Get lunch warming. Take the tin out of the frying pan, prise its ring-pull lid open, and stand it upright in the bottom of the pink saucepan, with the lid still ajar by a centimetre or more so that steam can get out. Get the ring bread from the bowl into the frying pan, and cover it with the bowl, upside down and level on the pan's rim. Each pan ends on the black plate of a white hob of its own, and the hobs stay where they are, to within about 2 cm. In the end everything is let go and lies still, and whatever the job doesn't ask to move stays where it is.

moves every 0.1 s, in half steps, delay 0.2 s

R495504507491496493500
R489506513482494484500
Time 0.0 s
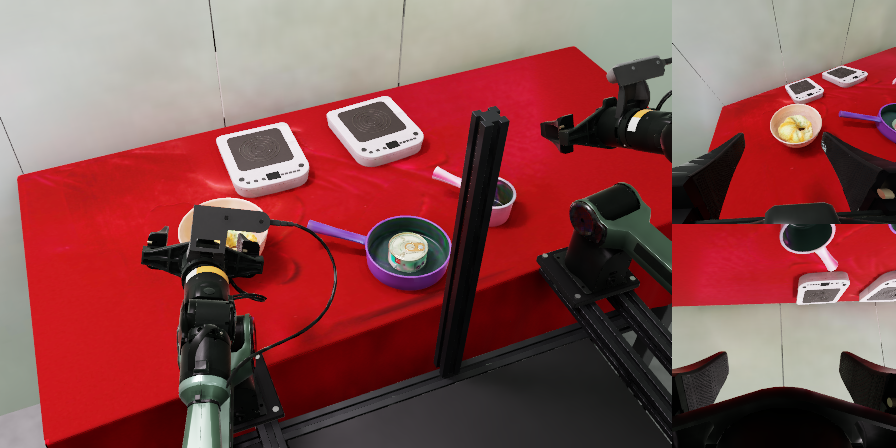C544 R597671484460549578410495457100 L456690439481537591597523511100

R478514524471488473493
R469518531462482464493
R459526536458478460492
R456530537456474458495
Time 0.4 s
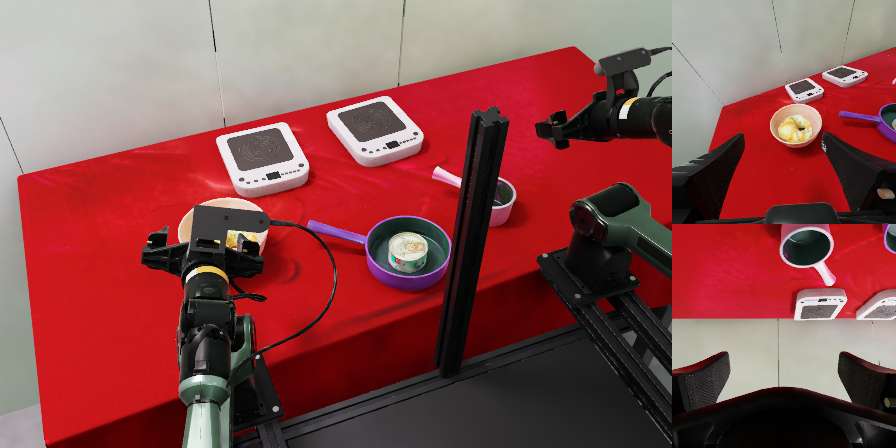C544 R593673487463564567412499453094 L456690439481537591597523511100

R450538537456472458494
R443542536456472460500
R436550539458470460493
R432554541459470458495
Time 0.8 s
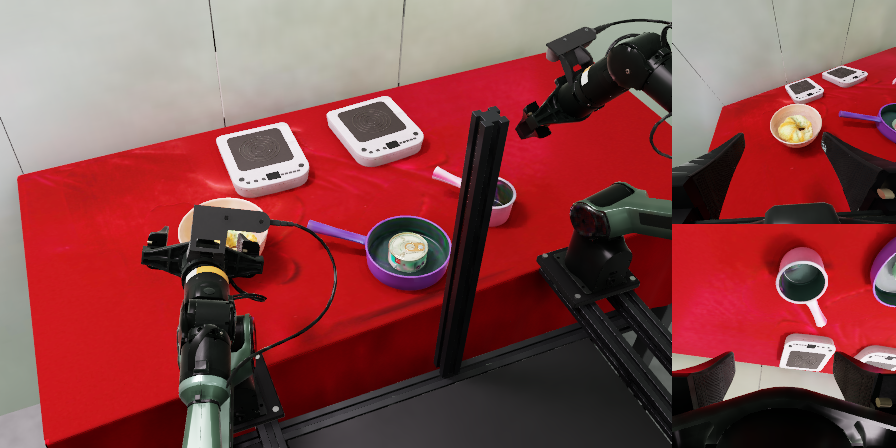C544 R587678493471584546419504441087 L456690439481537591597523511100

R426564548461470456492
R425572550461468456494
R421584552463466458491
R421596550464466459493
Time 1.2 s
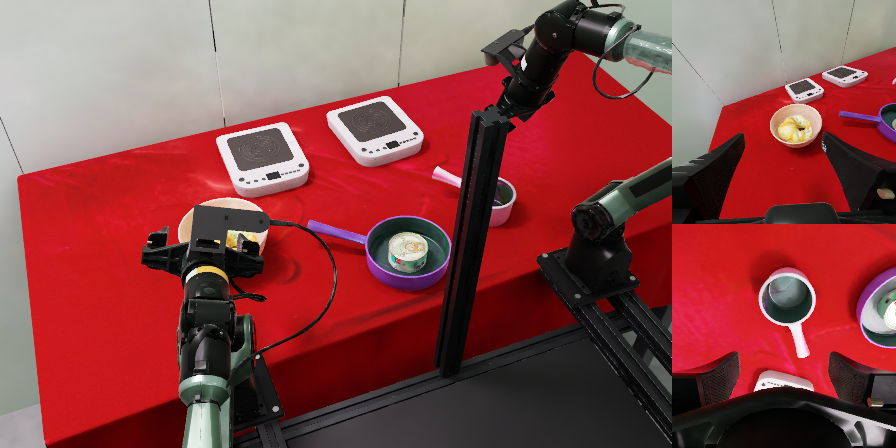C544 R572690501489598516433505426077 L456690439481537591597523511100

R432608541464464461488
R443618534464464461490
R470582519475474472495
R491540507488486485500
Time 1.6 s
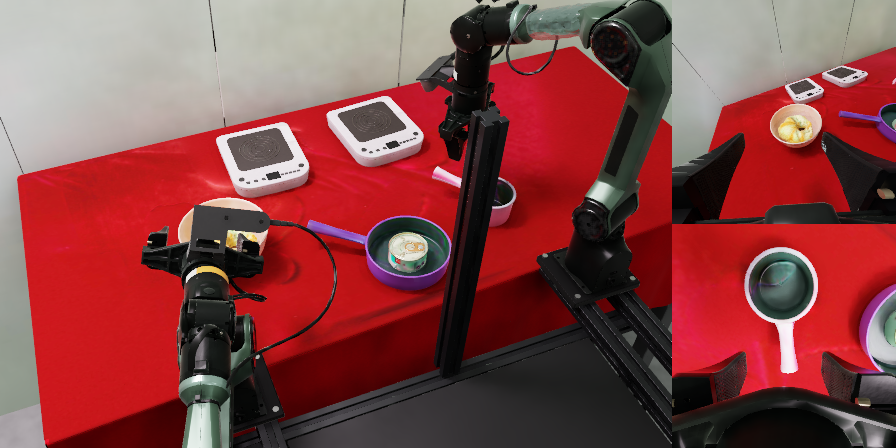C544 R560705508507600498447502415065 L456690439481537591597523511100

R502506502497494494500
R504496502
R506496501
R506496499
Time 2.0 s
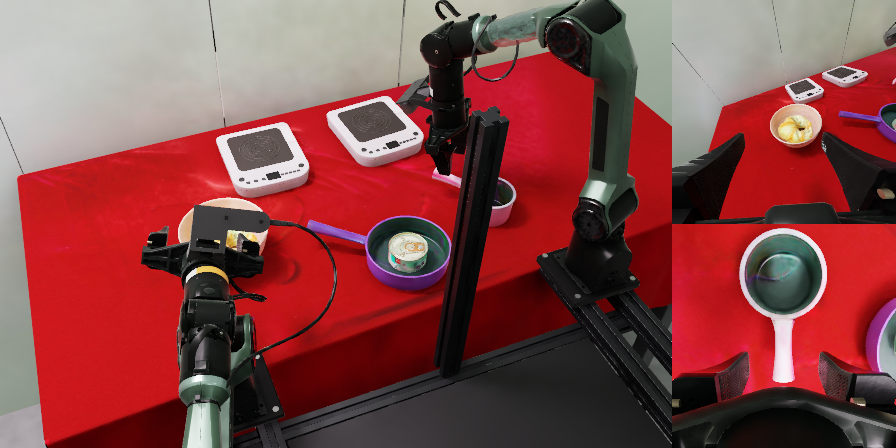C544 R557713510515599491454499411062 L456690439481537591597523511100

R506498499
R506498499
R506498499
R506498499
R506498499
R506498499
R504498500
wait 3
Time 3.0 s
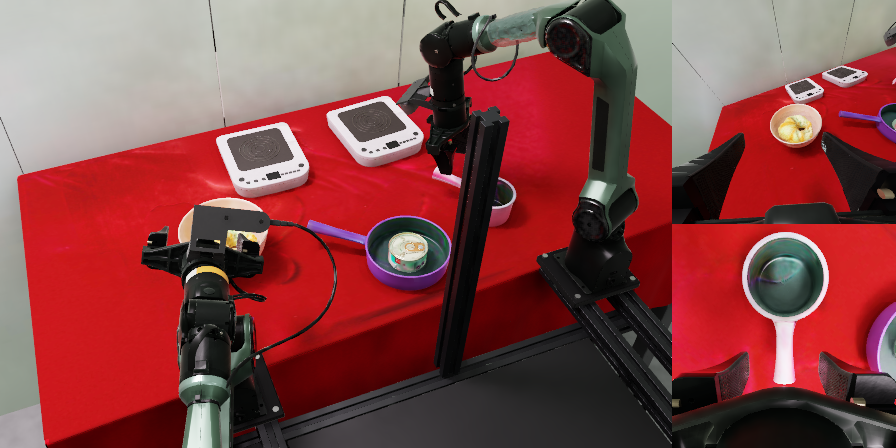C544 R558713510516598491454499411062 L456690439481537591597523511100

R504524500
R508548497
R510568495
R510574497
R508566497
R508558499
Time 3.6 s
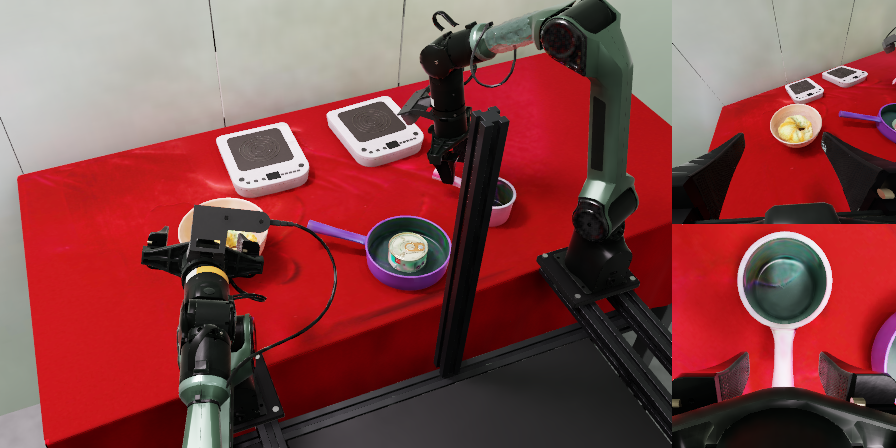C544 R560720508517598490455499410062 L456690439481537591597523511100

R506540499
R504524502
R504512502
R504508502
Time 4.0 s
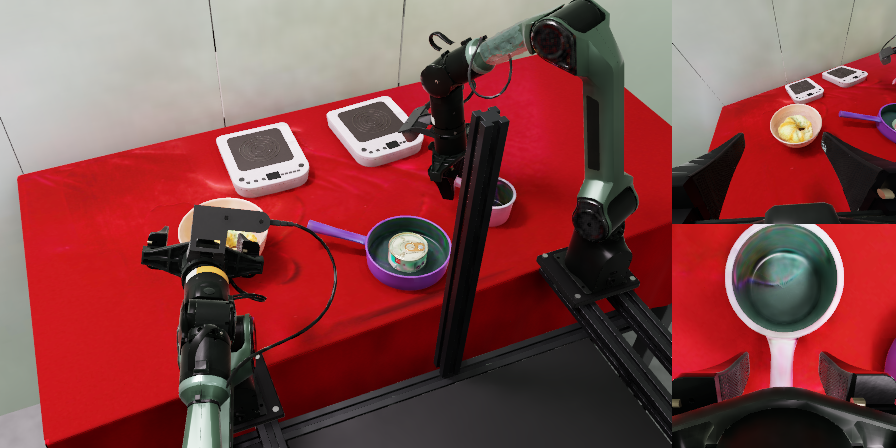C544 R560727508517598491456499410062 L456690439481537591597523511100

R506508501500504500460
R506508501500504500460
R506508501500504500460
R506508501500502500471
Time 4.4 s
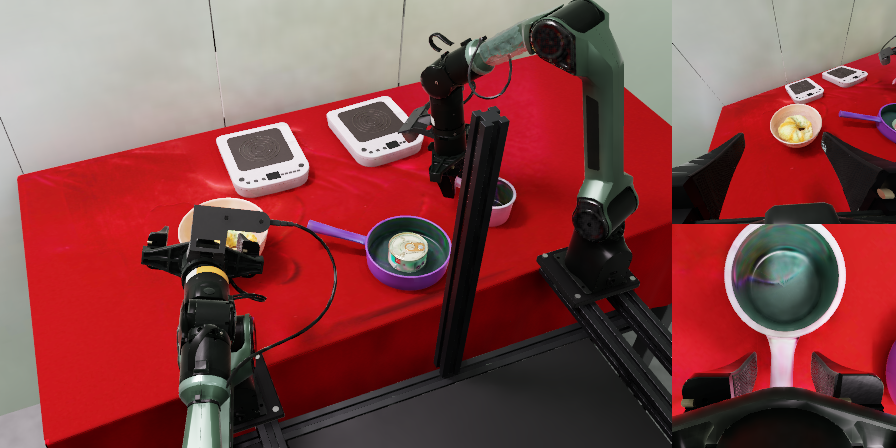C544 R560727508517598491456499410029 L456690439481537591597523511100

R504508502500502500482
R504508502500504500482
R504508502500504500482
R504488502
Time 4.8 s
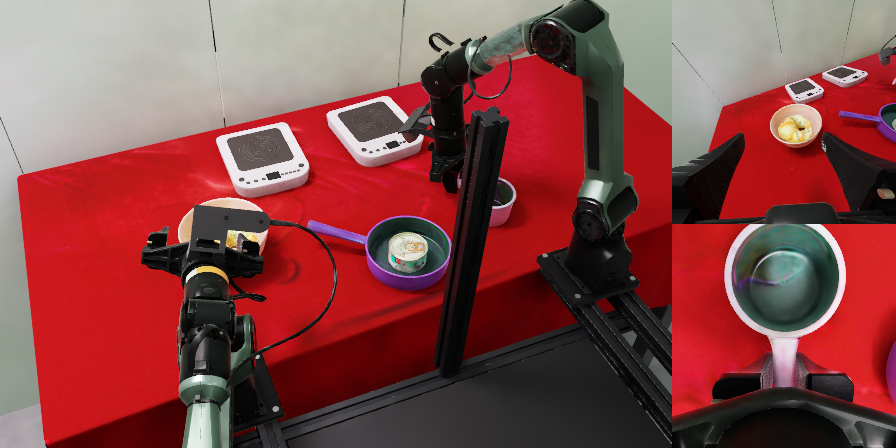C544 R560727508517598491456499410019 L456690439481537591597523511100

R504468502
R504442502500510500490
R502420502502516502490
R498424502500530502490
R496438500500542502490
R492452499500550502490
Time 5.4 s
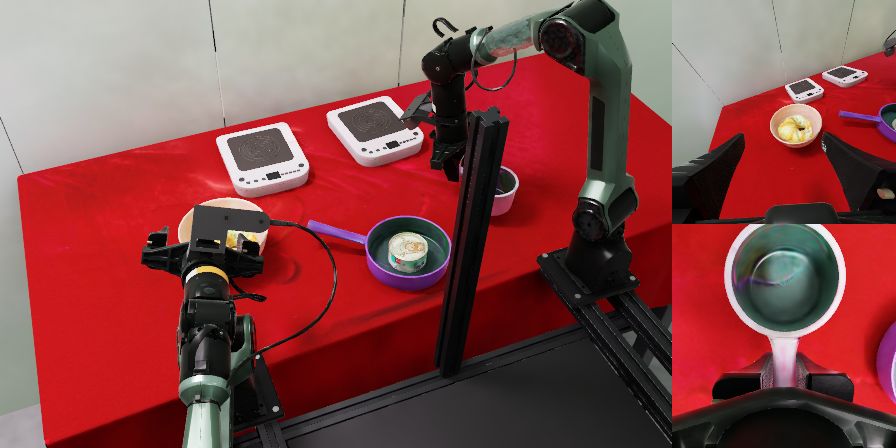C544 R560717509517598491452500412019 L456690439481537591597523511100

R488460499500554504490
R482466502503556506490
R478468502503558510490
R476472504505558510490
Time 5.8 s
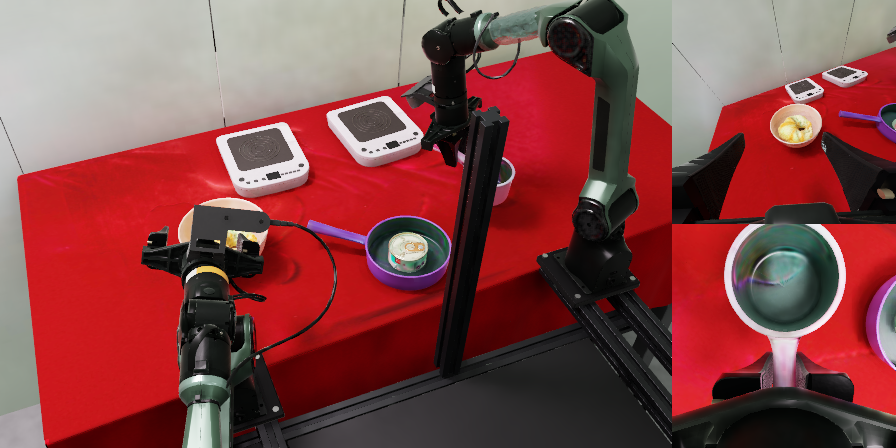C544 R558711509514598488431501427019 L456690439481537591597523511100

R472474505503558512490
R469476507503556510490
R467480507501556510490
R465484508501556508490
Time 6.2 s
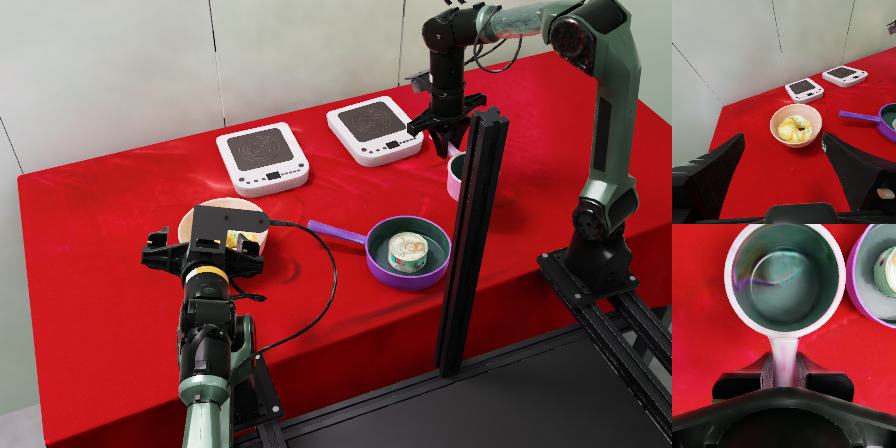C544 R554708510508599488415500447019 L456690439481537591597523511100

R464490506499558508490
R462496506497558506490
R460500506494556505490
R457502508494556505490
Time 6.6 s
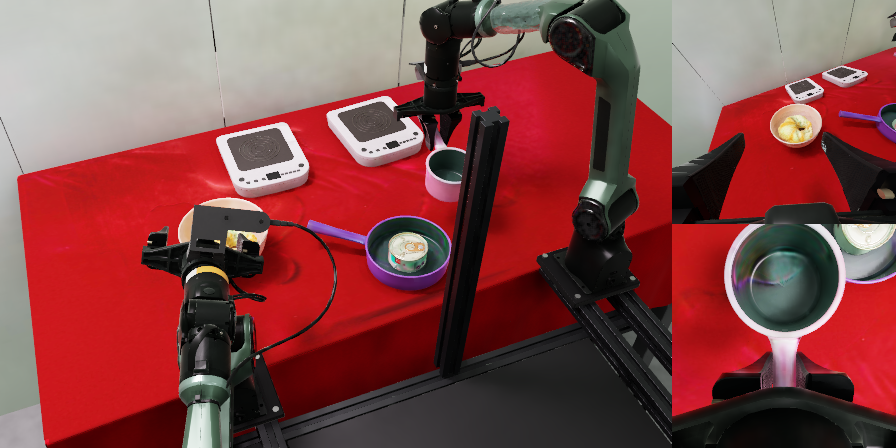C544 R548705512500599489403498478019 L456690439481537591597523511100

R456506506492556503490
R458508504492556503490
R458512504492556501490
R460514504490554499490
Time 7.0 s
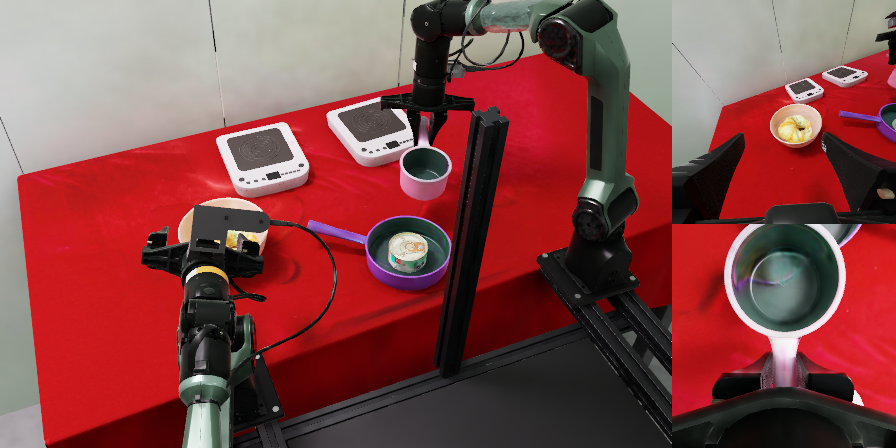C544 R542706514496599488400497507019 L456690439481537591597523511100

R460516504490554499490
R462520504490554499490
R466524501492556497490
R468528501494556499490
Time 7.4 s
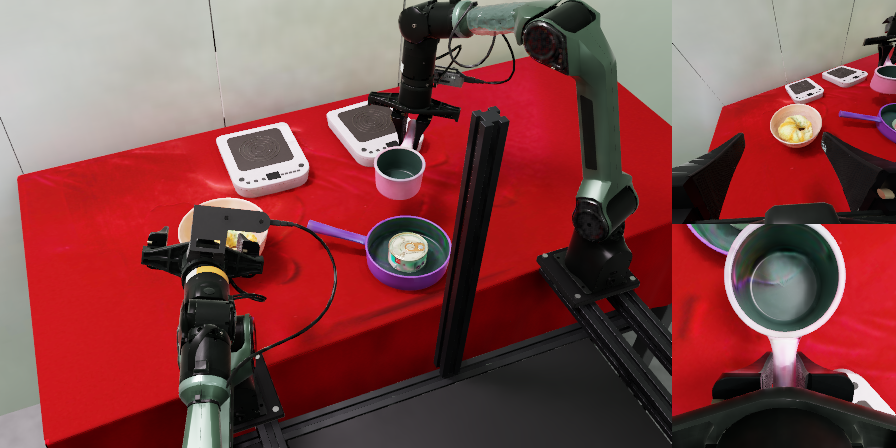C544 R536709515494599486406499535019 L456690439481537591597523511100

R468530503496556500490
R469532507498556502490
R469536507500556504490
R474540505500554504490
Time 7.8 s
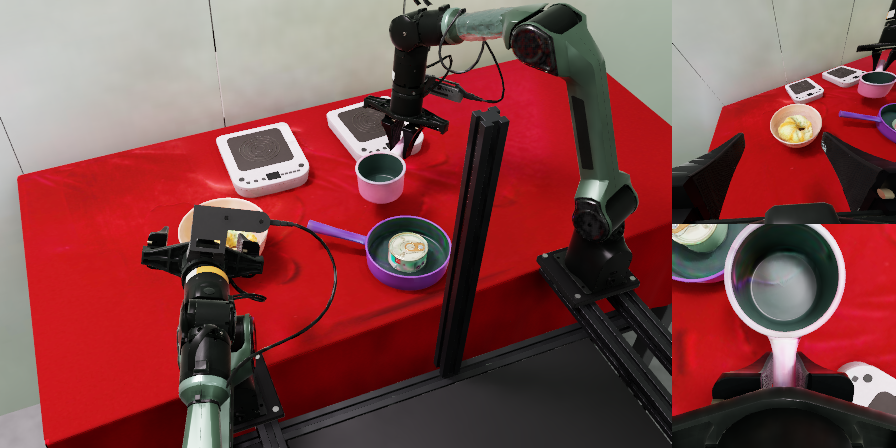C544 R533714515493599485420503560019 L456690439481537591597523511100

R482542502498550504490
R488532499498536502490
R492530499498526502490
R494528499498518502490
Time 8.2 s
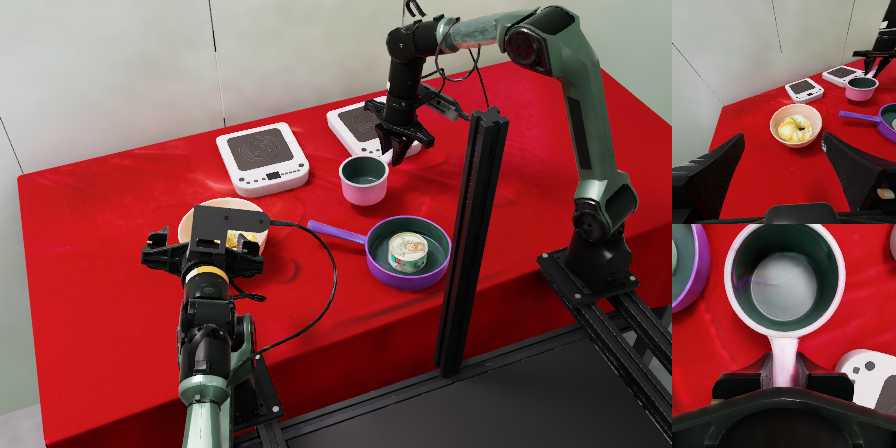C544 R530719517489599489438502578019 L456690439481537591597523511100

R496528496498516502490
R496522496498512502490
R496520496500510504490
R496520496500506504490
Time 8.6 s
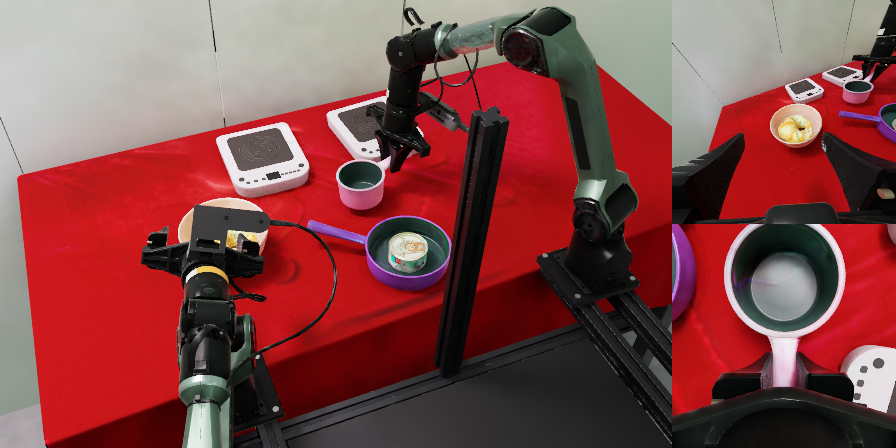C544 R530723517489599489443502582019 L456690439481537591597523511100

R496522496498506502490
R496522496
R496518496
R496512498
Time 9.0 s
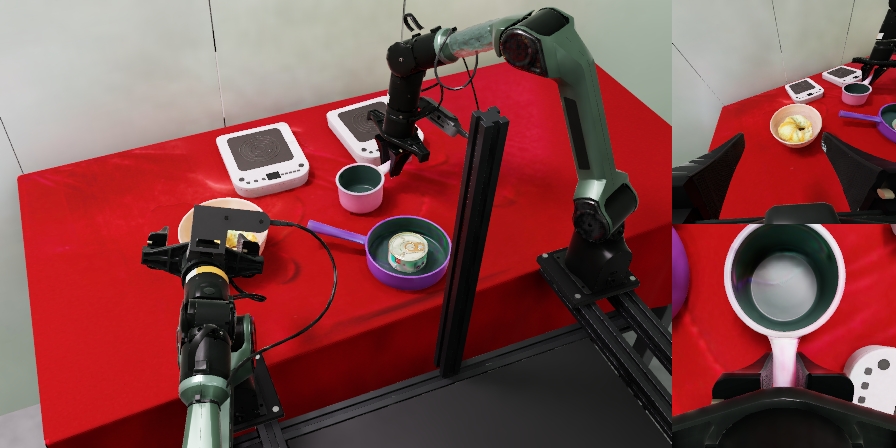C544 R530725517489599490444502583019 L456690439481537591597523511100

R496508496
R498508496
R498508496
R498508496
R498508496
R498508496
R498506498
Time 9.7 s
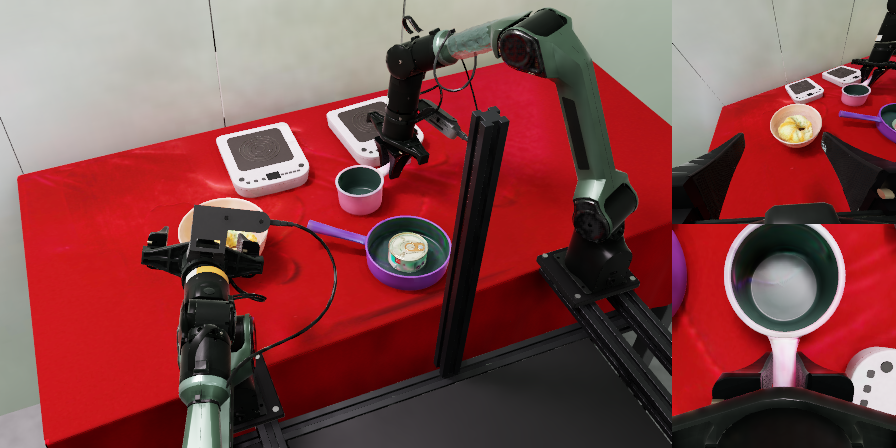C544 R530726516488599489444502583019 L456690439481537591597523511100

R500506498
R502504498
R502504500
R502504500
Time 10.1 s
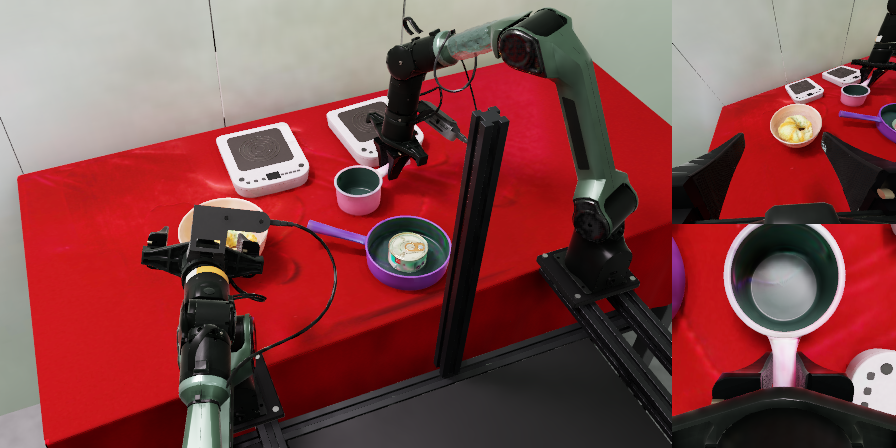C544 R529726516487599489445502583019 L456690439481537591597523511100

R502504500
R502504500
R502504500
R502504500
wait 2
R502502500500500500537
R502502500500500500537
R500502500500500500529
R498494502502500502510
R496492502
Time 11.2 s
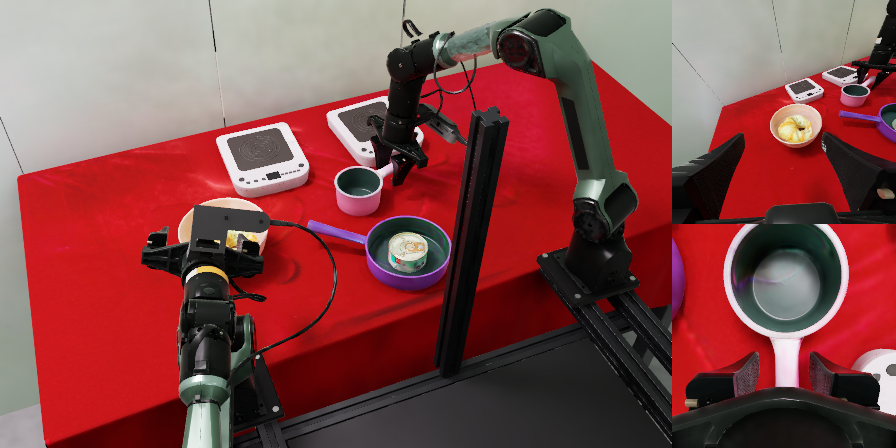C544 R529728516488599489445503584053 L456690439481537591597523511100

R498492502
R496490502
R498488502
R501468506 L507502505489502493500
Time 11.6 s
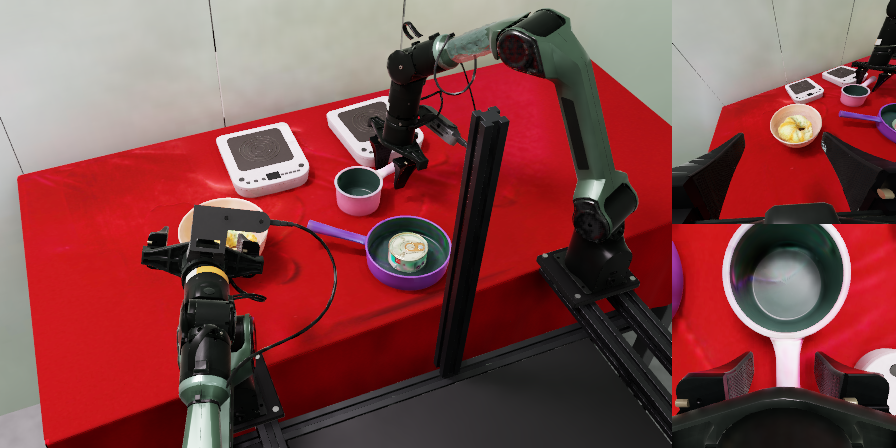C544 R530728516488599489446503584054 L456690439481537591597523511100

R501446508 L511504511477504488500
R513410511509498505500 L535504525462514480500
R525380511513498507500 L558504534453522475500
R560374512521502508500 L589510541449532475500
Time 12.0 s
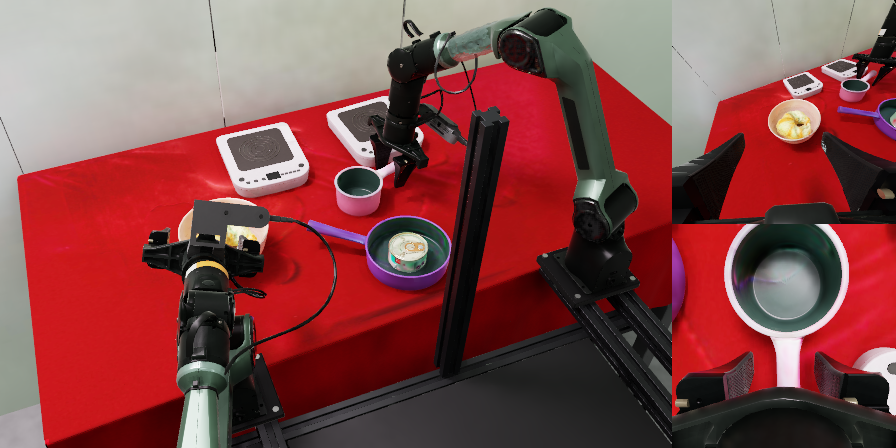C544 R530724516487599489446502584054 L458691440485548586598520506100

R591384509525506507500 L609514543448538479500
R623406505527514505500 L629520543447538489495
R636418508531518505500 L637522542447538497495
R644430509533524507500 L645526543454532503500
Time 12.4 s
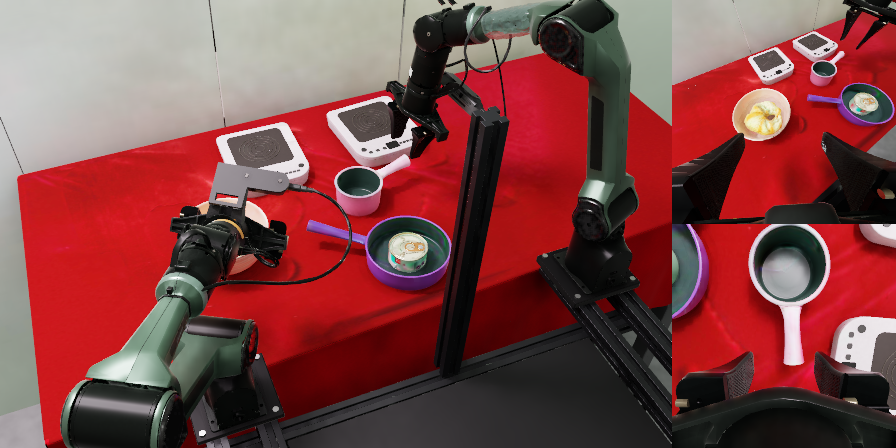C544 R539708516482598499449491586054 L472693446507570571598507483099

R646436511535528508500 L651530543458530506500
R648444511539532508500 L659536540464520506500
R646448511541534506500 L657536540469516509500
R640452510547532503500 L655542538475504509495
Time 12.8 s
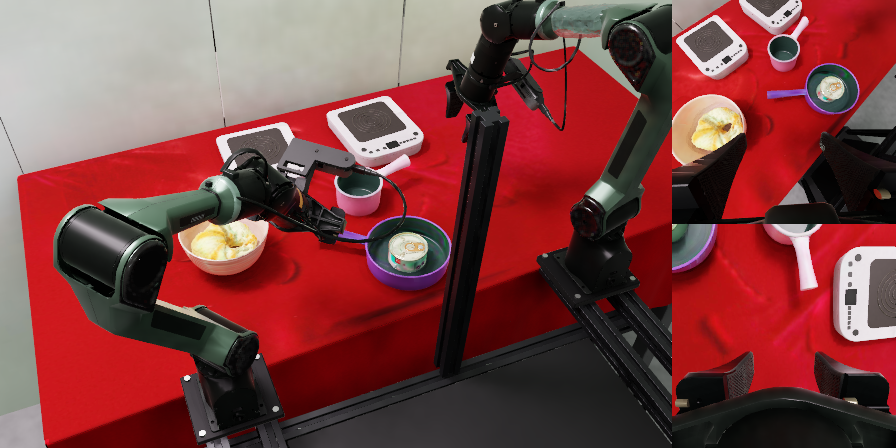C544 R565697517480596520466474590054 L499700454517589543592502461095

R636454508550532499500 L651548541479498506495
R589466507538520498500 L641564540481484506495
R545476507524508498500 L629576541483474508500
R515482509512500499500 L581554526488478505500
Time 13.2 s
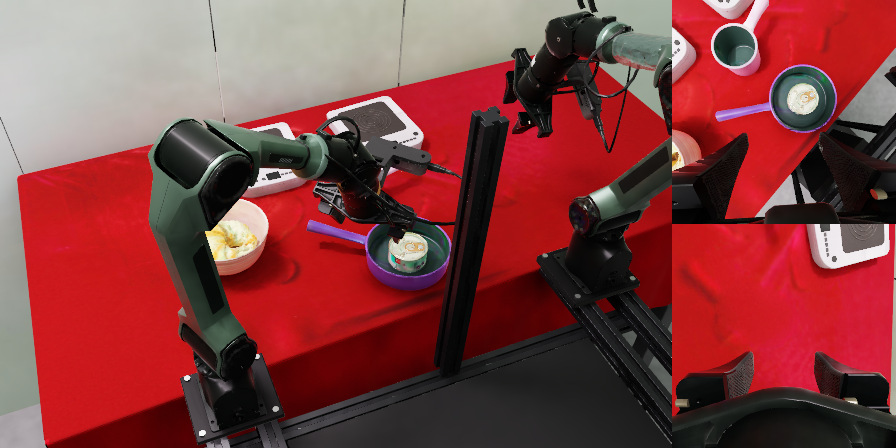C544 R587692517484588544484454587054 L525708461513594530591500459090

R507484507508498497500 L535526510494486503500
R505484508506498497500 L506504501498494502500
R505484508506496497500
R505484506506498497500
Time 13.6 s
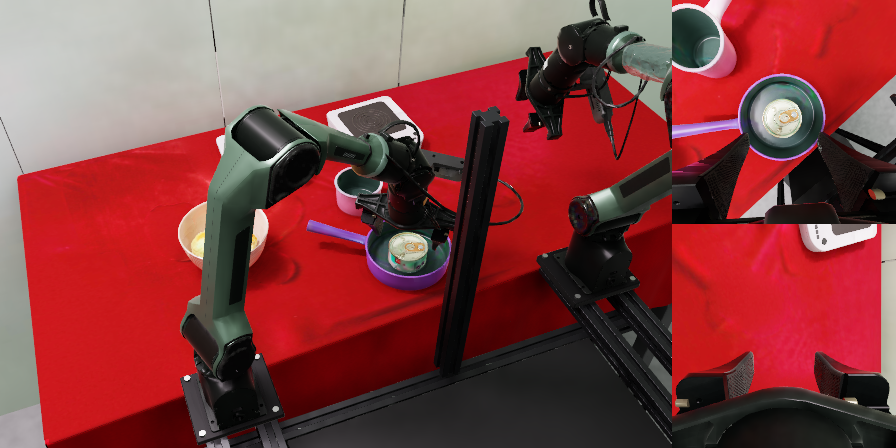C544 R588691517485587546485452586054 L534716464508596527595501468088

R505484506506496497500
R503484506506498497500
R503484506506496497500
R503484506506498497500
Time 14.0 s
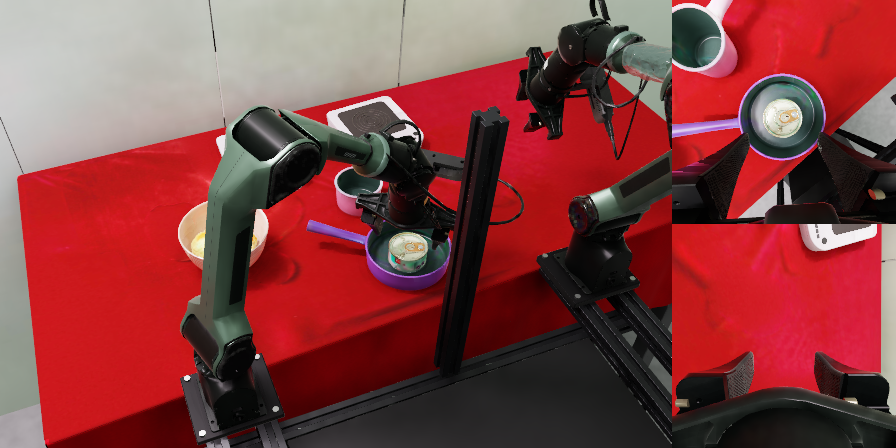C544 R588691517485587546485452586054 L534715464508596527595501468088

R503484506506496497500
R503484506506496497500
R503484506506496497500
R503484506506496497500
R503484506506496497500 L503526512500498500500
R503484506506496497500 L504552522502496500500
R503484506506496497500 L507570529502494498500
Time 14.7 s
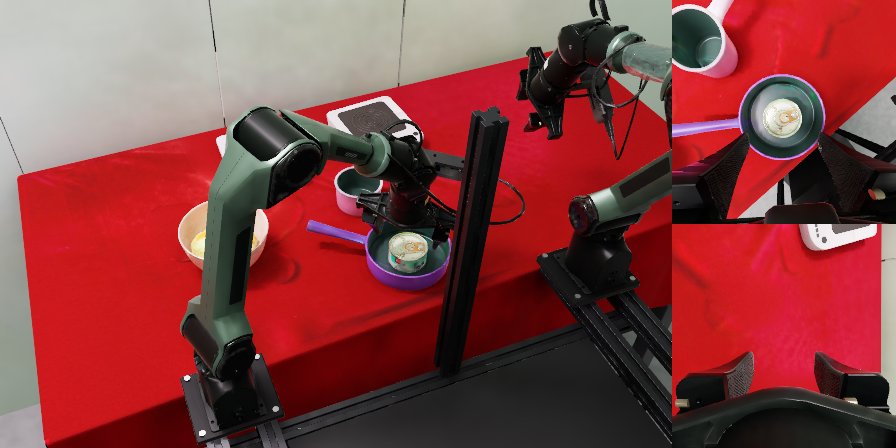C544 R588691517485587546485452586054 L534716464507596527595502469088

R503484506506496497500 L509572531502494496500
R503486506506498499500 L507564525
R502488504 L506554523
R502492504 L506530517
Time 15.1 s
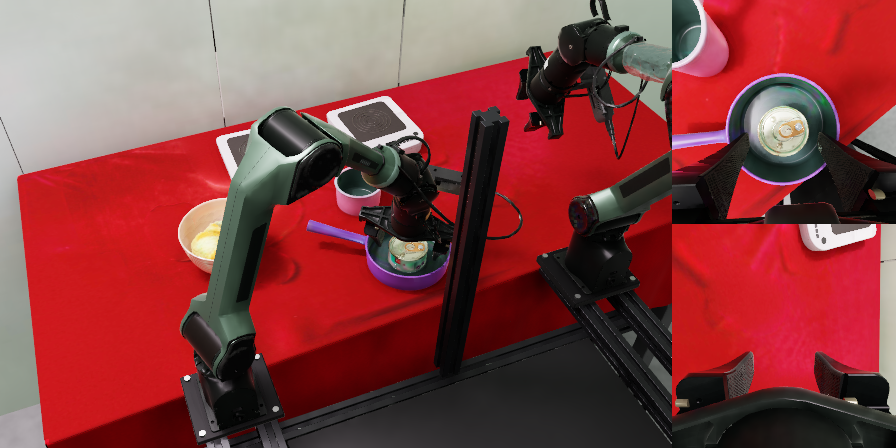C544 R588690517485587547484451585054 L535728468505596527596503471088

R500494504 L503512512
R500494504 L503500508
R500494504 L503498508
R500494504 L503498506502498498495
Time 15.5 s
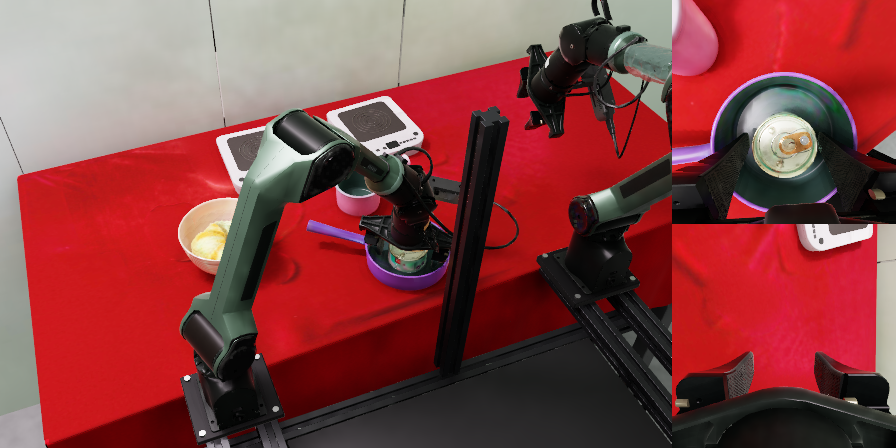C544 R588690517485587548484450585054 L536732469506596527596503471088

R500494504 L501498506502498498495
R500496504 L501498506500498498491
R500496502 L501500506500500498491
L500500504500500498491
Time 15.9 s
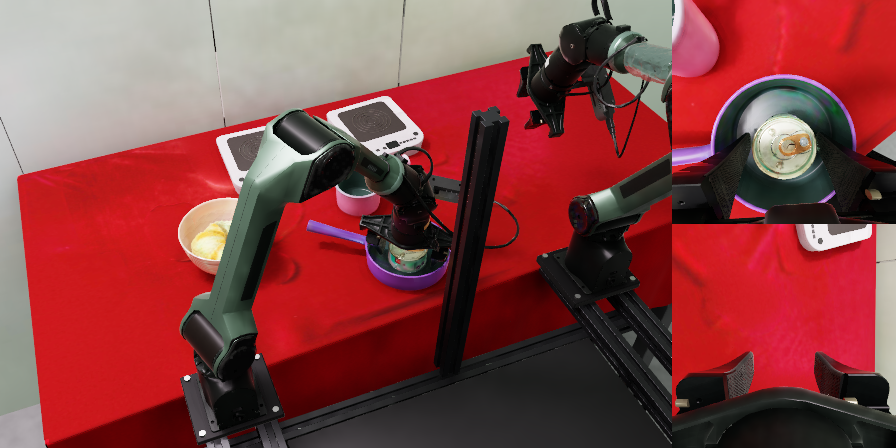C544 R588690518485586548483450585054 L536732470506596528596502472081

L498500502500500498491
L498500502500498498491
L498500502500498498491
L498500502500500498491
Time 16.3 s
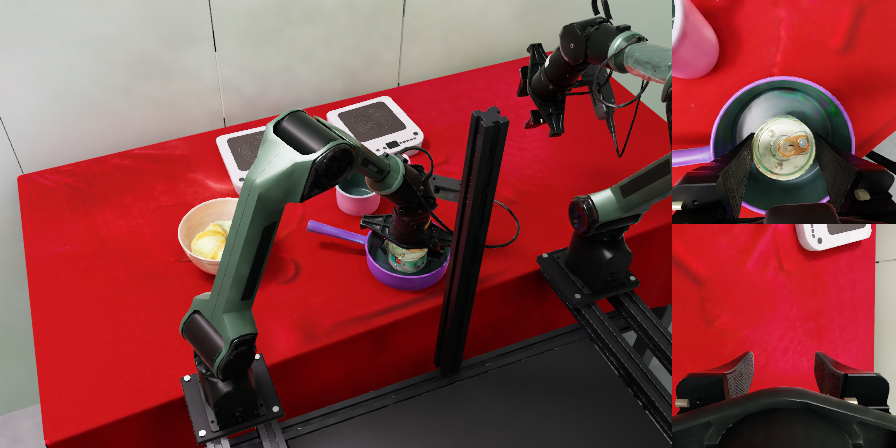C544 R588690518485586548483450585054 L536732470506596528596502472067

L498500502500500498495
L498500502500500498495
L498480502500500498495
L498458504500500498506
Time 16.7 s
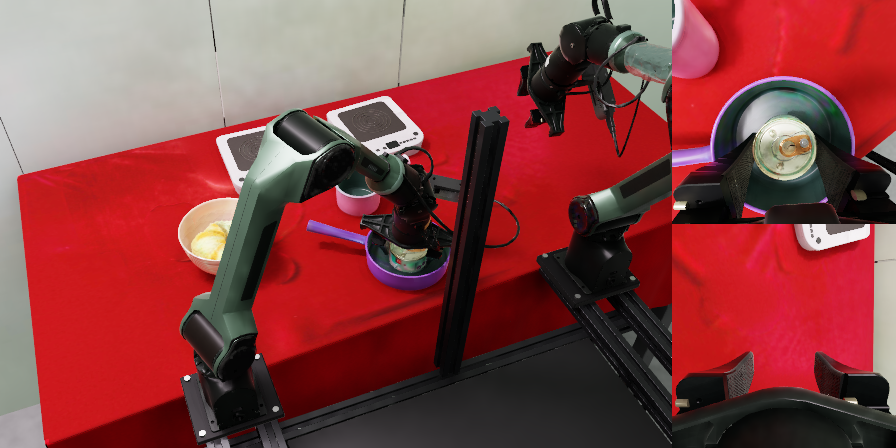C544 R588689518485586548484450585054 L536732470506596528596502472066

L498420504
L500388504503500494500
L490374501509508487500
L479376496512514481500
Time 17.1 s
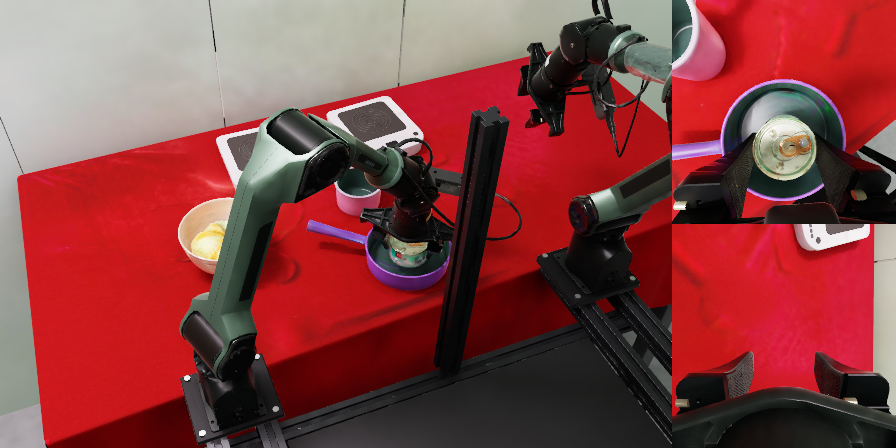C544 R588689518485586548484450585054 L536724470505596527596503472066

L455404489514516482500
L434434481514516484500
L434456481513514487500
L432478481513512489500
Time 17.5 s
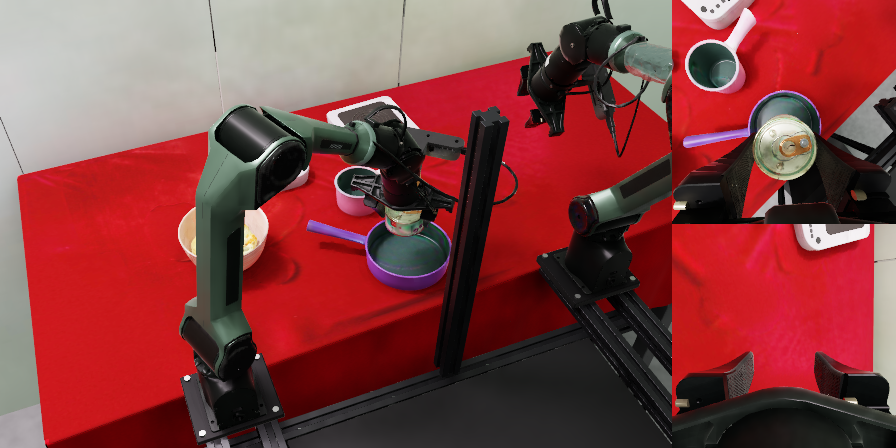C544 R588689518485586548484450585054 L530707468516593533593497464066

L431492479511510491500
L427504477511508493500
L429522479508508497500
L436536480504506500500
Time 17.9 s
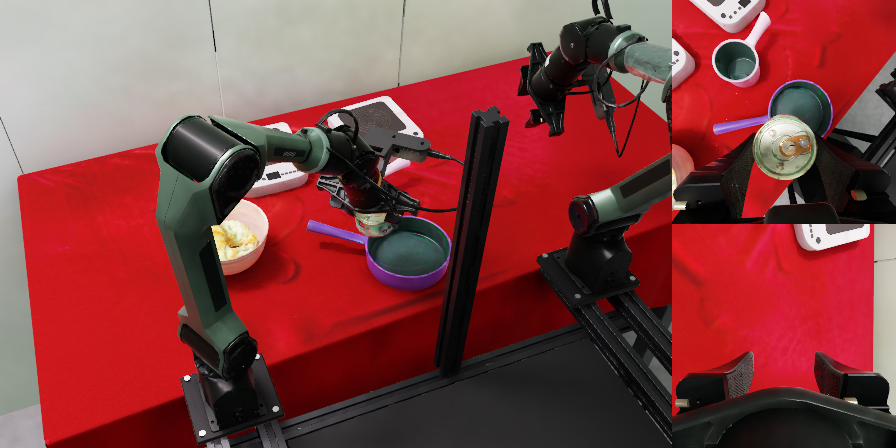C544 R588689518485586548484450585054 L518705464520591536591496459066

L440546482500504502500
L450556487496504504500
L461564490494504505500
L469566493493504507500
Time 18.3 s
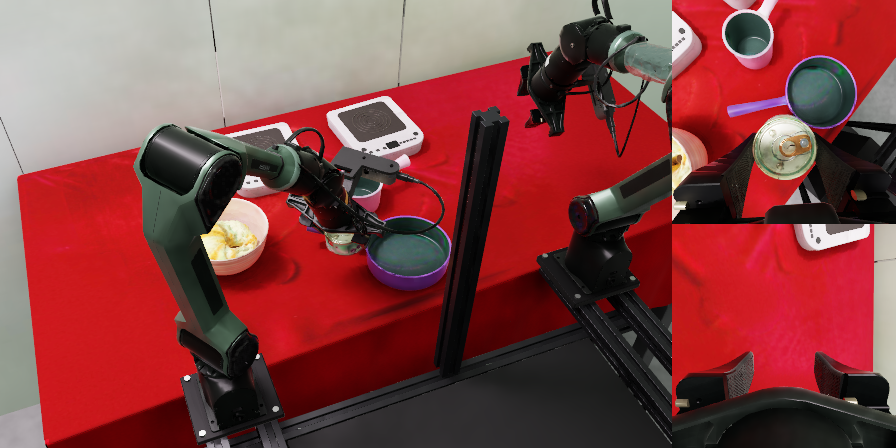C544 R588689518485586548484450585054 L508712460519592534590498456066

L479548494494504503500
L488542497496504502500
L494540501496504502500
L494542501496502500500
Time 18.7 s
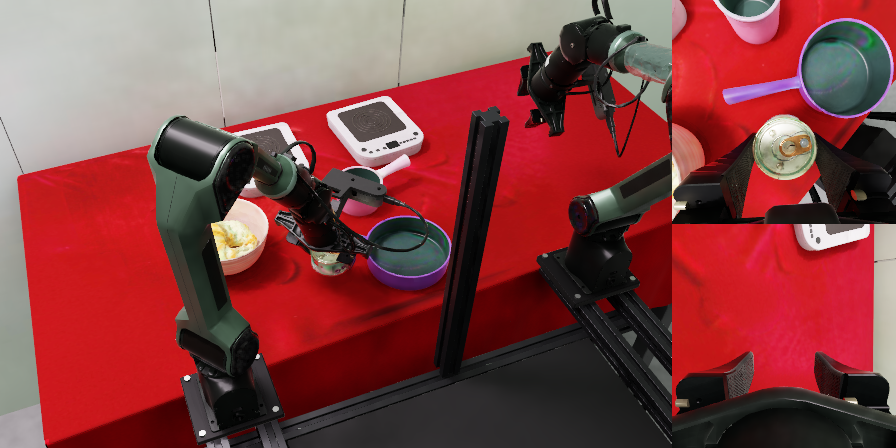C544 R588689518485586548484450585054 L503722458516595528588499453066

L492536499496502500500
L494528499
L496524500500500500500
L496520500
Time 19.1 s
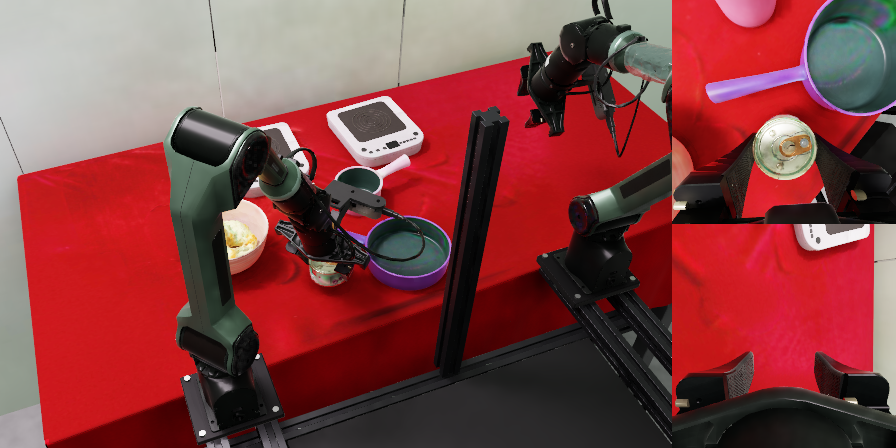C544 R588689518485586548484450585054 L502729458514596524587499451066

L496520500
L496518500500498498500
L496518500
L496514500
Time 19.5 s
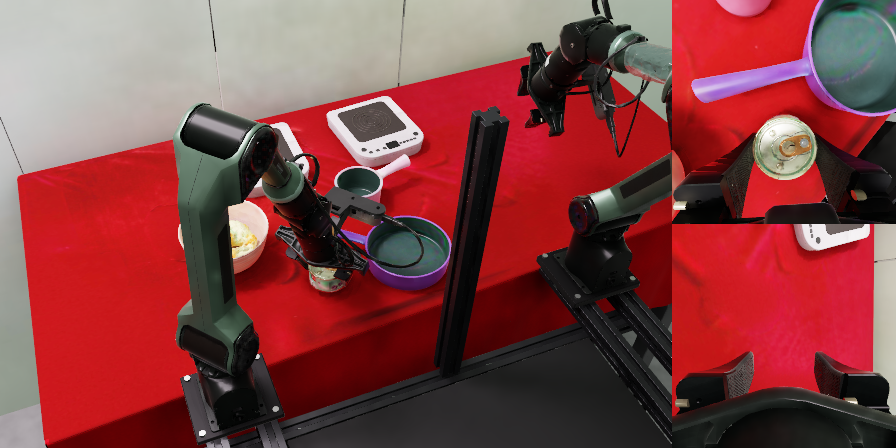C544 R588689518485586548484450585054 L502732458514596523587500451066

L496508502
L498504500
L496502500
L496502498
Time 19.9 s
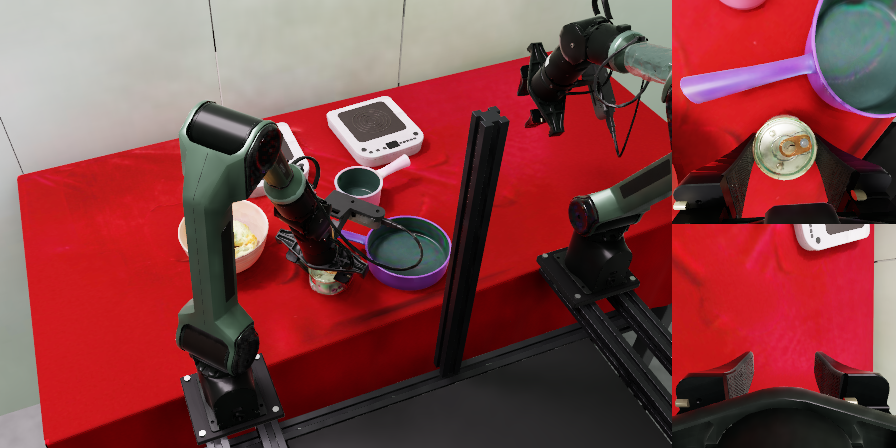C544 R588689518485586548484450585054 L502733458514596523587499451066

L496502498
L496502498
L496502498
L496502498
L496502498
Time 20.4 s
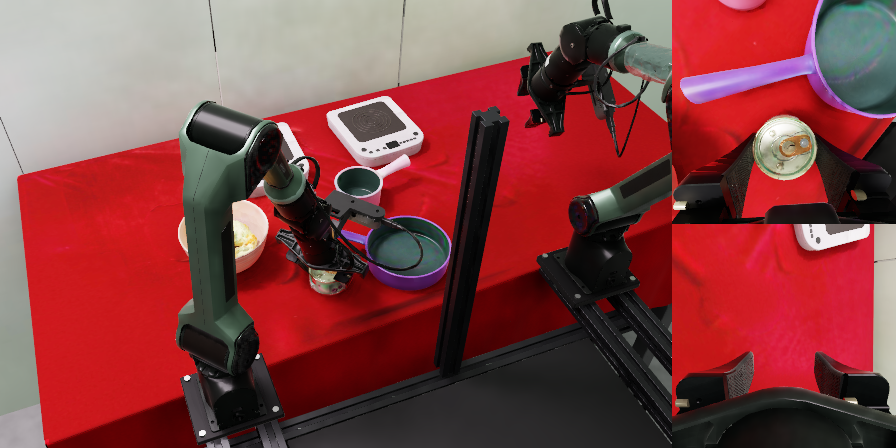C544 R588689518485586548484450585054 L502733458514596523587499451066

L496502498
L496502496
L498502496
L498502496
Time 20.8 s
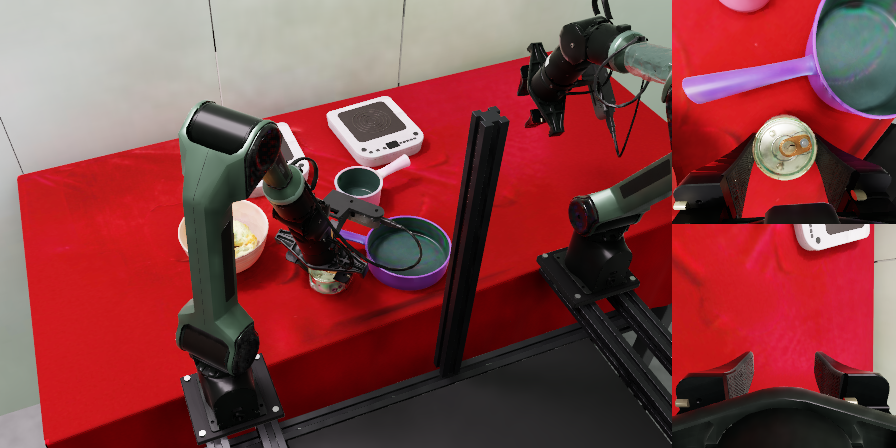C544 R588689518485586548484450585054 L502733458515596524588498452066

L498502496498500500519
L498502496498502500519
L498502498498502500511
L498502498
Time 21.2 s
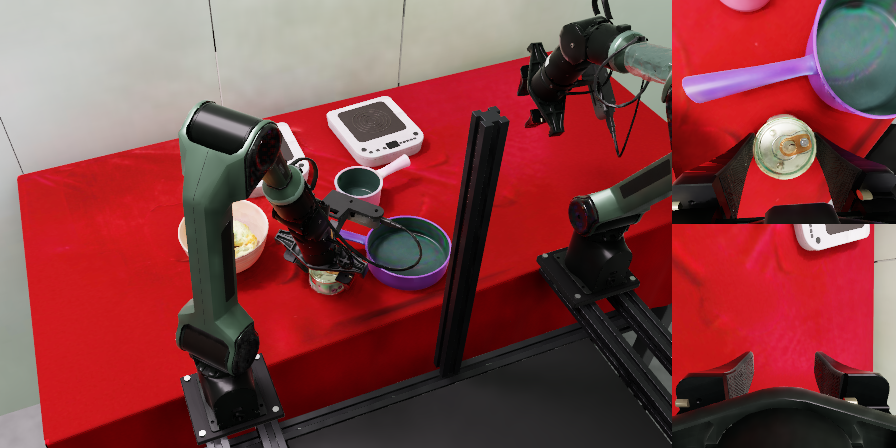C544 R588689518485586548484450585054 L502733458515596524588498452084

L498502496
L498502498
L498492496494500505500
L498482496491498507500
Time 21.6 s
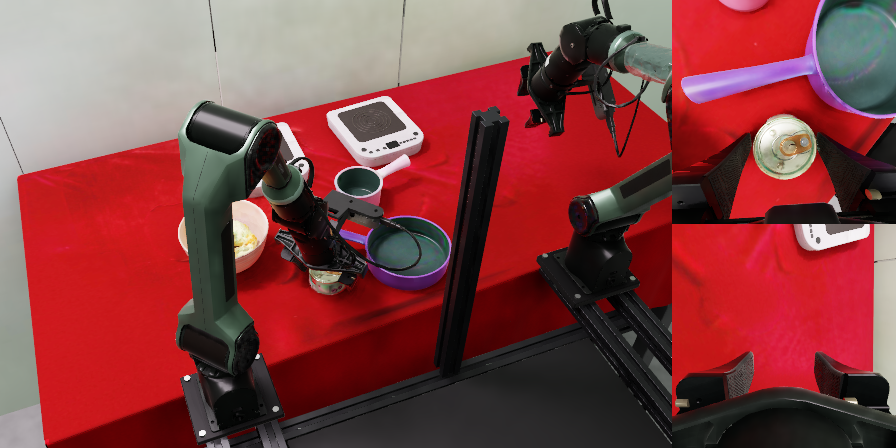C544 R588689518485586548484450585054 L502733458515596524587498451084

L498472498489498509500
L500462502491500509500
L502470502495500507500
L502482500
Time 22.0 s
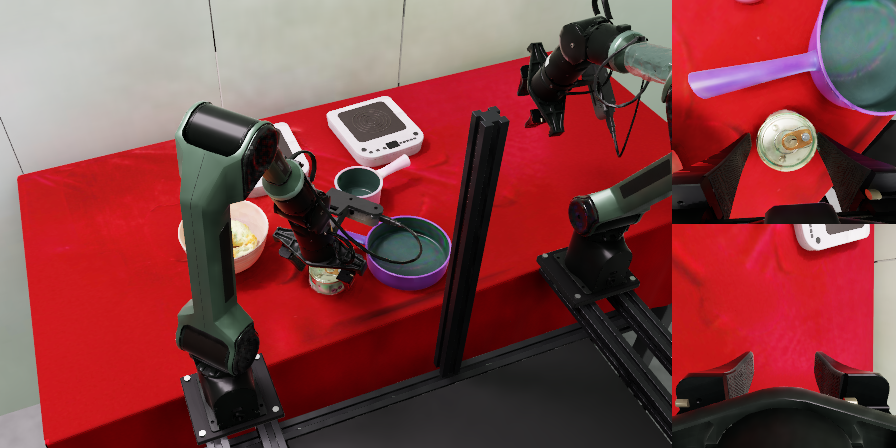C544 R588689518485586548484450585054 L501731457511598518588499453084

L502490502
L504492504
L504492504
L504492504
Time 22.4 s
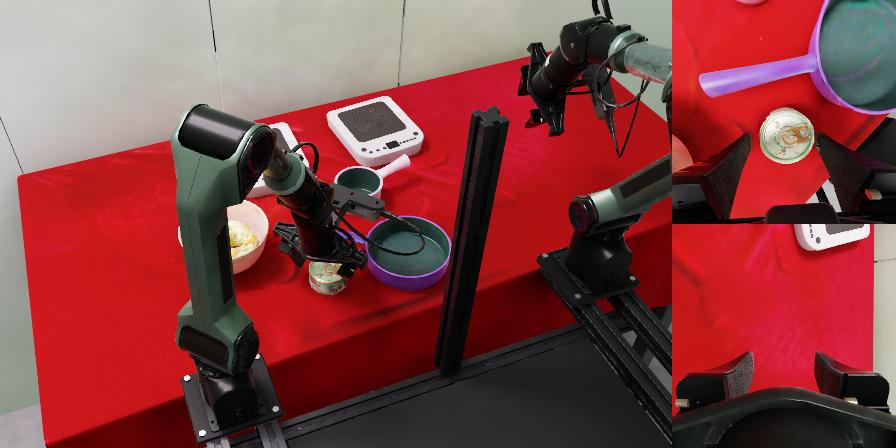C544 R588689518485586548484450585054 L500729457510598517588499453084

L504492504
L504492504
L504492504
L504492504
L504494504
L502496502
hold
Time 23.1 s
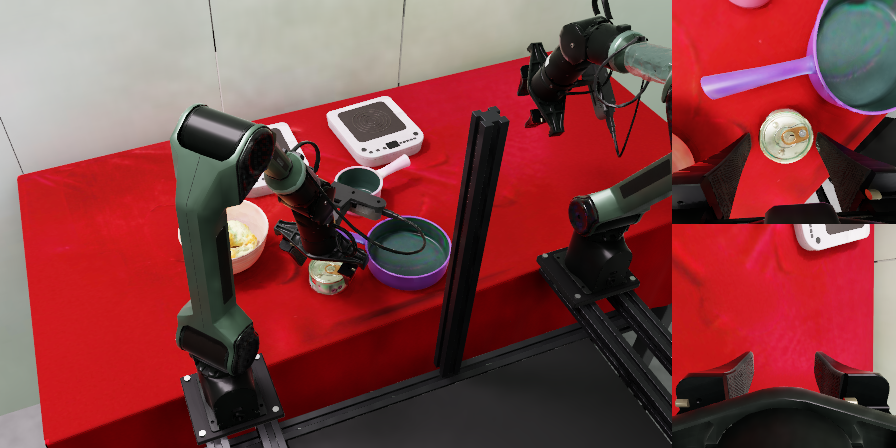C544 R588689518485586548484450585054 L501729457509598517588500453084

hold
L503498506
L507498509
L505498508
L502502504
L500506498
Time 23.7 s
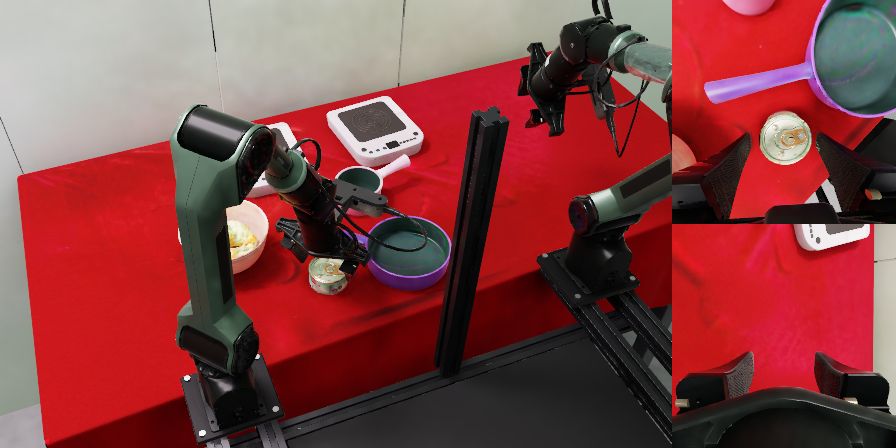C544 R588689518485586548484450585054 L502728459510598518588500453084

L500506498
L500506498498500500495
L500506498498500500495
L500506498498500500492
L498506498498500500492
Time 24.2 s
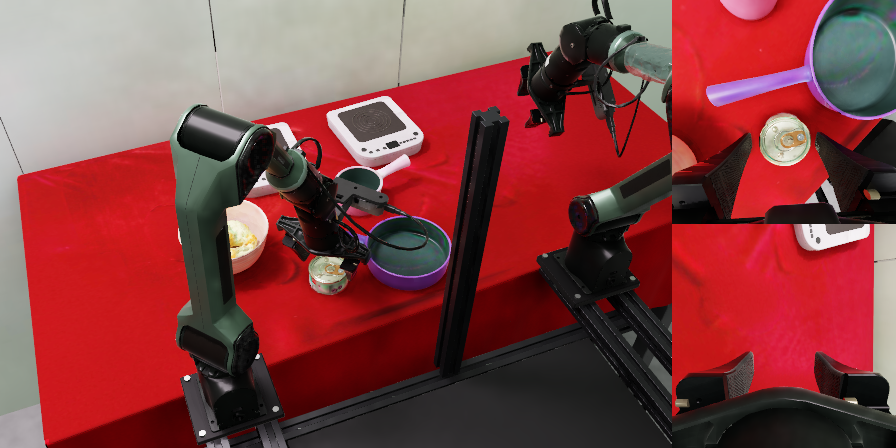C544 R588689518485586548484450585054 L502728459510598518588500453080

L498506498498500500492
L498504498500500500492
L498504500500500500492
L498504500500500500492
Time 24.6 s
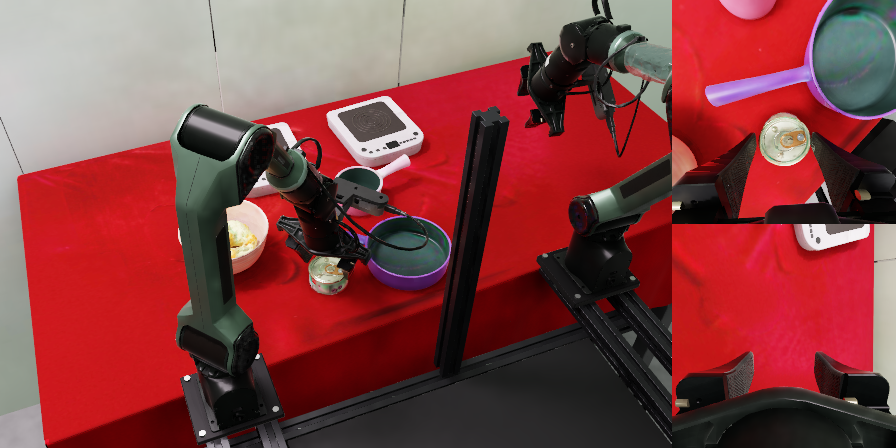C544 R588689518485586548484450585054 L502728459510598518588500453069

L498504500500500500492
L498504500500500500495
L498504500500500500506
L498504500492500505500
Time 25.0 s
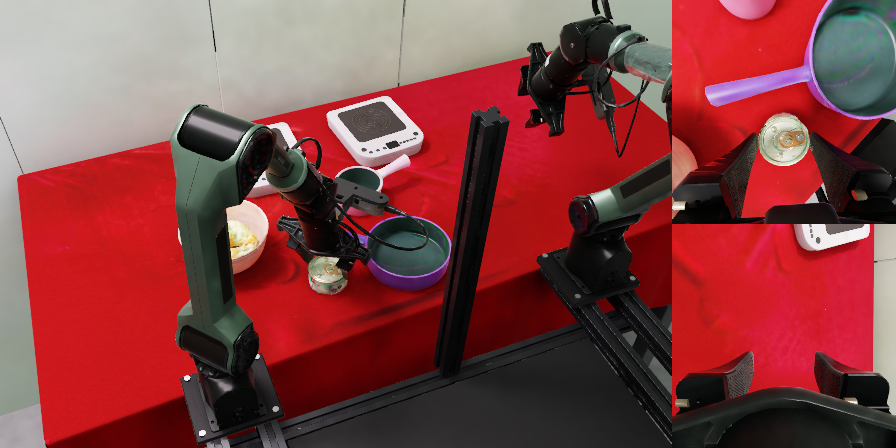C544 R588689518485586548484450585054 L502728459510598518588500453067

L498502500485500510500
L498498500473500515500
L498496498464500520500
L500496496460500520500
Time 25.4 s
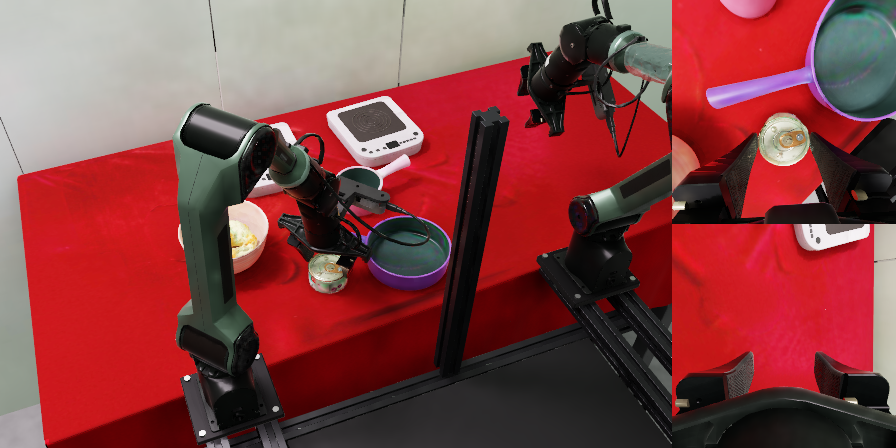C544 R588689518485586548484450585054 L502727459506599513588501453067

L497494494458500522500
L497494494456500523500
L497494494456500523500
L497494494456500523500
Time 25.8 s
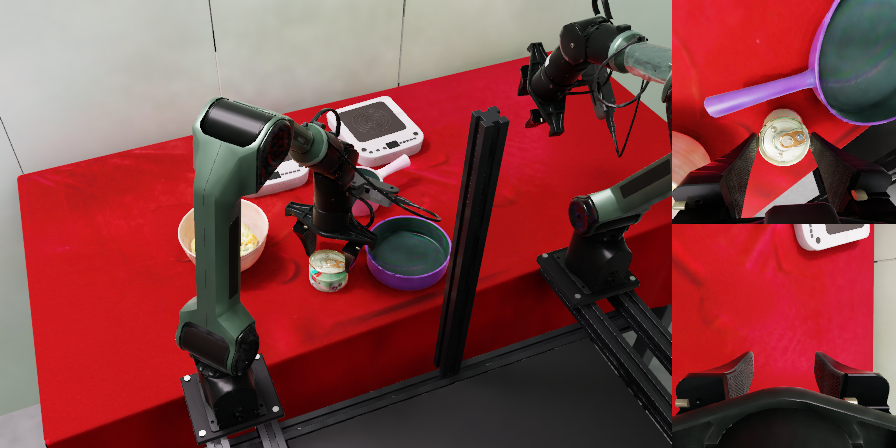C544 R588689518485586548484450585054 L502726460496600494588501453067

L497494494456500523500
L497498492467498515500
L495500490481498508500
L495504490490500503518
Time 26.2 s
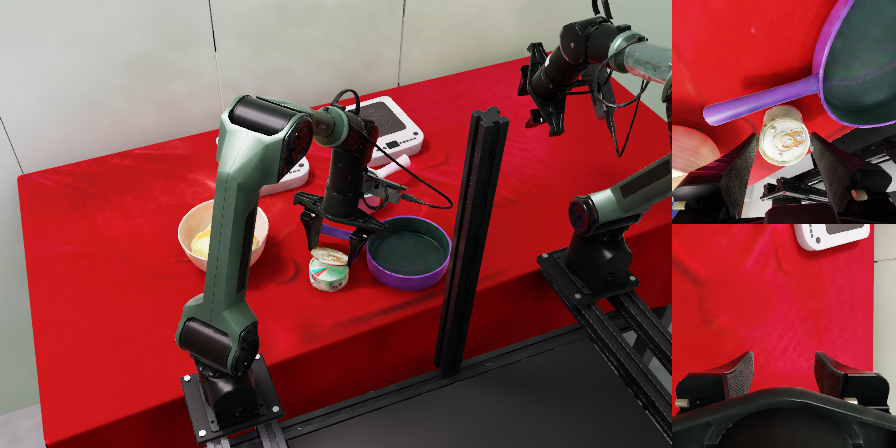C544 R588689518485586548484450585054 L503724461483594471588501452067

L495504490494500501518
L497504492494500501511
L497502494
L497502494
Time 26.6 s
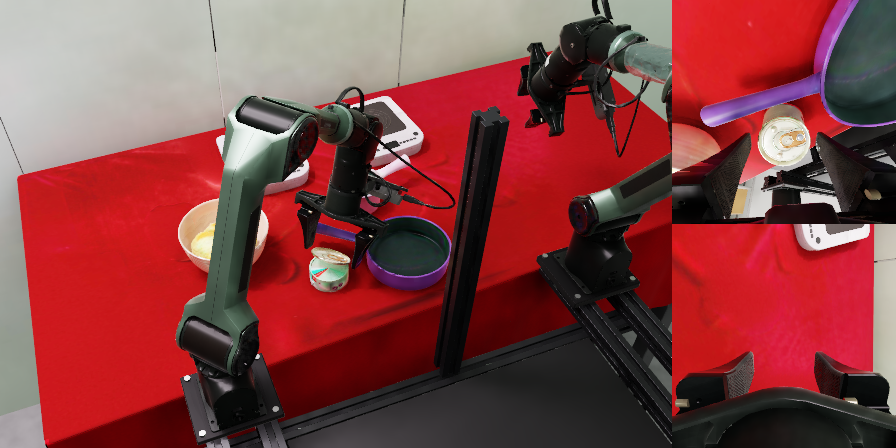C544 R588689518485586548484450585054 L503724461482593469588501452084

L497502494
L495506494504498496500
L495512492509498493500
L495516490523498486500
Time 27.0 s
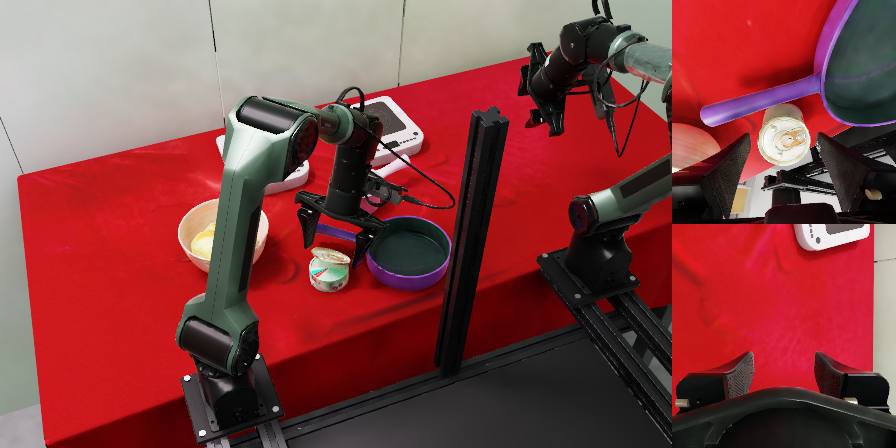C544 R588689518485586548484450585054 L503724461482593469588501452084

L495520492530500481500
L498514496525500485500
L498514498525500485500
L498514498527498485500
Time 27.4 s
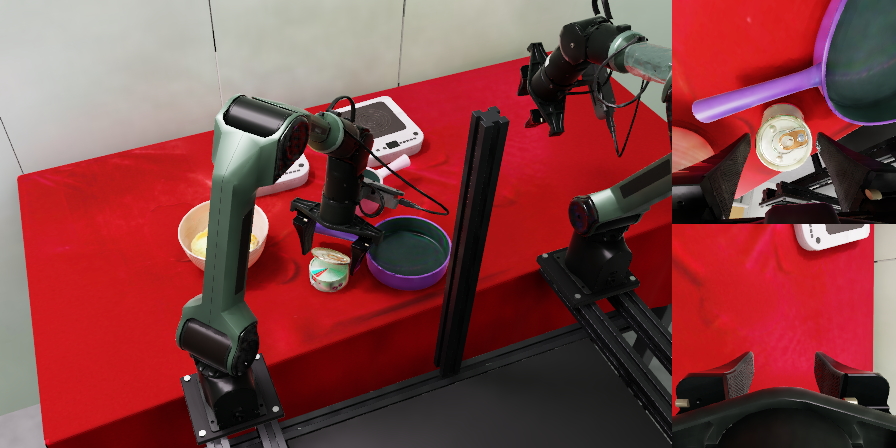C544 R588689518485586548484450585054 L502726459489598482588500452084

L496514496523500488500
L496514498527498485500
L496514496532500483500
L496510496525500485500
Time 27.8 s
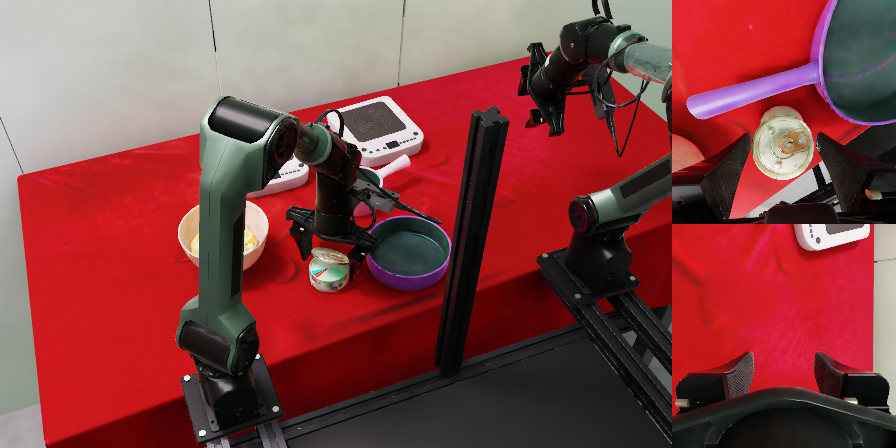C544 R588689518485586548484450585054 L502728459497600494588500452084

L498506500515500492500
L498502502506500497500
hold
L496502498
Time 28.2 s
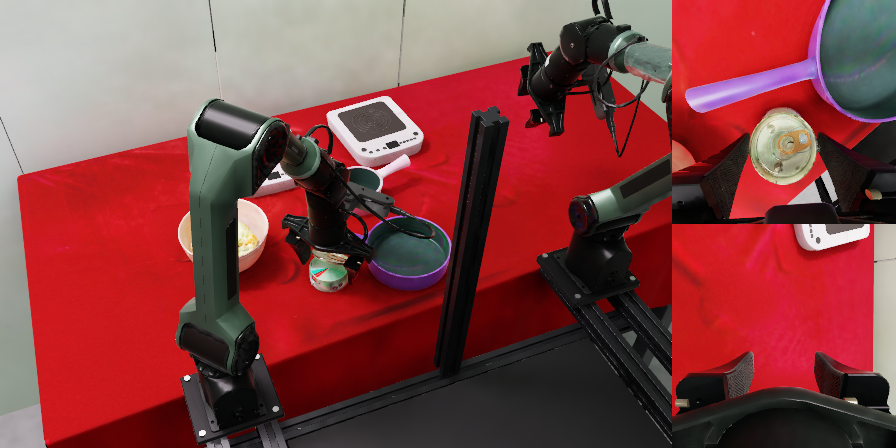C544 R588689518485586548484450585054 L502729458502600504588500452084

L496502498
L496502498
L498502498
hold
hold
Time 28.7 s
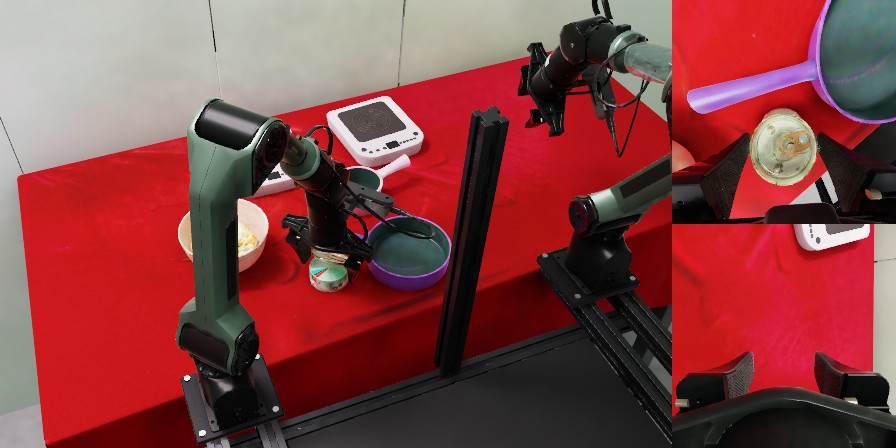C544 R588689518485586548484450585054 L502730458503600504588500452084

hold
L498500504
L497502508
L499502508
L499502506
L501500506500500500494
L503500506500500500494
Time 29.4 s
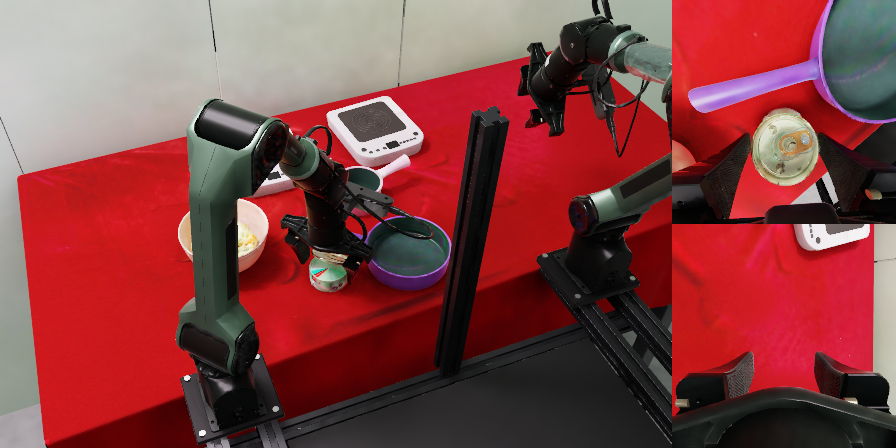C544 R588689518485586548484450585054 L502730458502600504588500452084

L503502506500500500489
L503502506500500500489
L503500506502500500489
L503500506500500500489
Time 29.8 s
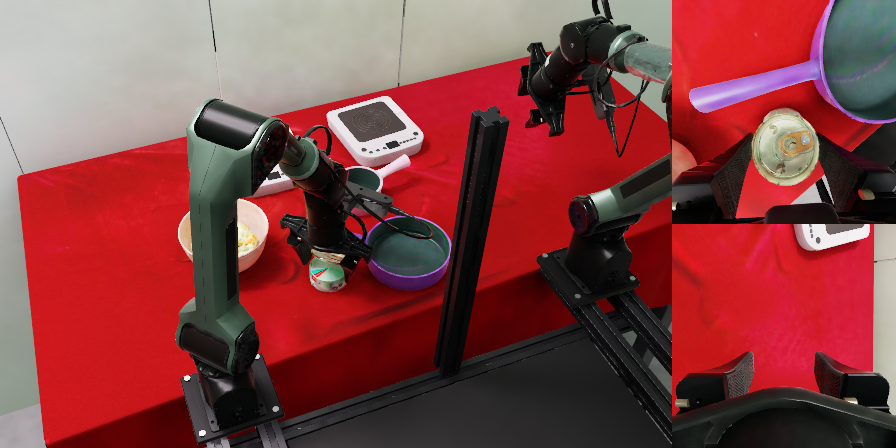C544 R588689518485586548484450585054 L501730459502600504588500452070

L503502506500500500489
L502502504500500500489
L502502504500500500494
L502502504500500500494
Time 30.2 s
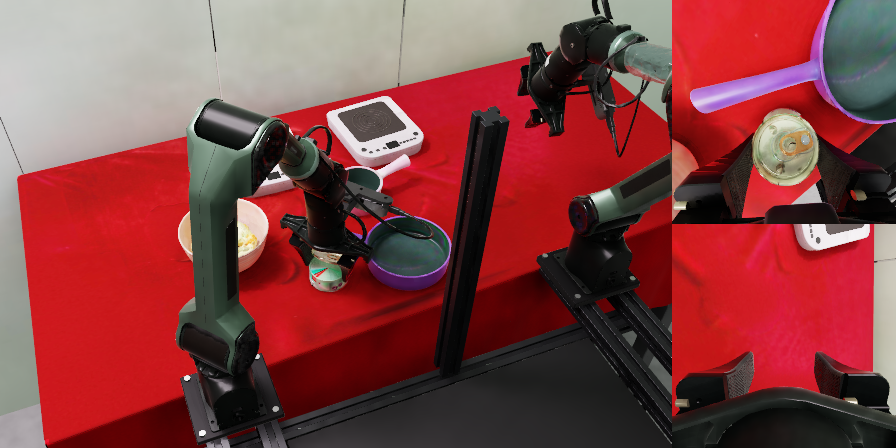C544 R588689518485586548484450585054 L501730459502600505588500452066

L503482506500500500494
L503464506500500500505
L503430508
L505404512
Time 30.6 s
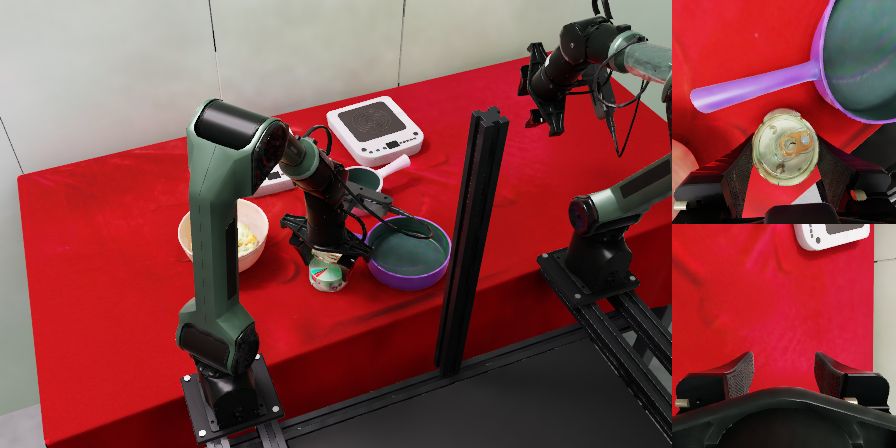C544 R588689518485586548484450585054 L501729459502600504588500452066

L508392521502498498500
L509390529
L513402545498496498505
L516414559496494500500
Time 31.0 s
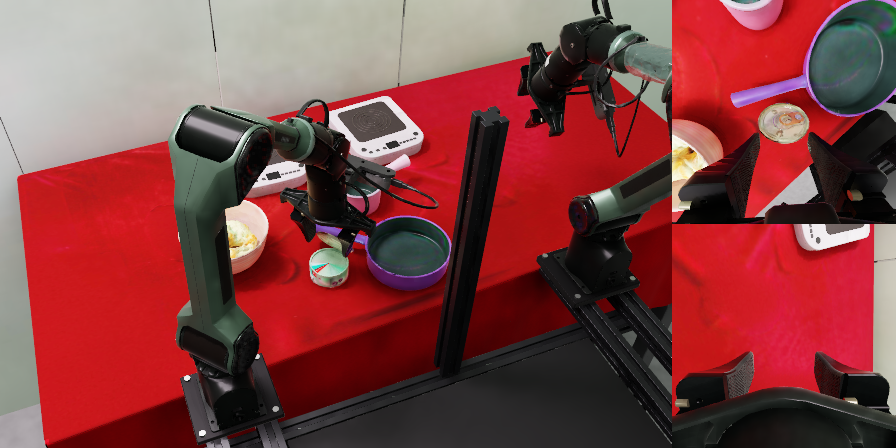C544 R588689518485586548484450585054 L503713463502600507588501453061

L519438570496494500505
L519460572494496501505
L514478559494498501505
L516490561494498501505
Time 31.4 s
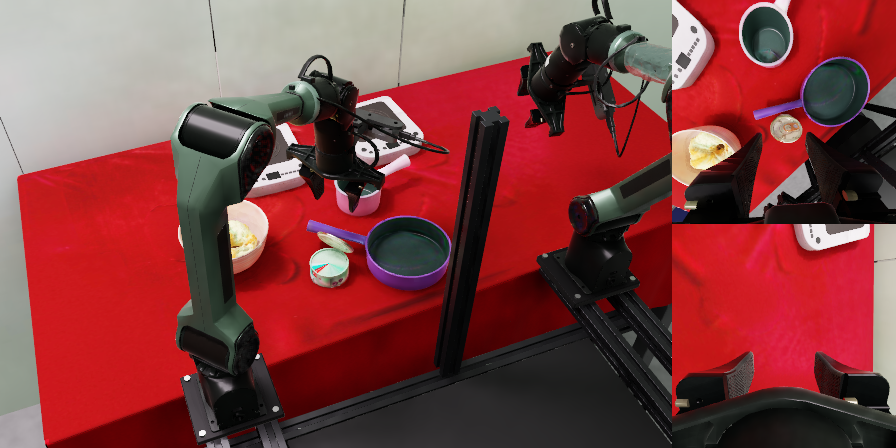C544 R588689518485586548484450585054 L506701475502600507590501456053

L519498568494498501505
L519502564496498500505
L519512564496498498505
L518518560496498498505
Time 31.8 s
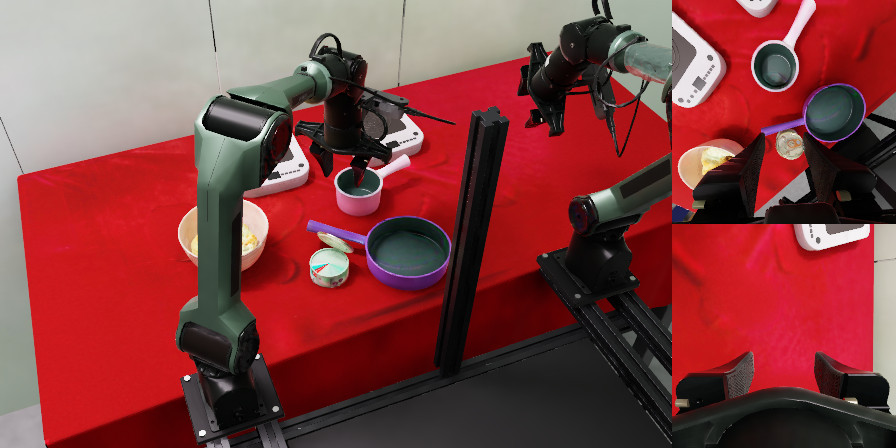C544 R588689518485586548484450585054 L508700487502600507591501458046

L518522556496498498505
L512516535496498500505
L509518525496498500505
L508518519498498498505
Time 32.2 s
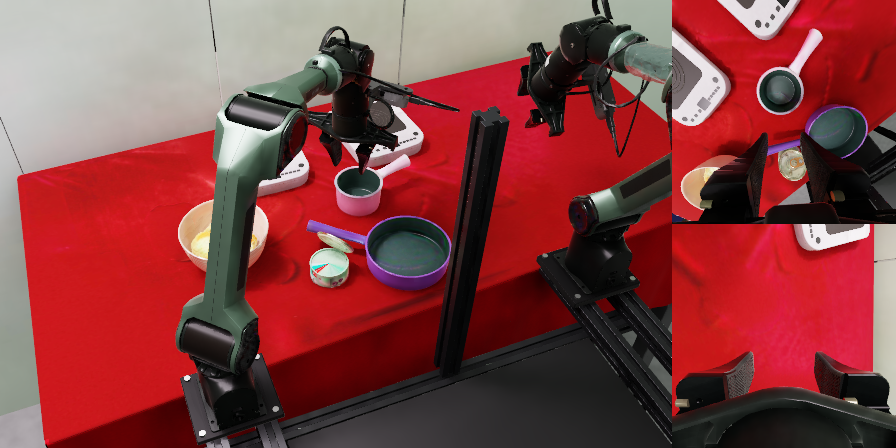C544 R588689518485586548484450585054 L511704496502600506591501459039

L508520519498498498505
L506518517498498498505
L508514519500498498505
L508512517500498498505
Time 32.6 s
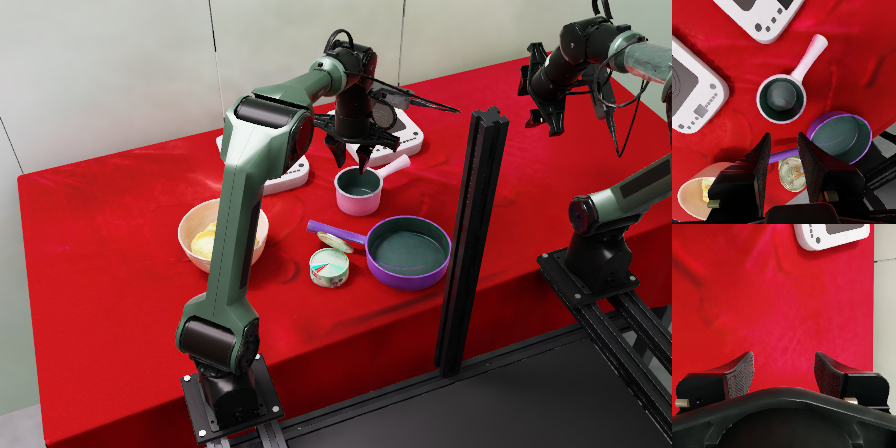C544 R588689518485586548484450585054 L512707499501600505592501460032

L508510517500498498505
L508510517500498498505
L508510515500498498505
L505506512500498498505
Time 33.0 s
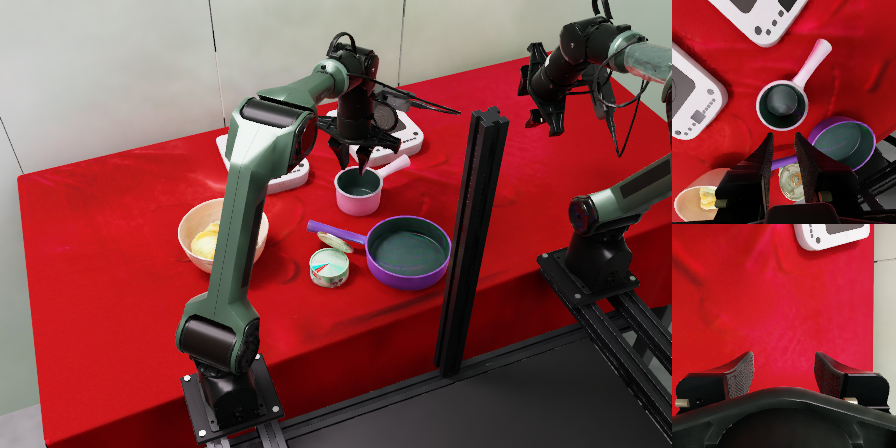C544 R588689518485586548484450585054 L512710501501600505592501460025

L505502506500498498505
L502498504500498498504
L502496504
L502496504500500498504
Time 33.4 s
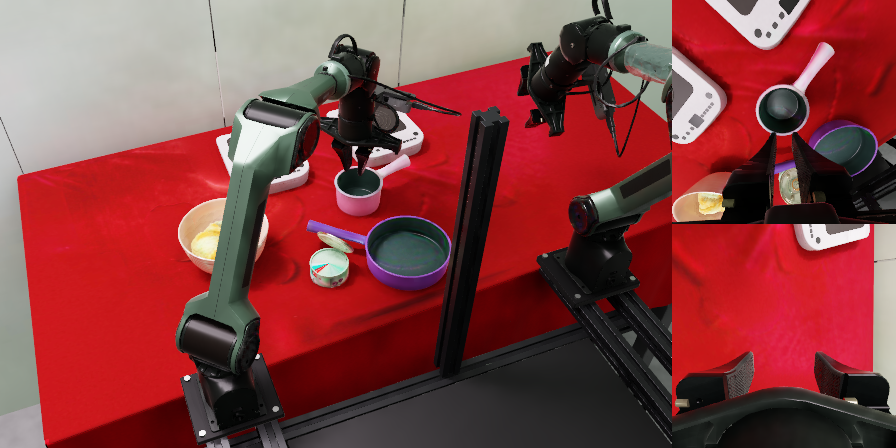C544 R588689518485586548484450585054 L513711502501600504592501460017

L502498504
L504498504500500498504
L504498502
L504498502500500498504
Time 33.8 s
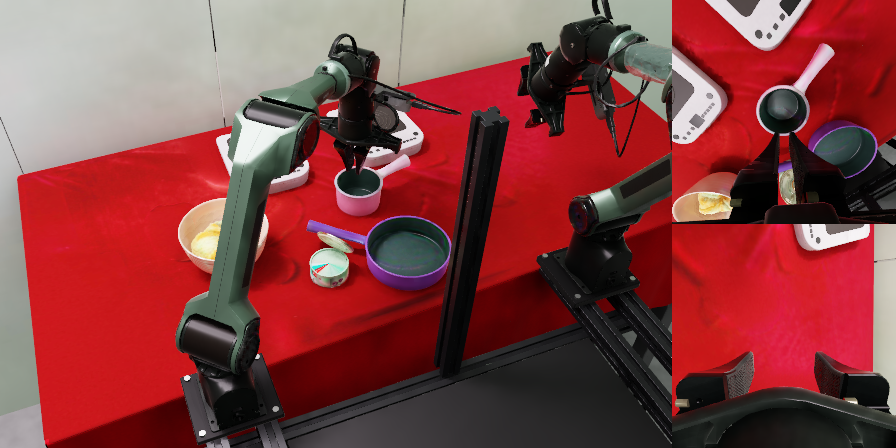C544 R588689518485586548484450585054 L513711502501600505592501460010

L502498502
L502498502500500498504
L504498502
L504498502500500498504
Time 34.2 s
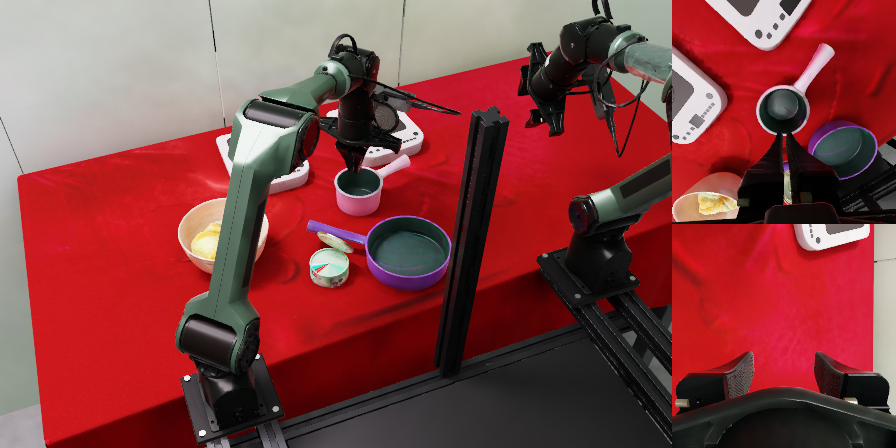C544 R588689518485586548484450585054 L513711502501600505592501460003

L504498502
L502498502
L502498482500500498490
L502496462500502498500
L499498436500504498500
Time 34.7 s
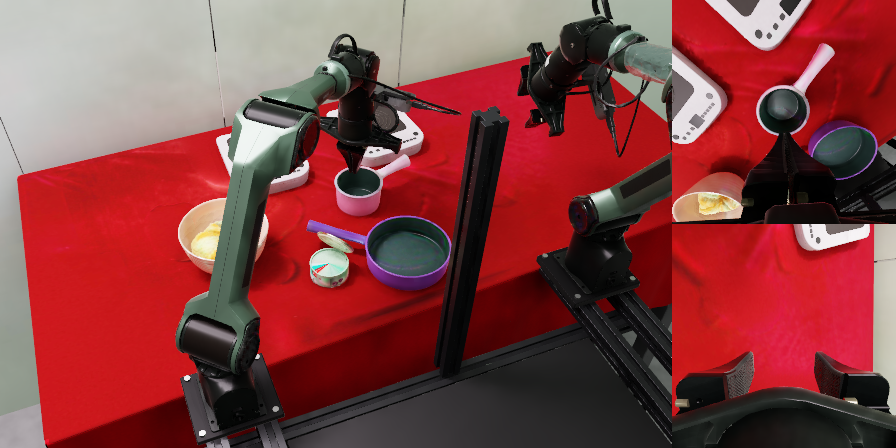C544 R588689518485586548484450585054 L512711502501600505592501460000

L500498420502506498500
L502498419502508498500
L498502420502508498500
L494506420502508498500
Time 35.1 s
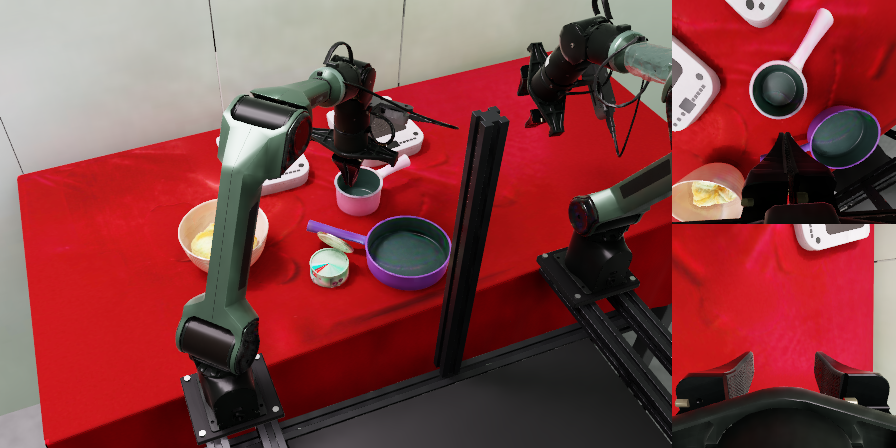C544 R588689518485586548484450585054 L511711490501600504591501458000

L490510423502508498500
L486516421502508498500
L482518425502510498500
L486516441502508498500
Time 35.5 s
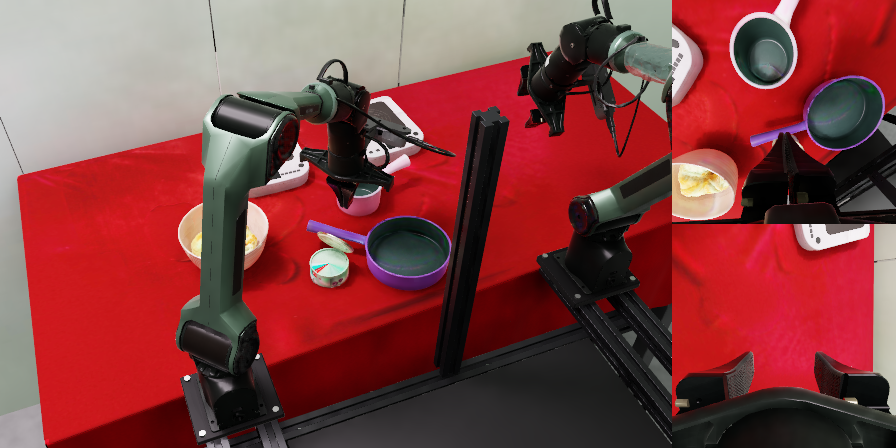C544 R588689518485586548484450585054 L508713477502600504589501455000

L487514453500506498500
L488514461
L493510473
L493512475
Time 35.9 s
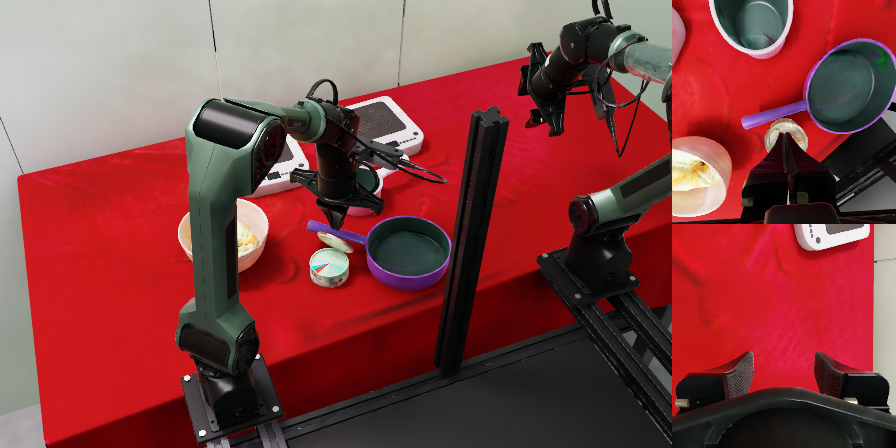C544 R588689518485586548484450585054 L505715469502600504588500453000

L496512476
L496510478
L496510482
L496510484
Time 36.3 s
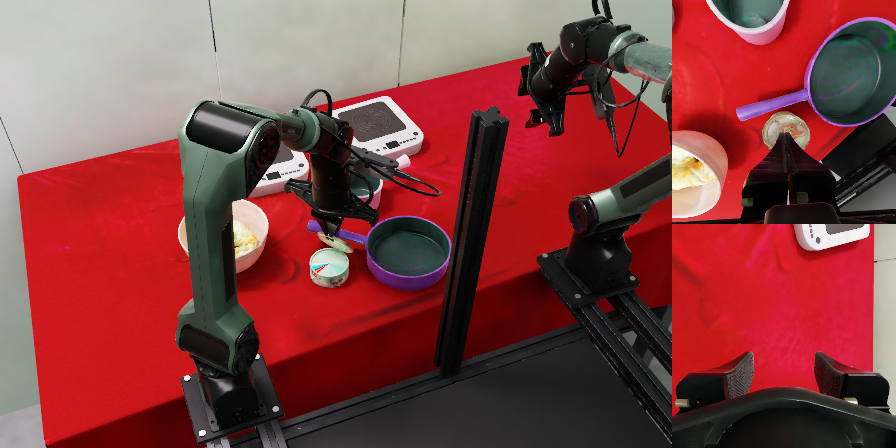C544 R588689518485586548484450585054 L503717466502600504588500452000

L496510484
L496510482
L499506486
L499504492
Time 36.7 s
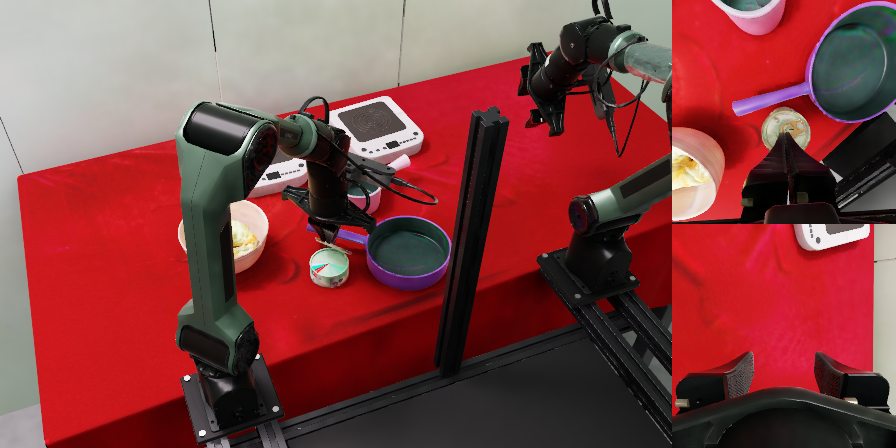C544 R588689518485586548484450585054 L502719463502600504588500452000

L502500496
L502496496
L502492496
L502492496500502500540
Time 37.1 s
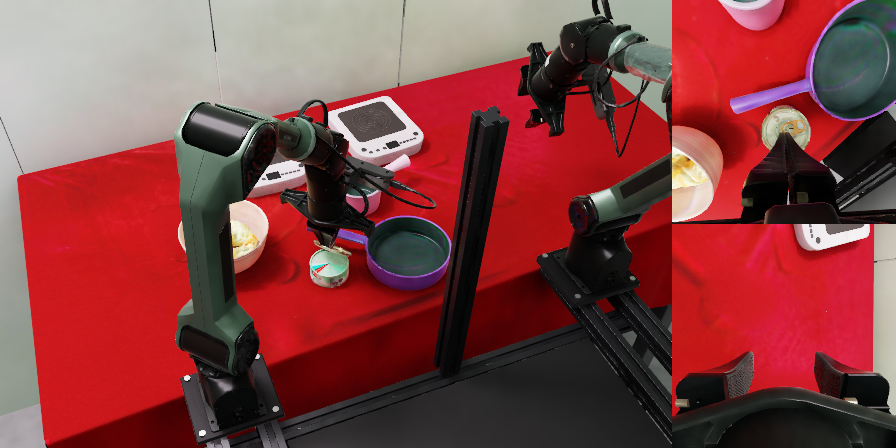C544 R588689518485586548484450585054 L502719463502600505588500452000

L501494494500502500540
L501496494500502500540
L501498494498502500540
L501500494498502500540
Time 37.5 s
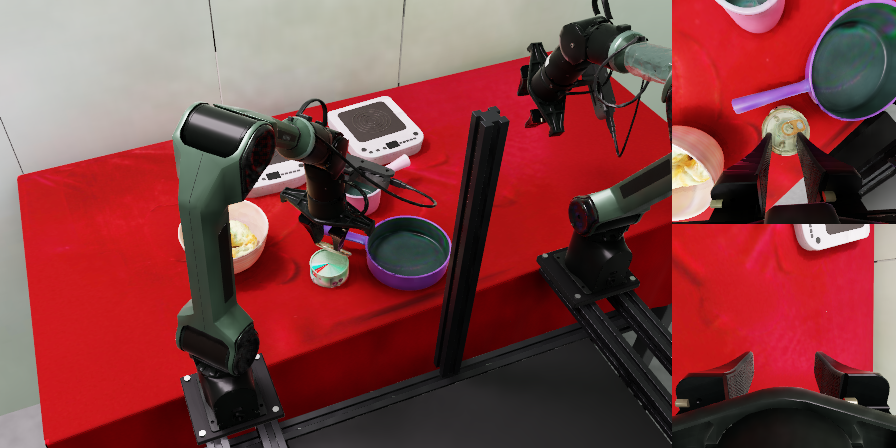C544 R588689518485586548484450585054 L502719463503600506588500452045

L501500492498502500525
L501500492498502500509
L501500494
L501500492
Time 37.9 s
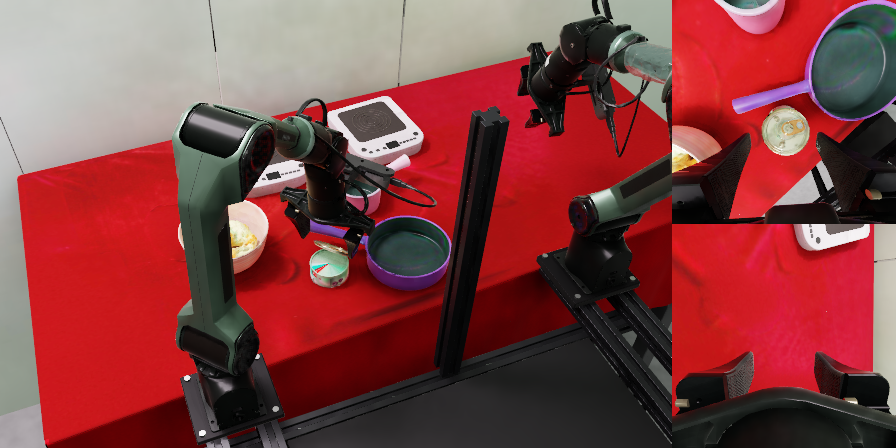C544 R588689518485586548484450585054 L502719463503600506588500452085

L501500492
L501500492
L501500494
L501500494
L501500494
L501500494
L501500494
L501500494
L499500494
L500500496
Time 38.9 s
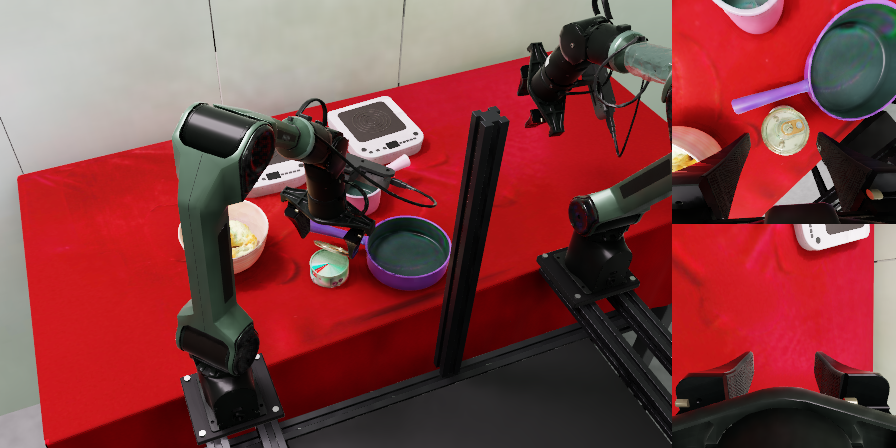C544 R588689518485586548484450585054 L502718463503600505587500452086

hold
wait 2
L500520500
L502536500
L502540502
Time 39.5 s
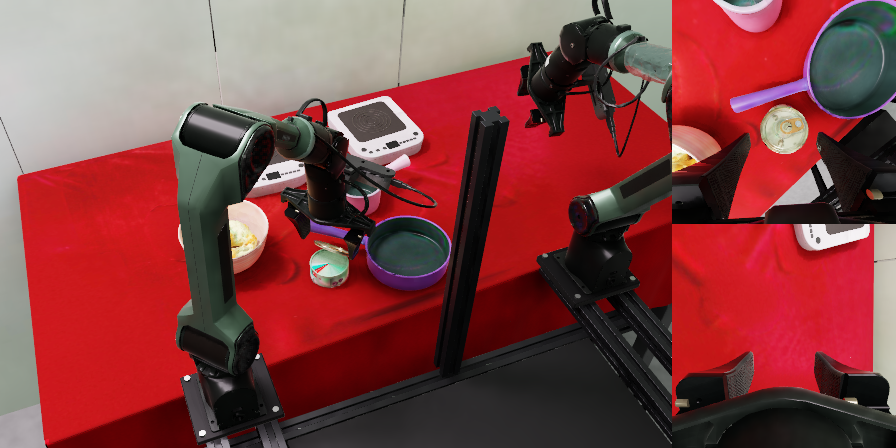C544 R588689518485586548484450585054 L502719462503600505587500451086

L502540504
L503534506
L503532506
L503528506
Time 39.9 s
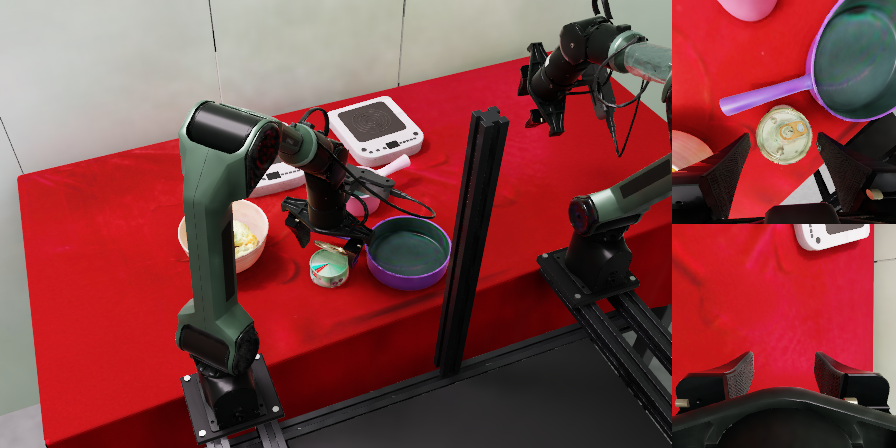C544 R588689518485586548484450585054 L502724462503600504587500451086

L502526504
L502524504
L500524504
L500524504
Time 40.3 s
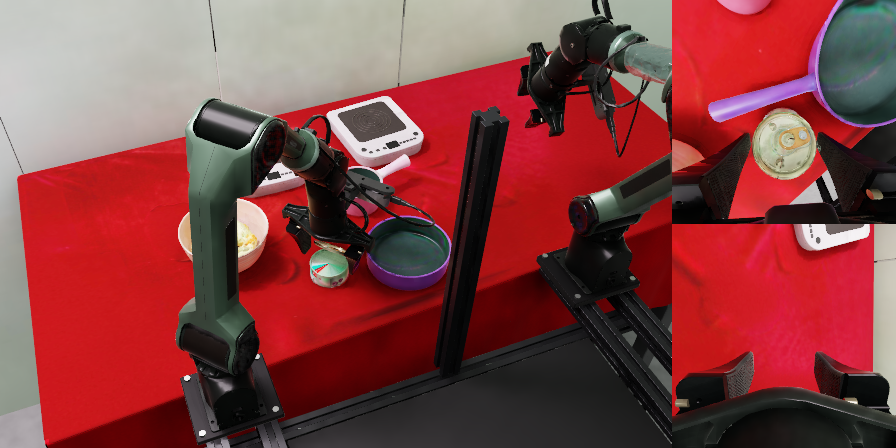C544 R588689518485586548484450585054 L502728462503600504587499451086

L500518504
L500512504
L500508504
L500508504
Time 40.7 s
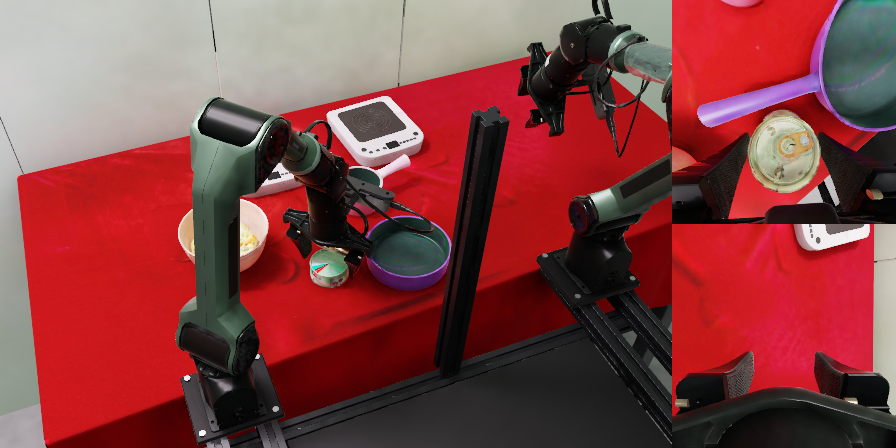C544 R588689518485586548484450585054 L502730462503600504587499451086

L498506504500500500491
L498504502500500500491
L498502502500500502482
L498502502500500502482
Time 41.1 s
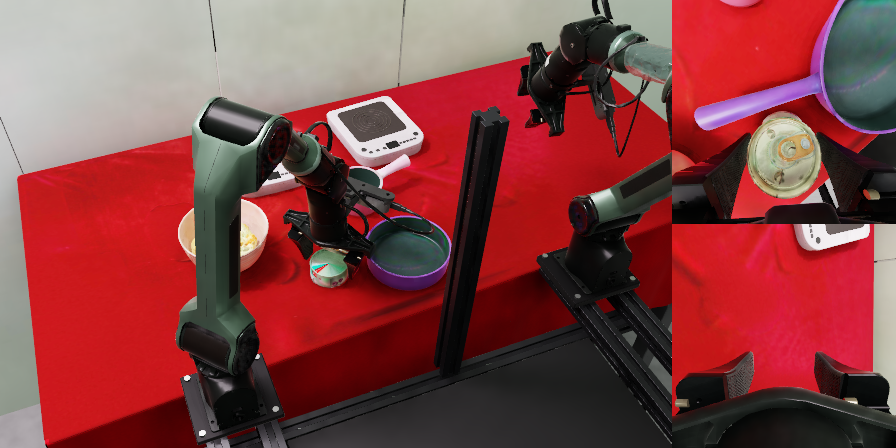C544 R588689518485586548484450585054 L502730462503600504587499451078

L498502502500500500482
L500502502500500500482
L500502502500500500491
L498502502500500500491
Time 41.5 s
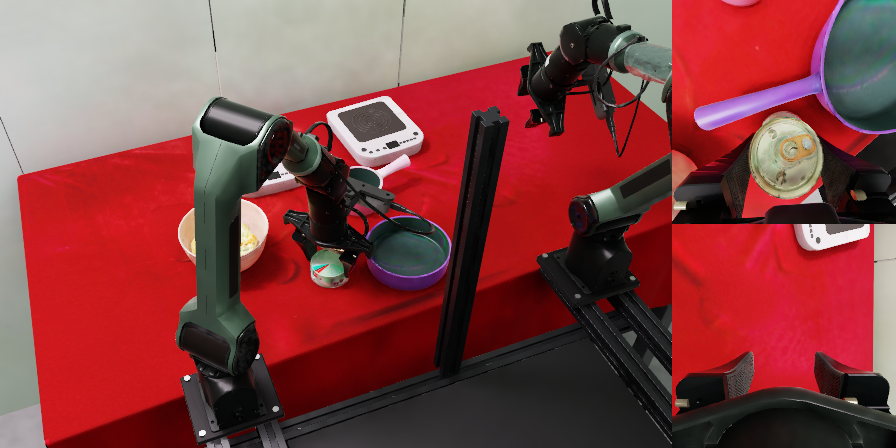C544 R588689518485586548484450585054 L502730462503600504587499451066

L498502502500500500491
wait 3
L498490502
L498480502
L498470502
L500460504
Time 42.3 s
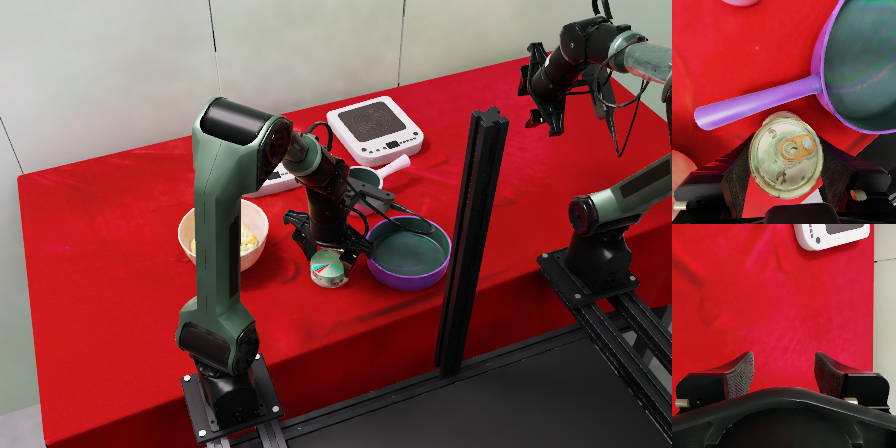C544 R588689518485586548484450585054 L502730462503600504587499451066

L503464508
L503472510
L503482510
L503484510
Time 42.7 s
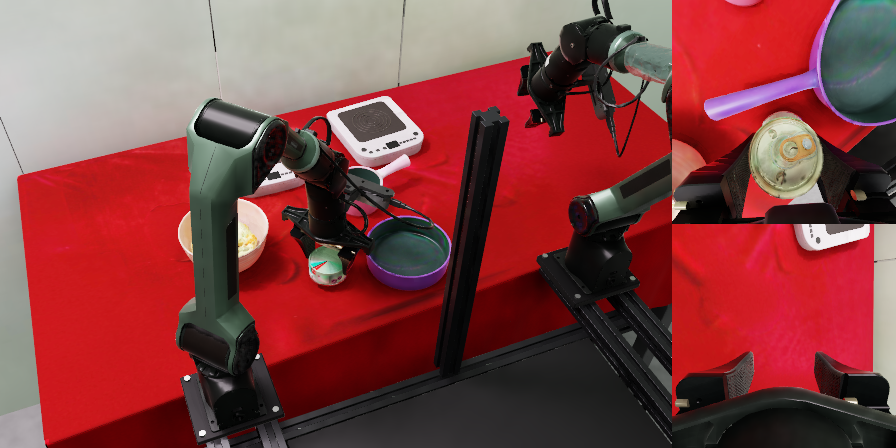C544 R588689518485586548484450585054 L502727461502600503587500451066

L505484510
L505484510
L505484510
L505484510
L505486510
L503488508
L503492506
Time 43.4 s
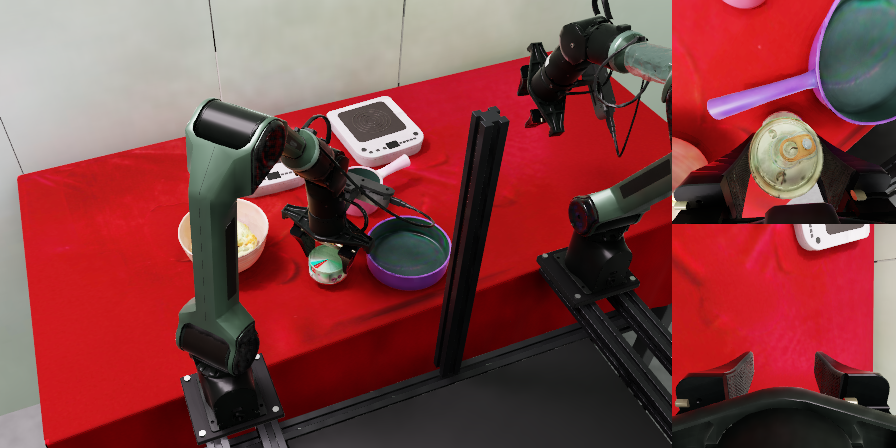C544 R588689518485586548484450585054 L502726461502600504587500451066

L500494504
L500496502
L500496502
L500496502
L500496502
L500496502
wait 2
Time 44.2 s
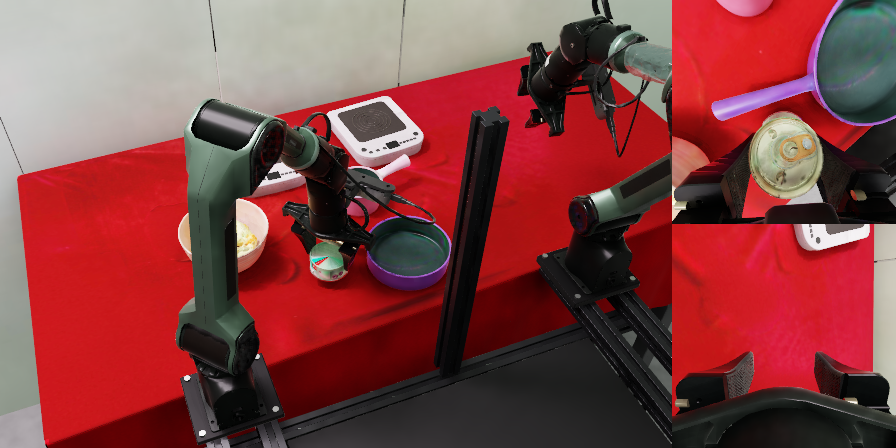C544 R588689518485586548484450585054 L502726462503600504587500451066

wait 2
L500482502
L500464502
L503438508
L503420512500498500490
L507418531500496500490
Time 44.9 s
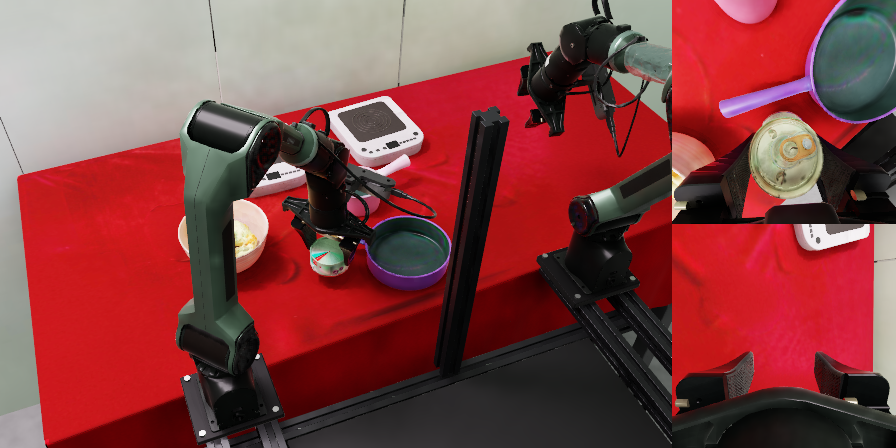C544 R588689518485586548484450585054 L502721462503600504587500451066

L511426547500494502490
L515448565500492502490
L516468573498492502490
L510488559496494502490
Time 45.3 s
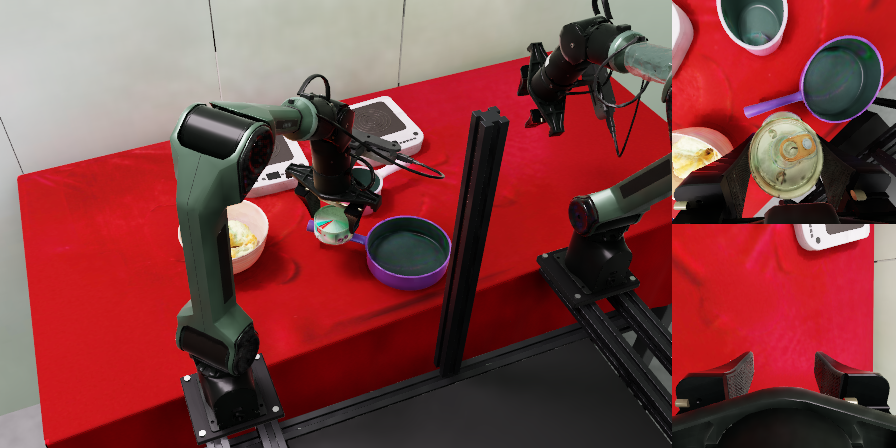C544 R588689518485586548484450585054 L505708469504600506588500452066

L510500561496494502490
L513506569496494502490
L512508563496496502490
L515512565498496502490
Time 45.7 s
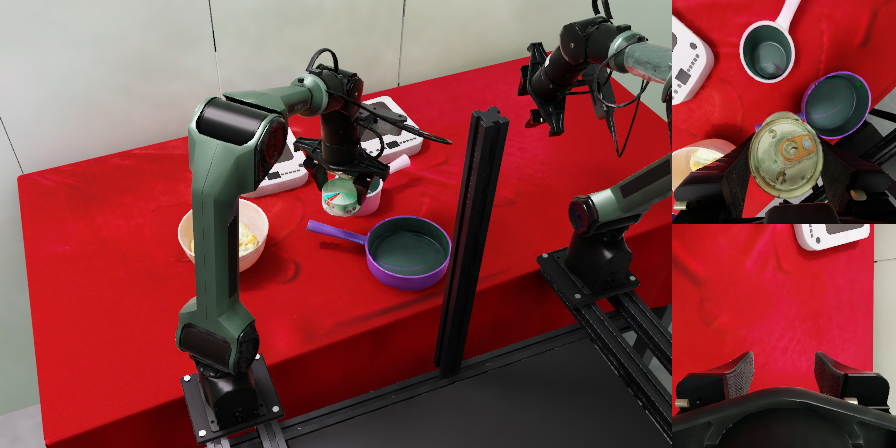C544 R588689518485586548484450585054 L508705482503600506589500455066

L514516561498496502490
L514518559498494502490
L506516540
L503516532
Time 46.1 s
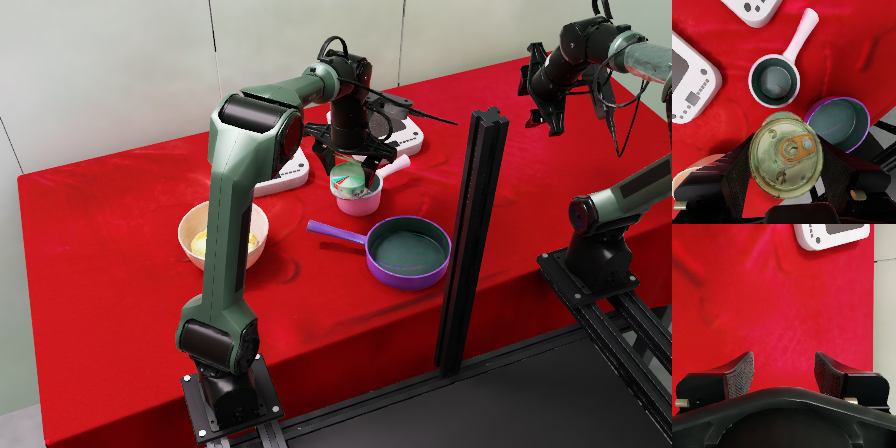C544 R588689518485586548484450585054 L511706493503600506590500457066

L503518528
L505520528498496502490
L502518524
L502516520
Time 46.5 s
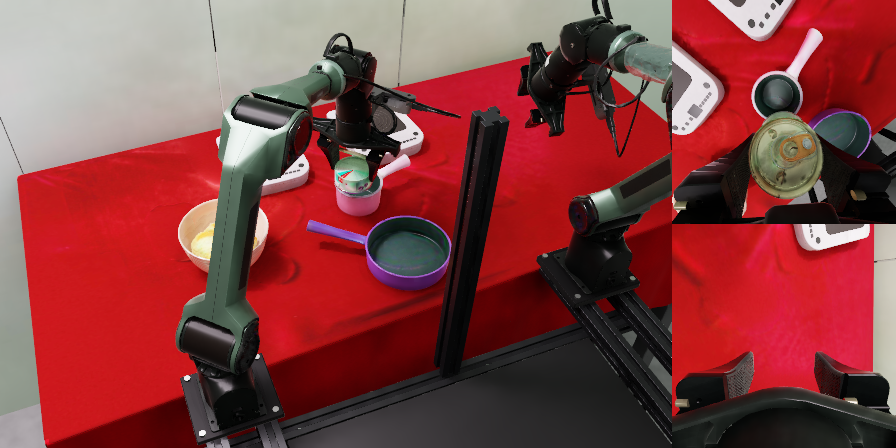C544 R588689518485586548484450585054 L513708498503600505591500458066

L500514518498494502490
L500514518
L500514518
L500514516
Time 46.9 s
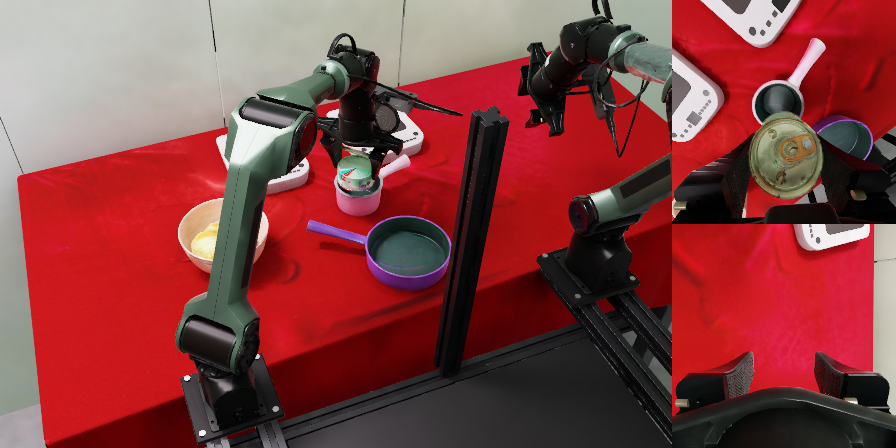C544 R588689518485586548484450585054 L513709500502600505591500459066

L497512510
L497508506
L496506502
L496506502
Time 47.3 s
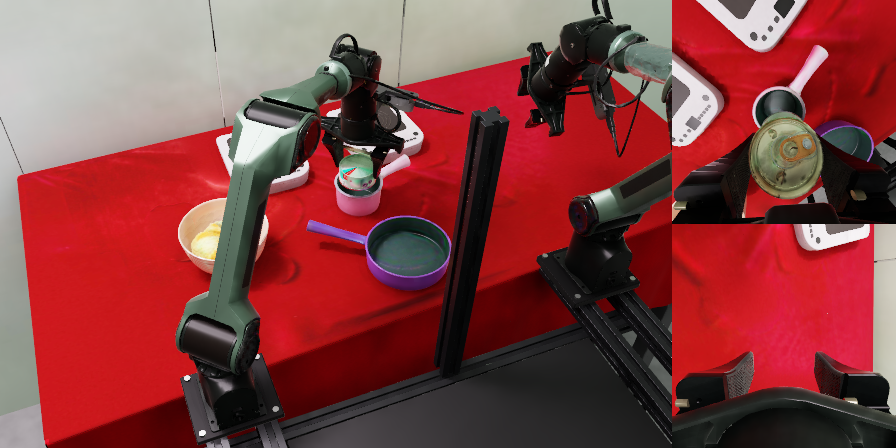C544 R588689518485586548484450585054 L514711502502600505591500460066

L496506502
L496506502
L496506502
L496506502
L496506500
L496506500
L496504500
L496502500
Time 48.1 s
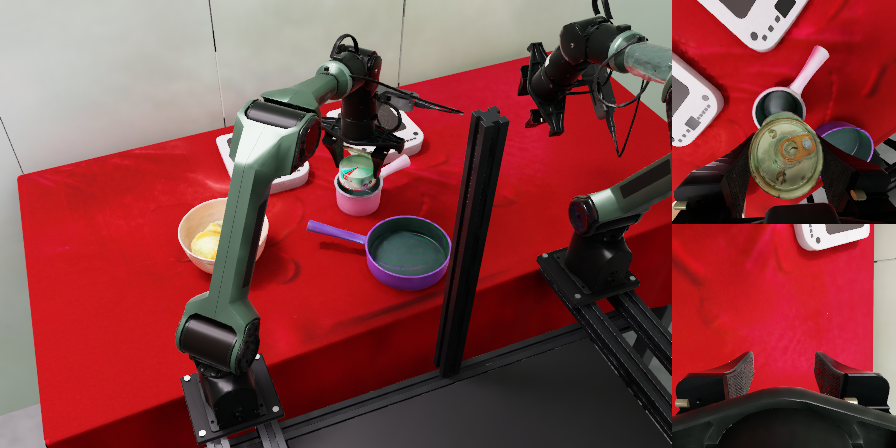C544 R588689518485586548484449585054 L514711502502600504592500460066

L496504500
L496504500
L496502500
L496502500
L496504500
L496504500
L498502500
hold
L499506510
L502508518
L502510522
L500506516
L499510510
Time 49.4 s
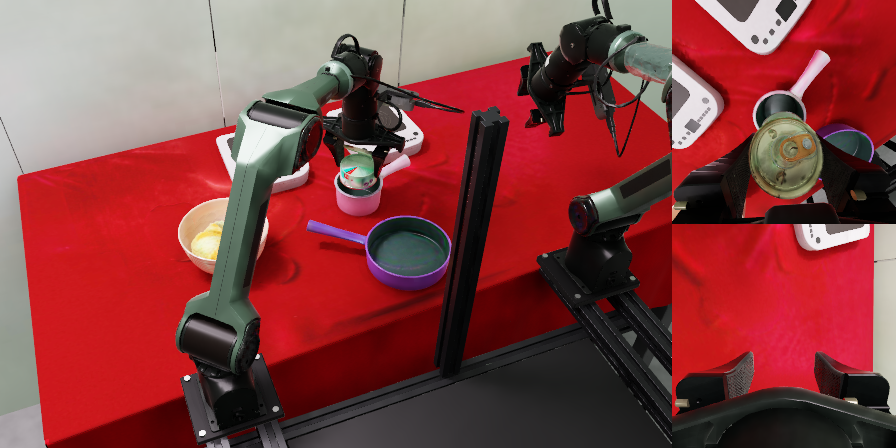C544 R588689518485586548484449585054 L515712505502600504592500461066

L499512510
L499514510
L499516512
L499512508
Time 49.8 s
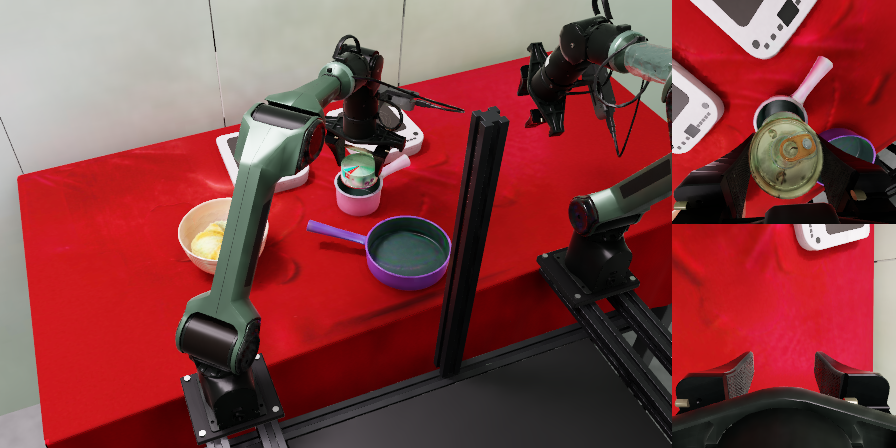C544 R588689518485586548484449585054 L515713506502600504592500461066

L499506506
L498502504
L500500504
L500500504
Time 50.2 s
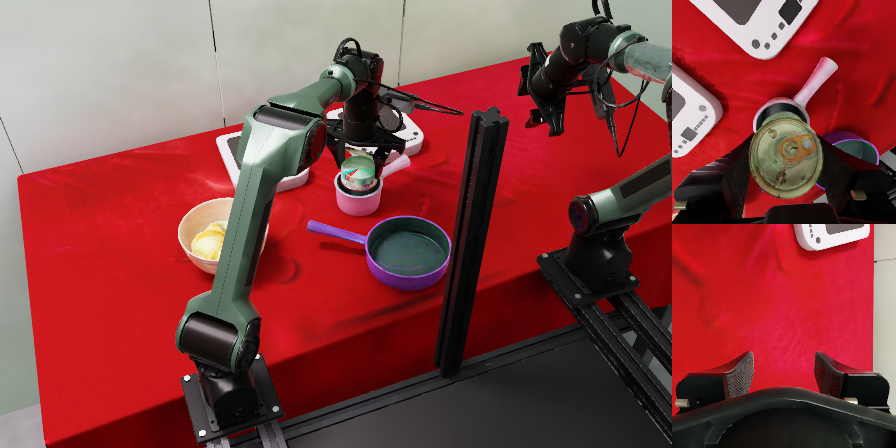C544 R588689518485586548484449585054 L515715507502600503592500461066

L498500504
L498500504
L498502504
L500502504
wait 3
L498500504
hold
L498506502
L498514504
L498520504
L498526502
L498526498
L498526498
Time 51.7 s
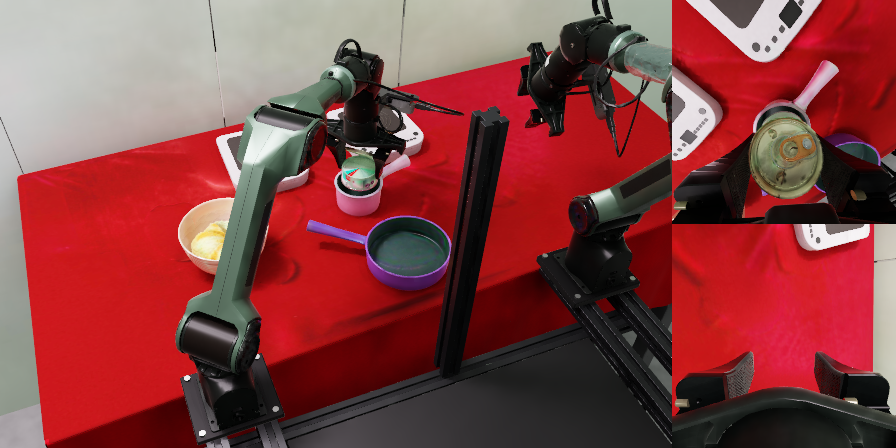C544 R588689518485586548484449585054 L515716508502600504592500461066

L498524498
L498524498
L498522498
L498518498
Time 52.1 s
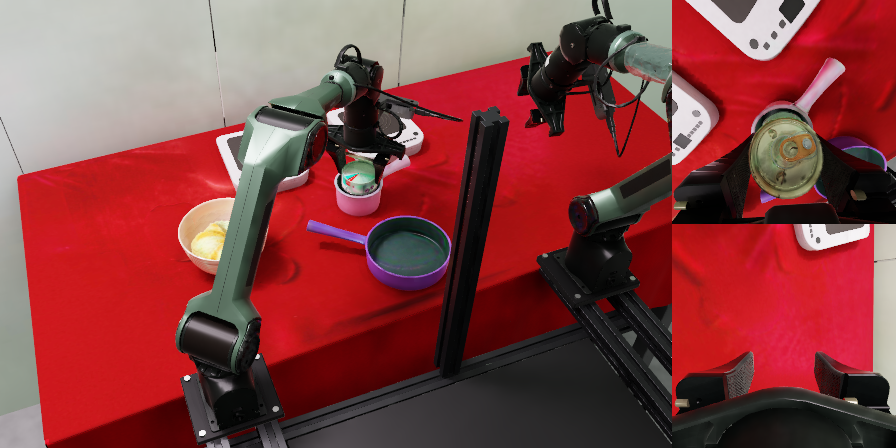C544 R588689518485586548484449585054 L515719508502600504592500461066

L498512498
L496510498
L496508498
L498508498
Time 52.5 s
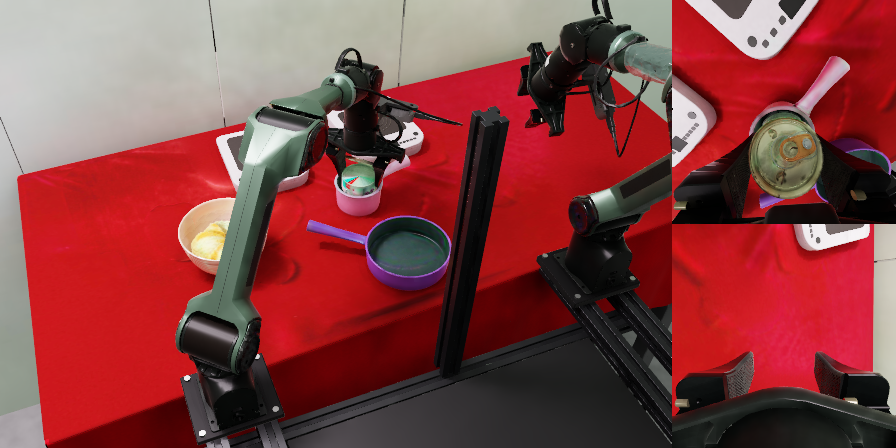C544 R588689518485586548484449585054 L515721508502600504592500461066

L498508498
L498508498
L498508498
L498508498
L498506498
L498504498
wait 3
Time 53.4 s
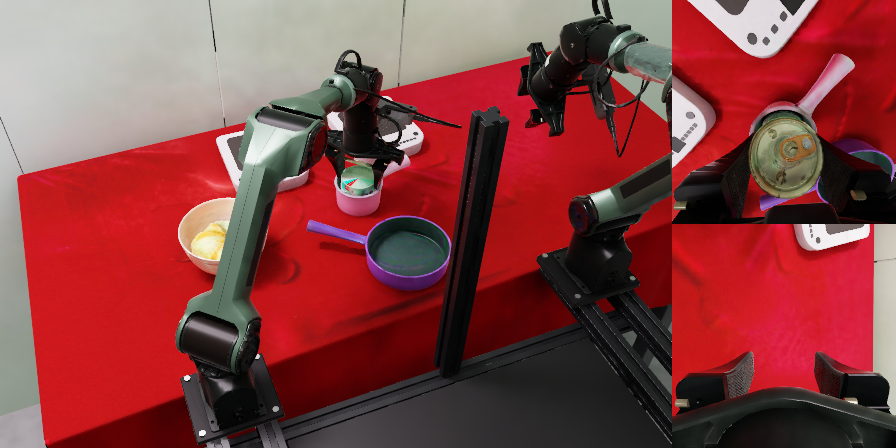C544 R588689518485586548484449585054 L515722507502600504592500461066

hold
L500498500500500500514
L500498500500500500496
L500498500500500500495
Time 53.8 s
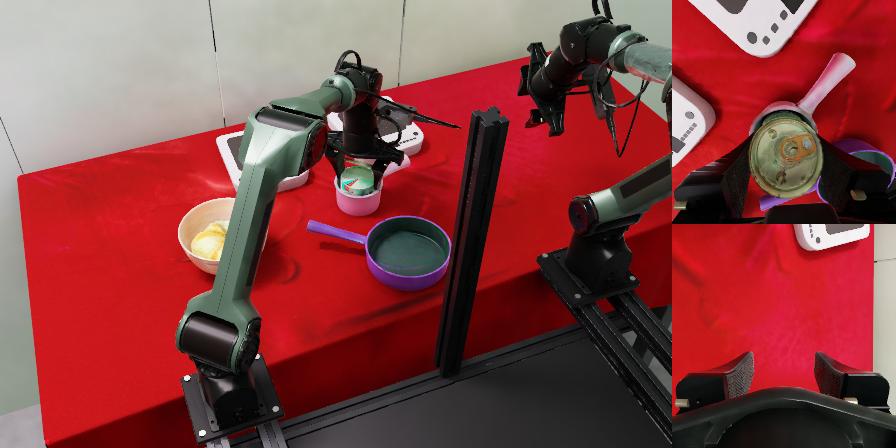C544 R588689518485586548484449585054 L515722507502600504592500461069

L500498500500500500495
hold
hold
hold
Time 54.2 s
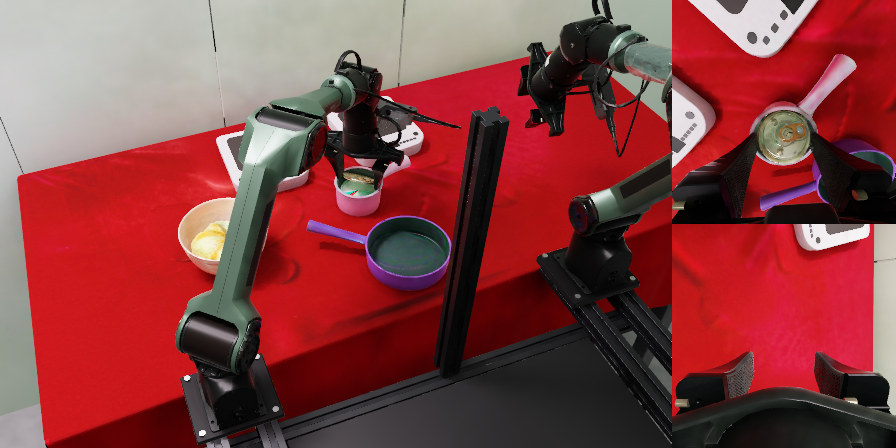C544 R588689518485586548484449585054 L515722507502600504592500461068

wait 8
L500494500500500500504
L500488500
L500488500500500500513
L500490500500500498511
L500494500500500500506
hold
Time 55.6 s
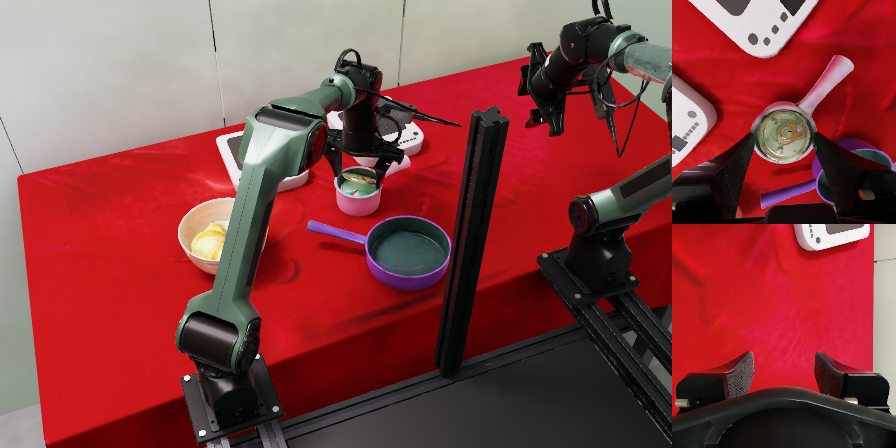C544 R588689518485586548484449585054 L515721507502600504592500461081

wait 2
L500478500502500498500
L500458500
L502436496506514497500
L501424494510526497500
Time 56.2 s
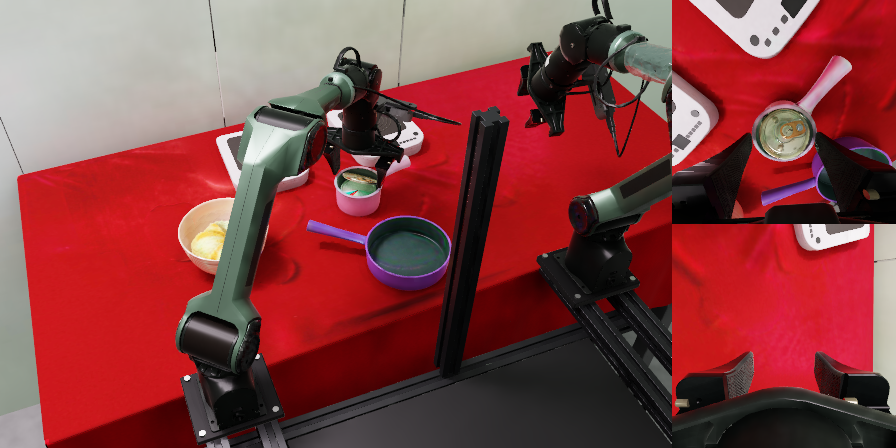C544 R588689518485586548484449585054 L514719507502600504592500461081

L498434480508546497496
L496452464506560497500
L492476443500570500494
L491490431498574500500
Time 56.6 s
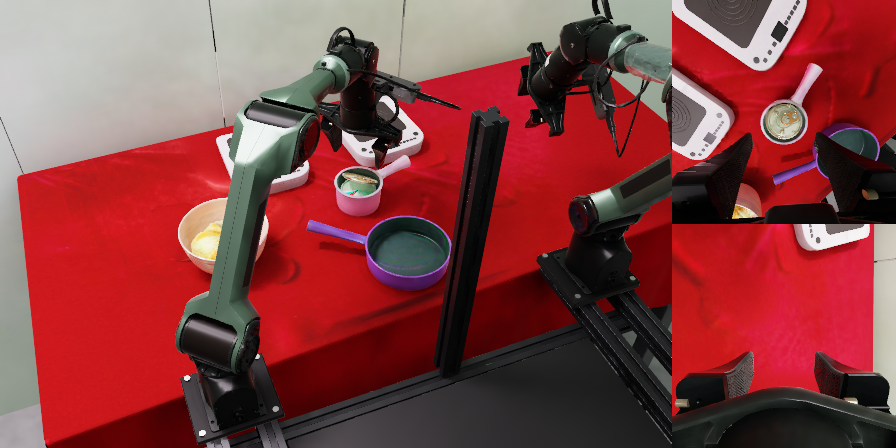C544 R588689518485586548484449585054 L514705506505599510582502443078

L492500422498576498495
L494506418498576498500
L493518416498576496495
L493524414498574496500
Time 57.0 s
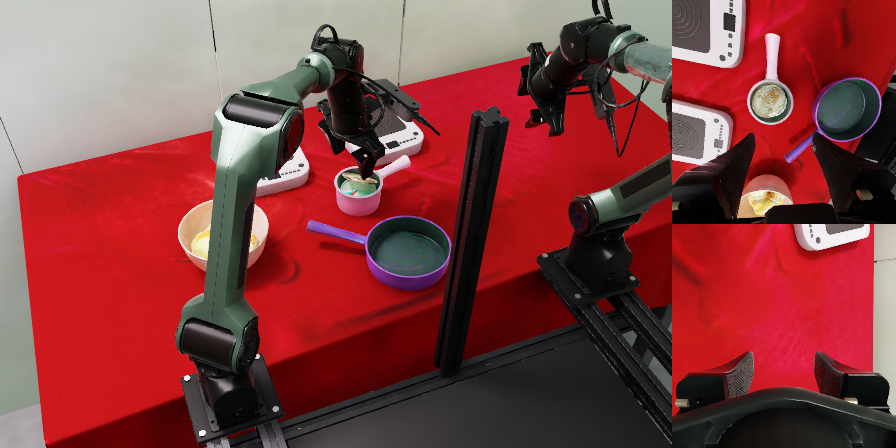C544 R588689518485586548484449585054 L511703494508600505551500414072

L496536420497574494495
L498542426497574492500
L504552441499574490495
L507560451499574490500
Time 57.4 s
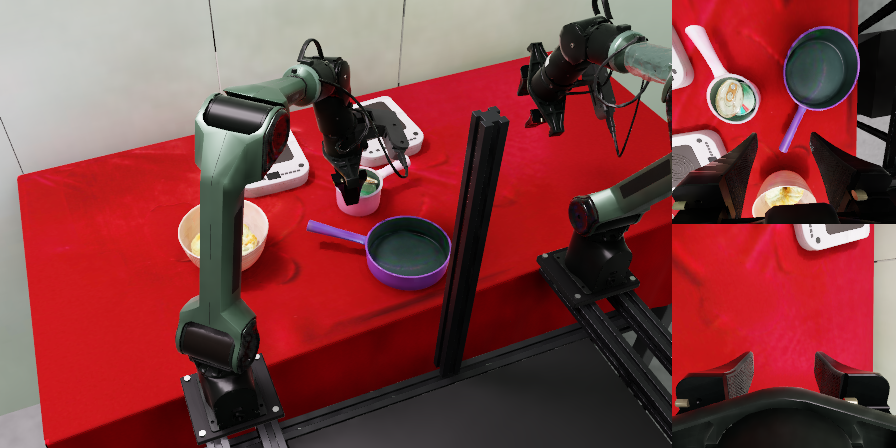C544 R588689518485586548484449585054 L509707480511599498510497401066

L507544471499550492500
L505528485499526494500
L503518492498506496500
L503516494
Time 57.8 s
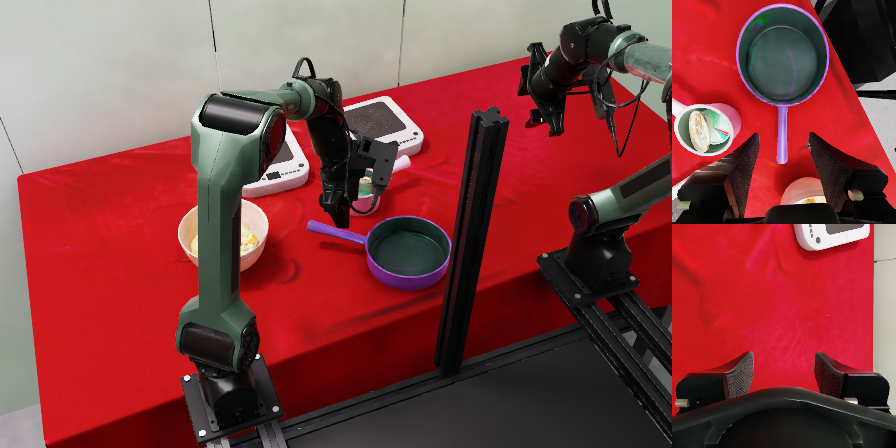C544 R588689518485586548484449585054 L510712475514599495478498402063

L503514492
L503514492
L503514492
L503514492
L503514492
L501512494
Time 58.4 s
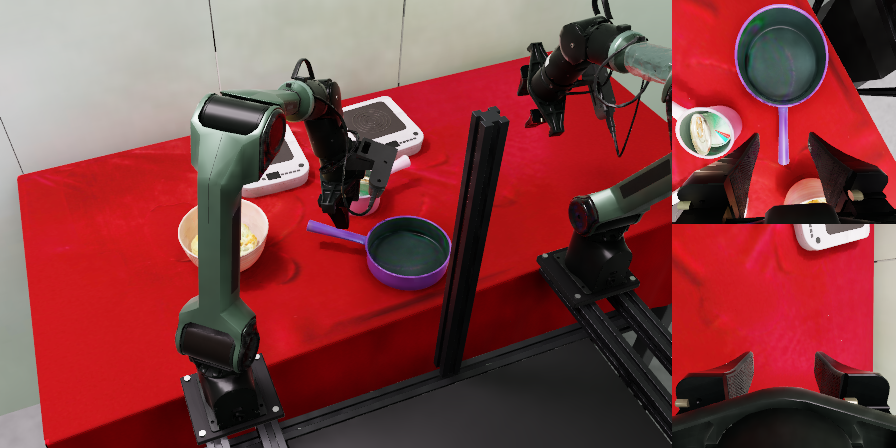C544 R588689518485586548484449585054 L510713475515599495477499403063

L502508496
L500504498
hold
hold
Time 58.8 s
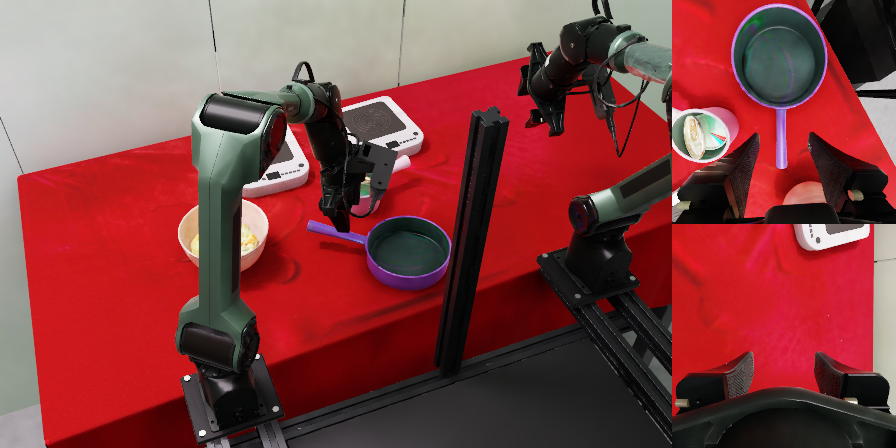C544 R588689518485586548484449585054 L510714474515599494478497403063

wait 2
L504526502
L508550503
L510564503500498500500
L510564501
L512554501
L514546501
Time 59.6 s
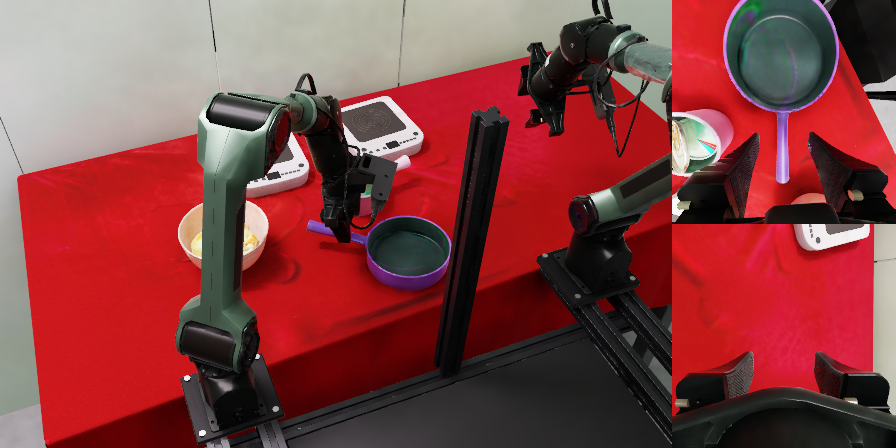C544 R588689518485586548484449585054 L510723475515599493480497402063

L512528499
L508514497
L506504497
L506500497
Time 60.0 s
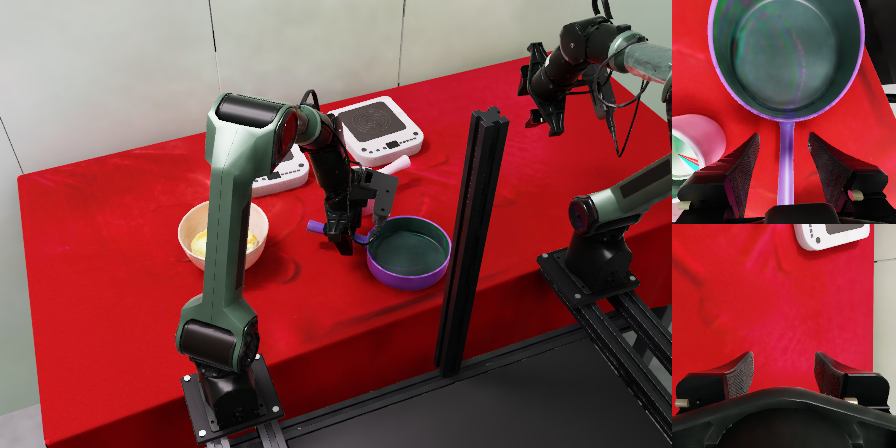C544 R588689518485586548484449585054 L511729475515599494480498402063

L506500497500502500460
L506500497500502500460
L506500497500502500460
L506500497500502500472
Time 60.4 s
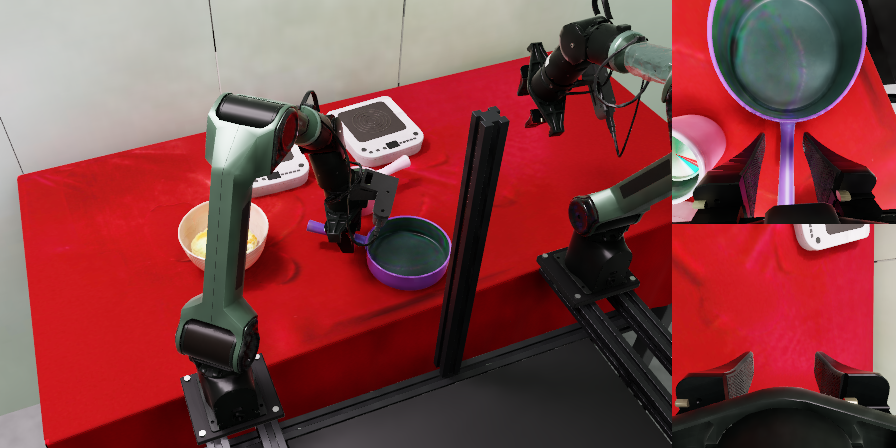C544 R588689518485586548484449585054 L511729475516599495480498402028

L506500497500502500482
L504500498500502500482
L504500498500502500482
L504480498
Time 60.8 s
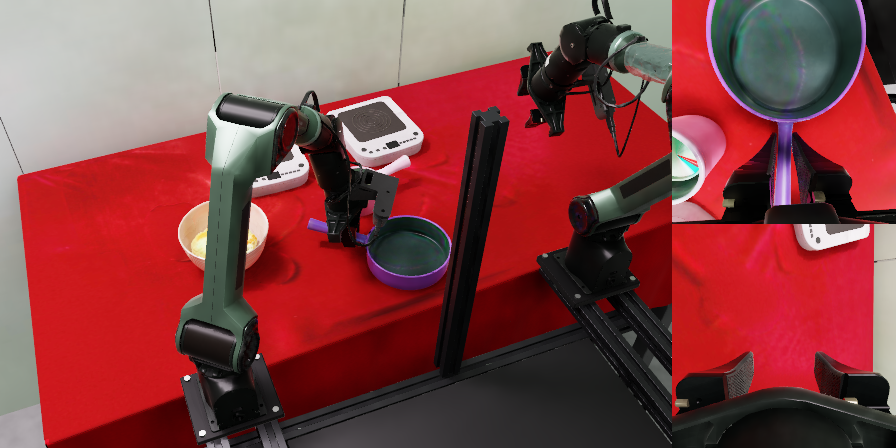C544 R588689518485586548484449585054 L512729475516599495480498402019

L504460498
L502428500500494500490
L501400506502488500490
L495392513502474500490
L491396513502464502490
L484406518500456502490
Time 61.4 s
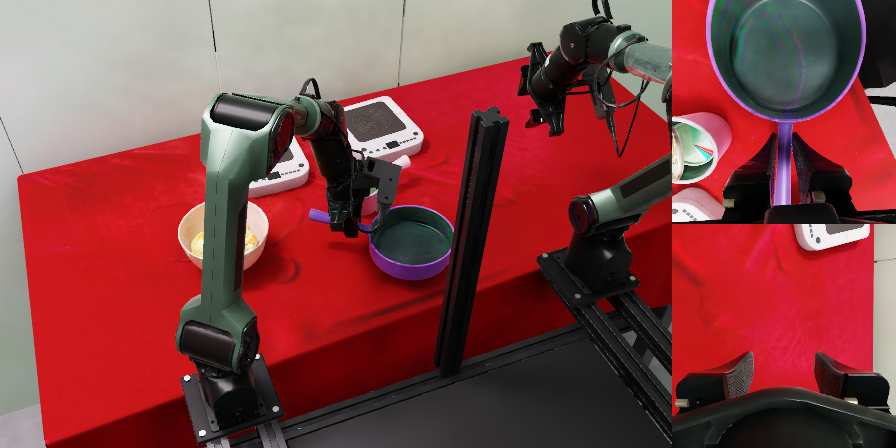C544 R588689518485586548484449585054 L512718475516599495485497401019

L478412522502450502490
L473420529502448502490
L467422534502448502490
L460428538502446500490
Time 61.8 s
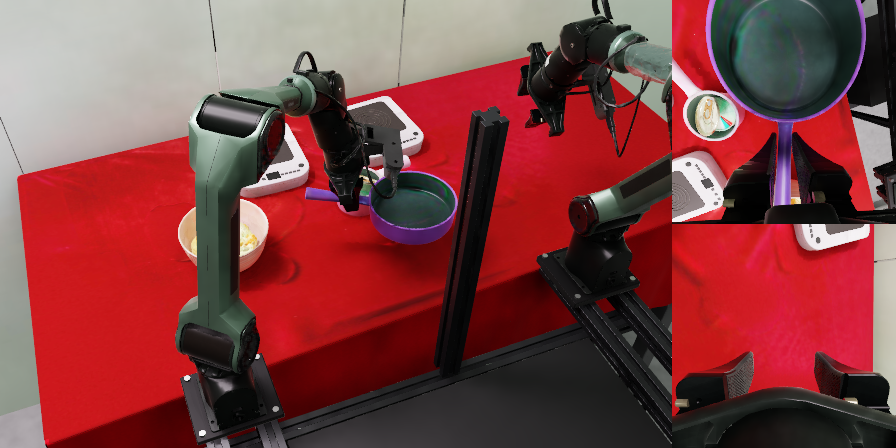C544 R588689518485586548484449585054 L511706477516599498510497401019

L454432543504446500490
L451438547504446500490
L449442549504446502490
L447450552506446501490
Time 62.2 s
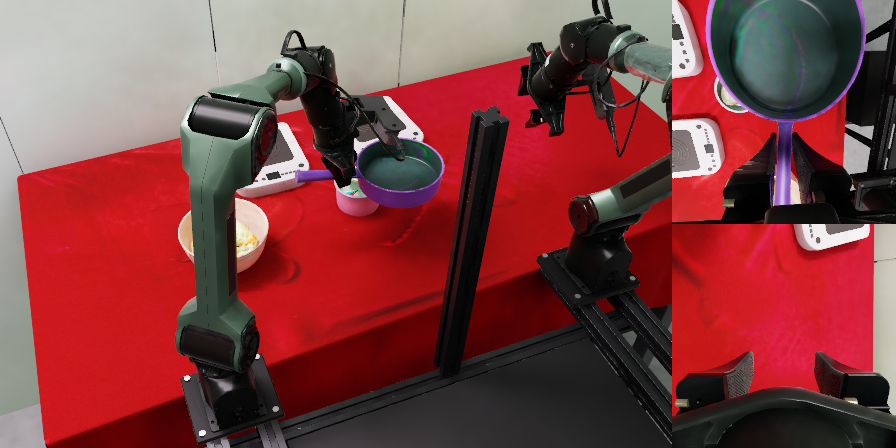C544 R588689518485586548484449585054 L506697483515599502537496407019

L445458552506446501490
L443468554506446499490
L443474556506446499490
L441480556504446500490
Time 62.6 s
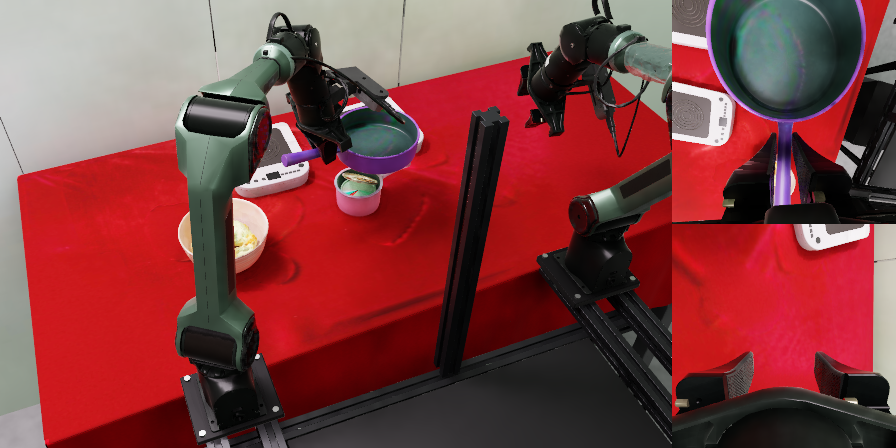C544 R588689518485586548484449585054 L498692491513599508562498422019

L441484556504446502490
L441490556504446502490
L441494554502446502490
L441502554502446502490
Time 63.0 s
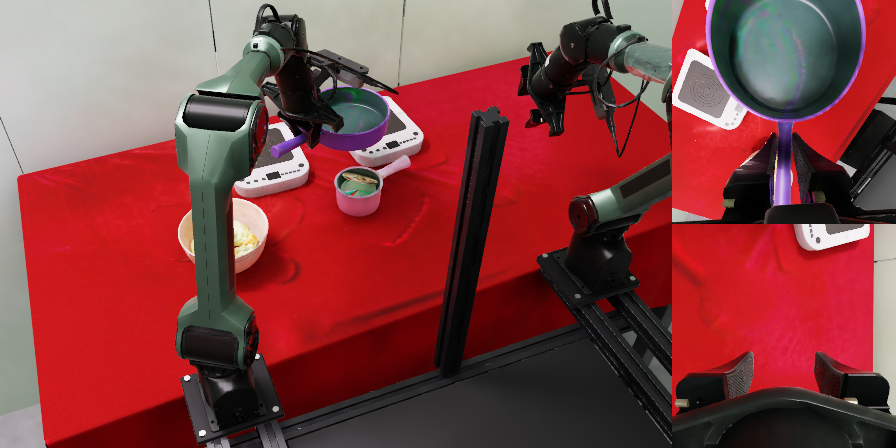C544 R588689518485586548484449585054 L492691498511599511580498440019

L443508552502446502490
L445514548500446502490
L447518548500446502490
L450526545502446502490
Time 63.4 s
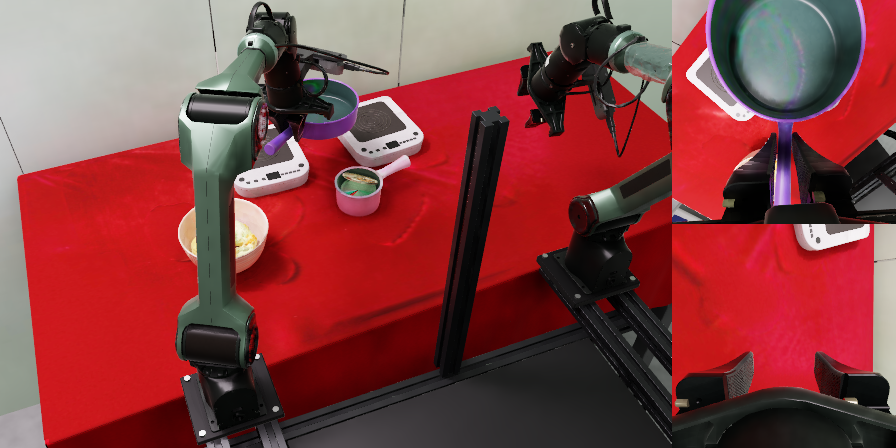C544 R588689518485586548484449585054 L483695506506599512595499468019

L454532539502444502490
L459538536504444502490
L462542538508446503490
L469544533508450503490
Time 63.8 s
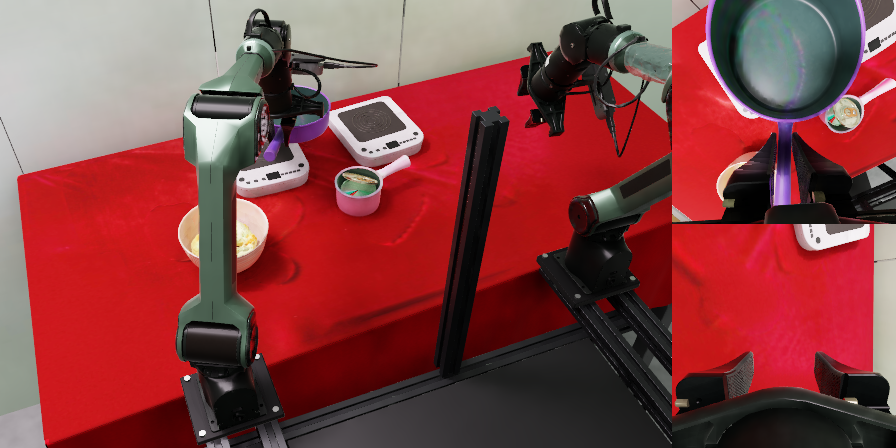C544 R588689518485586548484449585054 L478704510501600509600499497019

L475540529508456503490
L478534520506466503490
L483528514506476503490
L487522511506484503490
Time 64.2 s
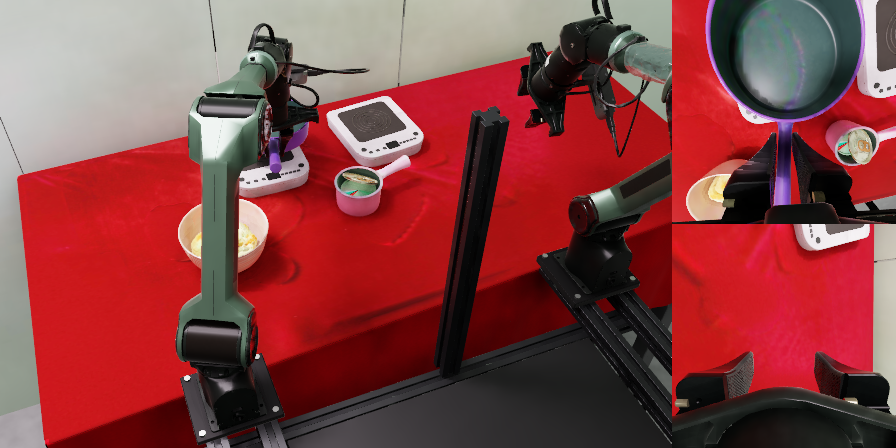C544 R588689518485586548484449585054 L475712513498599510598500521019

L489516511506488503490
L491510511506492503490
L491508511506494503490
L493506511506496503490
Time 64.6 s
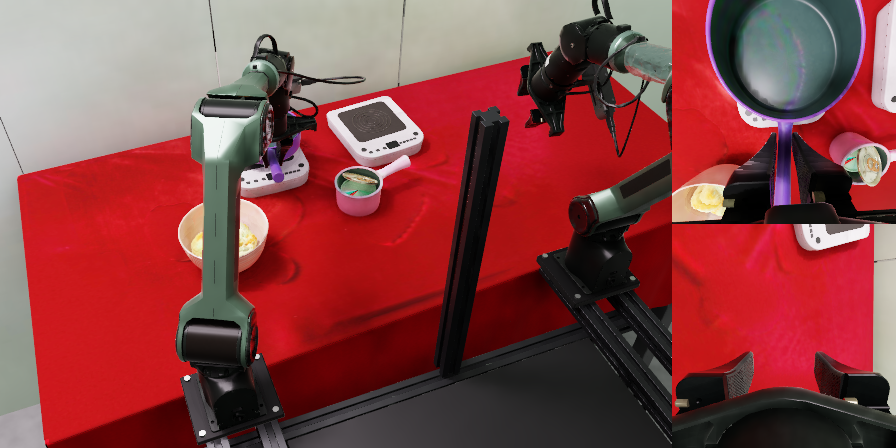C544 R588689518485586548484449585054 L474717513496599510596501529019

L493506511506498501490
L495508511506500501490
L493504511506500501490
L493500509
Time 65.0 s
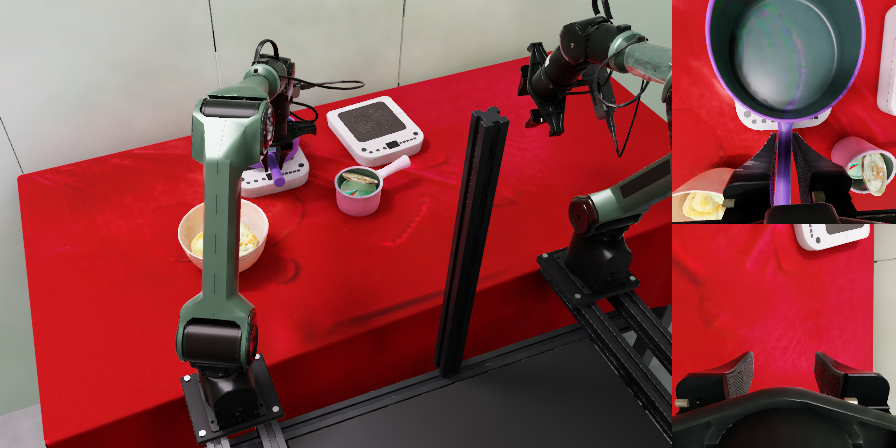C544 R588689518485586548484449585054 L474720514496599511595501530019

L493498507
L493498507
L493498507
L493498507
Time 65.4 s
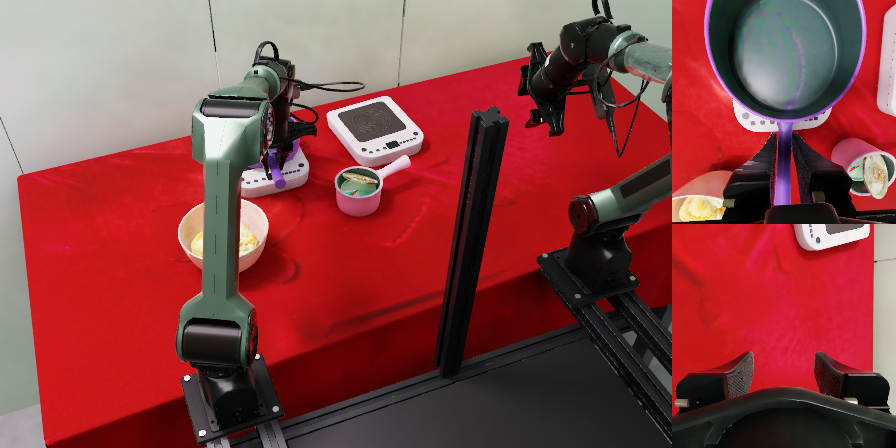C544 R588689518485586548484449585054 L474720514496599512595500530019

L493498507
L493498507
L493496507
L492496505
L494496503
L494494503
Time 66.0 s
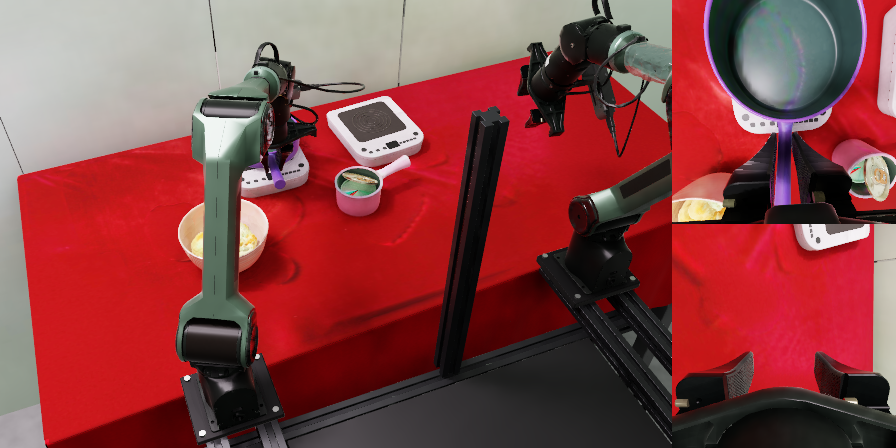C544 R588689518485586548484449585054 L474720514496599512596501529019

L494494503
L494494503
L494494503
L494494503
L494494503
L496494502
L498496502
L498496502
L498496502
L500496502
L500496502
L498496502
L498496502
L500496502
L500496502
L500496502500500500537
L498496502500500500537
L498496502500500500529
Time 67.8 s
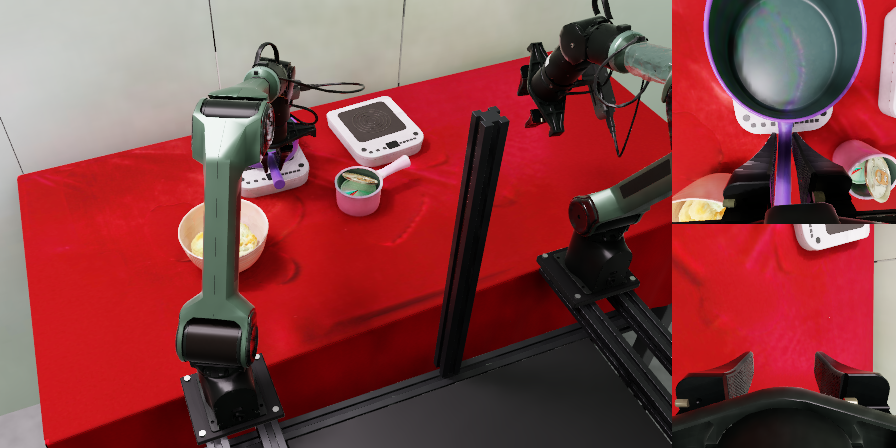C544 R588689518485586548484449585054 L474720514495599513596501530025

L500496502500500502509
L500496502
L498496502
L500496502
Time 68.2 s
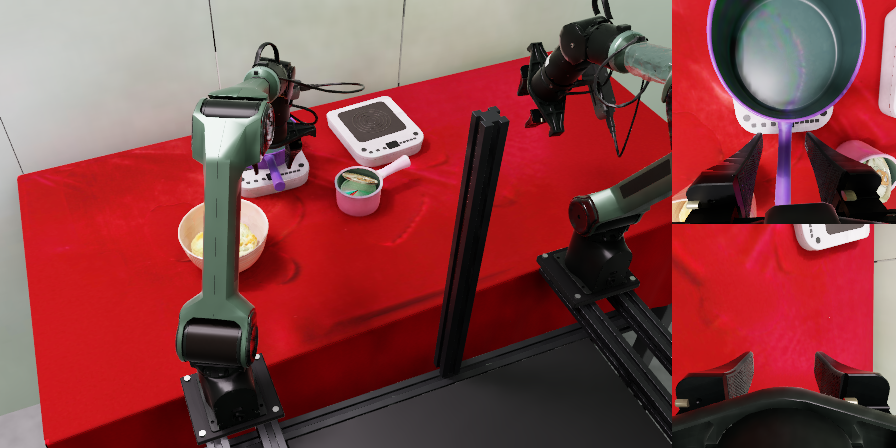C544 R588689518485586548484449585054 L473720514495599513595501530054

L502474498
L502452496
R477506508490494501500 L501424488502512500500
R452510519478488502500 L502406482504522500500
R406520524464476504500 L496416464504544502500
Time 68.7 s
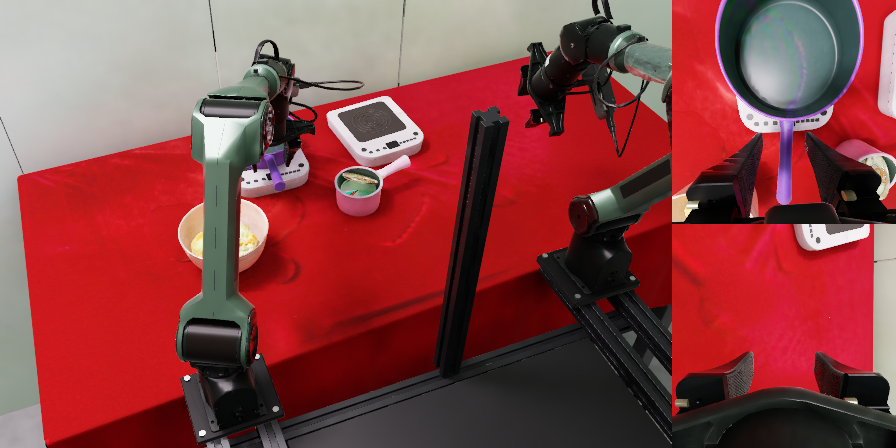C544 R588689518485586549484449585054 L473716514494599513595502530054

R369536519454466505500 L488436445502558504500
R348548508452460505500 L475462412501570508500
R341554498454460505500 L465476393501574510500
R344562488456460502505 L457486372503574512505
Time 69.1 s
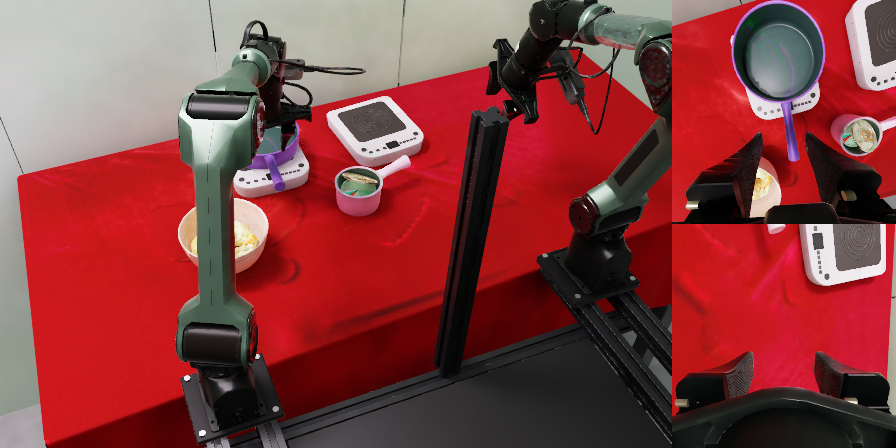C544 R573693523478593530472465589054 L471704508496599517600503507054

R345568482456462502505 L454494362505574512505
R358582472450466503505 L454510364507574513500
R368594465446470504500 L454524370510574515500
R417568470460482502500 L466542401510574517500
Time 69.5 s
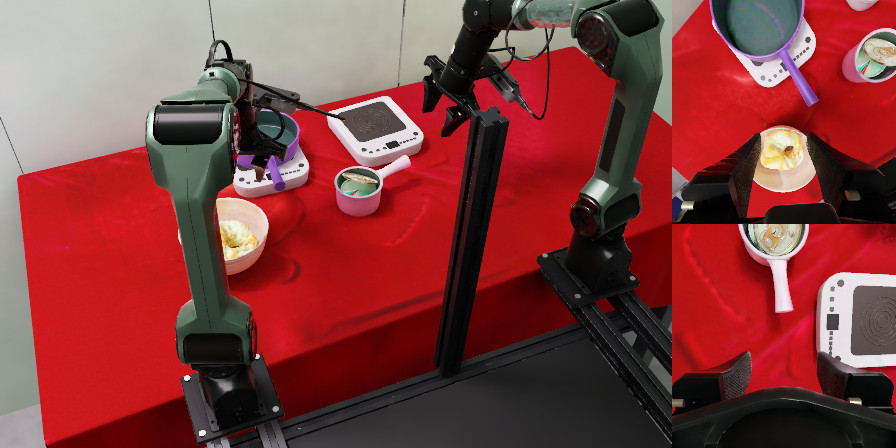C544 R544704523473596499451487586060 L462702483498598519592510462059

R461534476478490500500 L475552428508574519500
R490508485490496501500 L489536467505550514500
R497498492 L497514488505528506500
R497500492 L502498502504508500500
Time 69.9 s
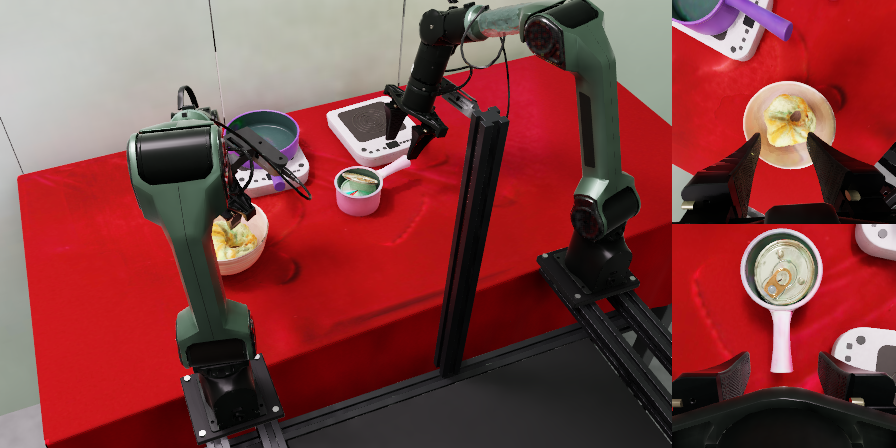C544 R534713520473595482445500583061 L456710469497597523569518430059

R499500492 L504496502
R499502492 L504498500
R499502490 L504500498
R499502490 L504500498
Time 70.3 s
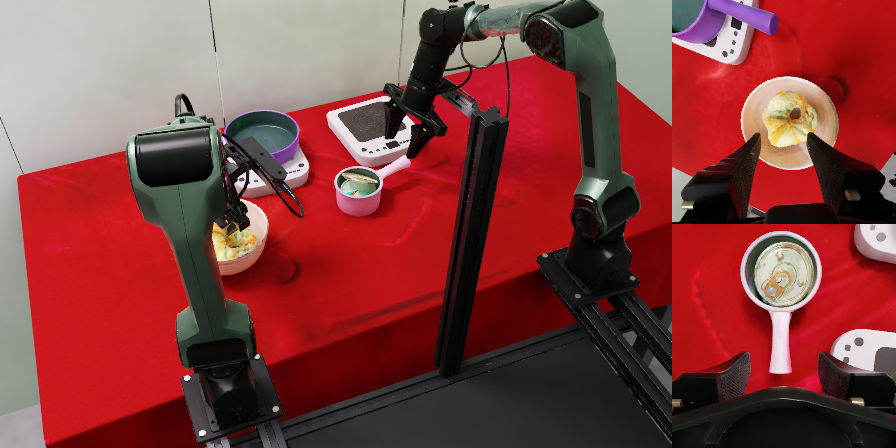C544 R534713520473594482444500583061 L456710469497597525566520427059

R499502490 L506500497
R499502492 L506500497
R499502492 L506500497
R499502492 L506500497
R501502494 L506500497
R501502494 L504500498
R499502494
R493526489
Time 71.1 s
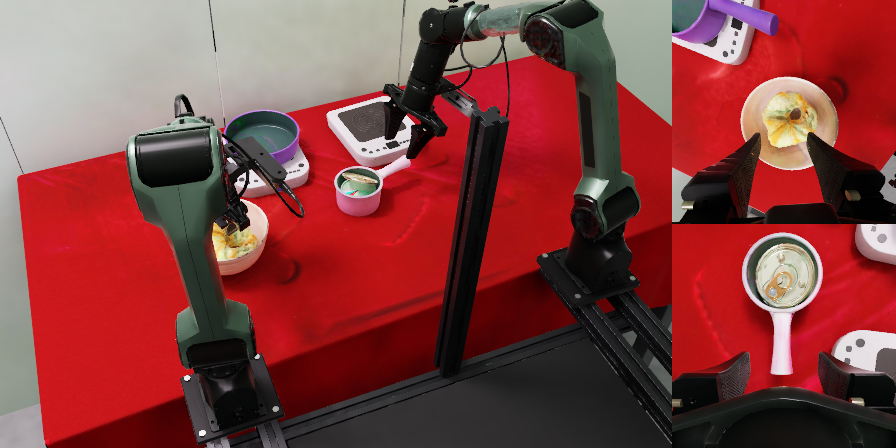C544 R534713520473594482444500583061 L456710469498597525566520428059

R486550485
R480566482
R478572484
R482564486
R487558487
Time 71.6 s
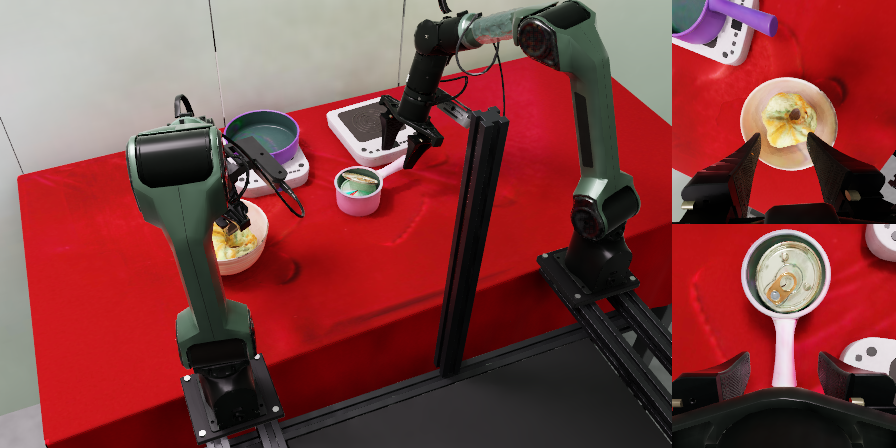C544 R532720518473594480444502583061 L457710469498597525566520427059

R491538491
R495522492
R499512494
R501508494
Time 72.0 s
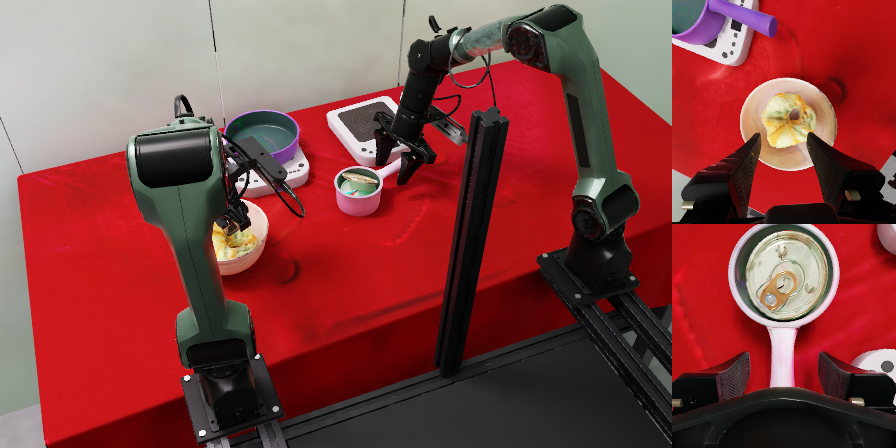C544 R530727517473594480444501583061 L457710469498597525566520428059

R501508494500502500460
R501508494498502500460
R499508494498502500460
R500506496498502500472
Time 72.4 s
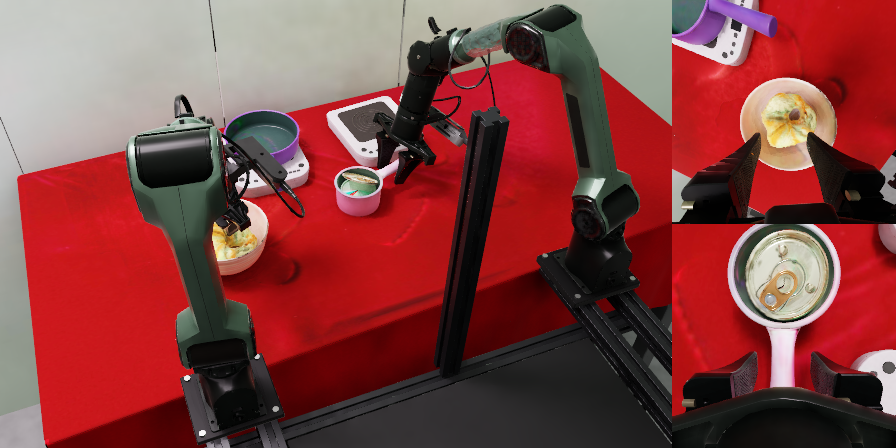C544 R530727517473594480444501583038 L457710469498597525566520428059

R500506496500500500482
R500506496500500500482
R500506496500502500482
R500486496
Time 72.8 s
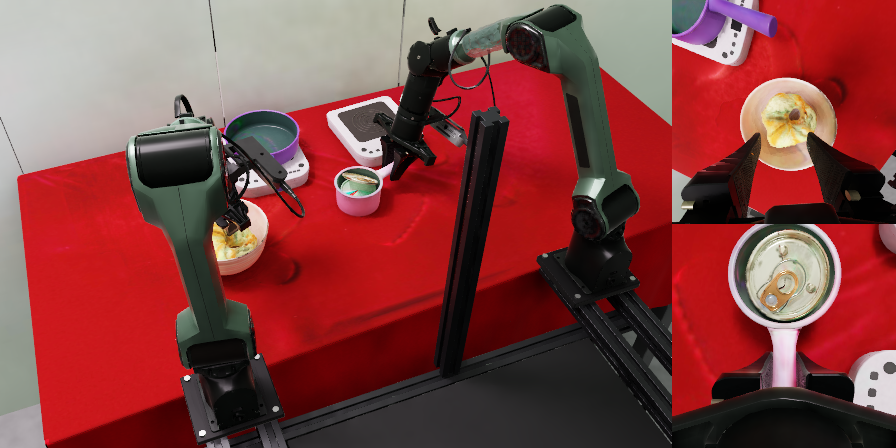C544 R530727517473594480444501583019 L457710469498597525566520428059

R500468496
R500440502500506500490
R501414508500512500490
R505410532500524500490
R511418551500534500490
R519440570498538500490
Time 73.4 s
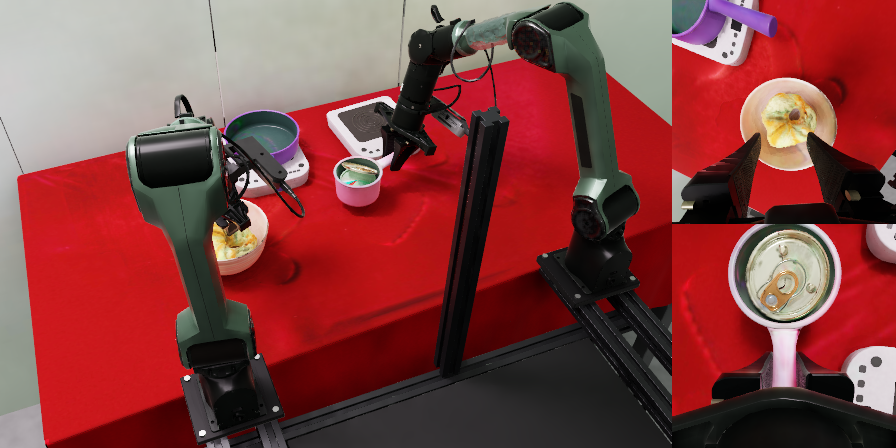C544 R529717518472594482448501585019 L457710469498597525566520428059

R524454582500538500490
R524466578500532500490
R524480578498530498490
R524488580498530498490
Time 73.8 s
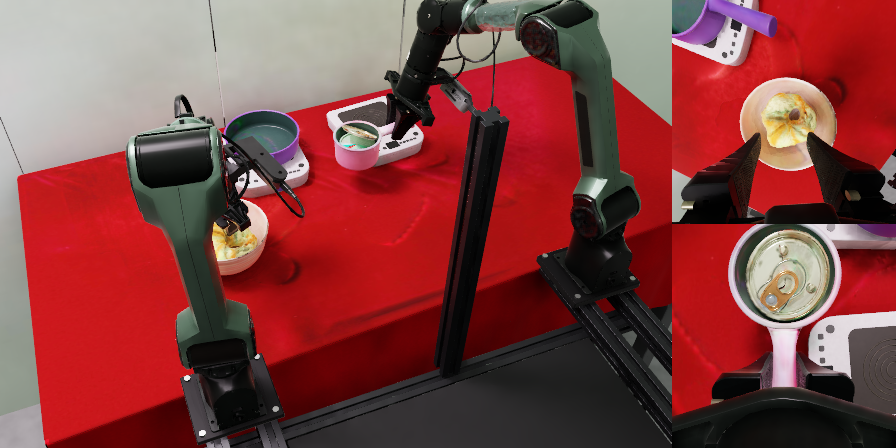C544 R532709530469594488466500594019 L457710469498597525566520427059

R524490582498530500490
R527494584498532500490
R527498586498534500490
R524502576498530500490
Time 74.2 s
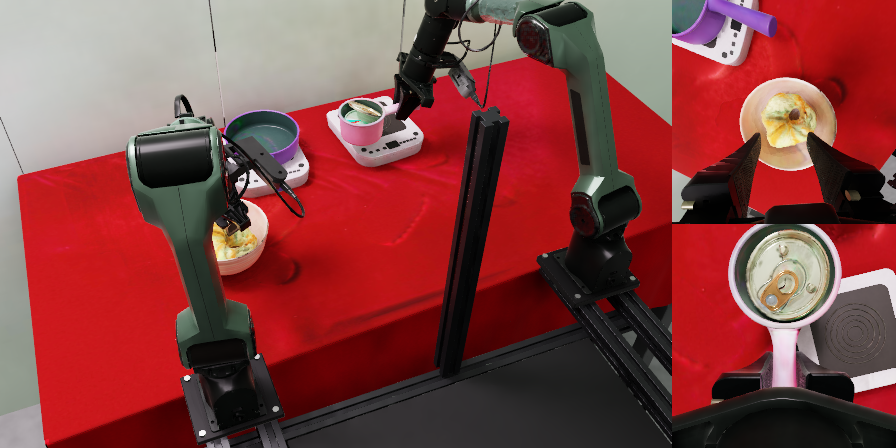C544 R534708542468594492479501598019 L457710469498597525566520427059

R521510566500532500490
R518516554500530500490
R515518547500528500490
R508508535502520500490
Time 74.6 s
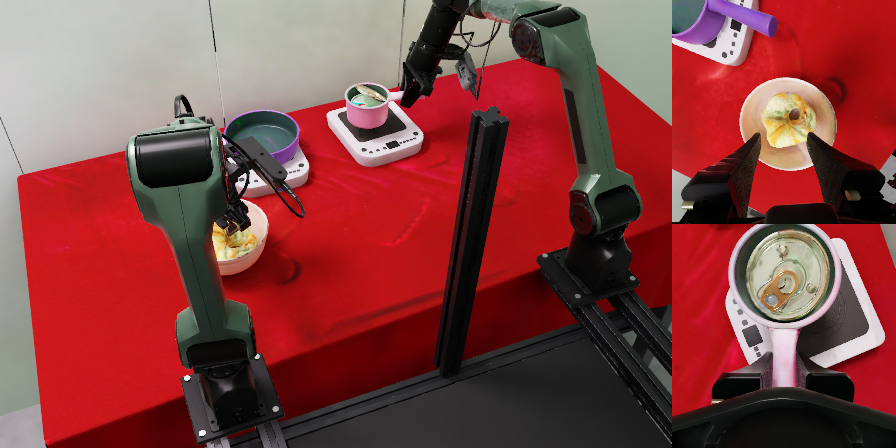C544 R538711554468595497497503600019 L457710469498597525566520427059

R505510528504516502490
R502510522504514502490
R502512520504512502490
R504514516502510502490
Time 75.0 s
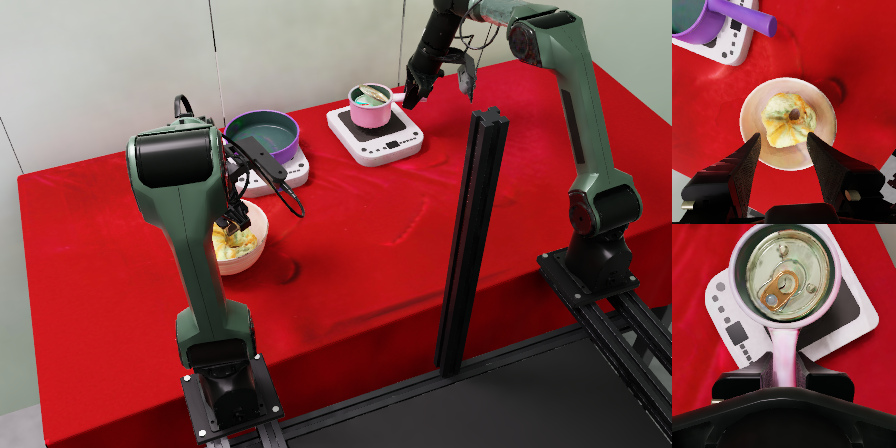C544 R539714558468595499505503600019 L457710469498597525566520427059

R505516512502508502490
R505516510502506502490
R505516510
R503516508
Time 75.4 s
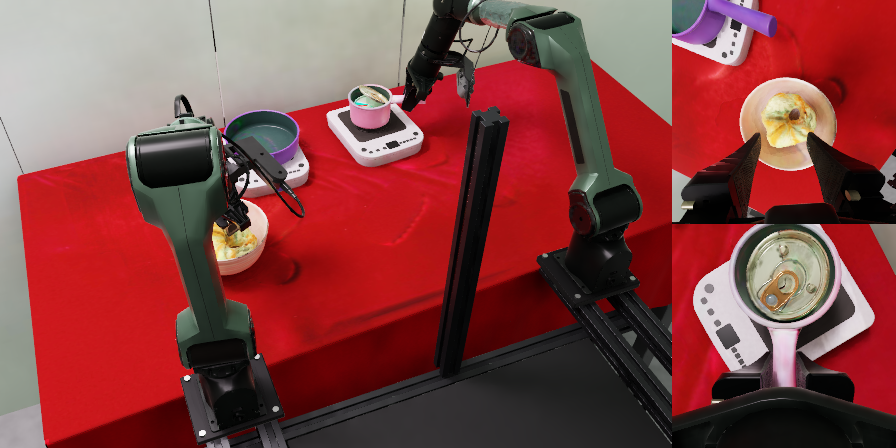C544 R539717559468595500508503600019 L457710469498597525566520427059

R503510508
R501504508
R501502506
R501502506
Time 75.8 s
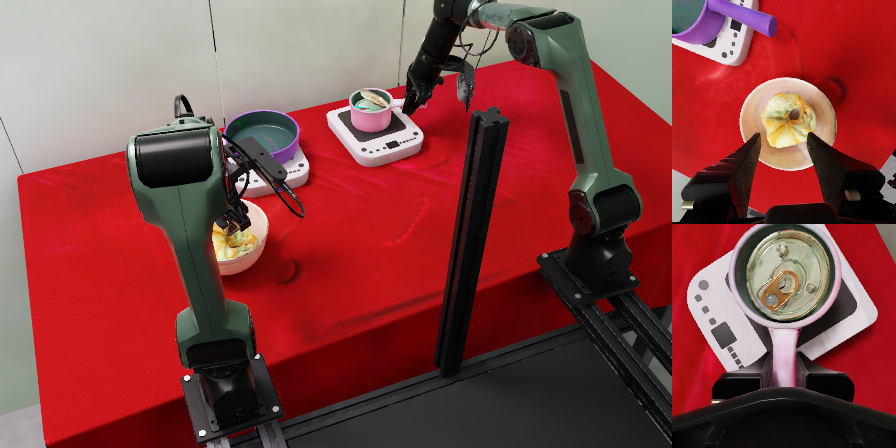C544 R539718559468595500509503600019 L457710469498597525566520427059

R501502506
R501502506
R501502506
R501502506
R501500506
R501500506
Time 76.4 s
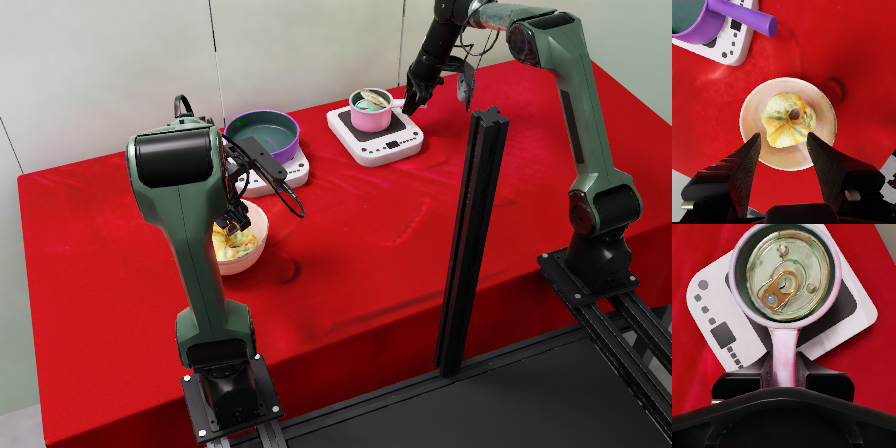C544 R539719559468595500509502600019 L457710469498597525566520427059

hold
hold
hold
hold
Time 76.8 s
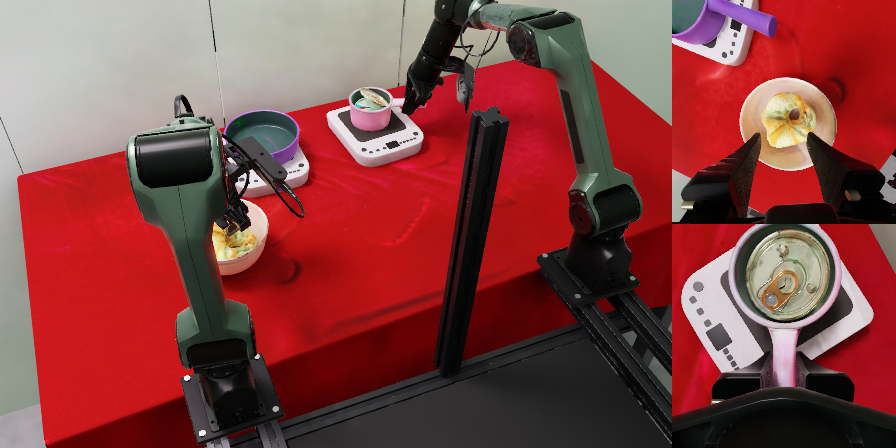C544 R539719560467594502510501600019 L457710469498597525566520427059

R502498500500500500537 L496510504500492498500
R502498500500500500537 L495520507500484496500
R508478497500500500529 L489538511501470492500
R512458495500500498509 L488552515501462490500
R527424487504500496500 L488558519503458490500
R540398478509498493500 L490560521503458490500
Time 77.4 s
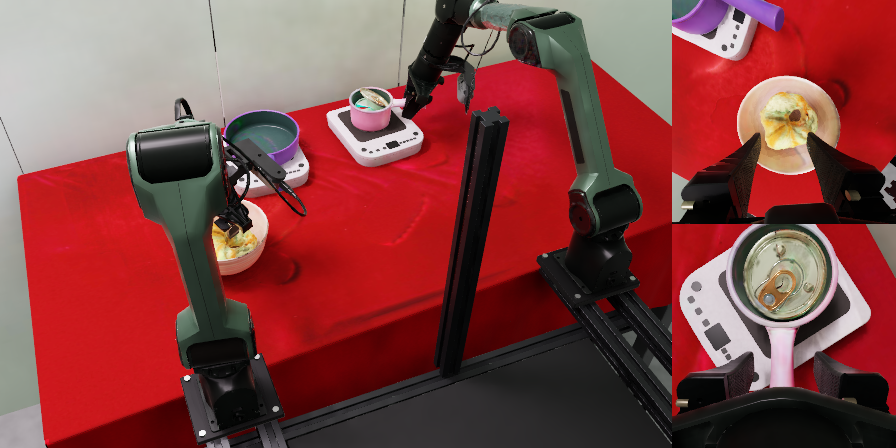C544 R540717560467594503511501599054 L456714469498597524574517435059

R565396451517496488500 L492556521503468492500
R585412429518498484500 L494550521503476494500
R603440409518500482500 L496546519502486496500
R611454404520502482500 L496544517502492498500
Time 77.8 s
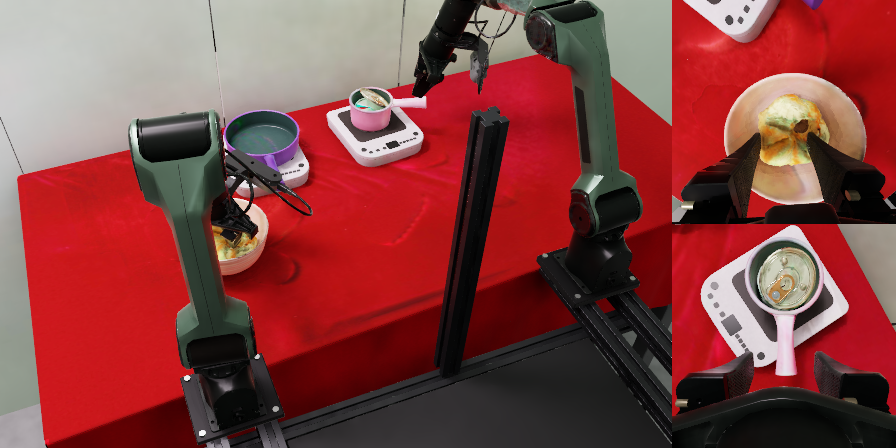C544 R548700554470595510511493599054 L455723472498597524586514450059

R616466400522504484500 L499532510
R618472399523504486500 L500520504
R618480399527504487500 L500512500
R618482399533504487500 L500510500
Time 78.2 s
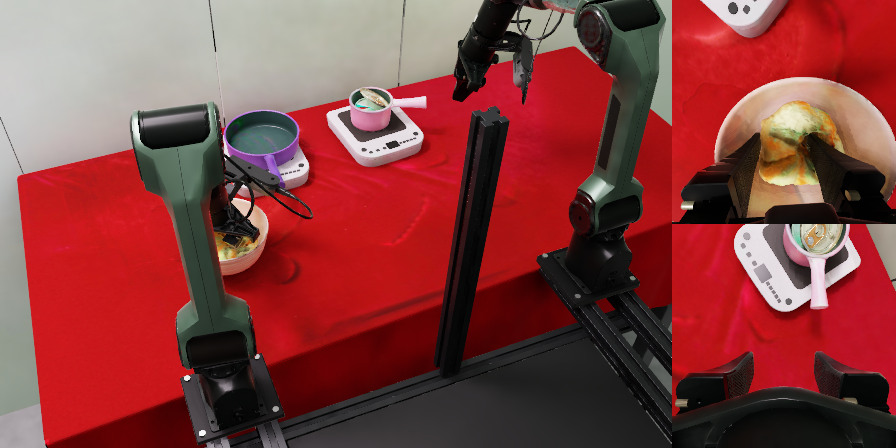C544 R566693537477595522513481597054 L454728474499597525588513454059

R609488406541500486500 L500508500500500500495
R600492415549496485500 L500508500500500500495
R563498449535496488500 L500508500500500500490
R532500481519496492500 L500508500498500500490
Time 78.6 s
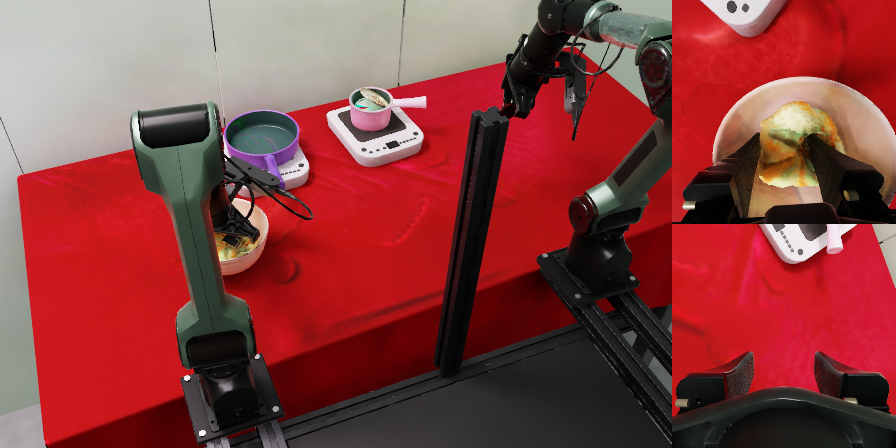C544 R584689521483589542514460591054 L454728474499597525588513454055

R512500499508498495500 L500508500498500500490
R506500501 L500508500498500502495
R504500500 L500508500500500502495
R504502500 L500508500500500500495
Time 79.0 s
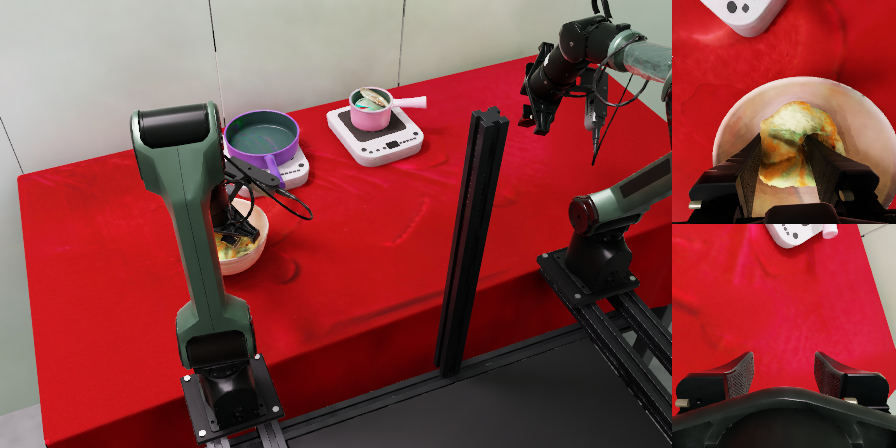C544 R588689518484586549513453587054 L454728474499597525588513454052

R504502500 L500506500500502500505
R504502500 L500506500
R504502500 L500508500
R504502500 L500508500
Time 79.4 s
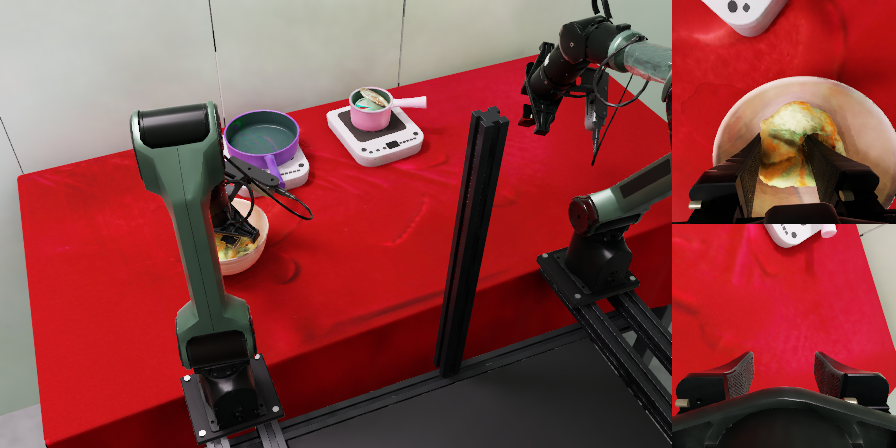C544 R588689518484586549513453587054 L454728474499597525588513454052

R504502500 L500508500
R504502500 L500506500
R504502500 L500506500
L500506500
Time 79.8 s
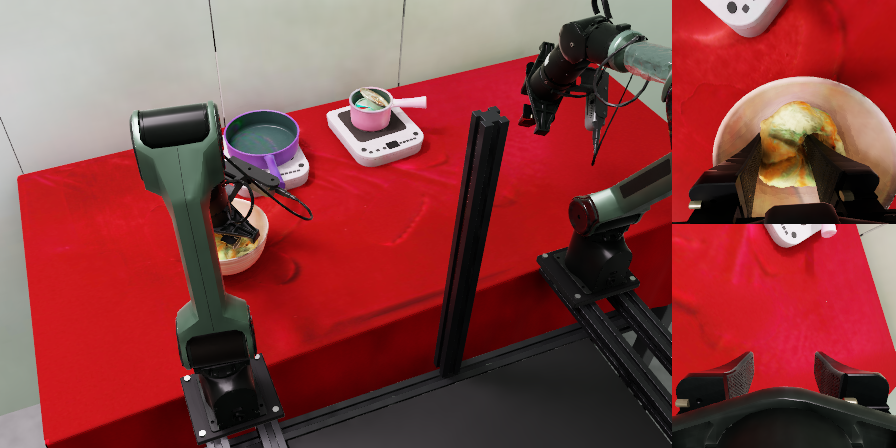C544 R588689518485586549513453587054 L454728474499597525588513454052

L500506500
L500506500
L500476498
L502446498
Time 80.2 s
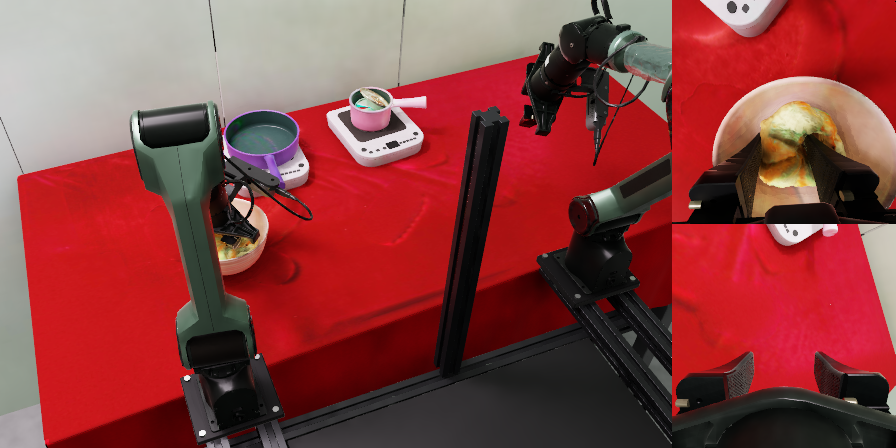C544 R588689518485586549512452587054 L454728474499597525588513454052

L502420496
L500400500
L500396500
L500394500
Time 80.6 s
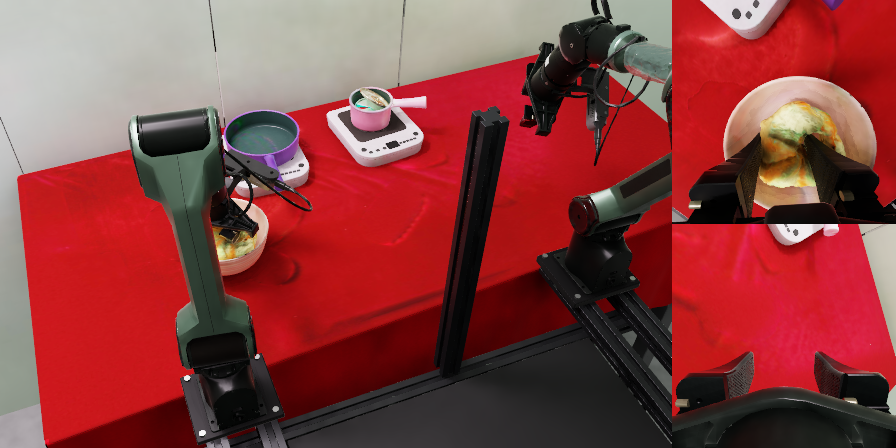C544 R588689518485586549511452587054 L454720472499597523588512454052

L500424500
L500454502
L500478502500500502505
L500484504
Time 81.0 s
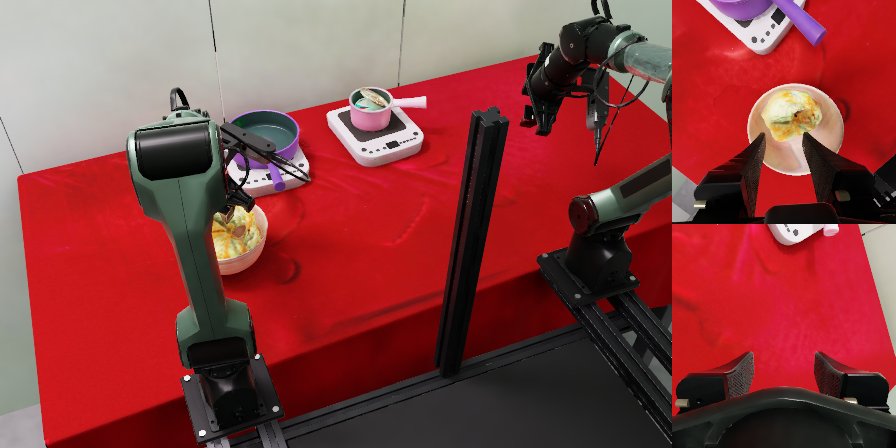C544 R588689518485586549511452587054 L454709472499597524588512454047

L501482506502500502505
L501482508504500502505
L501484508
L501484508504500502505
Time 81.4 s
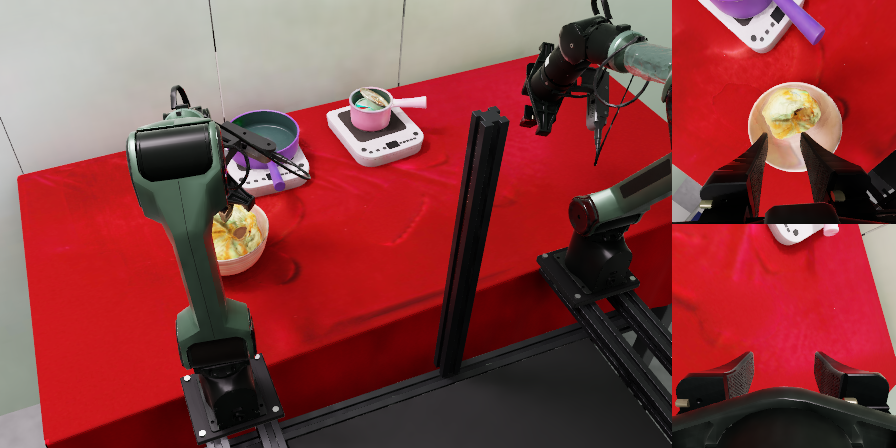C544 R588689518485586549511452587054 L454708471499597523588512454039

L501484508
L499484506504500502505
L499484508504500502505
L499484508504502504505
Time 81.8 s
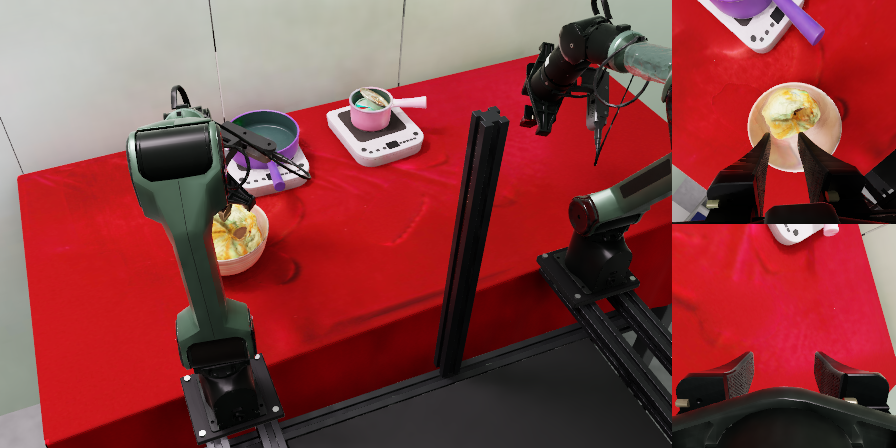C544 R588689518485586549511452587054 L454708471499597523588511454033

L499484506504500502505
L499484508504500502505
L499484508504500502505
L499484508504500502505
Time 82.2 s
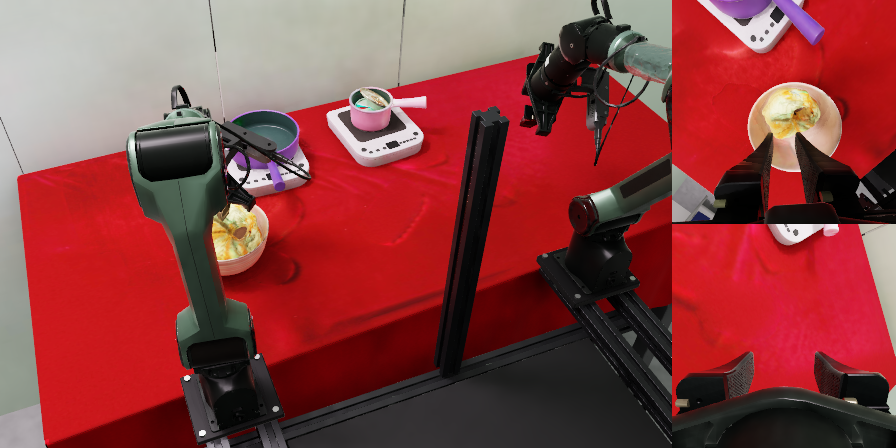C544 R588689518485586549511452587054 L454708471499597523588512454026

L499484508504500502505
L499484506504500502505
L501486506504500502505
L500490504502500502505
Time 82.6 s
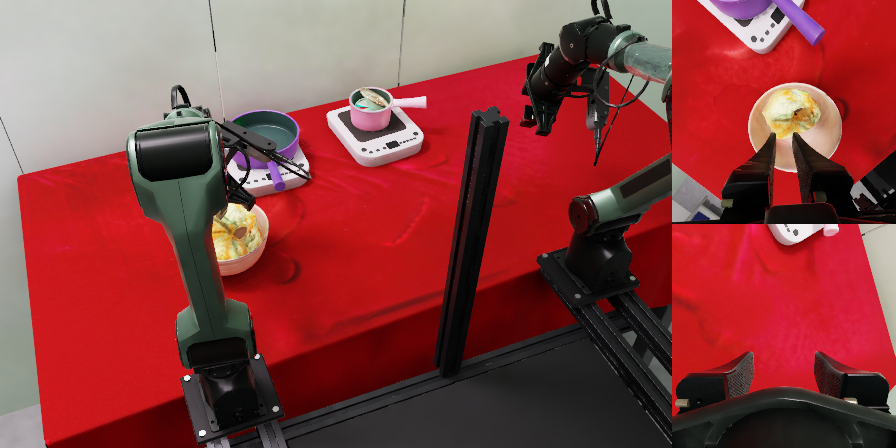C544 R588689518485586549511452587054 L454708472499597523588512454018

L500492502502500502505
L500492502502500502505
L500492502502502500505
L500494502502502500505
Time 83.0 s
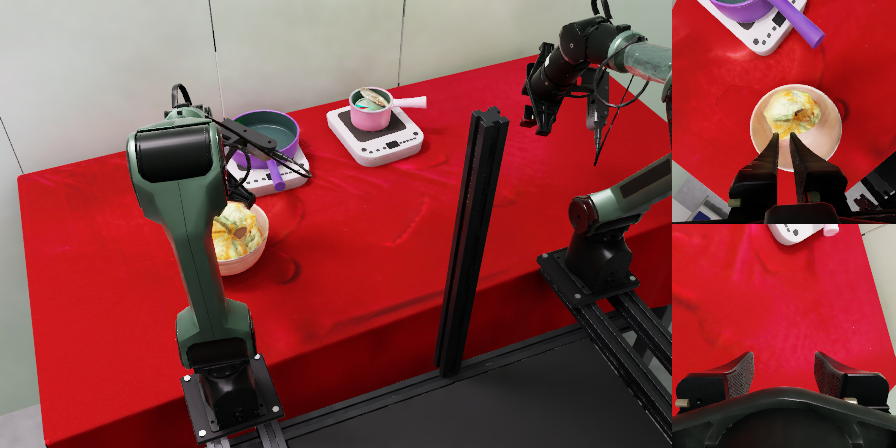C544 R588689518485586549511452587054 L454707472498597524588513454012

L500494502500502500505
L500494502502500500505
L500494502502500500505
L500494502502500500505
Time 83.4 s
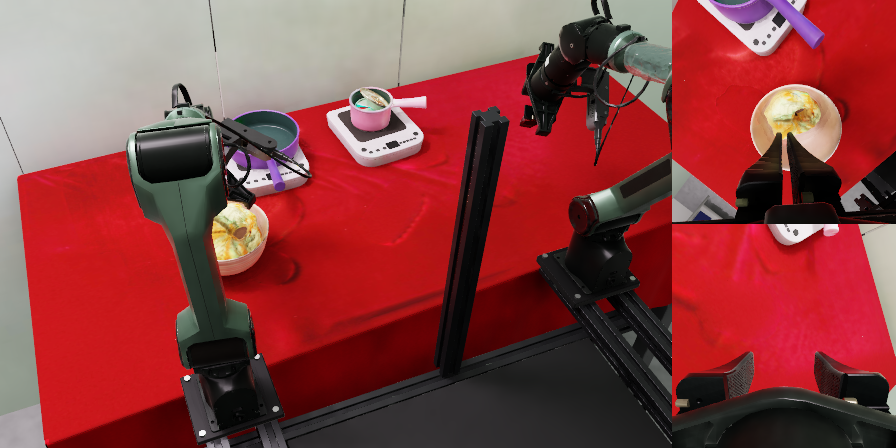C544 R588689518485586549511452587054 L454707472498597524588513454004

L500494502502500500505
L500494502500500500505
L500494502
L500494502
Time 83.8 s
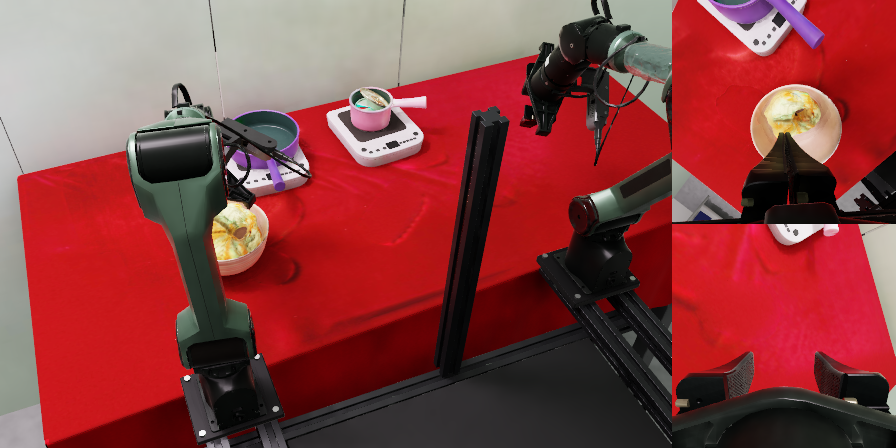C544 R588689518485586549511452587054 L454707472498597524588513454000

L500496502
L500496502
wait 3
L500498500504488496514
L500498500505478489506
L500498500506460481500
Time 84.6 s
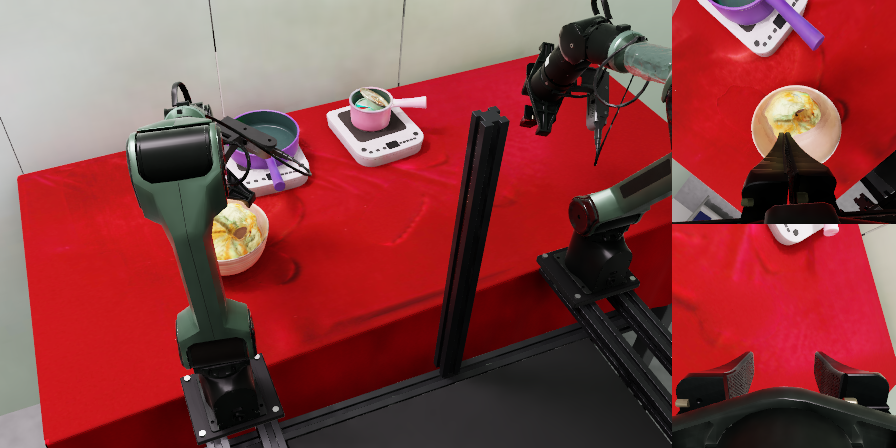C544 R588689518485586549511452587054 L454707472498597524588513455005

L502500500507446475500
L500502500507438471509
L500502500507434469509
L500504500507434469509
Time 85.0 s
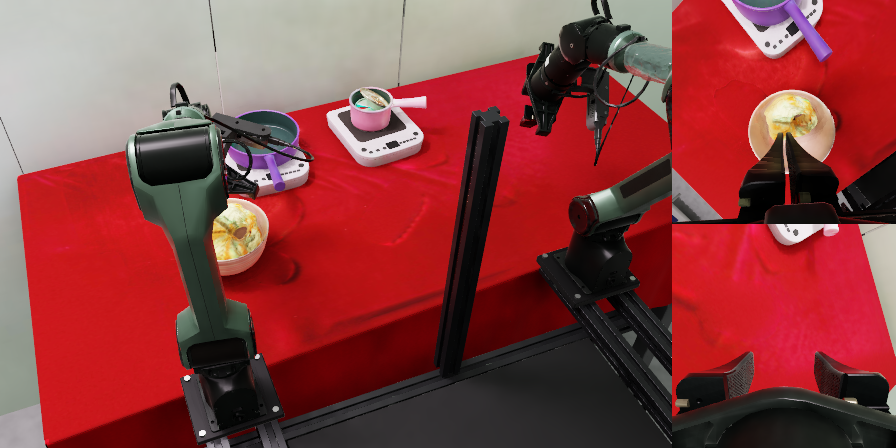C544 R588689518485586549511452587054 L455706473502596527597504478006

L500504500507434467505
L500504500507434467507
L500504500507434467505
L502506502507434467507
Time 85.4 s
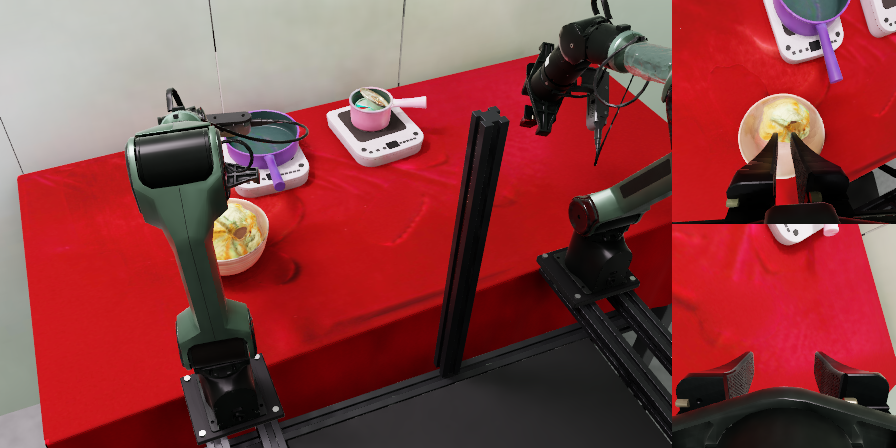C544 R588689518485586549511452587054 L456706473508595531598488513017

L502506502507434467505
L502508502504436465508
L500506502504436465505
L500508502503436466507
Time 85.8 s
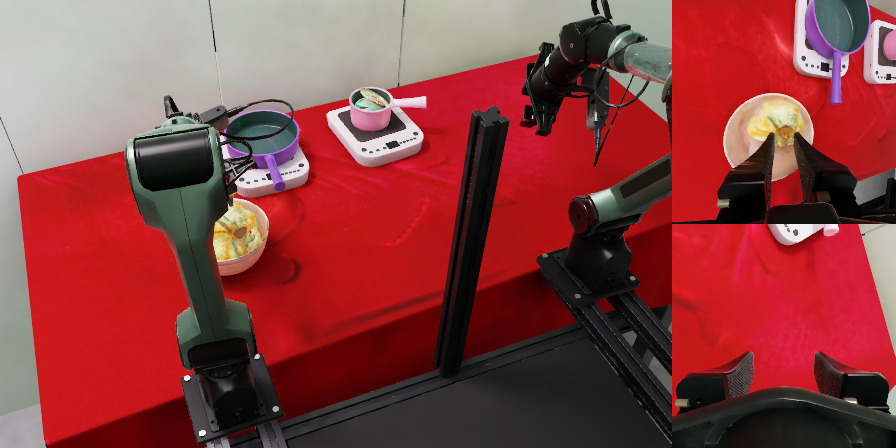C544 R588689518485586549511452587054 L457707473512592536584471546027

L500510502503436466505
L500510502502434464508
L500512502500436464505
L502514502500436464507
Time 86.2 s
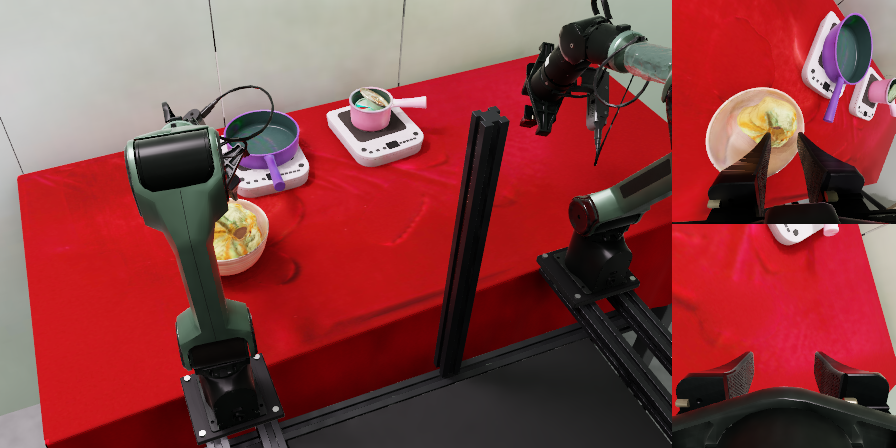C544 R588689518485586549511452587054 L458708474516589542557457570036

L502516502498436464505
L502518502498436464508
L502520502496436464505
L504522502496438462507
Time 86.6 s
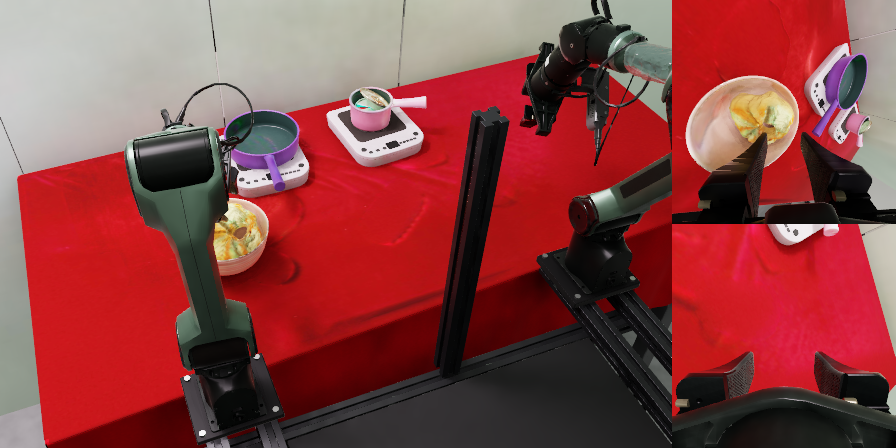C544 R588689518485586549511452587054 L459708475517586548520450584045

L506524501496438462505
L504520500495458474500
L502516496497476486500
L500512496498492496500
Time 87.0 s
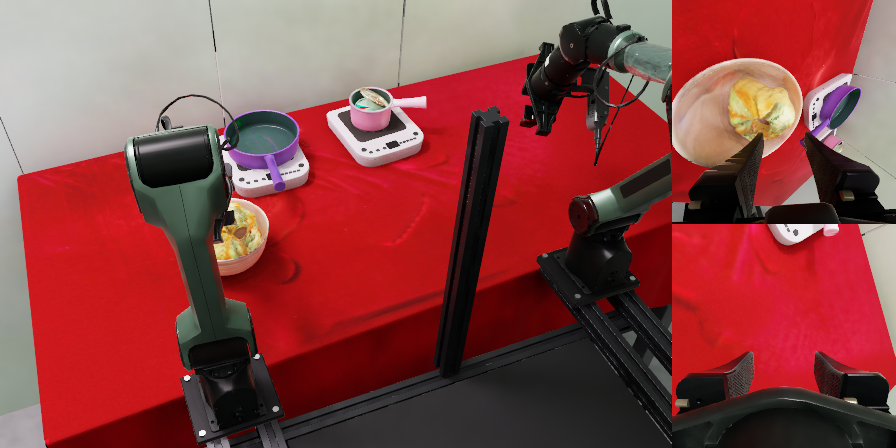C544 R588689518485586549511452587054 L460710476518584552482451585052

L497510494
L499510494
L499510494
L499510494
L499510494
L499510494
L500510496
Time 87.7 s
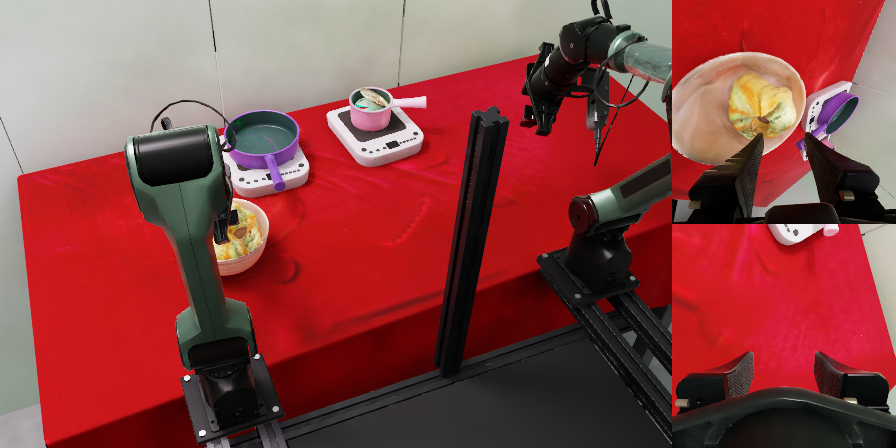C544 R588689518485586549511452587054 L460711476517584552479452585052

L498506498
hold
hold
hold
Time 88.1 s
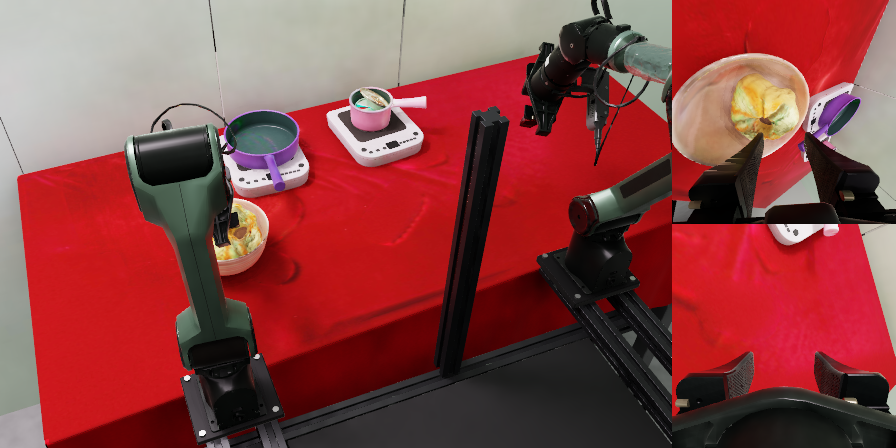C544 R588689518485586549511452587054 L460711475517584552478452585052

L500510504
L501518510
L504528516
L504530518502500498500
L504526516
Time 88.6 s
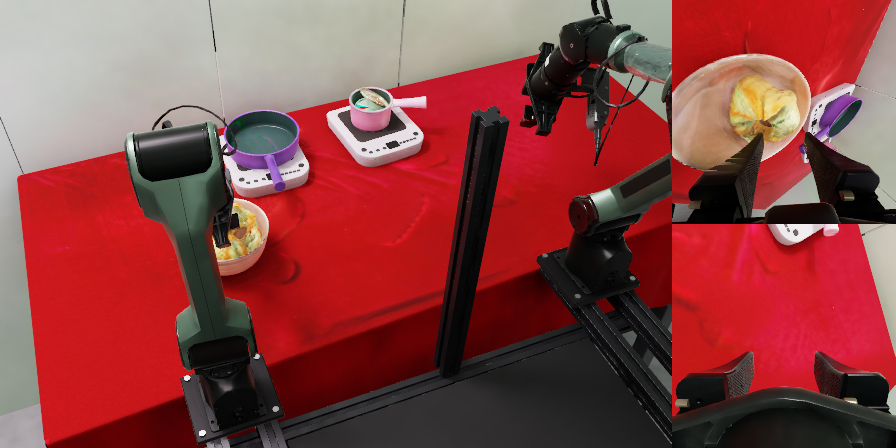C544 R588689518485586549511452587054 L460714477517584551478452585052

L503520514
L503518510
L503516510
L503512508
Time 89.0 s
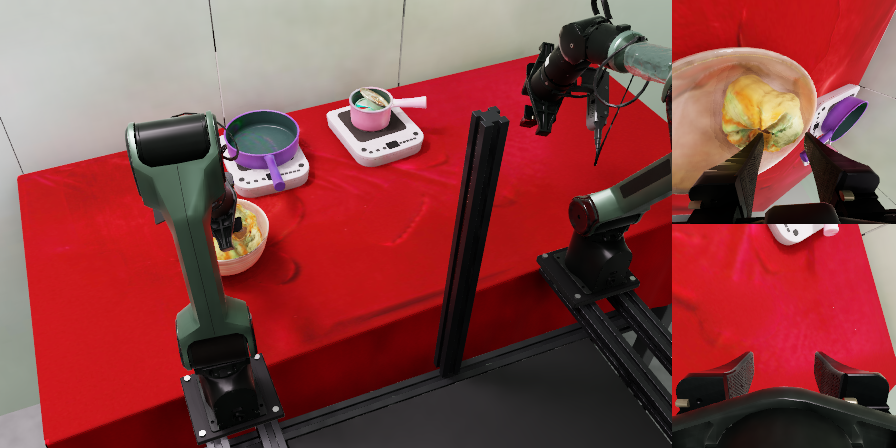C544 R588689518485586549511452587054 L460718479518583552477452585052

L503510508
L503510510
L505512512
L503508510
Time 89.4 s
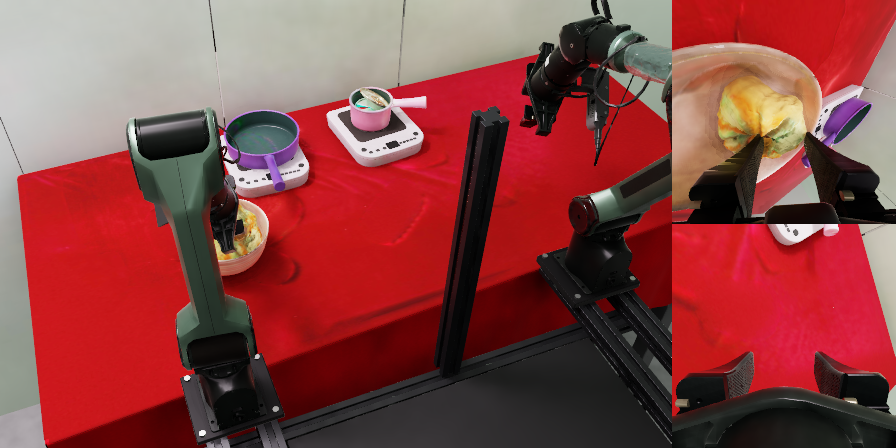C544 R588689518485586549511452587054 L461720480518584552477452585052

L501502508
L501498506
L501496506
L501496506500502502494
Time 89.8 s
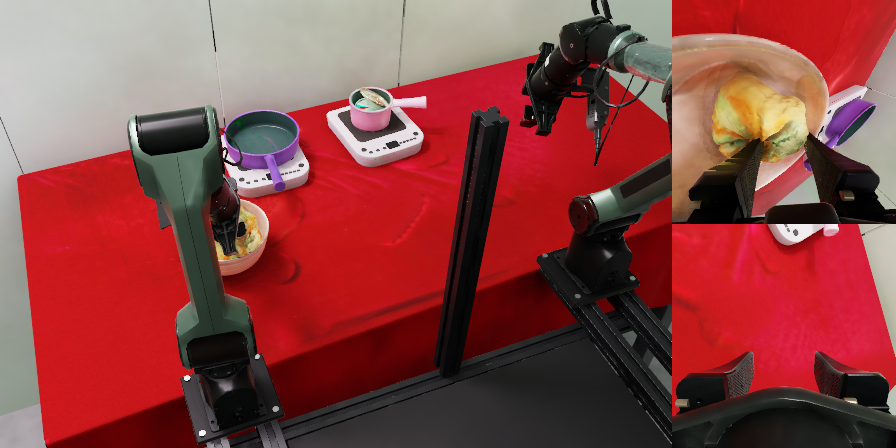C544 R588689518485586549511452587054 L461722480518584552477453585052

L500496504500502502494
L501496506500502502489
L499496506502502500489
L499496506502502500489
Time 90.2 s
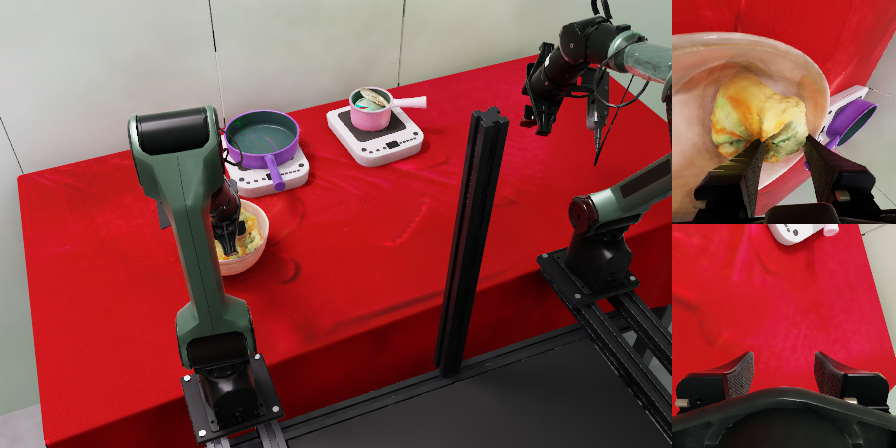C544 R588689518485586549511452587054 L461722480518584551477453585043

L499494506502502502489
L499494506500500500494
L499496506500500500494
L499494506502500500494
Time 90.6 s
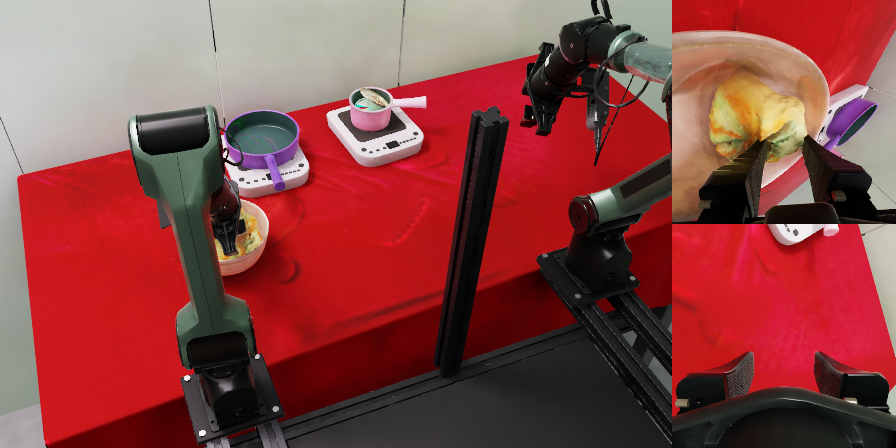C544 R588689518485586549511452587054 L461722480518584551477453585042

L501494506502502502505
L501494506
L501496506
L501496506
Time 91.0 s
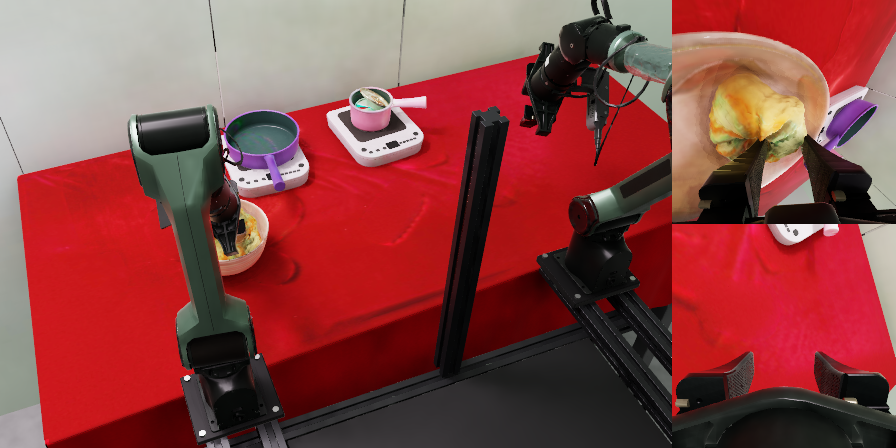C544 R588689518485586549511452587054 L461722480518584551477453585042

L499496506
L499496506
L499496506
L499496506
L499496506
L499496506
L499496506
L499496506
L498490504
L498484504
L500480502
L500474502
L502478502
L504482504
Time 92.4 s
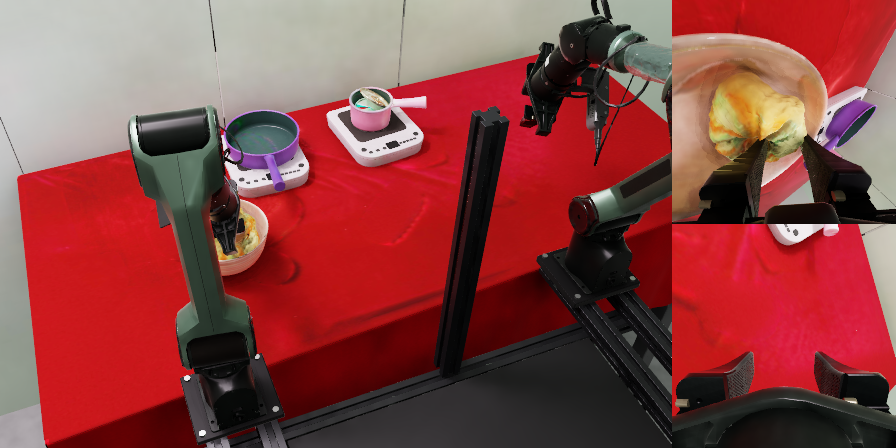C544 R588689518485586549511452587054 L461721480517584551477453585042

L504488504
L504488504
L504488504
L504488504
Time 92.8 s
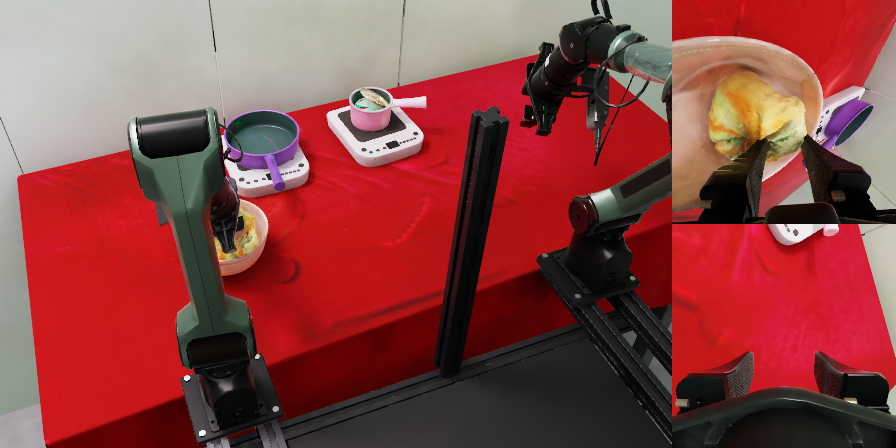C544 R588689518485586549511452587054 L461720480517584551477453585042

L504488504
L504488504
L504488504
L504488504
L504488504
L504488504
L504488504
L504476504504502498504
L504466504
L504448504
L502436504
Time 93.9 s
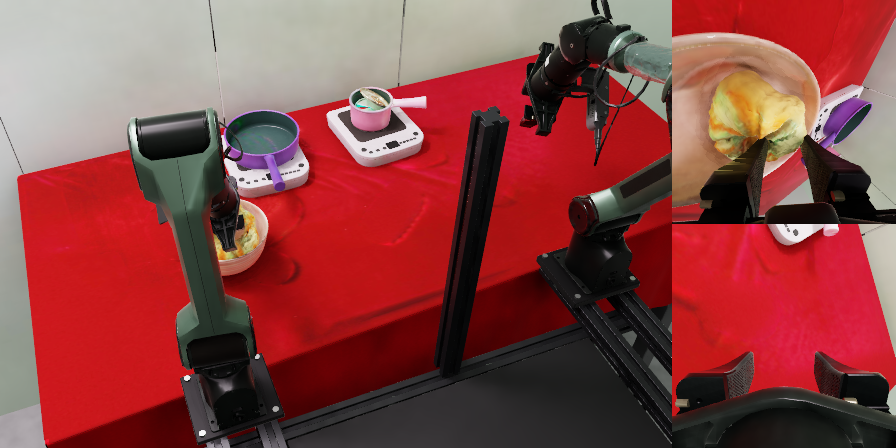C544 R588689518485586549511452587054 L461718480517584552478452585041

L500428502500502498500
L500428498
L500432498498510504500
L498438498499514508500
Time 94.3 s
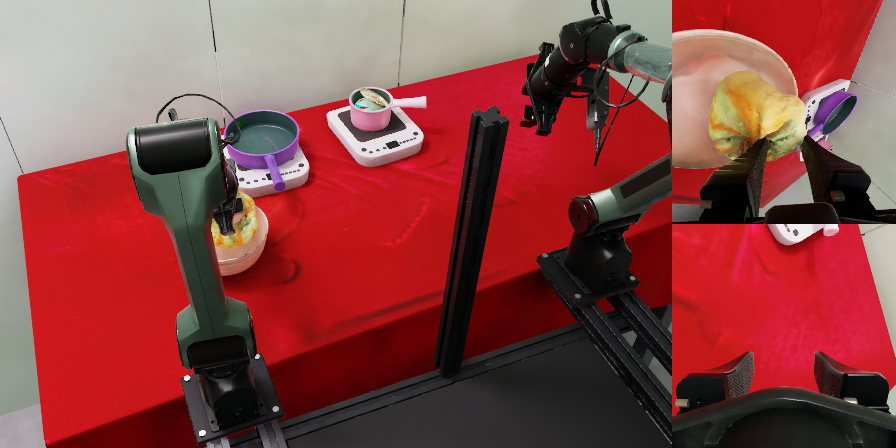C544 R588689518485586549511452587054 L461709481518583552478452585041

L498446502499526514500
L501454506502534518500
L503460512502542520500
L504462516502546522500
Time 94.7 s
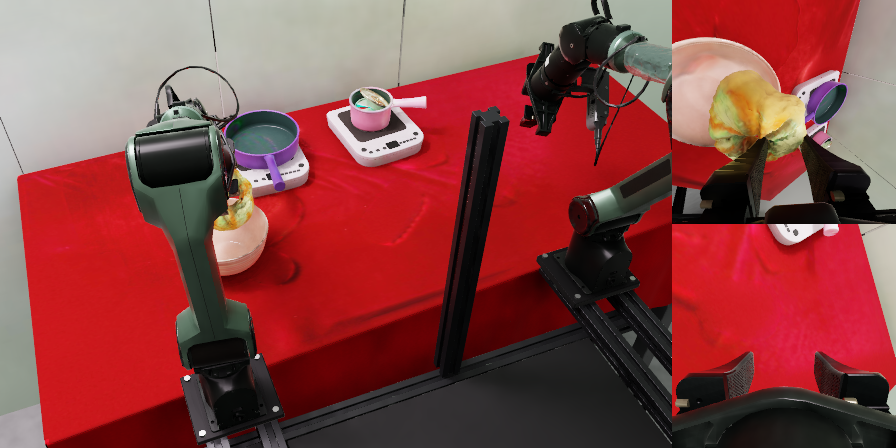C544 R588689518485586549511452587054 L461700482519584550488451587041

L504466522500546522500
L507474525500548522500
L509480529498548522500
L509484533498548522500
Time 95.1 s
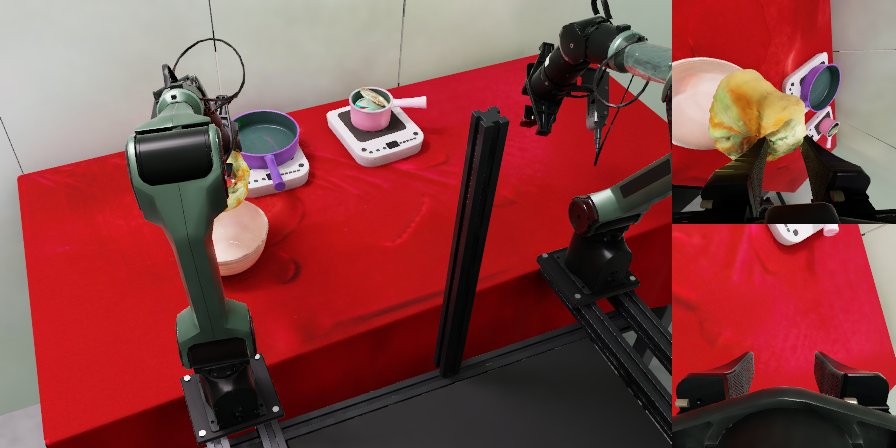C544 R588689518485586549511452587054 L462693486522586546518450585040

L510486539500546522500
L508488541500546524500
L510492543500546524500
L511492545500548522500
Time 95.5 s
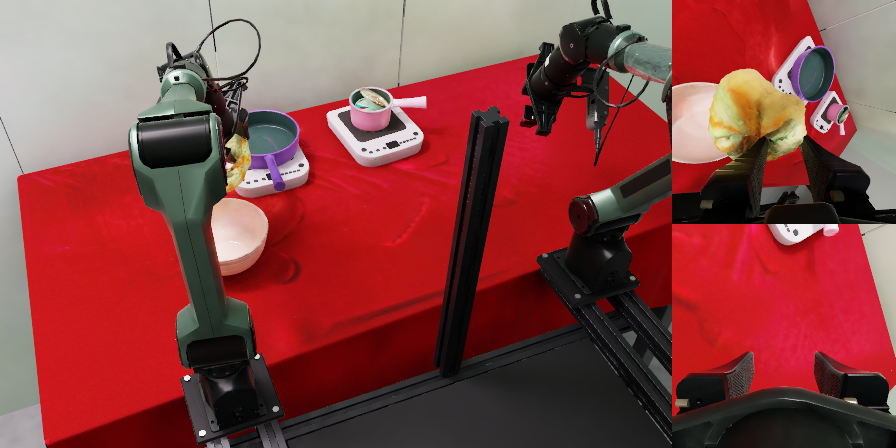C544 R588689518485586549511452587054 L463690492523588541544453576040

L511496547500548522500
L511498549500546522500
L511502551500546522500
L511504551500546522500
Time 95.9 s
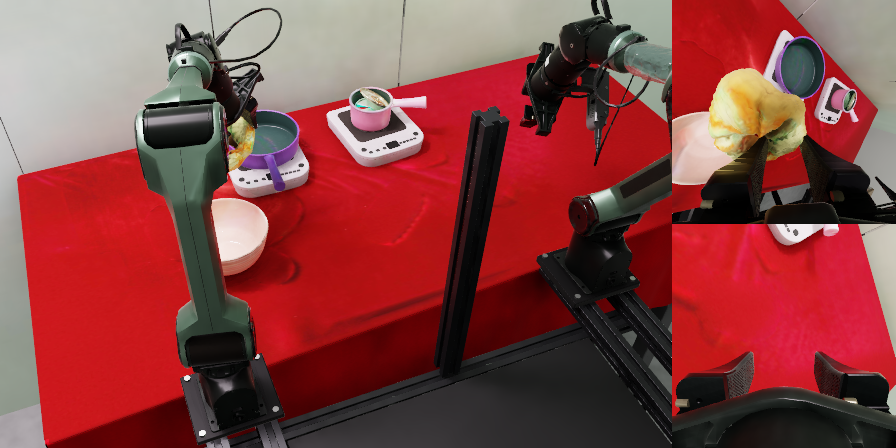C544 R588689518485586549511452587054 L465689500523590536565458564040

L509506551500546522500
L511508549500548524500
L511512549500548524500
L511514549500546524504
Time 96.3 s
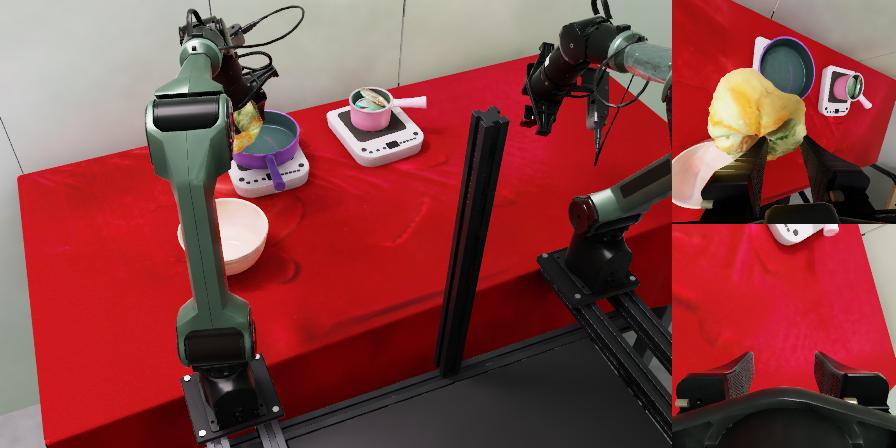C544 R588689518485586549511452587054 L467691510521593530585467542040

L509516547500546522500
L509518545500546522500
L508520543500546522500
L508522541502546522500
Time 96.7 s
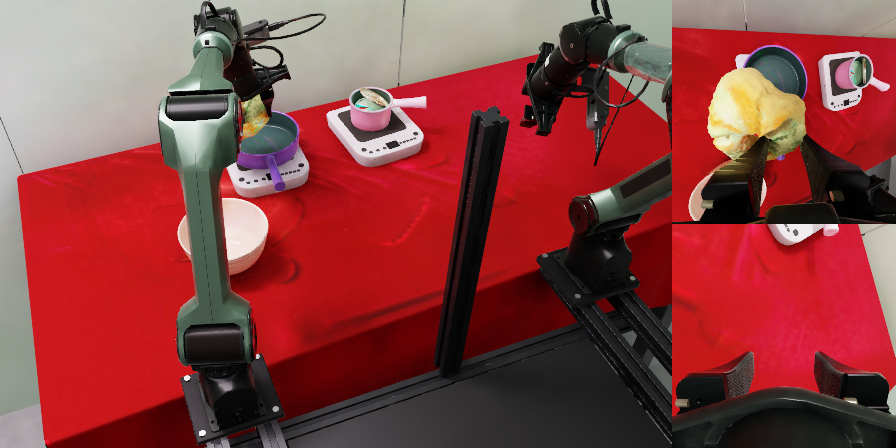C544 R588689518485586549511452587054 L469694518517595526596478518040

L508524537502546522500
L508526535502546524500
L505528530502546524500
L505530528504546524500
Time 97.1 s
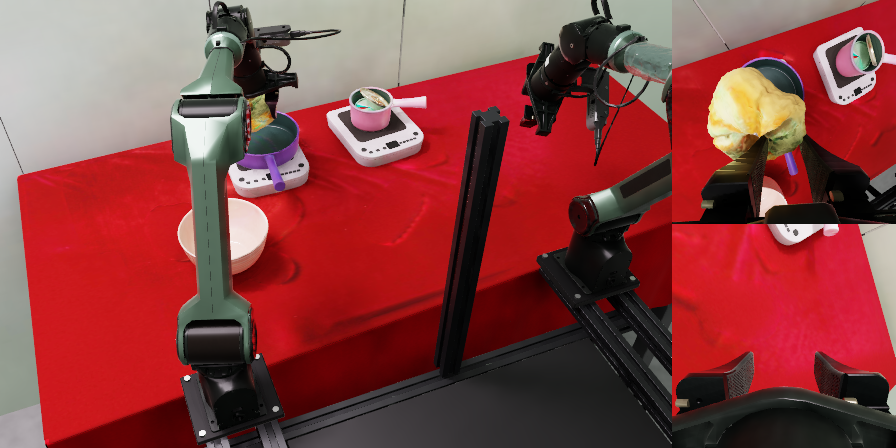C544 R588689518485586549511452587054 L470699525513596523599489492040

L502520516504532516500
L501518514501528514500
L499516514503526514500
L499516514503526514500
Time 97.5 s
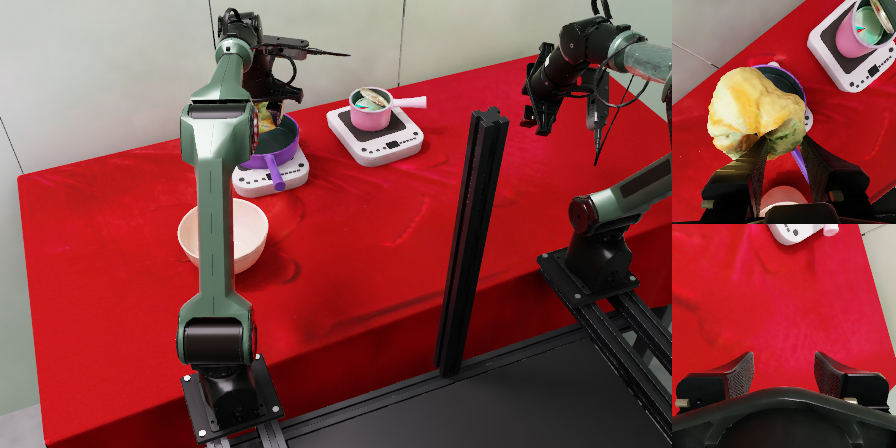C544 R588689518485586549511452587054 L471704528508597521596498471040

L501510508501520510500
L501508510501516508500
L499506508501516508500
L498510504501518510500
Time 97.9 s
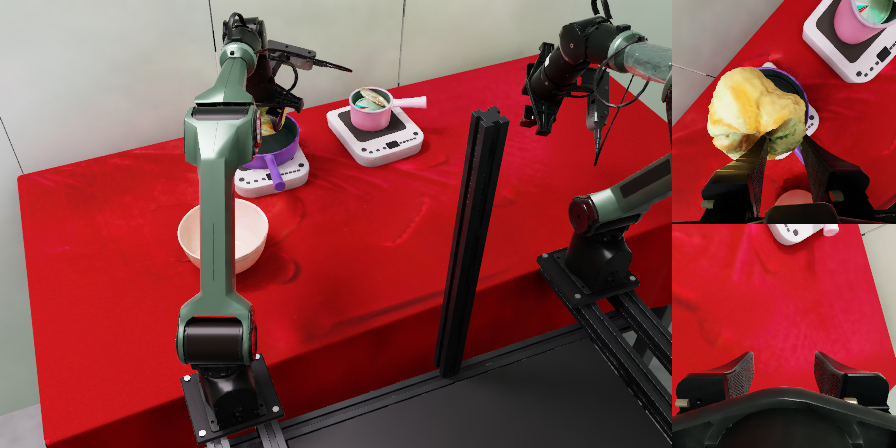C544 R588689518485586549511452587054 L471707530506598521592503460039

L500514502499520510500
L500514504499518510500
L500510504501512506500
L500502502500506504500
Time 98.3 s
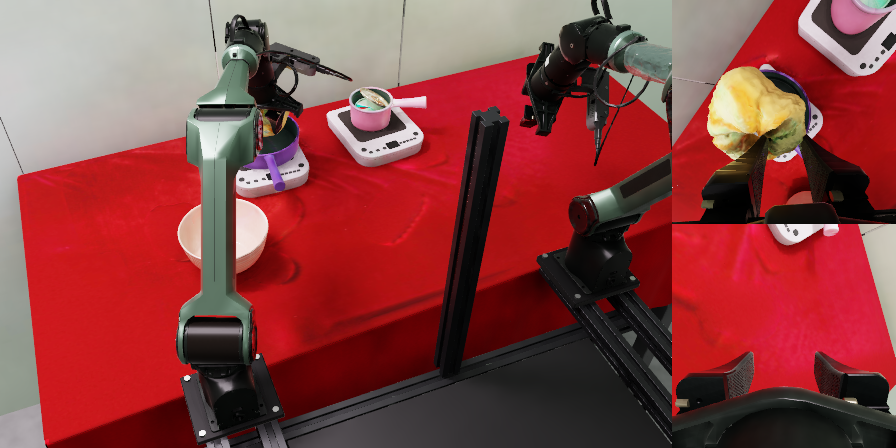C544 R588689518485586549511452587054 L471709531503598520587507451039

L498496502
L498496502
L500496502
L500496500
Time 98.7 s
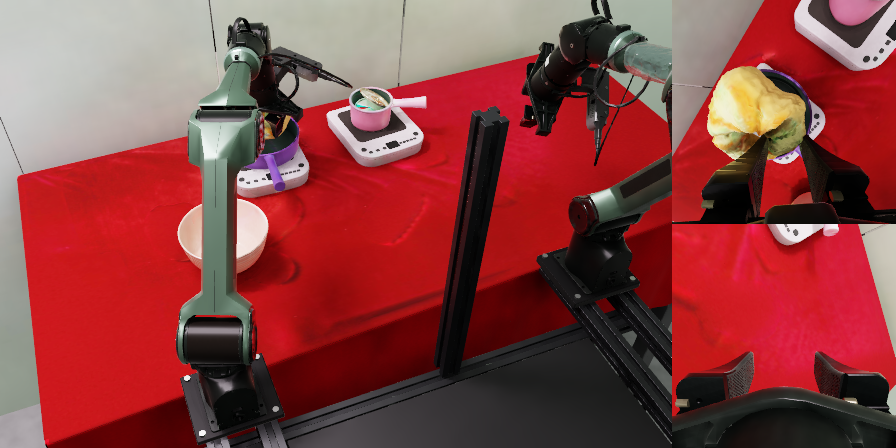C544 R588689518485586549511452587054 L471710531503598519585508449039

L500496500
L500496500
L498496502
L500496502
L500496500
L500496500
L500496502
L498510500500502500500
L498526496498502500500
L498524496
L498530496496500500500
L496528498
L496530500496498500500
L496524500
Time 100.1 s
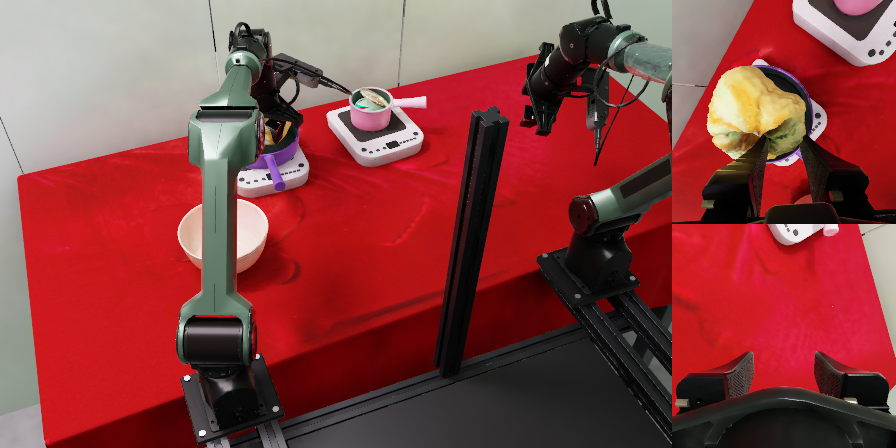C544 R588689518485586549511452587054 L471714530502598518585507448039

L496520500
L496514500
L496514502500500500500
L496518500
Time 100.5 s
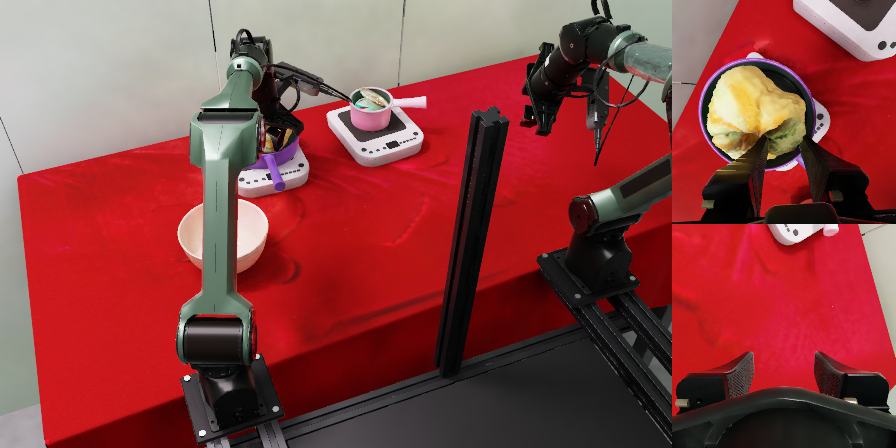C544 R588689518485586549511452587054 L471718530502599516585506448039

L496520500
L496516500
L496512500
L496508500
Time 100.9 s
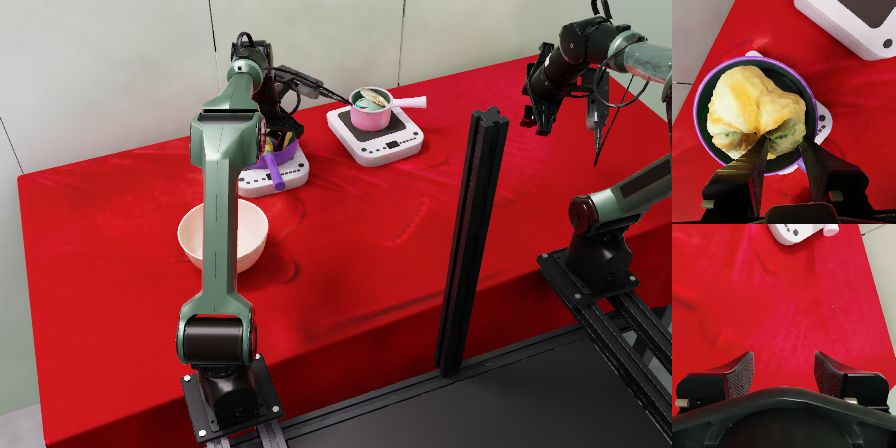C544 R588689518485586549511452587054 L471720530502599516585506448039

L496506500
L496504500
L496504498
L496504498
L496504498
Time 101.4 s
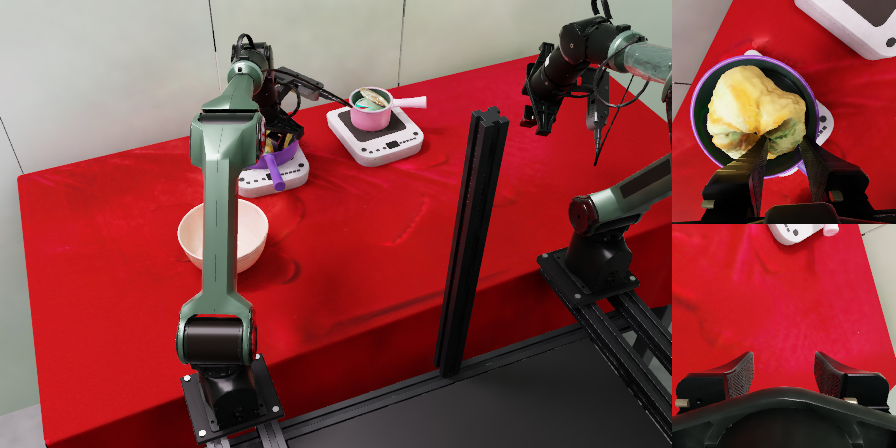C544 R588689518485586549511452587054 L471720530502599516585506448039

L496500500
L496502500
L496502500
L496500500
L496500500
L496500500
L496500500
L496500500
L496502500498498498514
L496500500498498498509
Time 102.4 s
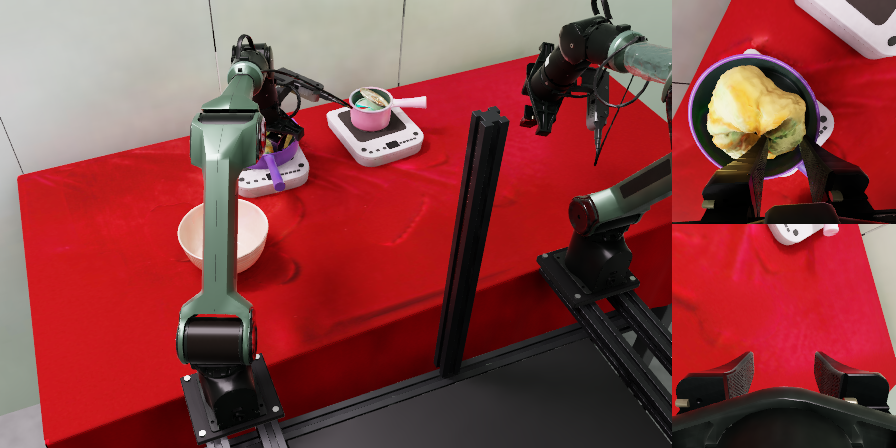C544 R588689518485586549511452587054 L471721529502599516585506448039

hold
L499502494
L499502494
L499502494
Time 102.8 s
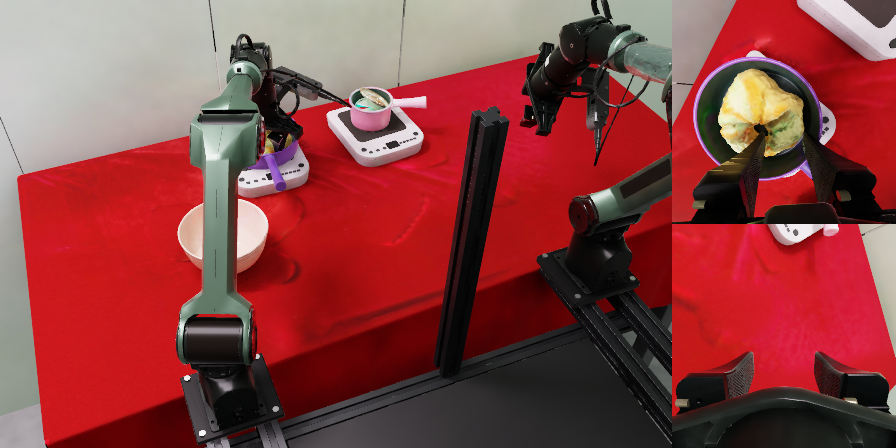C544 R588689518485586549511452587054 L471720530502599516585507448048

L499502494
L499502494
L500502496
L499492494
L499480492
L499472490
L499464490
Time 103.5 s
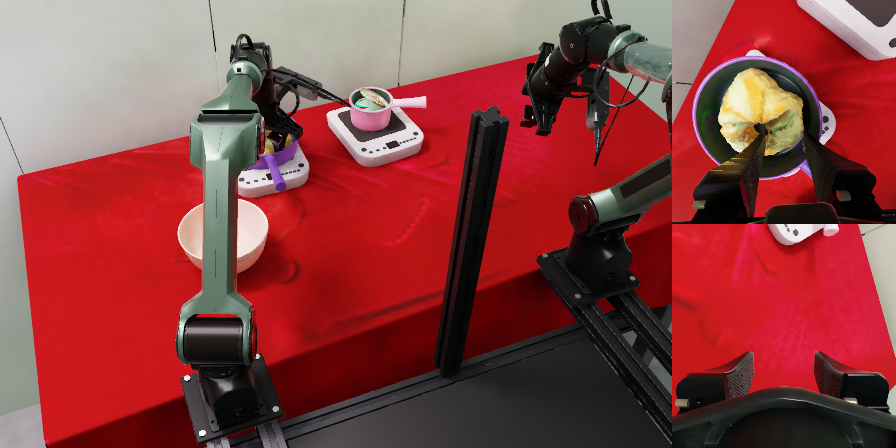C544 R588689518485586549511452587054 L471720530502599515585506448048

L499456492502500500500
L499454494
L500464498
L500478496
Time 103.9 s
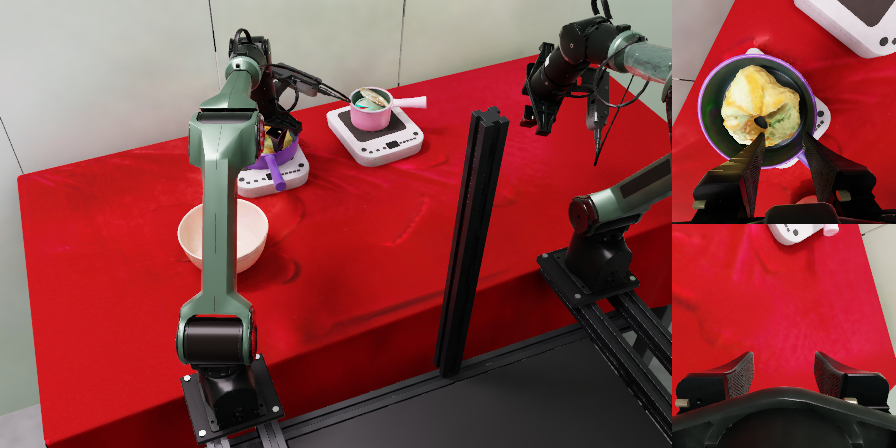C544 R588689518485586549511452587054 L471715529502599515585506448048

L500486498
L500488498
L500488498
L500488500
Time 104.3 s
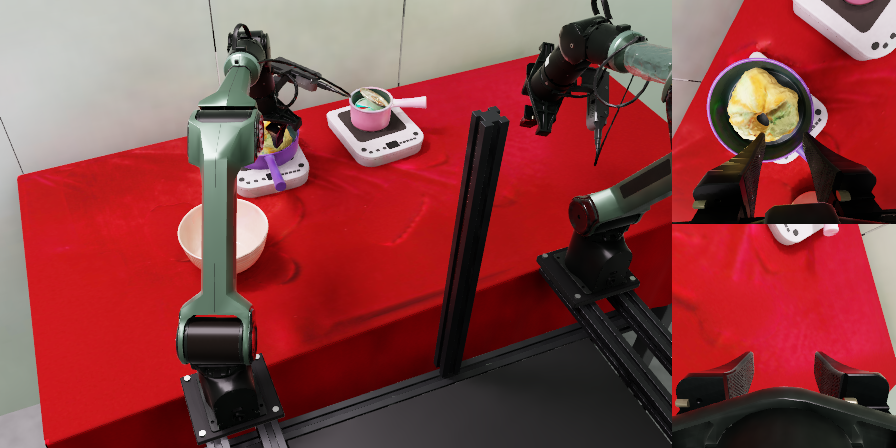C544 R588689518485586549511452587054 L471714528502599515585506448048

L500488500
L500488500
L500488500
L500488500
L500488500
L500488500
L500488500
L499474490504502502500
L498460480504504504500
L497450448505510508500
L498448420503516512500
L498460386499520514500
L498470367495522515500
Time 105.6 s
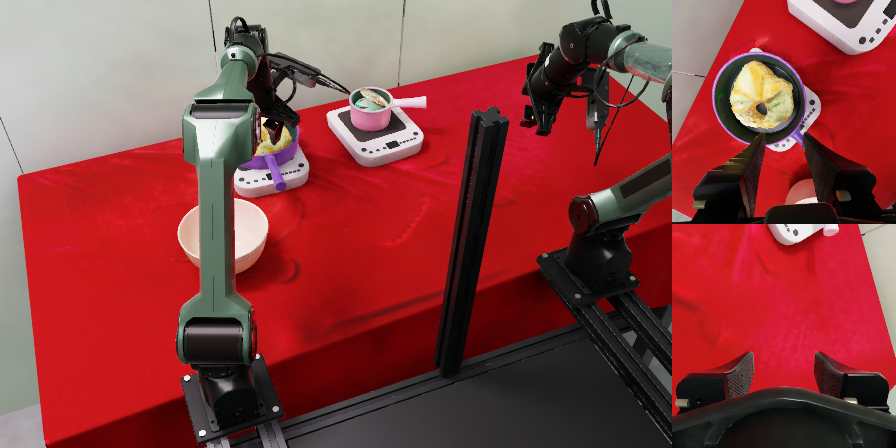C544 R588689518485586549511452587054 L470708522501599516584508446048

L497484356495522513495
L497490352495520513495
L497498352497520510500
L497502352497522510500
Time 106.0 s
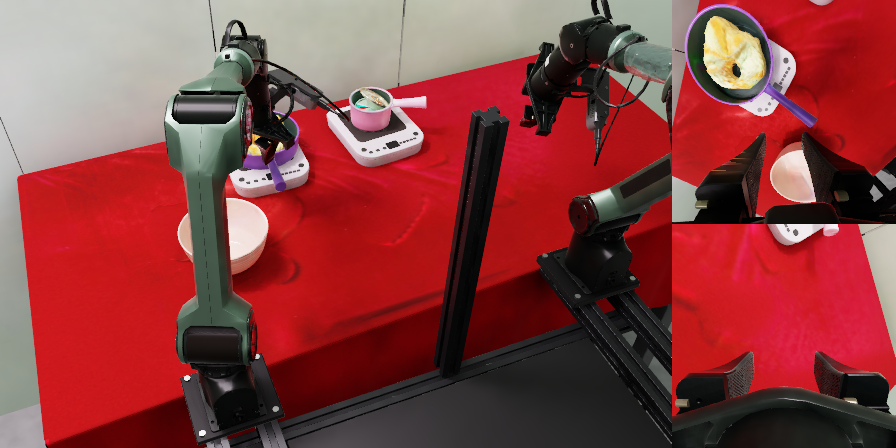C544 R588689518485586549511452587054 L469702499496599512577511437044

L495510354499524512500
L495516354501526512500
L492534362503532514495
L489550368505536514495
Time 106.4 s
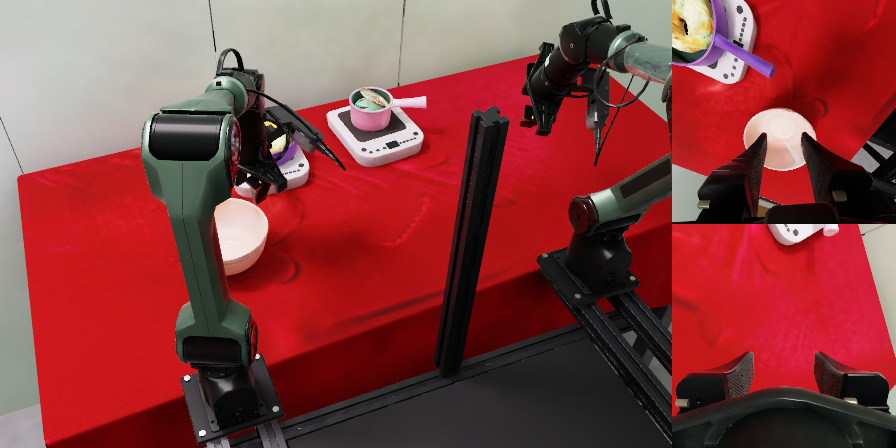C544 R588689518485586549511452587054 L469702470492599511567513427043

L492540418503528512500
L496520464503516506500
L502504496504506502500
hold
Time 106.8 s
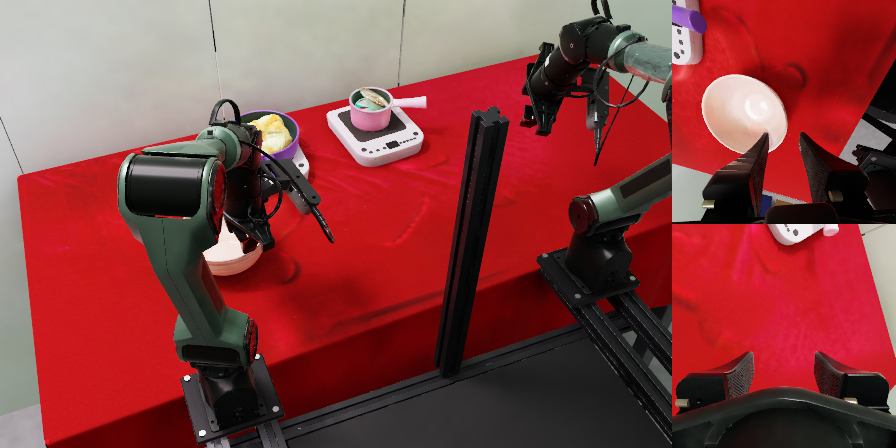C544 R588689518485586549511452587054 L467708454489599513554517418039

hold
L502504498
L502504498
hold
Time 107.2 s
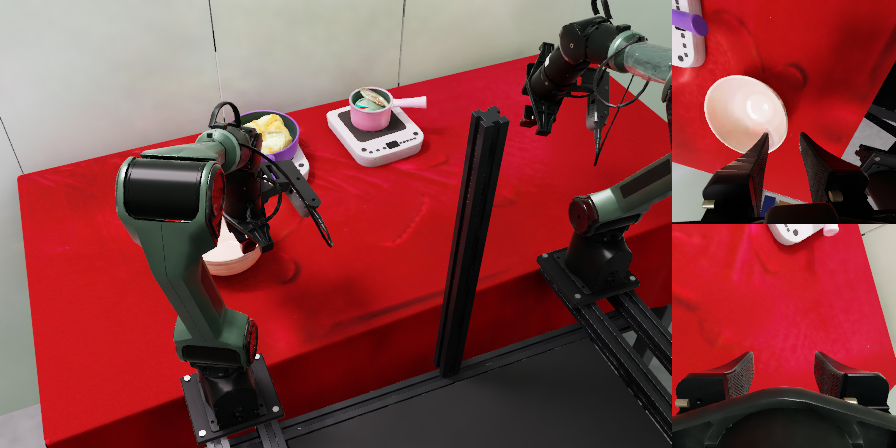C544 R588689518485586549511452587054 L467707454488598515553519417039

hold
hold
hold
L498524502
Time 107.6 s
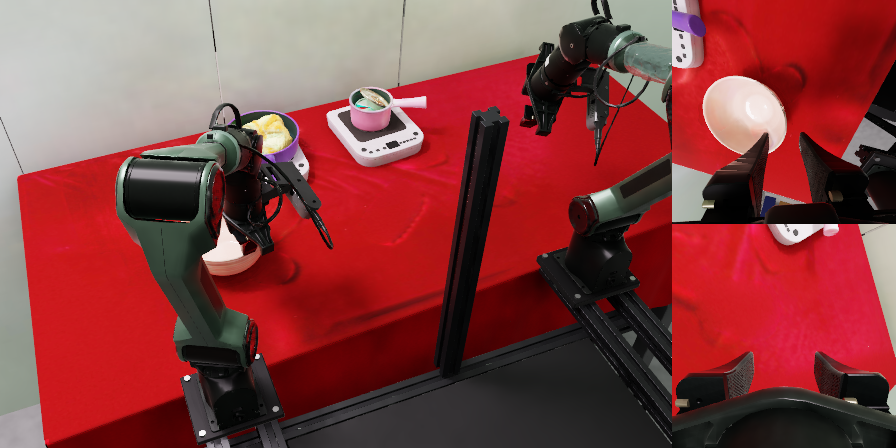C544 R588689518485586549511452587054 L468708454489598515553519417039

L497546506
L497560506
L493560507
L493552509
L491544509
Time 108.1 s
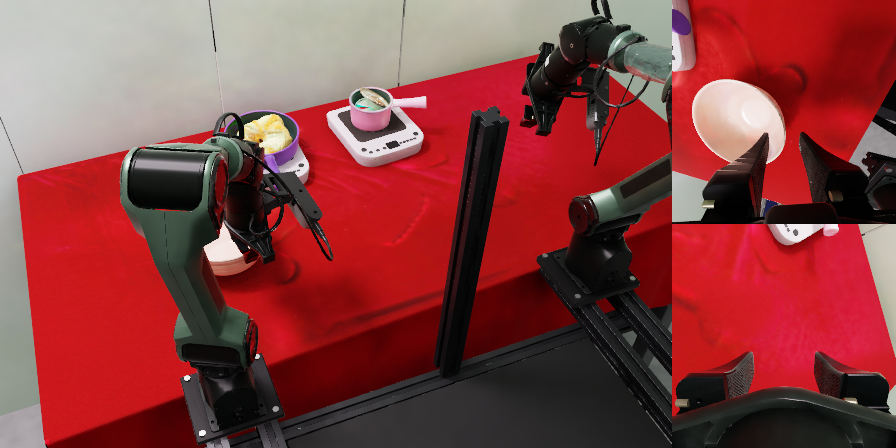C544 R588689518485586549511452587054 L468714454489598515551519416039

L492530505
L494516503
L496508498
L496506498
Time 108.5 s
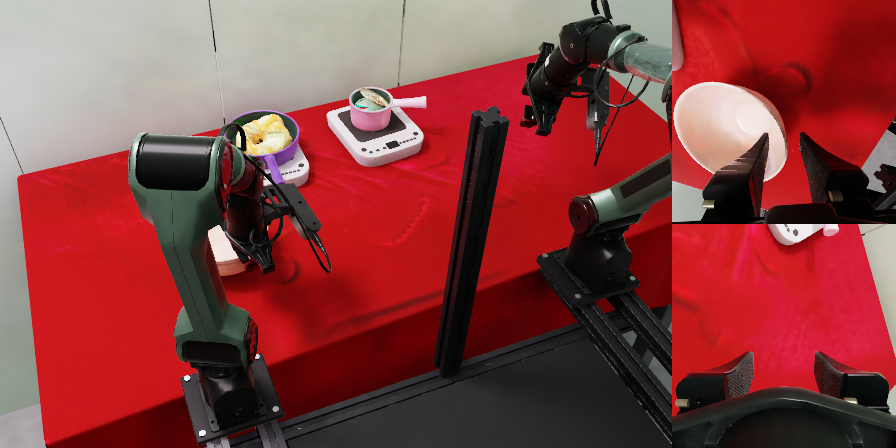C544 R588689518485586549511452587054 L467720456489598516551519416039

L496506498
L496506498
L496506498
L496506498
L496504498
hold
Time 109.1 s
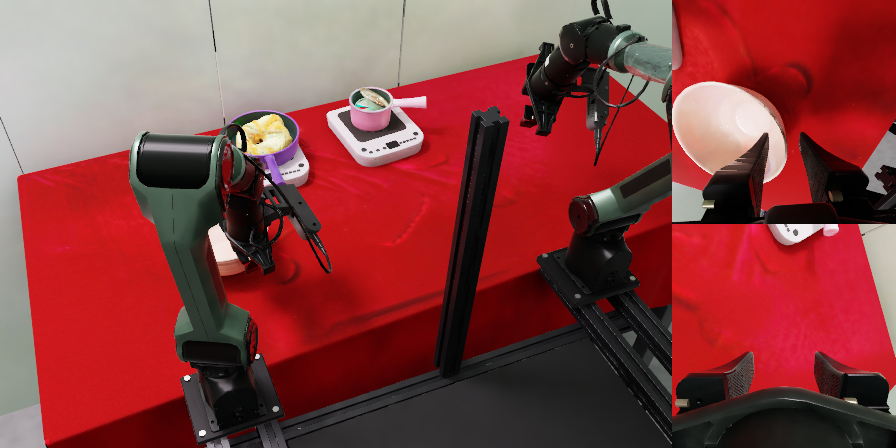C544 R588689518485586549511452587054 L467721456489598515552519417039

hold
L498500500500502500461
L498500500500502500461
L500500500500502500477
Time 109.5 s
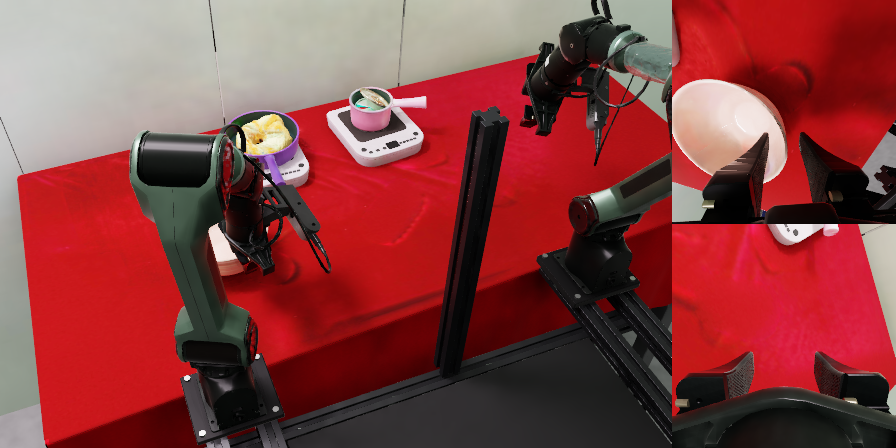C544 R588689518485586549511452587054 L467721455489598515553519417024

hold
hold
hold
L500484500
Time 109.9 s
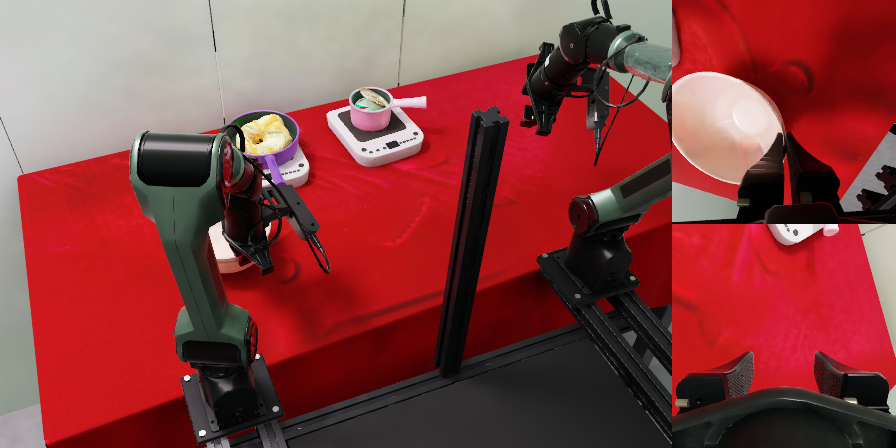C544 R588689518485586549511452587054 L467721456489598515552519417004

L500470500502500500497
L500450502510490497497
L501436508517482492497
L498436516529470487497
L498442520534460482497
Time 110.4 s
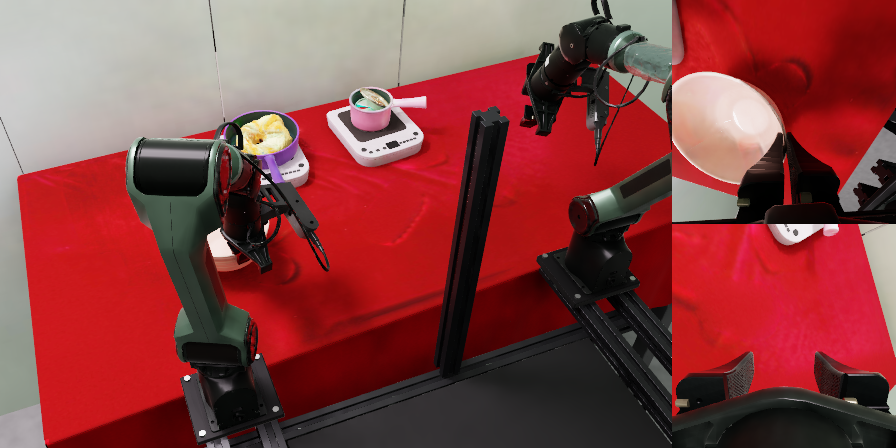C544 R588689518485586549511452587054 L466716455489598518555521419004

L493452525538454478497
L489458527540450474497
L486458536541450472497
L484456542541448472497
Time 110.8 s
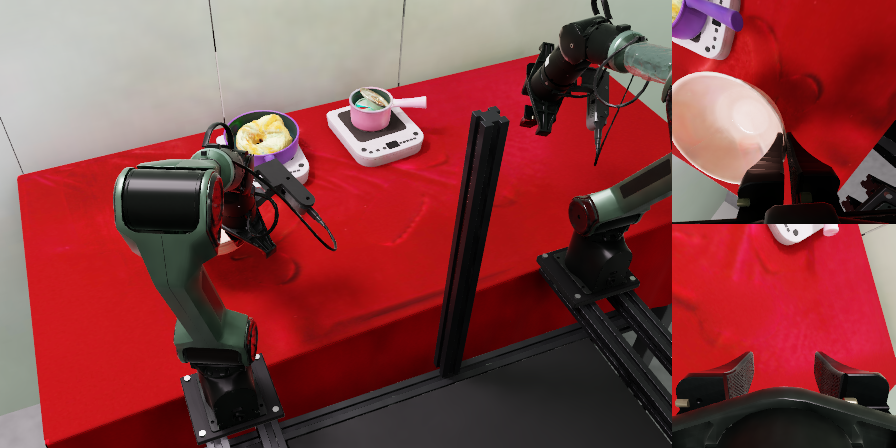C544 R588689518485586549511452587054 L465709458492594533573528438004

L479456548539448470497
L475456553539448470497
L470456557537450470497
L468456562537450468497
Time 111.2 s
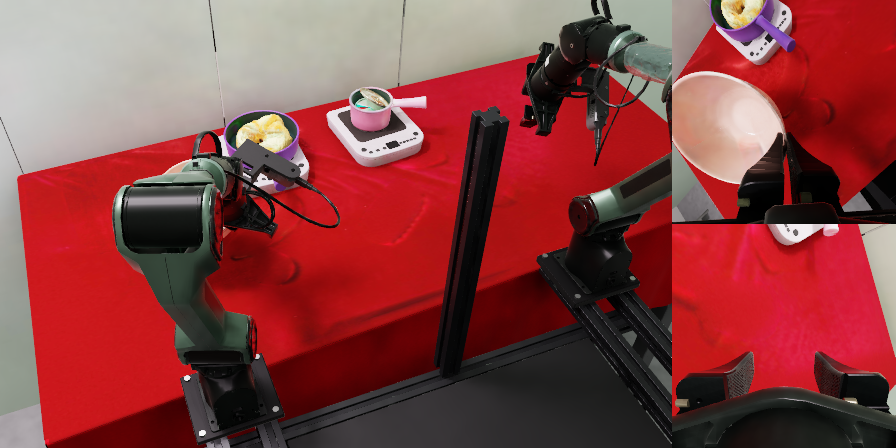C544 R588689518485586549511452587054 L462704464494587548591525467004

L463456566537452466497
L459456575537452466497
L456452583539452464497
L455450587541452464497
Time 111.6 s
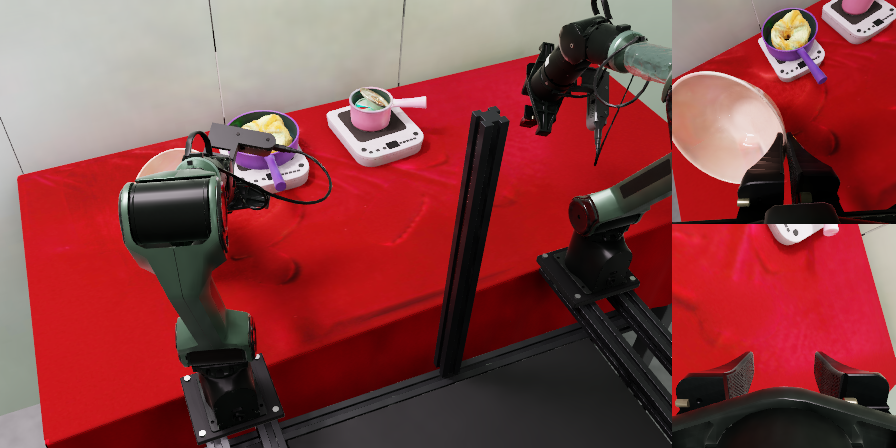C544 R588689518485586549511452587054 L456701472493580560599511497004

L451452589540454462497
L449452592542456461497
L445454594542458459497
L445454594544462461497
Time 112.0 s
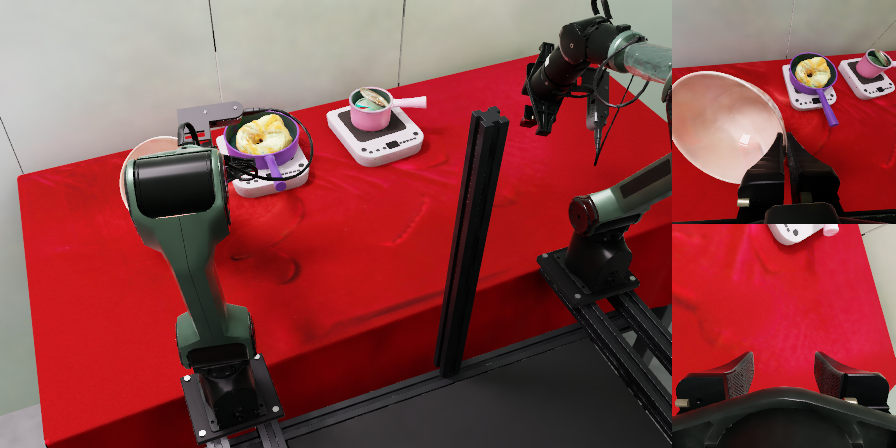C544 R588689518485586549511452587054 L449697484490570571596489525004

L446454596544464459497
L445456594546464459497
L445458594548466459497
L445458592548468459497
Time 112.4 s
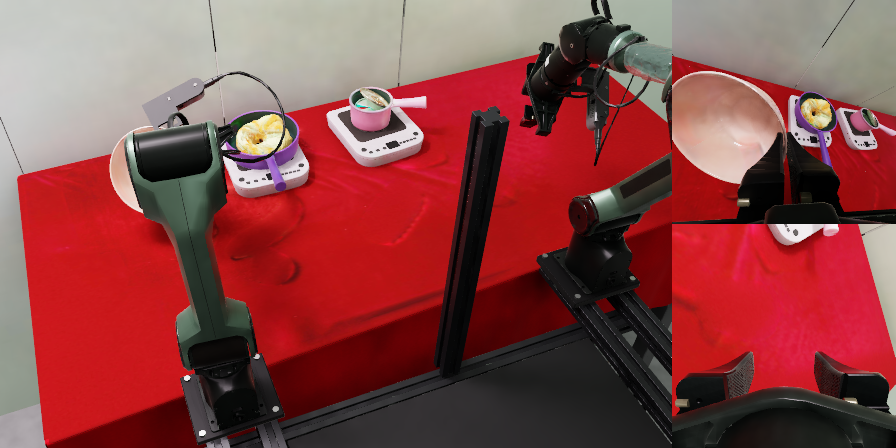C544 R588689518485586549511452587054 L441695498487558580583461541004

L445460590550470457497
L446460586550472457497
L448464582552476456497
L450466578552478456497
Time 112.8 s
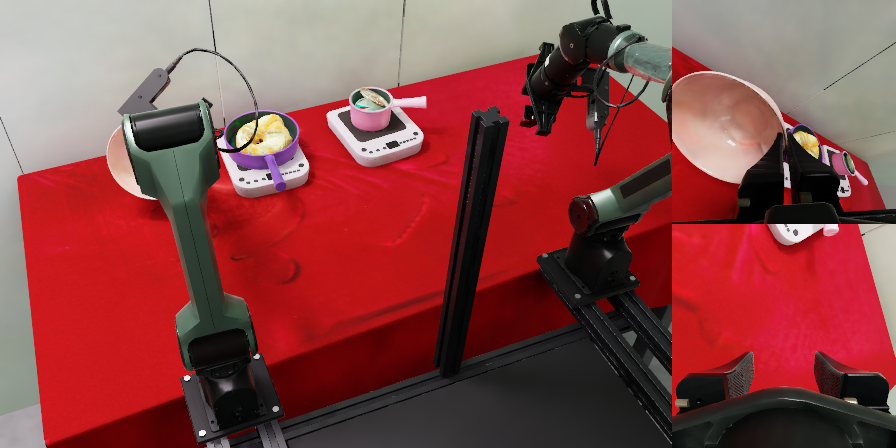C544 R588689518485586549511452587054 L433694512484543589562435543004

L453468571554480454497
L458470565554482454497
L464474556554486454497
L467476550554488454497
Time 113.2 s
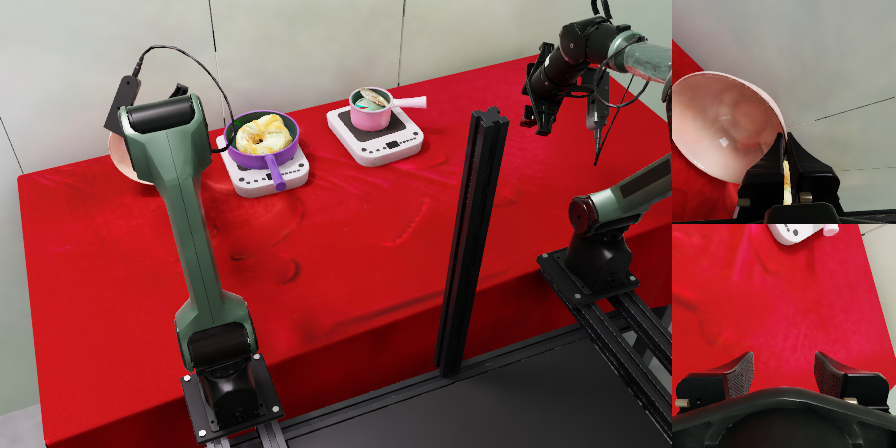C544 R588689518485586549511452587054 L426695523481526595537413532004

L474480539552490454497
L477484529548492457497
L482488518539494468497
L487490513532496477497
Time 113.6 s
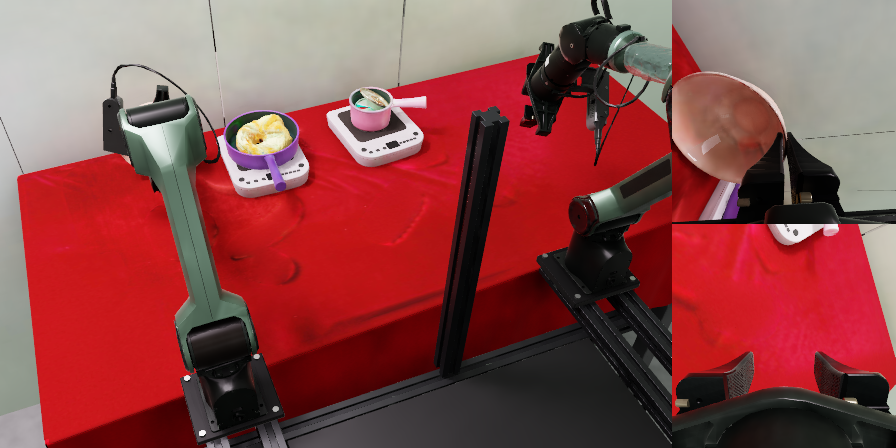C544 R588689518485586549511452587054 L422698529479510597510401512004

L491490509523498490497
L493500507516498494497
L494508505508498499497
L494516505
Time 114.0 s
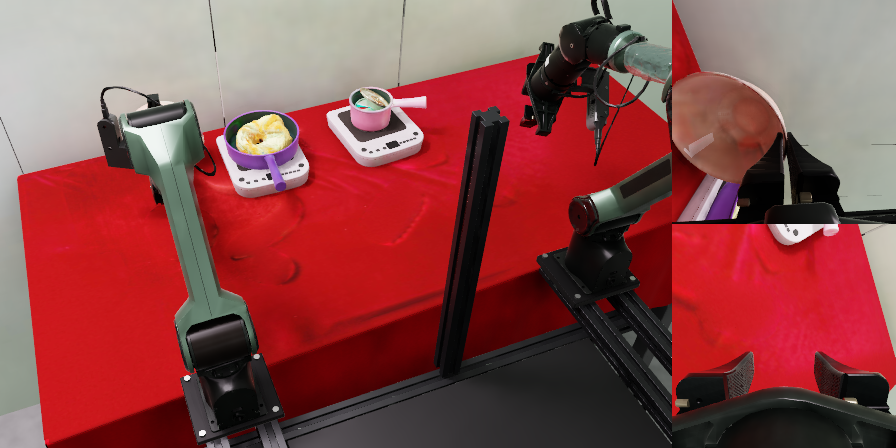C544 R588689518485586549511452587054 L421699530478500598500400500004

L496516502
L496514502
L496514502
L496514502
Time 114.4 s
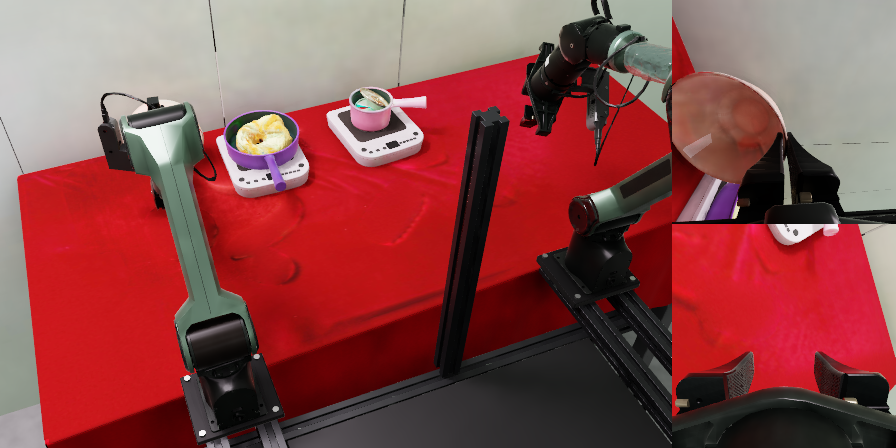C544 R588689518485586549511452587054 L421699530478496597500400496004

L496514502
L496514502
L496514500
L498514500
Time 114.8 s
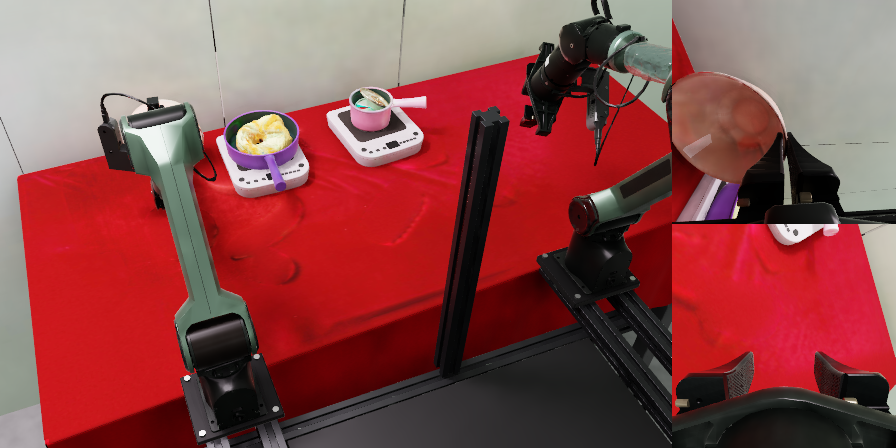C544 R588689518485586549511452587054 L420699530478496597500400496004

L500512500
L500512500
L500512500
L500512500
L500512500
L500512500
L500512500
L500512498
L500510498
L500510498
L500510498
L500510498
L500510498
L500510498
L500508498
L500508498
L500508498
L500506498
L500508498
L500506498
L500506498
L500506498
L500508498
L500508498
L500506498
L500518500496500498497
L502532502494500499497
L500530500492500497497
L502530500490500497497
L503532494488500497514
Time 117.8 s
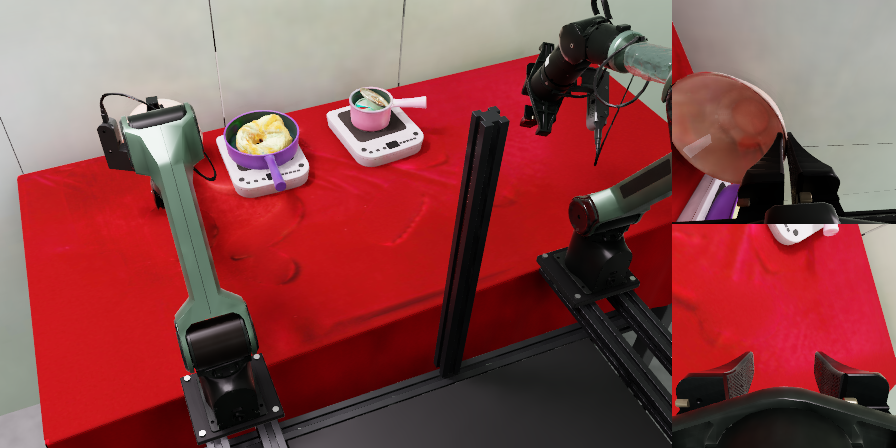C544 R588689518485586549511452587054 L420699531477496597500400496004

L505536487490500497505
L507538475487500495500
L510534465487500493500
L513542452483500492500
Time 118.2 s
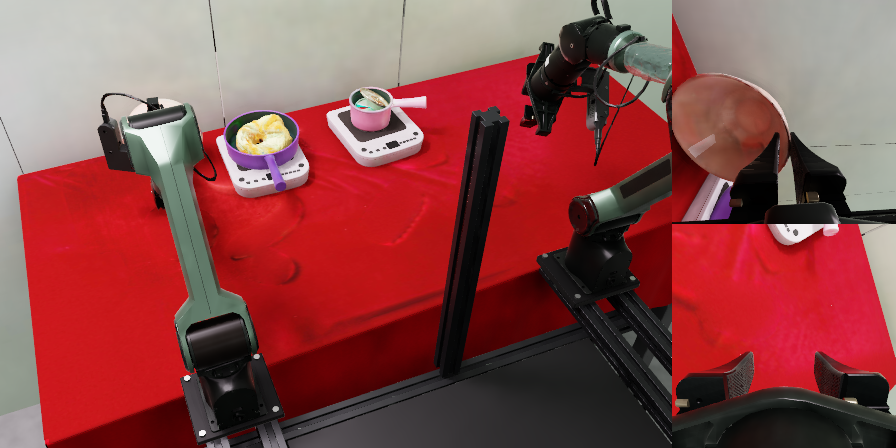C544 R588689518485586549511452587054 L420700531477496597502400497008

L515546446479500492505
L516546444477502492510
L516546444475502491508
L513538450473500491510
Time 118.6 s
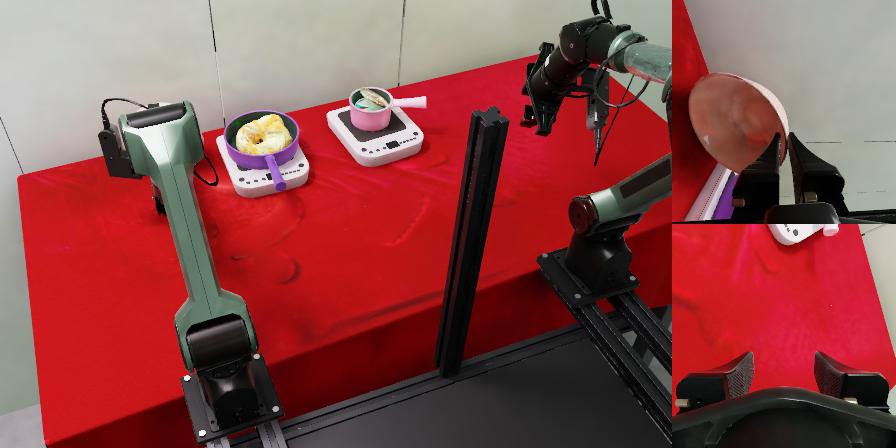C544 R588689518485586549511452587054 L422702524477502597500400502015

L513532454471502491508
L512520465471502491515
L508482479483502494512
L500440500498500498517
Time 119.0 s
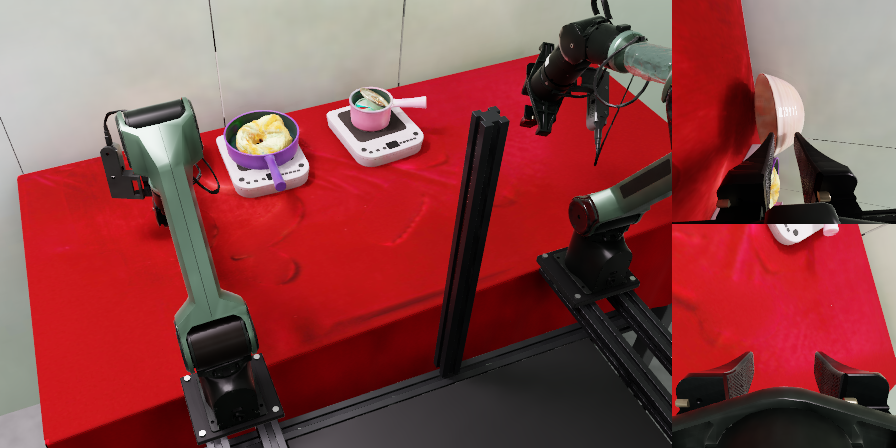C544 R588689518485586549511452587054 L424715514478528593493404527031

L499430510504500502512
L497434514510502503506
L498434518515502505500
L496432521521500504500
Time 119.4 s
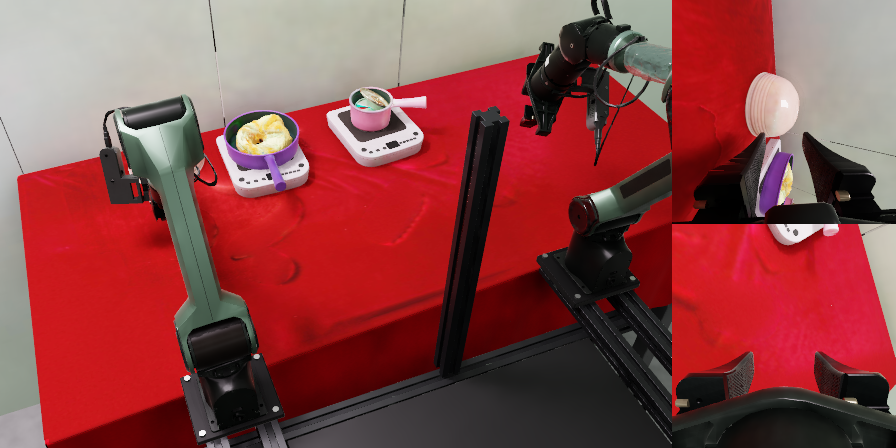C544 R588689518485586549511452587054 L425716511479539590490408538047

L494430523523500506500
L494428523523500506500
L496428524523500506500
L496430524523500506500
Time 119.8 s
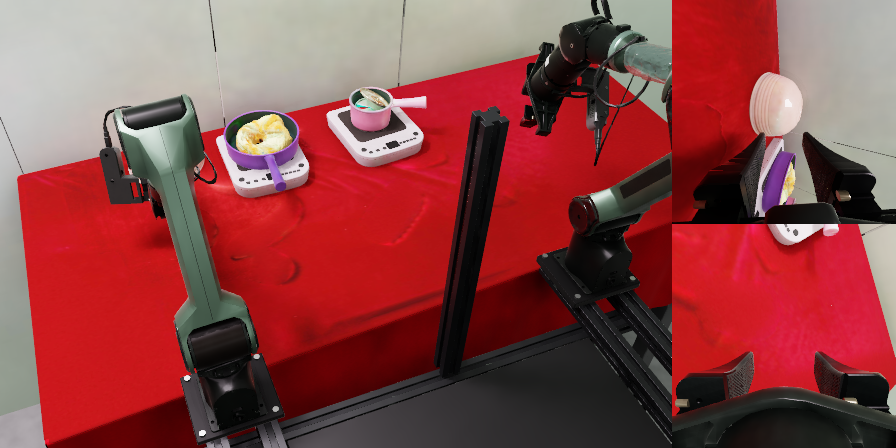C544 R588689518485586549511452587054 L425716511479540589489409539047

L496428524525502506500
L494428525525500506500
L496428524525500506500
L494428525525500506500
L494428525525500506500
L496428524525500506500
L500500500500500500500
hold
L498490504
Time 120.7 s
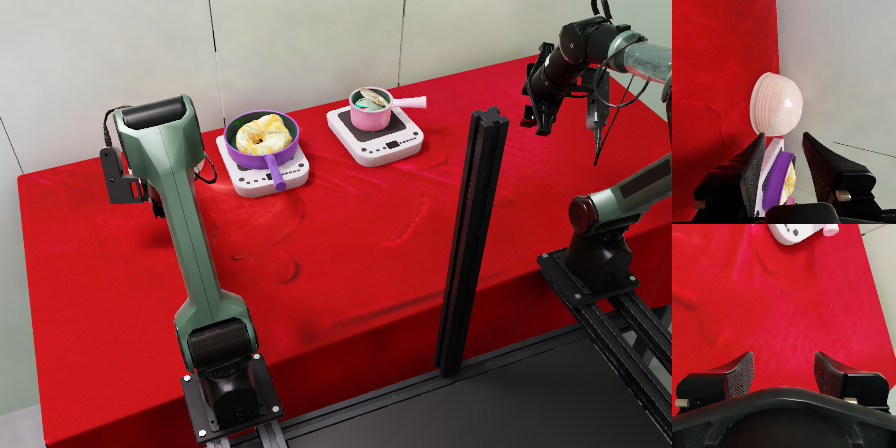C544 R588689518485586549511452587054 L425717511479541589490409540047

L497468510512500503500
L493454515517498504500
L494452517519498504500
L494452517518498502500
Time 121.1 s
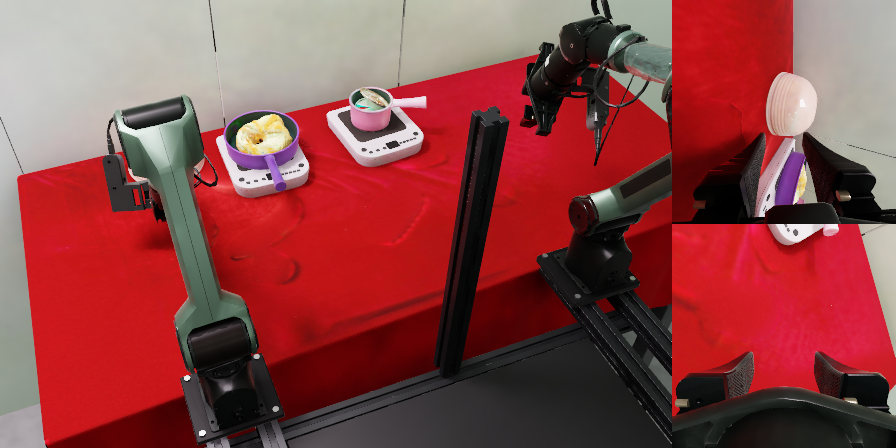C544 R588689518485586549511452587054 L426722509480548586489412546047

L496452517518500502500
L496450517518500502500
L495440515518498502500
L497430512518498502500
L499410508519500504500
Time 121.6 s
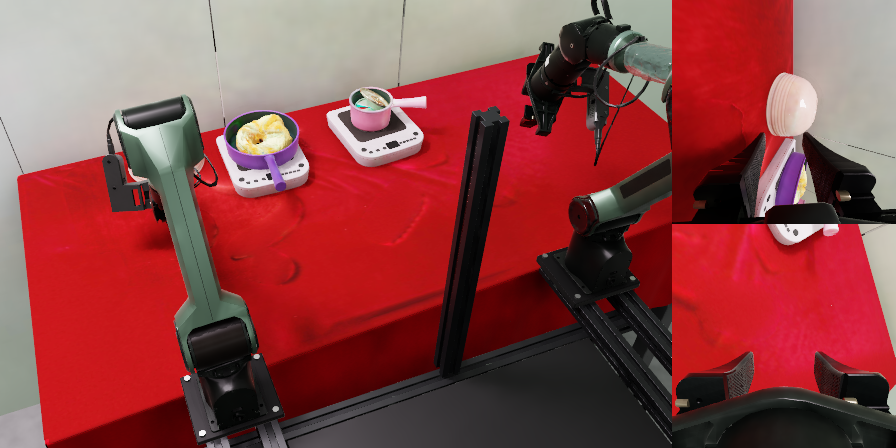C544 R588689518485586549511452587054 L425722509480548585489412547047

L499394506519500506500
L499384508514506517505
L497382510509510525505
L496384522502520540509
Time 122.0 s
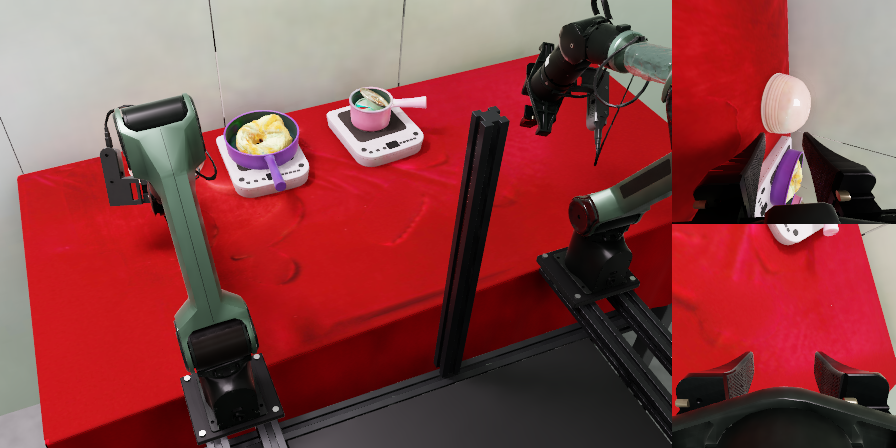C544 R588689518485586549511452587054 L426715507480548585490413548050

L494384535497526551507
L489388553494532557510
L490394563490536561507
L489406573488538560510
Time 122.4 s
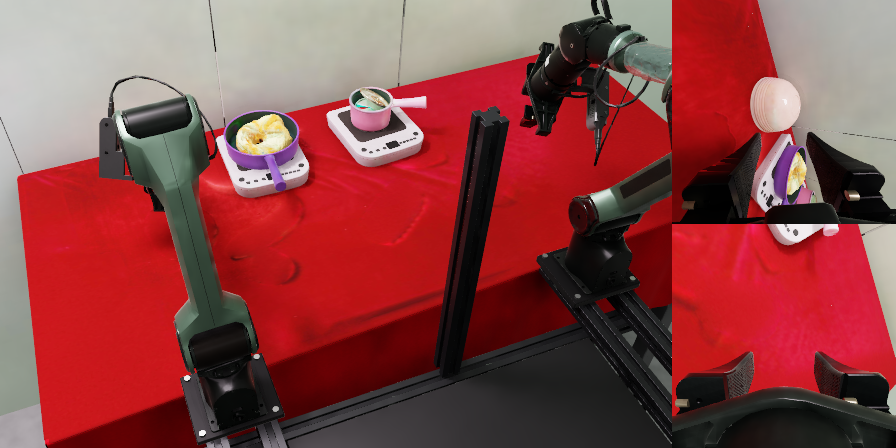C544 R588689518485586549511452587054 L424707508480554582515419557062

L488414580486538560508
L485430588484540558511
L483442592482540556507
L480450595483540554510
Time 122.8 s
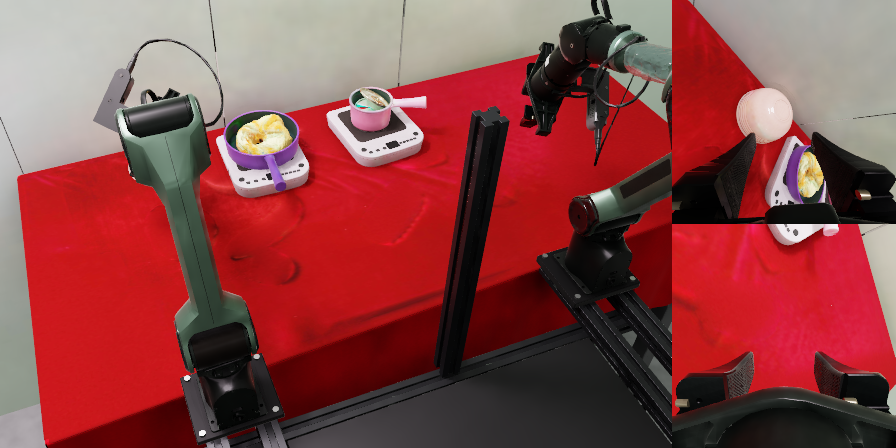C544 R588689518485586549511452587054 L422701518481563576550440562075

L480454597483542554508
L480460597483544552511
L480464597485544550507
L479470593485544550511
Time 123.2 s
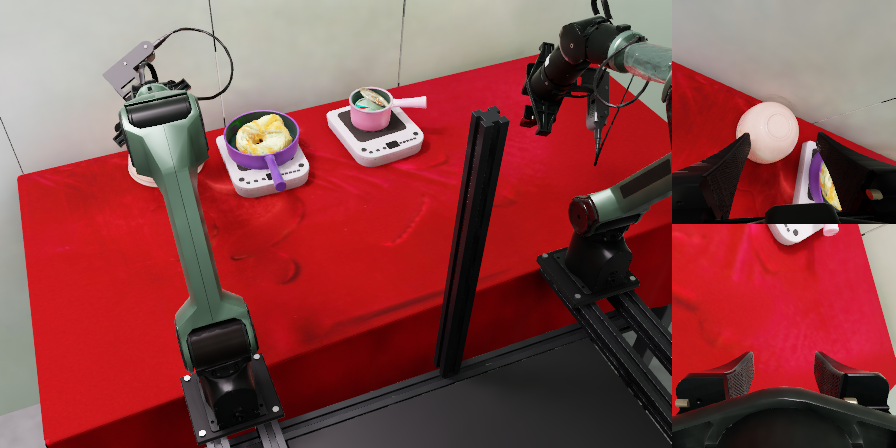C544 R588689518485586549511452587054 L418704531481572567578470555089

L479472589487544550508
L488462564497530534500
L494450541508516519500
L497438528517504508500
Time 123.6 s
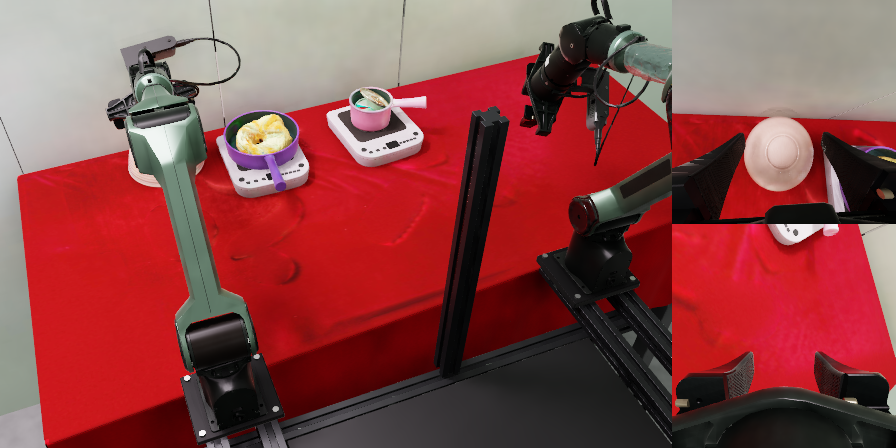C544 R588689518485586549511452587054 L415710541481579558594497535099

L497430528521500506500
L497430528523498506500
L497432528522498504500
L497432528522498504500
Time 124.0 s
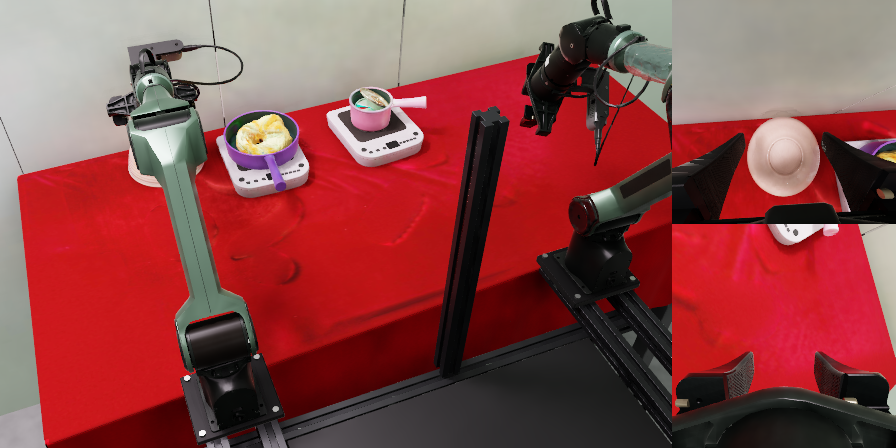C544 R588689518485586549511452587054 L415711542481580557595500532099

L497432528521498504500
L497432526522498504500
L497432526522498504500
L497434526522498504500
L497434526522496504500
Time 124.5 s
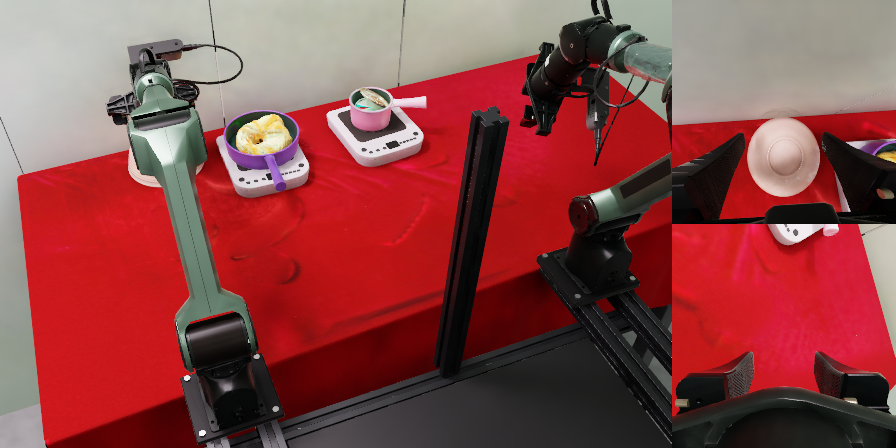C544 R588689518485586549511452587054 L415710542481580557595500532099

L497434526522496504500
L497432526522498504500
L499434526522498504500
L500500500500500500500
hold
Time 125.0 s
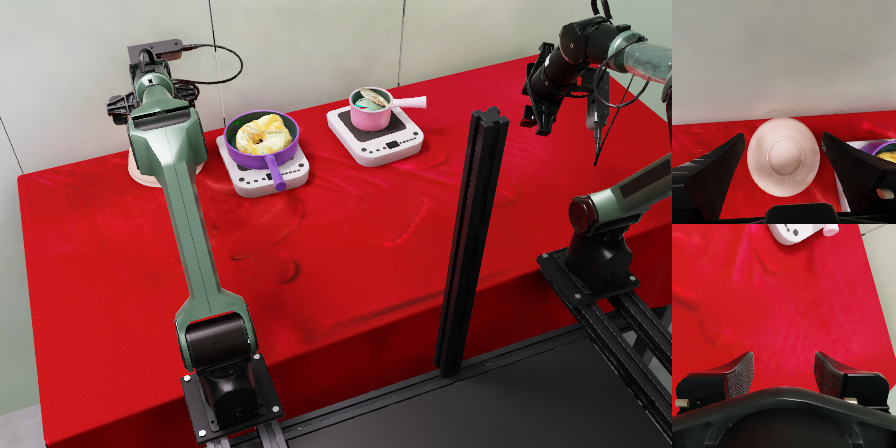C544 R588689518485586549511452587054 L415710542481580557595500532099

L498490504
L495466515512498503500
L492448521519498504500
L492442523519498504500
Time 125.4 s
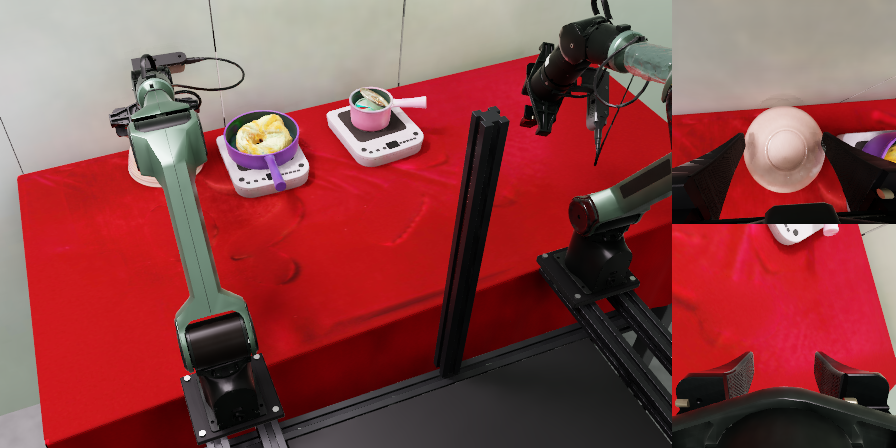C544 R588689518485586549511452587054 L416717539483585550595501531099

L493442525521498504500
L491440525521496504500
L491440525521496504500
L493440527522496504500
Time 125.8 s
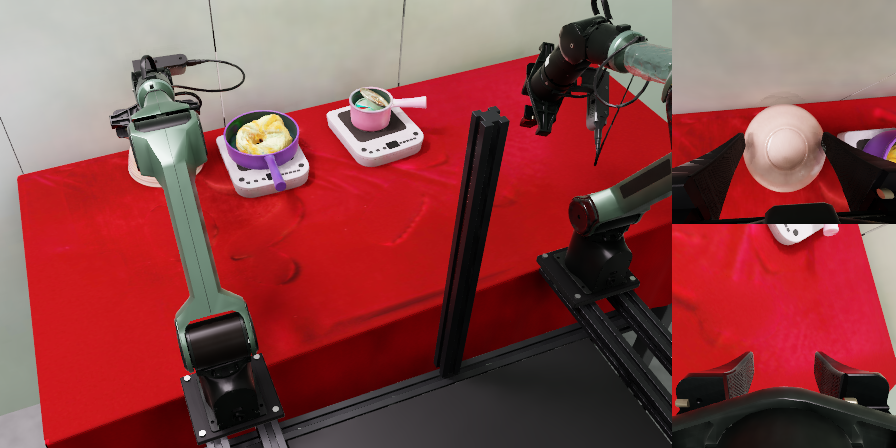C544 R588689518485586549511452587054 L416718538483585550595501530099

L495438531523496506500
L497438532525494506500
L497438532525494506500
L497438532525496506500
L497436532522498504500
L497436530522498504500
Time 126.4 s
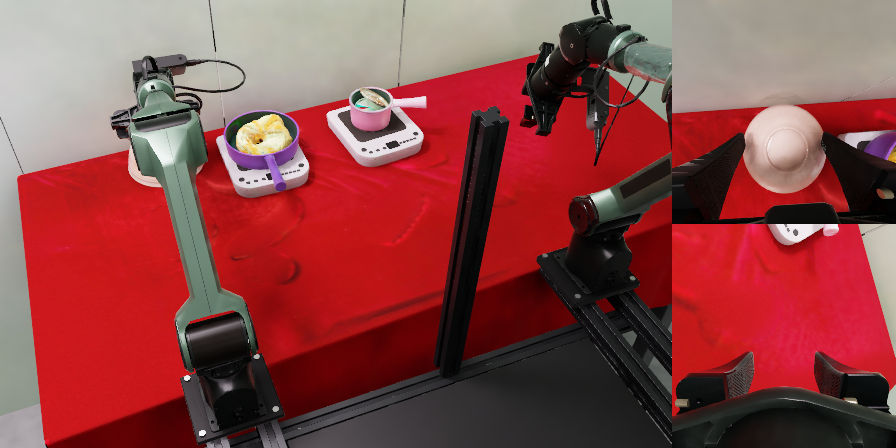C544 R588689518485586549511452587054 L416718539482585550595501532099

L497436530522498504500
L497436530522498504500
L497436530522498504500
L497436530522498504500
L497436530522498504500
L497436530522498504500
L497440528521498504500
L498450522517498504500
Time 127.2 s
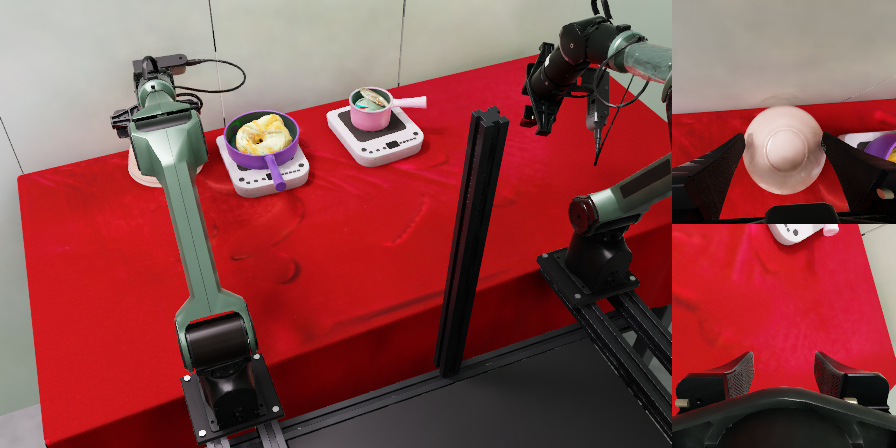C544 R588689518485586549511452587054 L416717540482584552595501531099

L499470514510498501500
L499484508
L499488506
L498488504
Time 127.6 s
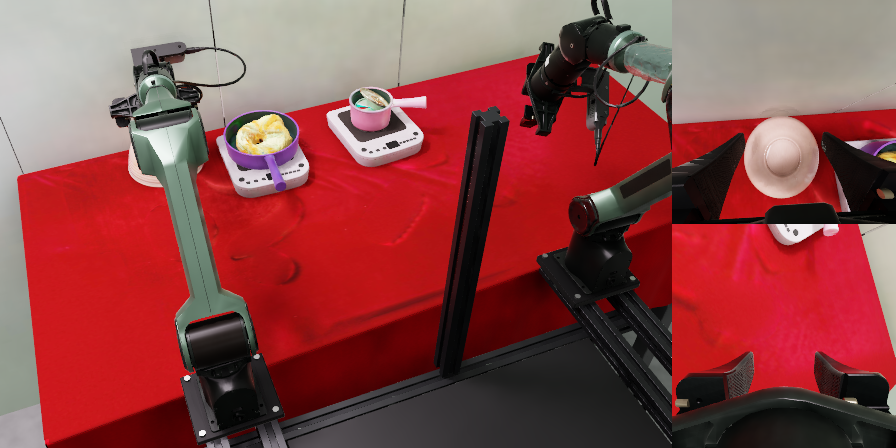C544 R588689518485586549511452587054 L416712542481580556595500532099

L498490504
L498490504
L498490504
L498490504
L498490504
L498490504
L498492504
L500494502
L500496502
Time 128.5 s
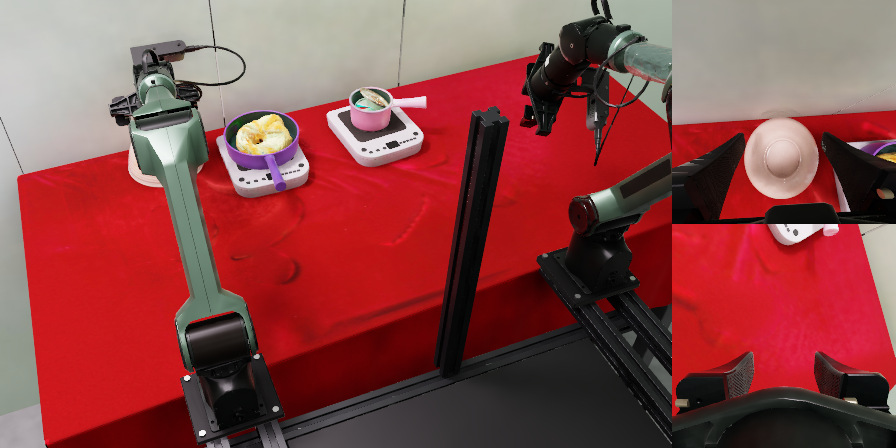C544 R588689518485586549511452587054 L415711542481580557595500532099

L500496502
L500496502
L500496502
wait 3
L497502506
L495508513
L492522519
L492540519
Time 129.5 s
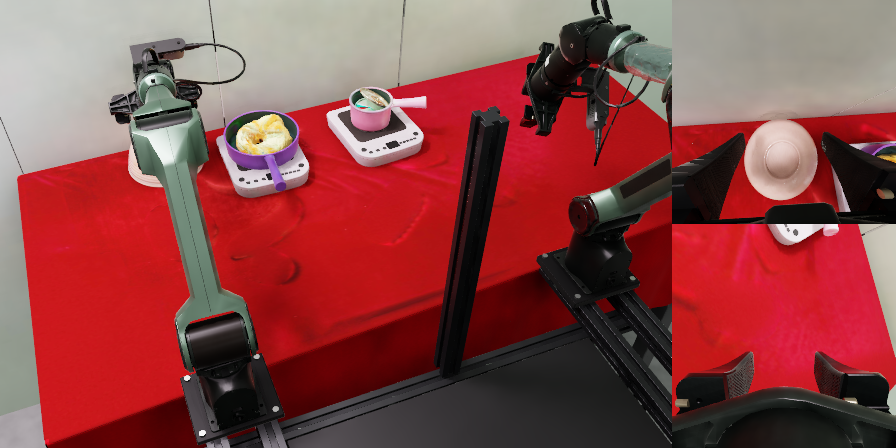C544 R588689518485586549511452587054 L415709544480579559595500533099

L491552515
L491556513494500499500
L494556505492500499500
L496554498492500499500
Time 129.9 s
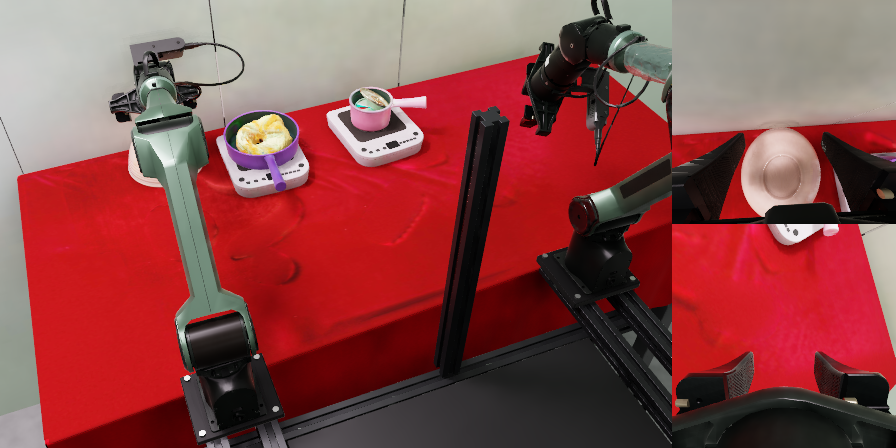C544 R588689518485586549511452587054 L414714548480578560595500533099

L499548488490500497500
L502544480490500497500
L505540469485498495500
L510542459481498494500
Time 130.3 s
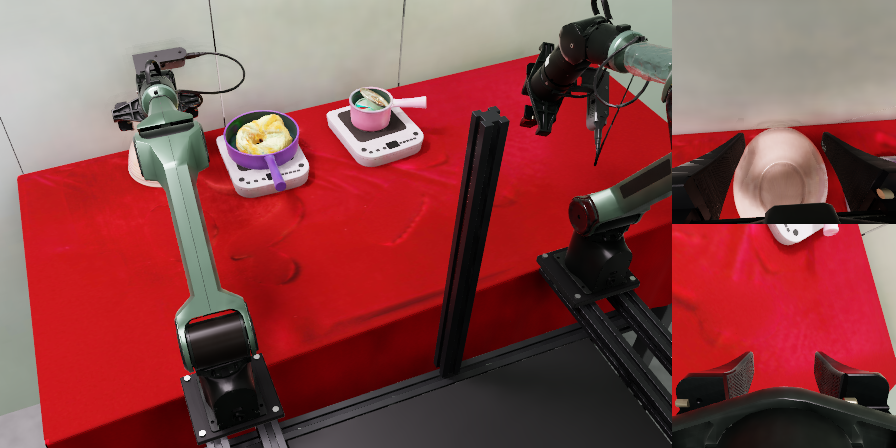C544 R588689518485586549511452587054 L414719548480579558595500533099

L513536448477498492500
L516530440473498493500
L521532429471498491500
L522534425469498489500
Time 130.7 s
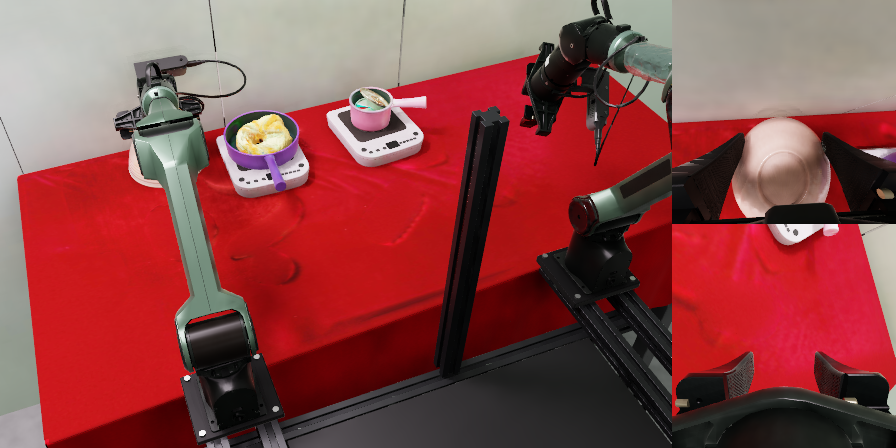C544 R588689518485586549511452587054 L415722543482584552594500533099

L526534421471498491500
L528536419471498491500
L530536417475498491500
L530536419477498492500
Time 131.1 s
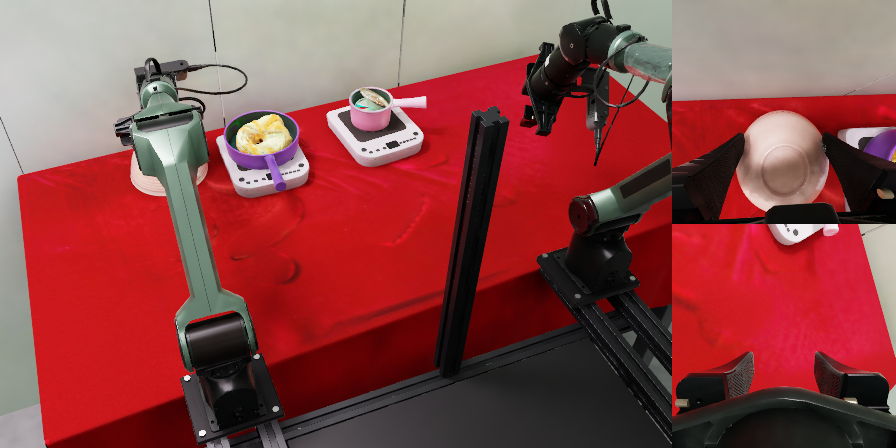C544 R588689518485586549511452587054 L418721534484589544594499535099

L530536417479498494500
L530534421481500496500
L530534421481500496500
L530534421481500496500
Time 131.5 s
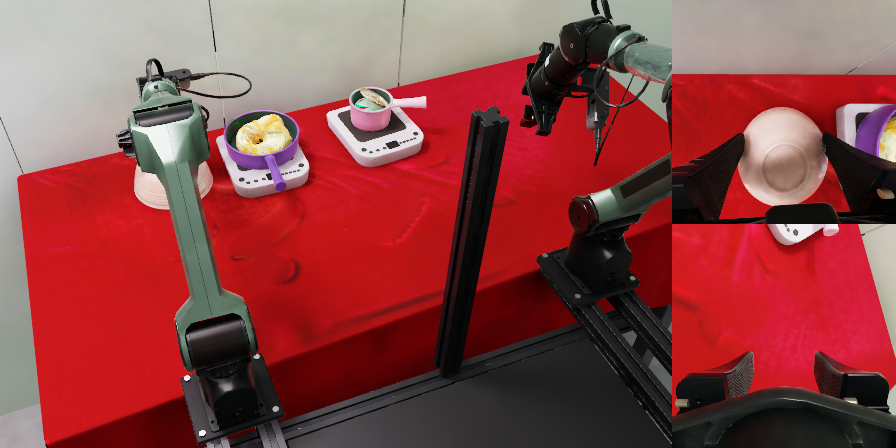C544 R588689518485586549511452587054 L422721524486591539593499536099

L532536420481496494500
L532536418481494494500
L534536418483490494500
L534538416483488494500
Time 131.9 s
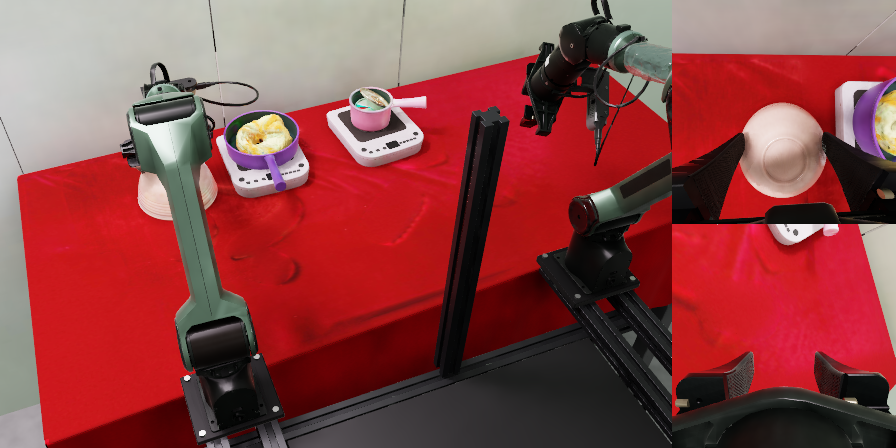C544 R588689518485586549511452587054 L426720515486592536593499537099

L534538416483486496500
L533540414483484496500
L537540414483482496500
L537542414483480496500
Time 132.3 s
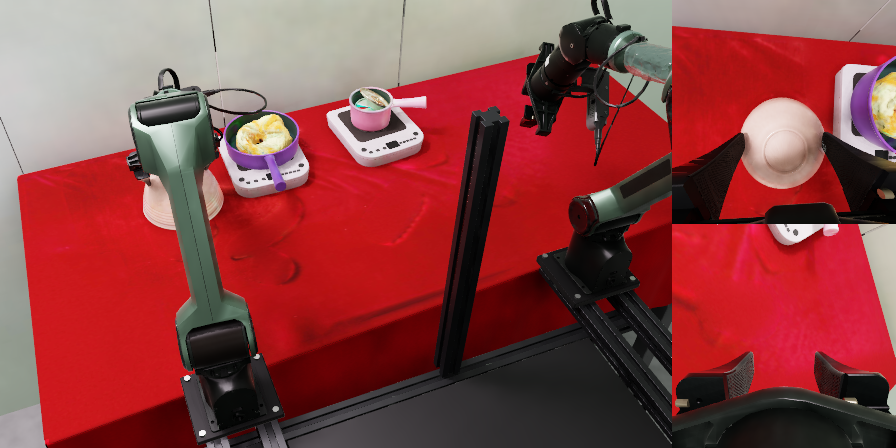C544 R588689518485586549511452587054 L431720507485593534590499544100

L540542416483480496500
L542542417483480496500
L546542419486480497500
L546540421486480497500
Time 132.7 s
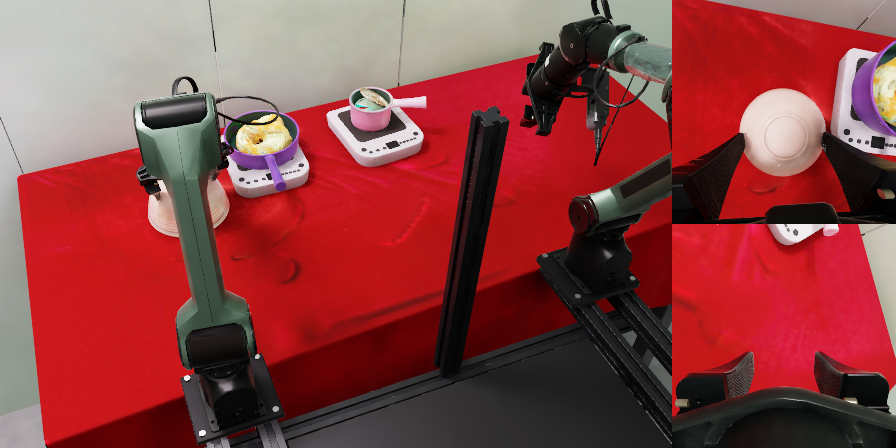C544 R588689518485586549511452587054 L436720499482593532585498552100

L549536427488478497500
L546528435488480499500
L546518443490480501500
L545512449492480503500
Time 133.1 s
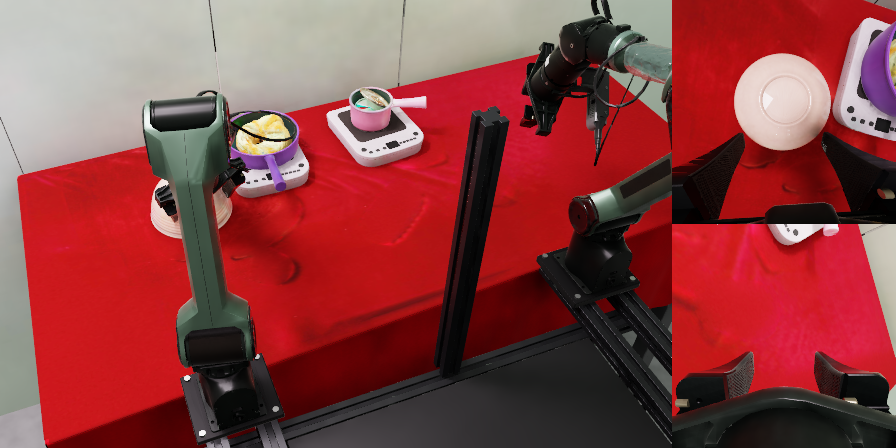C544 R588689518485586549511452587054 L445724489481594527579498561100

L528512459492486503500
L524512461492486503500
L520512464490488503500
L524512463490488503500
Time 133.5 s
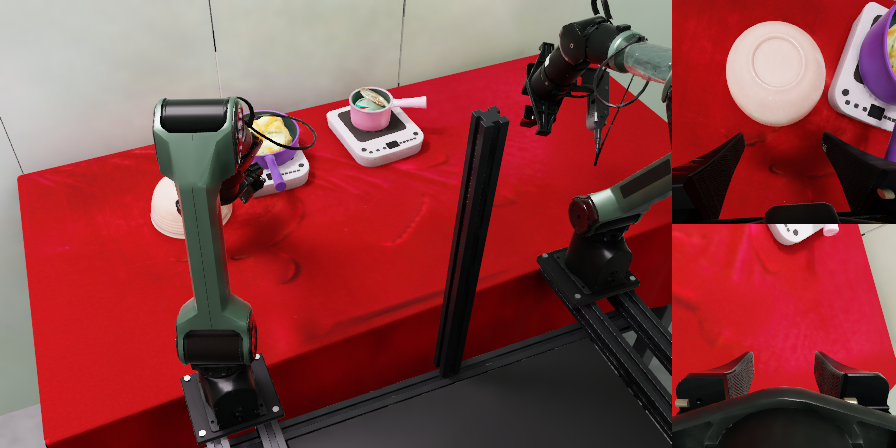C544 R588689518485586549511452587054 L452724486479594527574497567100

L513512467490490503500
L509512469490492505500
L505512471490494505500
L507512471490494505500
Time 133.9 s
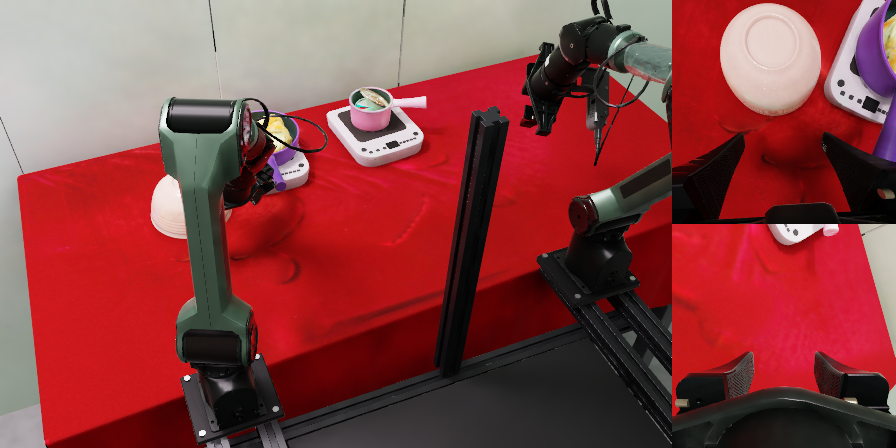C544 R588689518485586549511452587054 L457724485479594526571497570100

L507512471492494505500
L507512471490492505500
L505512471490492505500
L501512472490494505500
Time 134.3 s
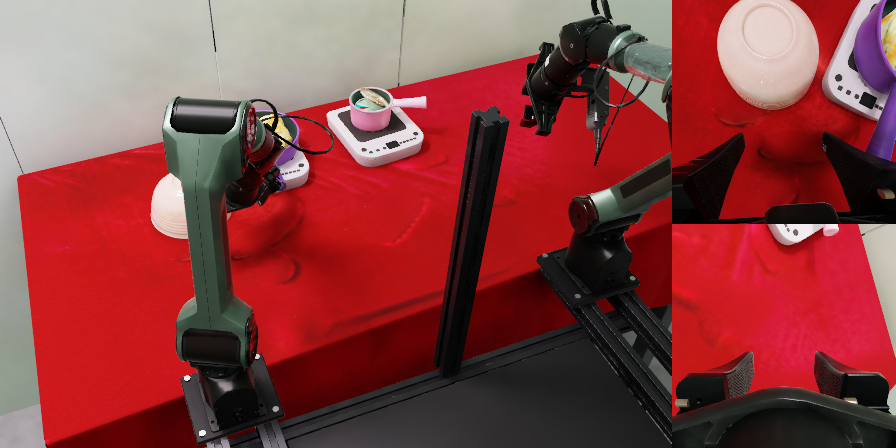C544 R588689518485586549511452587054 L460724484478594525569497572100

L496512476492496505500
L492512477492498505500
L490512477490498505500
L490512477490498505500
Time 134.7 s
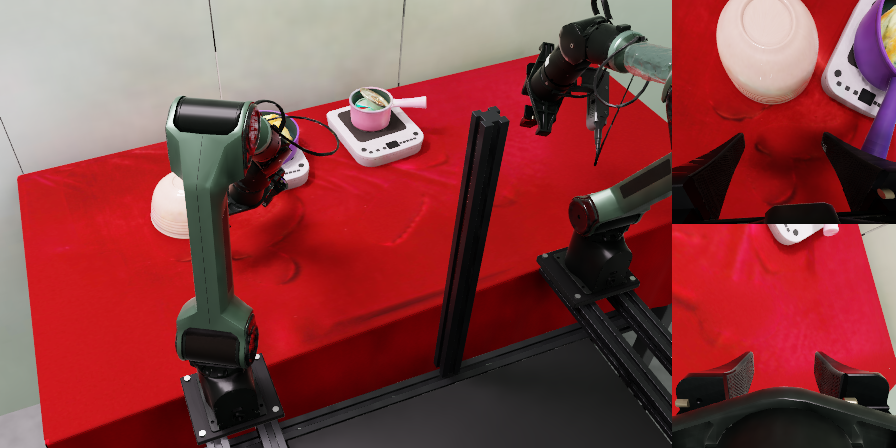C544 R588689518485586549511452587054 L461724483477594525568497574100

L490512479490498505500
L490512479490498505500
L490510479490498505500
L490510479490498505500
L490512479490500505500
L490512479492500505500
L490510481492498505500
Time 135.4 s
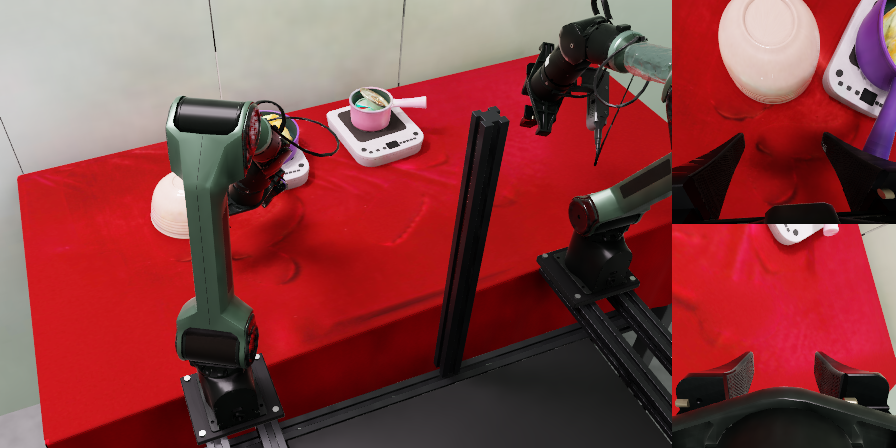C544 R588689518485586549511452587054 L461724483477594524568498574100

L490512479492498505500
L490510481492500503500
L490512481492500503500
L488498477490500505500
L485484475490500505500
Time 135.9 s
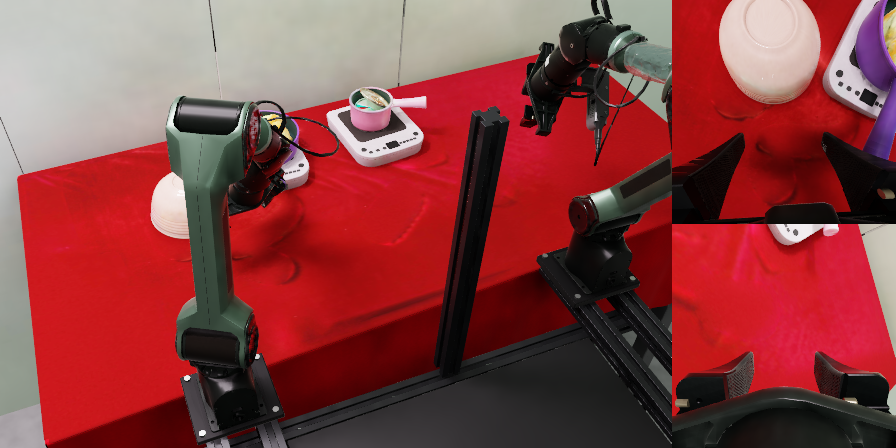C544 R588689518485586549511452587054 L461724483477594524567497574100

L477460476490506503500
L470440481490510503500
L456432499488516501500
L447432513488520501500
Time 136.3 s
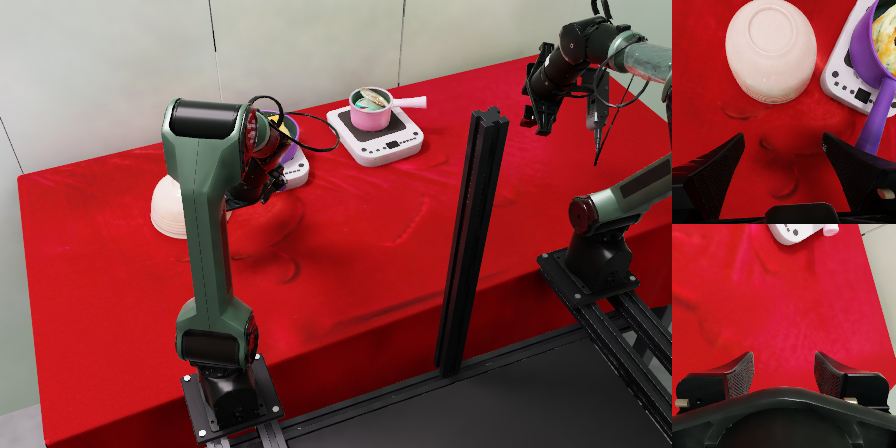C544 R588689518485586549511452587054 L461719482477594525570498572100

L443448528486522501500
L441462536486522499500
L454480527488518499500
L455498531486518499500
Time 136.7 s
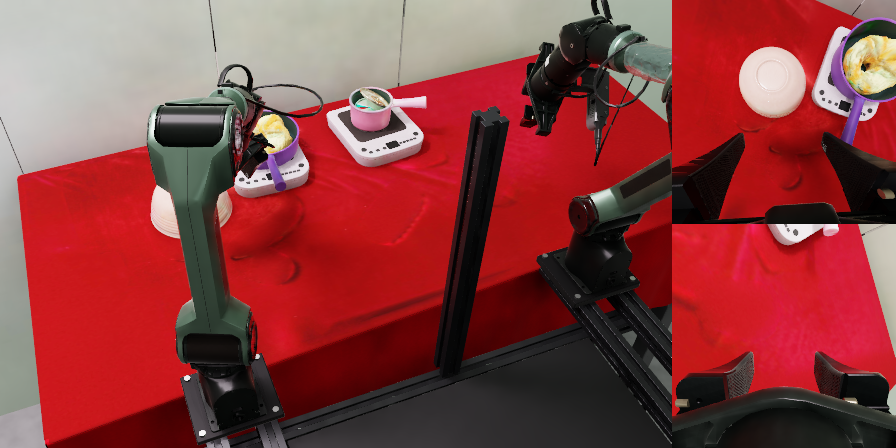C544 R588689518485586549511452587054 L452705489480595525577499563100

L452506537486518497500
L457510535486516497500
L456516539488516497500
L454524543488516497500
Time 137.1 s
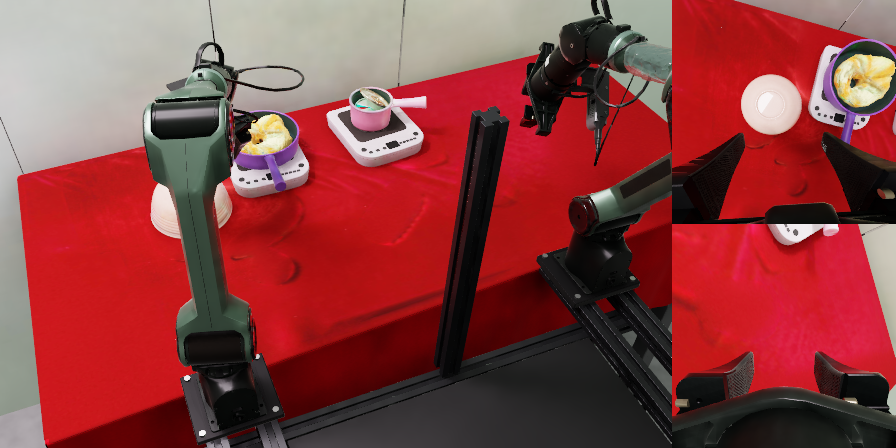C544 R588689518485586549511452587054 L445703497484595525584500555100

L461526536488516497500
L462534538488518497500
L458542544488518497500
L465542536488516497500
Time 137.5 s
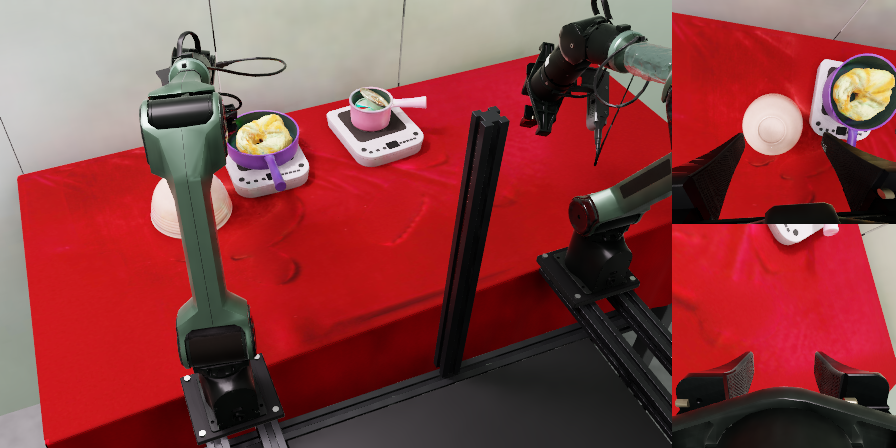C544 R588689518485586549511452587054 L438704506487596524588500547100

L469554533488518497500
L471562531487520495500
L478554522489516495500
L485558510490512497500
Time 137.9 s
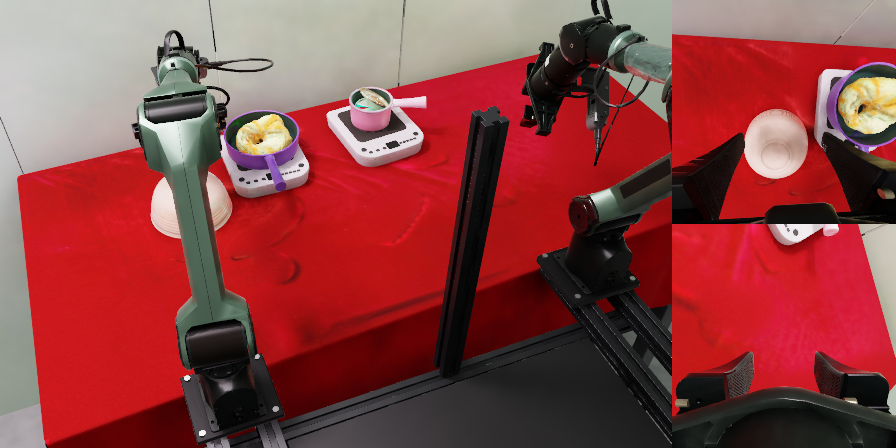C544 R588689518485586549511452587054 L433710515490597523592501538100

L488558501490508497500
L492550499492506497500
L494546499494504497500
L494540497
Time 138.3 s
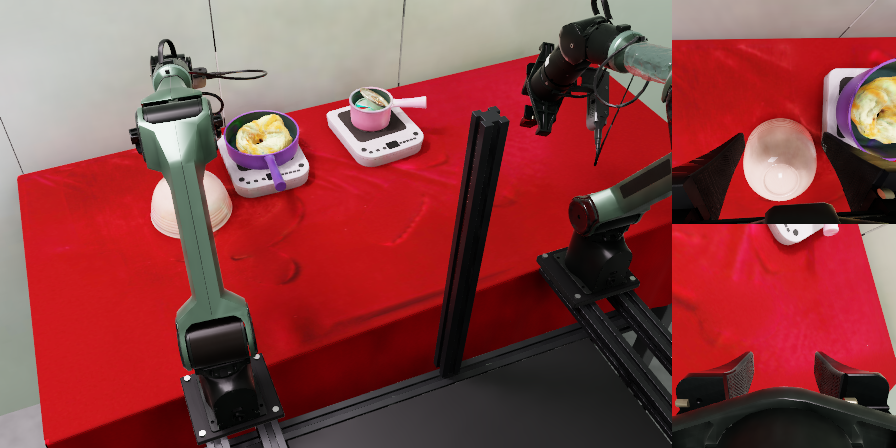C544 R588689518485586549511452587054 L431717517492598520594501533100

L496538496
L495534494
L497536490
L498538484
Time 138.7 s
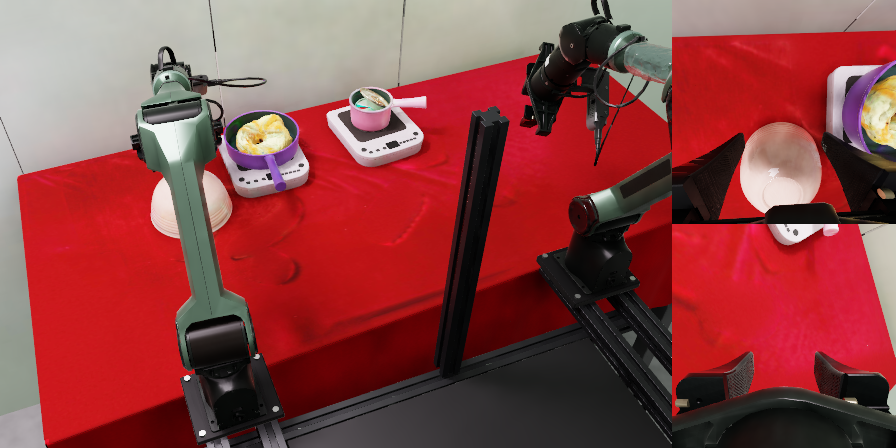C544 R588689518485586549511452587054 L431720518492597522595500532100

L498542482494500499500
L498542480494500497500
L498538480494500497500
L498532482494500499500
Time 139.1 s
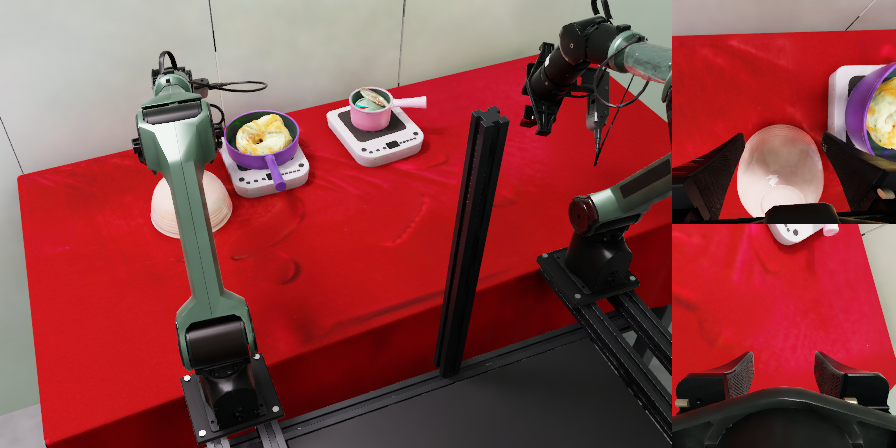C544 R588689518485586549511452587054 L431723518492597522595500532100

L498526484494500499500
L496524484494498499500
L494522484492500499500
L496522484492500499500
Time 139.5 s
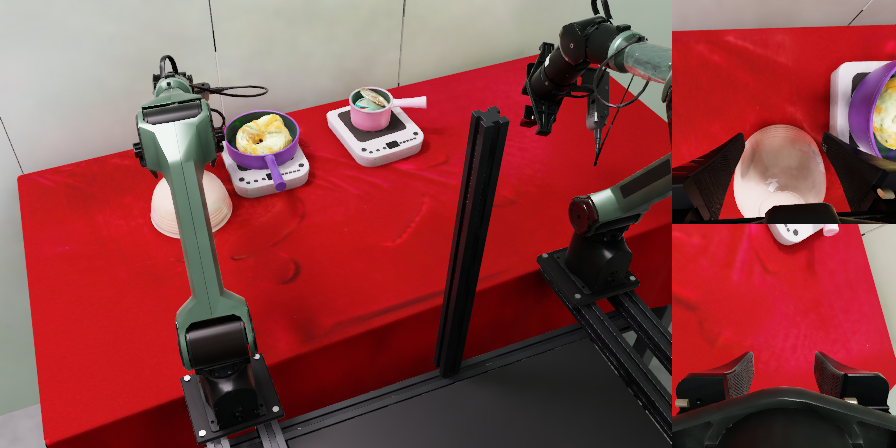C544 R588689518485586549511452587054 L431724518492597522595500532100

L496522484492500497500
L496522484492500499500
L496520484492500499500
L494520484494498499500
L496518484494500499500
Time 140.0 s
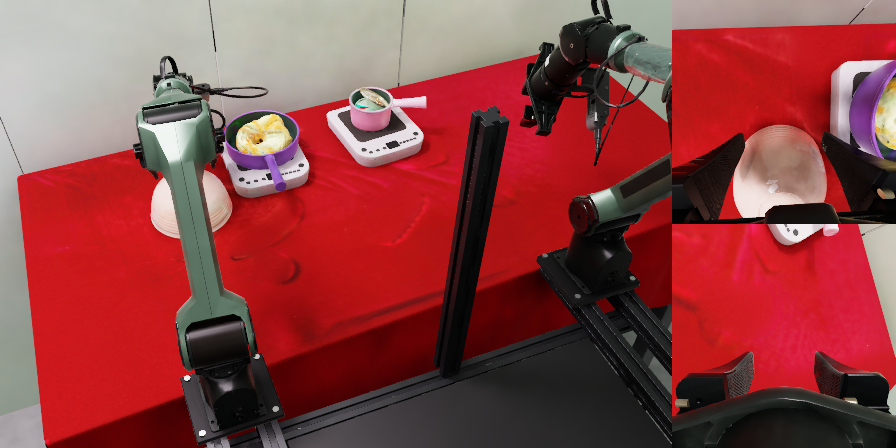C544 R588689518485586549511452587054 L431725517493597522595500532100

L496518484494500499500
L496520484494500499500
L494520484494500499500
L494520484492500499500
L496520484492500499500
L496518484494500499500
L494518484494500499500
L494528477490498497500
L491538467485498495500
L494542458485498495500
L499544450485498495500
L502538445485496495500
L503526447490494497500
L505516447490494497500
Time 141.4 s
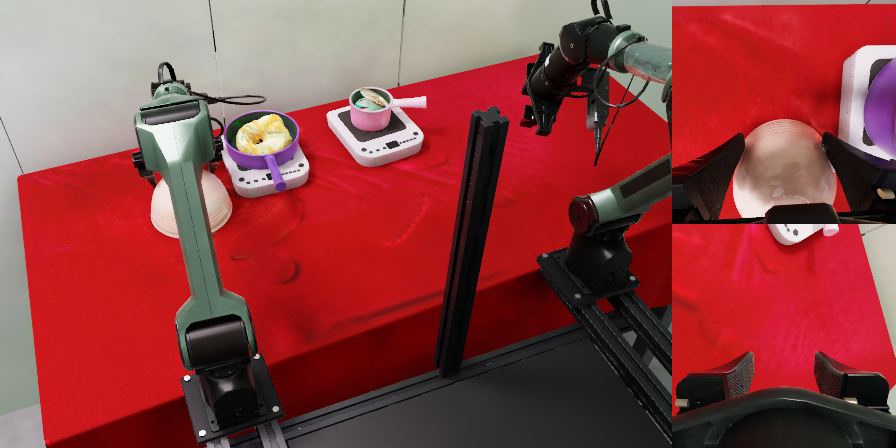C544 R588689518485586549511452587054 L431729513494598518594500533100

L504516445490492497500
L502518443488492497500
L502518443488492497500
L502518443488492497500
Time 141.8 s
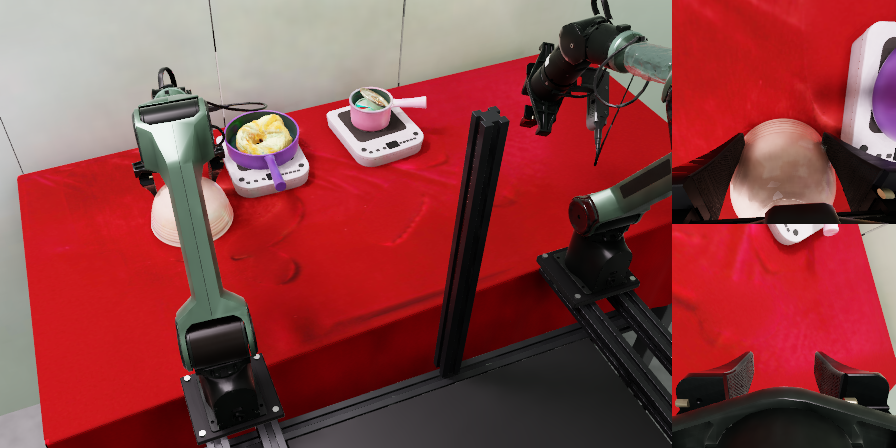C544 R588689518485586549511452587054 L432729507494599516593500536100

L504516441488492497500
L504516441488488497500
L502516441488486497500
L502516441490480497500
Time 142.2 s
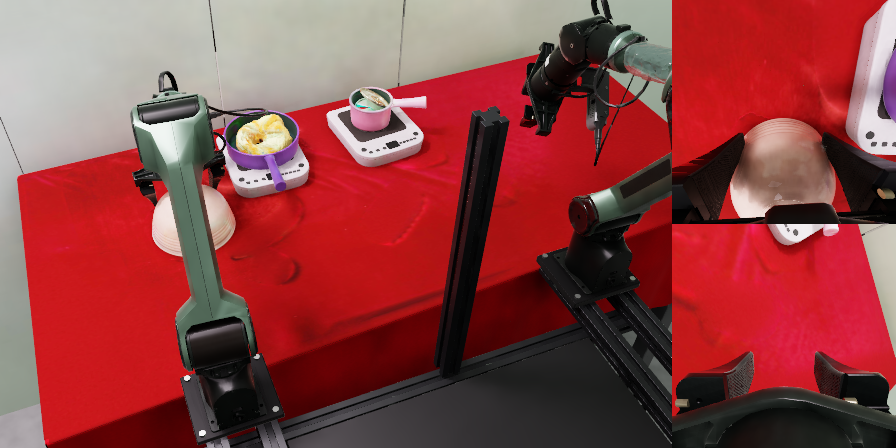C544 R588689518485586549511452587054 L433729501495599512592500540100

L500516442492478499500
L502514441492476499500
L502514441492474499500
L506514443492474499500
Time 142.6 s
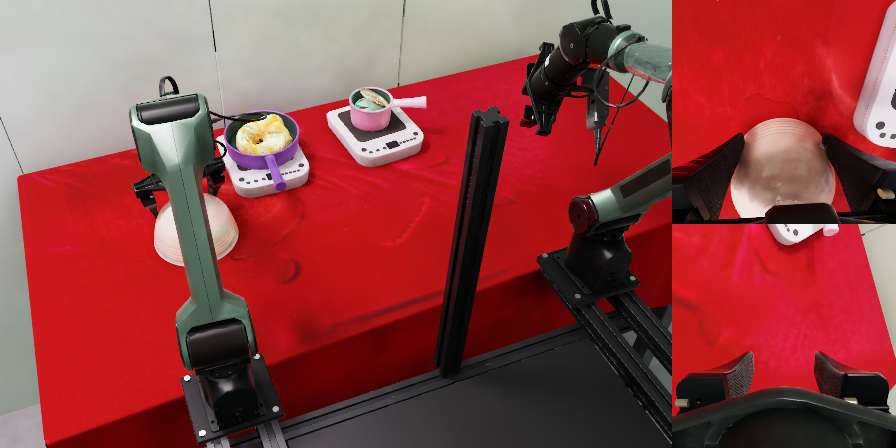C544 R588689518485586549511452587054 L434729494494599510587500550100

L508514443492474499500
L512514444494474501500
L516514444494474501500
L519514446494472499500
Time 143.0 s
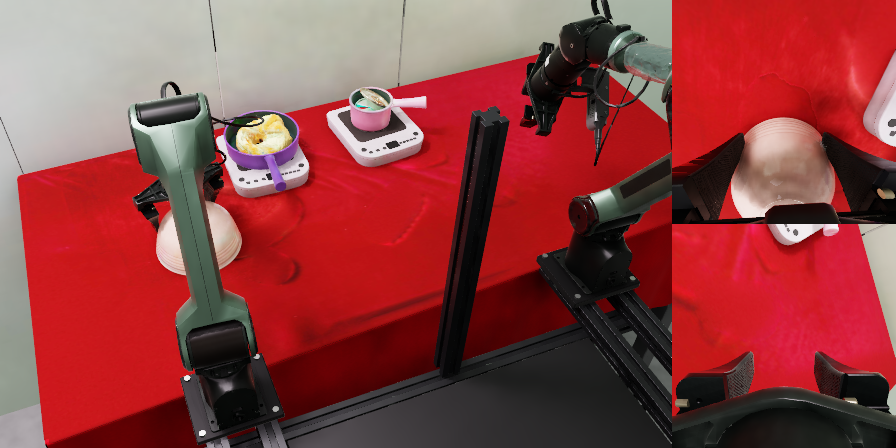C544 R588689518485586549511452587054 L435729488492599509578501562100

L521514448492472499500
L523514449492470499500
L525514449492470501500
L527514451492470501500
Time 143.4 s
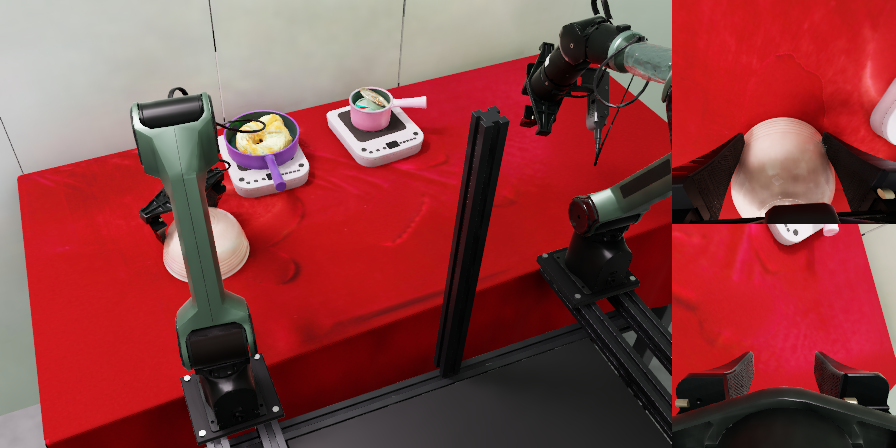C544 R588689518485586549511452587054 L437729483490599508567501574100

L529512453492470501500
L532512455492472499500
L534512454492472499500
L534512456490472501500
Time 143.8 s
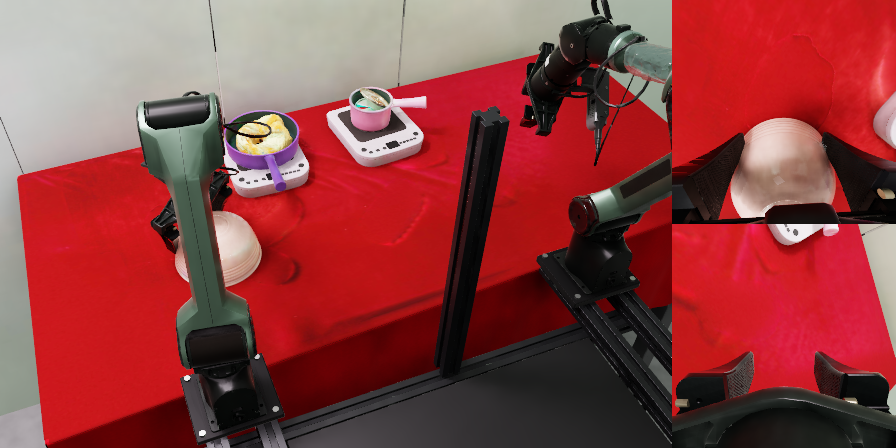C544 R588689518485586549511452587054 L442729479489599507554500584100

L534512458490472501500
L532512461490474501500
L528512463488478501500
L523510466488482501500
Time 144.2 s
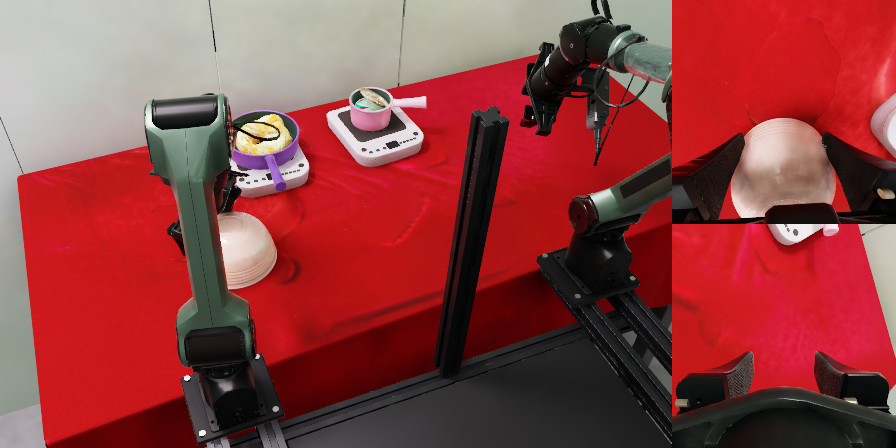C544 R588689518485586549511452587054 L448729477488599506541500591100

L513510469488488501500
L509510471490490501500
L511510471490490501500
L515510470490488501500
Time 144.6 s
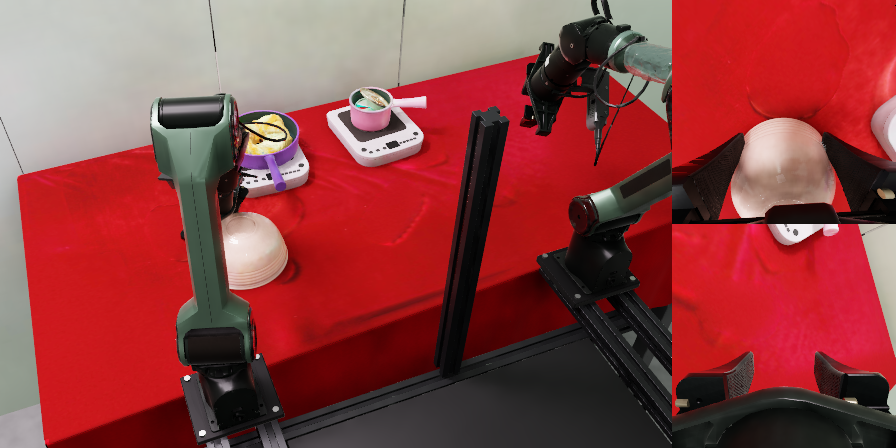C544 R588689518485586549511452587054 L451729476488599505535500594100

L517510470490488501500
L511510471488490501500
L505512471488494503500
L499512472488498503500
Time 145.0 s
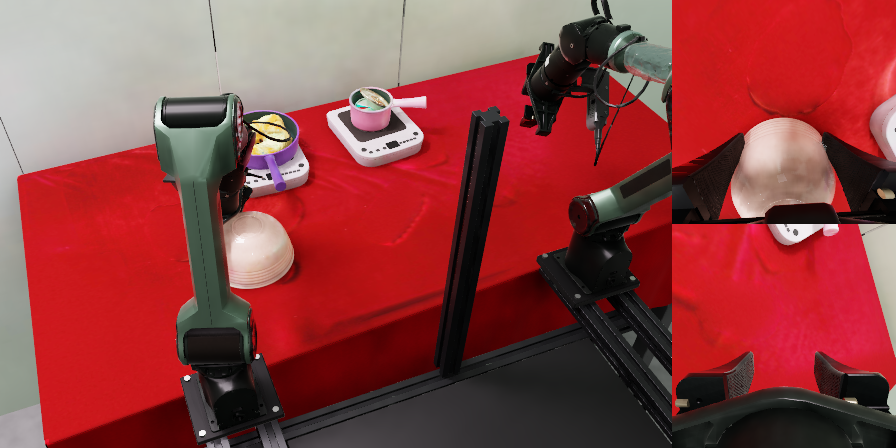C544 R588689518485586549511452587054 L454729475487599504529500596100

L497512474490498501500
L497512474490500501500
L495512474490500501500
L495512474490500501500
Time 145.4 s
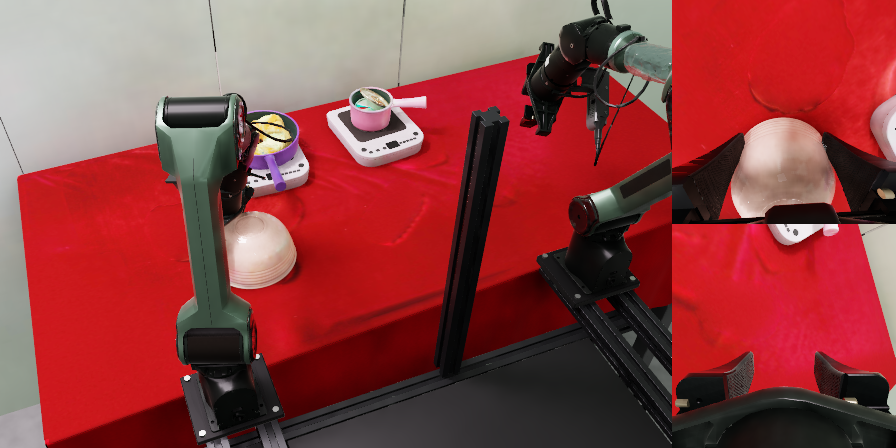C544 R588689518485586549511452587054 L454729475487599504528500596100

L495512474490500501500
L497512474490500501500
L495512474490500501500
L496510476490500501500
L496508478490500501500
L496508478490498501500
L496508478490498501500
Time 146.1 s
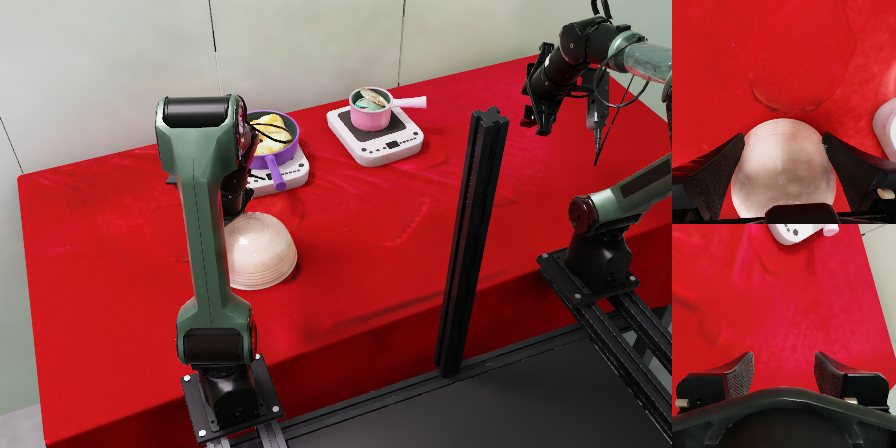C544 R588689518485586549511452587054 L454729474487599503528501596100

L496508478492498501500
L496508480492500501500
L496508480492500501500
L496508480492500501500
L496508480492498501500
L496508480492498501500
L496508482492498501500
L496508482492500501500
L496508482492500501500
L496508484492500501500
L496508484492498501500
L496508484492498501500
L496508484492498501500
L496508484494500501500
L496508484494500501500
L499506486
L499506488
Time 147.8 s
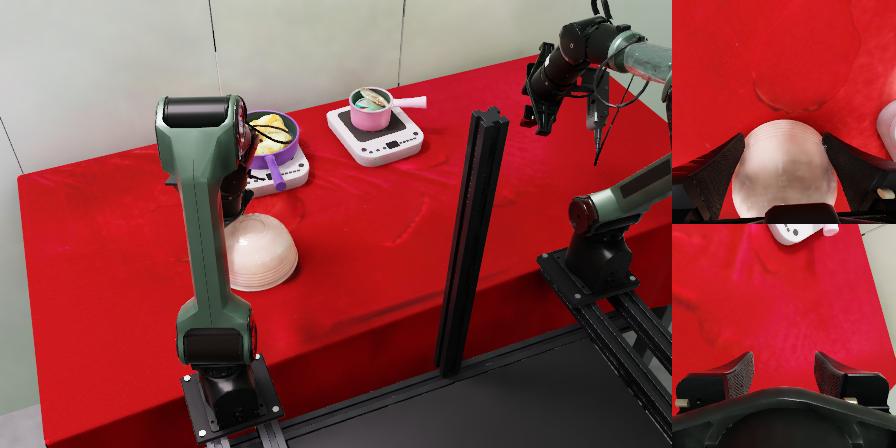C544 R588689518485586549511452587054 L454729473487599502528502596100

L497506490
L497506490
L497506490
L497506490
L497506490
L499504490
L499504492
L499502494
L500502496
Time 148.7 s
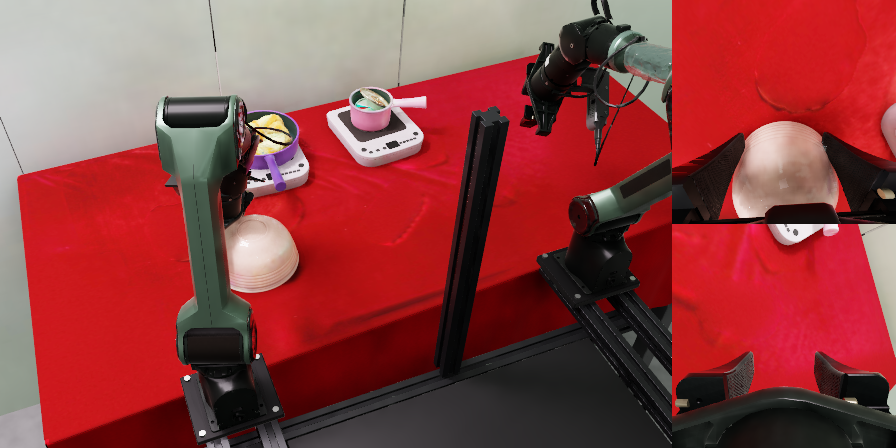C544 R588689518485586549511452587054 L454730472487599501528503596100

L500502496
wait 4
R487496495508488501500 L492492501
R475494491516478500500 L484482504
R450490483528460501500 L471466507502506502500
R429486477537448504500 L459450514508510503500
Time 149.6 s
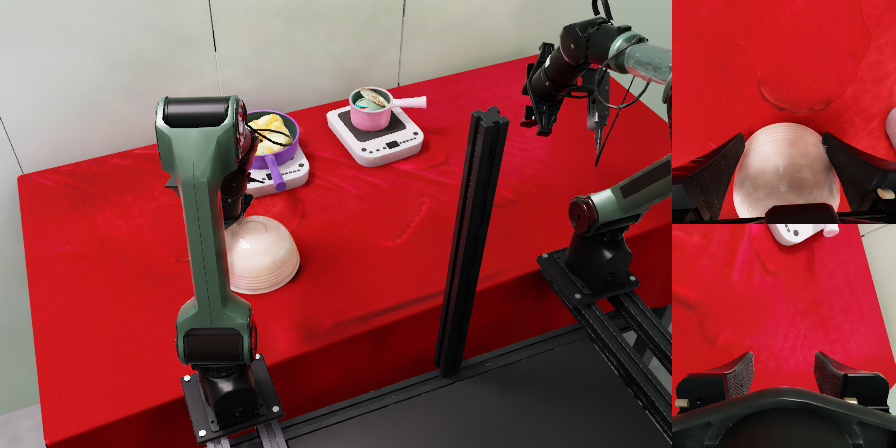C544 R588689518484585551507450586054 L453730471486599498528505596100

R415486473541440504506 L452444519519526506500
R406488467539436504506 L449446517525538511500
R398492464536434502506 L452456507528552515495
R393496461534434501500 L456464502530558517495
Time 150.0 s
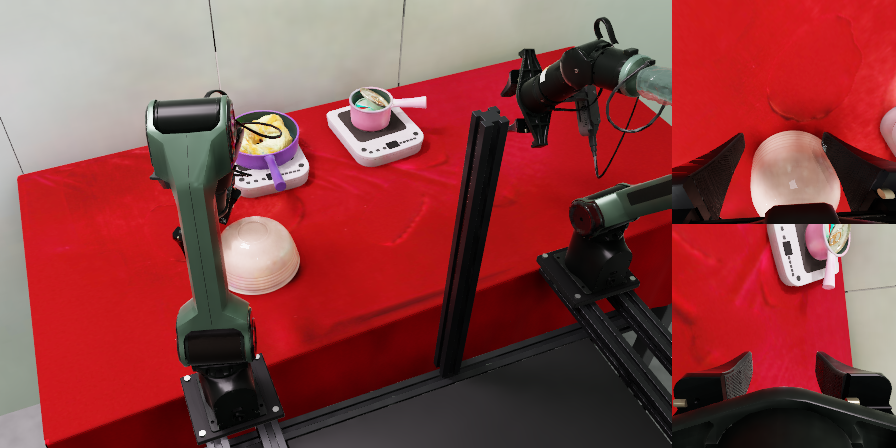C544 R576688513465574558483434573059 L446723470484599503538503593100

R385500456532432499505 L466468497528562519494
R381502454530432497500 L473468495526564521500
R372508451530432495505 L483472492526564521500
R368516447529432493500 L489474489524564522500
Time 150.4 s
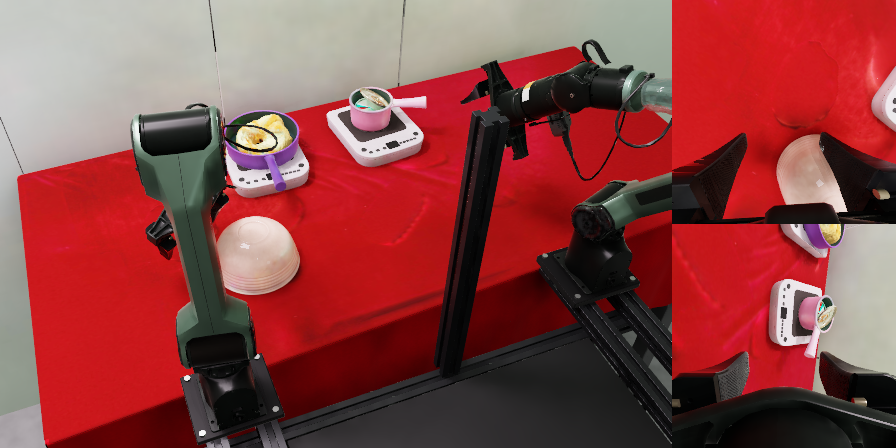C544 R558687505444563553459423549065 L440720467480596520565497576092

R362522446530434495500 L496478484524564522495
R358524444532436495500 L504480481523566524495
R354522447534440497506 L514484478523566524494
R350520449538444500506 L520488478523566524500
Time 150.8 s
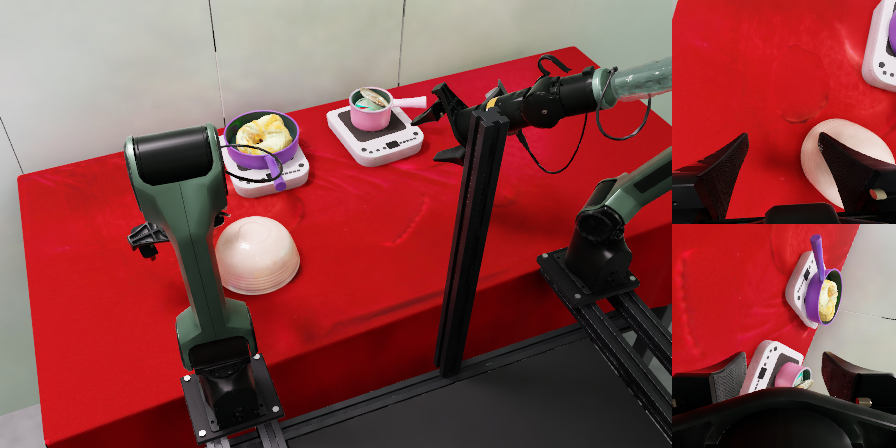C544 R537694496430562537441422520068 L438719461480591536587500550088

R351522455539450504506 L530492475522566522495
R351526457541454506500 L538496474522566522500
R351532461543458510505 L550502475522568518494
R351538463548462513500 L560508476522568514500
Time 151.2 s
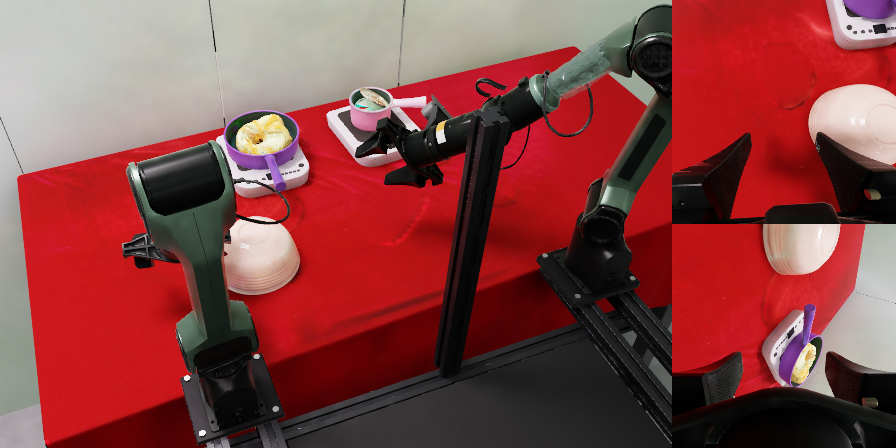C544 R514700488422557525438423485076 L442720454485586549598507517082

R358544472552468517506 L572514481522568504494
R365546480554472519500 L581520486523566494500
R389542491548480517500 L580520498524556481495
R409536497540486516500 L575516508525546473500
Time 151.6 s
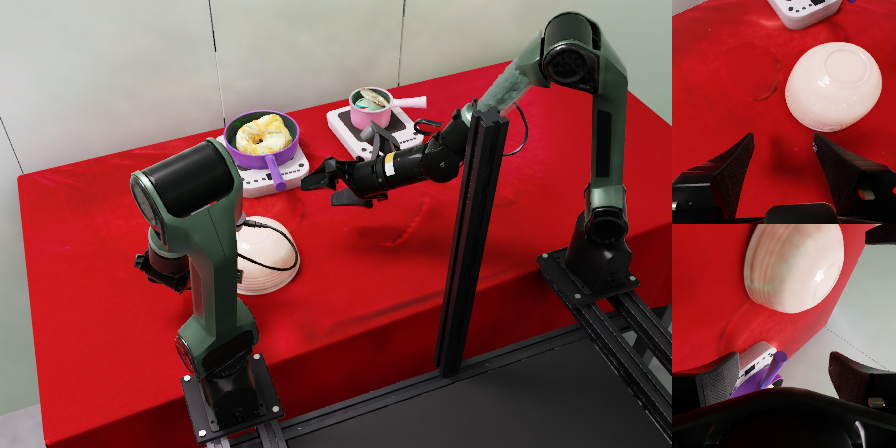C544 R491711482415547521449428453082 L451724447503582558598509482074

R434524499526492513500 L556512520522530476500
R447516497515496511500 L541510528518518482500
R457510496509500507500 L526510534513508491500
R459510496505500506500 L514510537510502497500
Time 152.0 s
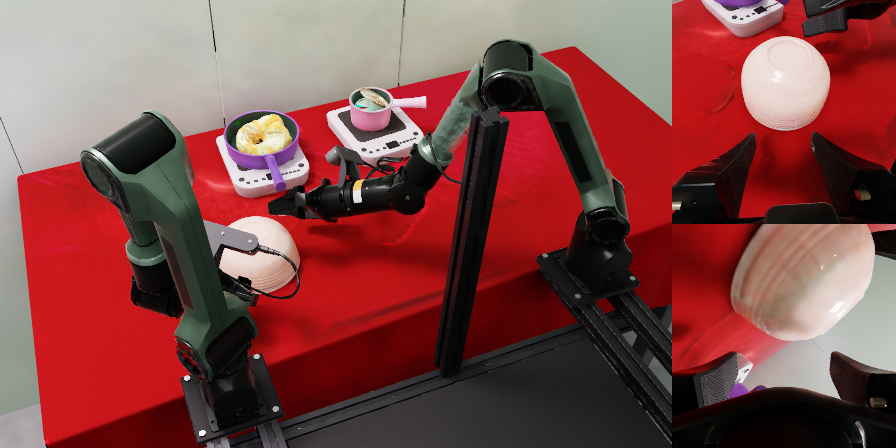C544 R479718482411540522456435439082 L462729447527575561593498462071

R461510496 L501504532508500501500
R464510498 L494496525508498501500
R474506497 L492490521510498501500
R483500496 L494490519510500501500
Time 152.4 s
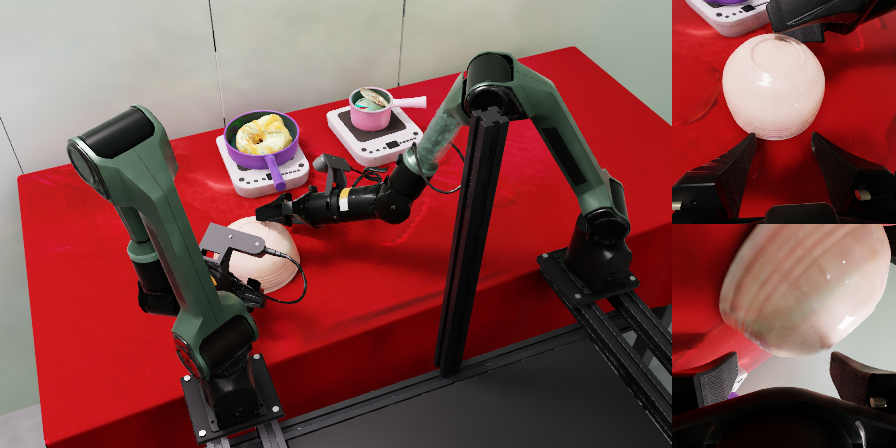C544 R474721482410538523457435438082 L464732450528574561592496462071

R492498497 L496490519508500501500
R494496497 L494490517508498501500
R494496497 L494490517508498499500
R494496497 L494490517508498499500
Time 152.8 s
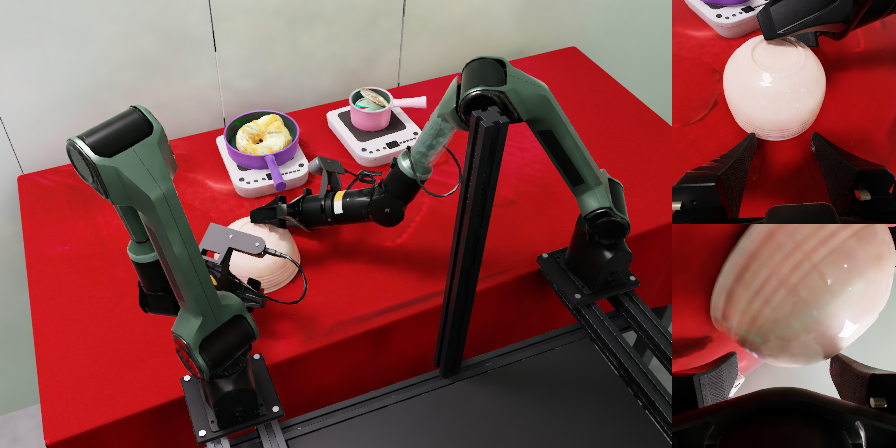C544 R473721482410538523457435438082 L465732450528574561592496461071

R494496497 L494488517508498499500
R494496497 L494488517508498501500
R496496496 L494488517508498501500
R496498498 L494488517508498501500
L494488519508500501500
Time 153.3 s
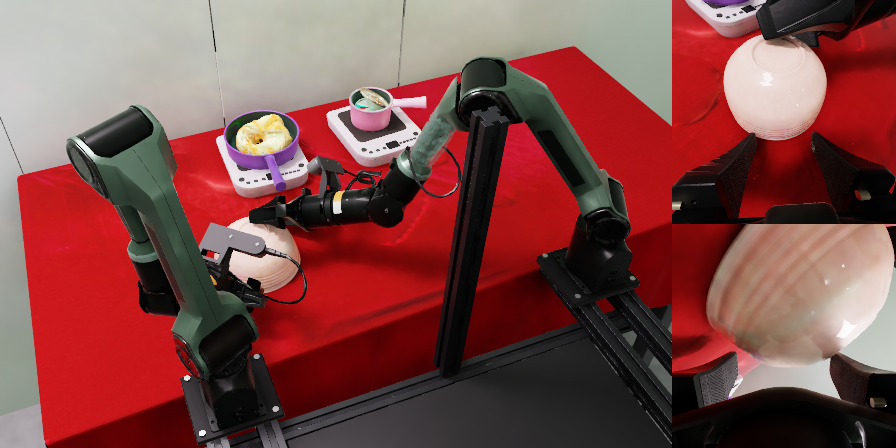C544 R472721481410537523457435437082 L465732450528574561592496461071

L492488519508500501500
L494488519508500501500
L494488517508498501500
L494488517508498501500
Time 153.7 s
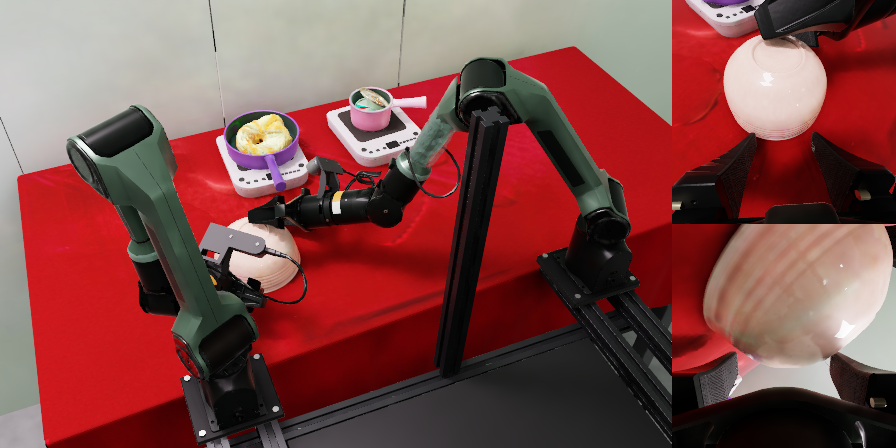C544 R472721481410537523457435437082 L465732450528574561592496462071

L494488517508500501500
L492488517508500501500
L494488517508500501500
L494488517508498501500
L494488517508498501500
L494488517508498501500
L492488517508500501500
L492488519508500501500
L492488517508498501500
L494488517508498501500
L494488517508500501500
L492488517508500501500
L494488517508500501500
L494488517508498501500
L494488517508498501500
L494488517508498501500
L494488517508500501500
L492488519508500501500
L492488519508500501500
L492488517508498501500
L490488517508500501500
L488488517508500501500
L488488517508500501500
L490488517508498501500
L491490515506498501500
L491490515506498501500
L491490515506498501500
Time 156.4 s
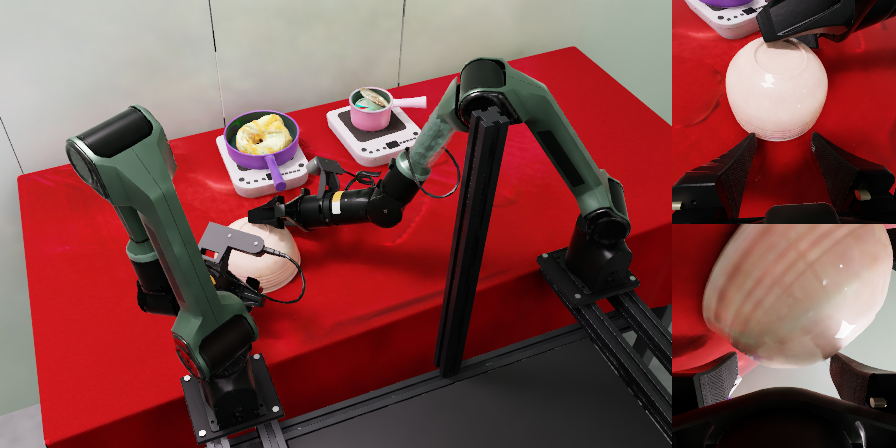C544 R472721481410537523457435437082 L464731450529574561592496461071

L489490515506498501500
L491490515506498501500
L489490515506498501500
L491490515506498501500
L491490515506498501500
L491490515506498501500
L491490515506498501500
L491490515506498501500
L491490515506498501500
R500500496500500500505 L491490515506500501500
R499500492500500500505 L493492513506500501500
R499500488 L495494509
R499500486 L499494506
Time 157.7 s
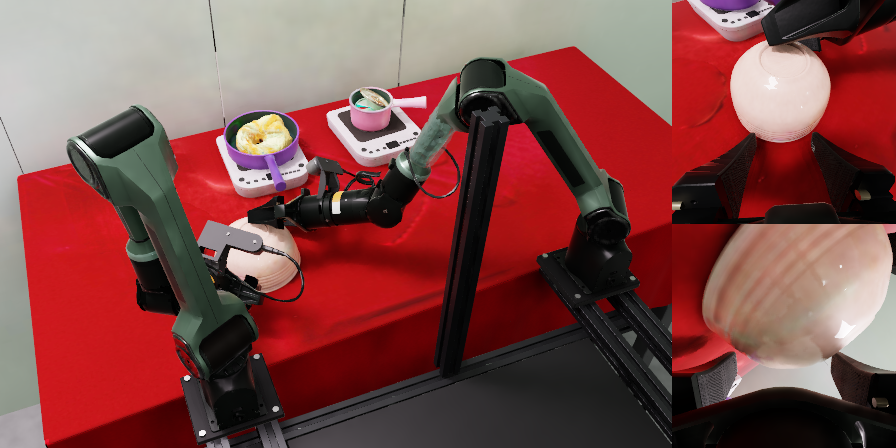C544 R472721481410537523457435437087 L463731451528573562592497462071

R499500492 L499494506
L499494506
L499494506
L499494506
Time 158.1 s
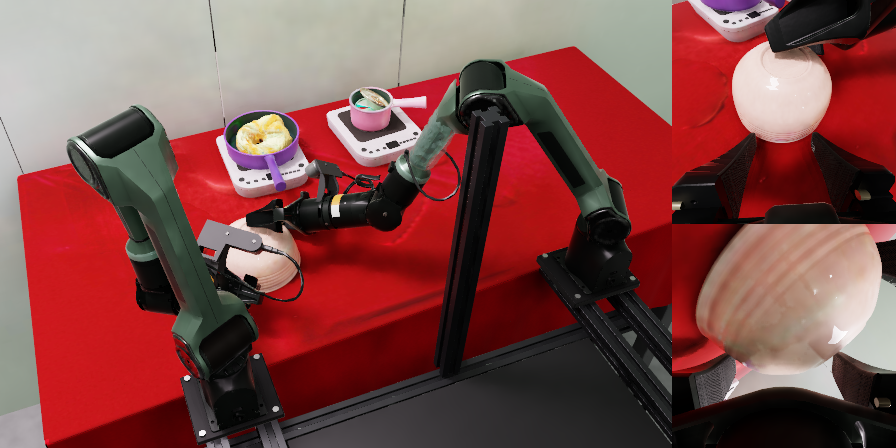C544 R472721479410537523457435437087 L463731451528573562592497462071

L499494506
L499494506
L499494506
L499494506
L499494506
L499494506
L500496504
L500496504
L500496504
L498498504
L498498504
L498498504
L500498502
L498498502
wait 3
R500498498 L501496506
R498500496 L501494508504500500500
R497500494 L499494510
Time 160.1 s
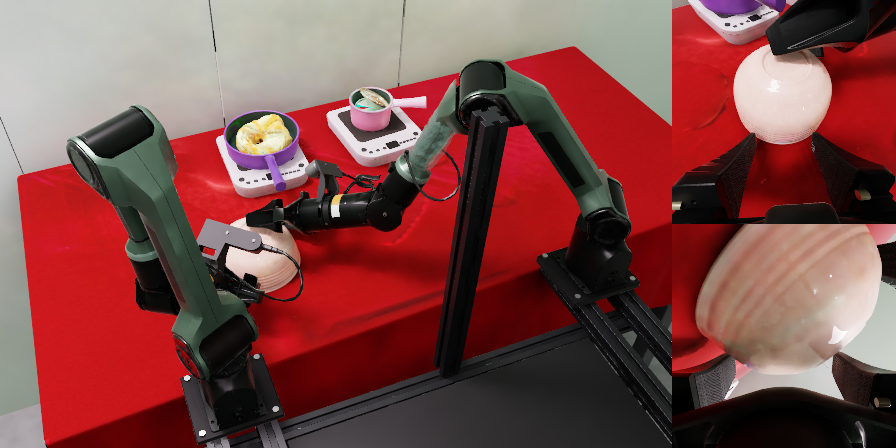C544 R472721479410537523457435437087 L463731452528572563592498462071

R497500494 L499494512
R497498492 L499494512504500500500
R497498492 L499494512
R497498492 L499492512506498499500
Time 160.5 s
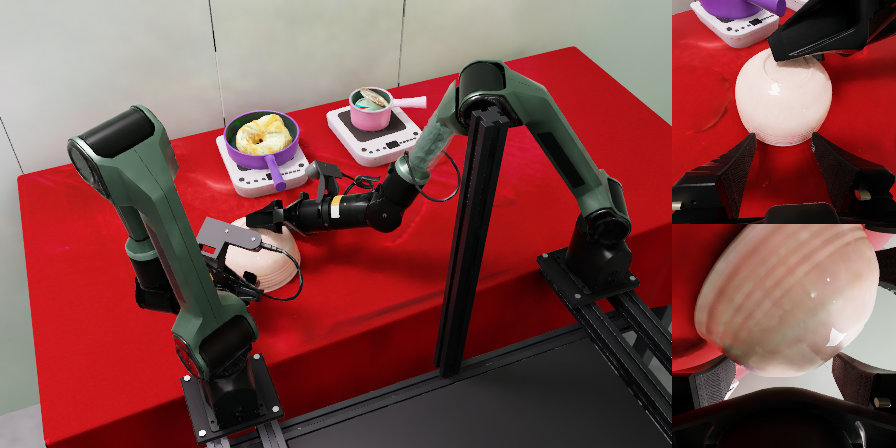C544 R472721479410537523457435437087 L463730453528572564592499461071

R497498490 L499492514506498499500
R495500486 L498490516506498501500
R494500484498496500500 L498490516506498499500
R494500484 L497492514506498499500
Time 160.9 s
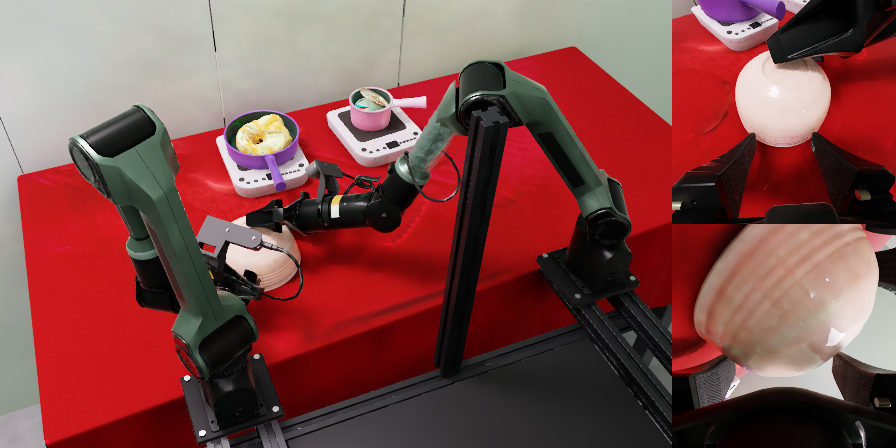C544 R472721480410537524456435438087 L463730454528571565592499461071

R496500482 L497492514506498499500
R496500482 L497492514506498499500
R496500482 L497492512506498499500
R496500482 L497492512
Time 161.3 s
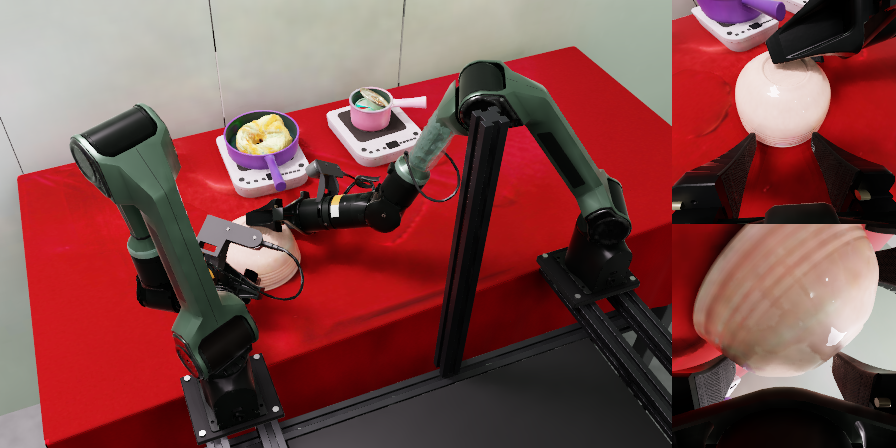C544 R472721480410537525456435438087 L463730454528571565592499461071

R494500483 L497492512
R496500482 L497492512
R496500484 L497492512
R496500484 L497492512
R496500484 L497492512
R496500482 L497492510
R496500482 L497494508
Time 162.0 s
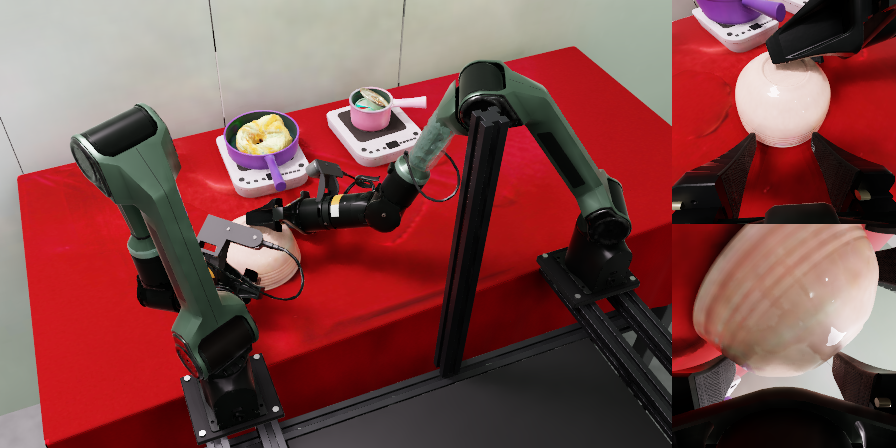C544 R472721480410537525456435438087 L463729455528571565592500461071

R496500482 L497494508
R496500482 L497494508
R496500482 L497494508
R496500482 L497494508
R496500482 L497494508
R496502482 L497494508
R496500484 L497494508
R496500484 L497494508
R496500484 L497494508
R496502484 L497494508
R496502484 L497494506
R496502484 L497494506
R496502482 L497494508
R496502482 L499494508
R496502482 L499492508
R496502482 L499492508506500499500
R498504480 L499490510
R498504478498494498500 L499490510506500499500
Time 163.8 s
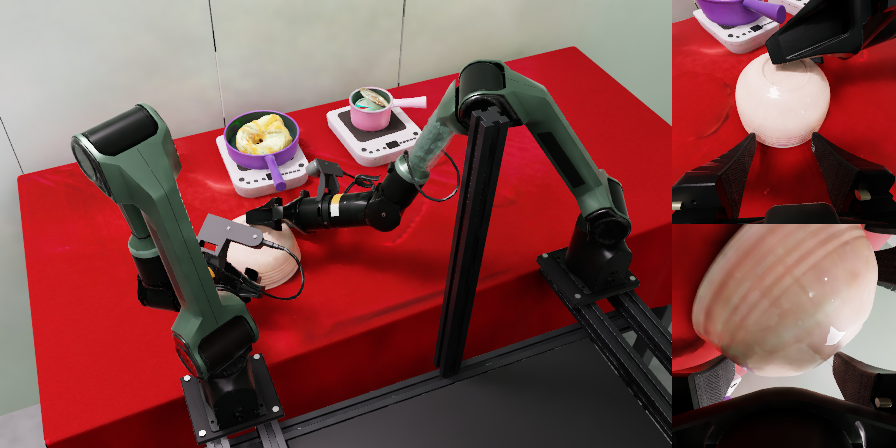C544 R472721480410537525456435438088 L463729455528570565592500461071

R498504478498494498500 L499488510506500499500
R498506478498494498500 L501488512508500499500
R498506478 L501488510508500499500
R498506478 L501488510508500499500
R498504478 L501488512508500499500
R498506478 L501488510508500499500
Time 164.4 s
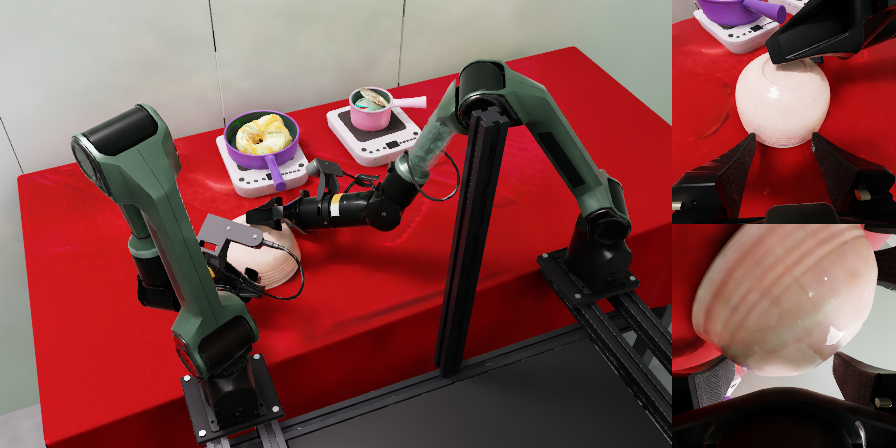C544 R472721480410537525456435438088 L463729455528570565592500461071

R498506478 L501488510508500499500
R498506476 L501488510506500499500
R498506478 L501488510506500499500
R498506478 L501488510506500499500
R498504476 L501488510506500499500
R498506476 L501488510506500499500
R498506476 L501488510506500499500
R498506478 L501488510506500499500
R498506476 L501488510506500499500
R498504476 L501488512508500499500
R495504474498494498500 L501486512508500499500
R495504472498494498500 L501484514510500499500
R495504470498494498500 L502484516510500499500
R495504470498494498500 L502484516510500499500
R495504470498492498500 L502484516510500499500
R495504470498492498500 L502484516510500499500
R495504470498494498500 L501484514510500499500
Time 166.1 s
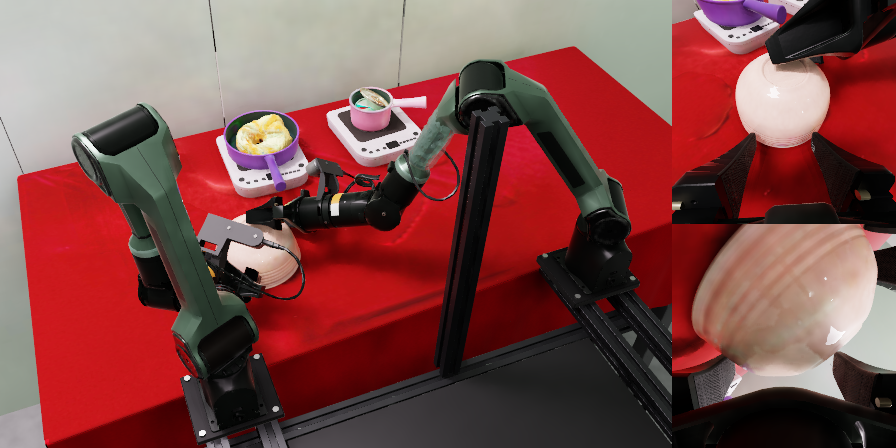C544 R472721481410537525456434438088 L463729455527570566592500461071

R495504468498494498500 L501484514510500499500
R495504468498492498500 L501484514510500499500
R495504468498492498500 L501484514510500499500
R495504468498494498500 L501484514510500499500
R495504468498494498500 L501484514510500499500
R495504468498492498500 L501484514510500499500
R495504468498492498500 L501484514510500499500
R495504468498494498500 L501484514510500499500
R495504468498494498500 L501484514510500499500
R495504468498492498500 L501484514510500499500
R495504468498492498500 L501484514510500499500
R495504468498492498500 L501484514510500499500
R495504468498492498500 L501484514510500499500
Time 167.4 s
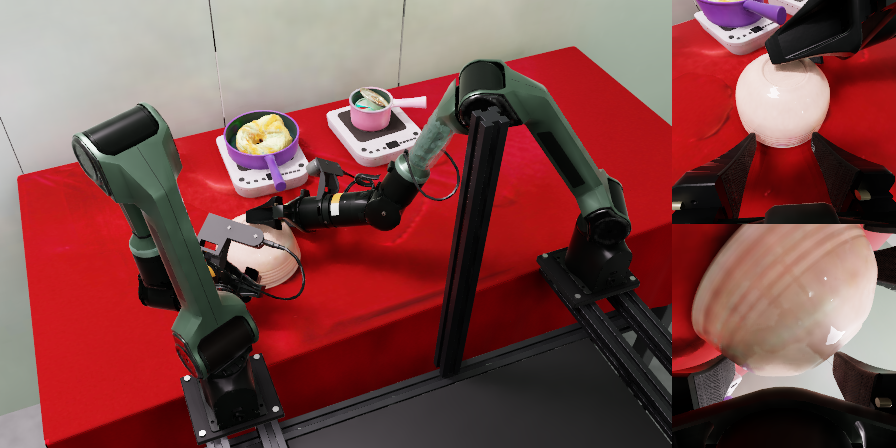C544 R472721481410536525456434439088 L463729455527570566592501461071

R495504468498492498500 L501484514510500499500
R495504468498492498500 L501484514510500497500
R495504468498492498500 L501484514510500497500
R495504468498492498500 L501484512510500497500
R495504468498494498500 L501484512508500499500
R495504468498492498500 L499486514508500499500
R495504468498492498500 L499486514508500497500
R495504468498492498500 L501484512508500497500
R495504468498492498500 L501484512508500499500
R495504468498492498500 L499486512508500499500
R495504468498494498500 L499486514508500499500
R495504468498492498500 L501486512510500499500
R495504468500492498500 L501486512510500499500
R495504468500492498500 L501484514510500499500
R495504466498492498500 L501484512508500499500
R495504466498492498500 L501484512508500499500
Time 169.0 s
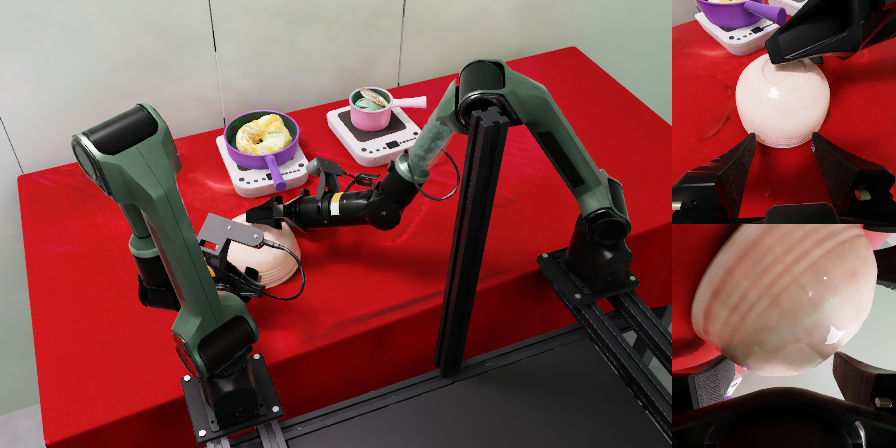C544 R472721481410536525456434439088 L463729455527570566592501461071

R495504466500492498500 L501484512508500497500
R495504466500492498500 L501484512508500497500
R495504466498492498500 L501484512508500499500
R495504466498492498500 L499486512508500499500
R495504466498492498500 L499486512508500499500
R495504466498492498500 L501484512508500499500
R495504466498492498500 L501484512508500499500
R495504468498492498500 L501484512508500499500
R495504466500492498500 L501486512508500499500
R495504466498492498500 L501484512508500499500
R495504466500492498500 L501484512508500499500
R495504468500492498500 L501486512508500499500
R495504466500492498500 L501486512508500499500
R495504466498492498500 L501484512508500499500
R495504466500492498500 L501484512508500499500
R495504466500492498500 L501486512508500499500
R495504466500492498500 L501486512508500499500
R495504466500492498500 L501484512508500499500
R495504466500492498500 L501486512508500499500
R495504466500492498500 L501486512508500499500
R495504466500492498500 L501486512508500499500
R495504466500492498500 L501484512508500499500
R495504466500492498500 L501486512508500499500
R495504466500492498500 L501486512508500499500
R495504466500492498500 L501486512508500499500
R495504466500492498500 L501486512508500499500
R495504466500492498500 L501484512508500499500
R495504466500492498500 L501486512508500499500
R495500468500494498500 L501484512508500499500
R495496470500494500500 L501484512508500499500
R493494473500494500500 L501484512508500499500
R493490475500494500500 L501484510508500499500
R493488475500494500500 L501484510506500499500
R494484477 L499484510506500499500
R492482479500494502500 L501484510506500499500
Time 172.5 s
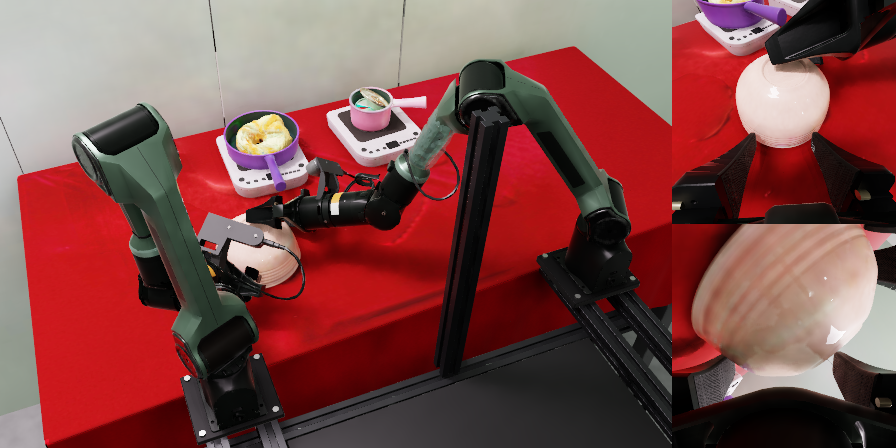C544 R472721481410537525456434439088 L463729455527570566592501461071

R492478481500496504500 L499486508506500499500
R492478481500496504500 L499486508506500499500
R492480479500494504500 L499488508
R492480479500494504500 L499488508
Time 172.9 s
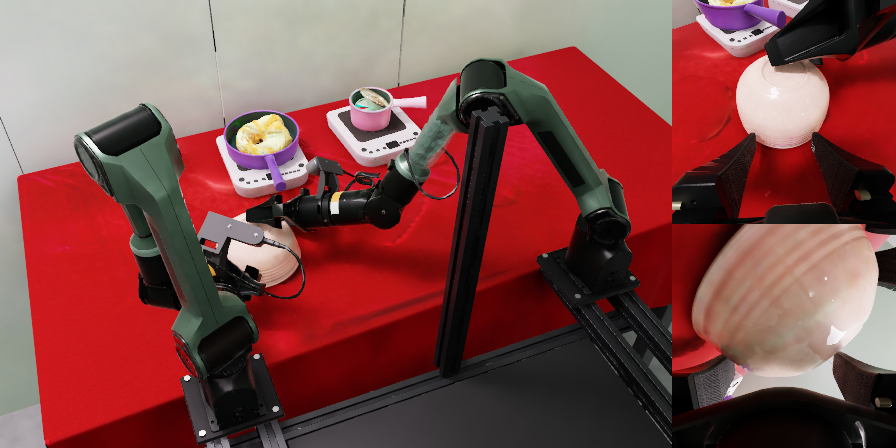C544 R472720481410537525456434439088 L463728456527570566592501461071

R492482481500496504500 L499488508
R492482481500496504500 L499488508
R492482479500494504500 L499490508
R492482479500494504500 L499490508
R492482481500496504500 L499490508
R492482479500496504500 L499490508
R492482479500494504500 L499490508
R492482479500494504500 L499490508
R492482479500496504500 L499490508
R492482479 L499490508
R492478479500494504500 L499488508
R492476479500494504500 L499486508
R492474481 L499486508
R492474479 L499486508
R492474479 L499486506
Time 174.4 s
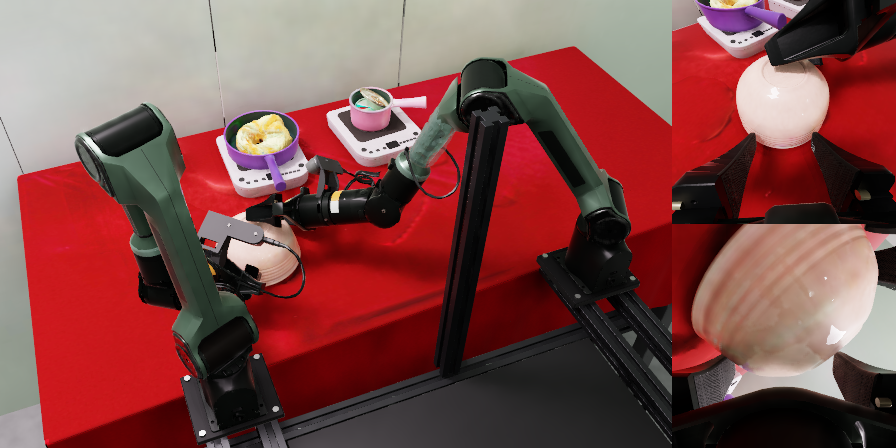C544 R472720481410537525456434439088 L463728456527569567592501462071

R492474477502494504500 L499488506
R494476477502494504500 L499488506
R494478477502494504500 L499490506
R494480477 L499492506
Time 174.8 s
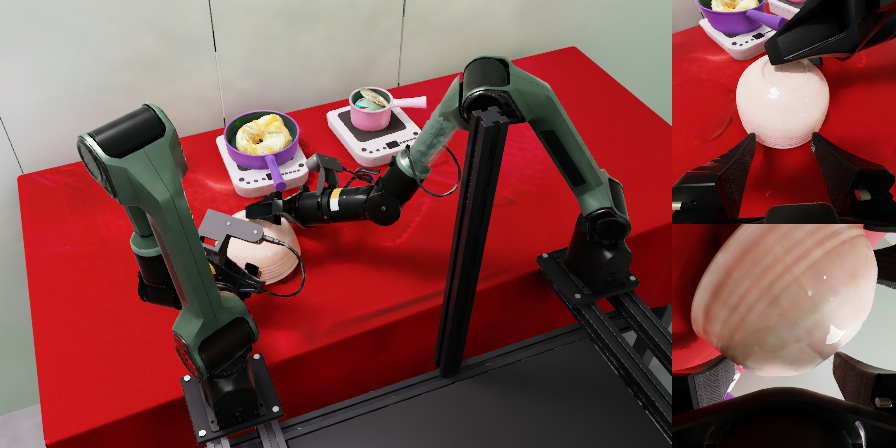C544 R471719482410537525456434439088 L463727456527569567592501462071

R494482477 L499492506
R494482477 L499492506
R494482477 L499492506
R494482477 L499492506
R494482477 L499492506
R494482477 L499492506
R494482477 L499492506
R494482477 L499492506
R494482477 L499492506
R494482477 L499492506
R494482477 L499492506
R494482477 L499492506
R494482477 L499492506
R494482477 L499492506
R494482477 L499492506
R494482477 L499492506
R494486479 L499496506
R494490479 L499498506
R494494481500496502500 L498502504
R494498483 L498504504
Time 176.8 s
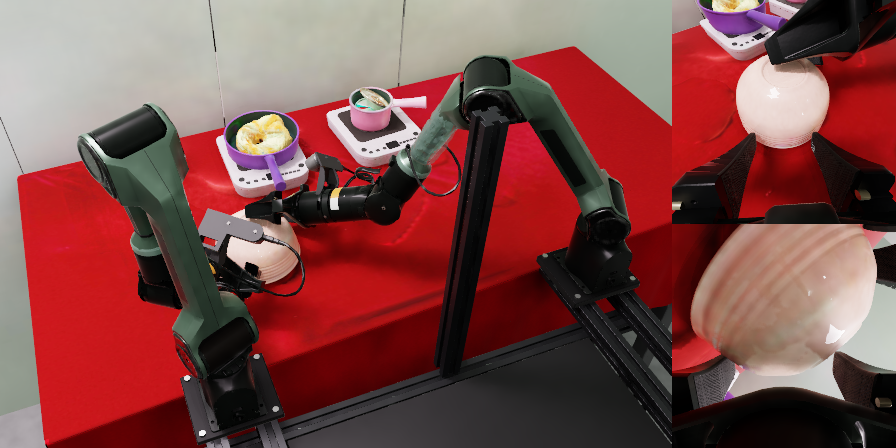C544 R471718482410537525456434439088 L463727456527569567593500462071

R494496483 L498500504
R494496483 L499496506
R494492483 L501494506
R494492483 L501494506
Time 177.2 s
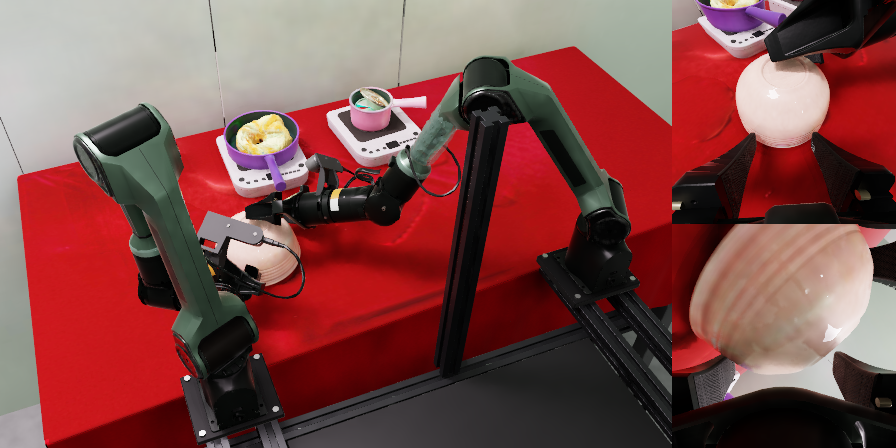C544 R471719481410537525456434439088 L463728456527569567592501462071

R494492483 L501494506
R494494483 L501494506
R494494483 L501494506
R494494484 L501494506
R494492484 L501494506
R494494484 L501494506
R494494483 L501494506
R494492484 L501494506
R494492484 L501494506
R494494484 L501494506
R494494484 L501494506
R494494484 L500494504
R495494486 L500496504
R495494486 L500496504502500500500
R495494488 L500496504
R495492488 L500496504
R495492488 L500494504
R495492488 L500494504
R495492488 L500496504
R495494488 L500496504
R495492488 L500494504
R495492488 L500494504
R495492488 L500494504
R495492488 L500494504
R495494488 L500496504
R495492488 L500496504
R495492488 L500494504
R495492488 L500494504
R495492488 L500496504
R495492488 L500494504
R497494490 L500494504
R497496494 L501494506
R498496496502498504500 L503494506
R500498498 L503494508
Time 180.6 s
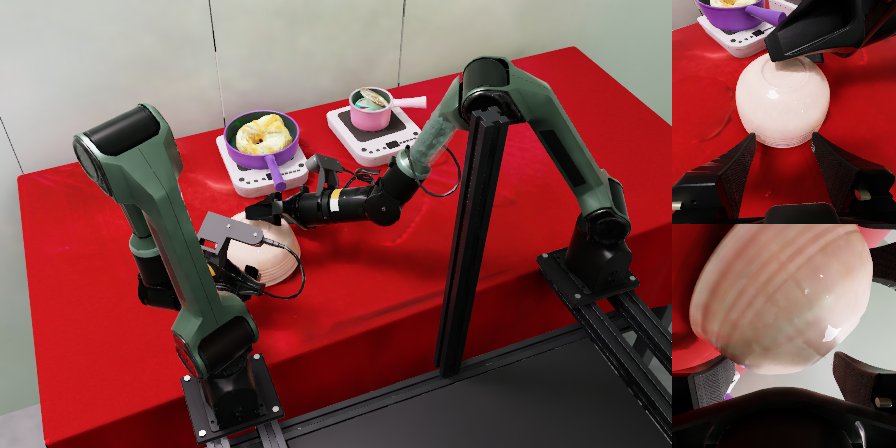C544 R471719481410537524456434439088 L463728456527569567592501462071

R498496496 L503494508
R500496496 L503494506
R500496496 L503494506
R499496494 L503494506
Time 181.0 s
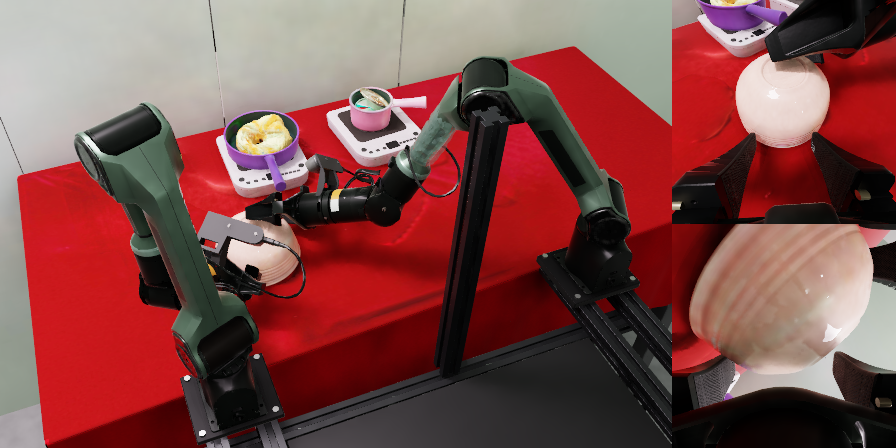C544 R471719482410536524457434439088 L463729456527570567593500462071

R499496494 L501494506
R499496494 L501494506
R499496494 L501494506
R499496494 L501494506
R499496494 L502494504
R499496494 L502494504
R499496494 L503494506
R499496494 L503494506
R499496494 L502494504
R499496494 L502494504
R499496494 L502494504
R500496496 L503494506
R502496500 L503494506502502502500
R502496502 L503494508
R502496502500500502500 L505496508
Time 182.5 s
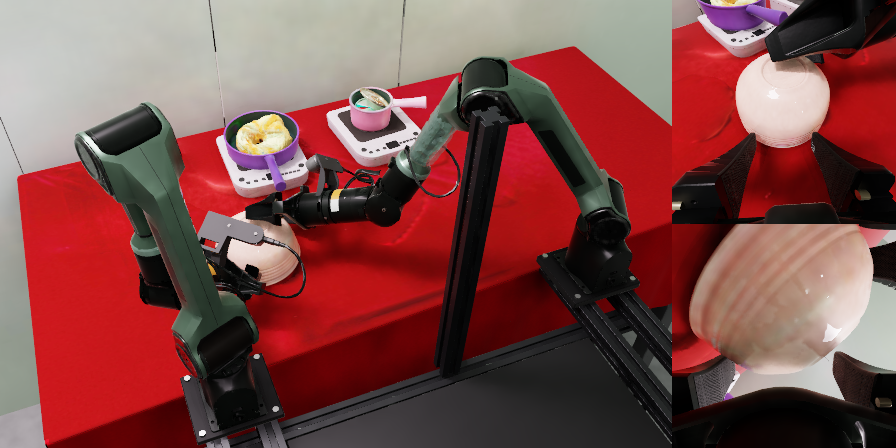C544 R471719482410536524457434439088 L463729456527570567593500462071

R502496502 L503496508
R502496500 L503494506
R502496500 L503494506
R502496500 L502494504
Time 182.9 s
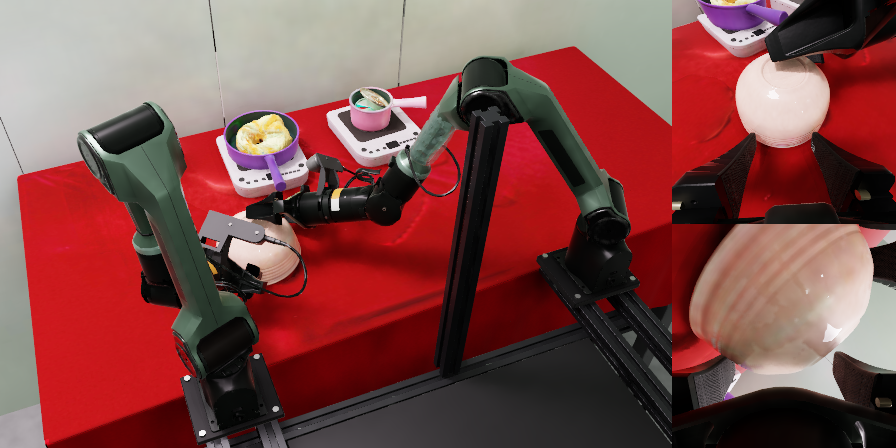C544 R472719482410536524457434439088 L464729456526570566593500463071

R500496500 L502494504
R500496500 L500494504
R500496500 L500494504
R500496500 L500494504
R500496500 L500494504
R500496498 L501494506
R500496498 L501494506
R500496500 L500494504
R500496500 L500494504
R500496498 L500494504
R500496498 L500494504
R498494496 L501494506
R495494492500498502500 L501492506504500500500
R495494488 L501490508
R494492484500496504500 L501488508
R492488483 L501484508
R492482483 L501480506506502499500
R494478481 L500474504508502499500
R494474479 L500470502508502499500
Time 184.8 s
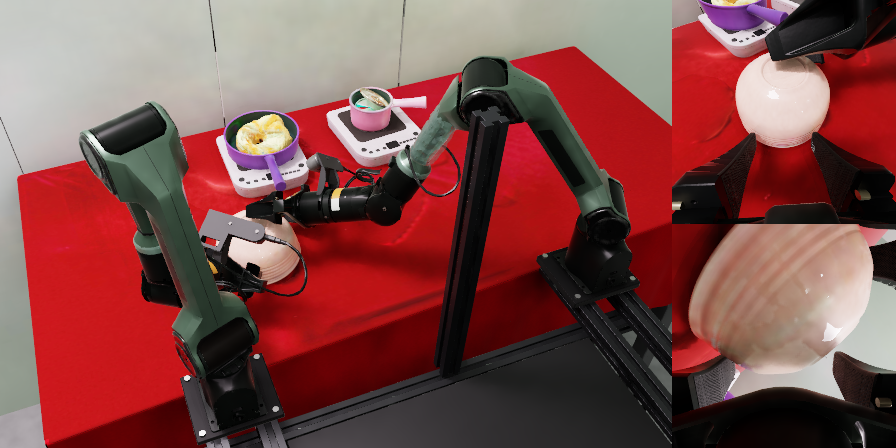C544 R471719482410535524458433439088 L464728456526570566593500463071

R494468479 L500468502508502499500
R494468477 L502468500508502497500
R494468477 L502468498506502497500
R494466477 L504466498506502497500
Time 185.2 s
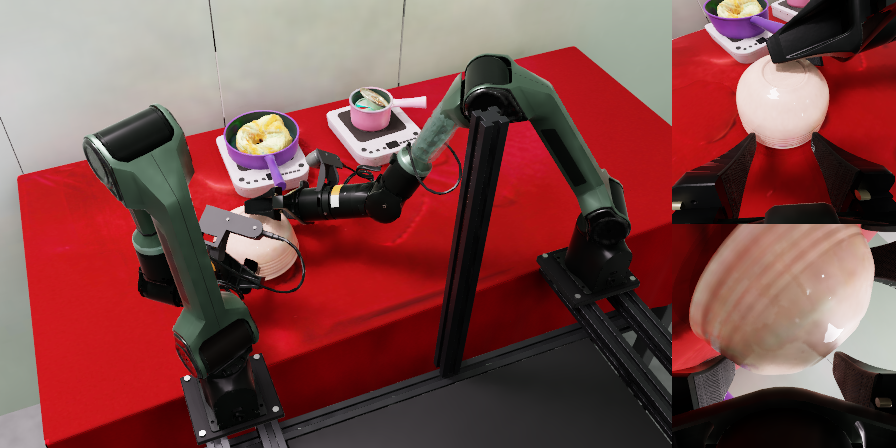C544 R471715482409534524458433438088 L463724456526568568593501463071

R494466477 L504464500506502497500
R494464479 L504464500508502497500
R494462479 L504464500508504497500
R494460481 L502462502508504499500
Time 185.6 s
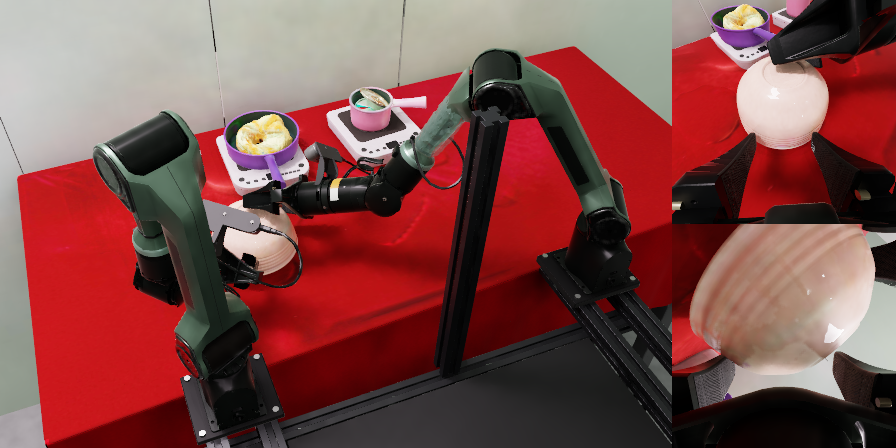C544 R471711481409534524458433438088 L463720456527567569593500464071

R492458483 L502462504506504499500
R492458483 L502462504506504499500
R492458485 L502464504506502497500
R492458485 L504464504506502497500
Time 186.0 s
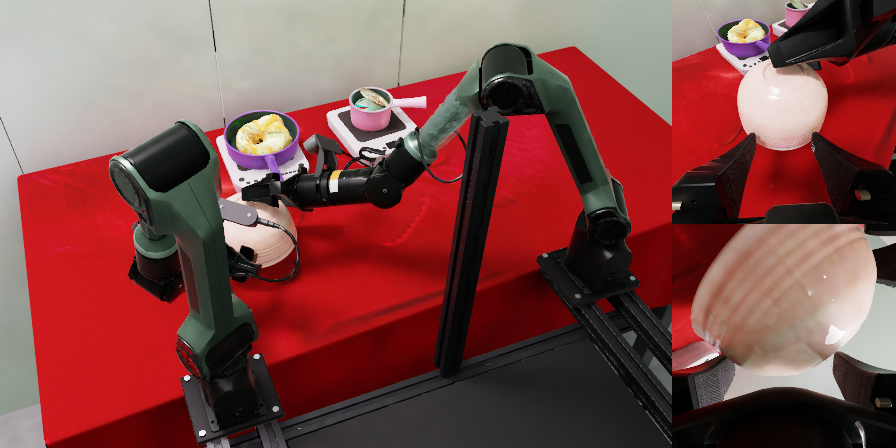C544 R471707481409535524458433438088 L463715456528565571593501463071

R493458487 L505466506506502497500
R493458489 L503466508506502497500
R493460493 L503466512506502497500
R493460495 L503466514508504497500
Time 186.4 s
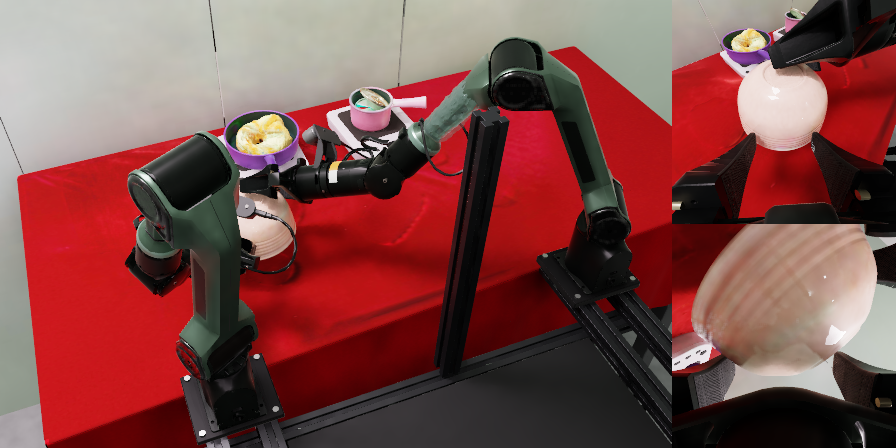C544 R470703481409535524458434438088 L462710456528564571593501463071

R493464495498500500500 L504470516508504497500
R494466497 L504472516508504497500
R494470497 L506474516508504497500
R496472496498500502500 L506476516506504497500
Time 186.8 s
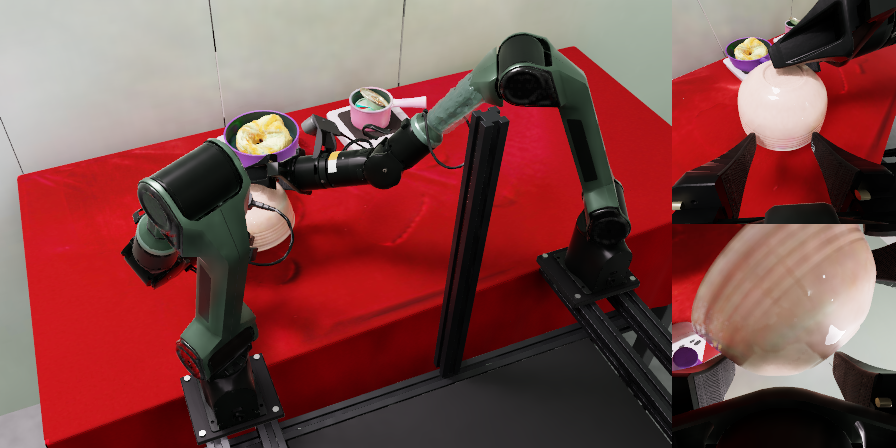C544 R470699483410535524458434438088 L462707458529562573593501462071

R495478492 L505482512506504499500
R495482488 L507486507
R495484486 L507490505
R495486486 L507490505
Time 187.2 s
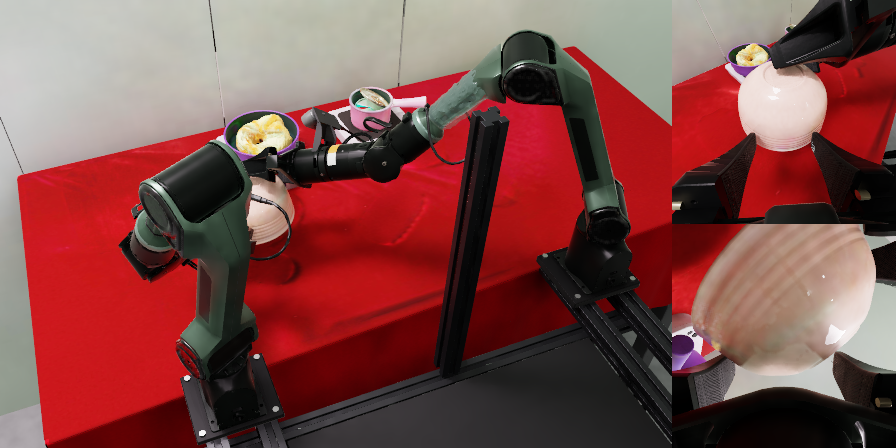C544 R470697484410534525458434438088 L462705459530561573592501462071

R495486486 L507490505
R495486486 L507490505
R495486486 L507490505
R495486486 L507490505
R495486486 L507490505
R495486486 L507490505
R495486486 L507490505
R495486486 L507490505
R495486486 L507490505
R495480490 L507486509
R495476494 L505482514506504497500
R494474499498500502500 L506480517506504497500
R494474501 L504480522506504497500
R494474503498502502500 L506482523506504497500
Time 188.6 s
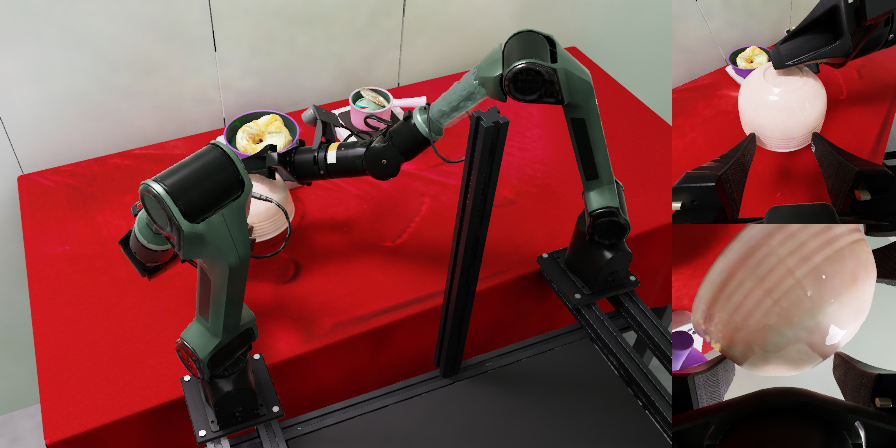C544 R470696485410534526458434438088 L461704460530560574592501461071

R494474505 L507484525504504498500
R495474507 L507484527504504498500
R495474509498502502500 L505486530504504498500
R495474511 L505488532504504498500
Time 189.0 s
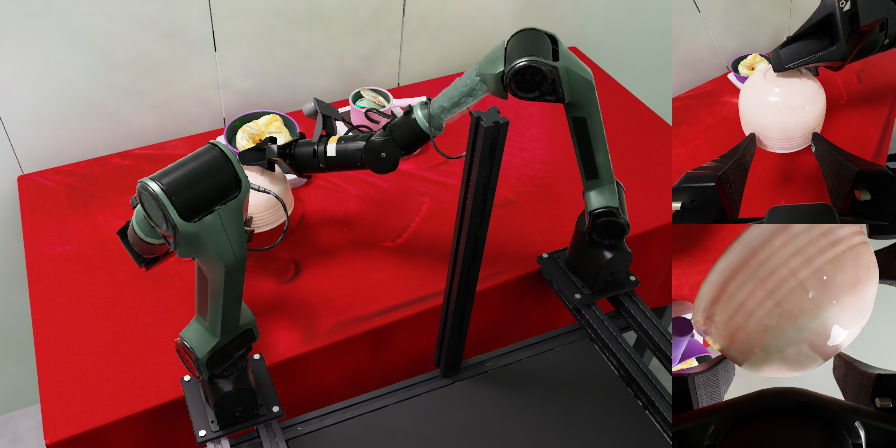C544 R470694489410534528456434439088 L461701464532559575591502460071

R493474511500500502500 L503490532502504498500
R493474513500502504500 L503490534502504498500
R491472513 L503492534502504498500
R491474515 L504494536
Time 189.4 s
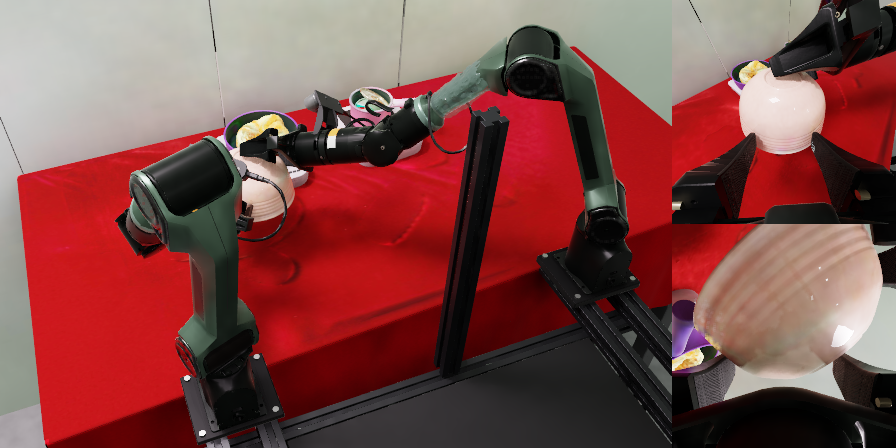C544 R471693493411534530455434440088 L461699469534557575591502458071

R492474517500500504500 L502494538502504498500
R492476517500502504500 L502496538
R489478515 L502498538500504498500
R489480515500502504500 L502498538500504498500
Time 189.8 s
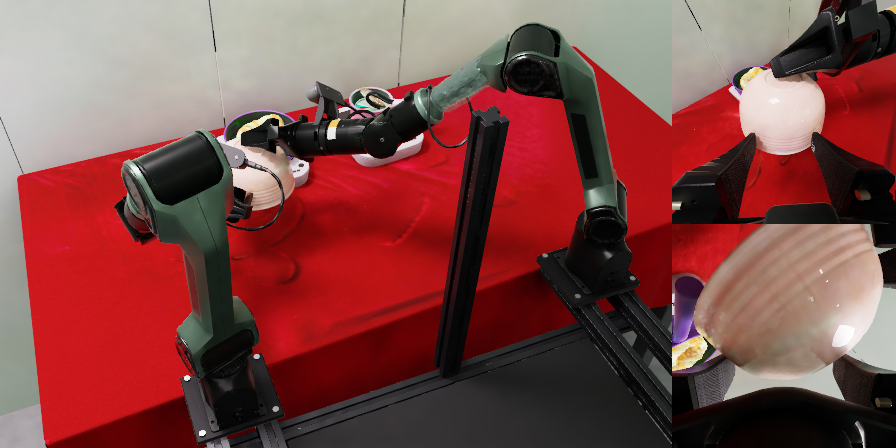C544 R471692498411533532454434441088 L461698474535556575590502456071

R489482515 L504500538
R489484515498502504500 L504500538500504498500
R489484515 L504500538
R489486515498502504500 L504500538502504498500
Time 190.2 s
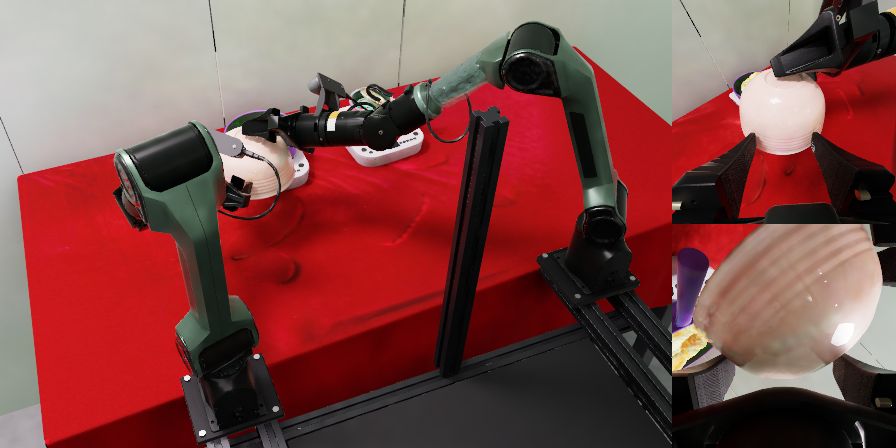C544 R471690504412532535453434441088 L460697480538555575589502454071

R489486515 L504500538
R487486513500502504500 L506500536502504498500
R489486513 L506498536
R489488513500500504500 L506498536502504500500
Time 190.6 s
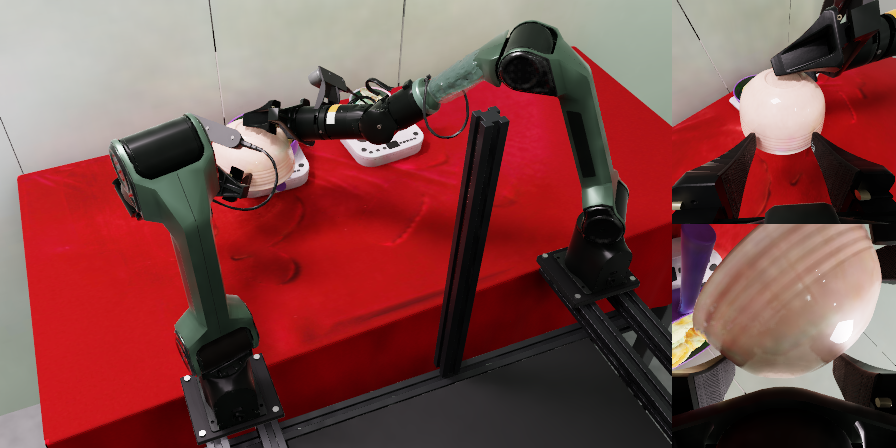C544 R471690509412531537452434442088 L460697485539554574588501452071

R489488513498502504500 L508498535
R489490511 L507500533502504498500
R489492507 L509500531
R490492501 L508500523
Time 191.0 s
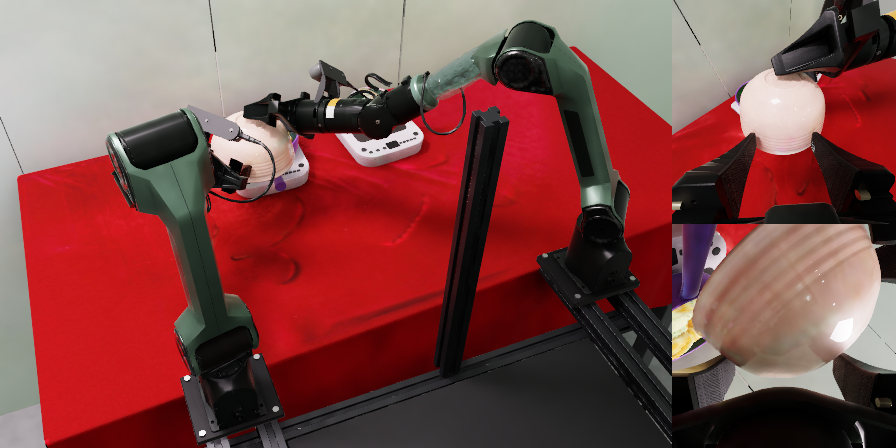C544 R471689514413530539452434443088 L459697490541553574587502451071

R490492499498500504500 L510500521
R490492497 L510500521500504498500
R490492497 L510500521
R490488499 L510498521
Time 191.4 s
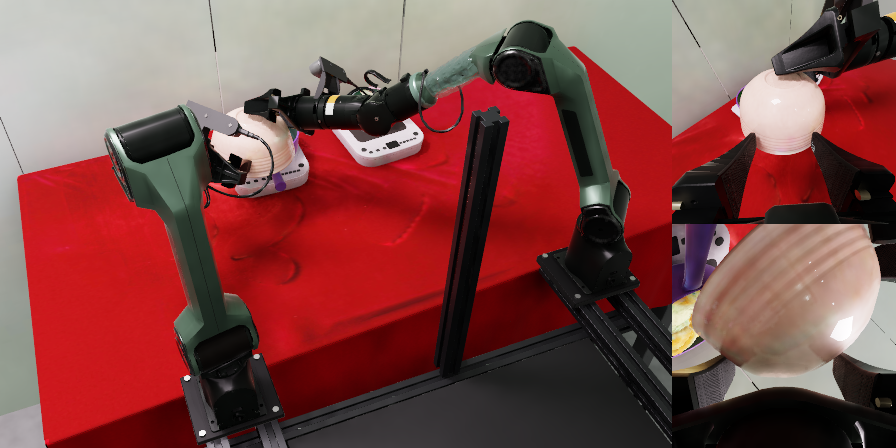C544 R471690516413530540451433443088 L459697493542553574587501450071

R488488499500500504500 L510498521
R489490493 L510498517
R489490489 L511500511
R488490485 L511502509
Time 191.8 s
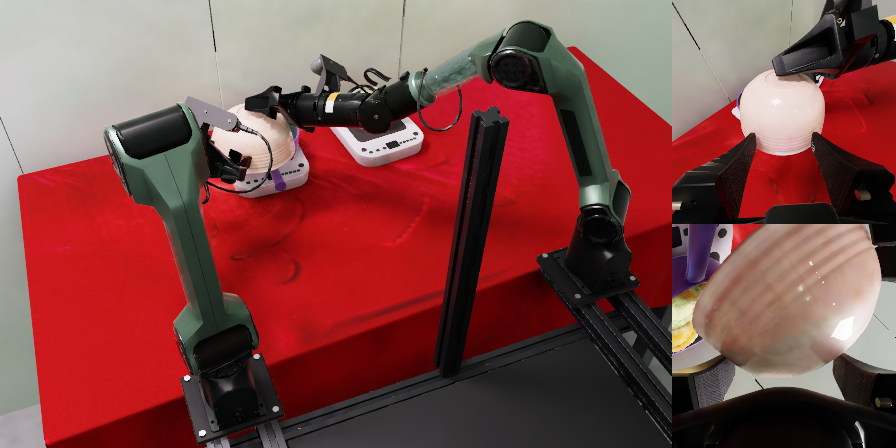C544 R471690519413529540451433443088 L459696496543552574586501450071

R488490485 L511502507
R488490485 L511502507
R488488485 L511502507
R488488485 L511502507
R488488485 L511502507
R488488485 L511502507
R488488485 L511502507
R488488485 L511502507
R488486485 L511500507
R488486485 L511500507
R488488485 L511502507
R489486489 L509502511500502502500
R489484493497500506500 L510502517
R490482497495500507500 L510504521502504500500
R488480499495500509500 L510504523
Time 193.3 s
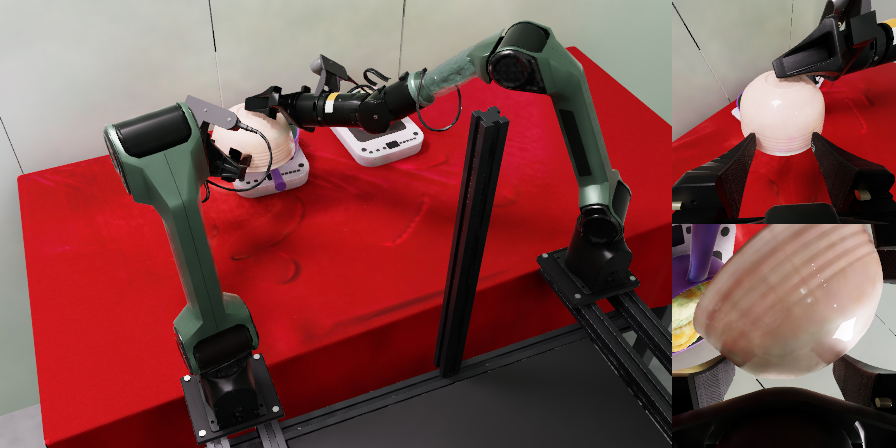C544 R471690519413529541451434444088 L459696496543552574586501449071

R488478501495500509500 L511504525
R488478503495500509500 L511504527502504502500
R488476505495500509500 L511506531
R486476505495500509500 L511506531500504500500
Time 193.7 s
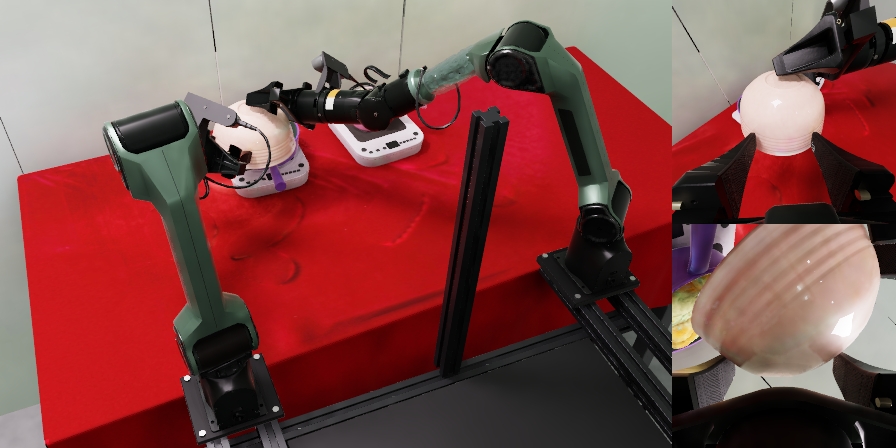C544 R471690522414528542451431446088 L459697499544551574586501448071

R486478505497500508500 L511506533500504500500
R486480505499500506500 L511506533
R484484506501500506500 L511506533500504500500
R484484506 L511506533
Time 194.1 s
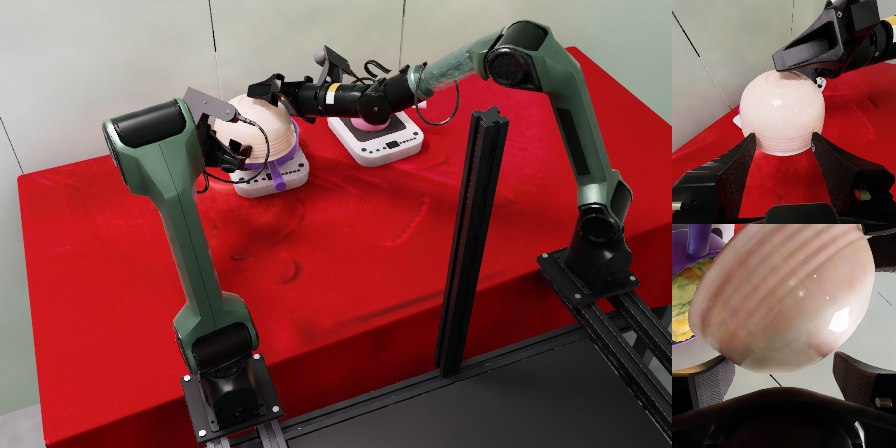C544 R471689526414527543452430448088 L458697503545550574585501447071

R485486508499500506500 L512506535500506500500
R487486507499500506500 L514504535
R487486507499500506500 L514504537
R487488507499500506500 L516504537500506500500
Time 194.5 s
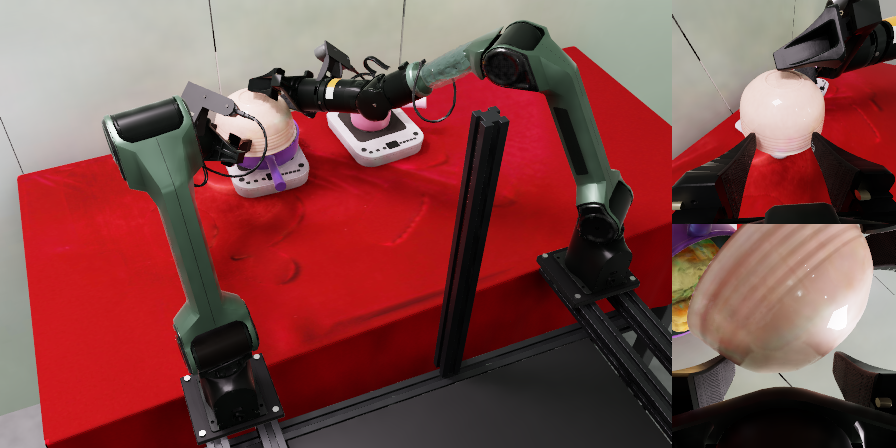C544 R471688531415526545451430448088 L458697509547549573584501446071

R485490510499502506500 L516506537
R485490508 L516506537
R485490508500502504500 L516506537500504500500
R485492510 L518504536
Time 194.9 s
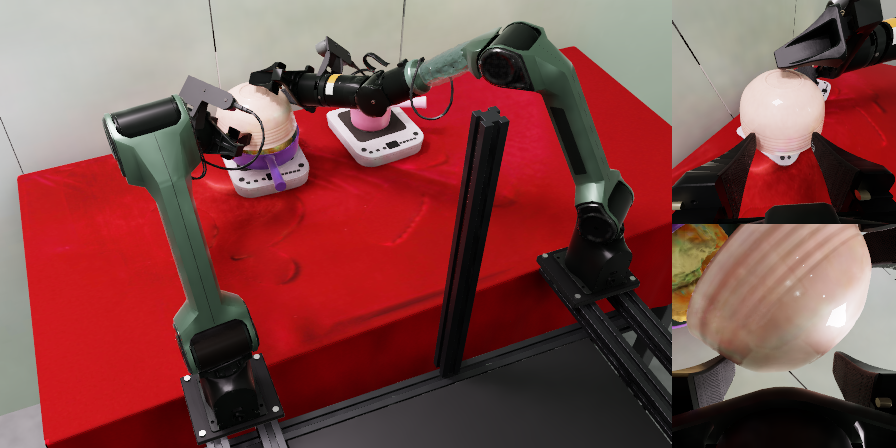C544 R471689536415525547451429449088 L457698514548548573583501444071

R485492508 L518506536500506500500
R485494508498500504500 L518506536
R486494505498502504500 L518506534500506500500
R486496505 L520506534
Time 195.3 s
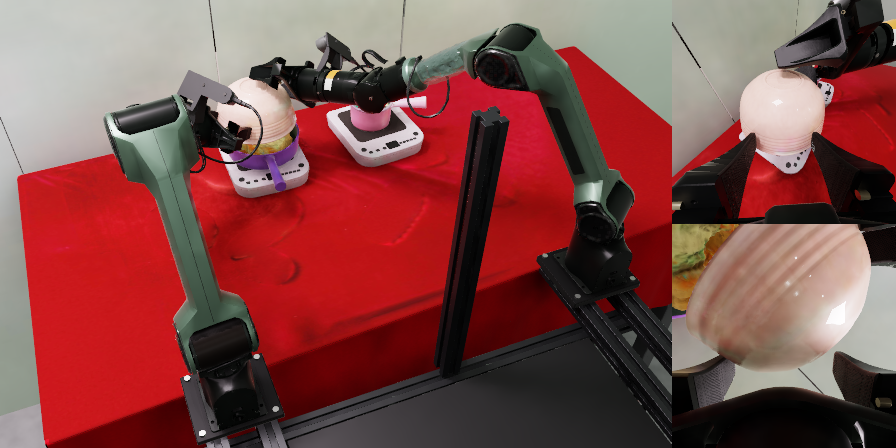C544 R471689541416524548450430449088 L457698519550547572582501443071

R486496503498502504500 L519506532500504500500
R486498505 L521508532500504500500
R486500501 L521510530
R486502499 L521510528
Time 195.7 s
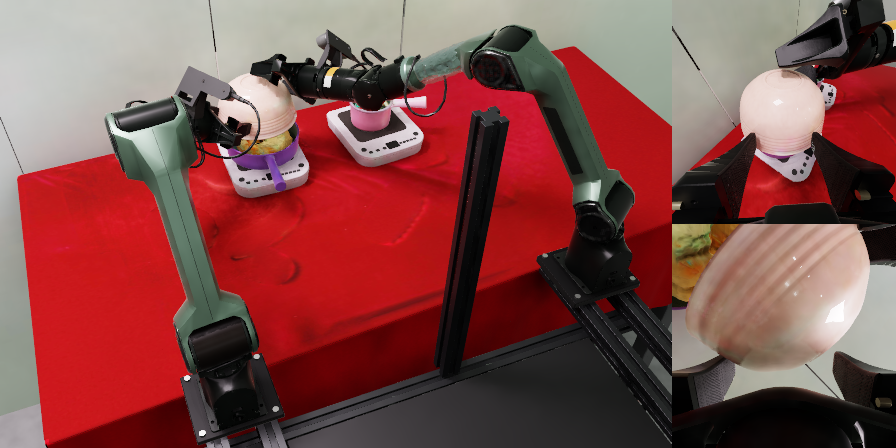C544 R471689545417523550450430450088 L456699523551547572581501441071

R485502493498498504500 L522508520
R485504489 L522510516
R485506488 L522512516
R487506487 L522514514
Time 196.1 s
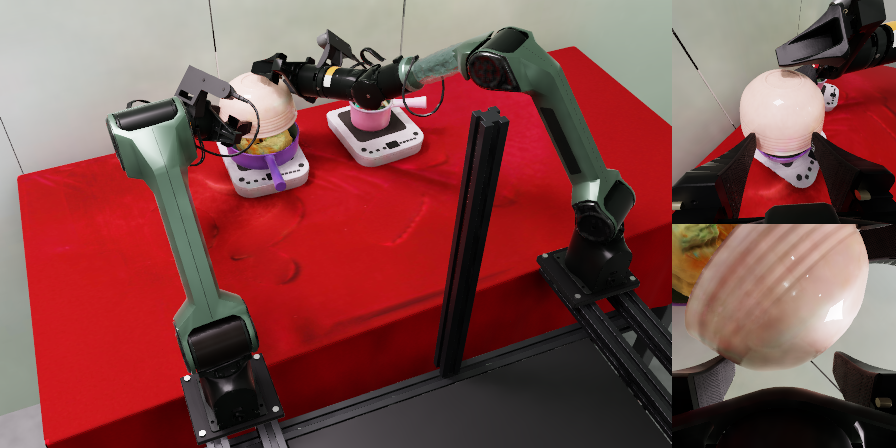C544 R471691547417524551449430450088 L456701526552547571581500441071

R486504485 L524512514
R486496485501498506500 L521506512
R486492485501498506500 L521500512
R486490483501498506500 L523498512
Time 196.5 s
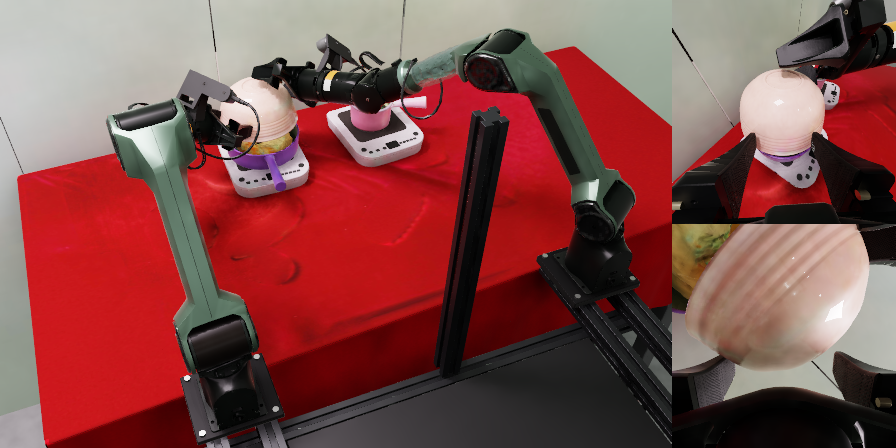C544 R471694547417525551449430450088 L456703526552547571581499441071

R486488483501498506500 L523498512
R486488483501498506500 L523498512
R486490483501498506500 L523498512
R486490483501498506500 L523498512
R486488483501498506500 L523498512
R486488483501498506500 L523498512
R486490483501498506500 L523498512
R486490483501498506500 L523498510
R486488483501498506500 L523498512
R486490483 L523498512
R486494483 L523502510
R488498483 L525506509
R488502483 L525510509
R488504481 L527512509
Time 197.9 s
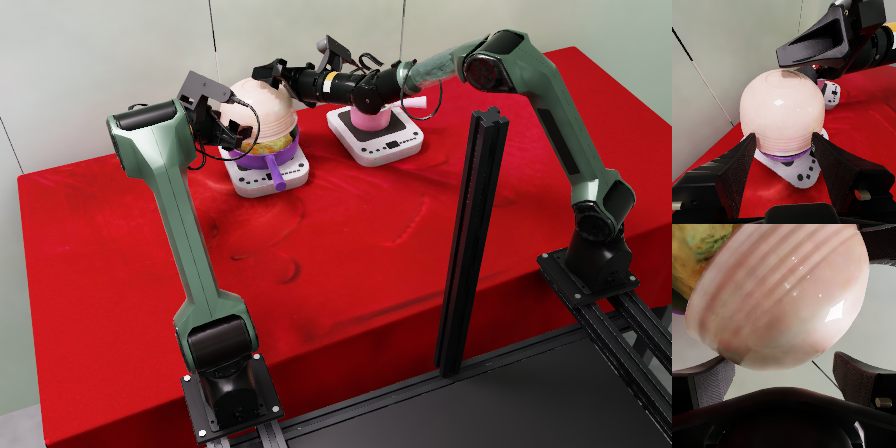C544 R471694548417524551449430450088 L456704526552547571581499441071

R490508481 L527516509
R490510481 L529516507
R490510479 L529518507
R490510479 L529518505500502502500
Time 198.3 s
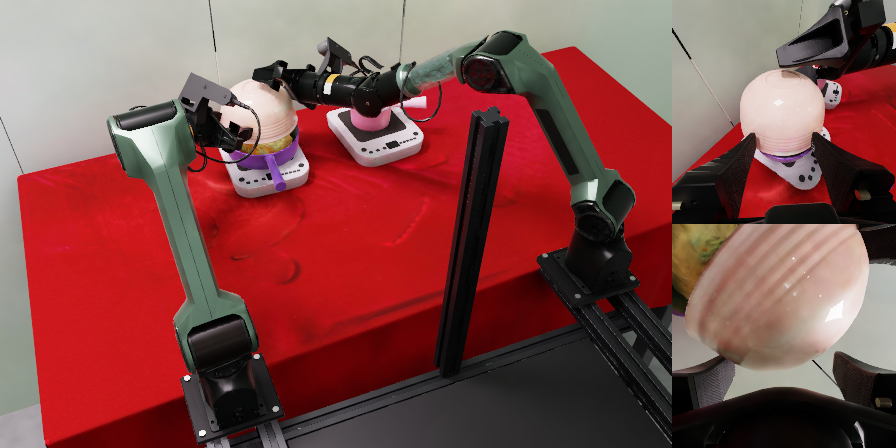C544 R471695548417523551450430450088 L457705527552546572581500441071

R490512479 L529518505
R490512477 L529518505
R490508477 L529514505
R490502477 L529510505
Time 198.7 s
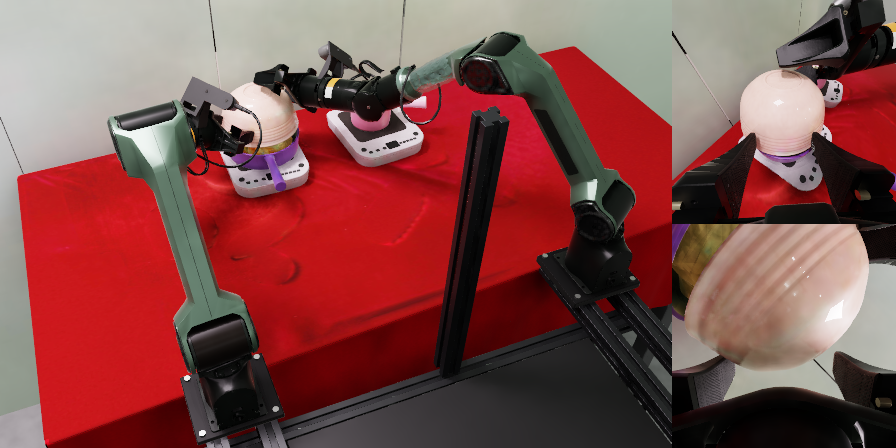C544 R472697548417523551450430450088 L457707527552546572581500441071

R488498477 L526506503
R488498477 L526504503
R488498477 L526504503
R488498477 L526504503
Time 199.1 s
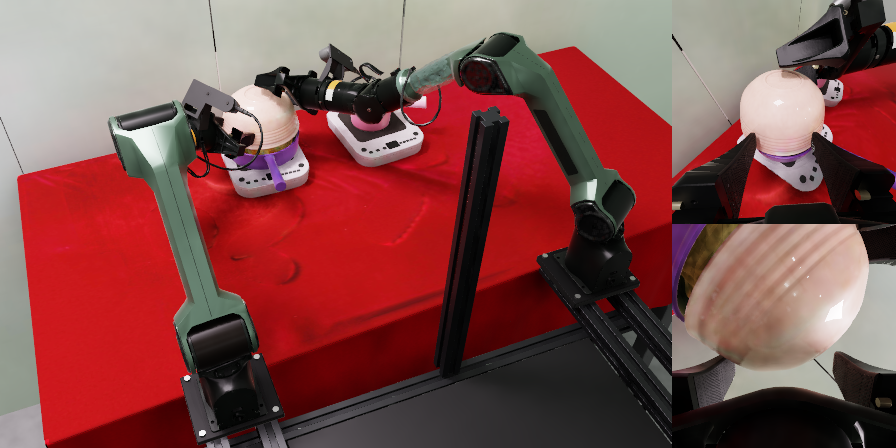C544 R472698548417523551450430450088 L457708527552546572581500441071

R488496477 L527504505
R488496477 L527504505
R486496477 L527504505
R488496477 L527504505
R488496477 L527504505
R486496477 L527504505
R488496477 L527504505
R487498475 L526506503
R487500475 L526506501
R487502473 L526508501
R487502473 L526510499
R489504473 L526510499
R489504471 L526510499
R487502473 L526508499
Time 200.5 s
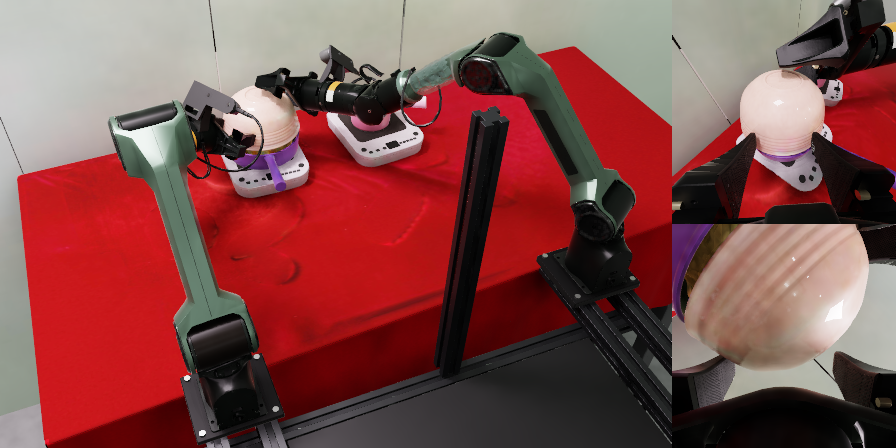C544 R472699548417523551450430450088 L457709526552546572581500441071

R487500475 L526506501
R485498475 L524506504
R485498475 L524504504
R485498475 L524504504
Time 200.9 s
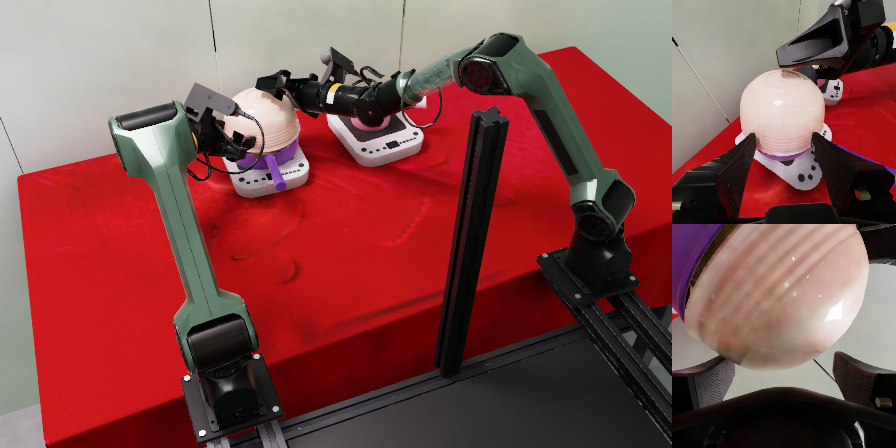C544 R473699547417523551450430450088 L458709526552546572581500441071

R486498477 L524504504
R485498475 L524504504
R485498475 L524504504
R485498475 L524504504
R485498475 L524504504
R485498475 L524504504
R485498475 L524504504
R485498475 L524504504
R488500477 L524506504
R488502477 L524508502
R488504477 L522510502
R488506477498498502500 L522510502
R488506477 L522512502
R488506477 L520510500
R488504477 L520508500
R488502477 L520506502
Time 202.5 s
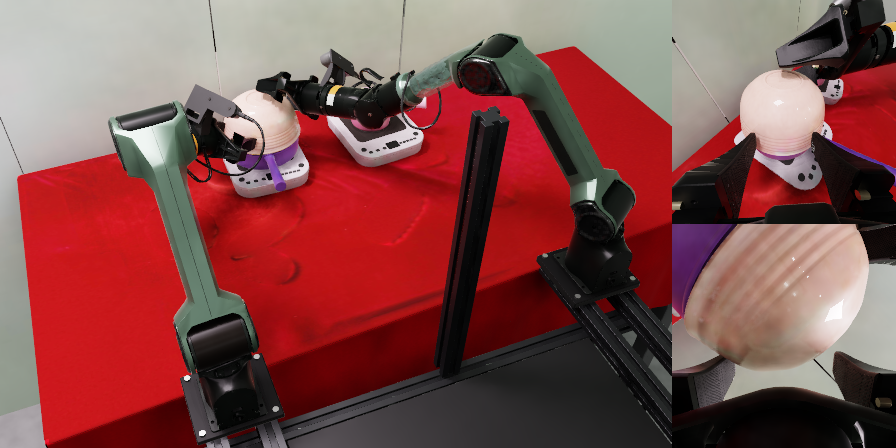C544 R473700547417523551449430450088 L458710526552546572581500441071

R488502477 L520506500
R488502477 L520506500
R488502477 L522506500
R488502477 L522506500
R488502477 L522506500
R488502477 L520506500
R488502477 L520506500
R488502477 L520506500
R488502477 L520506502
R488502477 L522506502
R488502477 L522506500
R490504479 L518508500
R492506481498498500500 L518510500
R492508483 L516512500498500500500
R495508486496500500500 L514512499
R495510488 L512514499496500502500
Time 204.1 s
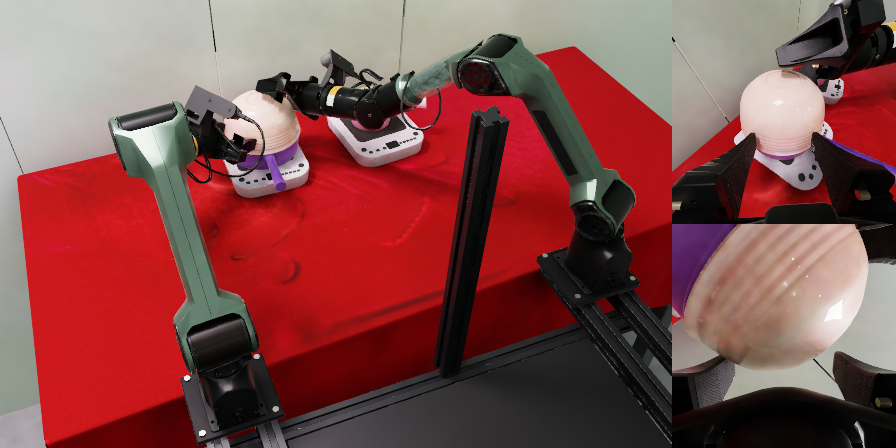C544 R473701547417523551450430450088 L458711526552546572581501441071

R497512490 L512514499
R497512488 L510514499
R497512488 L510514499
R497512488 L512514499
R497512488 L512514499
R497512488 L512514499
R497510490 L512514499
R497510490 L512514499
R497510490 L510512499
R497510490 L510512499
R497510490 L510512499
R497510490 L510512499
R497510490 L510512499
R497510490 L510512499
R499510492 L508512499
R499510494498502500500 L506514497
R502510496 L504514498496498502500
R504510498 L504514498494498503500
R504510500 L502514498494498503500
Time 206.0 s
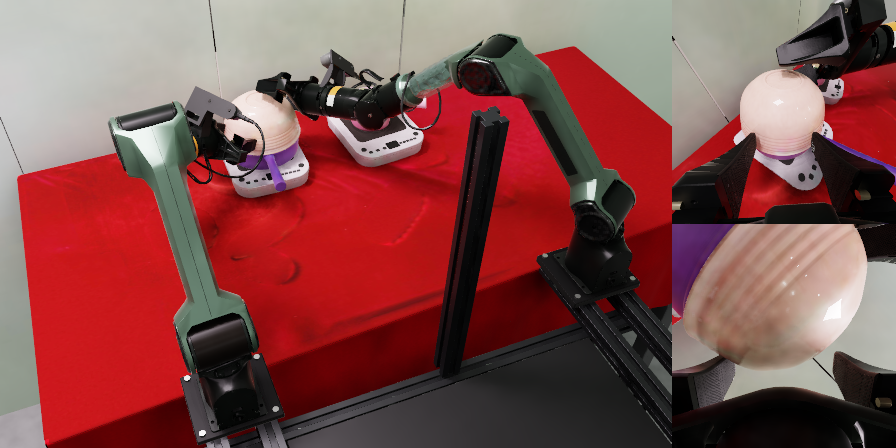C544 R473700547417523551450429450088 L458711526552546572581500441071

R506510503498504498500 L500514498494496503500
R506510501 L500514498494498505500
R504510502 L500514498494498505500
R504510502 L500514498494498505500
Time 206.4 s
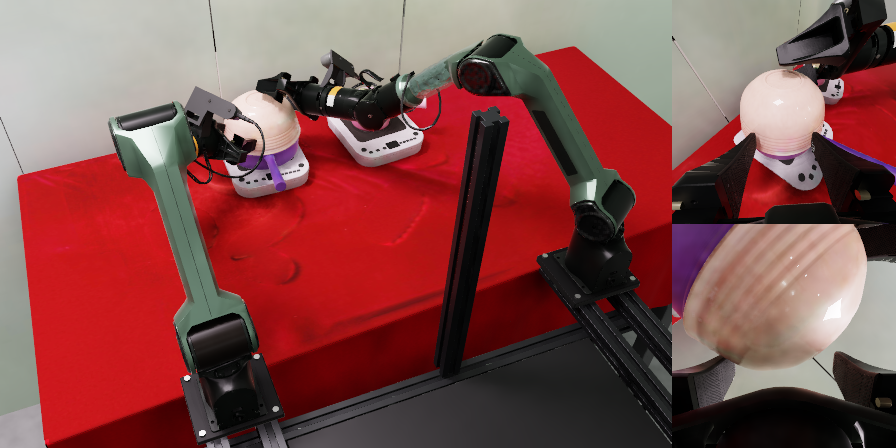C544 R473700547417522552450429451088 L458711526552546572581500441071

R506510501 L500514498494498505500
R504510502 L500514498494498505500
R504510502 L500514498494498505500
R504510502 L500514498494498505500
R504510502 L500514498496498504500
R504510502 L500514498496498502500
R504510502 L500514498496498504500
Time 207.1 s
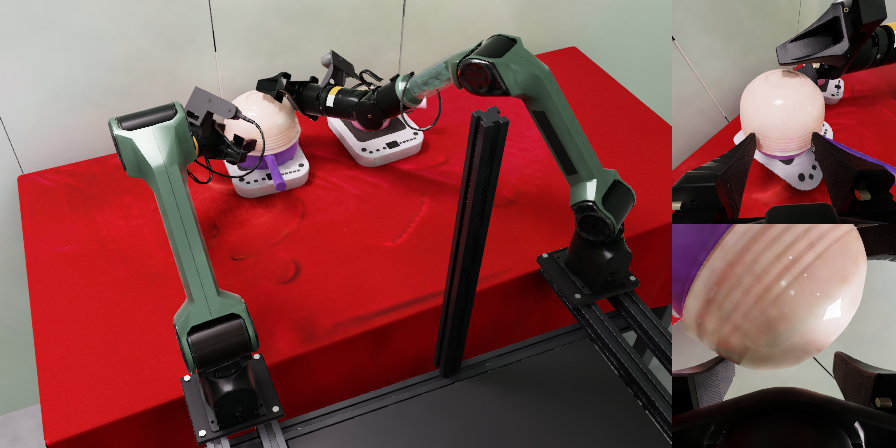C544 R473700547418522552450429451088 L458711526552546572581500441071

R504510502 L500514498496498502500
R504510502 L500514498496498502500
R504510502 L500514498494498503500
R504508502 L500514498496498502500
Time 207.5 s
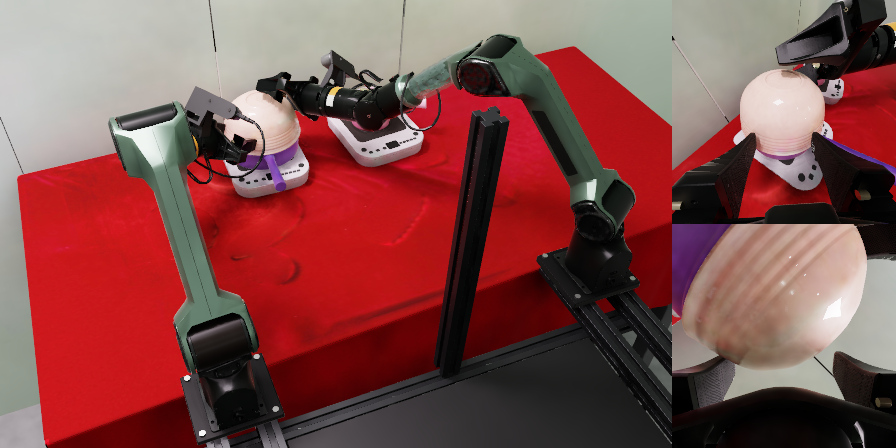C544 R473700547418522552450429451088 L458711526552546572581500441071

R506506501 L497512494496498504500
R506502503 L495512490496498504500
R509498507 L490508485496498502505
R513492509 L486506479494498503505
R523480510498500498505 L474500466496498502509
R533468513498500498505 L465494457496498504507
R553452511500502498505 L456484442498498502510
R574438517502506498500 L449476433498496502507
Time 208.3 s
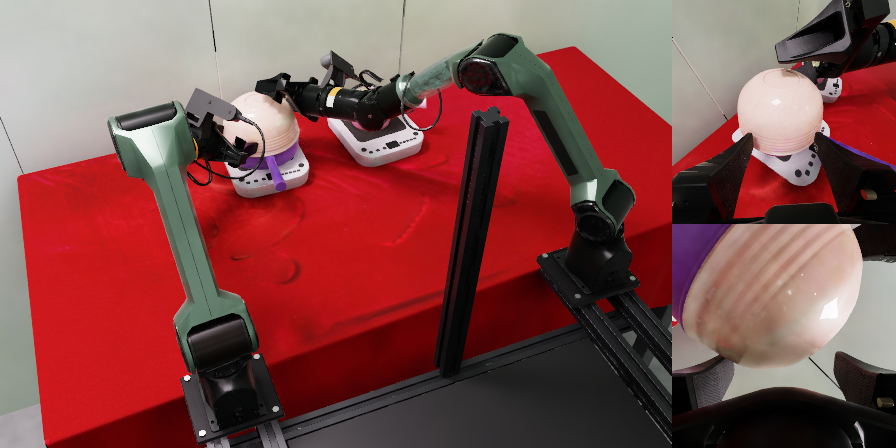C544 R472700544416524549451428451092 L458711523552547571581499441082

R567444527504508500500 L452480447
R575446526504510502500 L456478446500496504507
R587450521504510500500 L460474442500496504507
R583456526504512502500 L464476445
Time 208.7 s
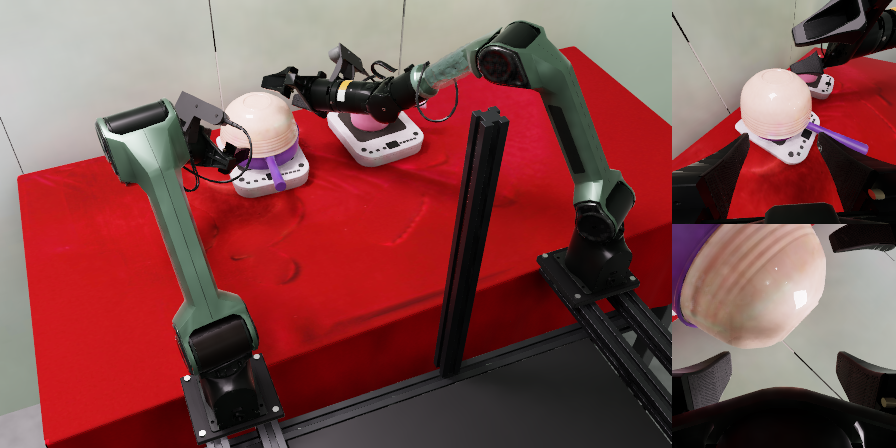C544 R478693539415525547451428450094 L453707515552547571581499441091

R587448521506512503500 L464474443498496504505
R590446515506510503500 L465470437498496502505
R582450520506510503500 L470476445
R582450518507510505505 L474488462
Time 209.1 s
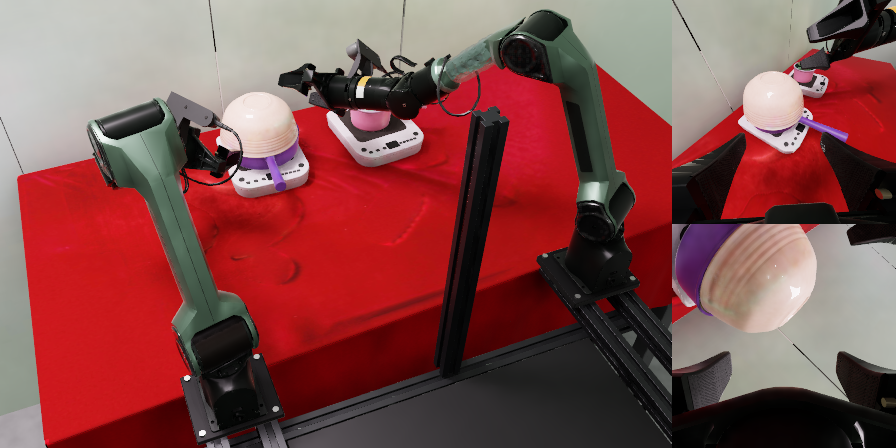C544 R488689534416527547450428451094 L451701507553547571580501440099

R580454516507510505505 L478498478496494502500
R580456514506510503500 L480504486496494502500
R563464524506510503500 L481504488496494502500
R555466527506510503500 L479506488496494502500
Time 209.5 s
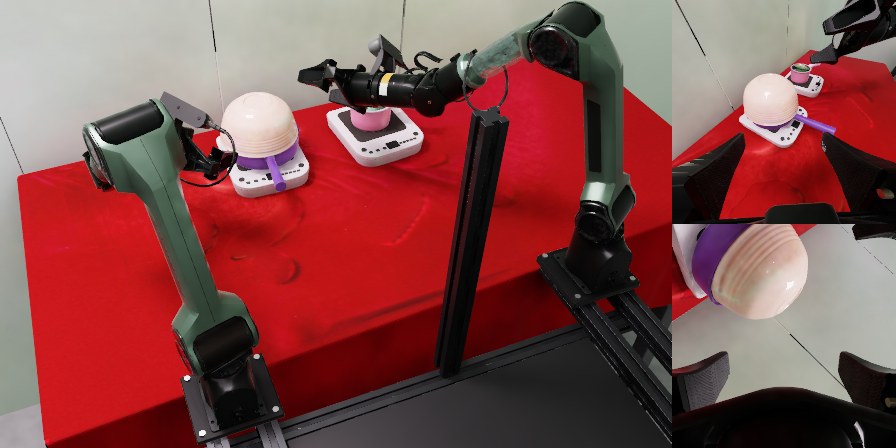C544 R497684529416526547451428451098 L450699504553546571580501440099

R553470527504512504500 L479506488496494502500
R555470527504512504500 L479506490498494502500
R551472527504510504500 L479506490498494500500
R547474531504512504500 L479506490498494502500
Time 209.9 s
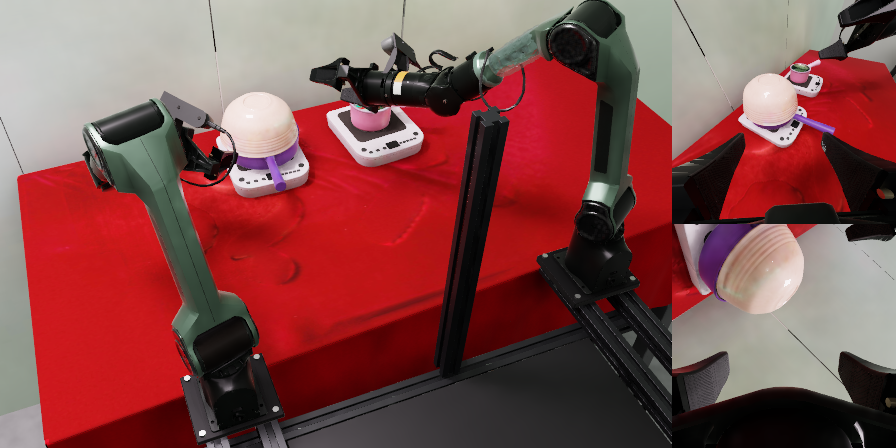C544 R501682527416526547451429450098 L450699503553547571580501440099

R543476532504510504500 L479506490498494502500
R543476532506510503500 L479506490498494502500
R543476532506510503500 L479506490498494502500
R541474532506512503500 L479504490498494500500
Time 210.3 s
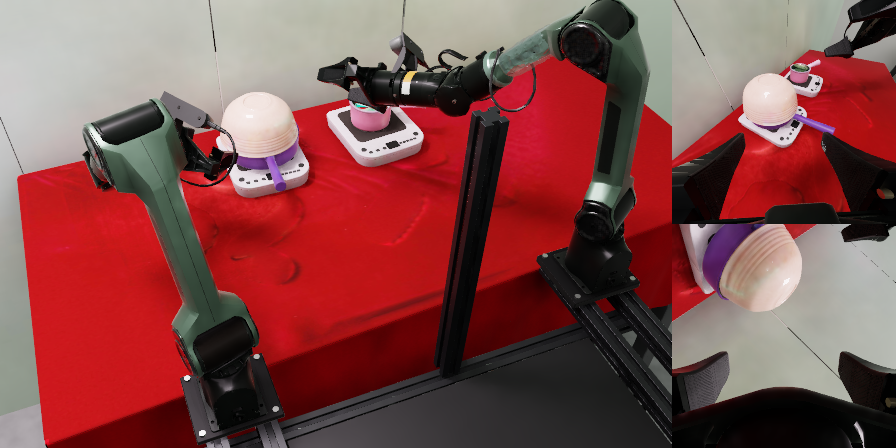C544 R504681525416526547451428451098 L450699503553547571580501440099

R536476535506512503500 L481504492498494502500
R532478537506510503500 L487502495
R528480537506510503500 L492502497
R528480539504512504500 L492502497
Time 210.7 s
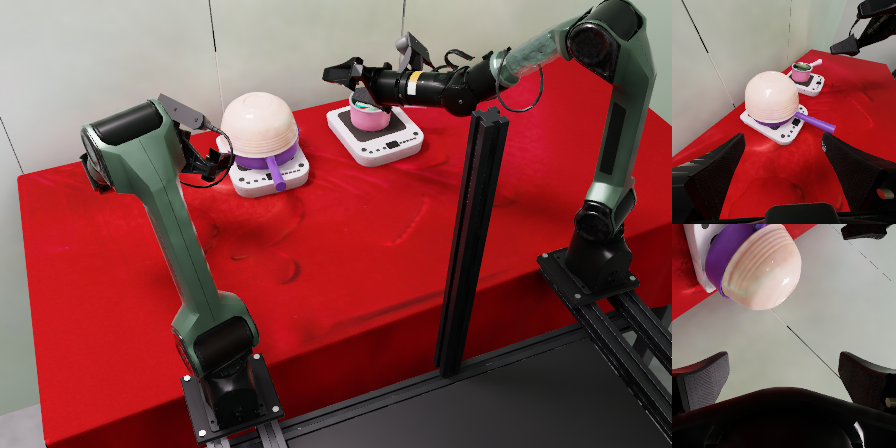C544 R506680524416526547451429450098 L449699502552547571581500441099

R528480539504512504500 L490502497
R528480539504512504500 L490502499
R528480539504510504500 L490502499
R528480539504510504500 L490502499
R528480539504512504500 L490502499
R526480540506512503500 L490502499
R526480540506510503500 L492502499
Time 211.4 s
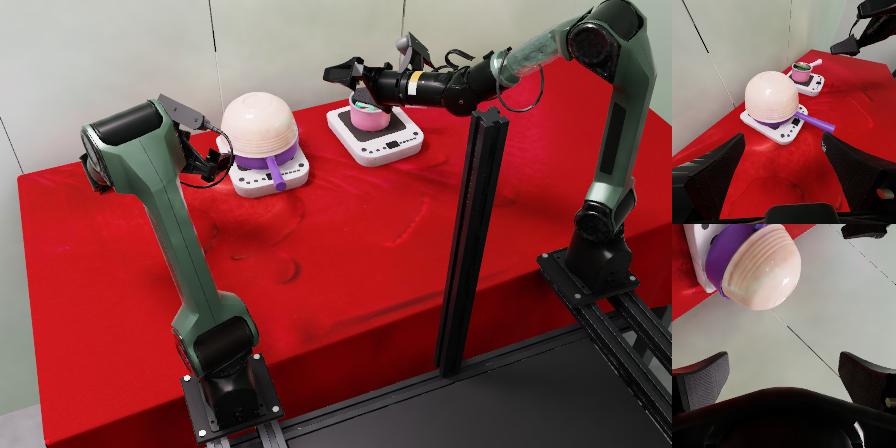C544 R506680524415526547451428451098 L449699502552547571581500441099

R528480539506510503500 L494500499
R526480538504512504500
R500500500500500500500 L500500500
hold
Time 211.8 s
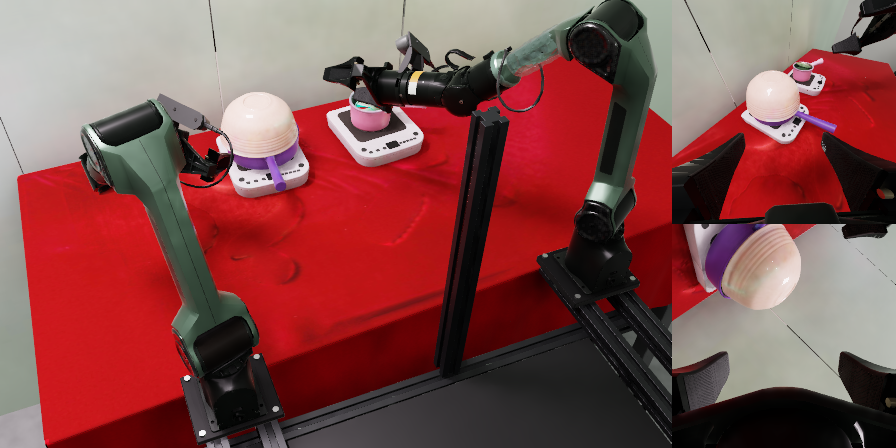C544 R506680524415526547451428451098 L448699502551547572581500442099

R507498509
R517498526502508500500
R519496532502508500500
R522496534502508500500
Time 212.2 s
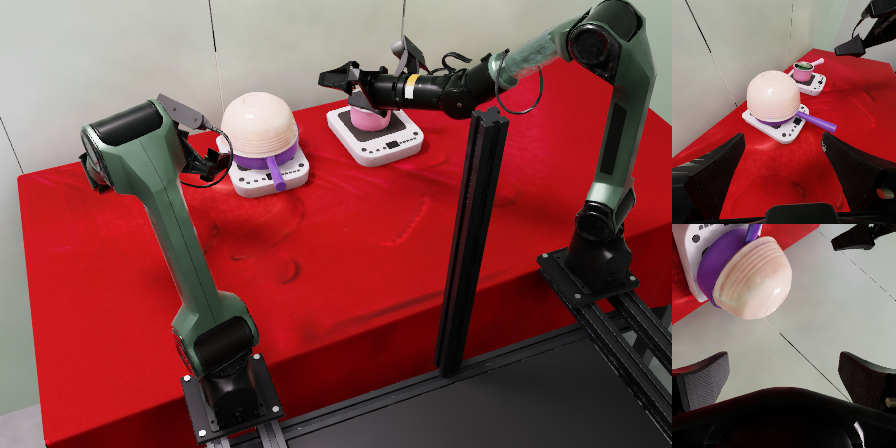C544 R503680520414526544453428450098 L448699502551547572582501442099

R522496536502510500500
R522496536502510500500
R522496536504510500500
R522496536504510500500 L501508508
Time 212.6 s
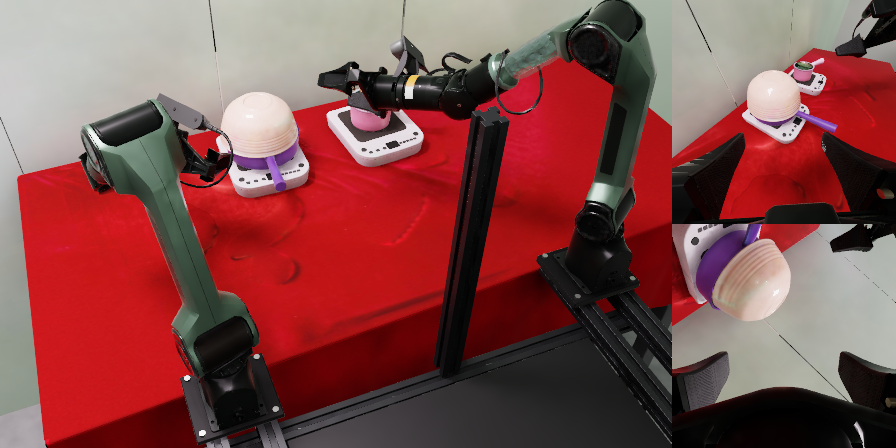C544 R503680520414526543453427450098 L448699502551548572582500442099

R522496536504510500500 L504514518
R522496536502510500500 L509526533502502498491
R522496538502510500500 L513534549502502498491
R519496532502508500500 L516536559504500498489
R519496530502508500500 L518534560504500500493
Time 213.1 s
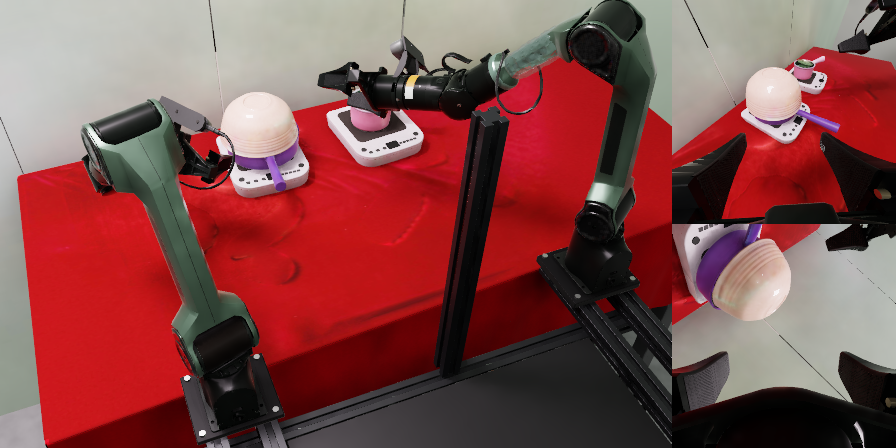C544 R503680520414526543453428449098 L449703505551548571581500442091

R517496530502508500500 L513520545
R517496528502508500500 L512514541504500500492
R517496528502508500500 L514512541504500498493
R517496528502508500500 L516512543
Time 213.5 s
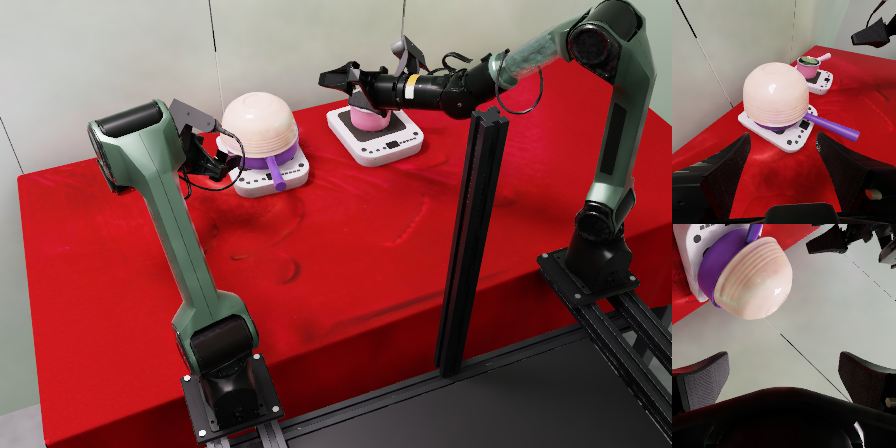C544 R504680521414526544453428449098 L451708512551547571581500442081

R517496528502508500500 L513508533
R517496528502508500500 L511506527502500500492
R514496523502506500500 L509504527502500500492
R512496521 L511504527
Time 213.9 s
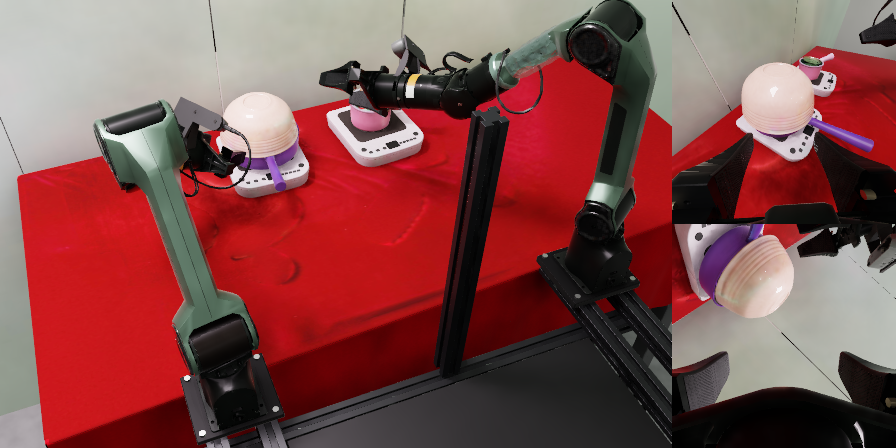C544 R504680522414526545452428450098 L453710516552547572581500442074

R512496519 L511504527
R512496519 L511502525
R510496519 L511502525
R510496519 L510502523
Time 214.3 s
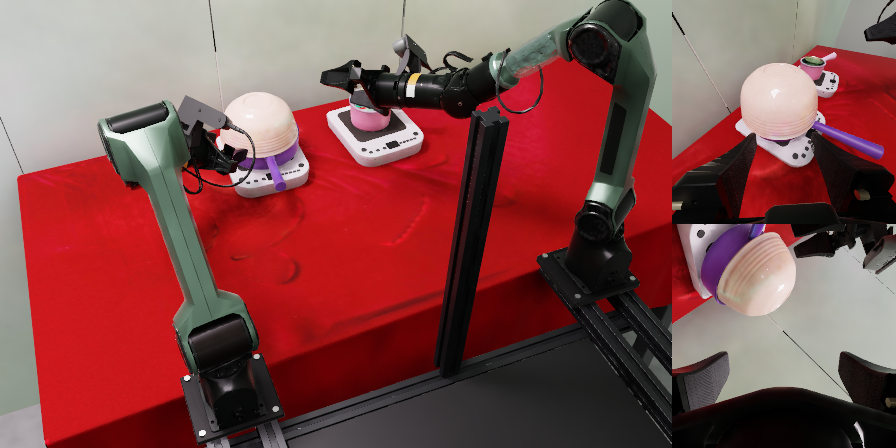C544 R504680522414526545452428450098 L454711519552547572581501441070

R510496517 L508502517
R510496517 L505500514
R510496517 L503498512
R510496517 L503498510
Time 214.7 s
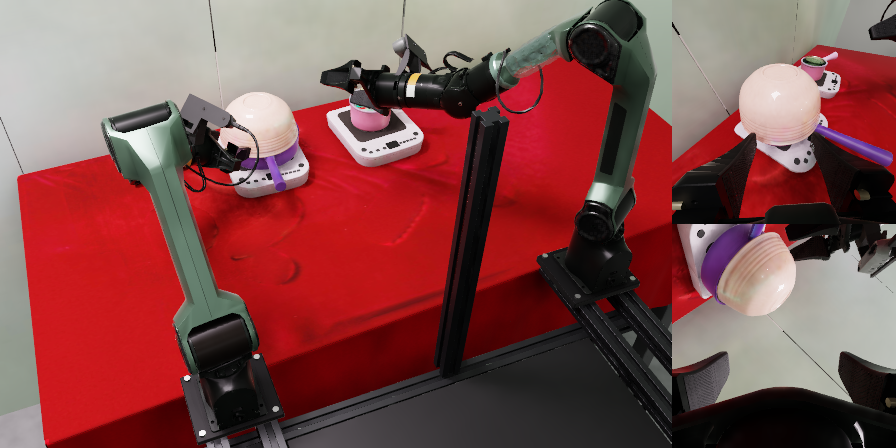C544 R504680522415526545452428450098 L455711520552547572581501441070

R510496517 L503498510
R510496515 L503498510
R505496510 L503498510
R503496508 L503498510
R503496508 L503498510
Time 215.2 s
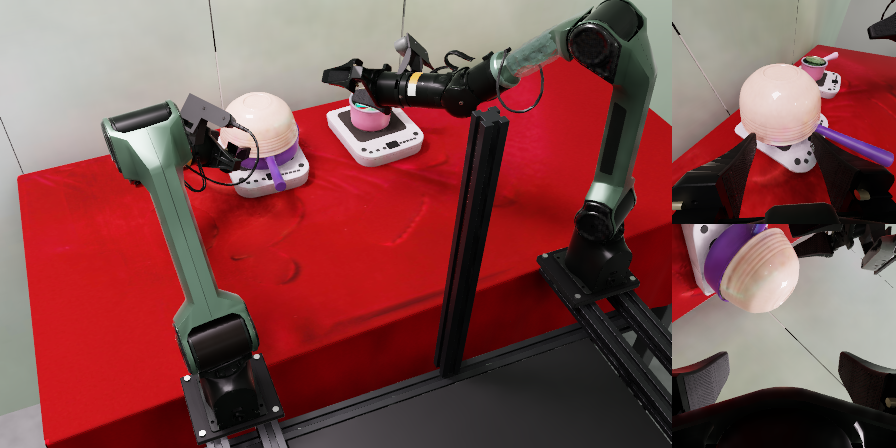C544 R505680523415526546451428450098 L455711521551547572581501441070

R503496508 L503498510
R503496508 L505500508
R503496508 L502500504
R503496506
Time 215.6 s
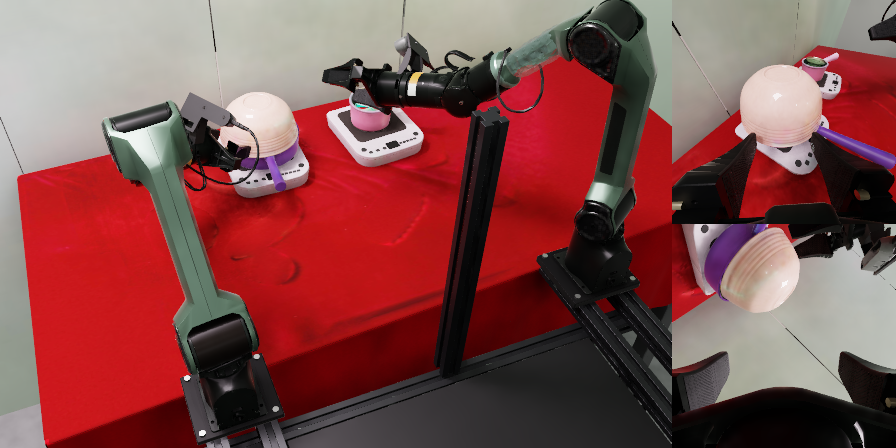C544 R505680523415526546451428450098 L456711522552546572581501441070

R503496506
R500496504
R500496502
R500496502
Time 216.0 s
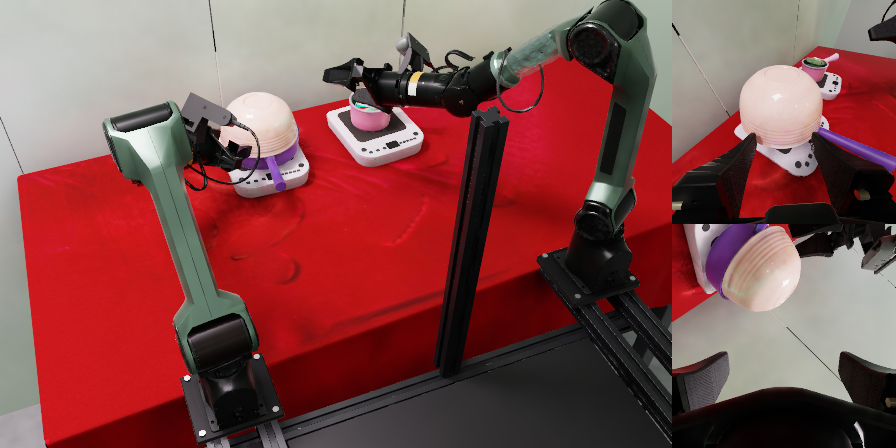C544 R506680524415526547451429450098 L456711522552546572581501441070

R500496502
R500496502
R500496502
R500496502
R500496502
R500496502
R500496502
L502500504
L503500506
L505500508
L507500507
L507500507
L505502508
L505502508
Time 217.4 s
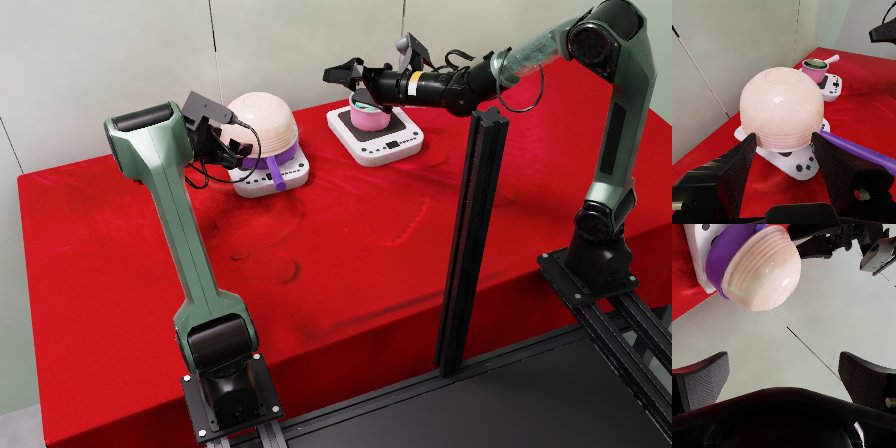C544 R506680524415526547451429450098 L457711523552546572581500441070

L505502508
L505502508
L507504507
L505504506
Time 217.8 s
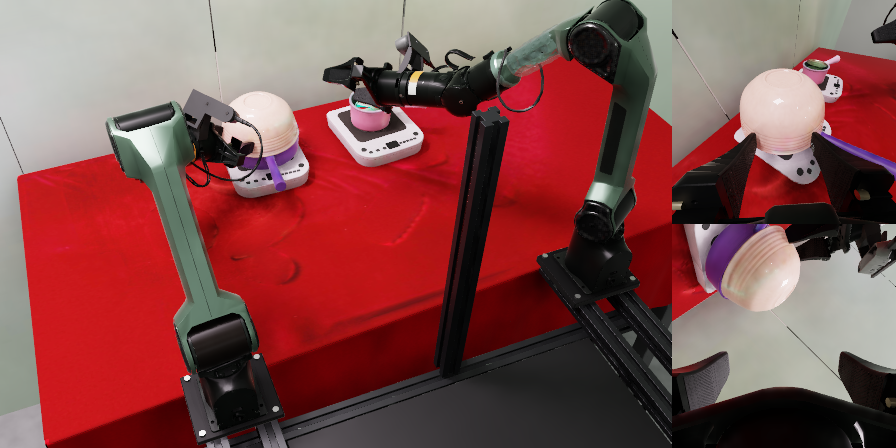C544 R506680524415526547451429450098 L457711524552546572581501441070

L504504504
L502504502
L502504500
L502504500
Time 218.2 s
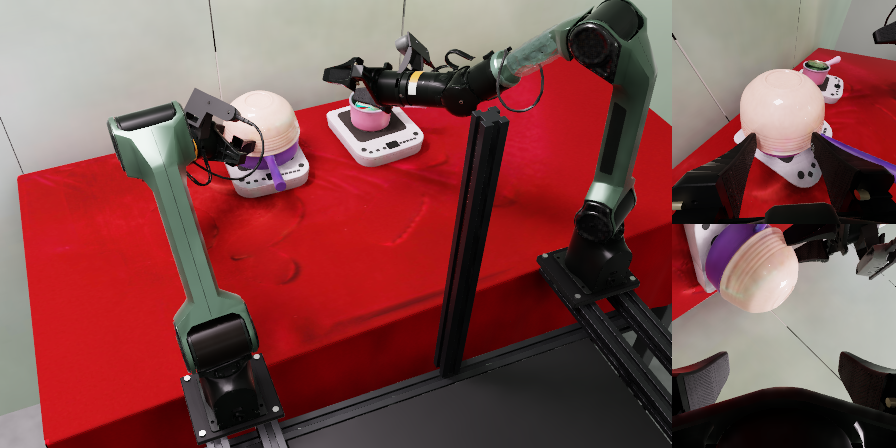C544 R506680524415526547451429450098 L457711525552546572581501442070

hold
L502504500
hold
hold
L502504500
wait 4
L498502496
L495500492
L490498485
L486494477
L476488462500502500507
L469478453502502500507
L462466440504502500513
L465456431506502497509
L473452430506504497512
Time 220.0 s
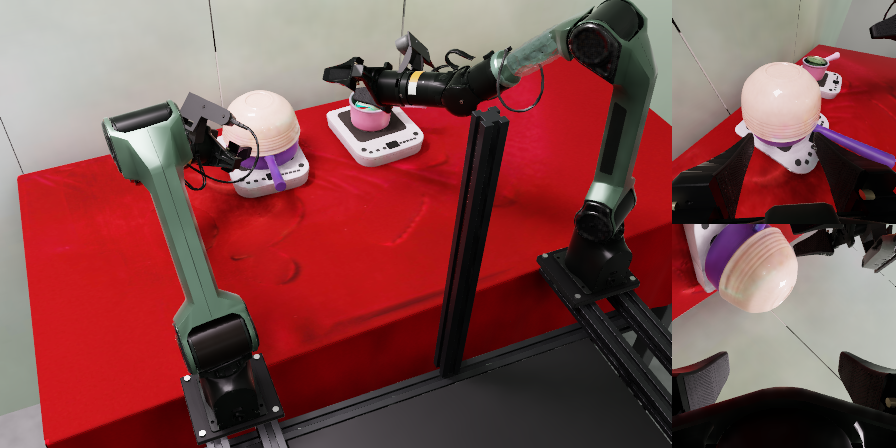C544 R506680524415526547451429450098 L454710519551548572582500442081

L480454438506504499508
L487460447504504500500
L494470462
L493466454504504498507
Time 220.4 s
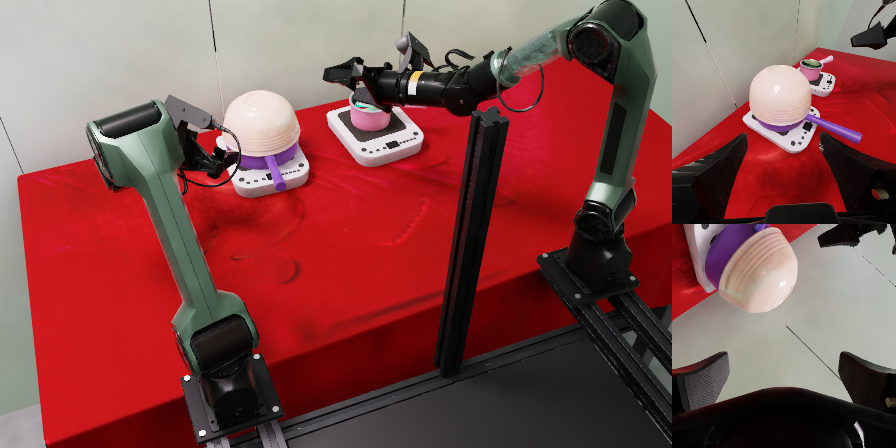C544 R506680524415526547451429450098 L449705510550547573582501443093

L490458441504504498507
L493464450
L497474468
L502486484
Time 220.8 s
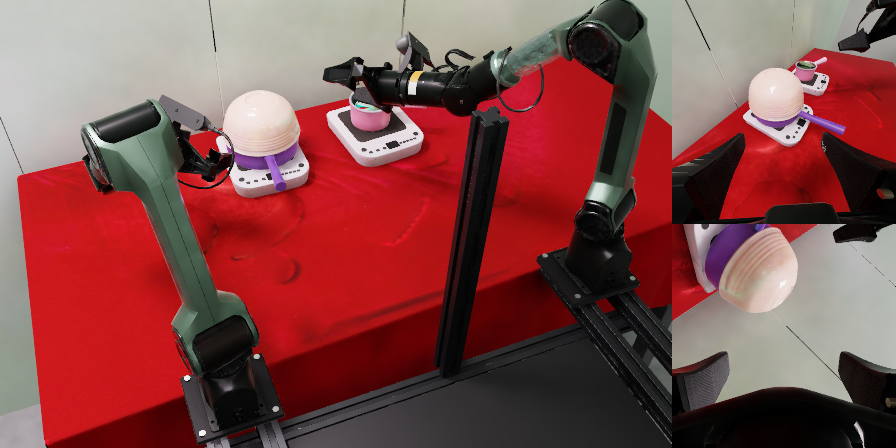C544 R506680524415526547451429450098 L447700504551547573581502442099

L505488487
L505488487
L503488490
L503490490
L503490490
L503488490
L503488490
L503490490
L503490490
L503490490
L503488490
L503490490
L503490492
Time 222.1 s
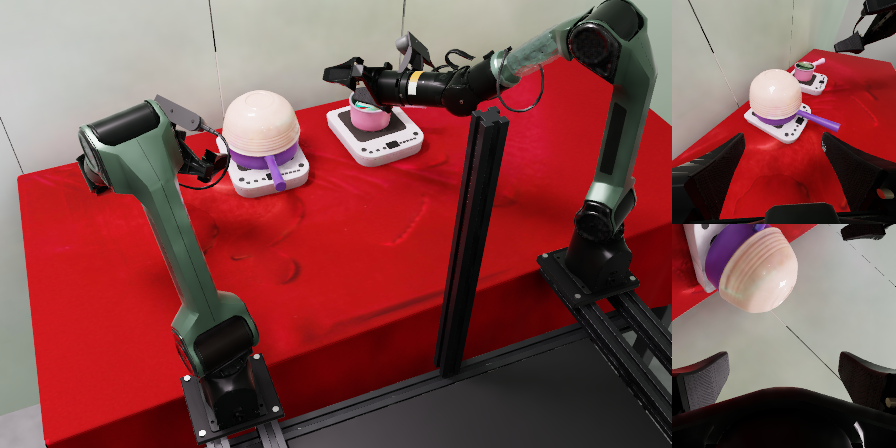C544 R506680524415526547451429450098 L447699503551546572581501442099

L501492492
L501492492
L501492494
L501492494
L501492494
L501492494
L499492494
L499494494
L500498496
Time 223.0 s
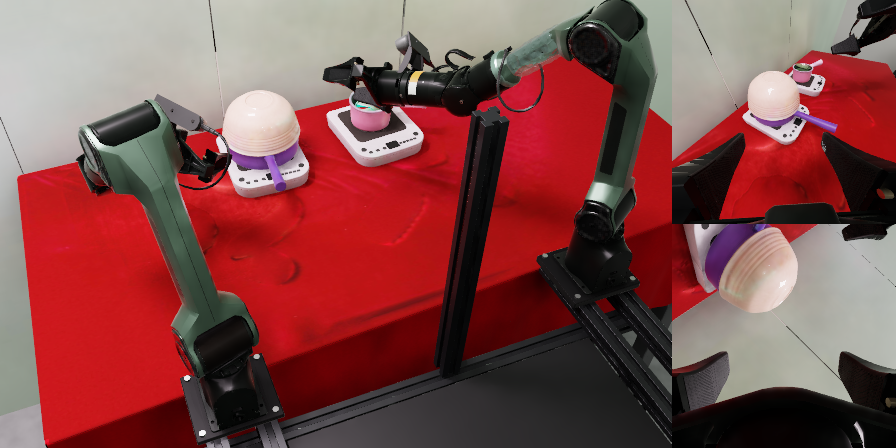C544 R506680524415526547451429450098 L448699502552545572581501441099

hold
hold
hold
hold
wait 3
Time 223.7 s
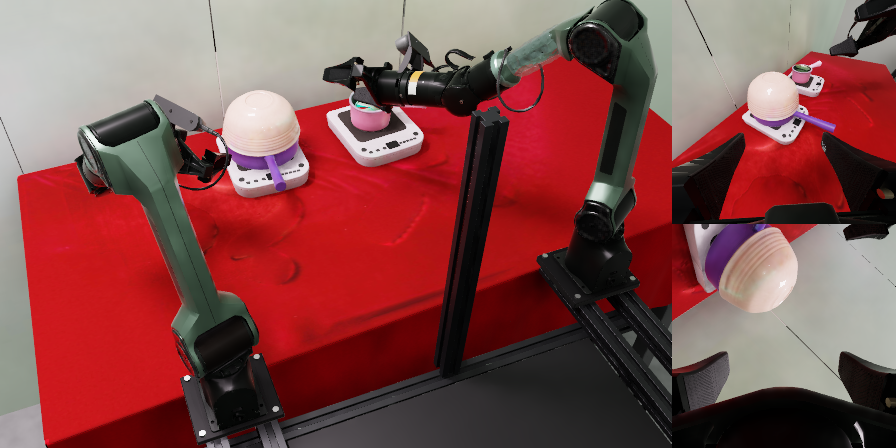C544 R506680524415526547451429450098 L447698502553545572581501441099

hold
hold
hold
hold
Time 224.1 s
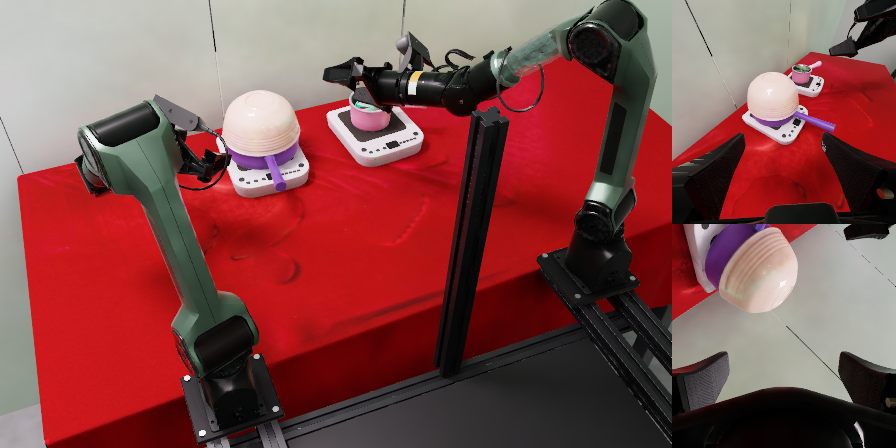C544 R506680524415526547451429450098 L447698502553545572581501441099

hold
hold
hold
hold
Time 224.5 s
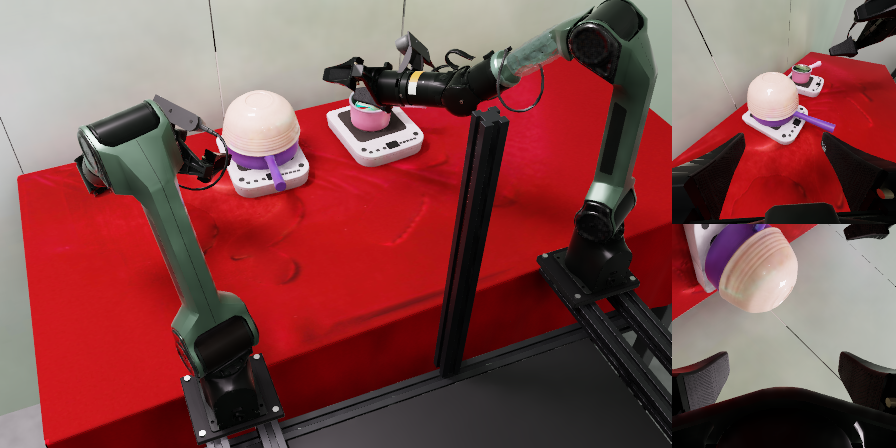C544 R506680524415526547451429450098 L447698502553545572581501441099

hold
hold
hold
hold
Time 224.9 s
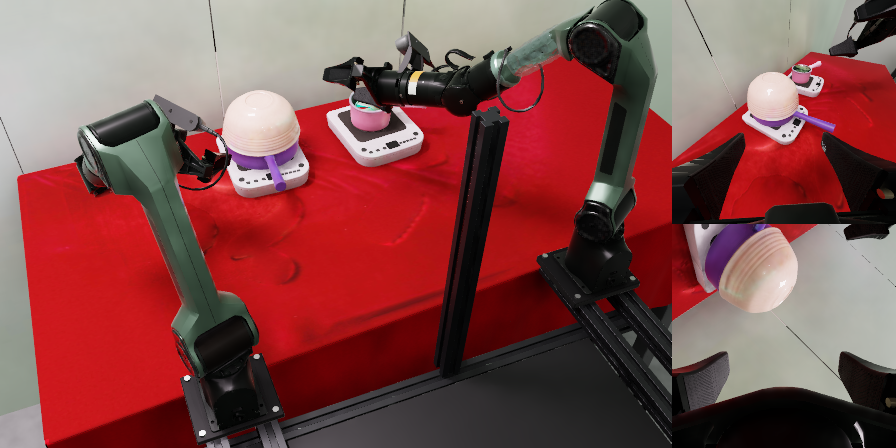C544 R506680524415526547451429450098 L447698502553545572581501441099

done
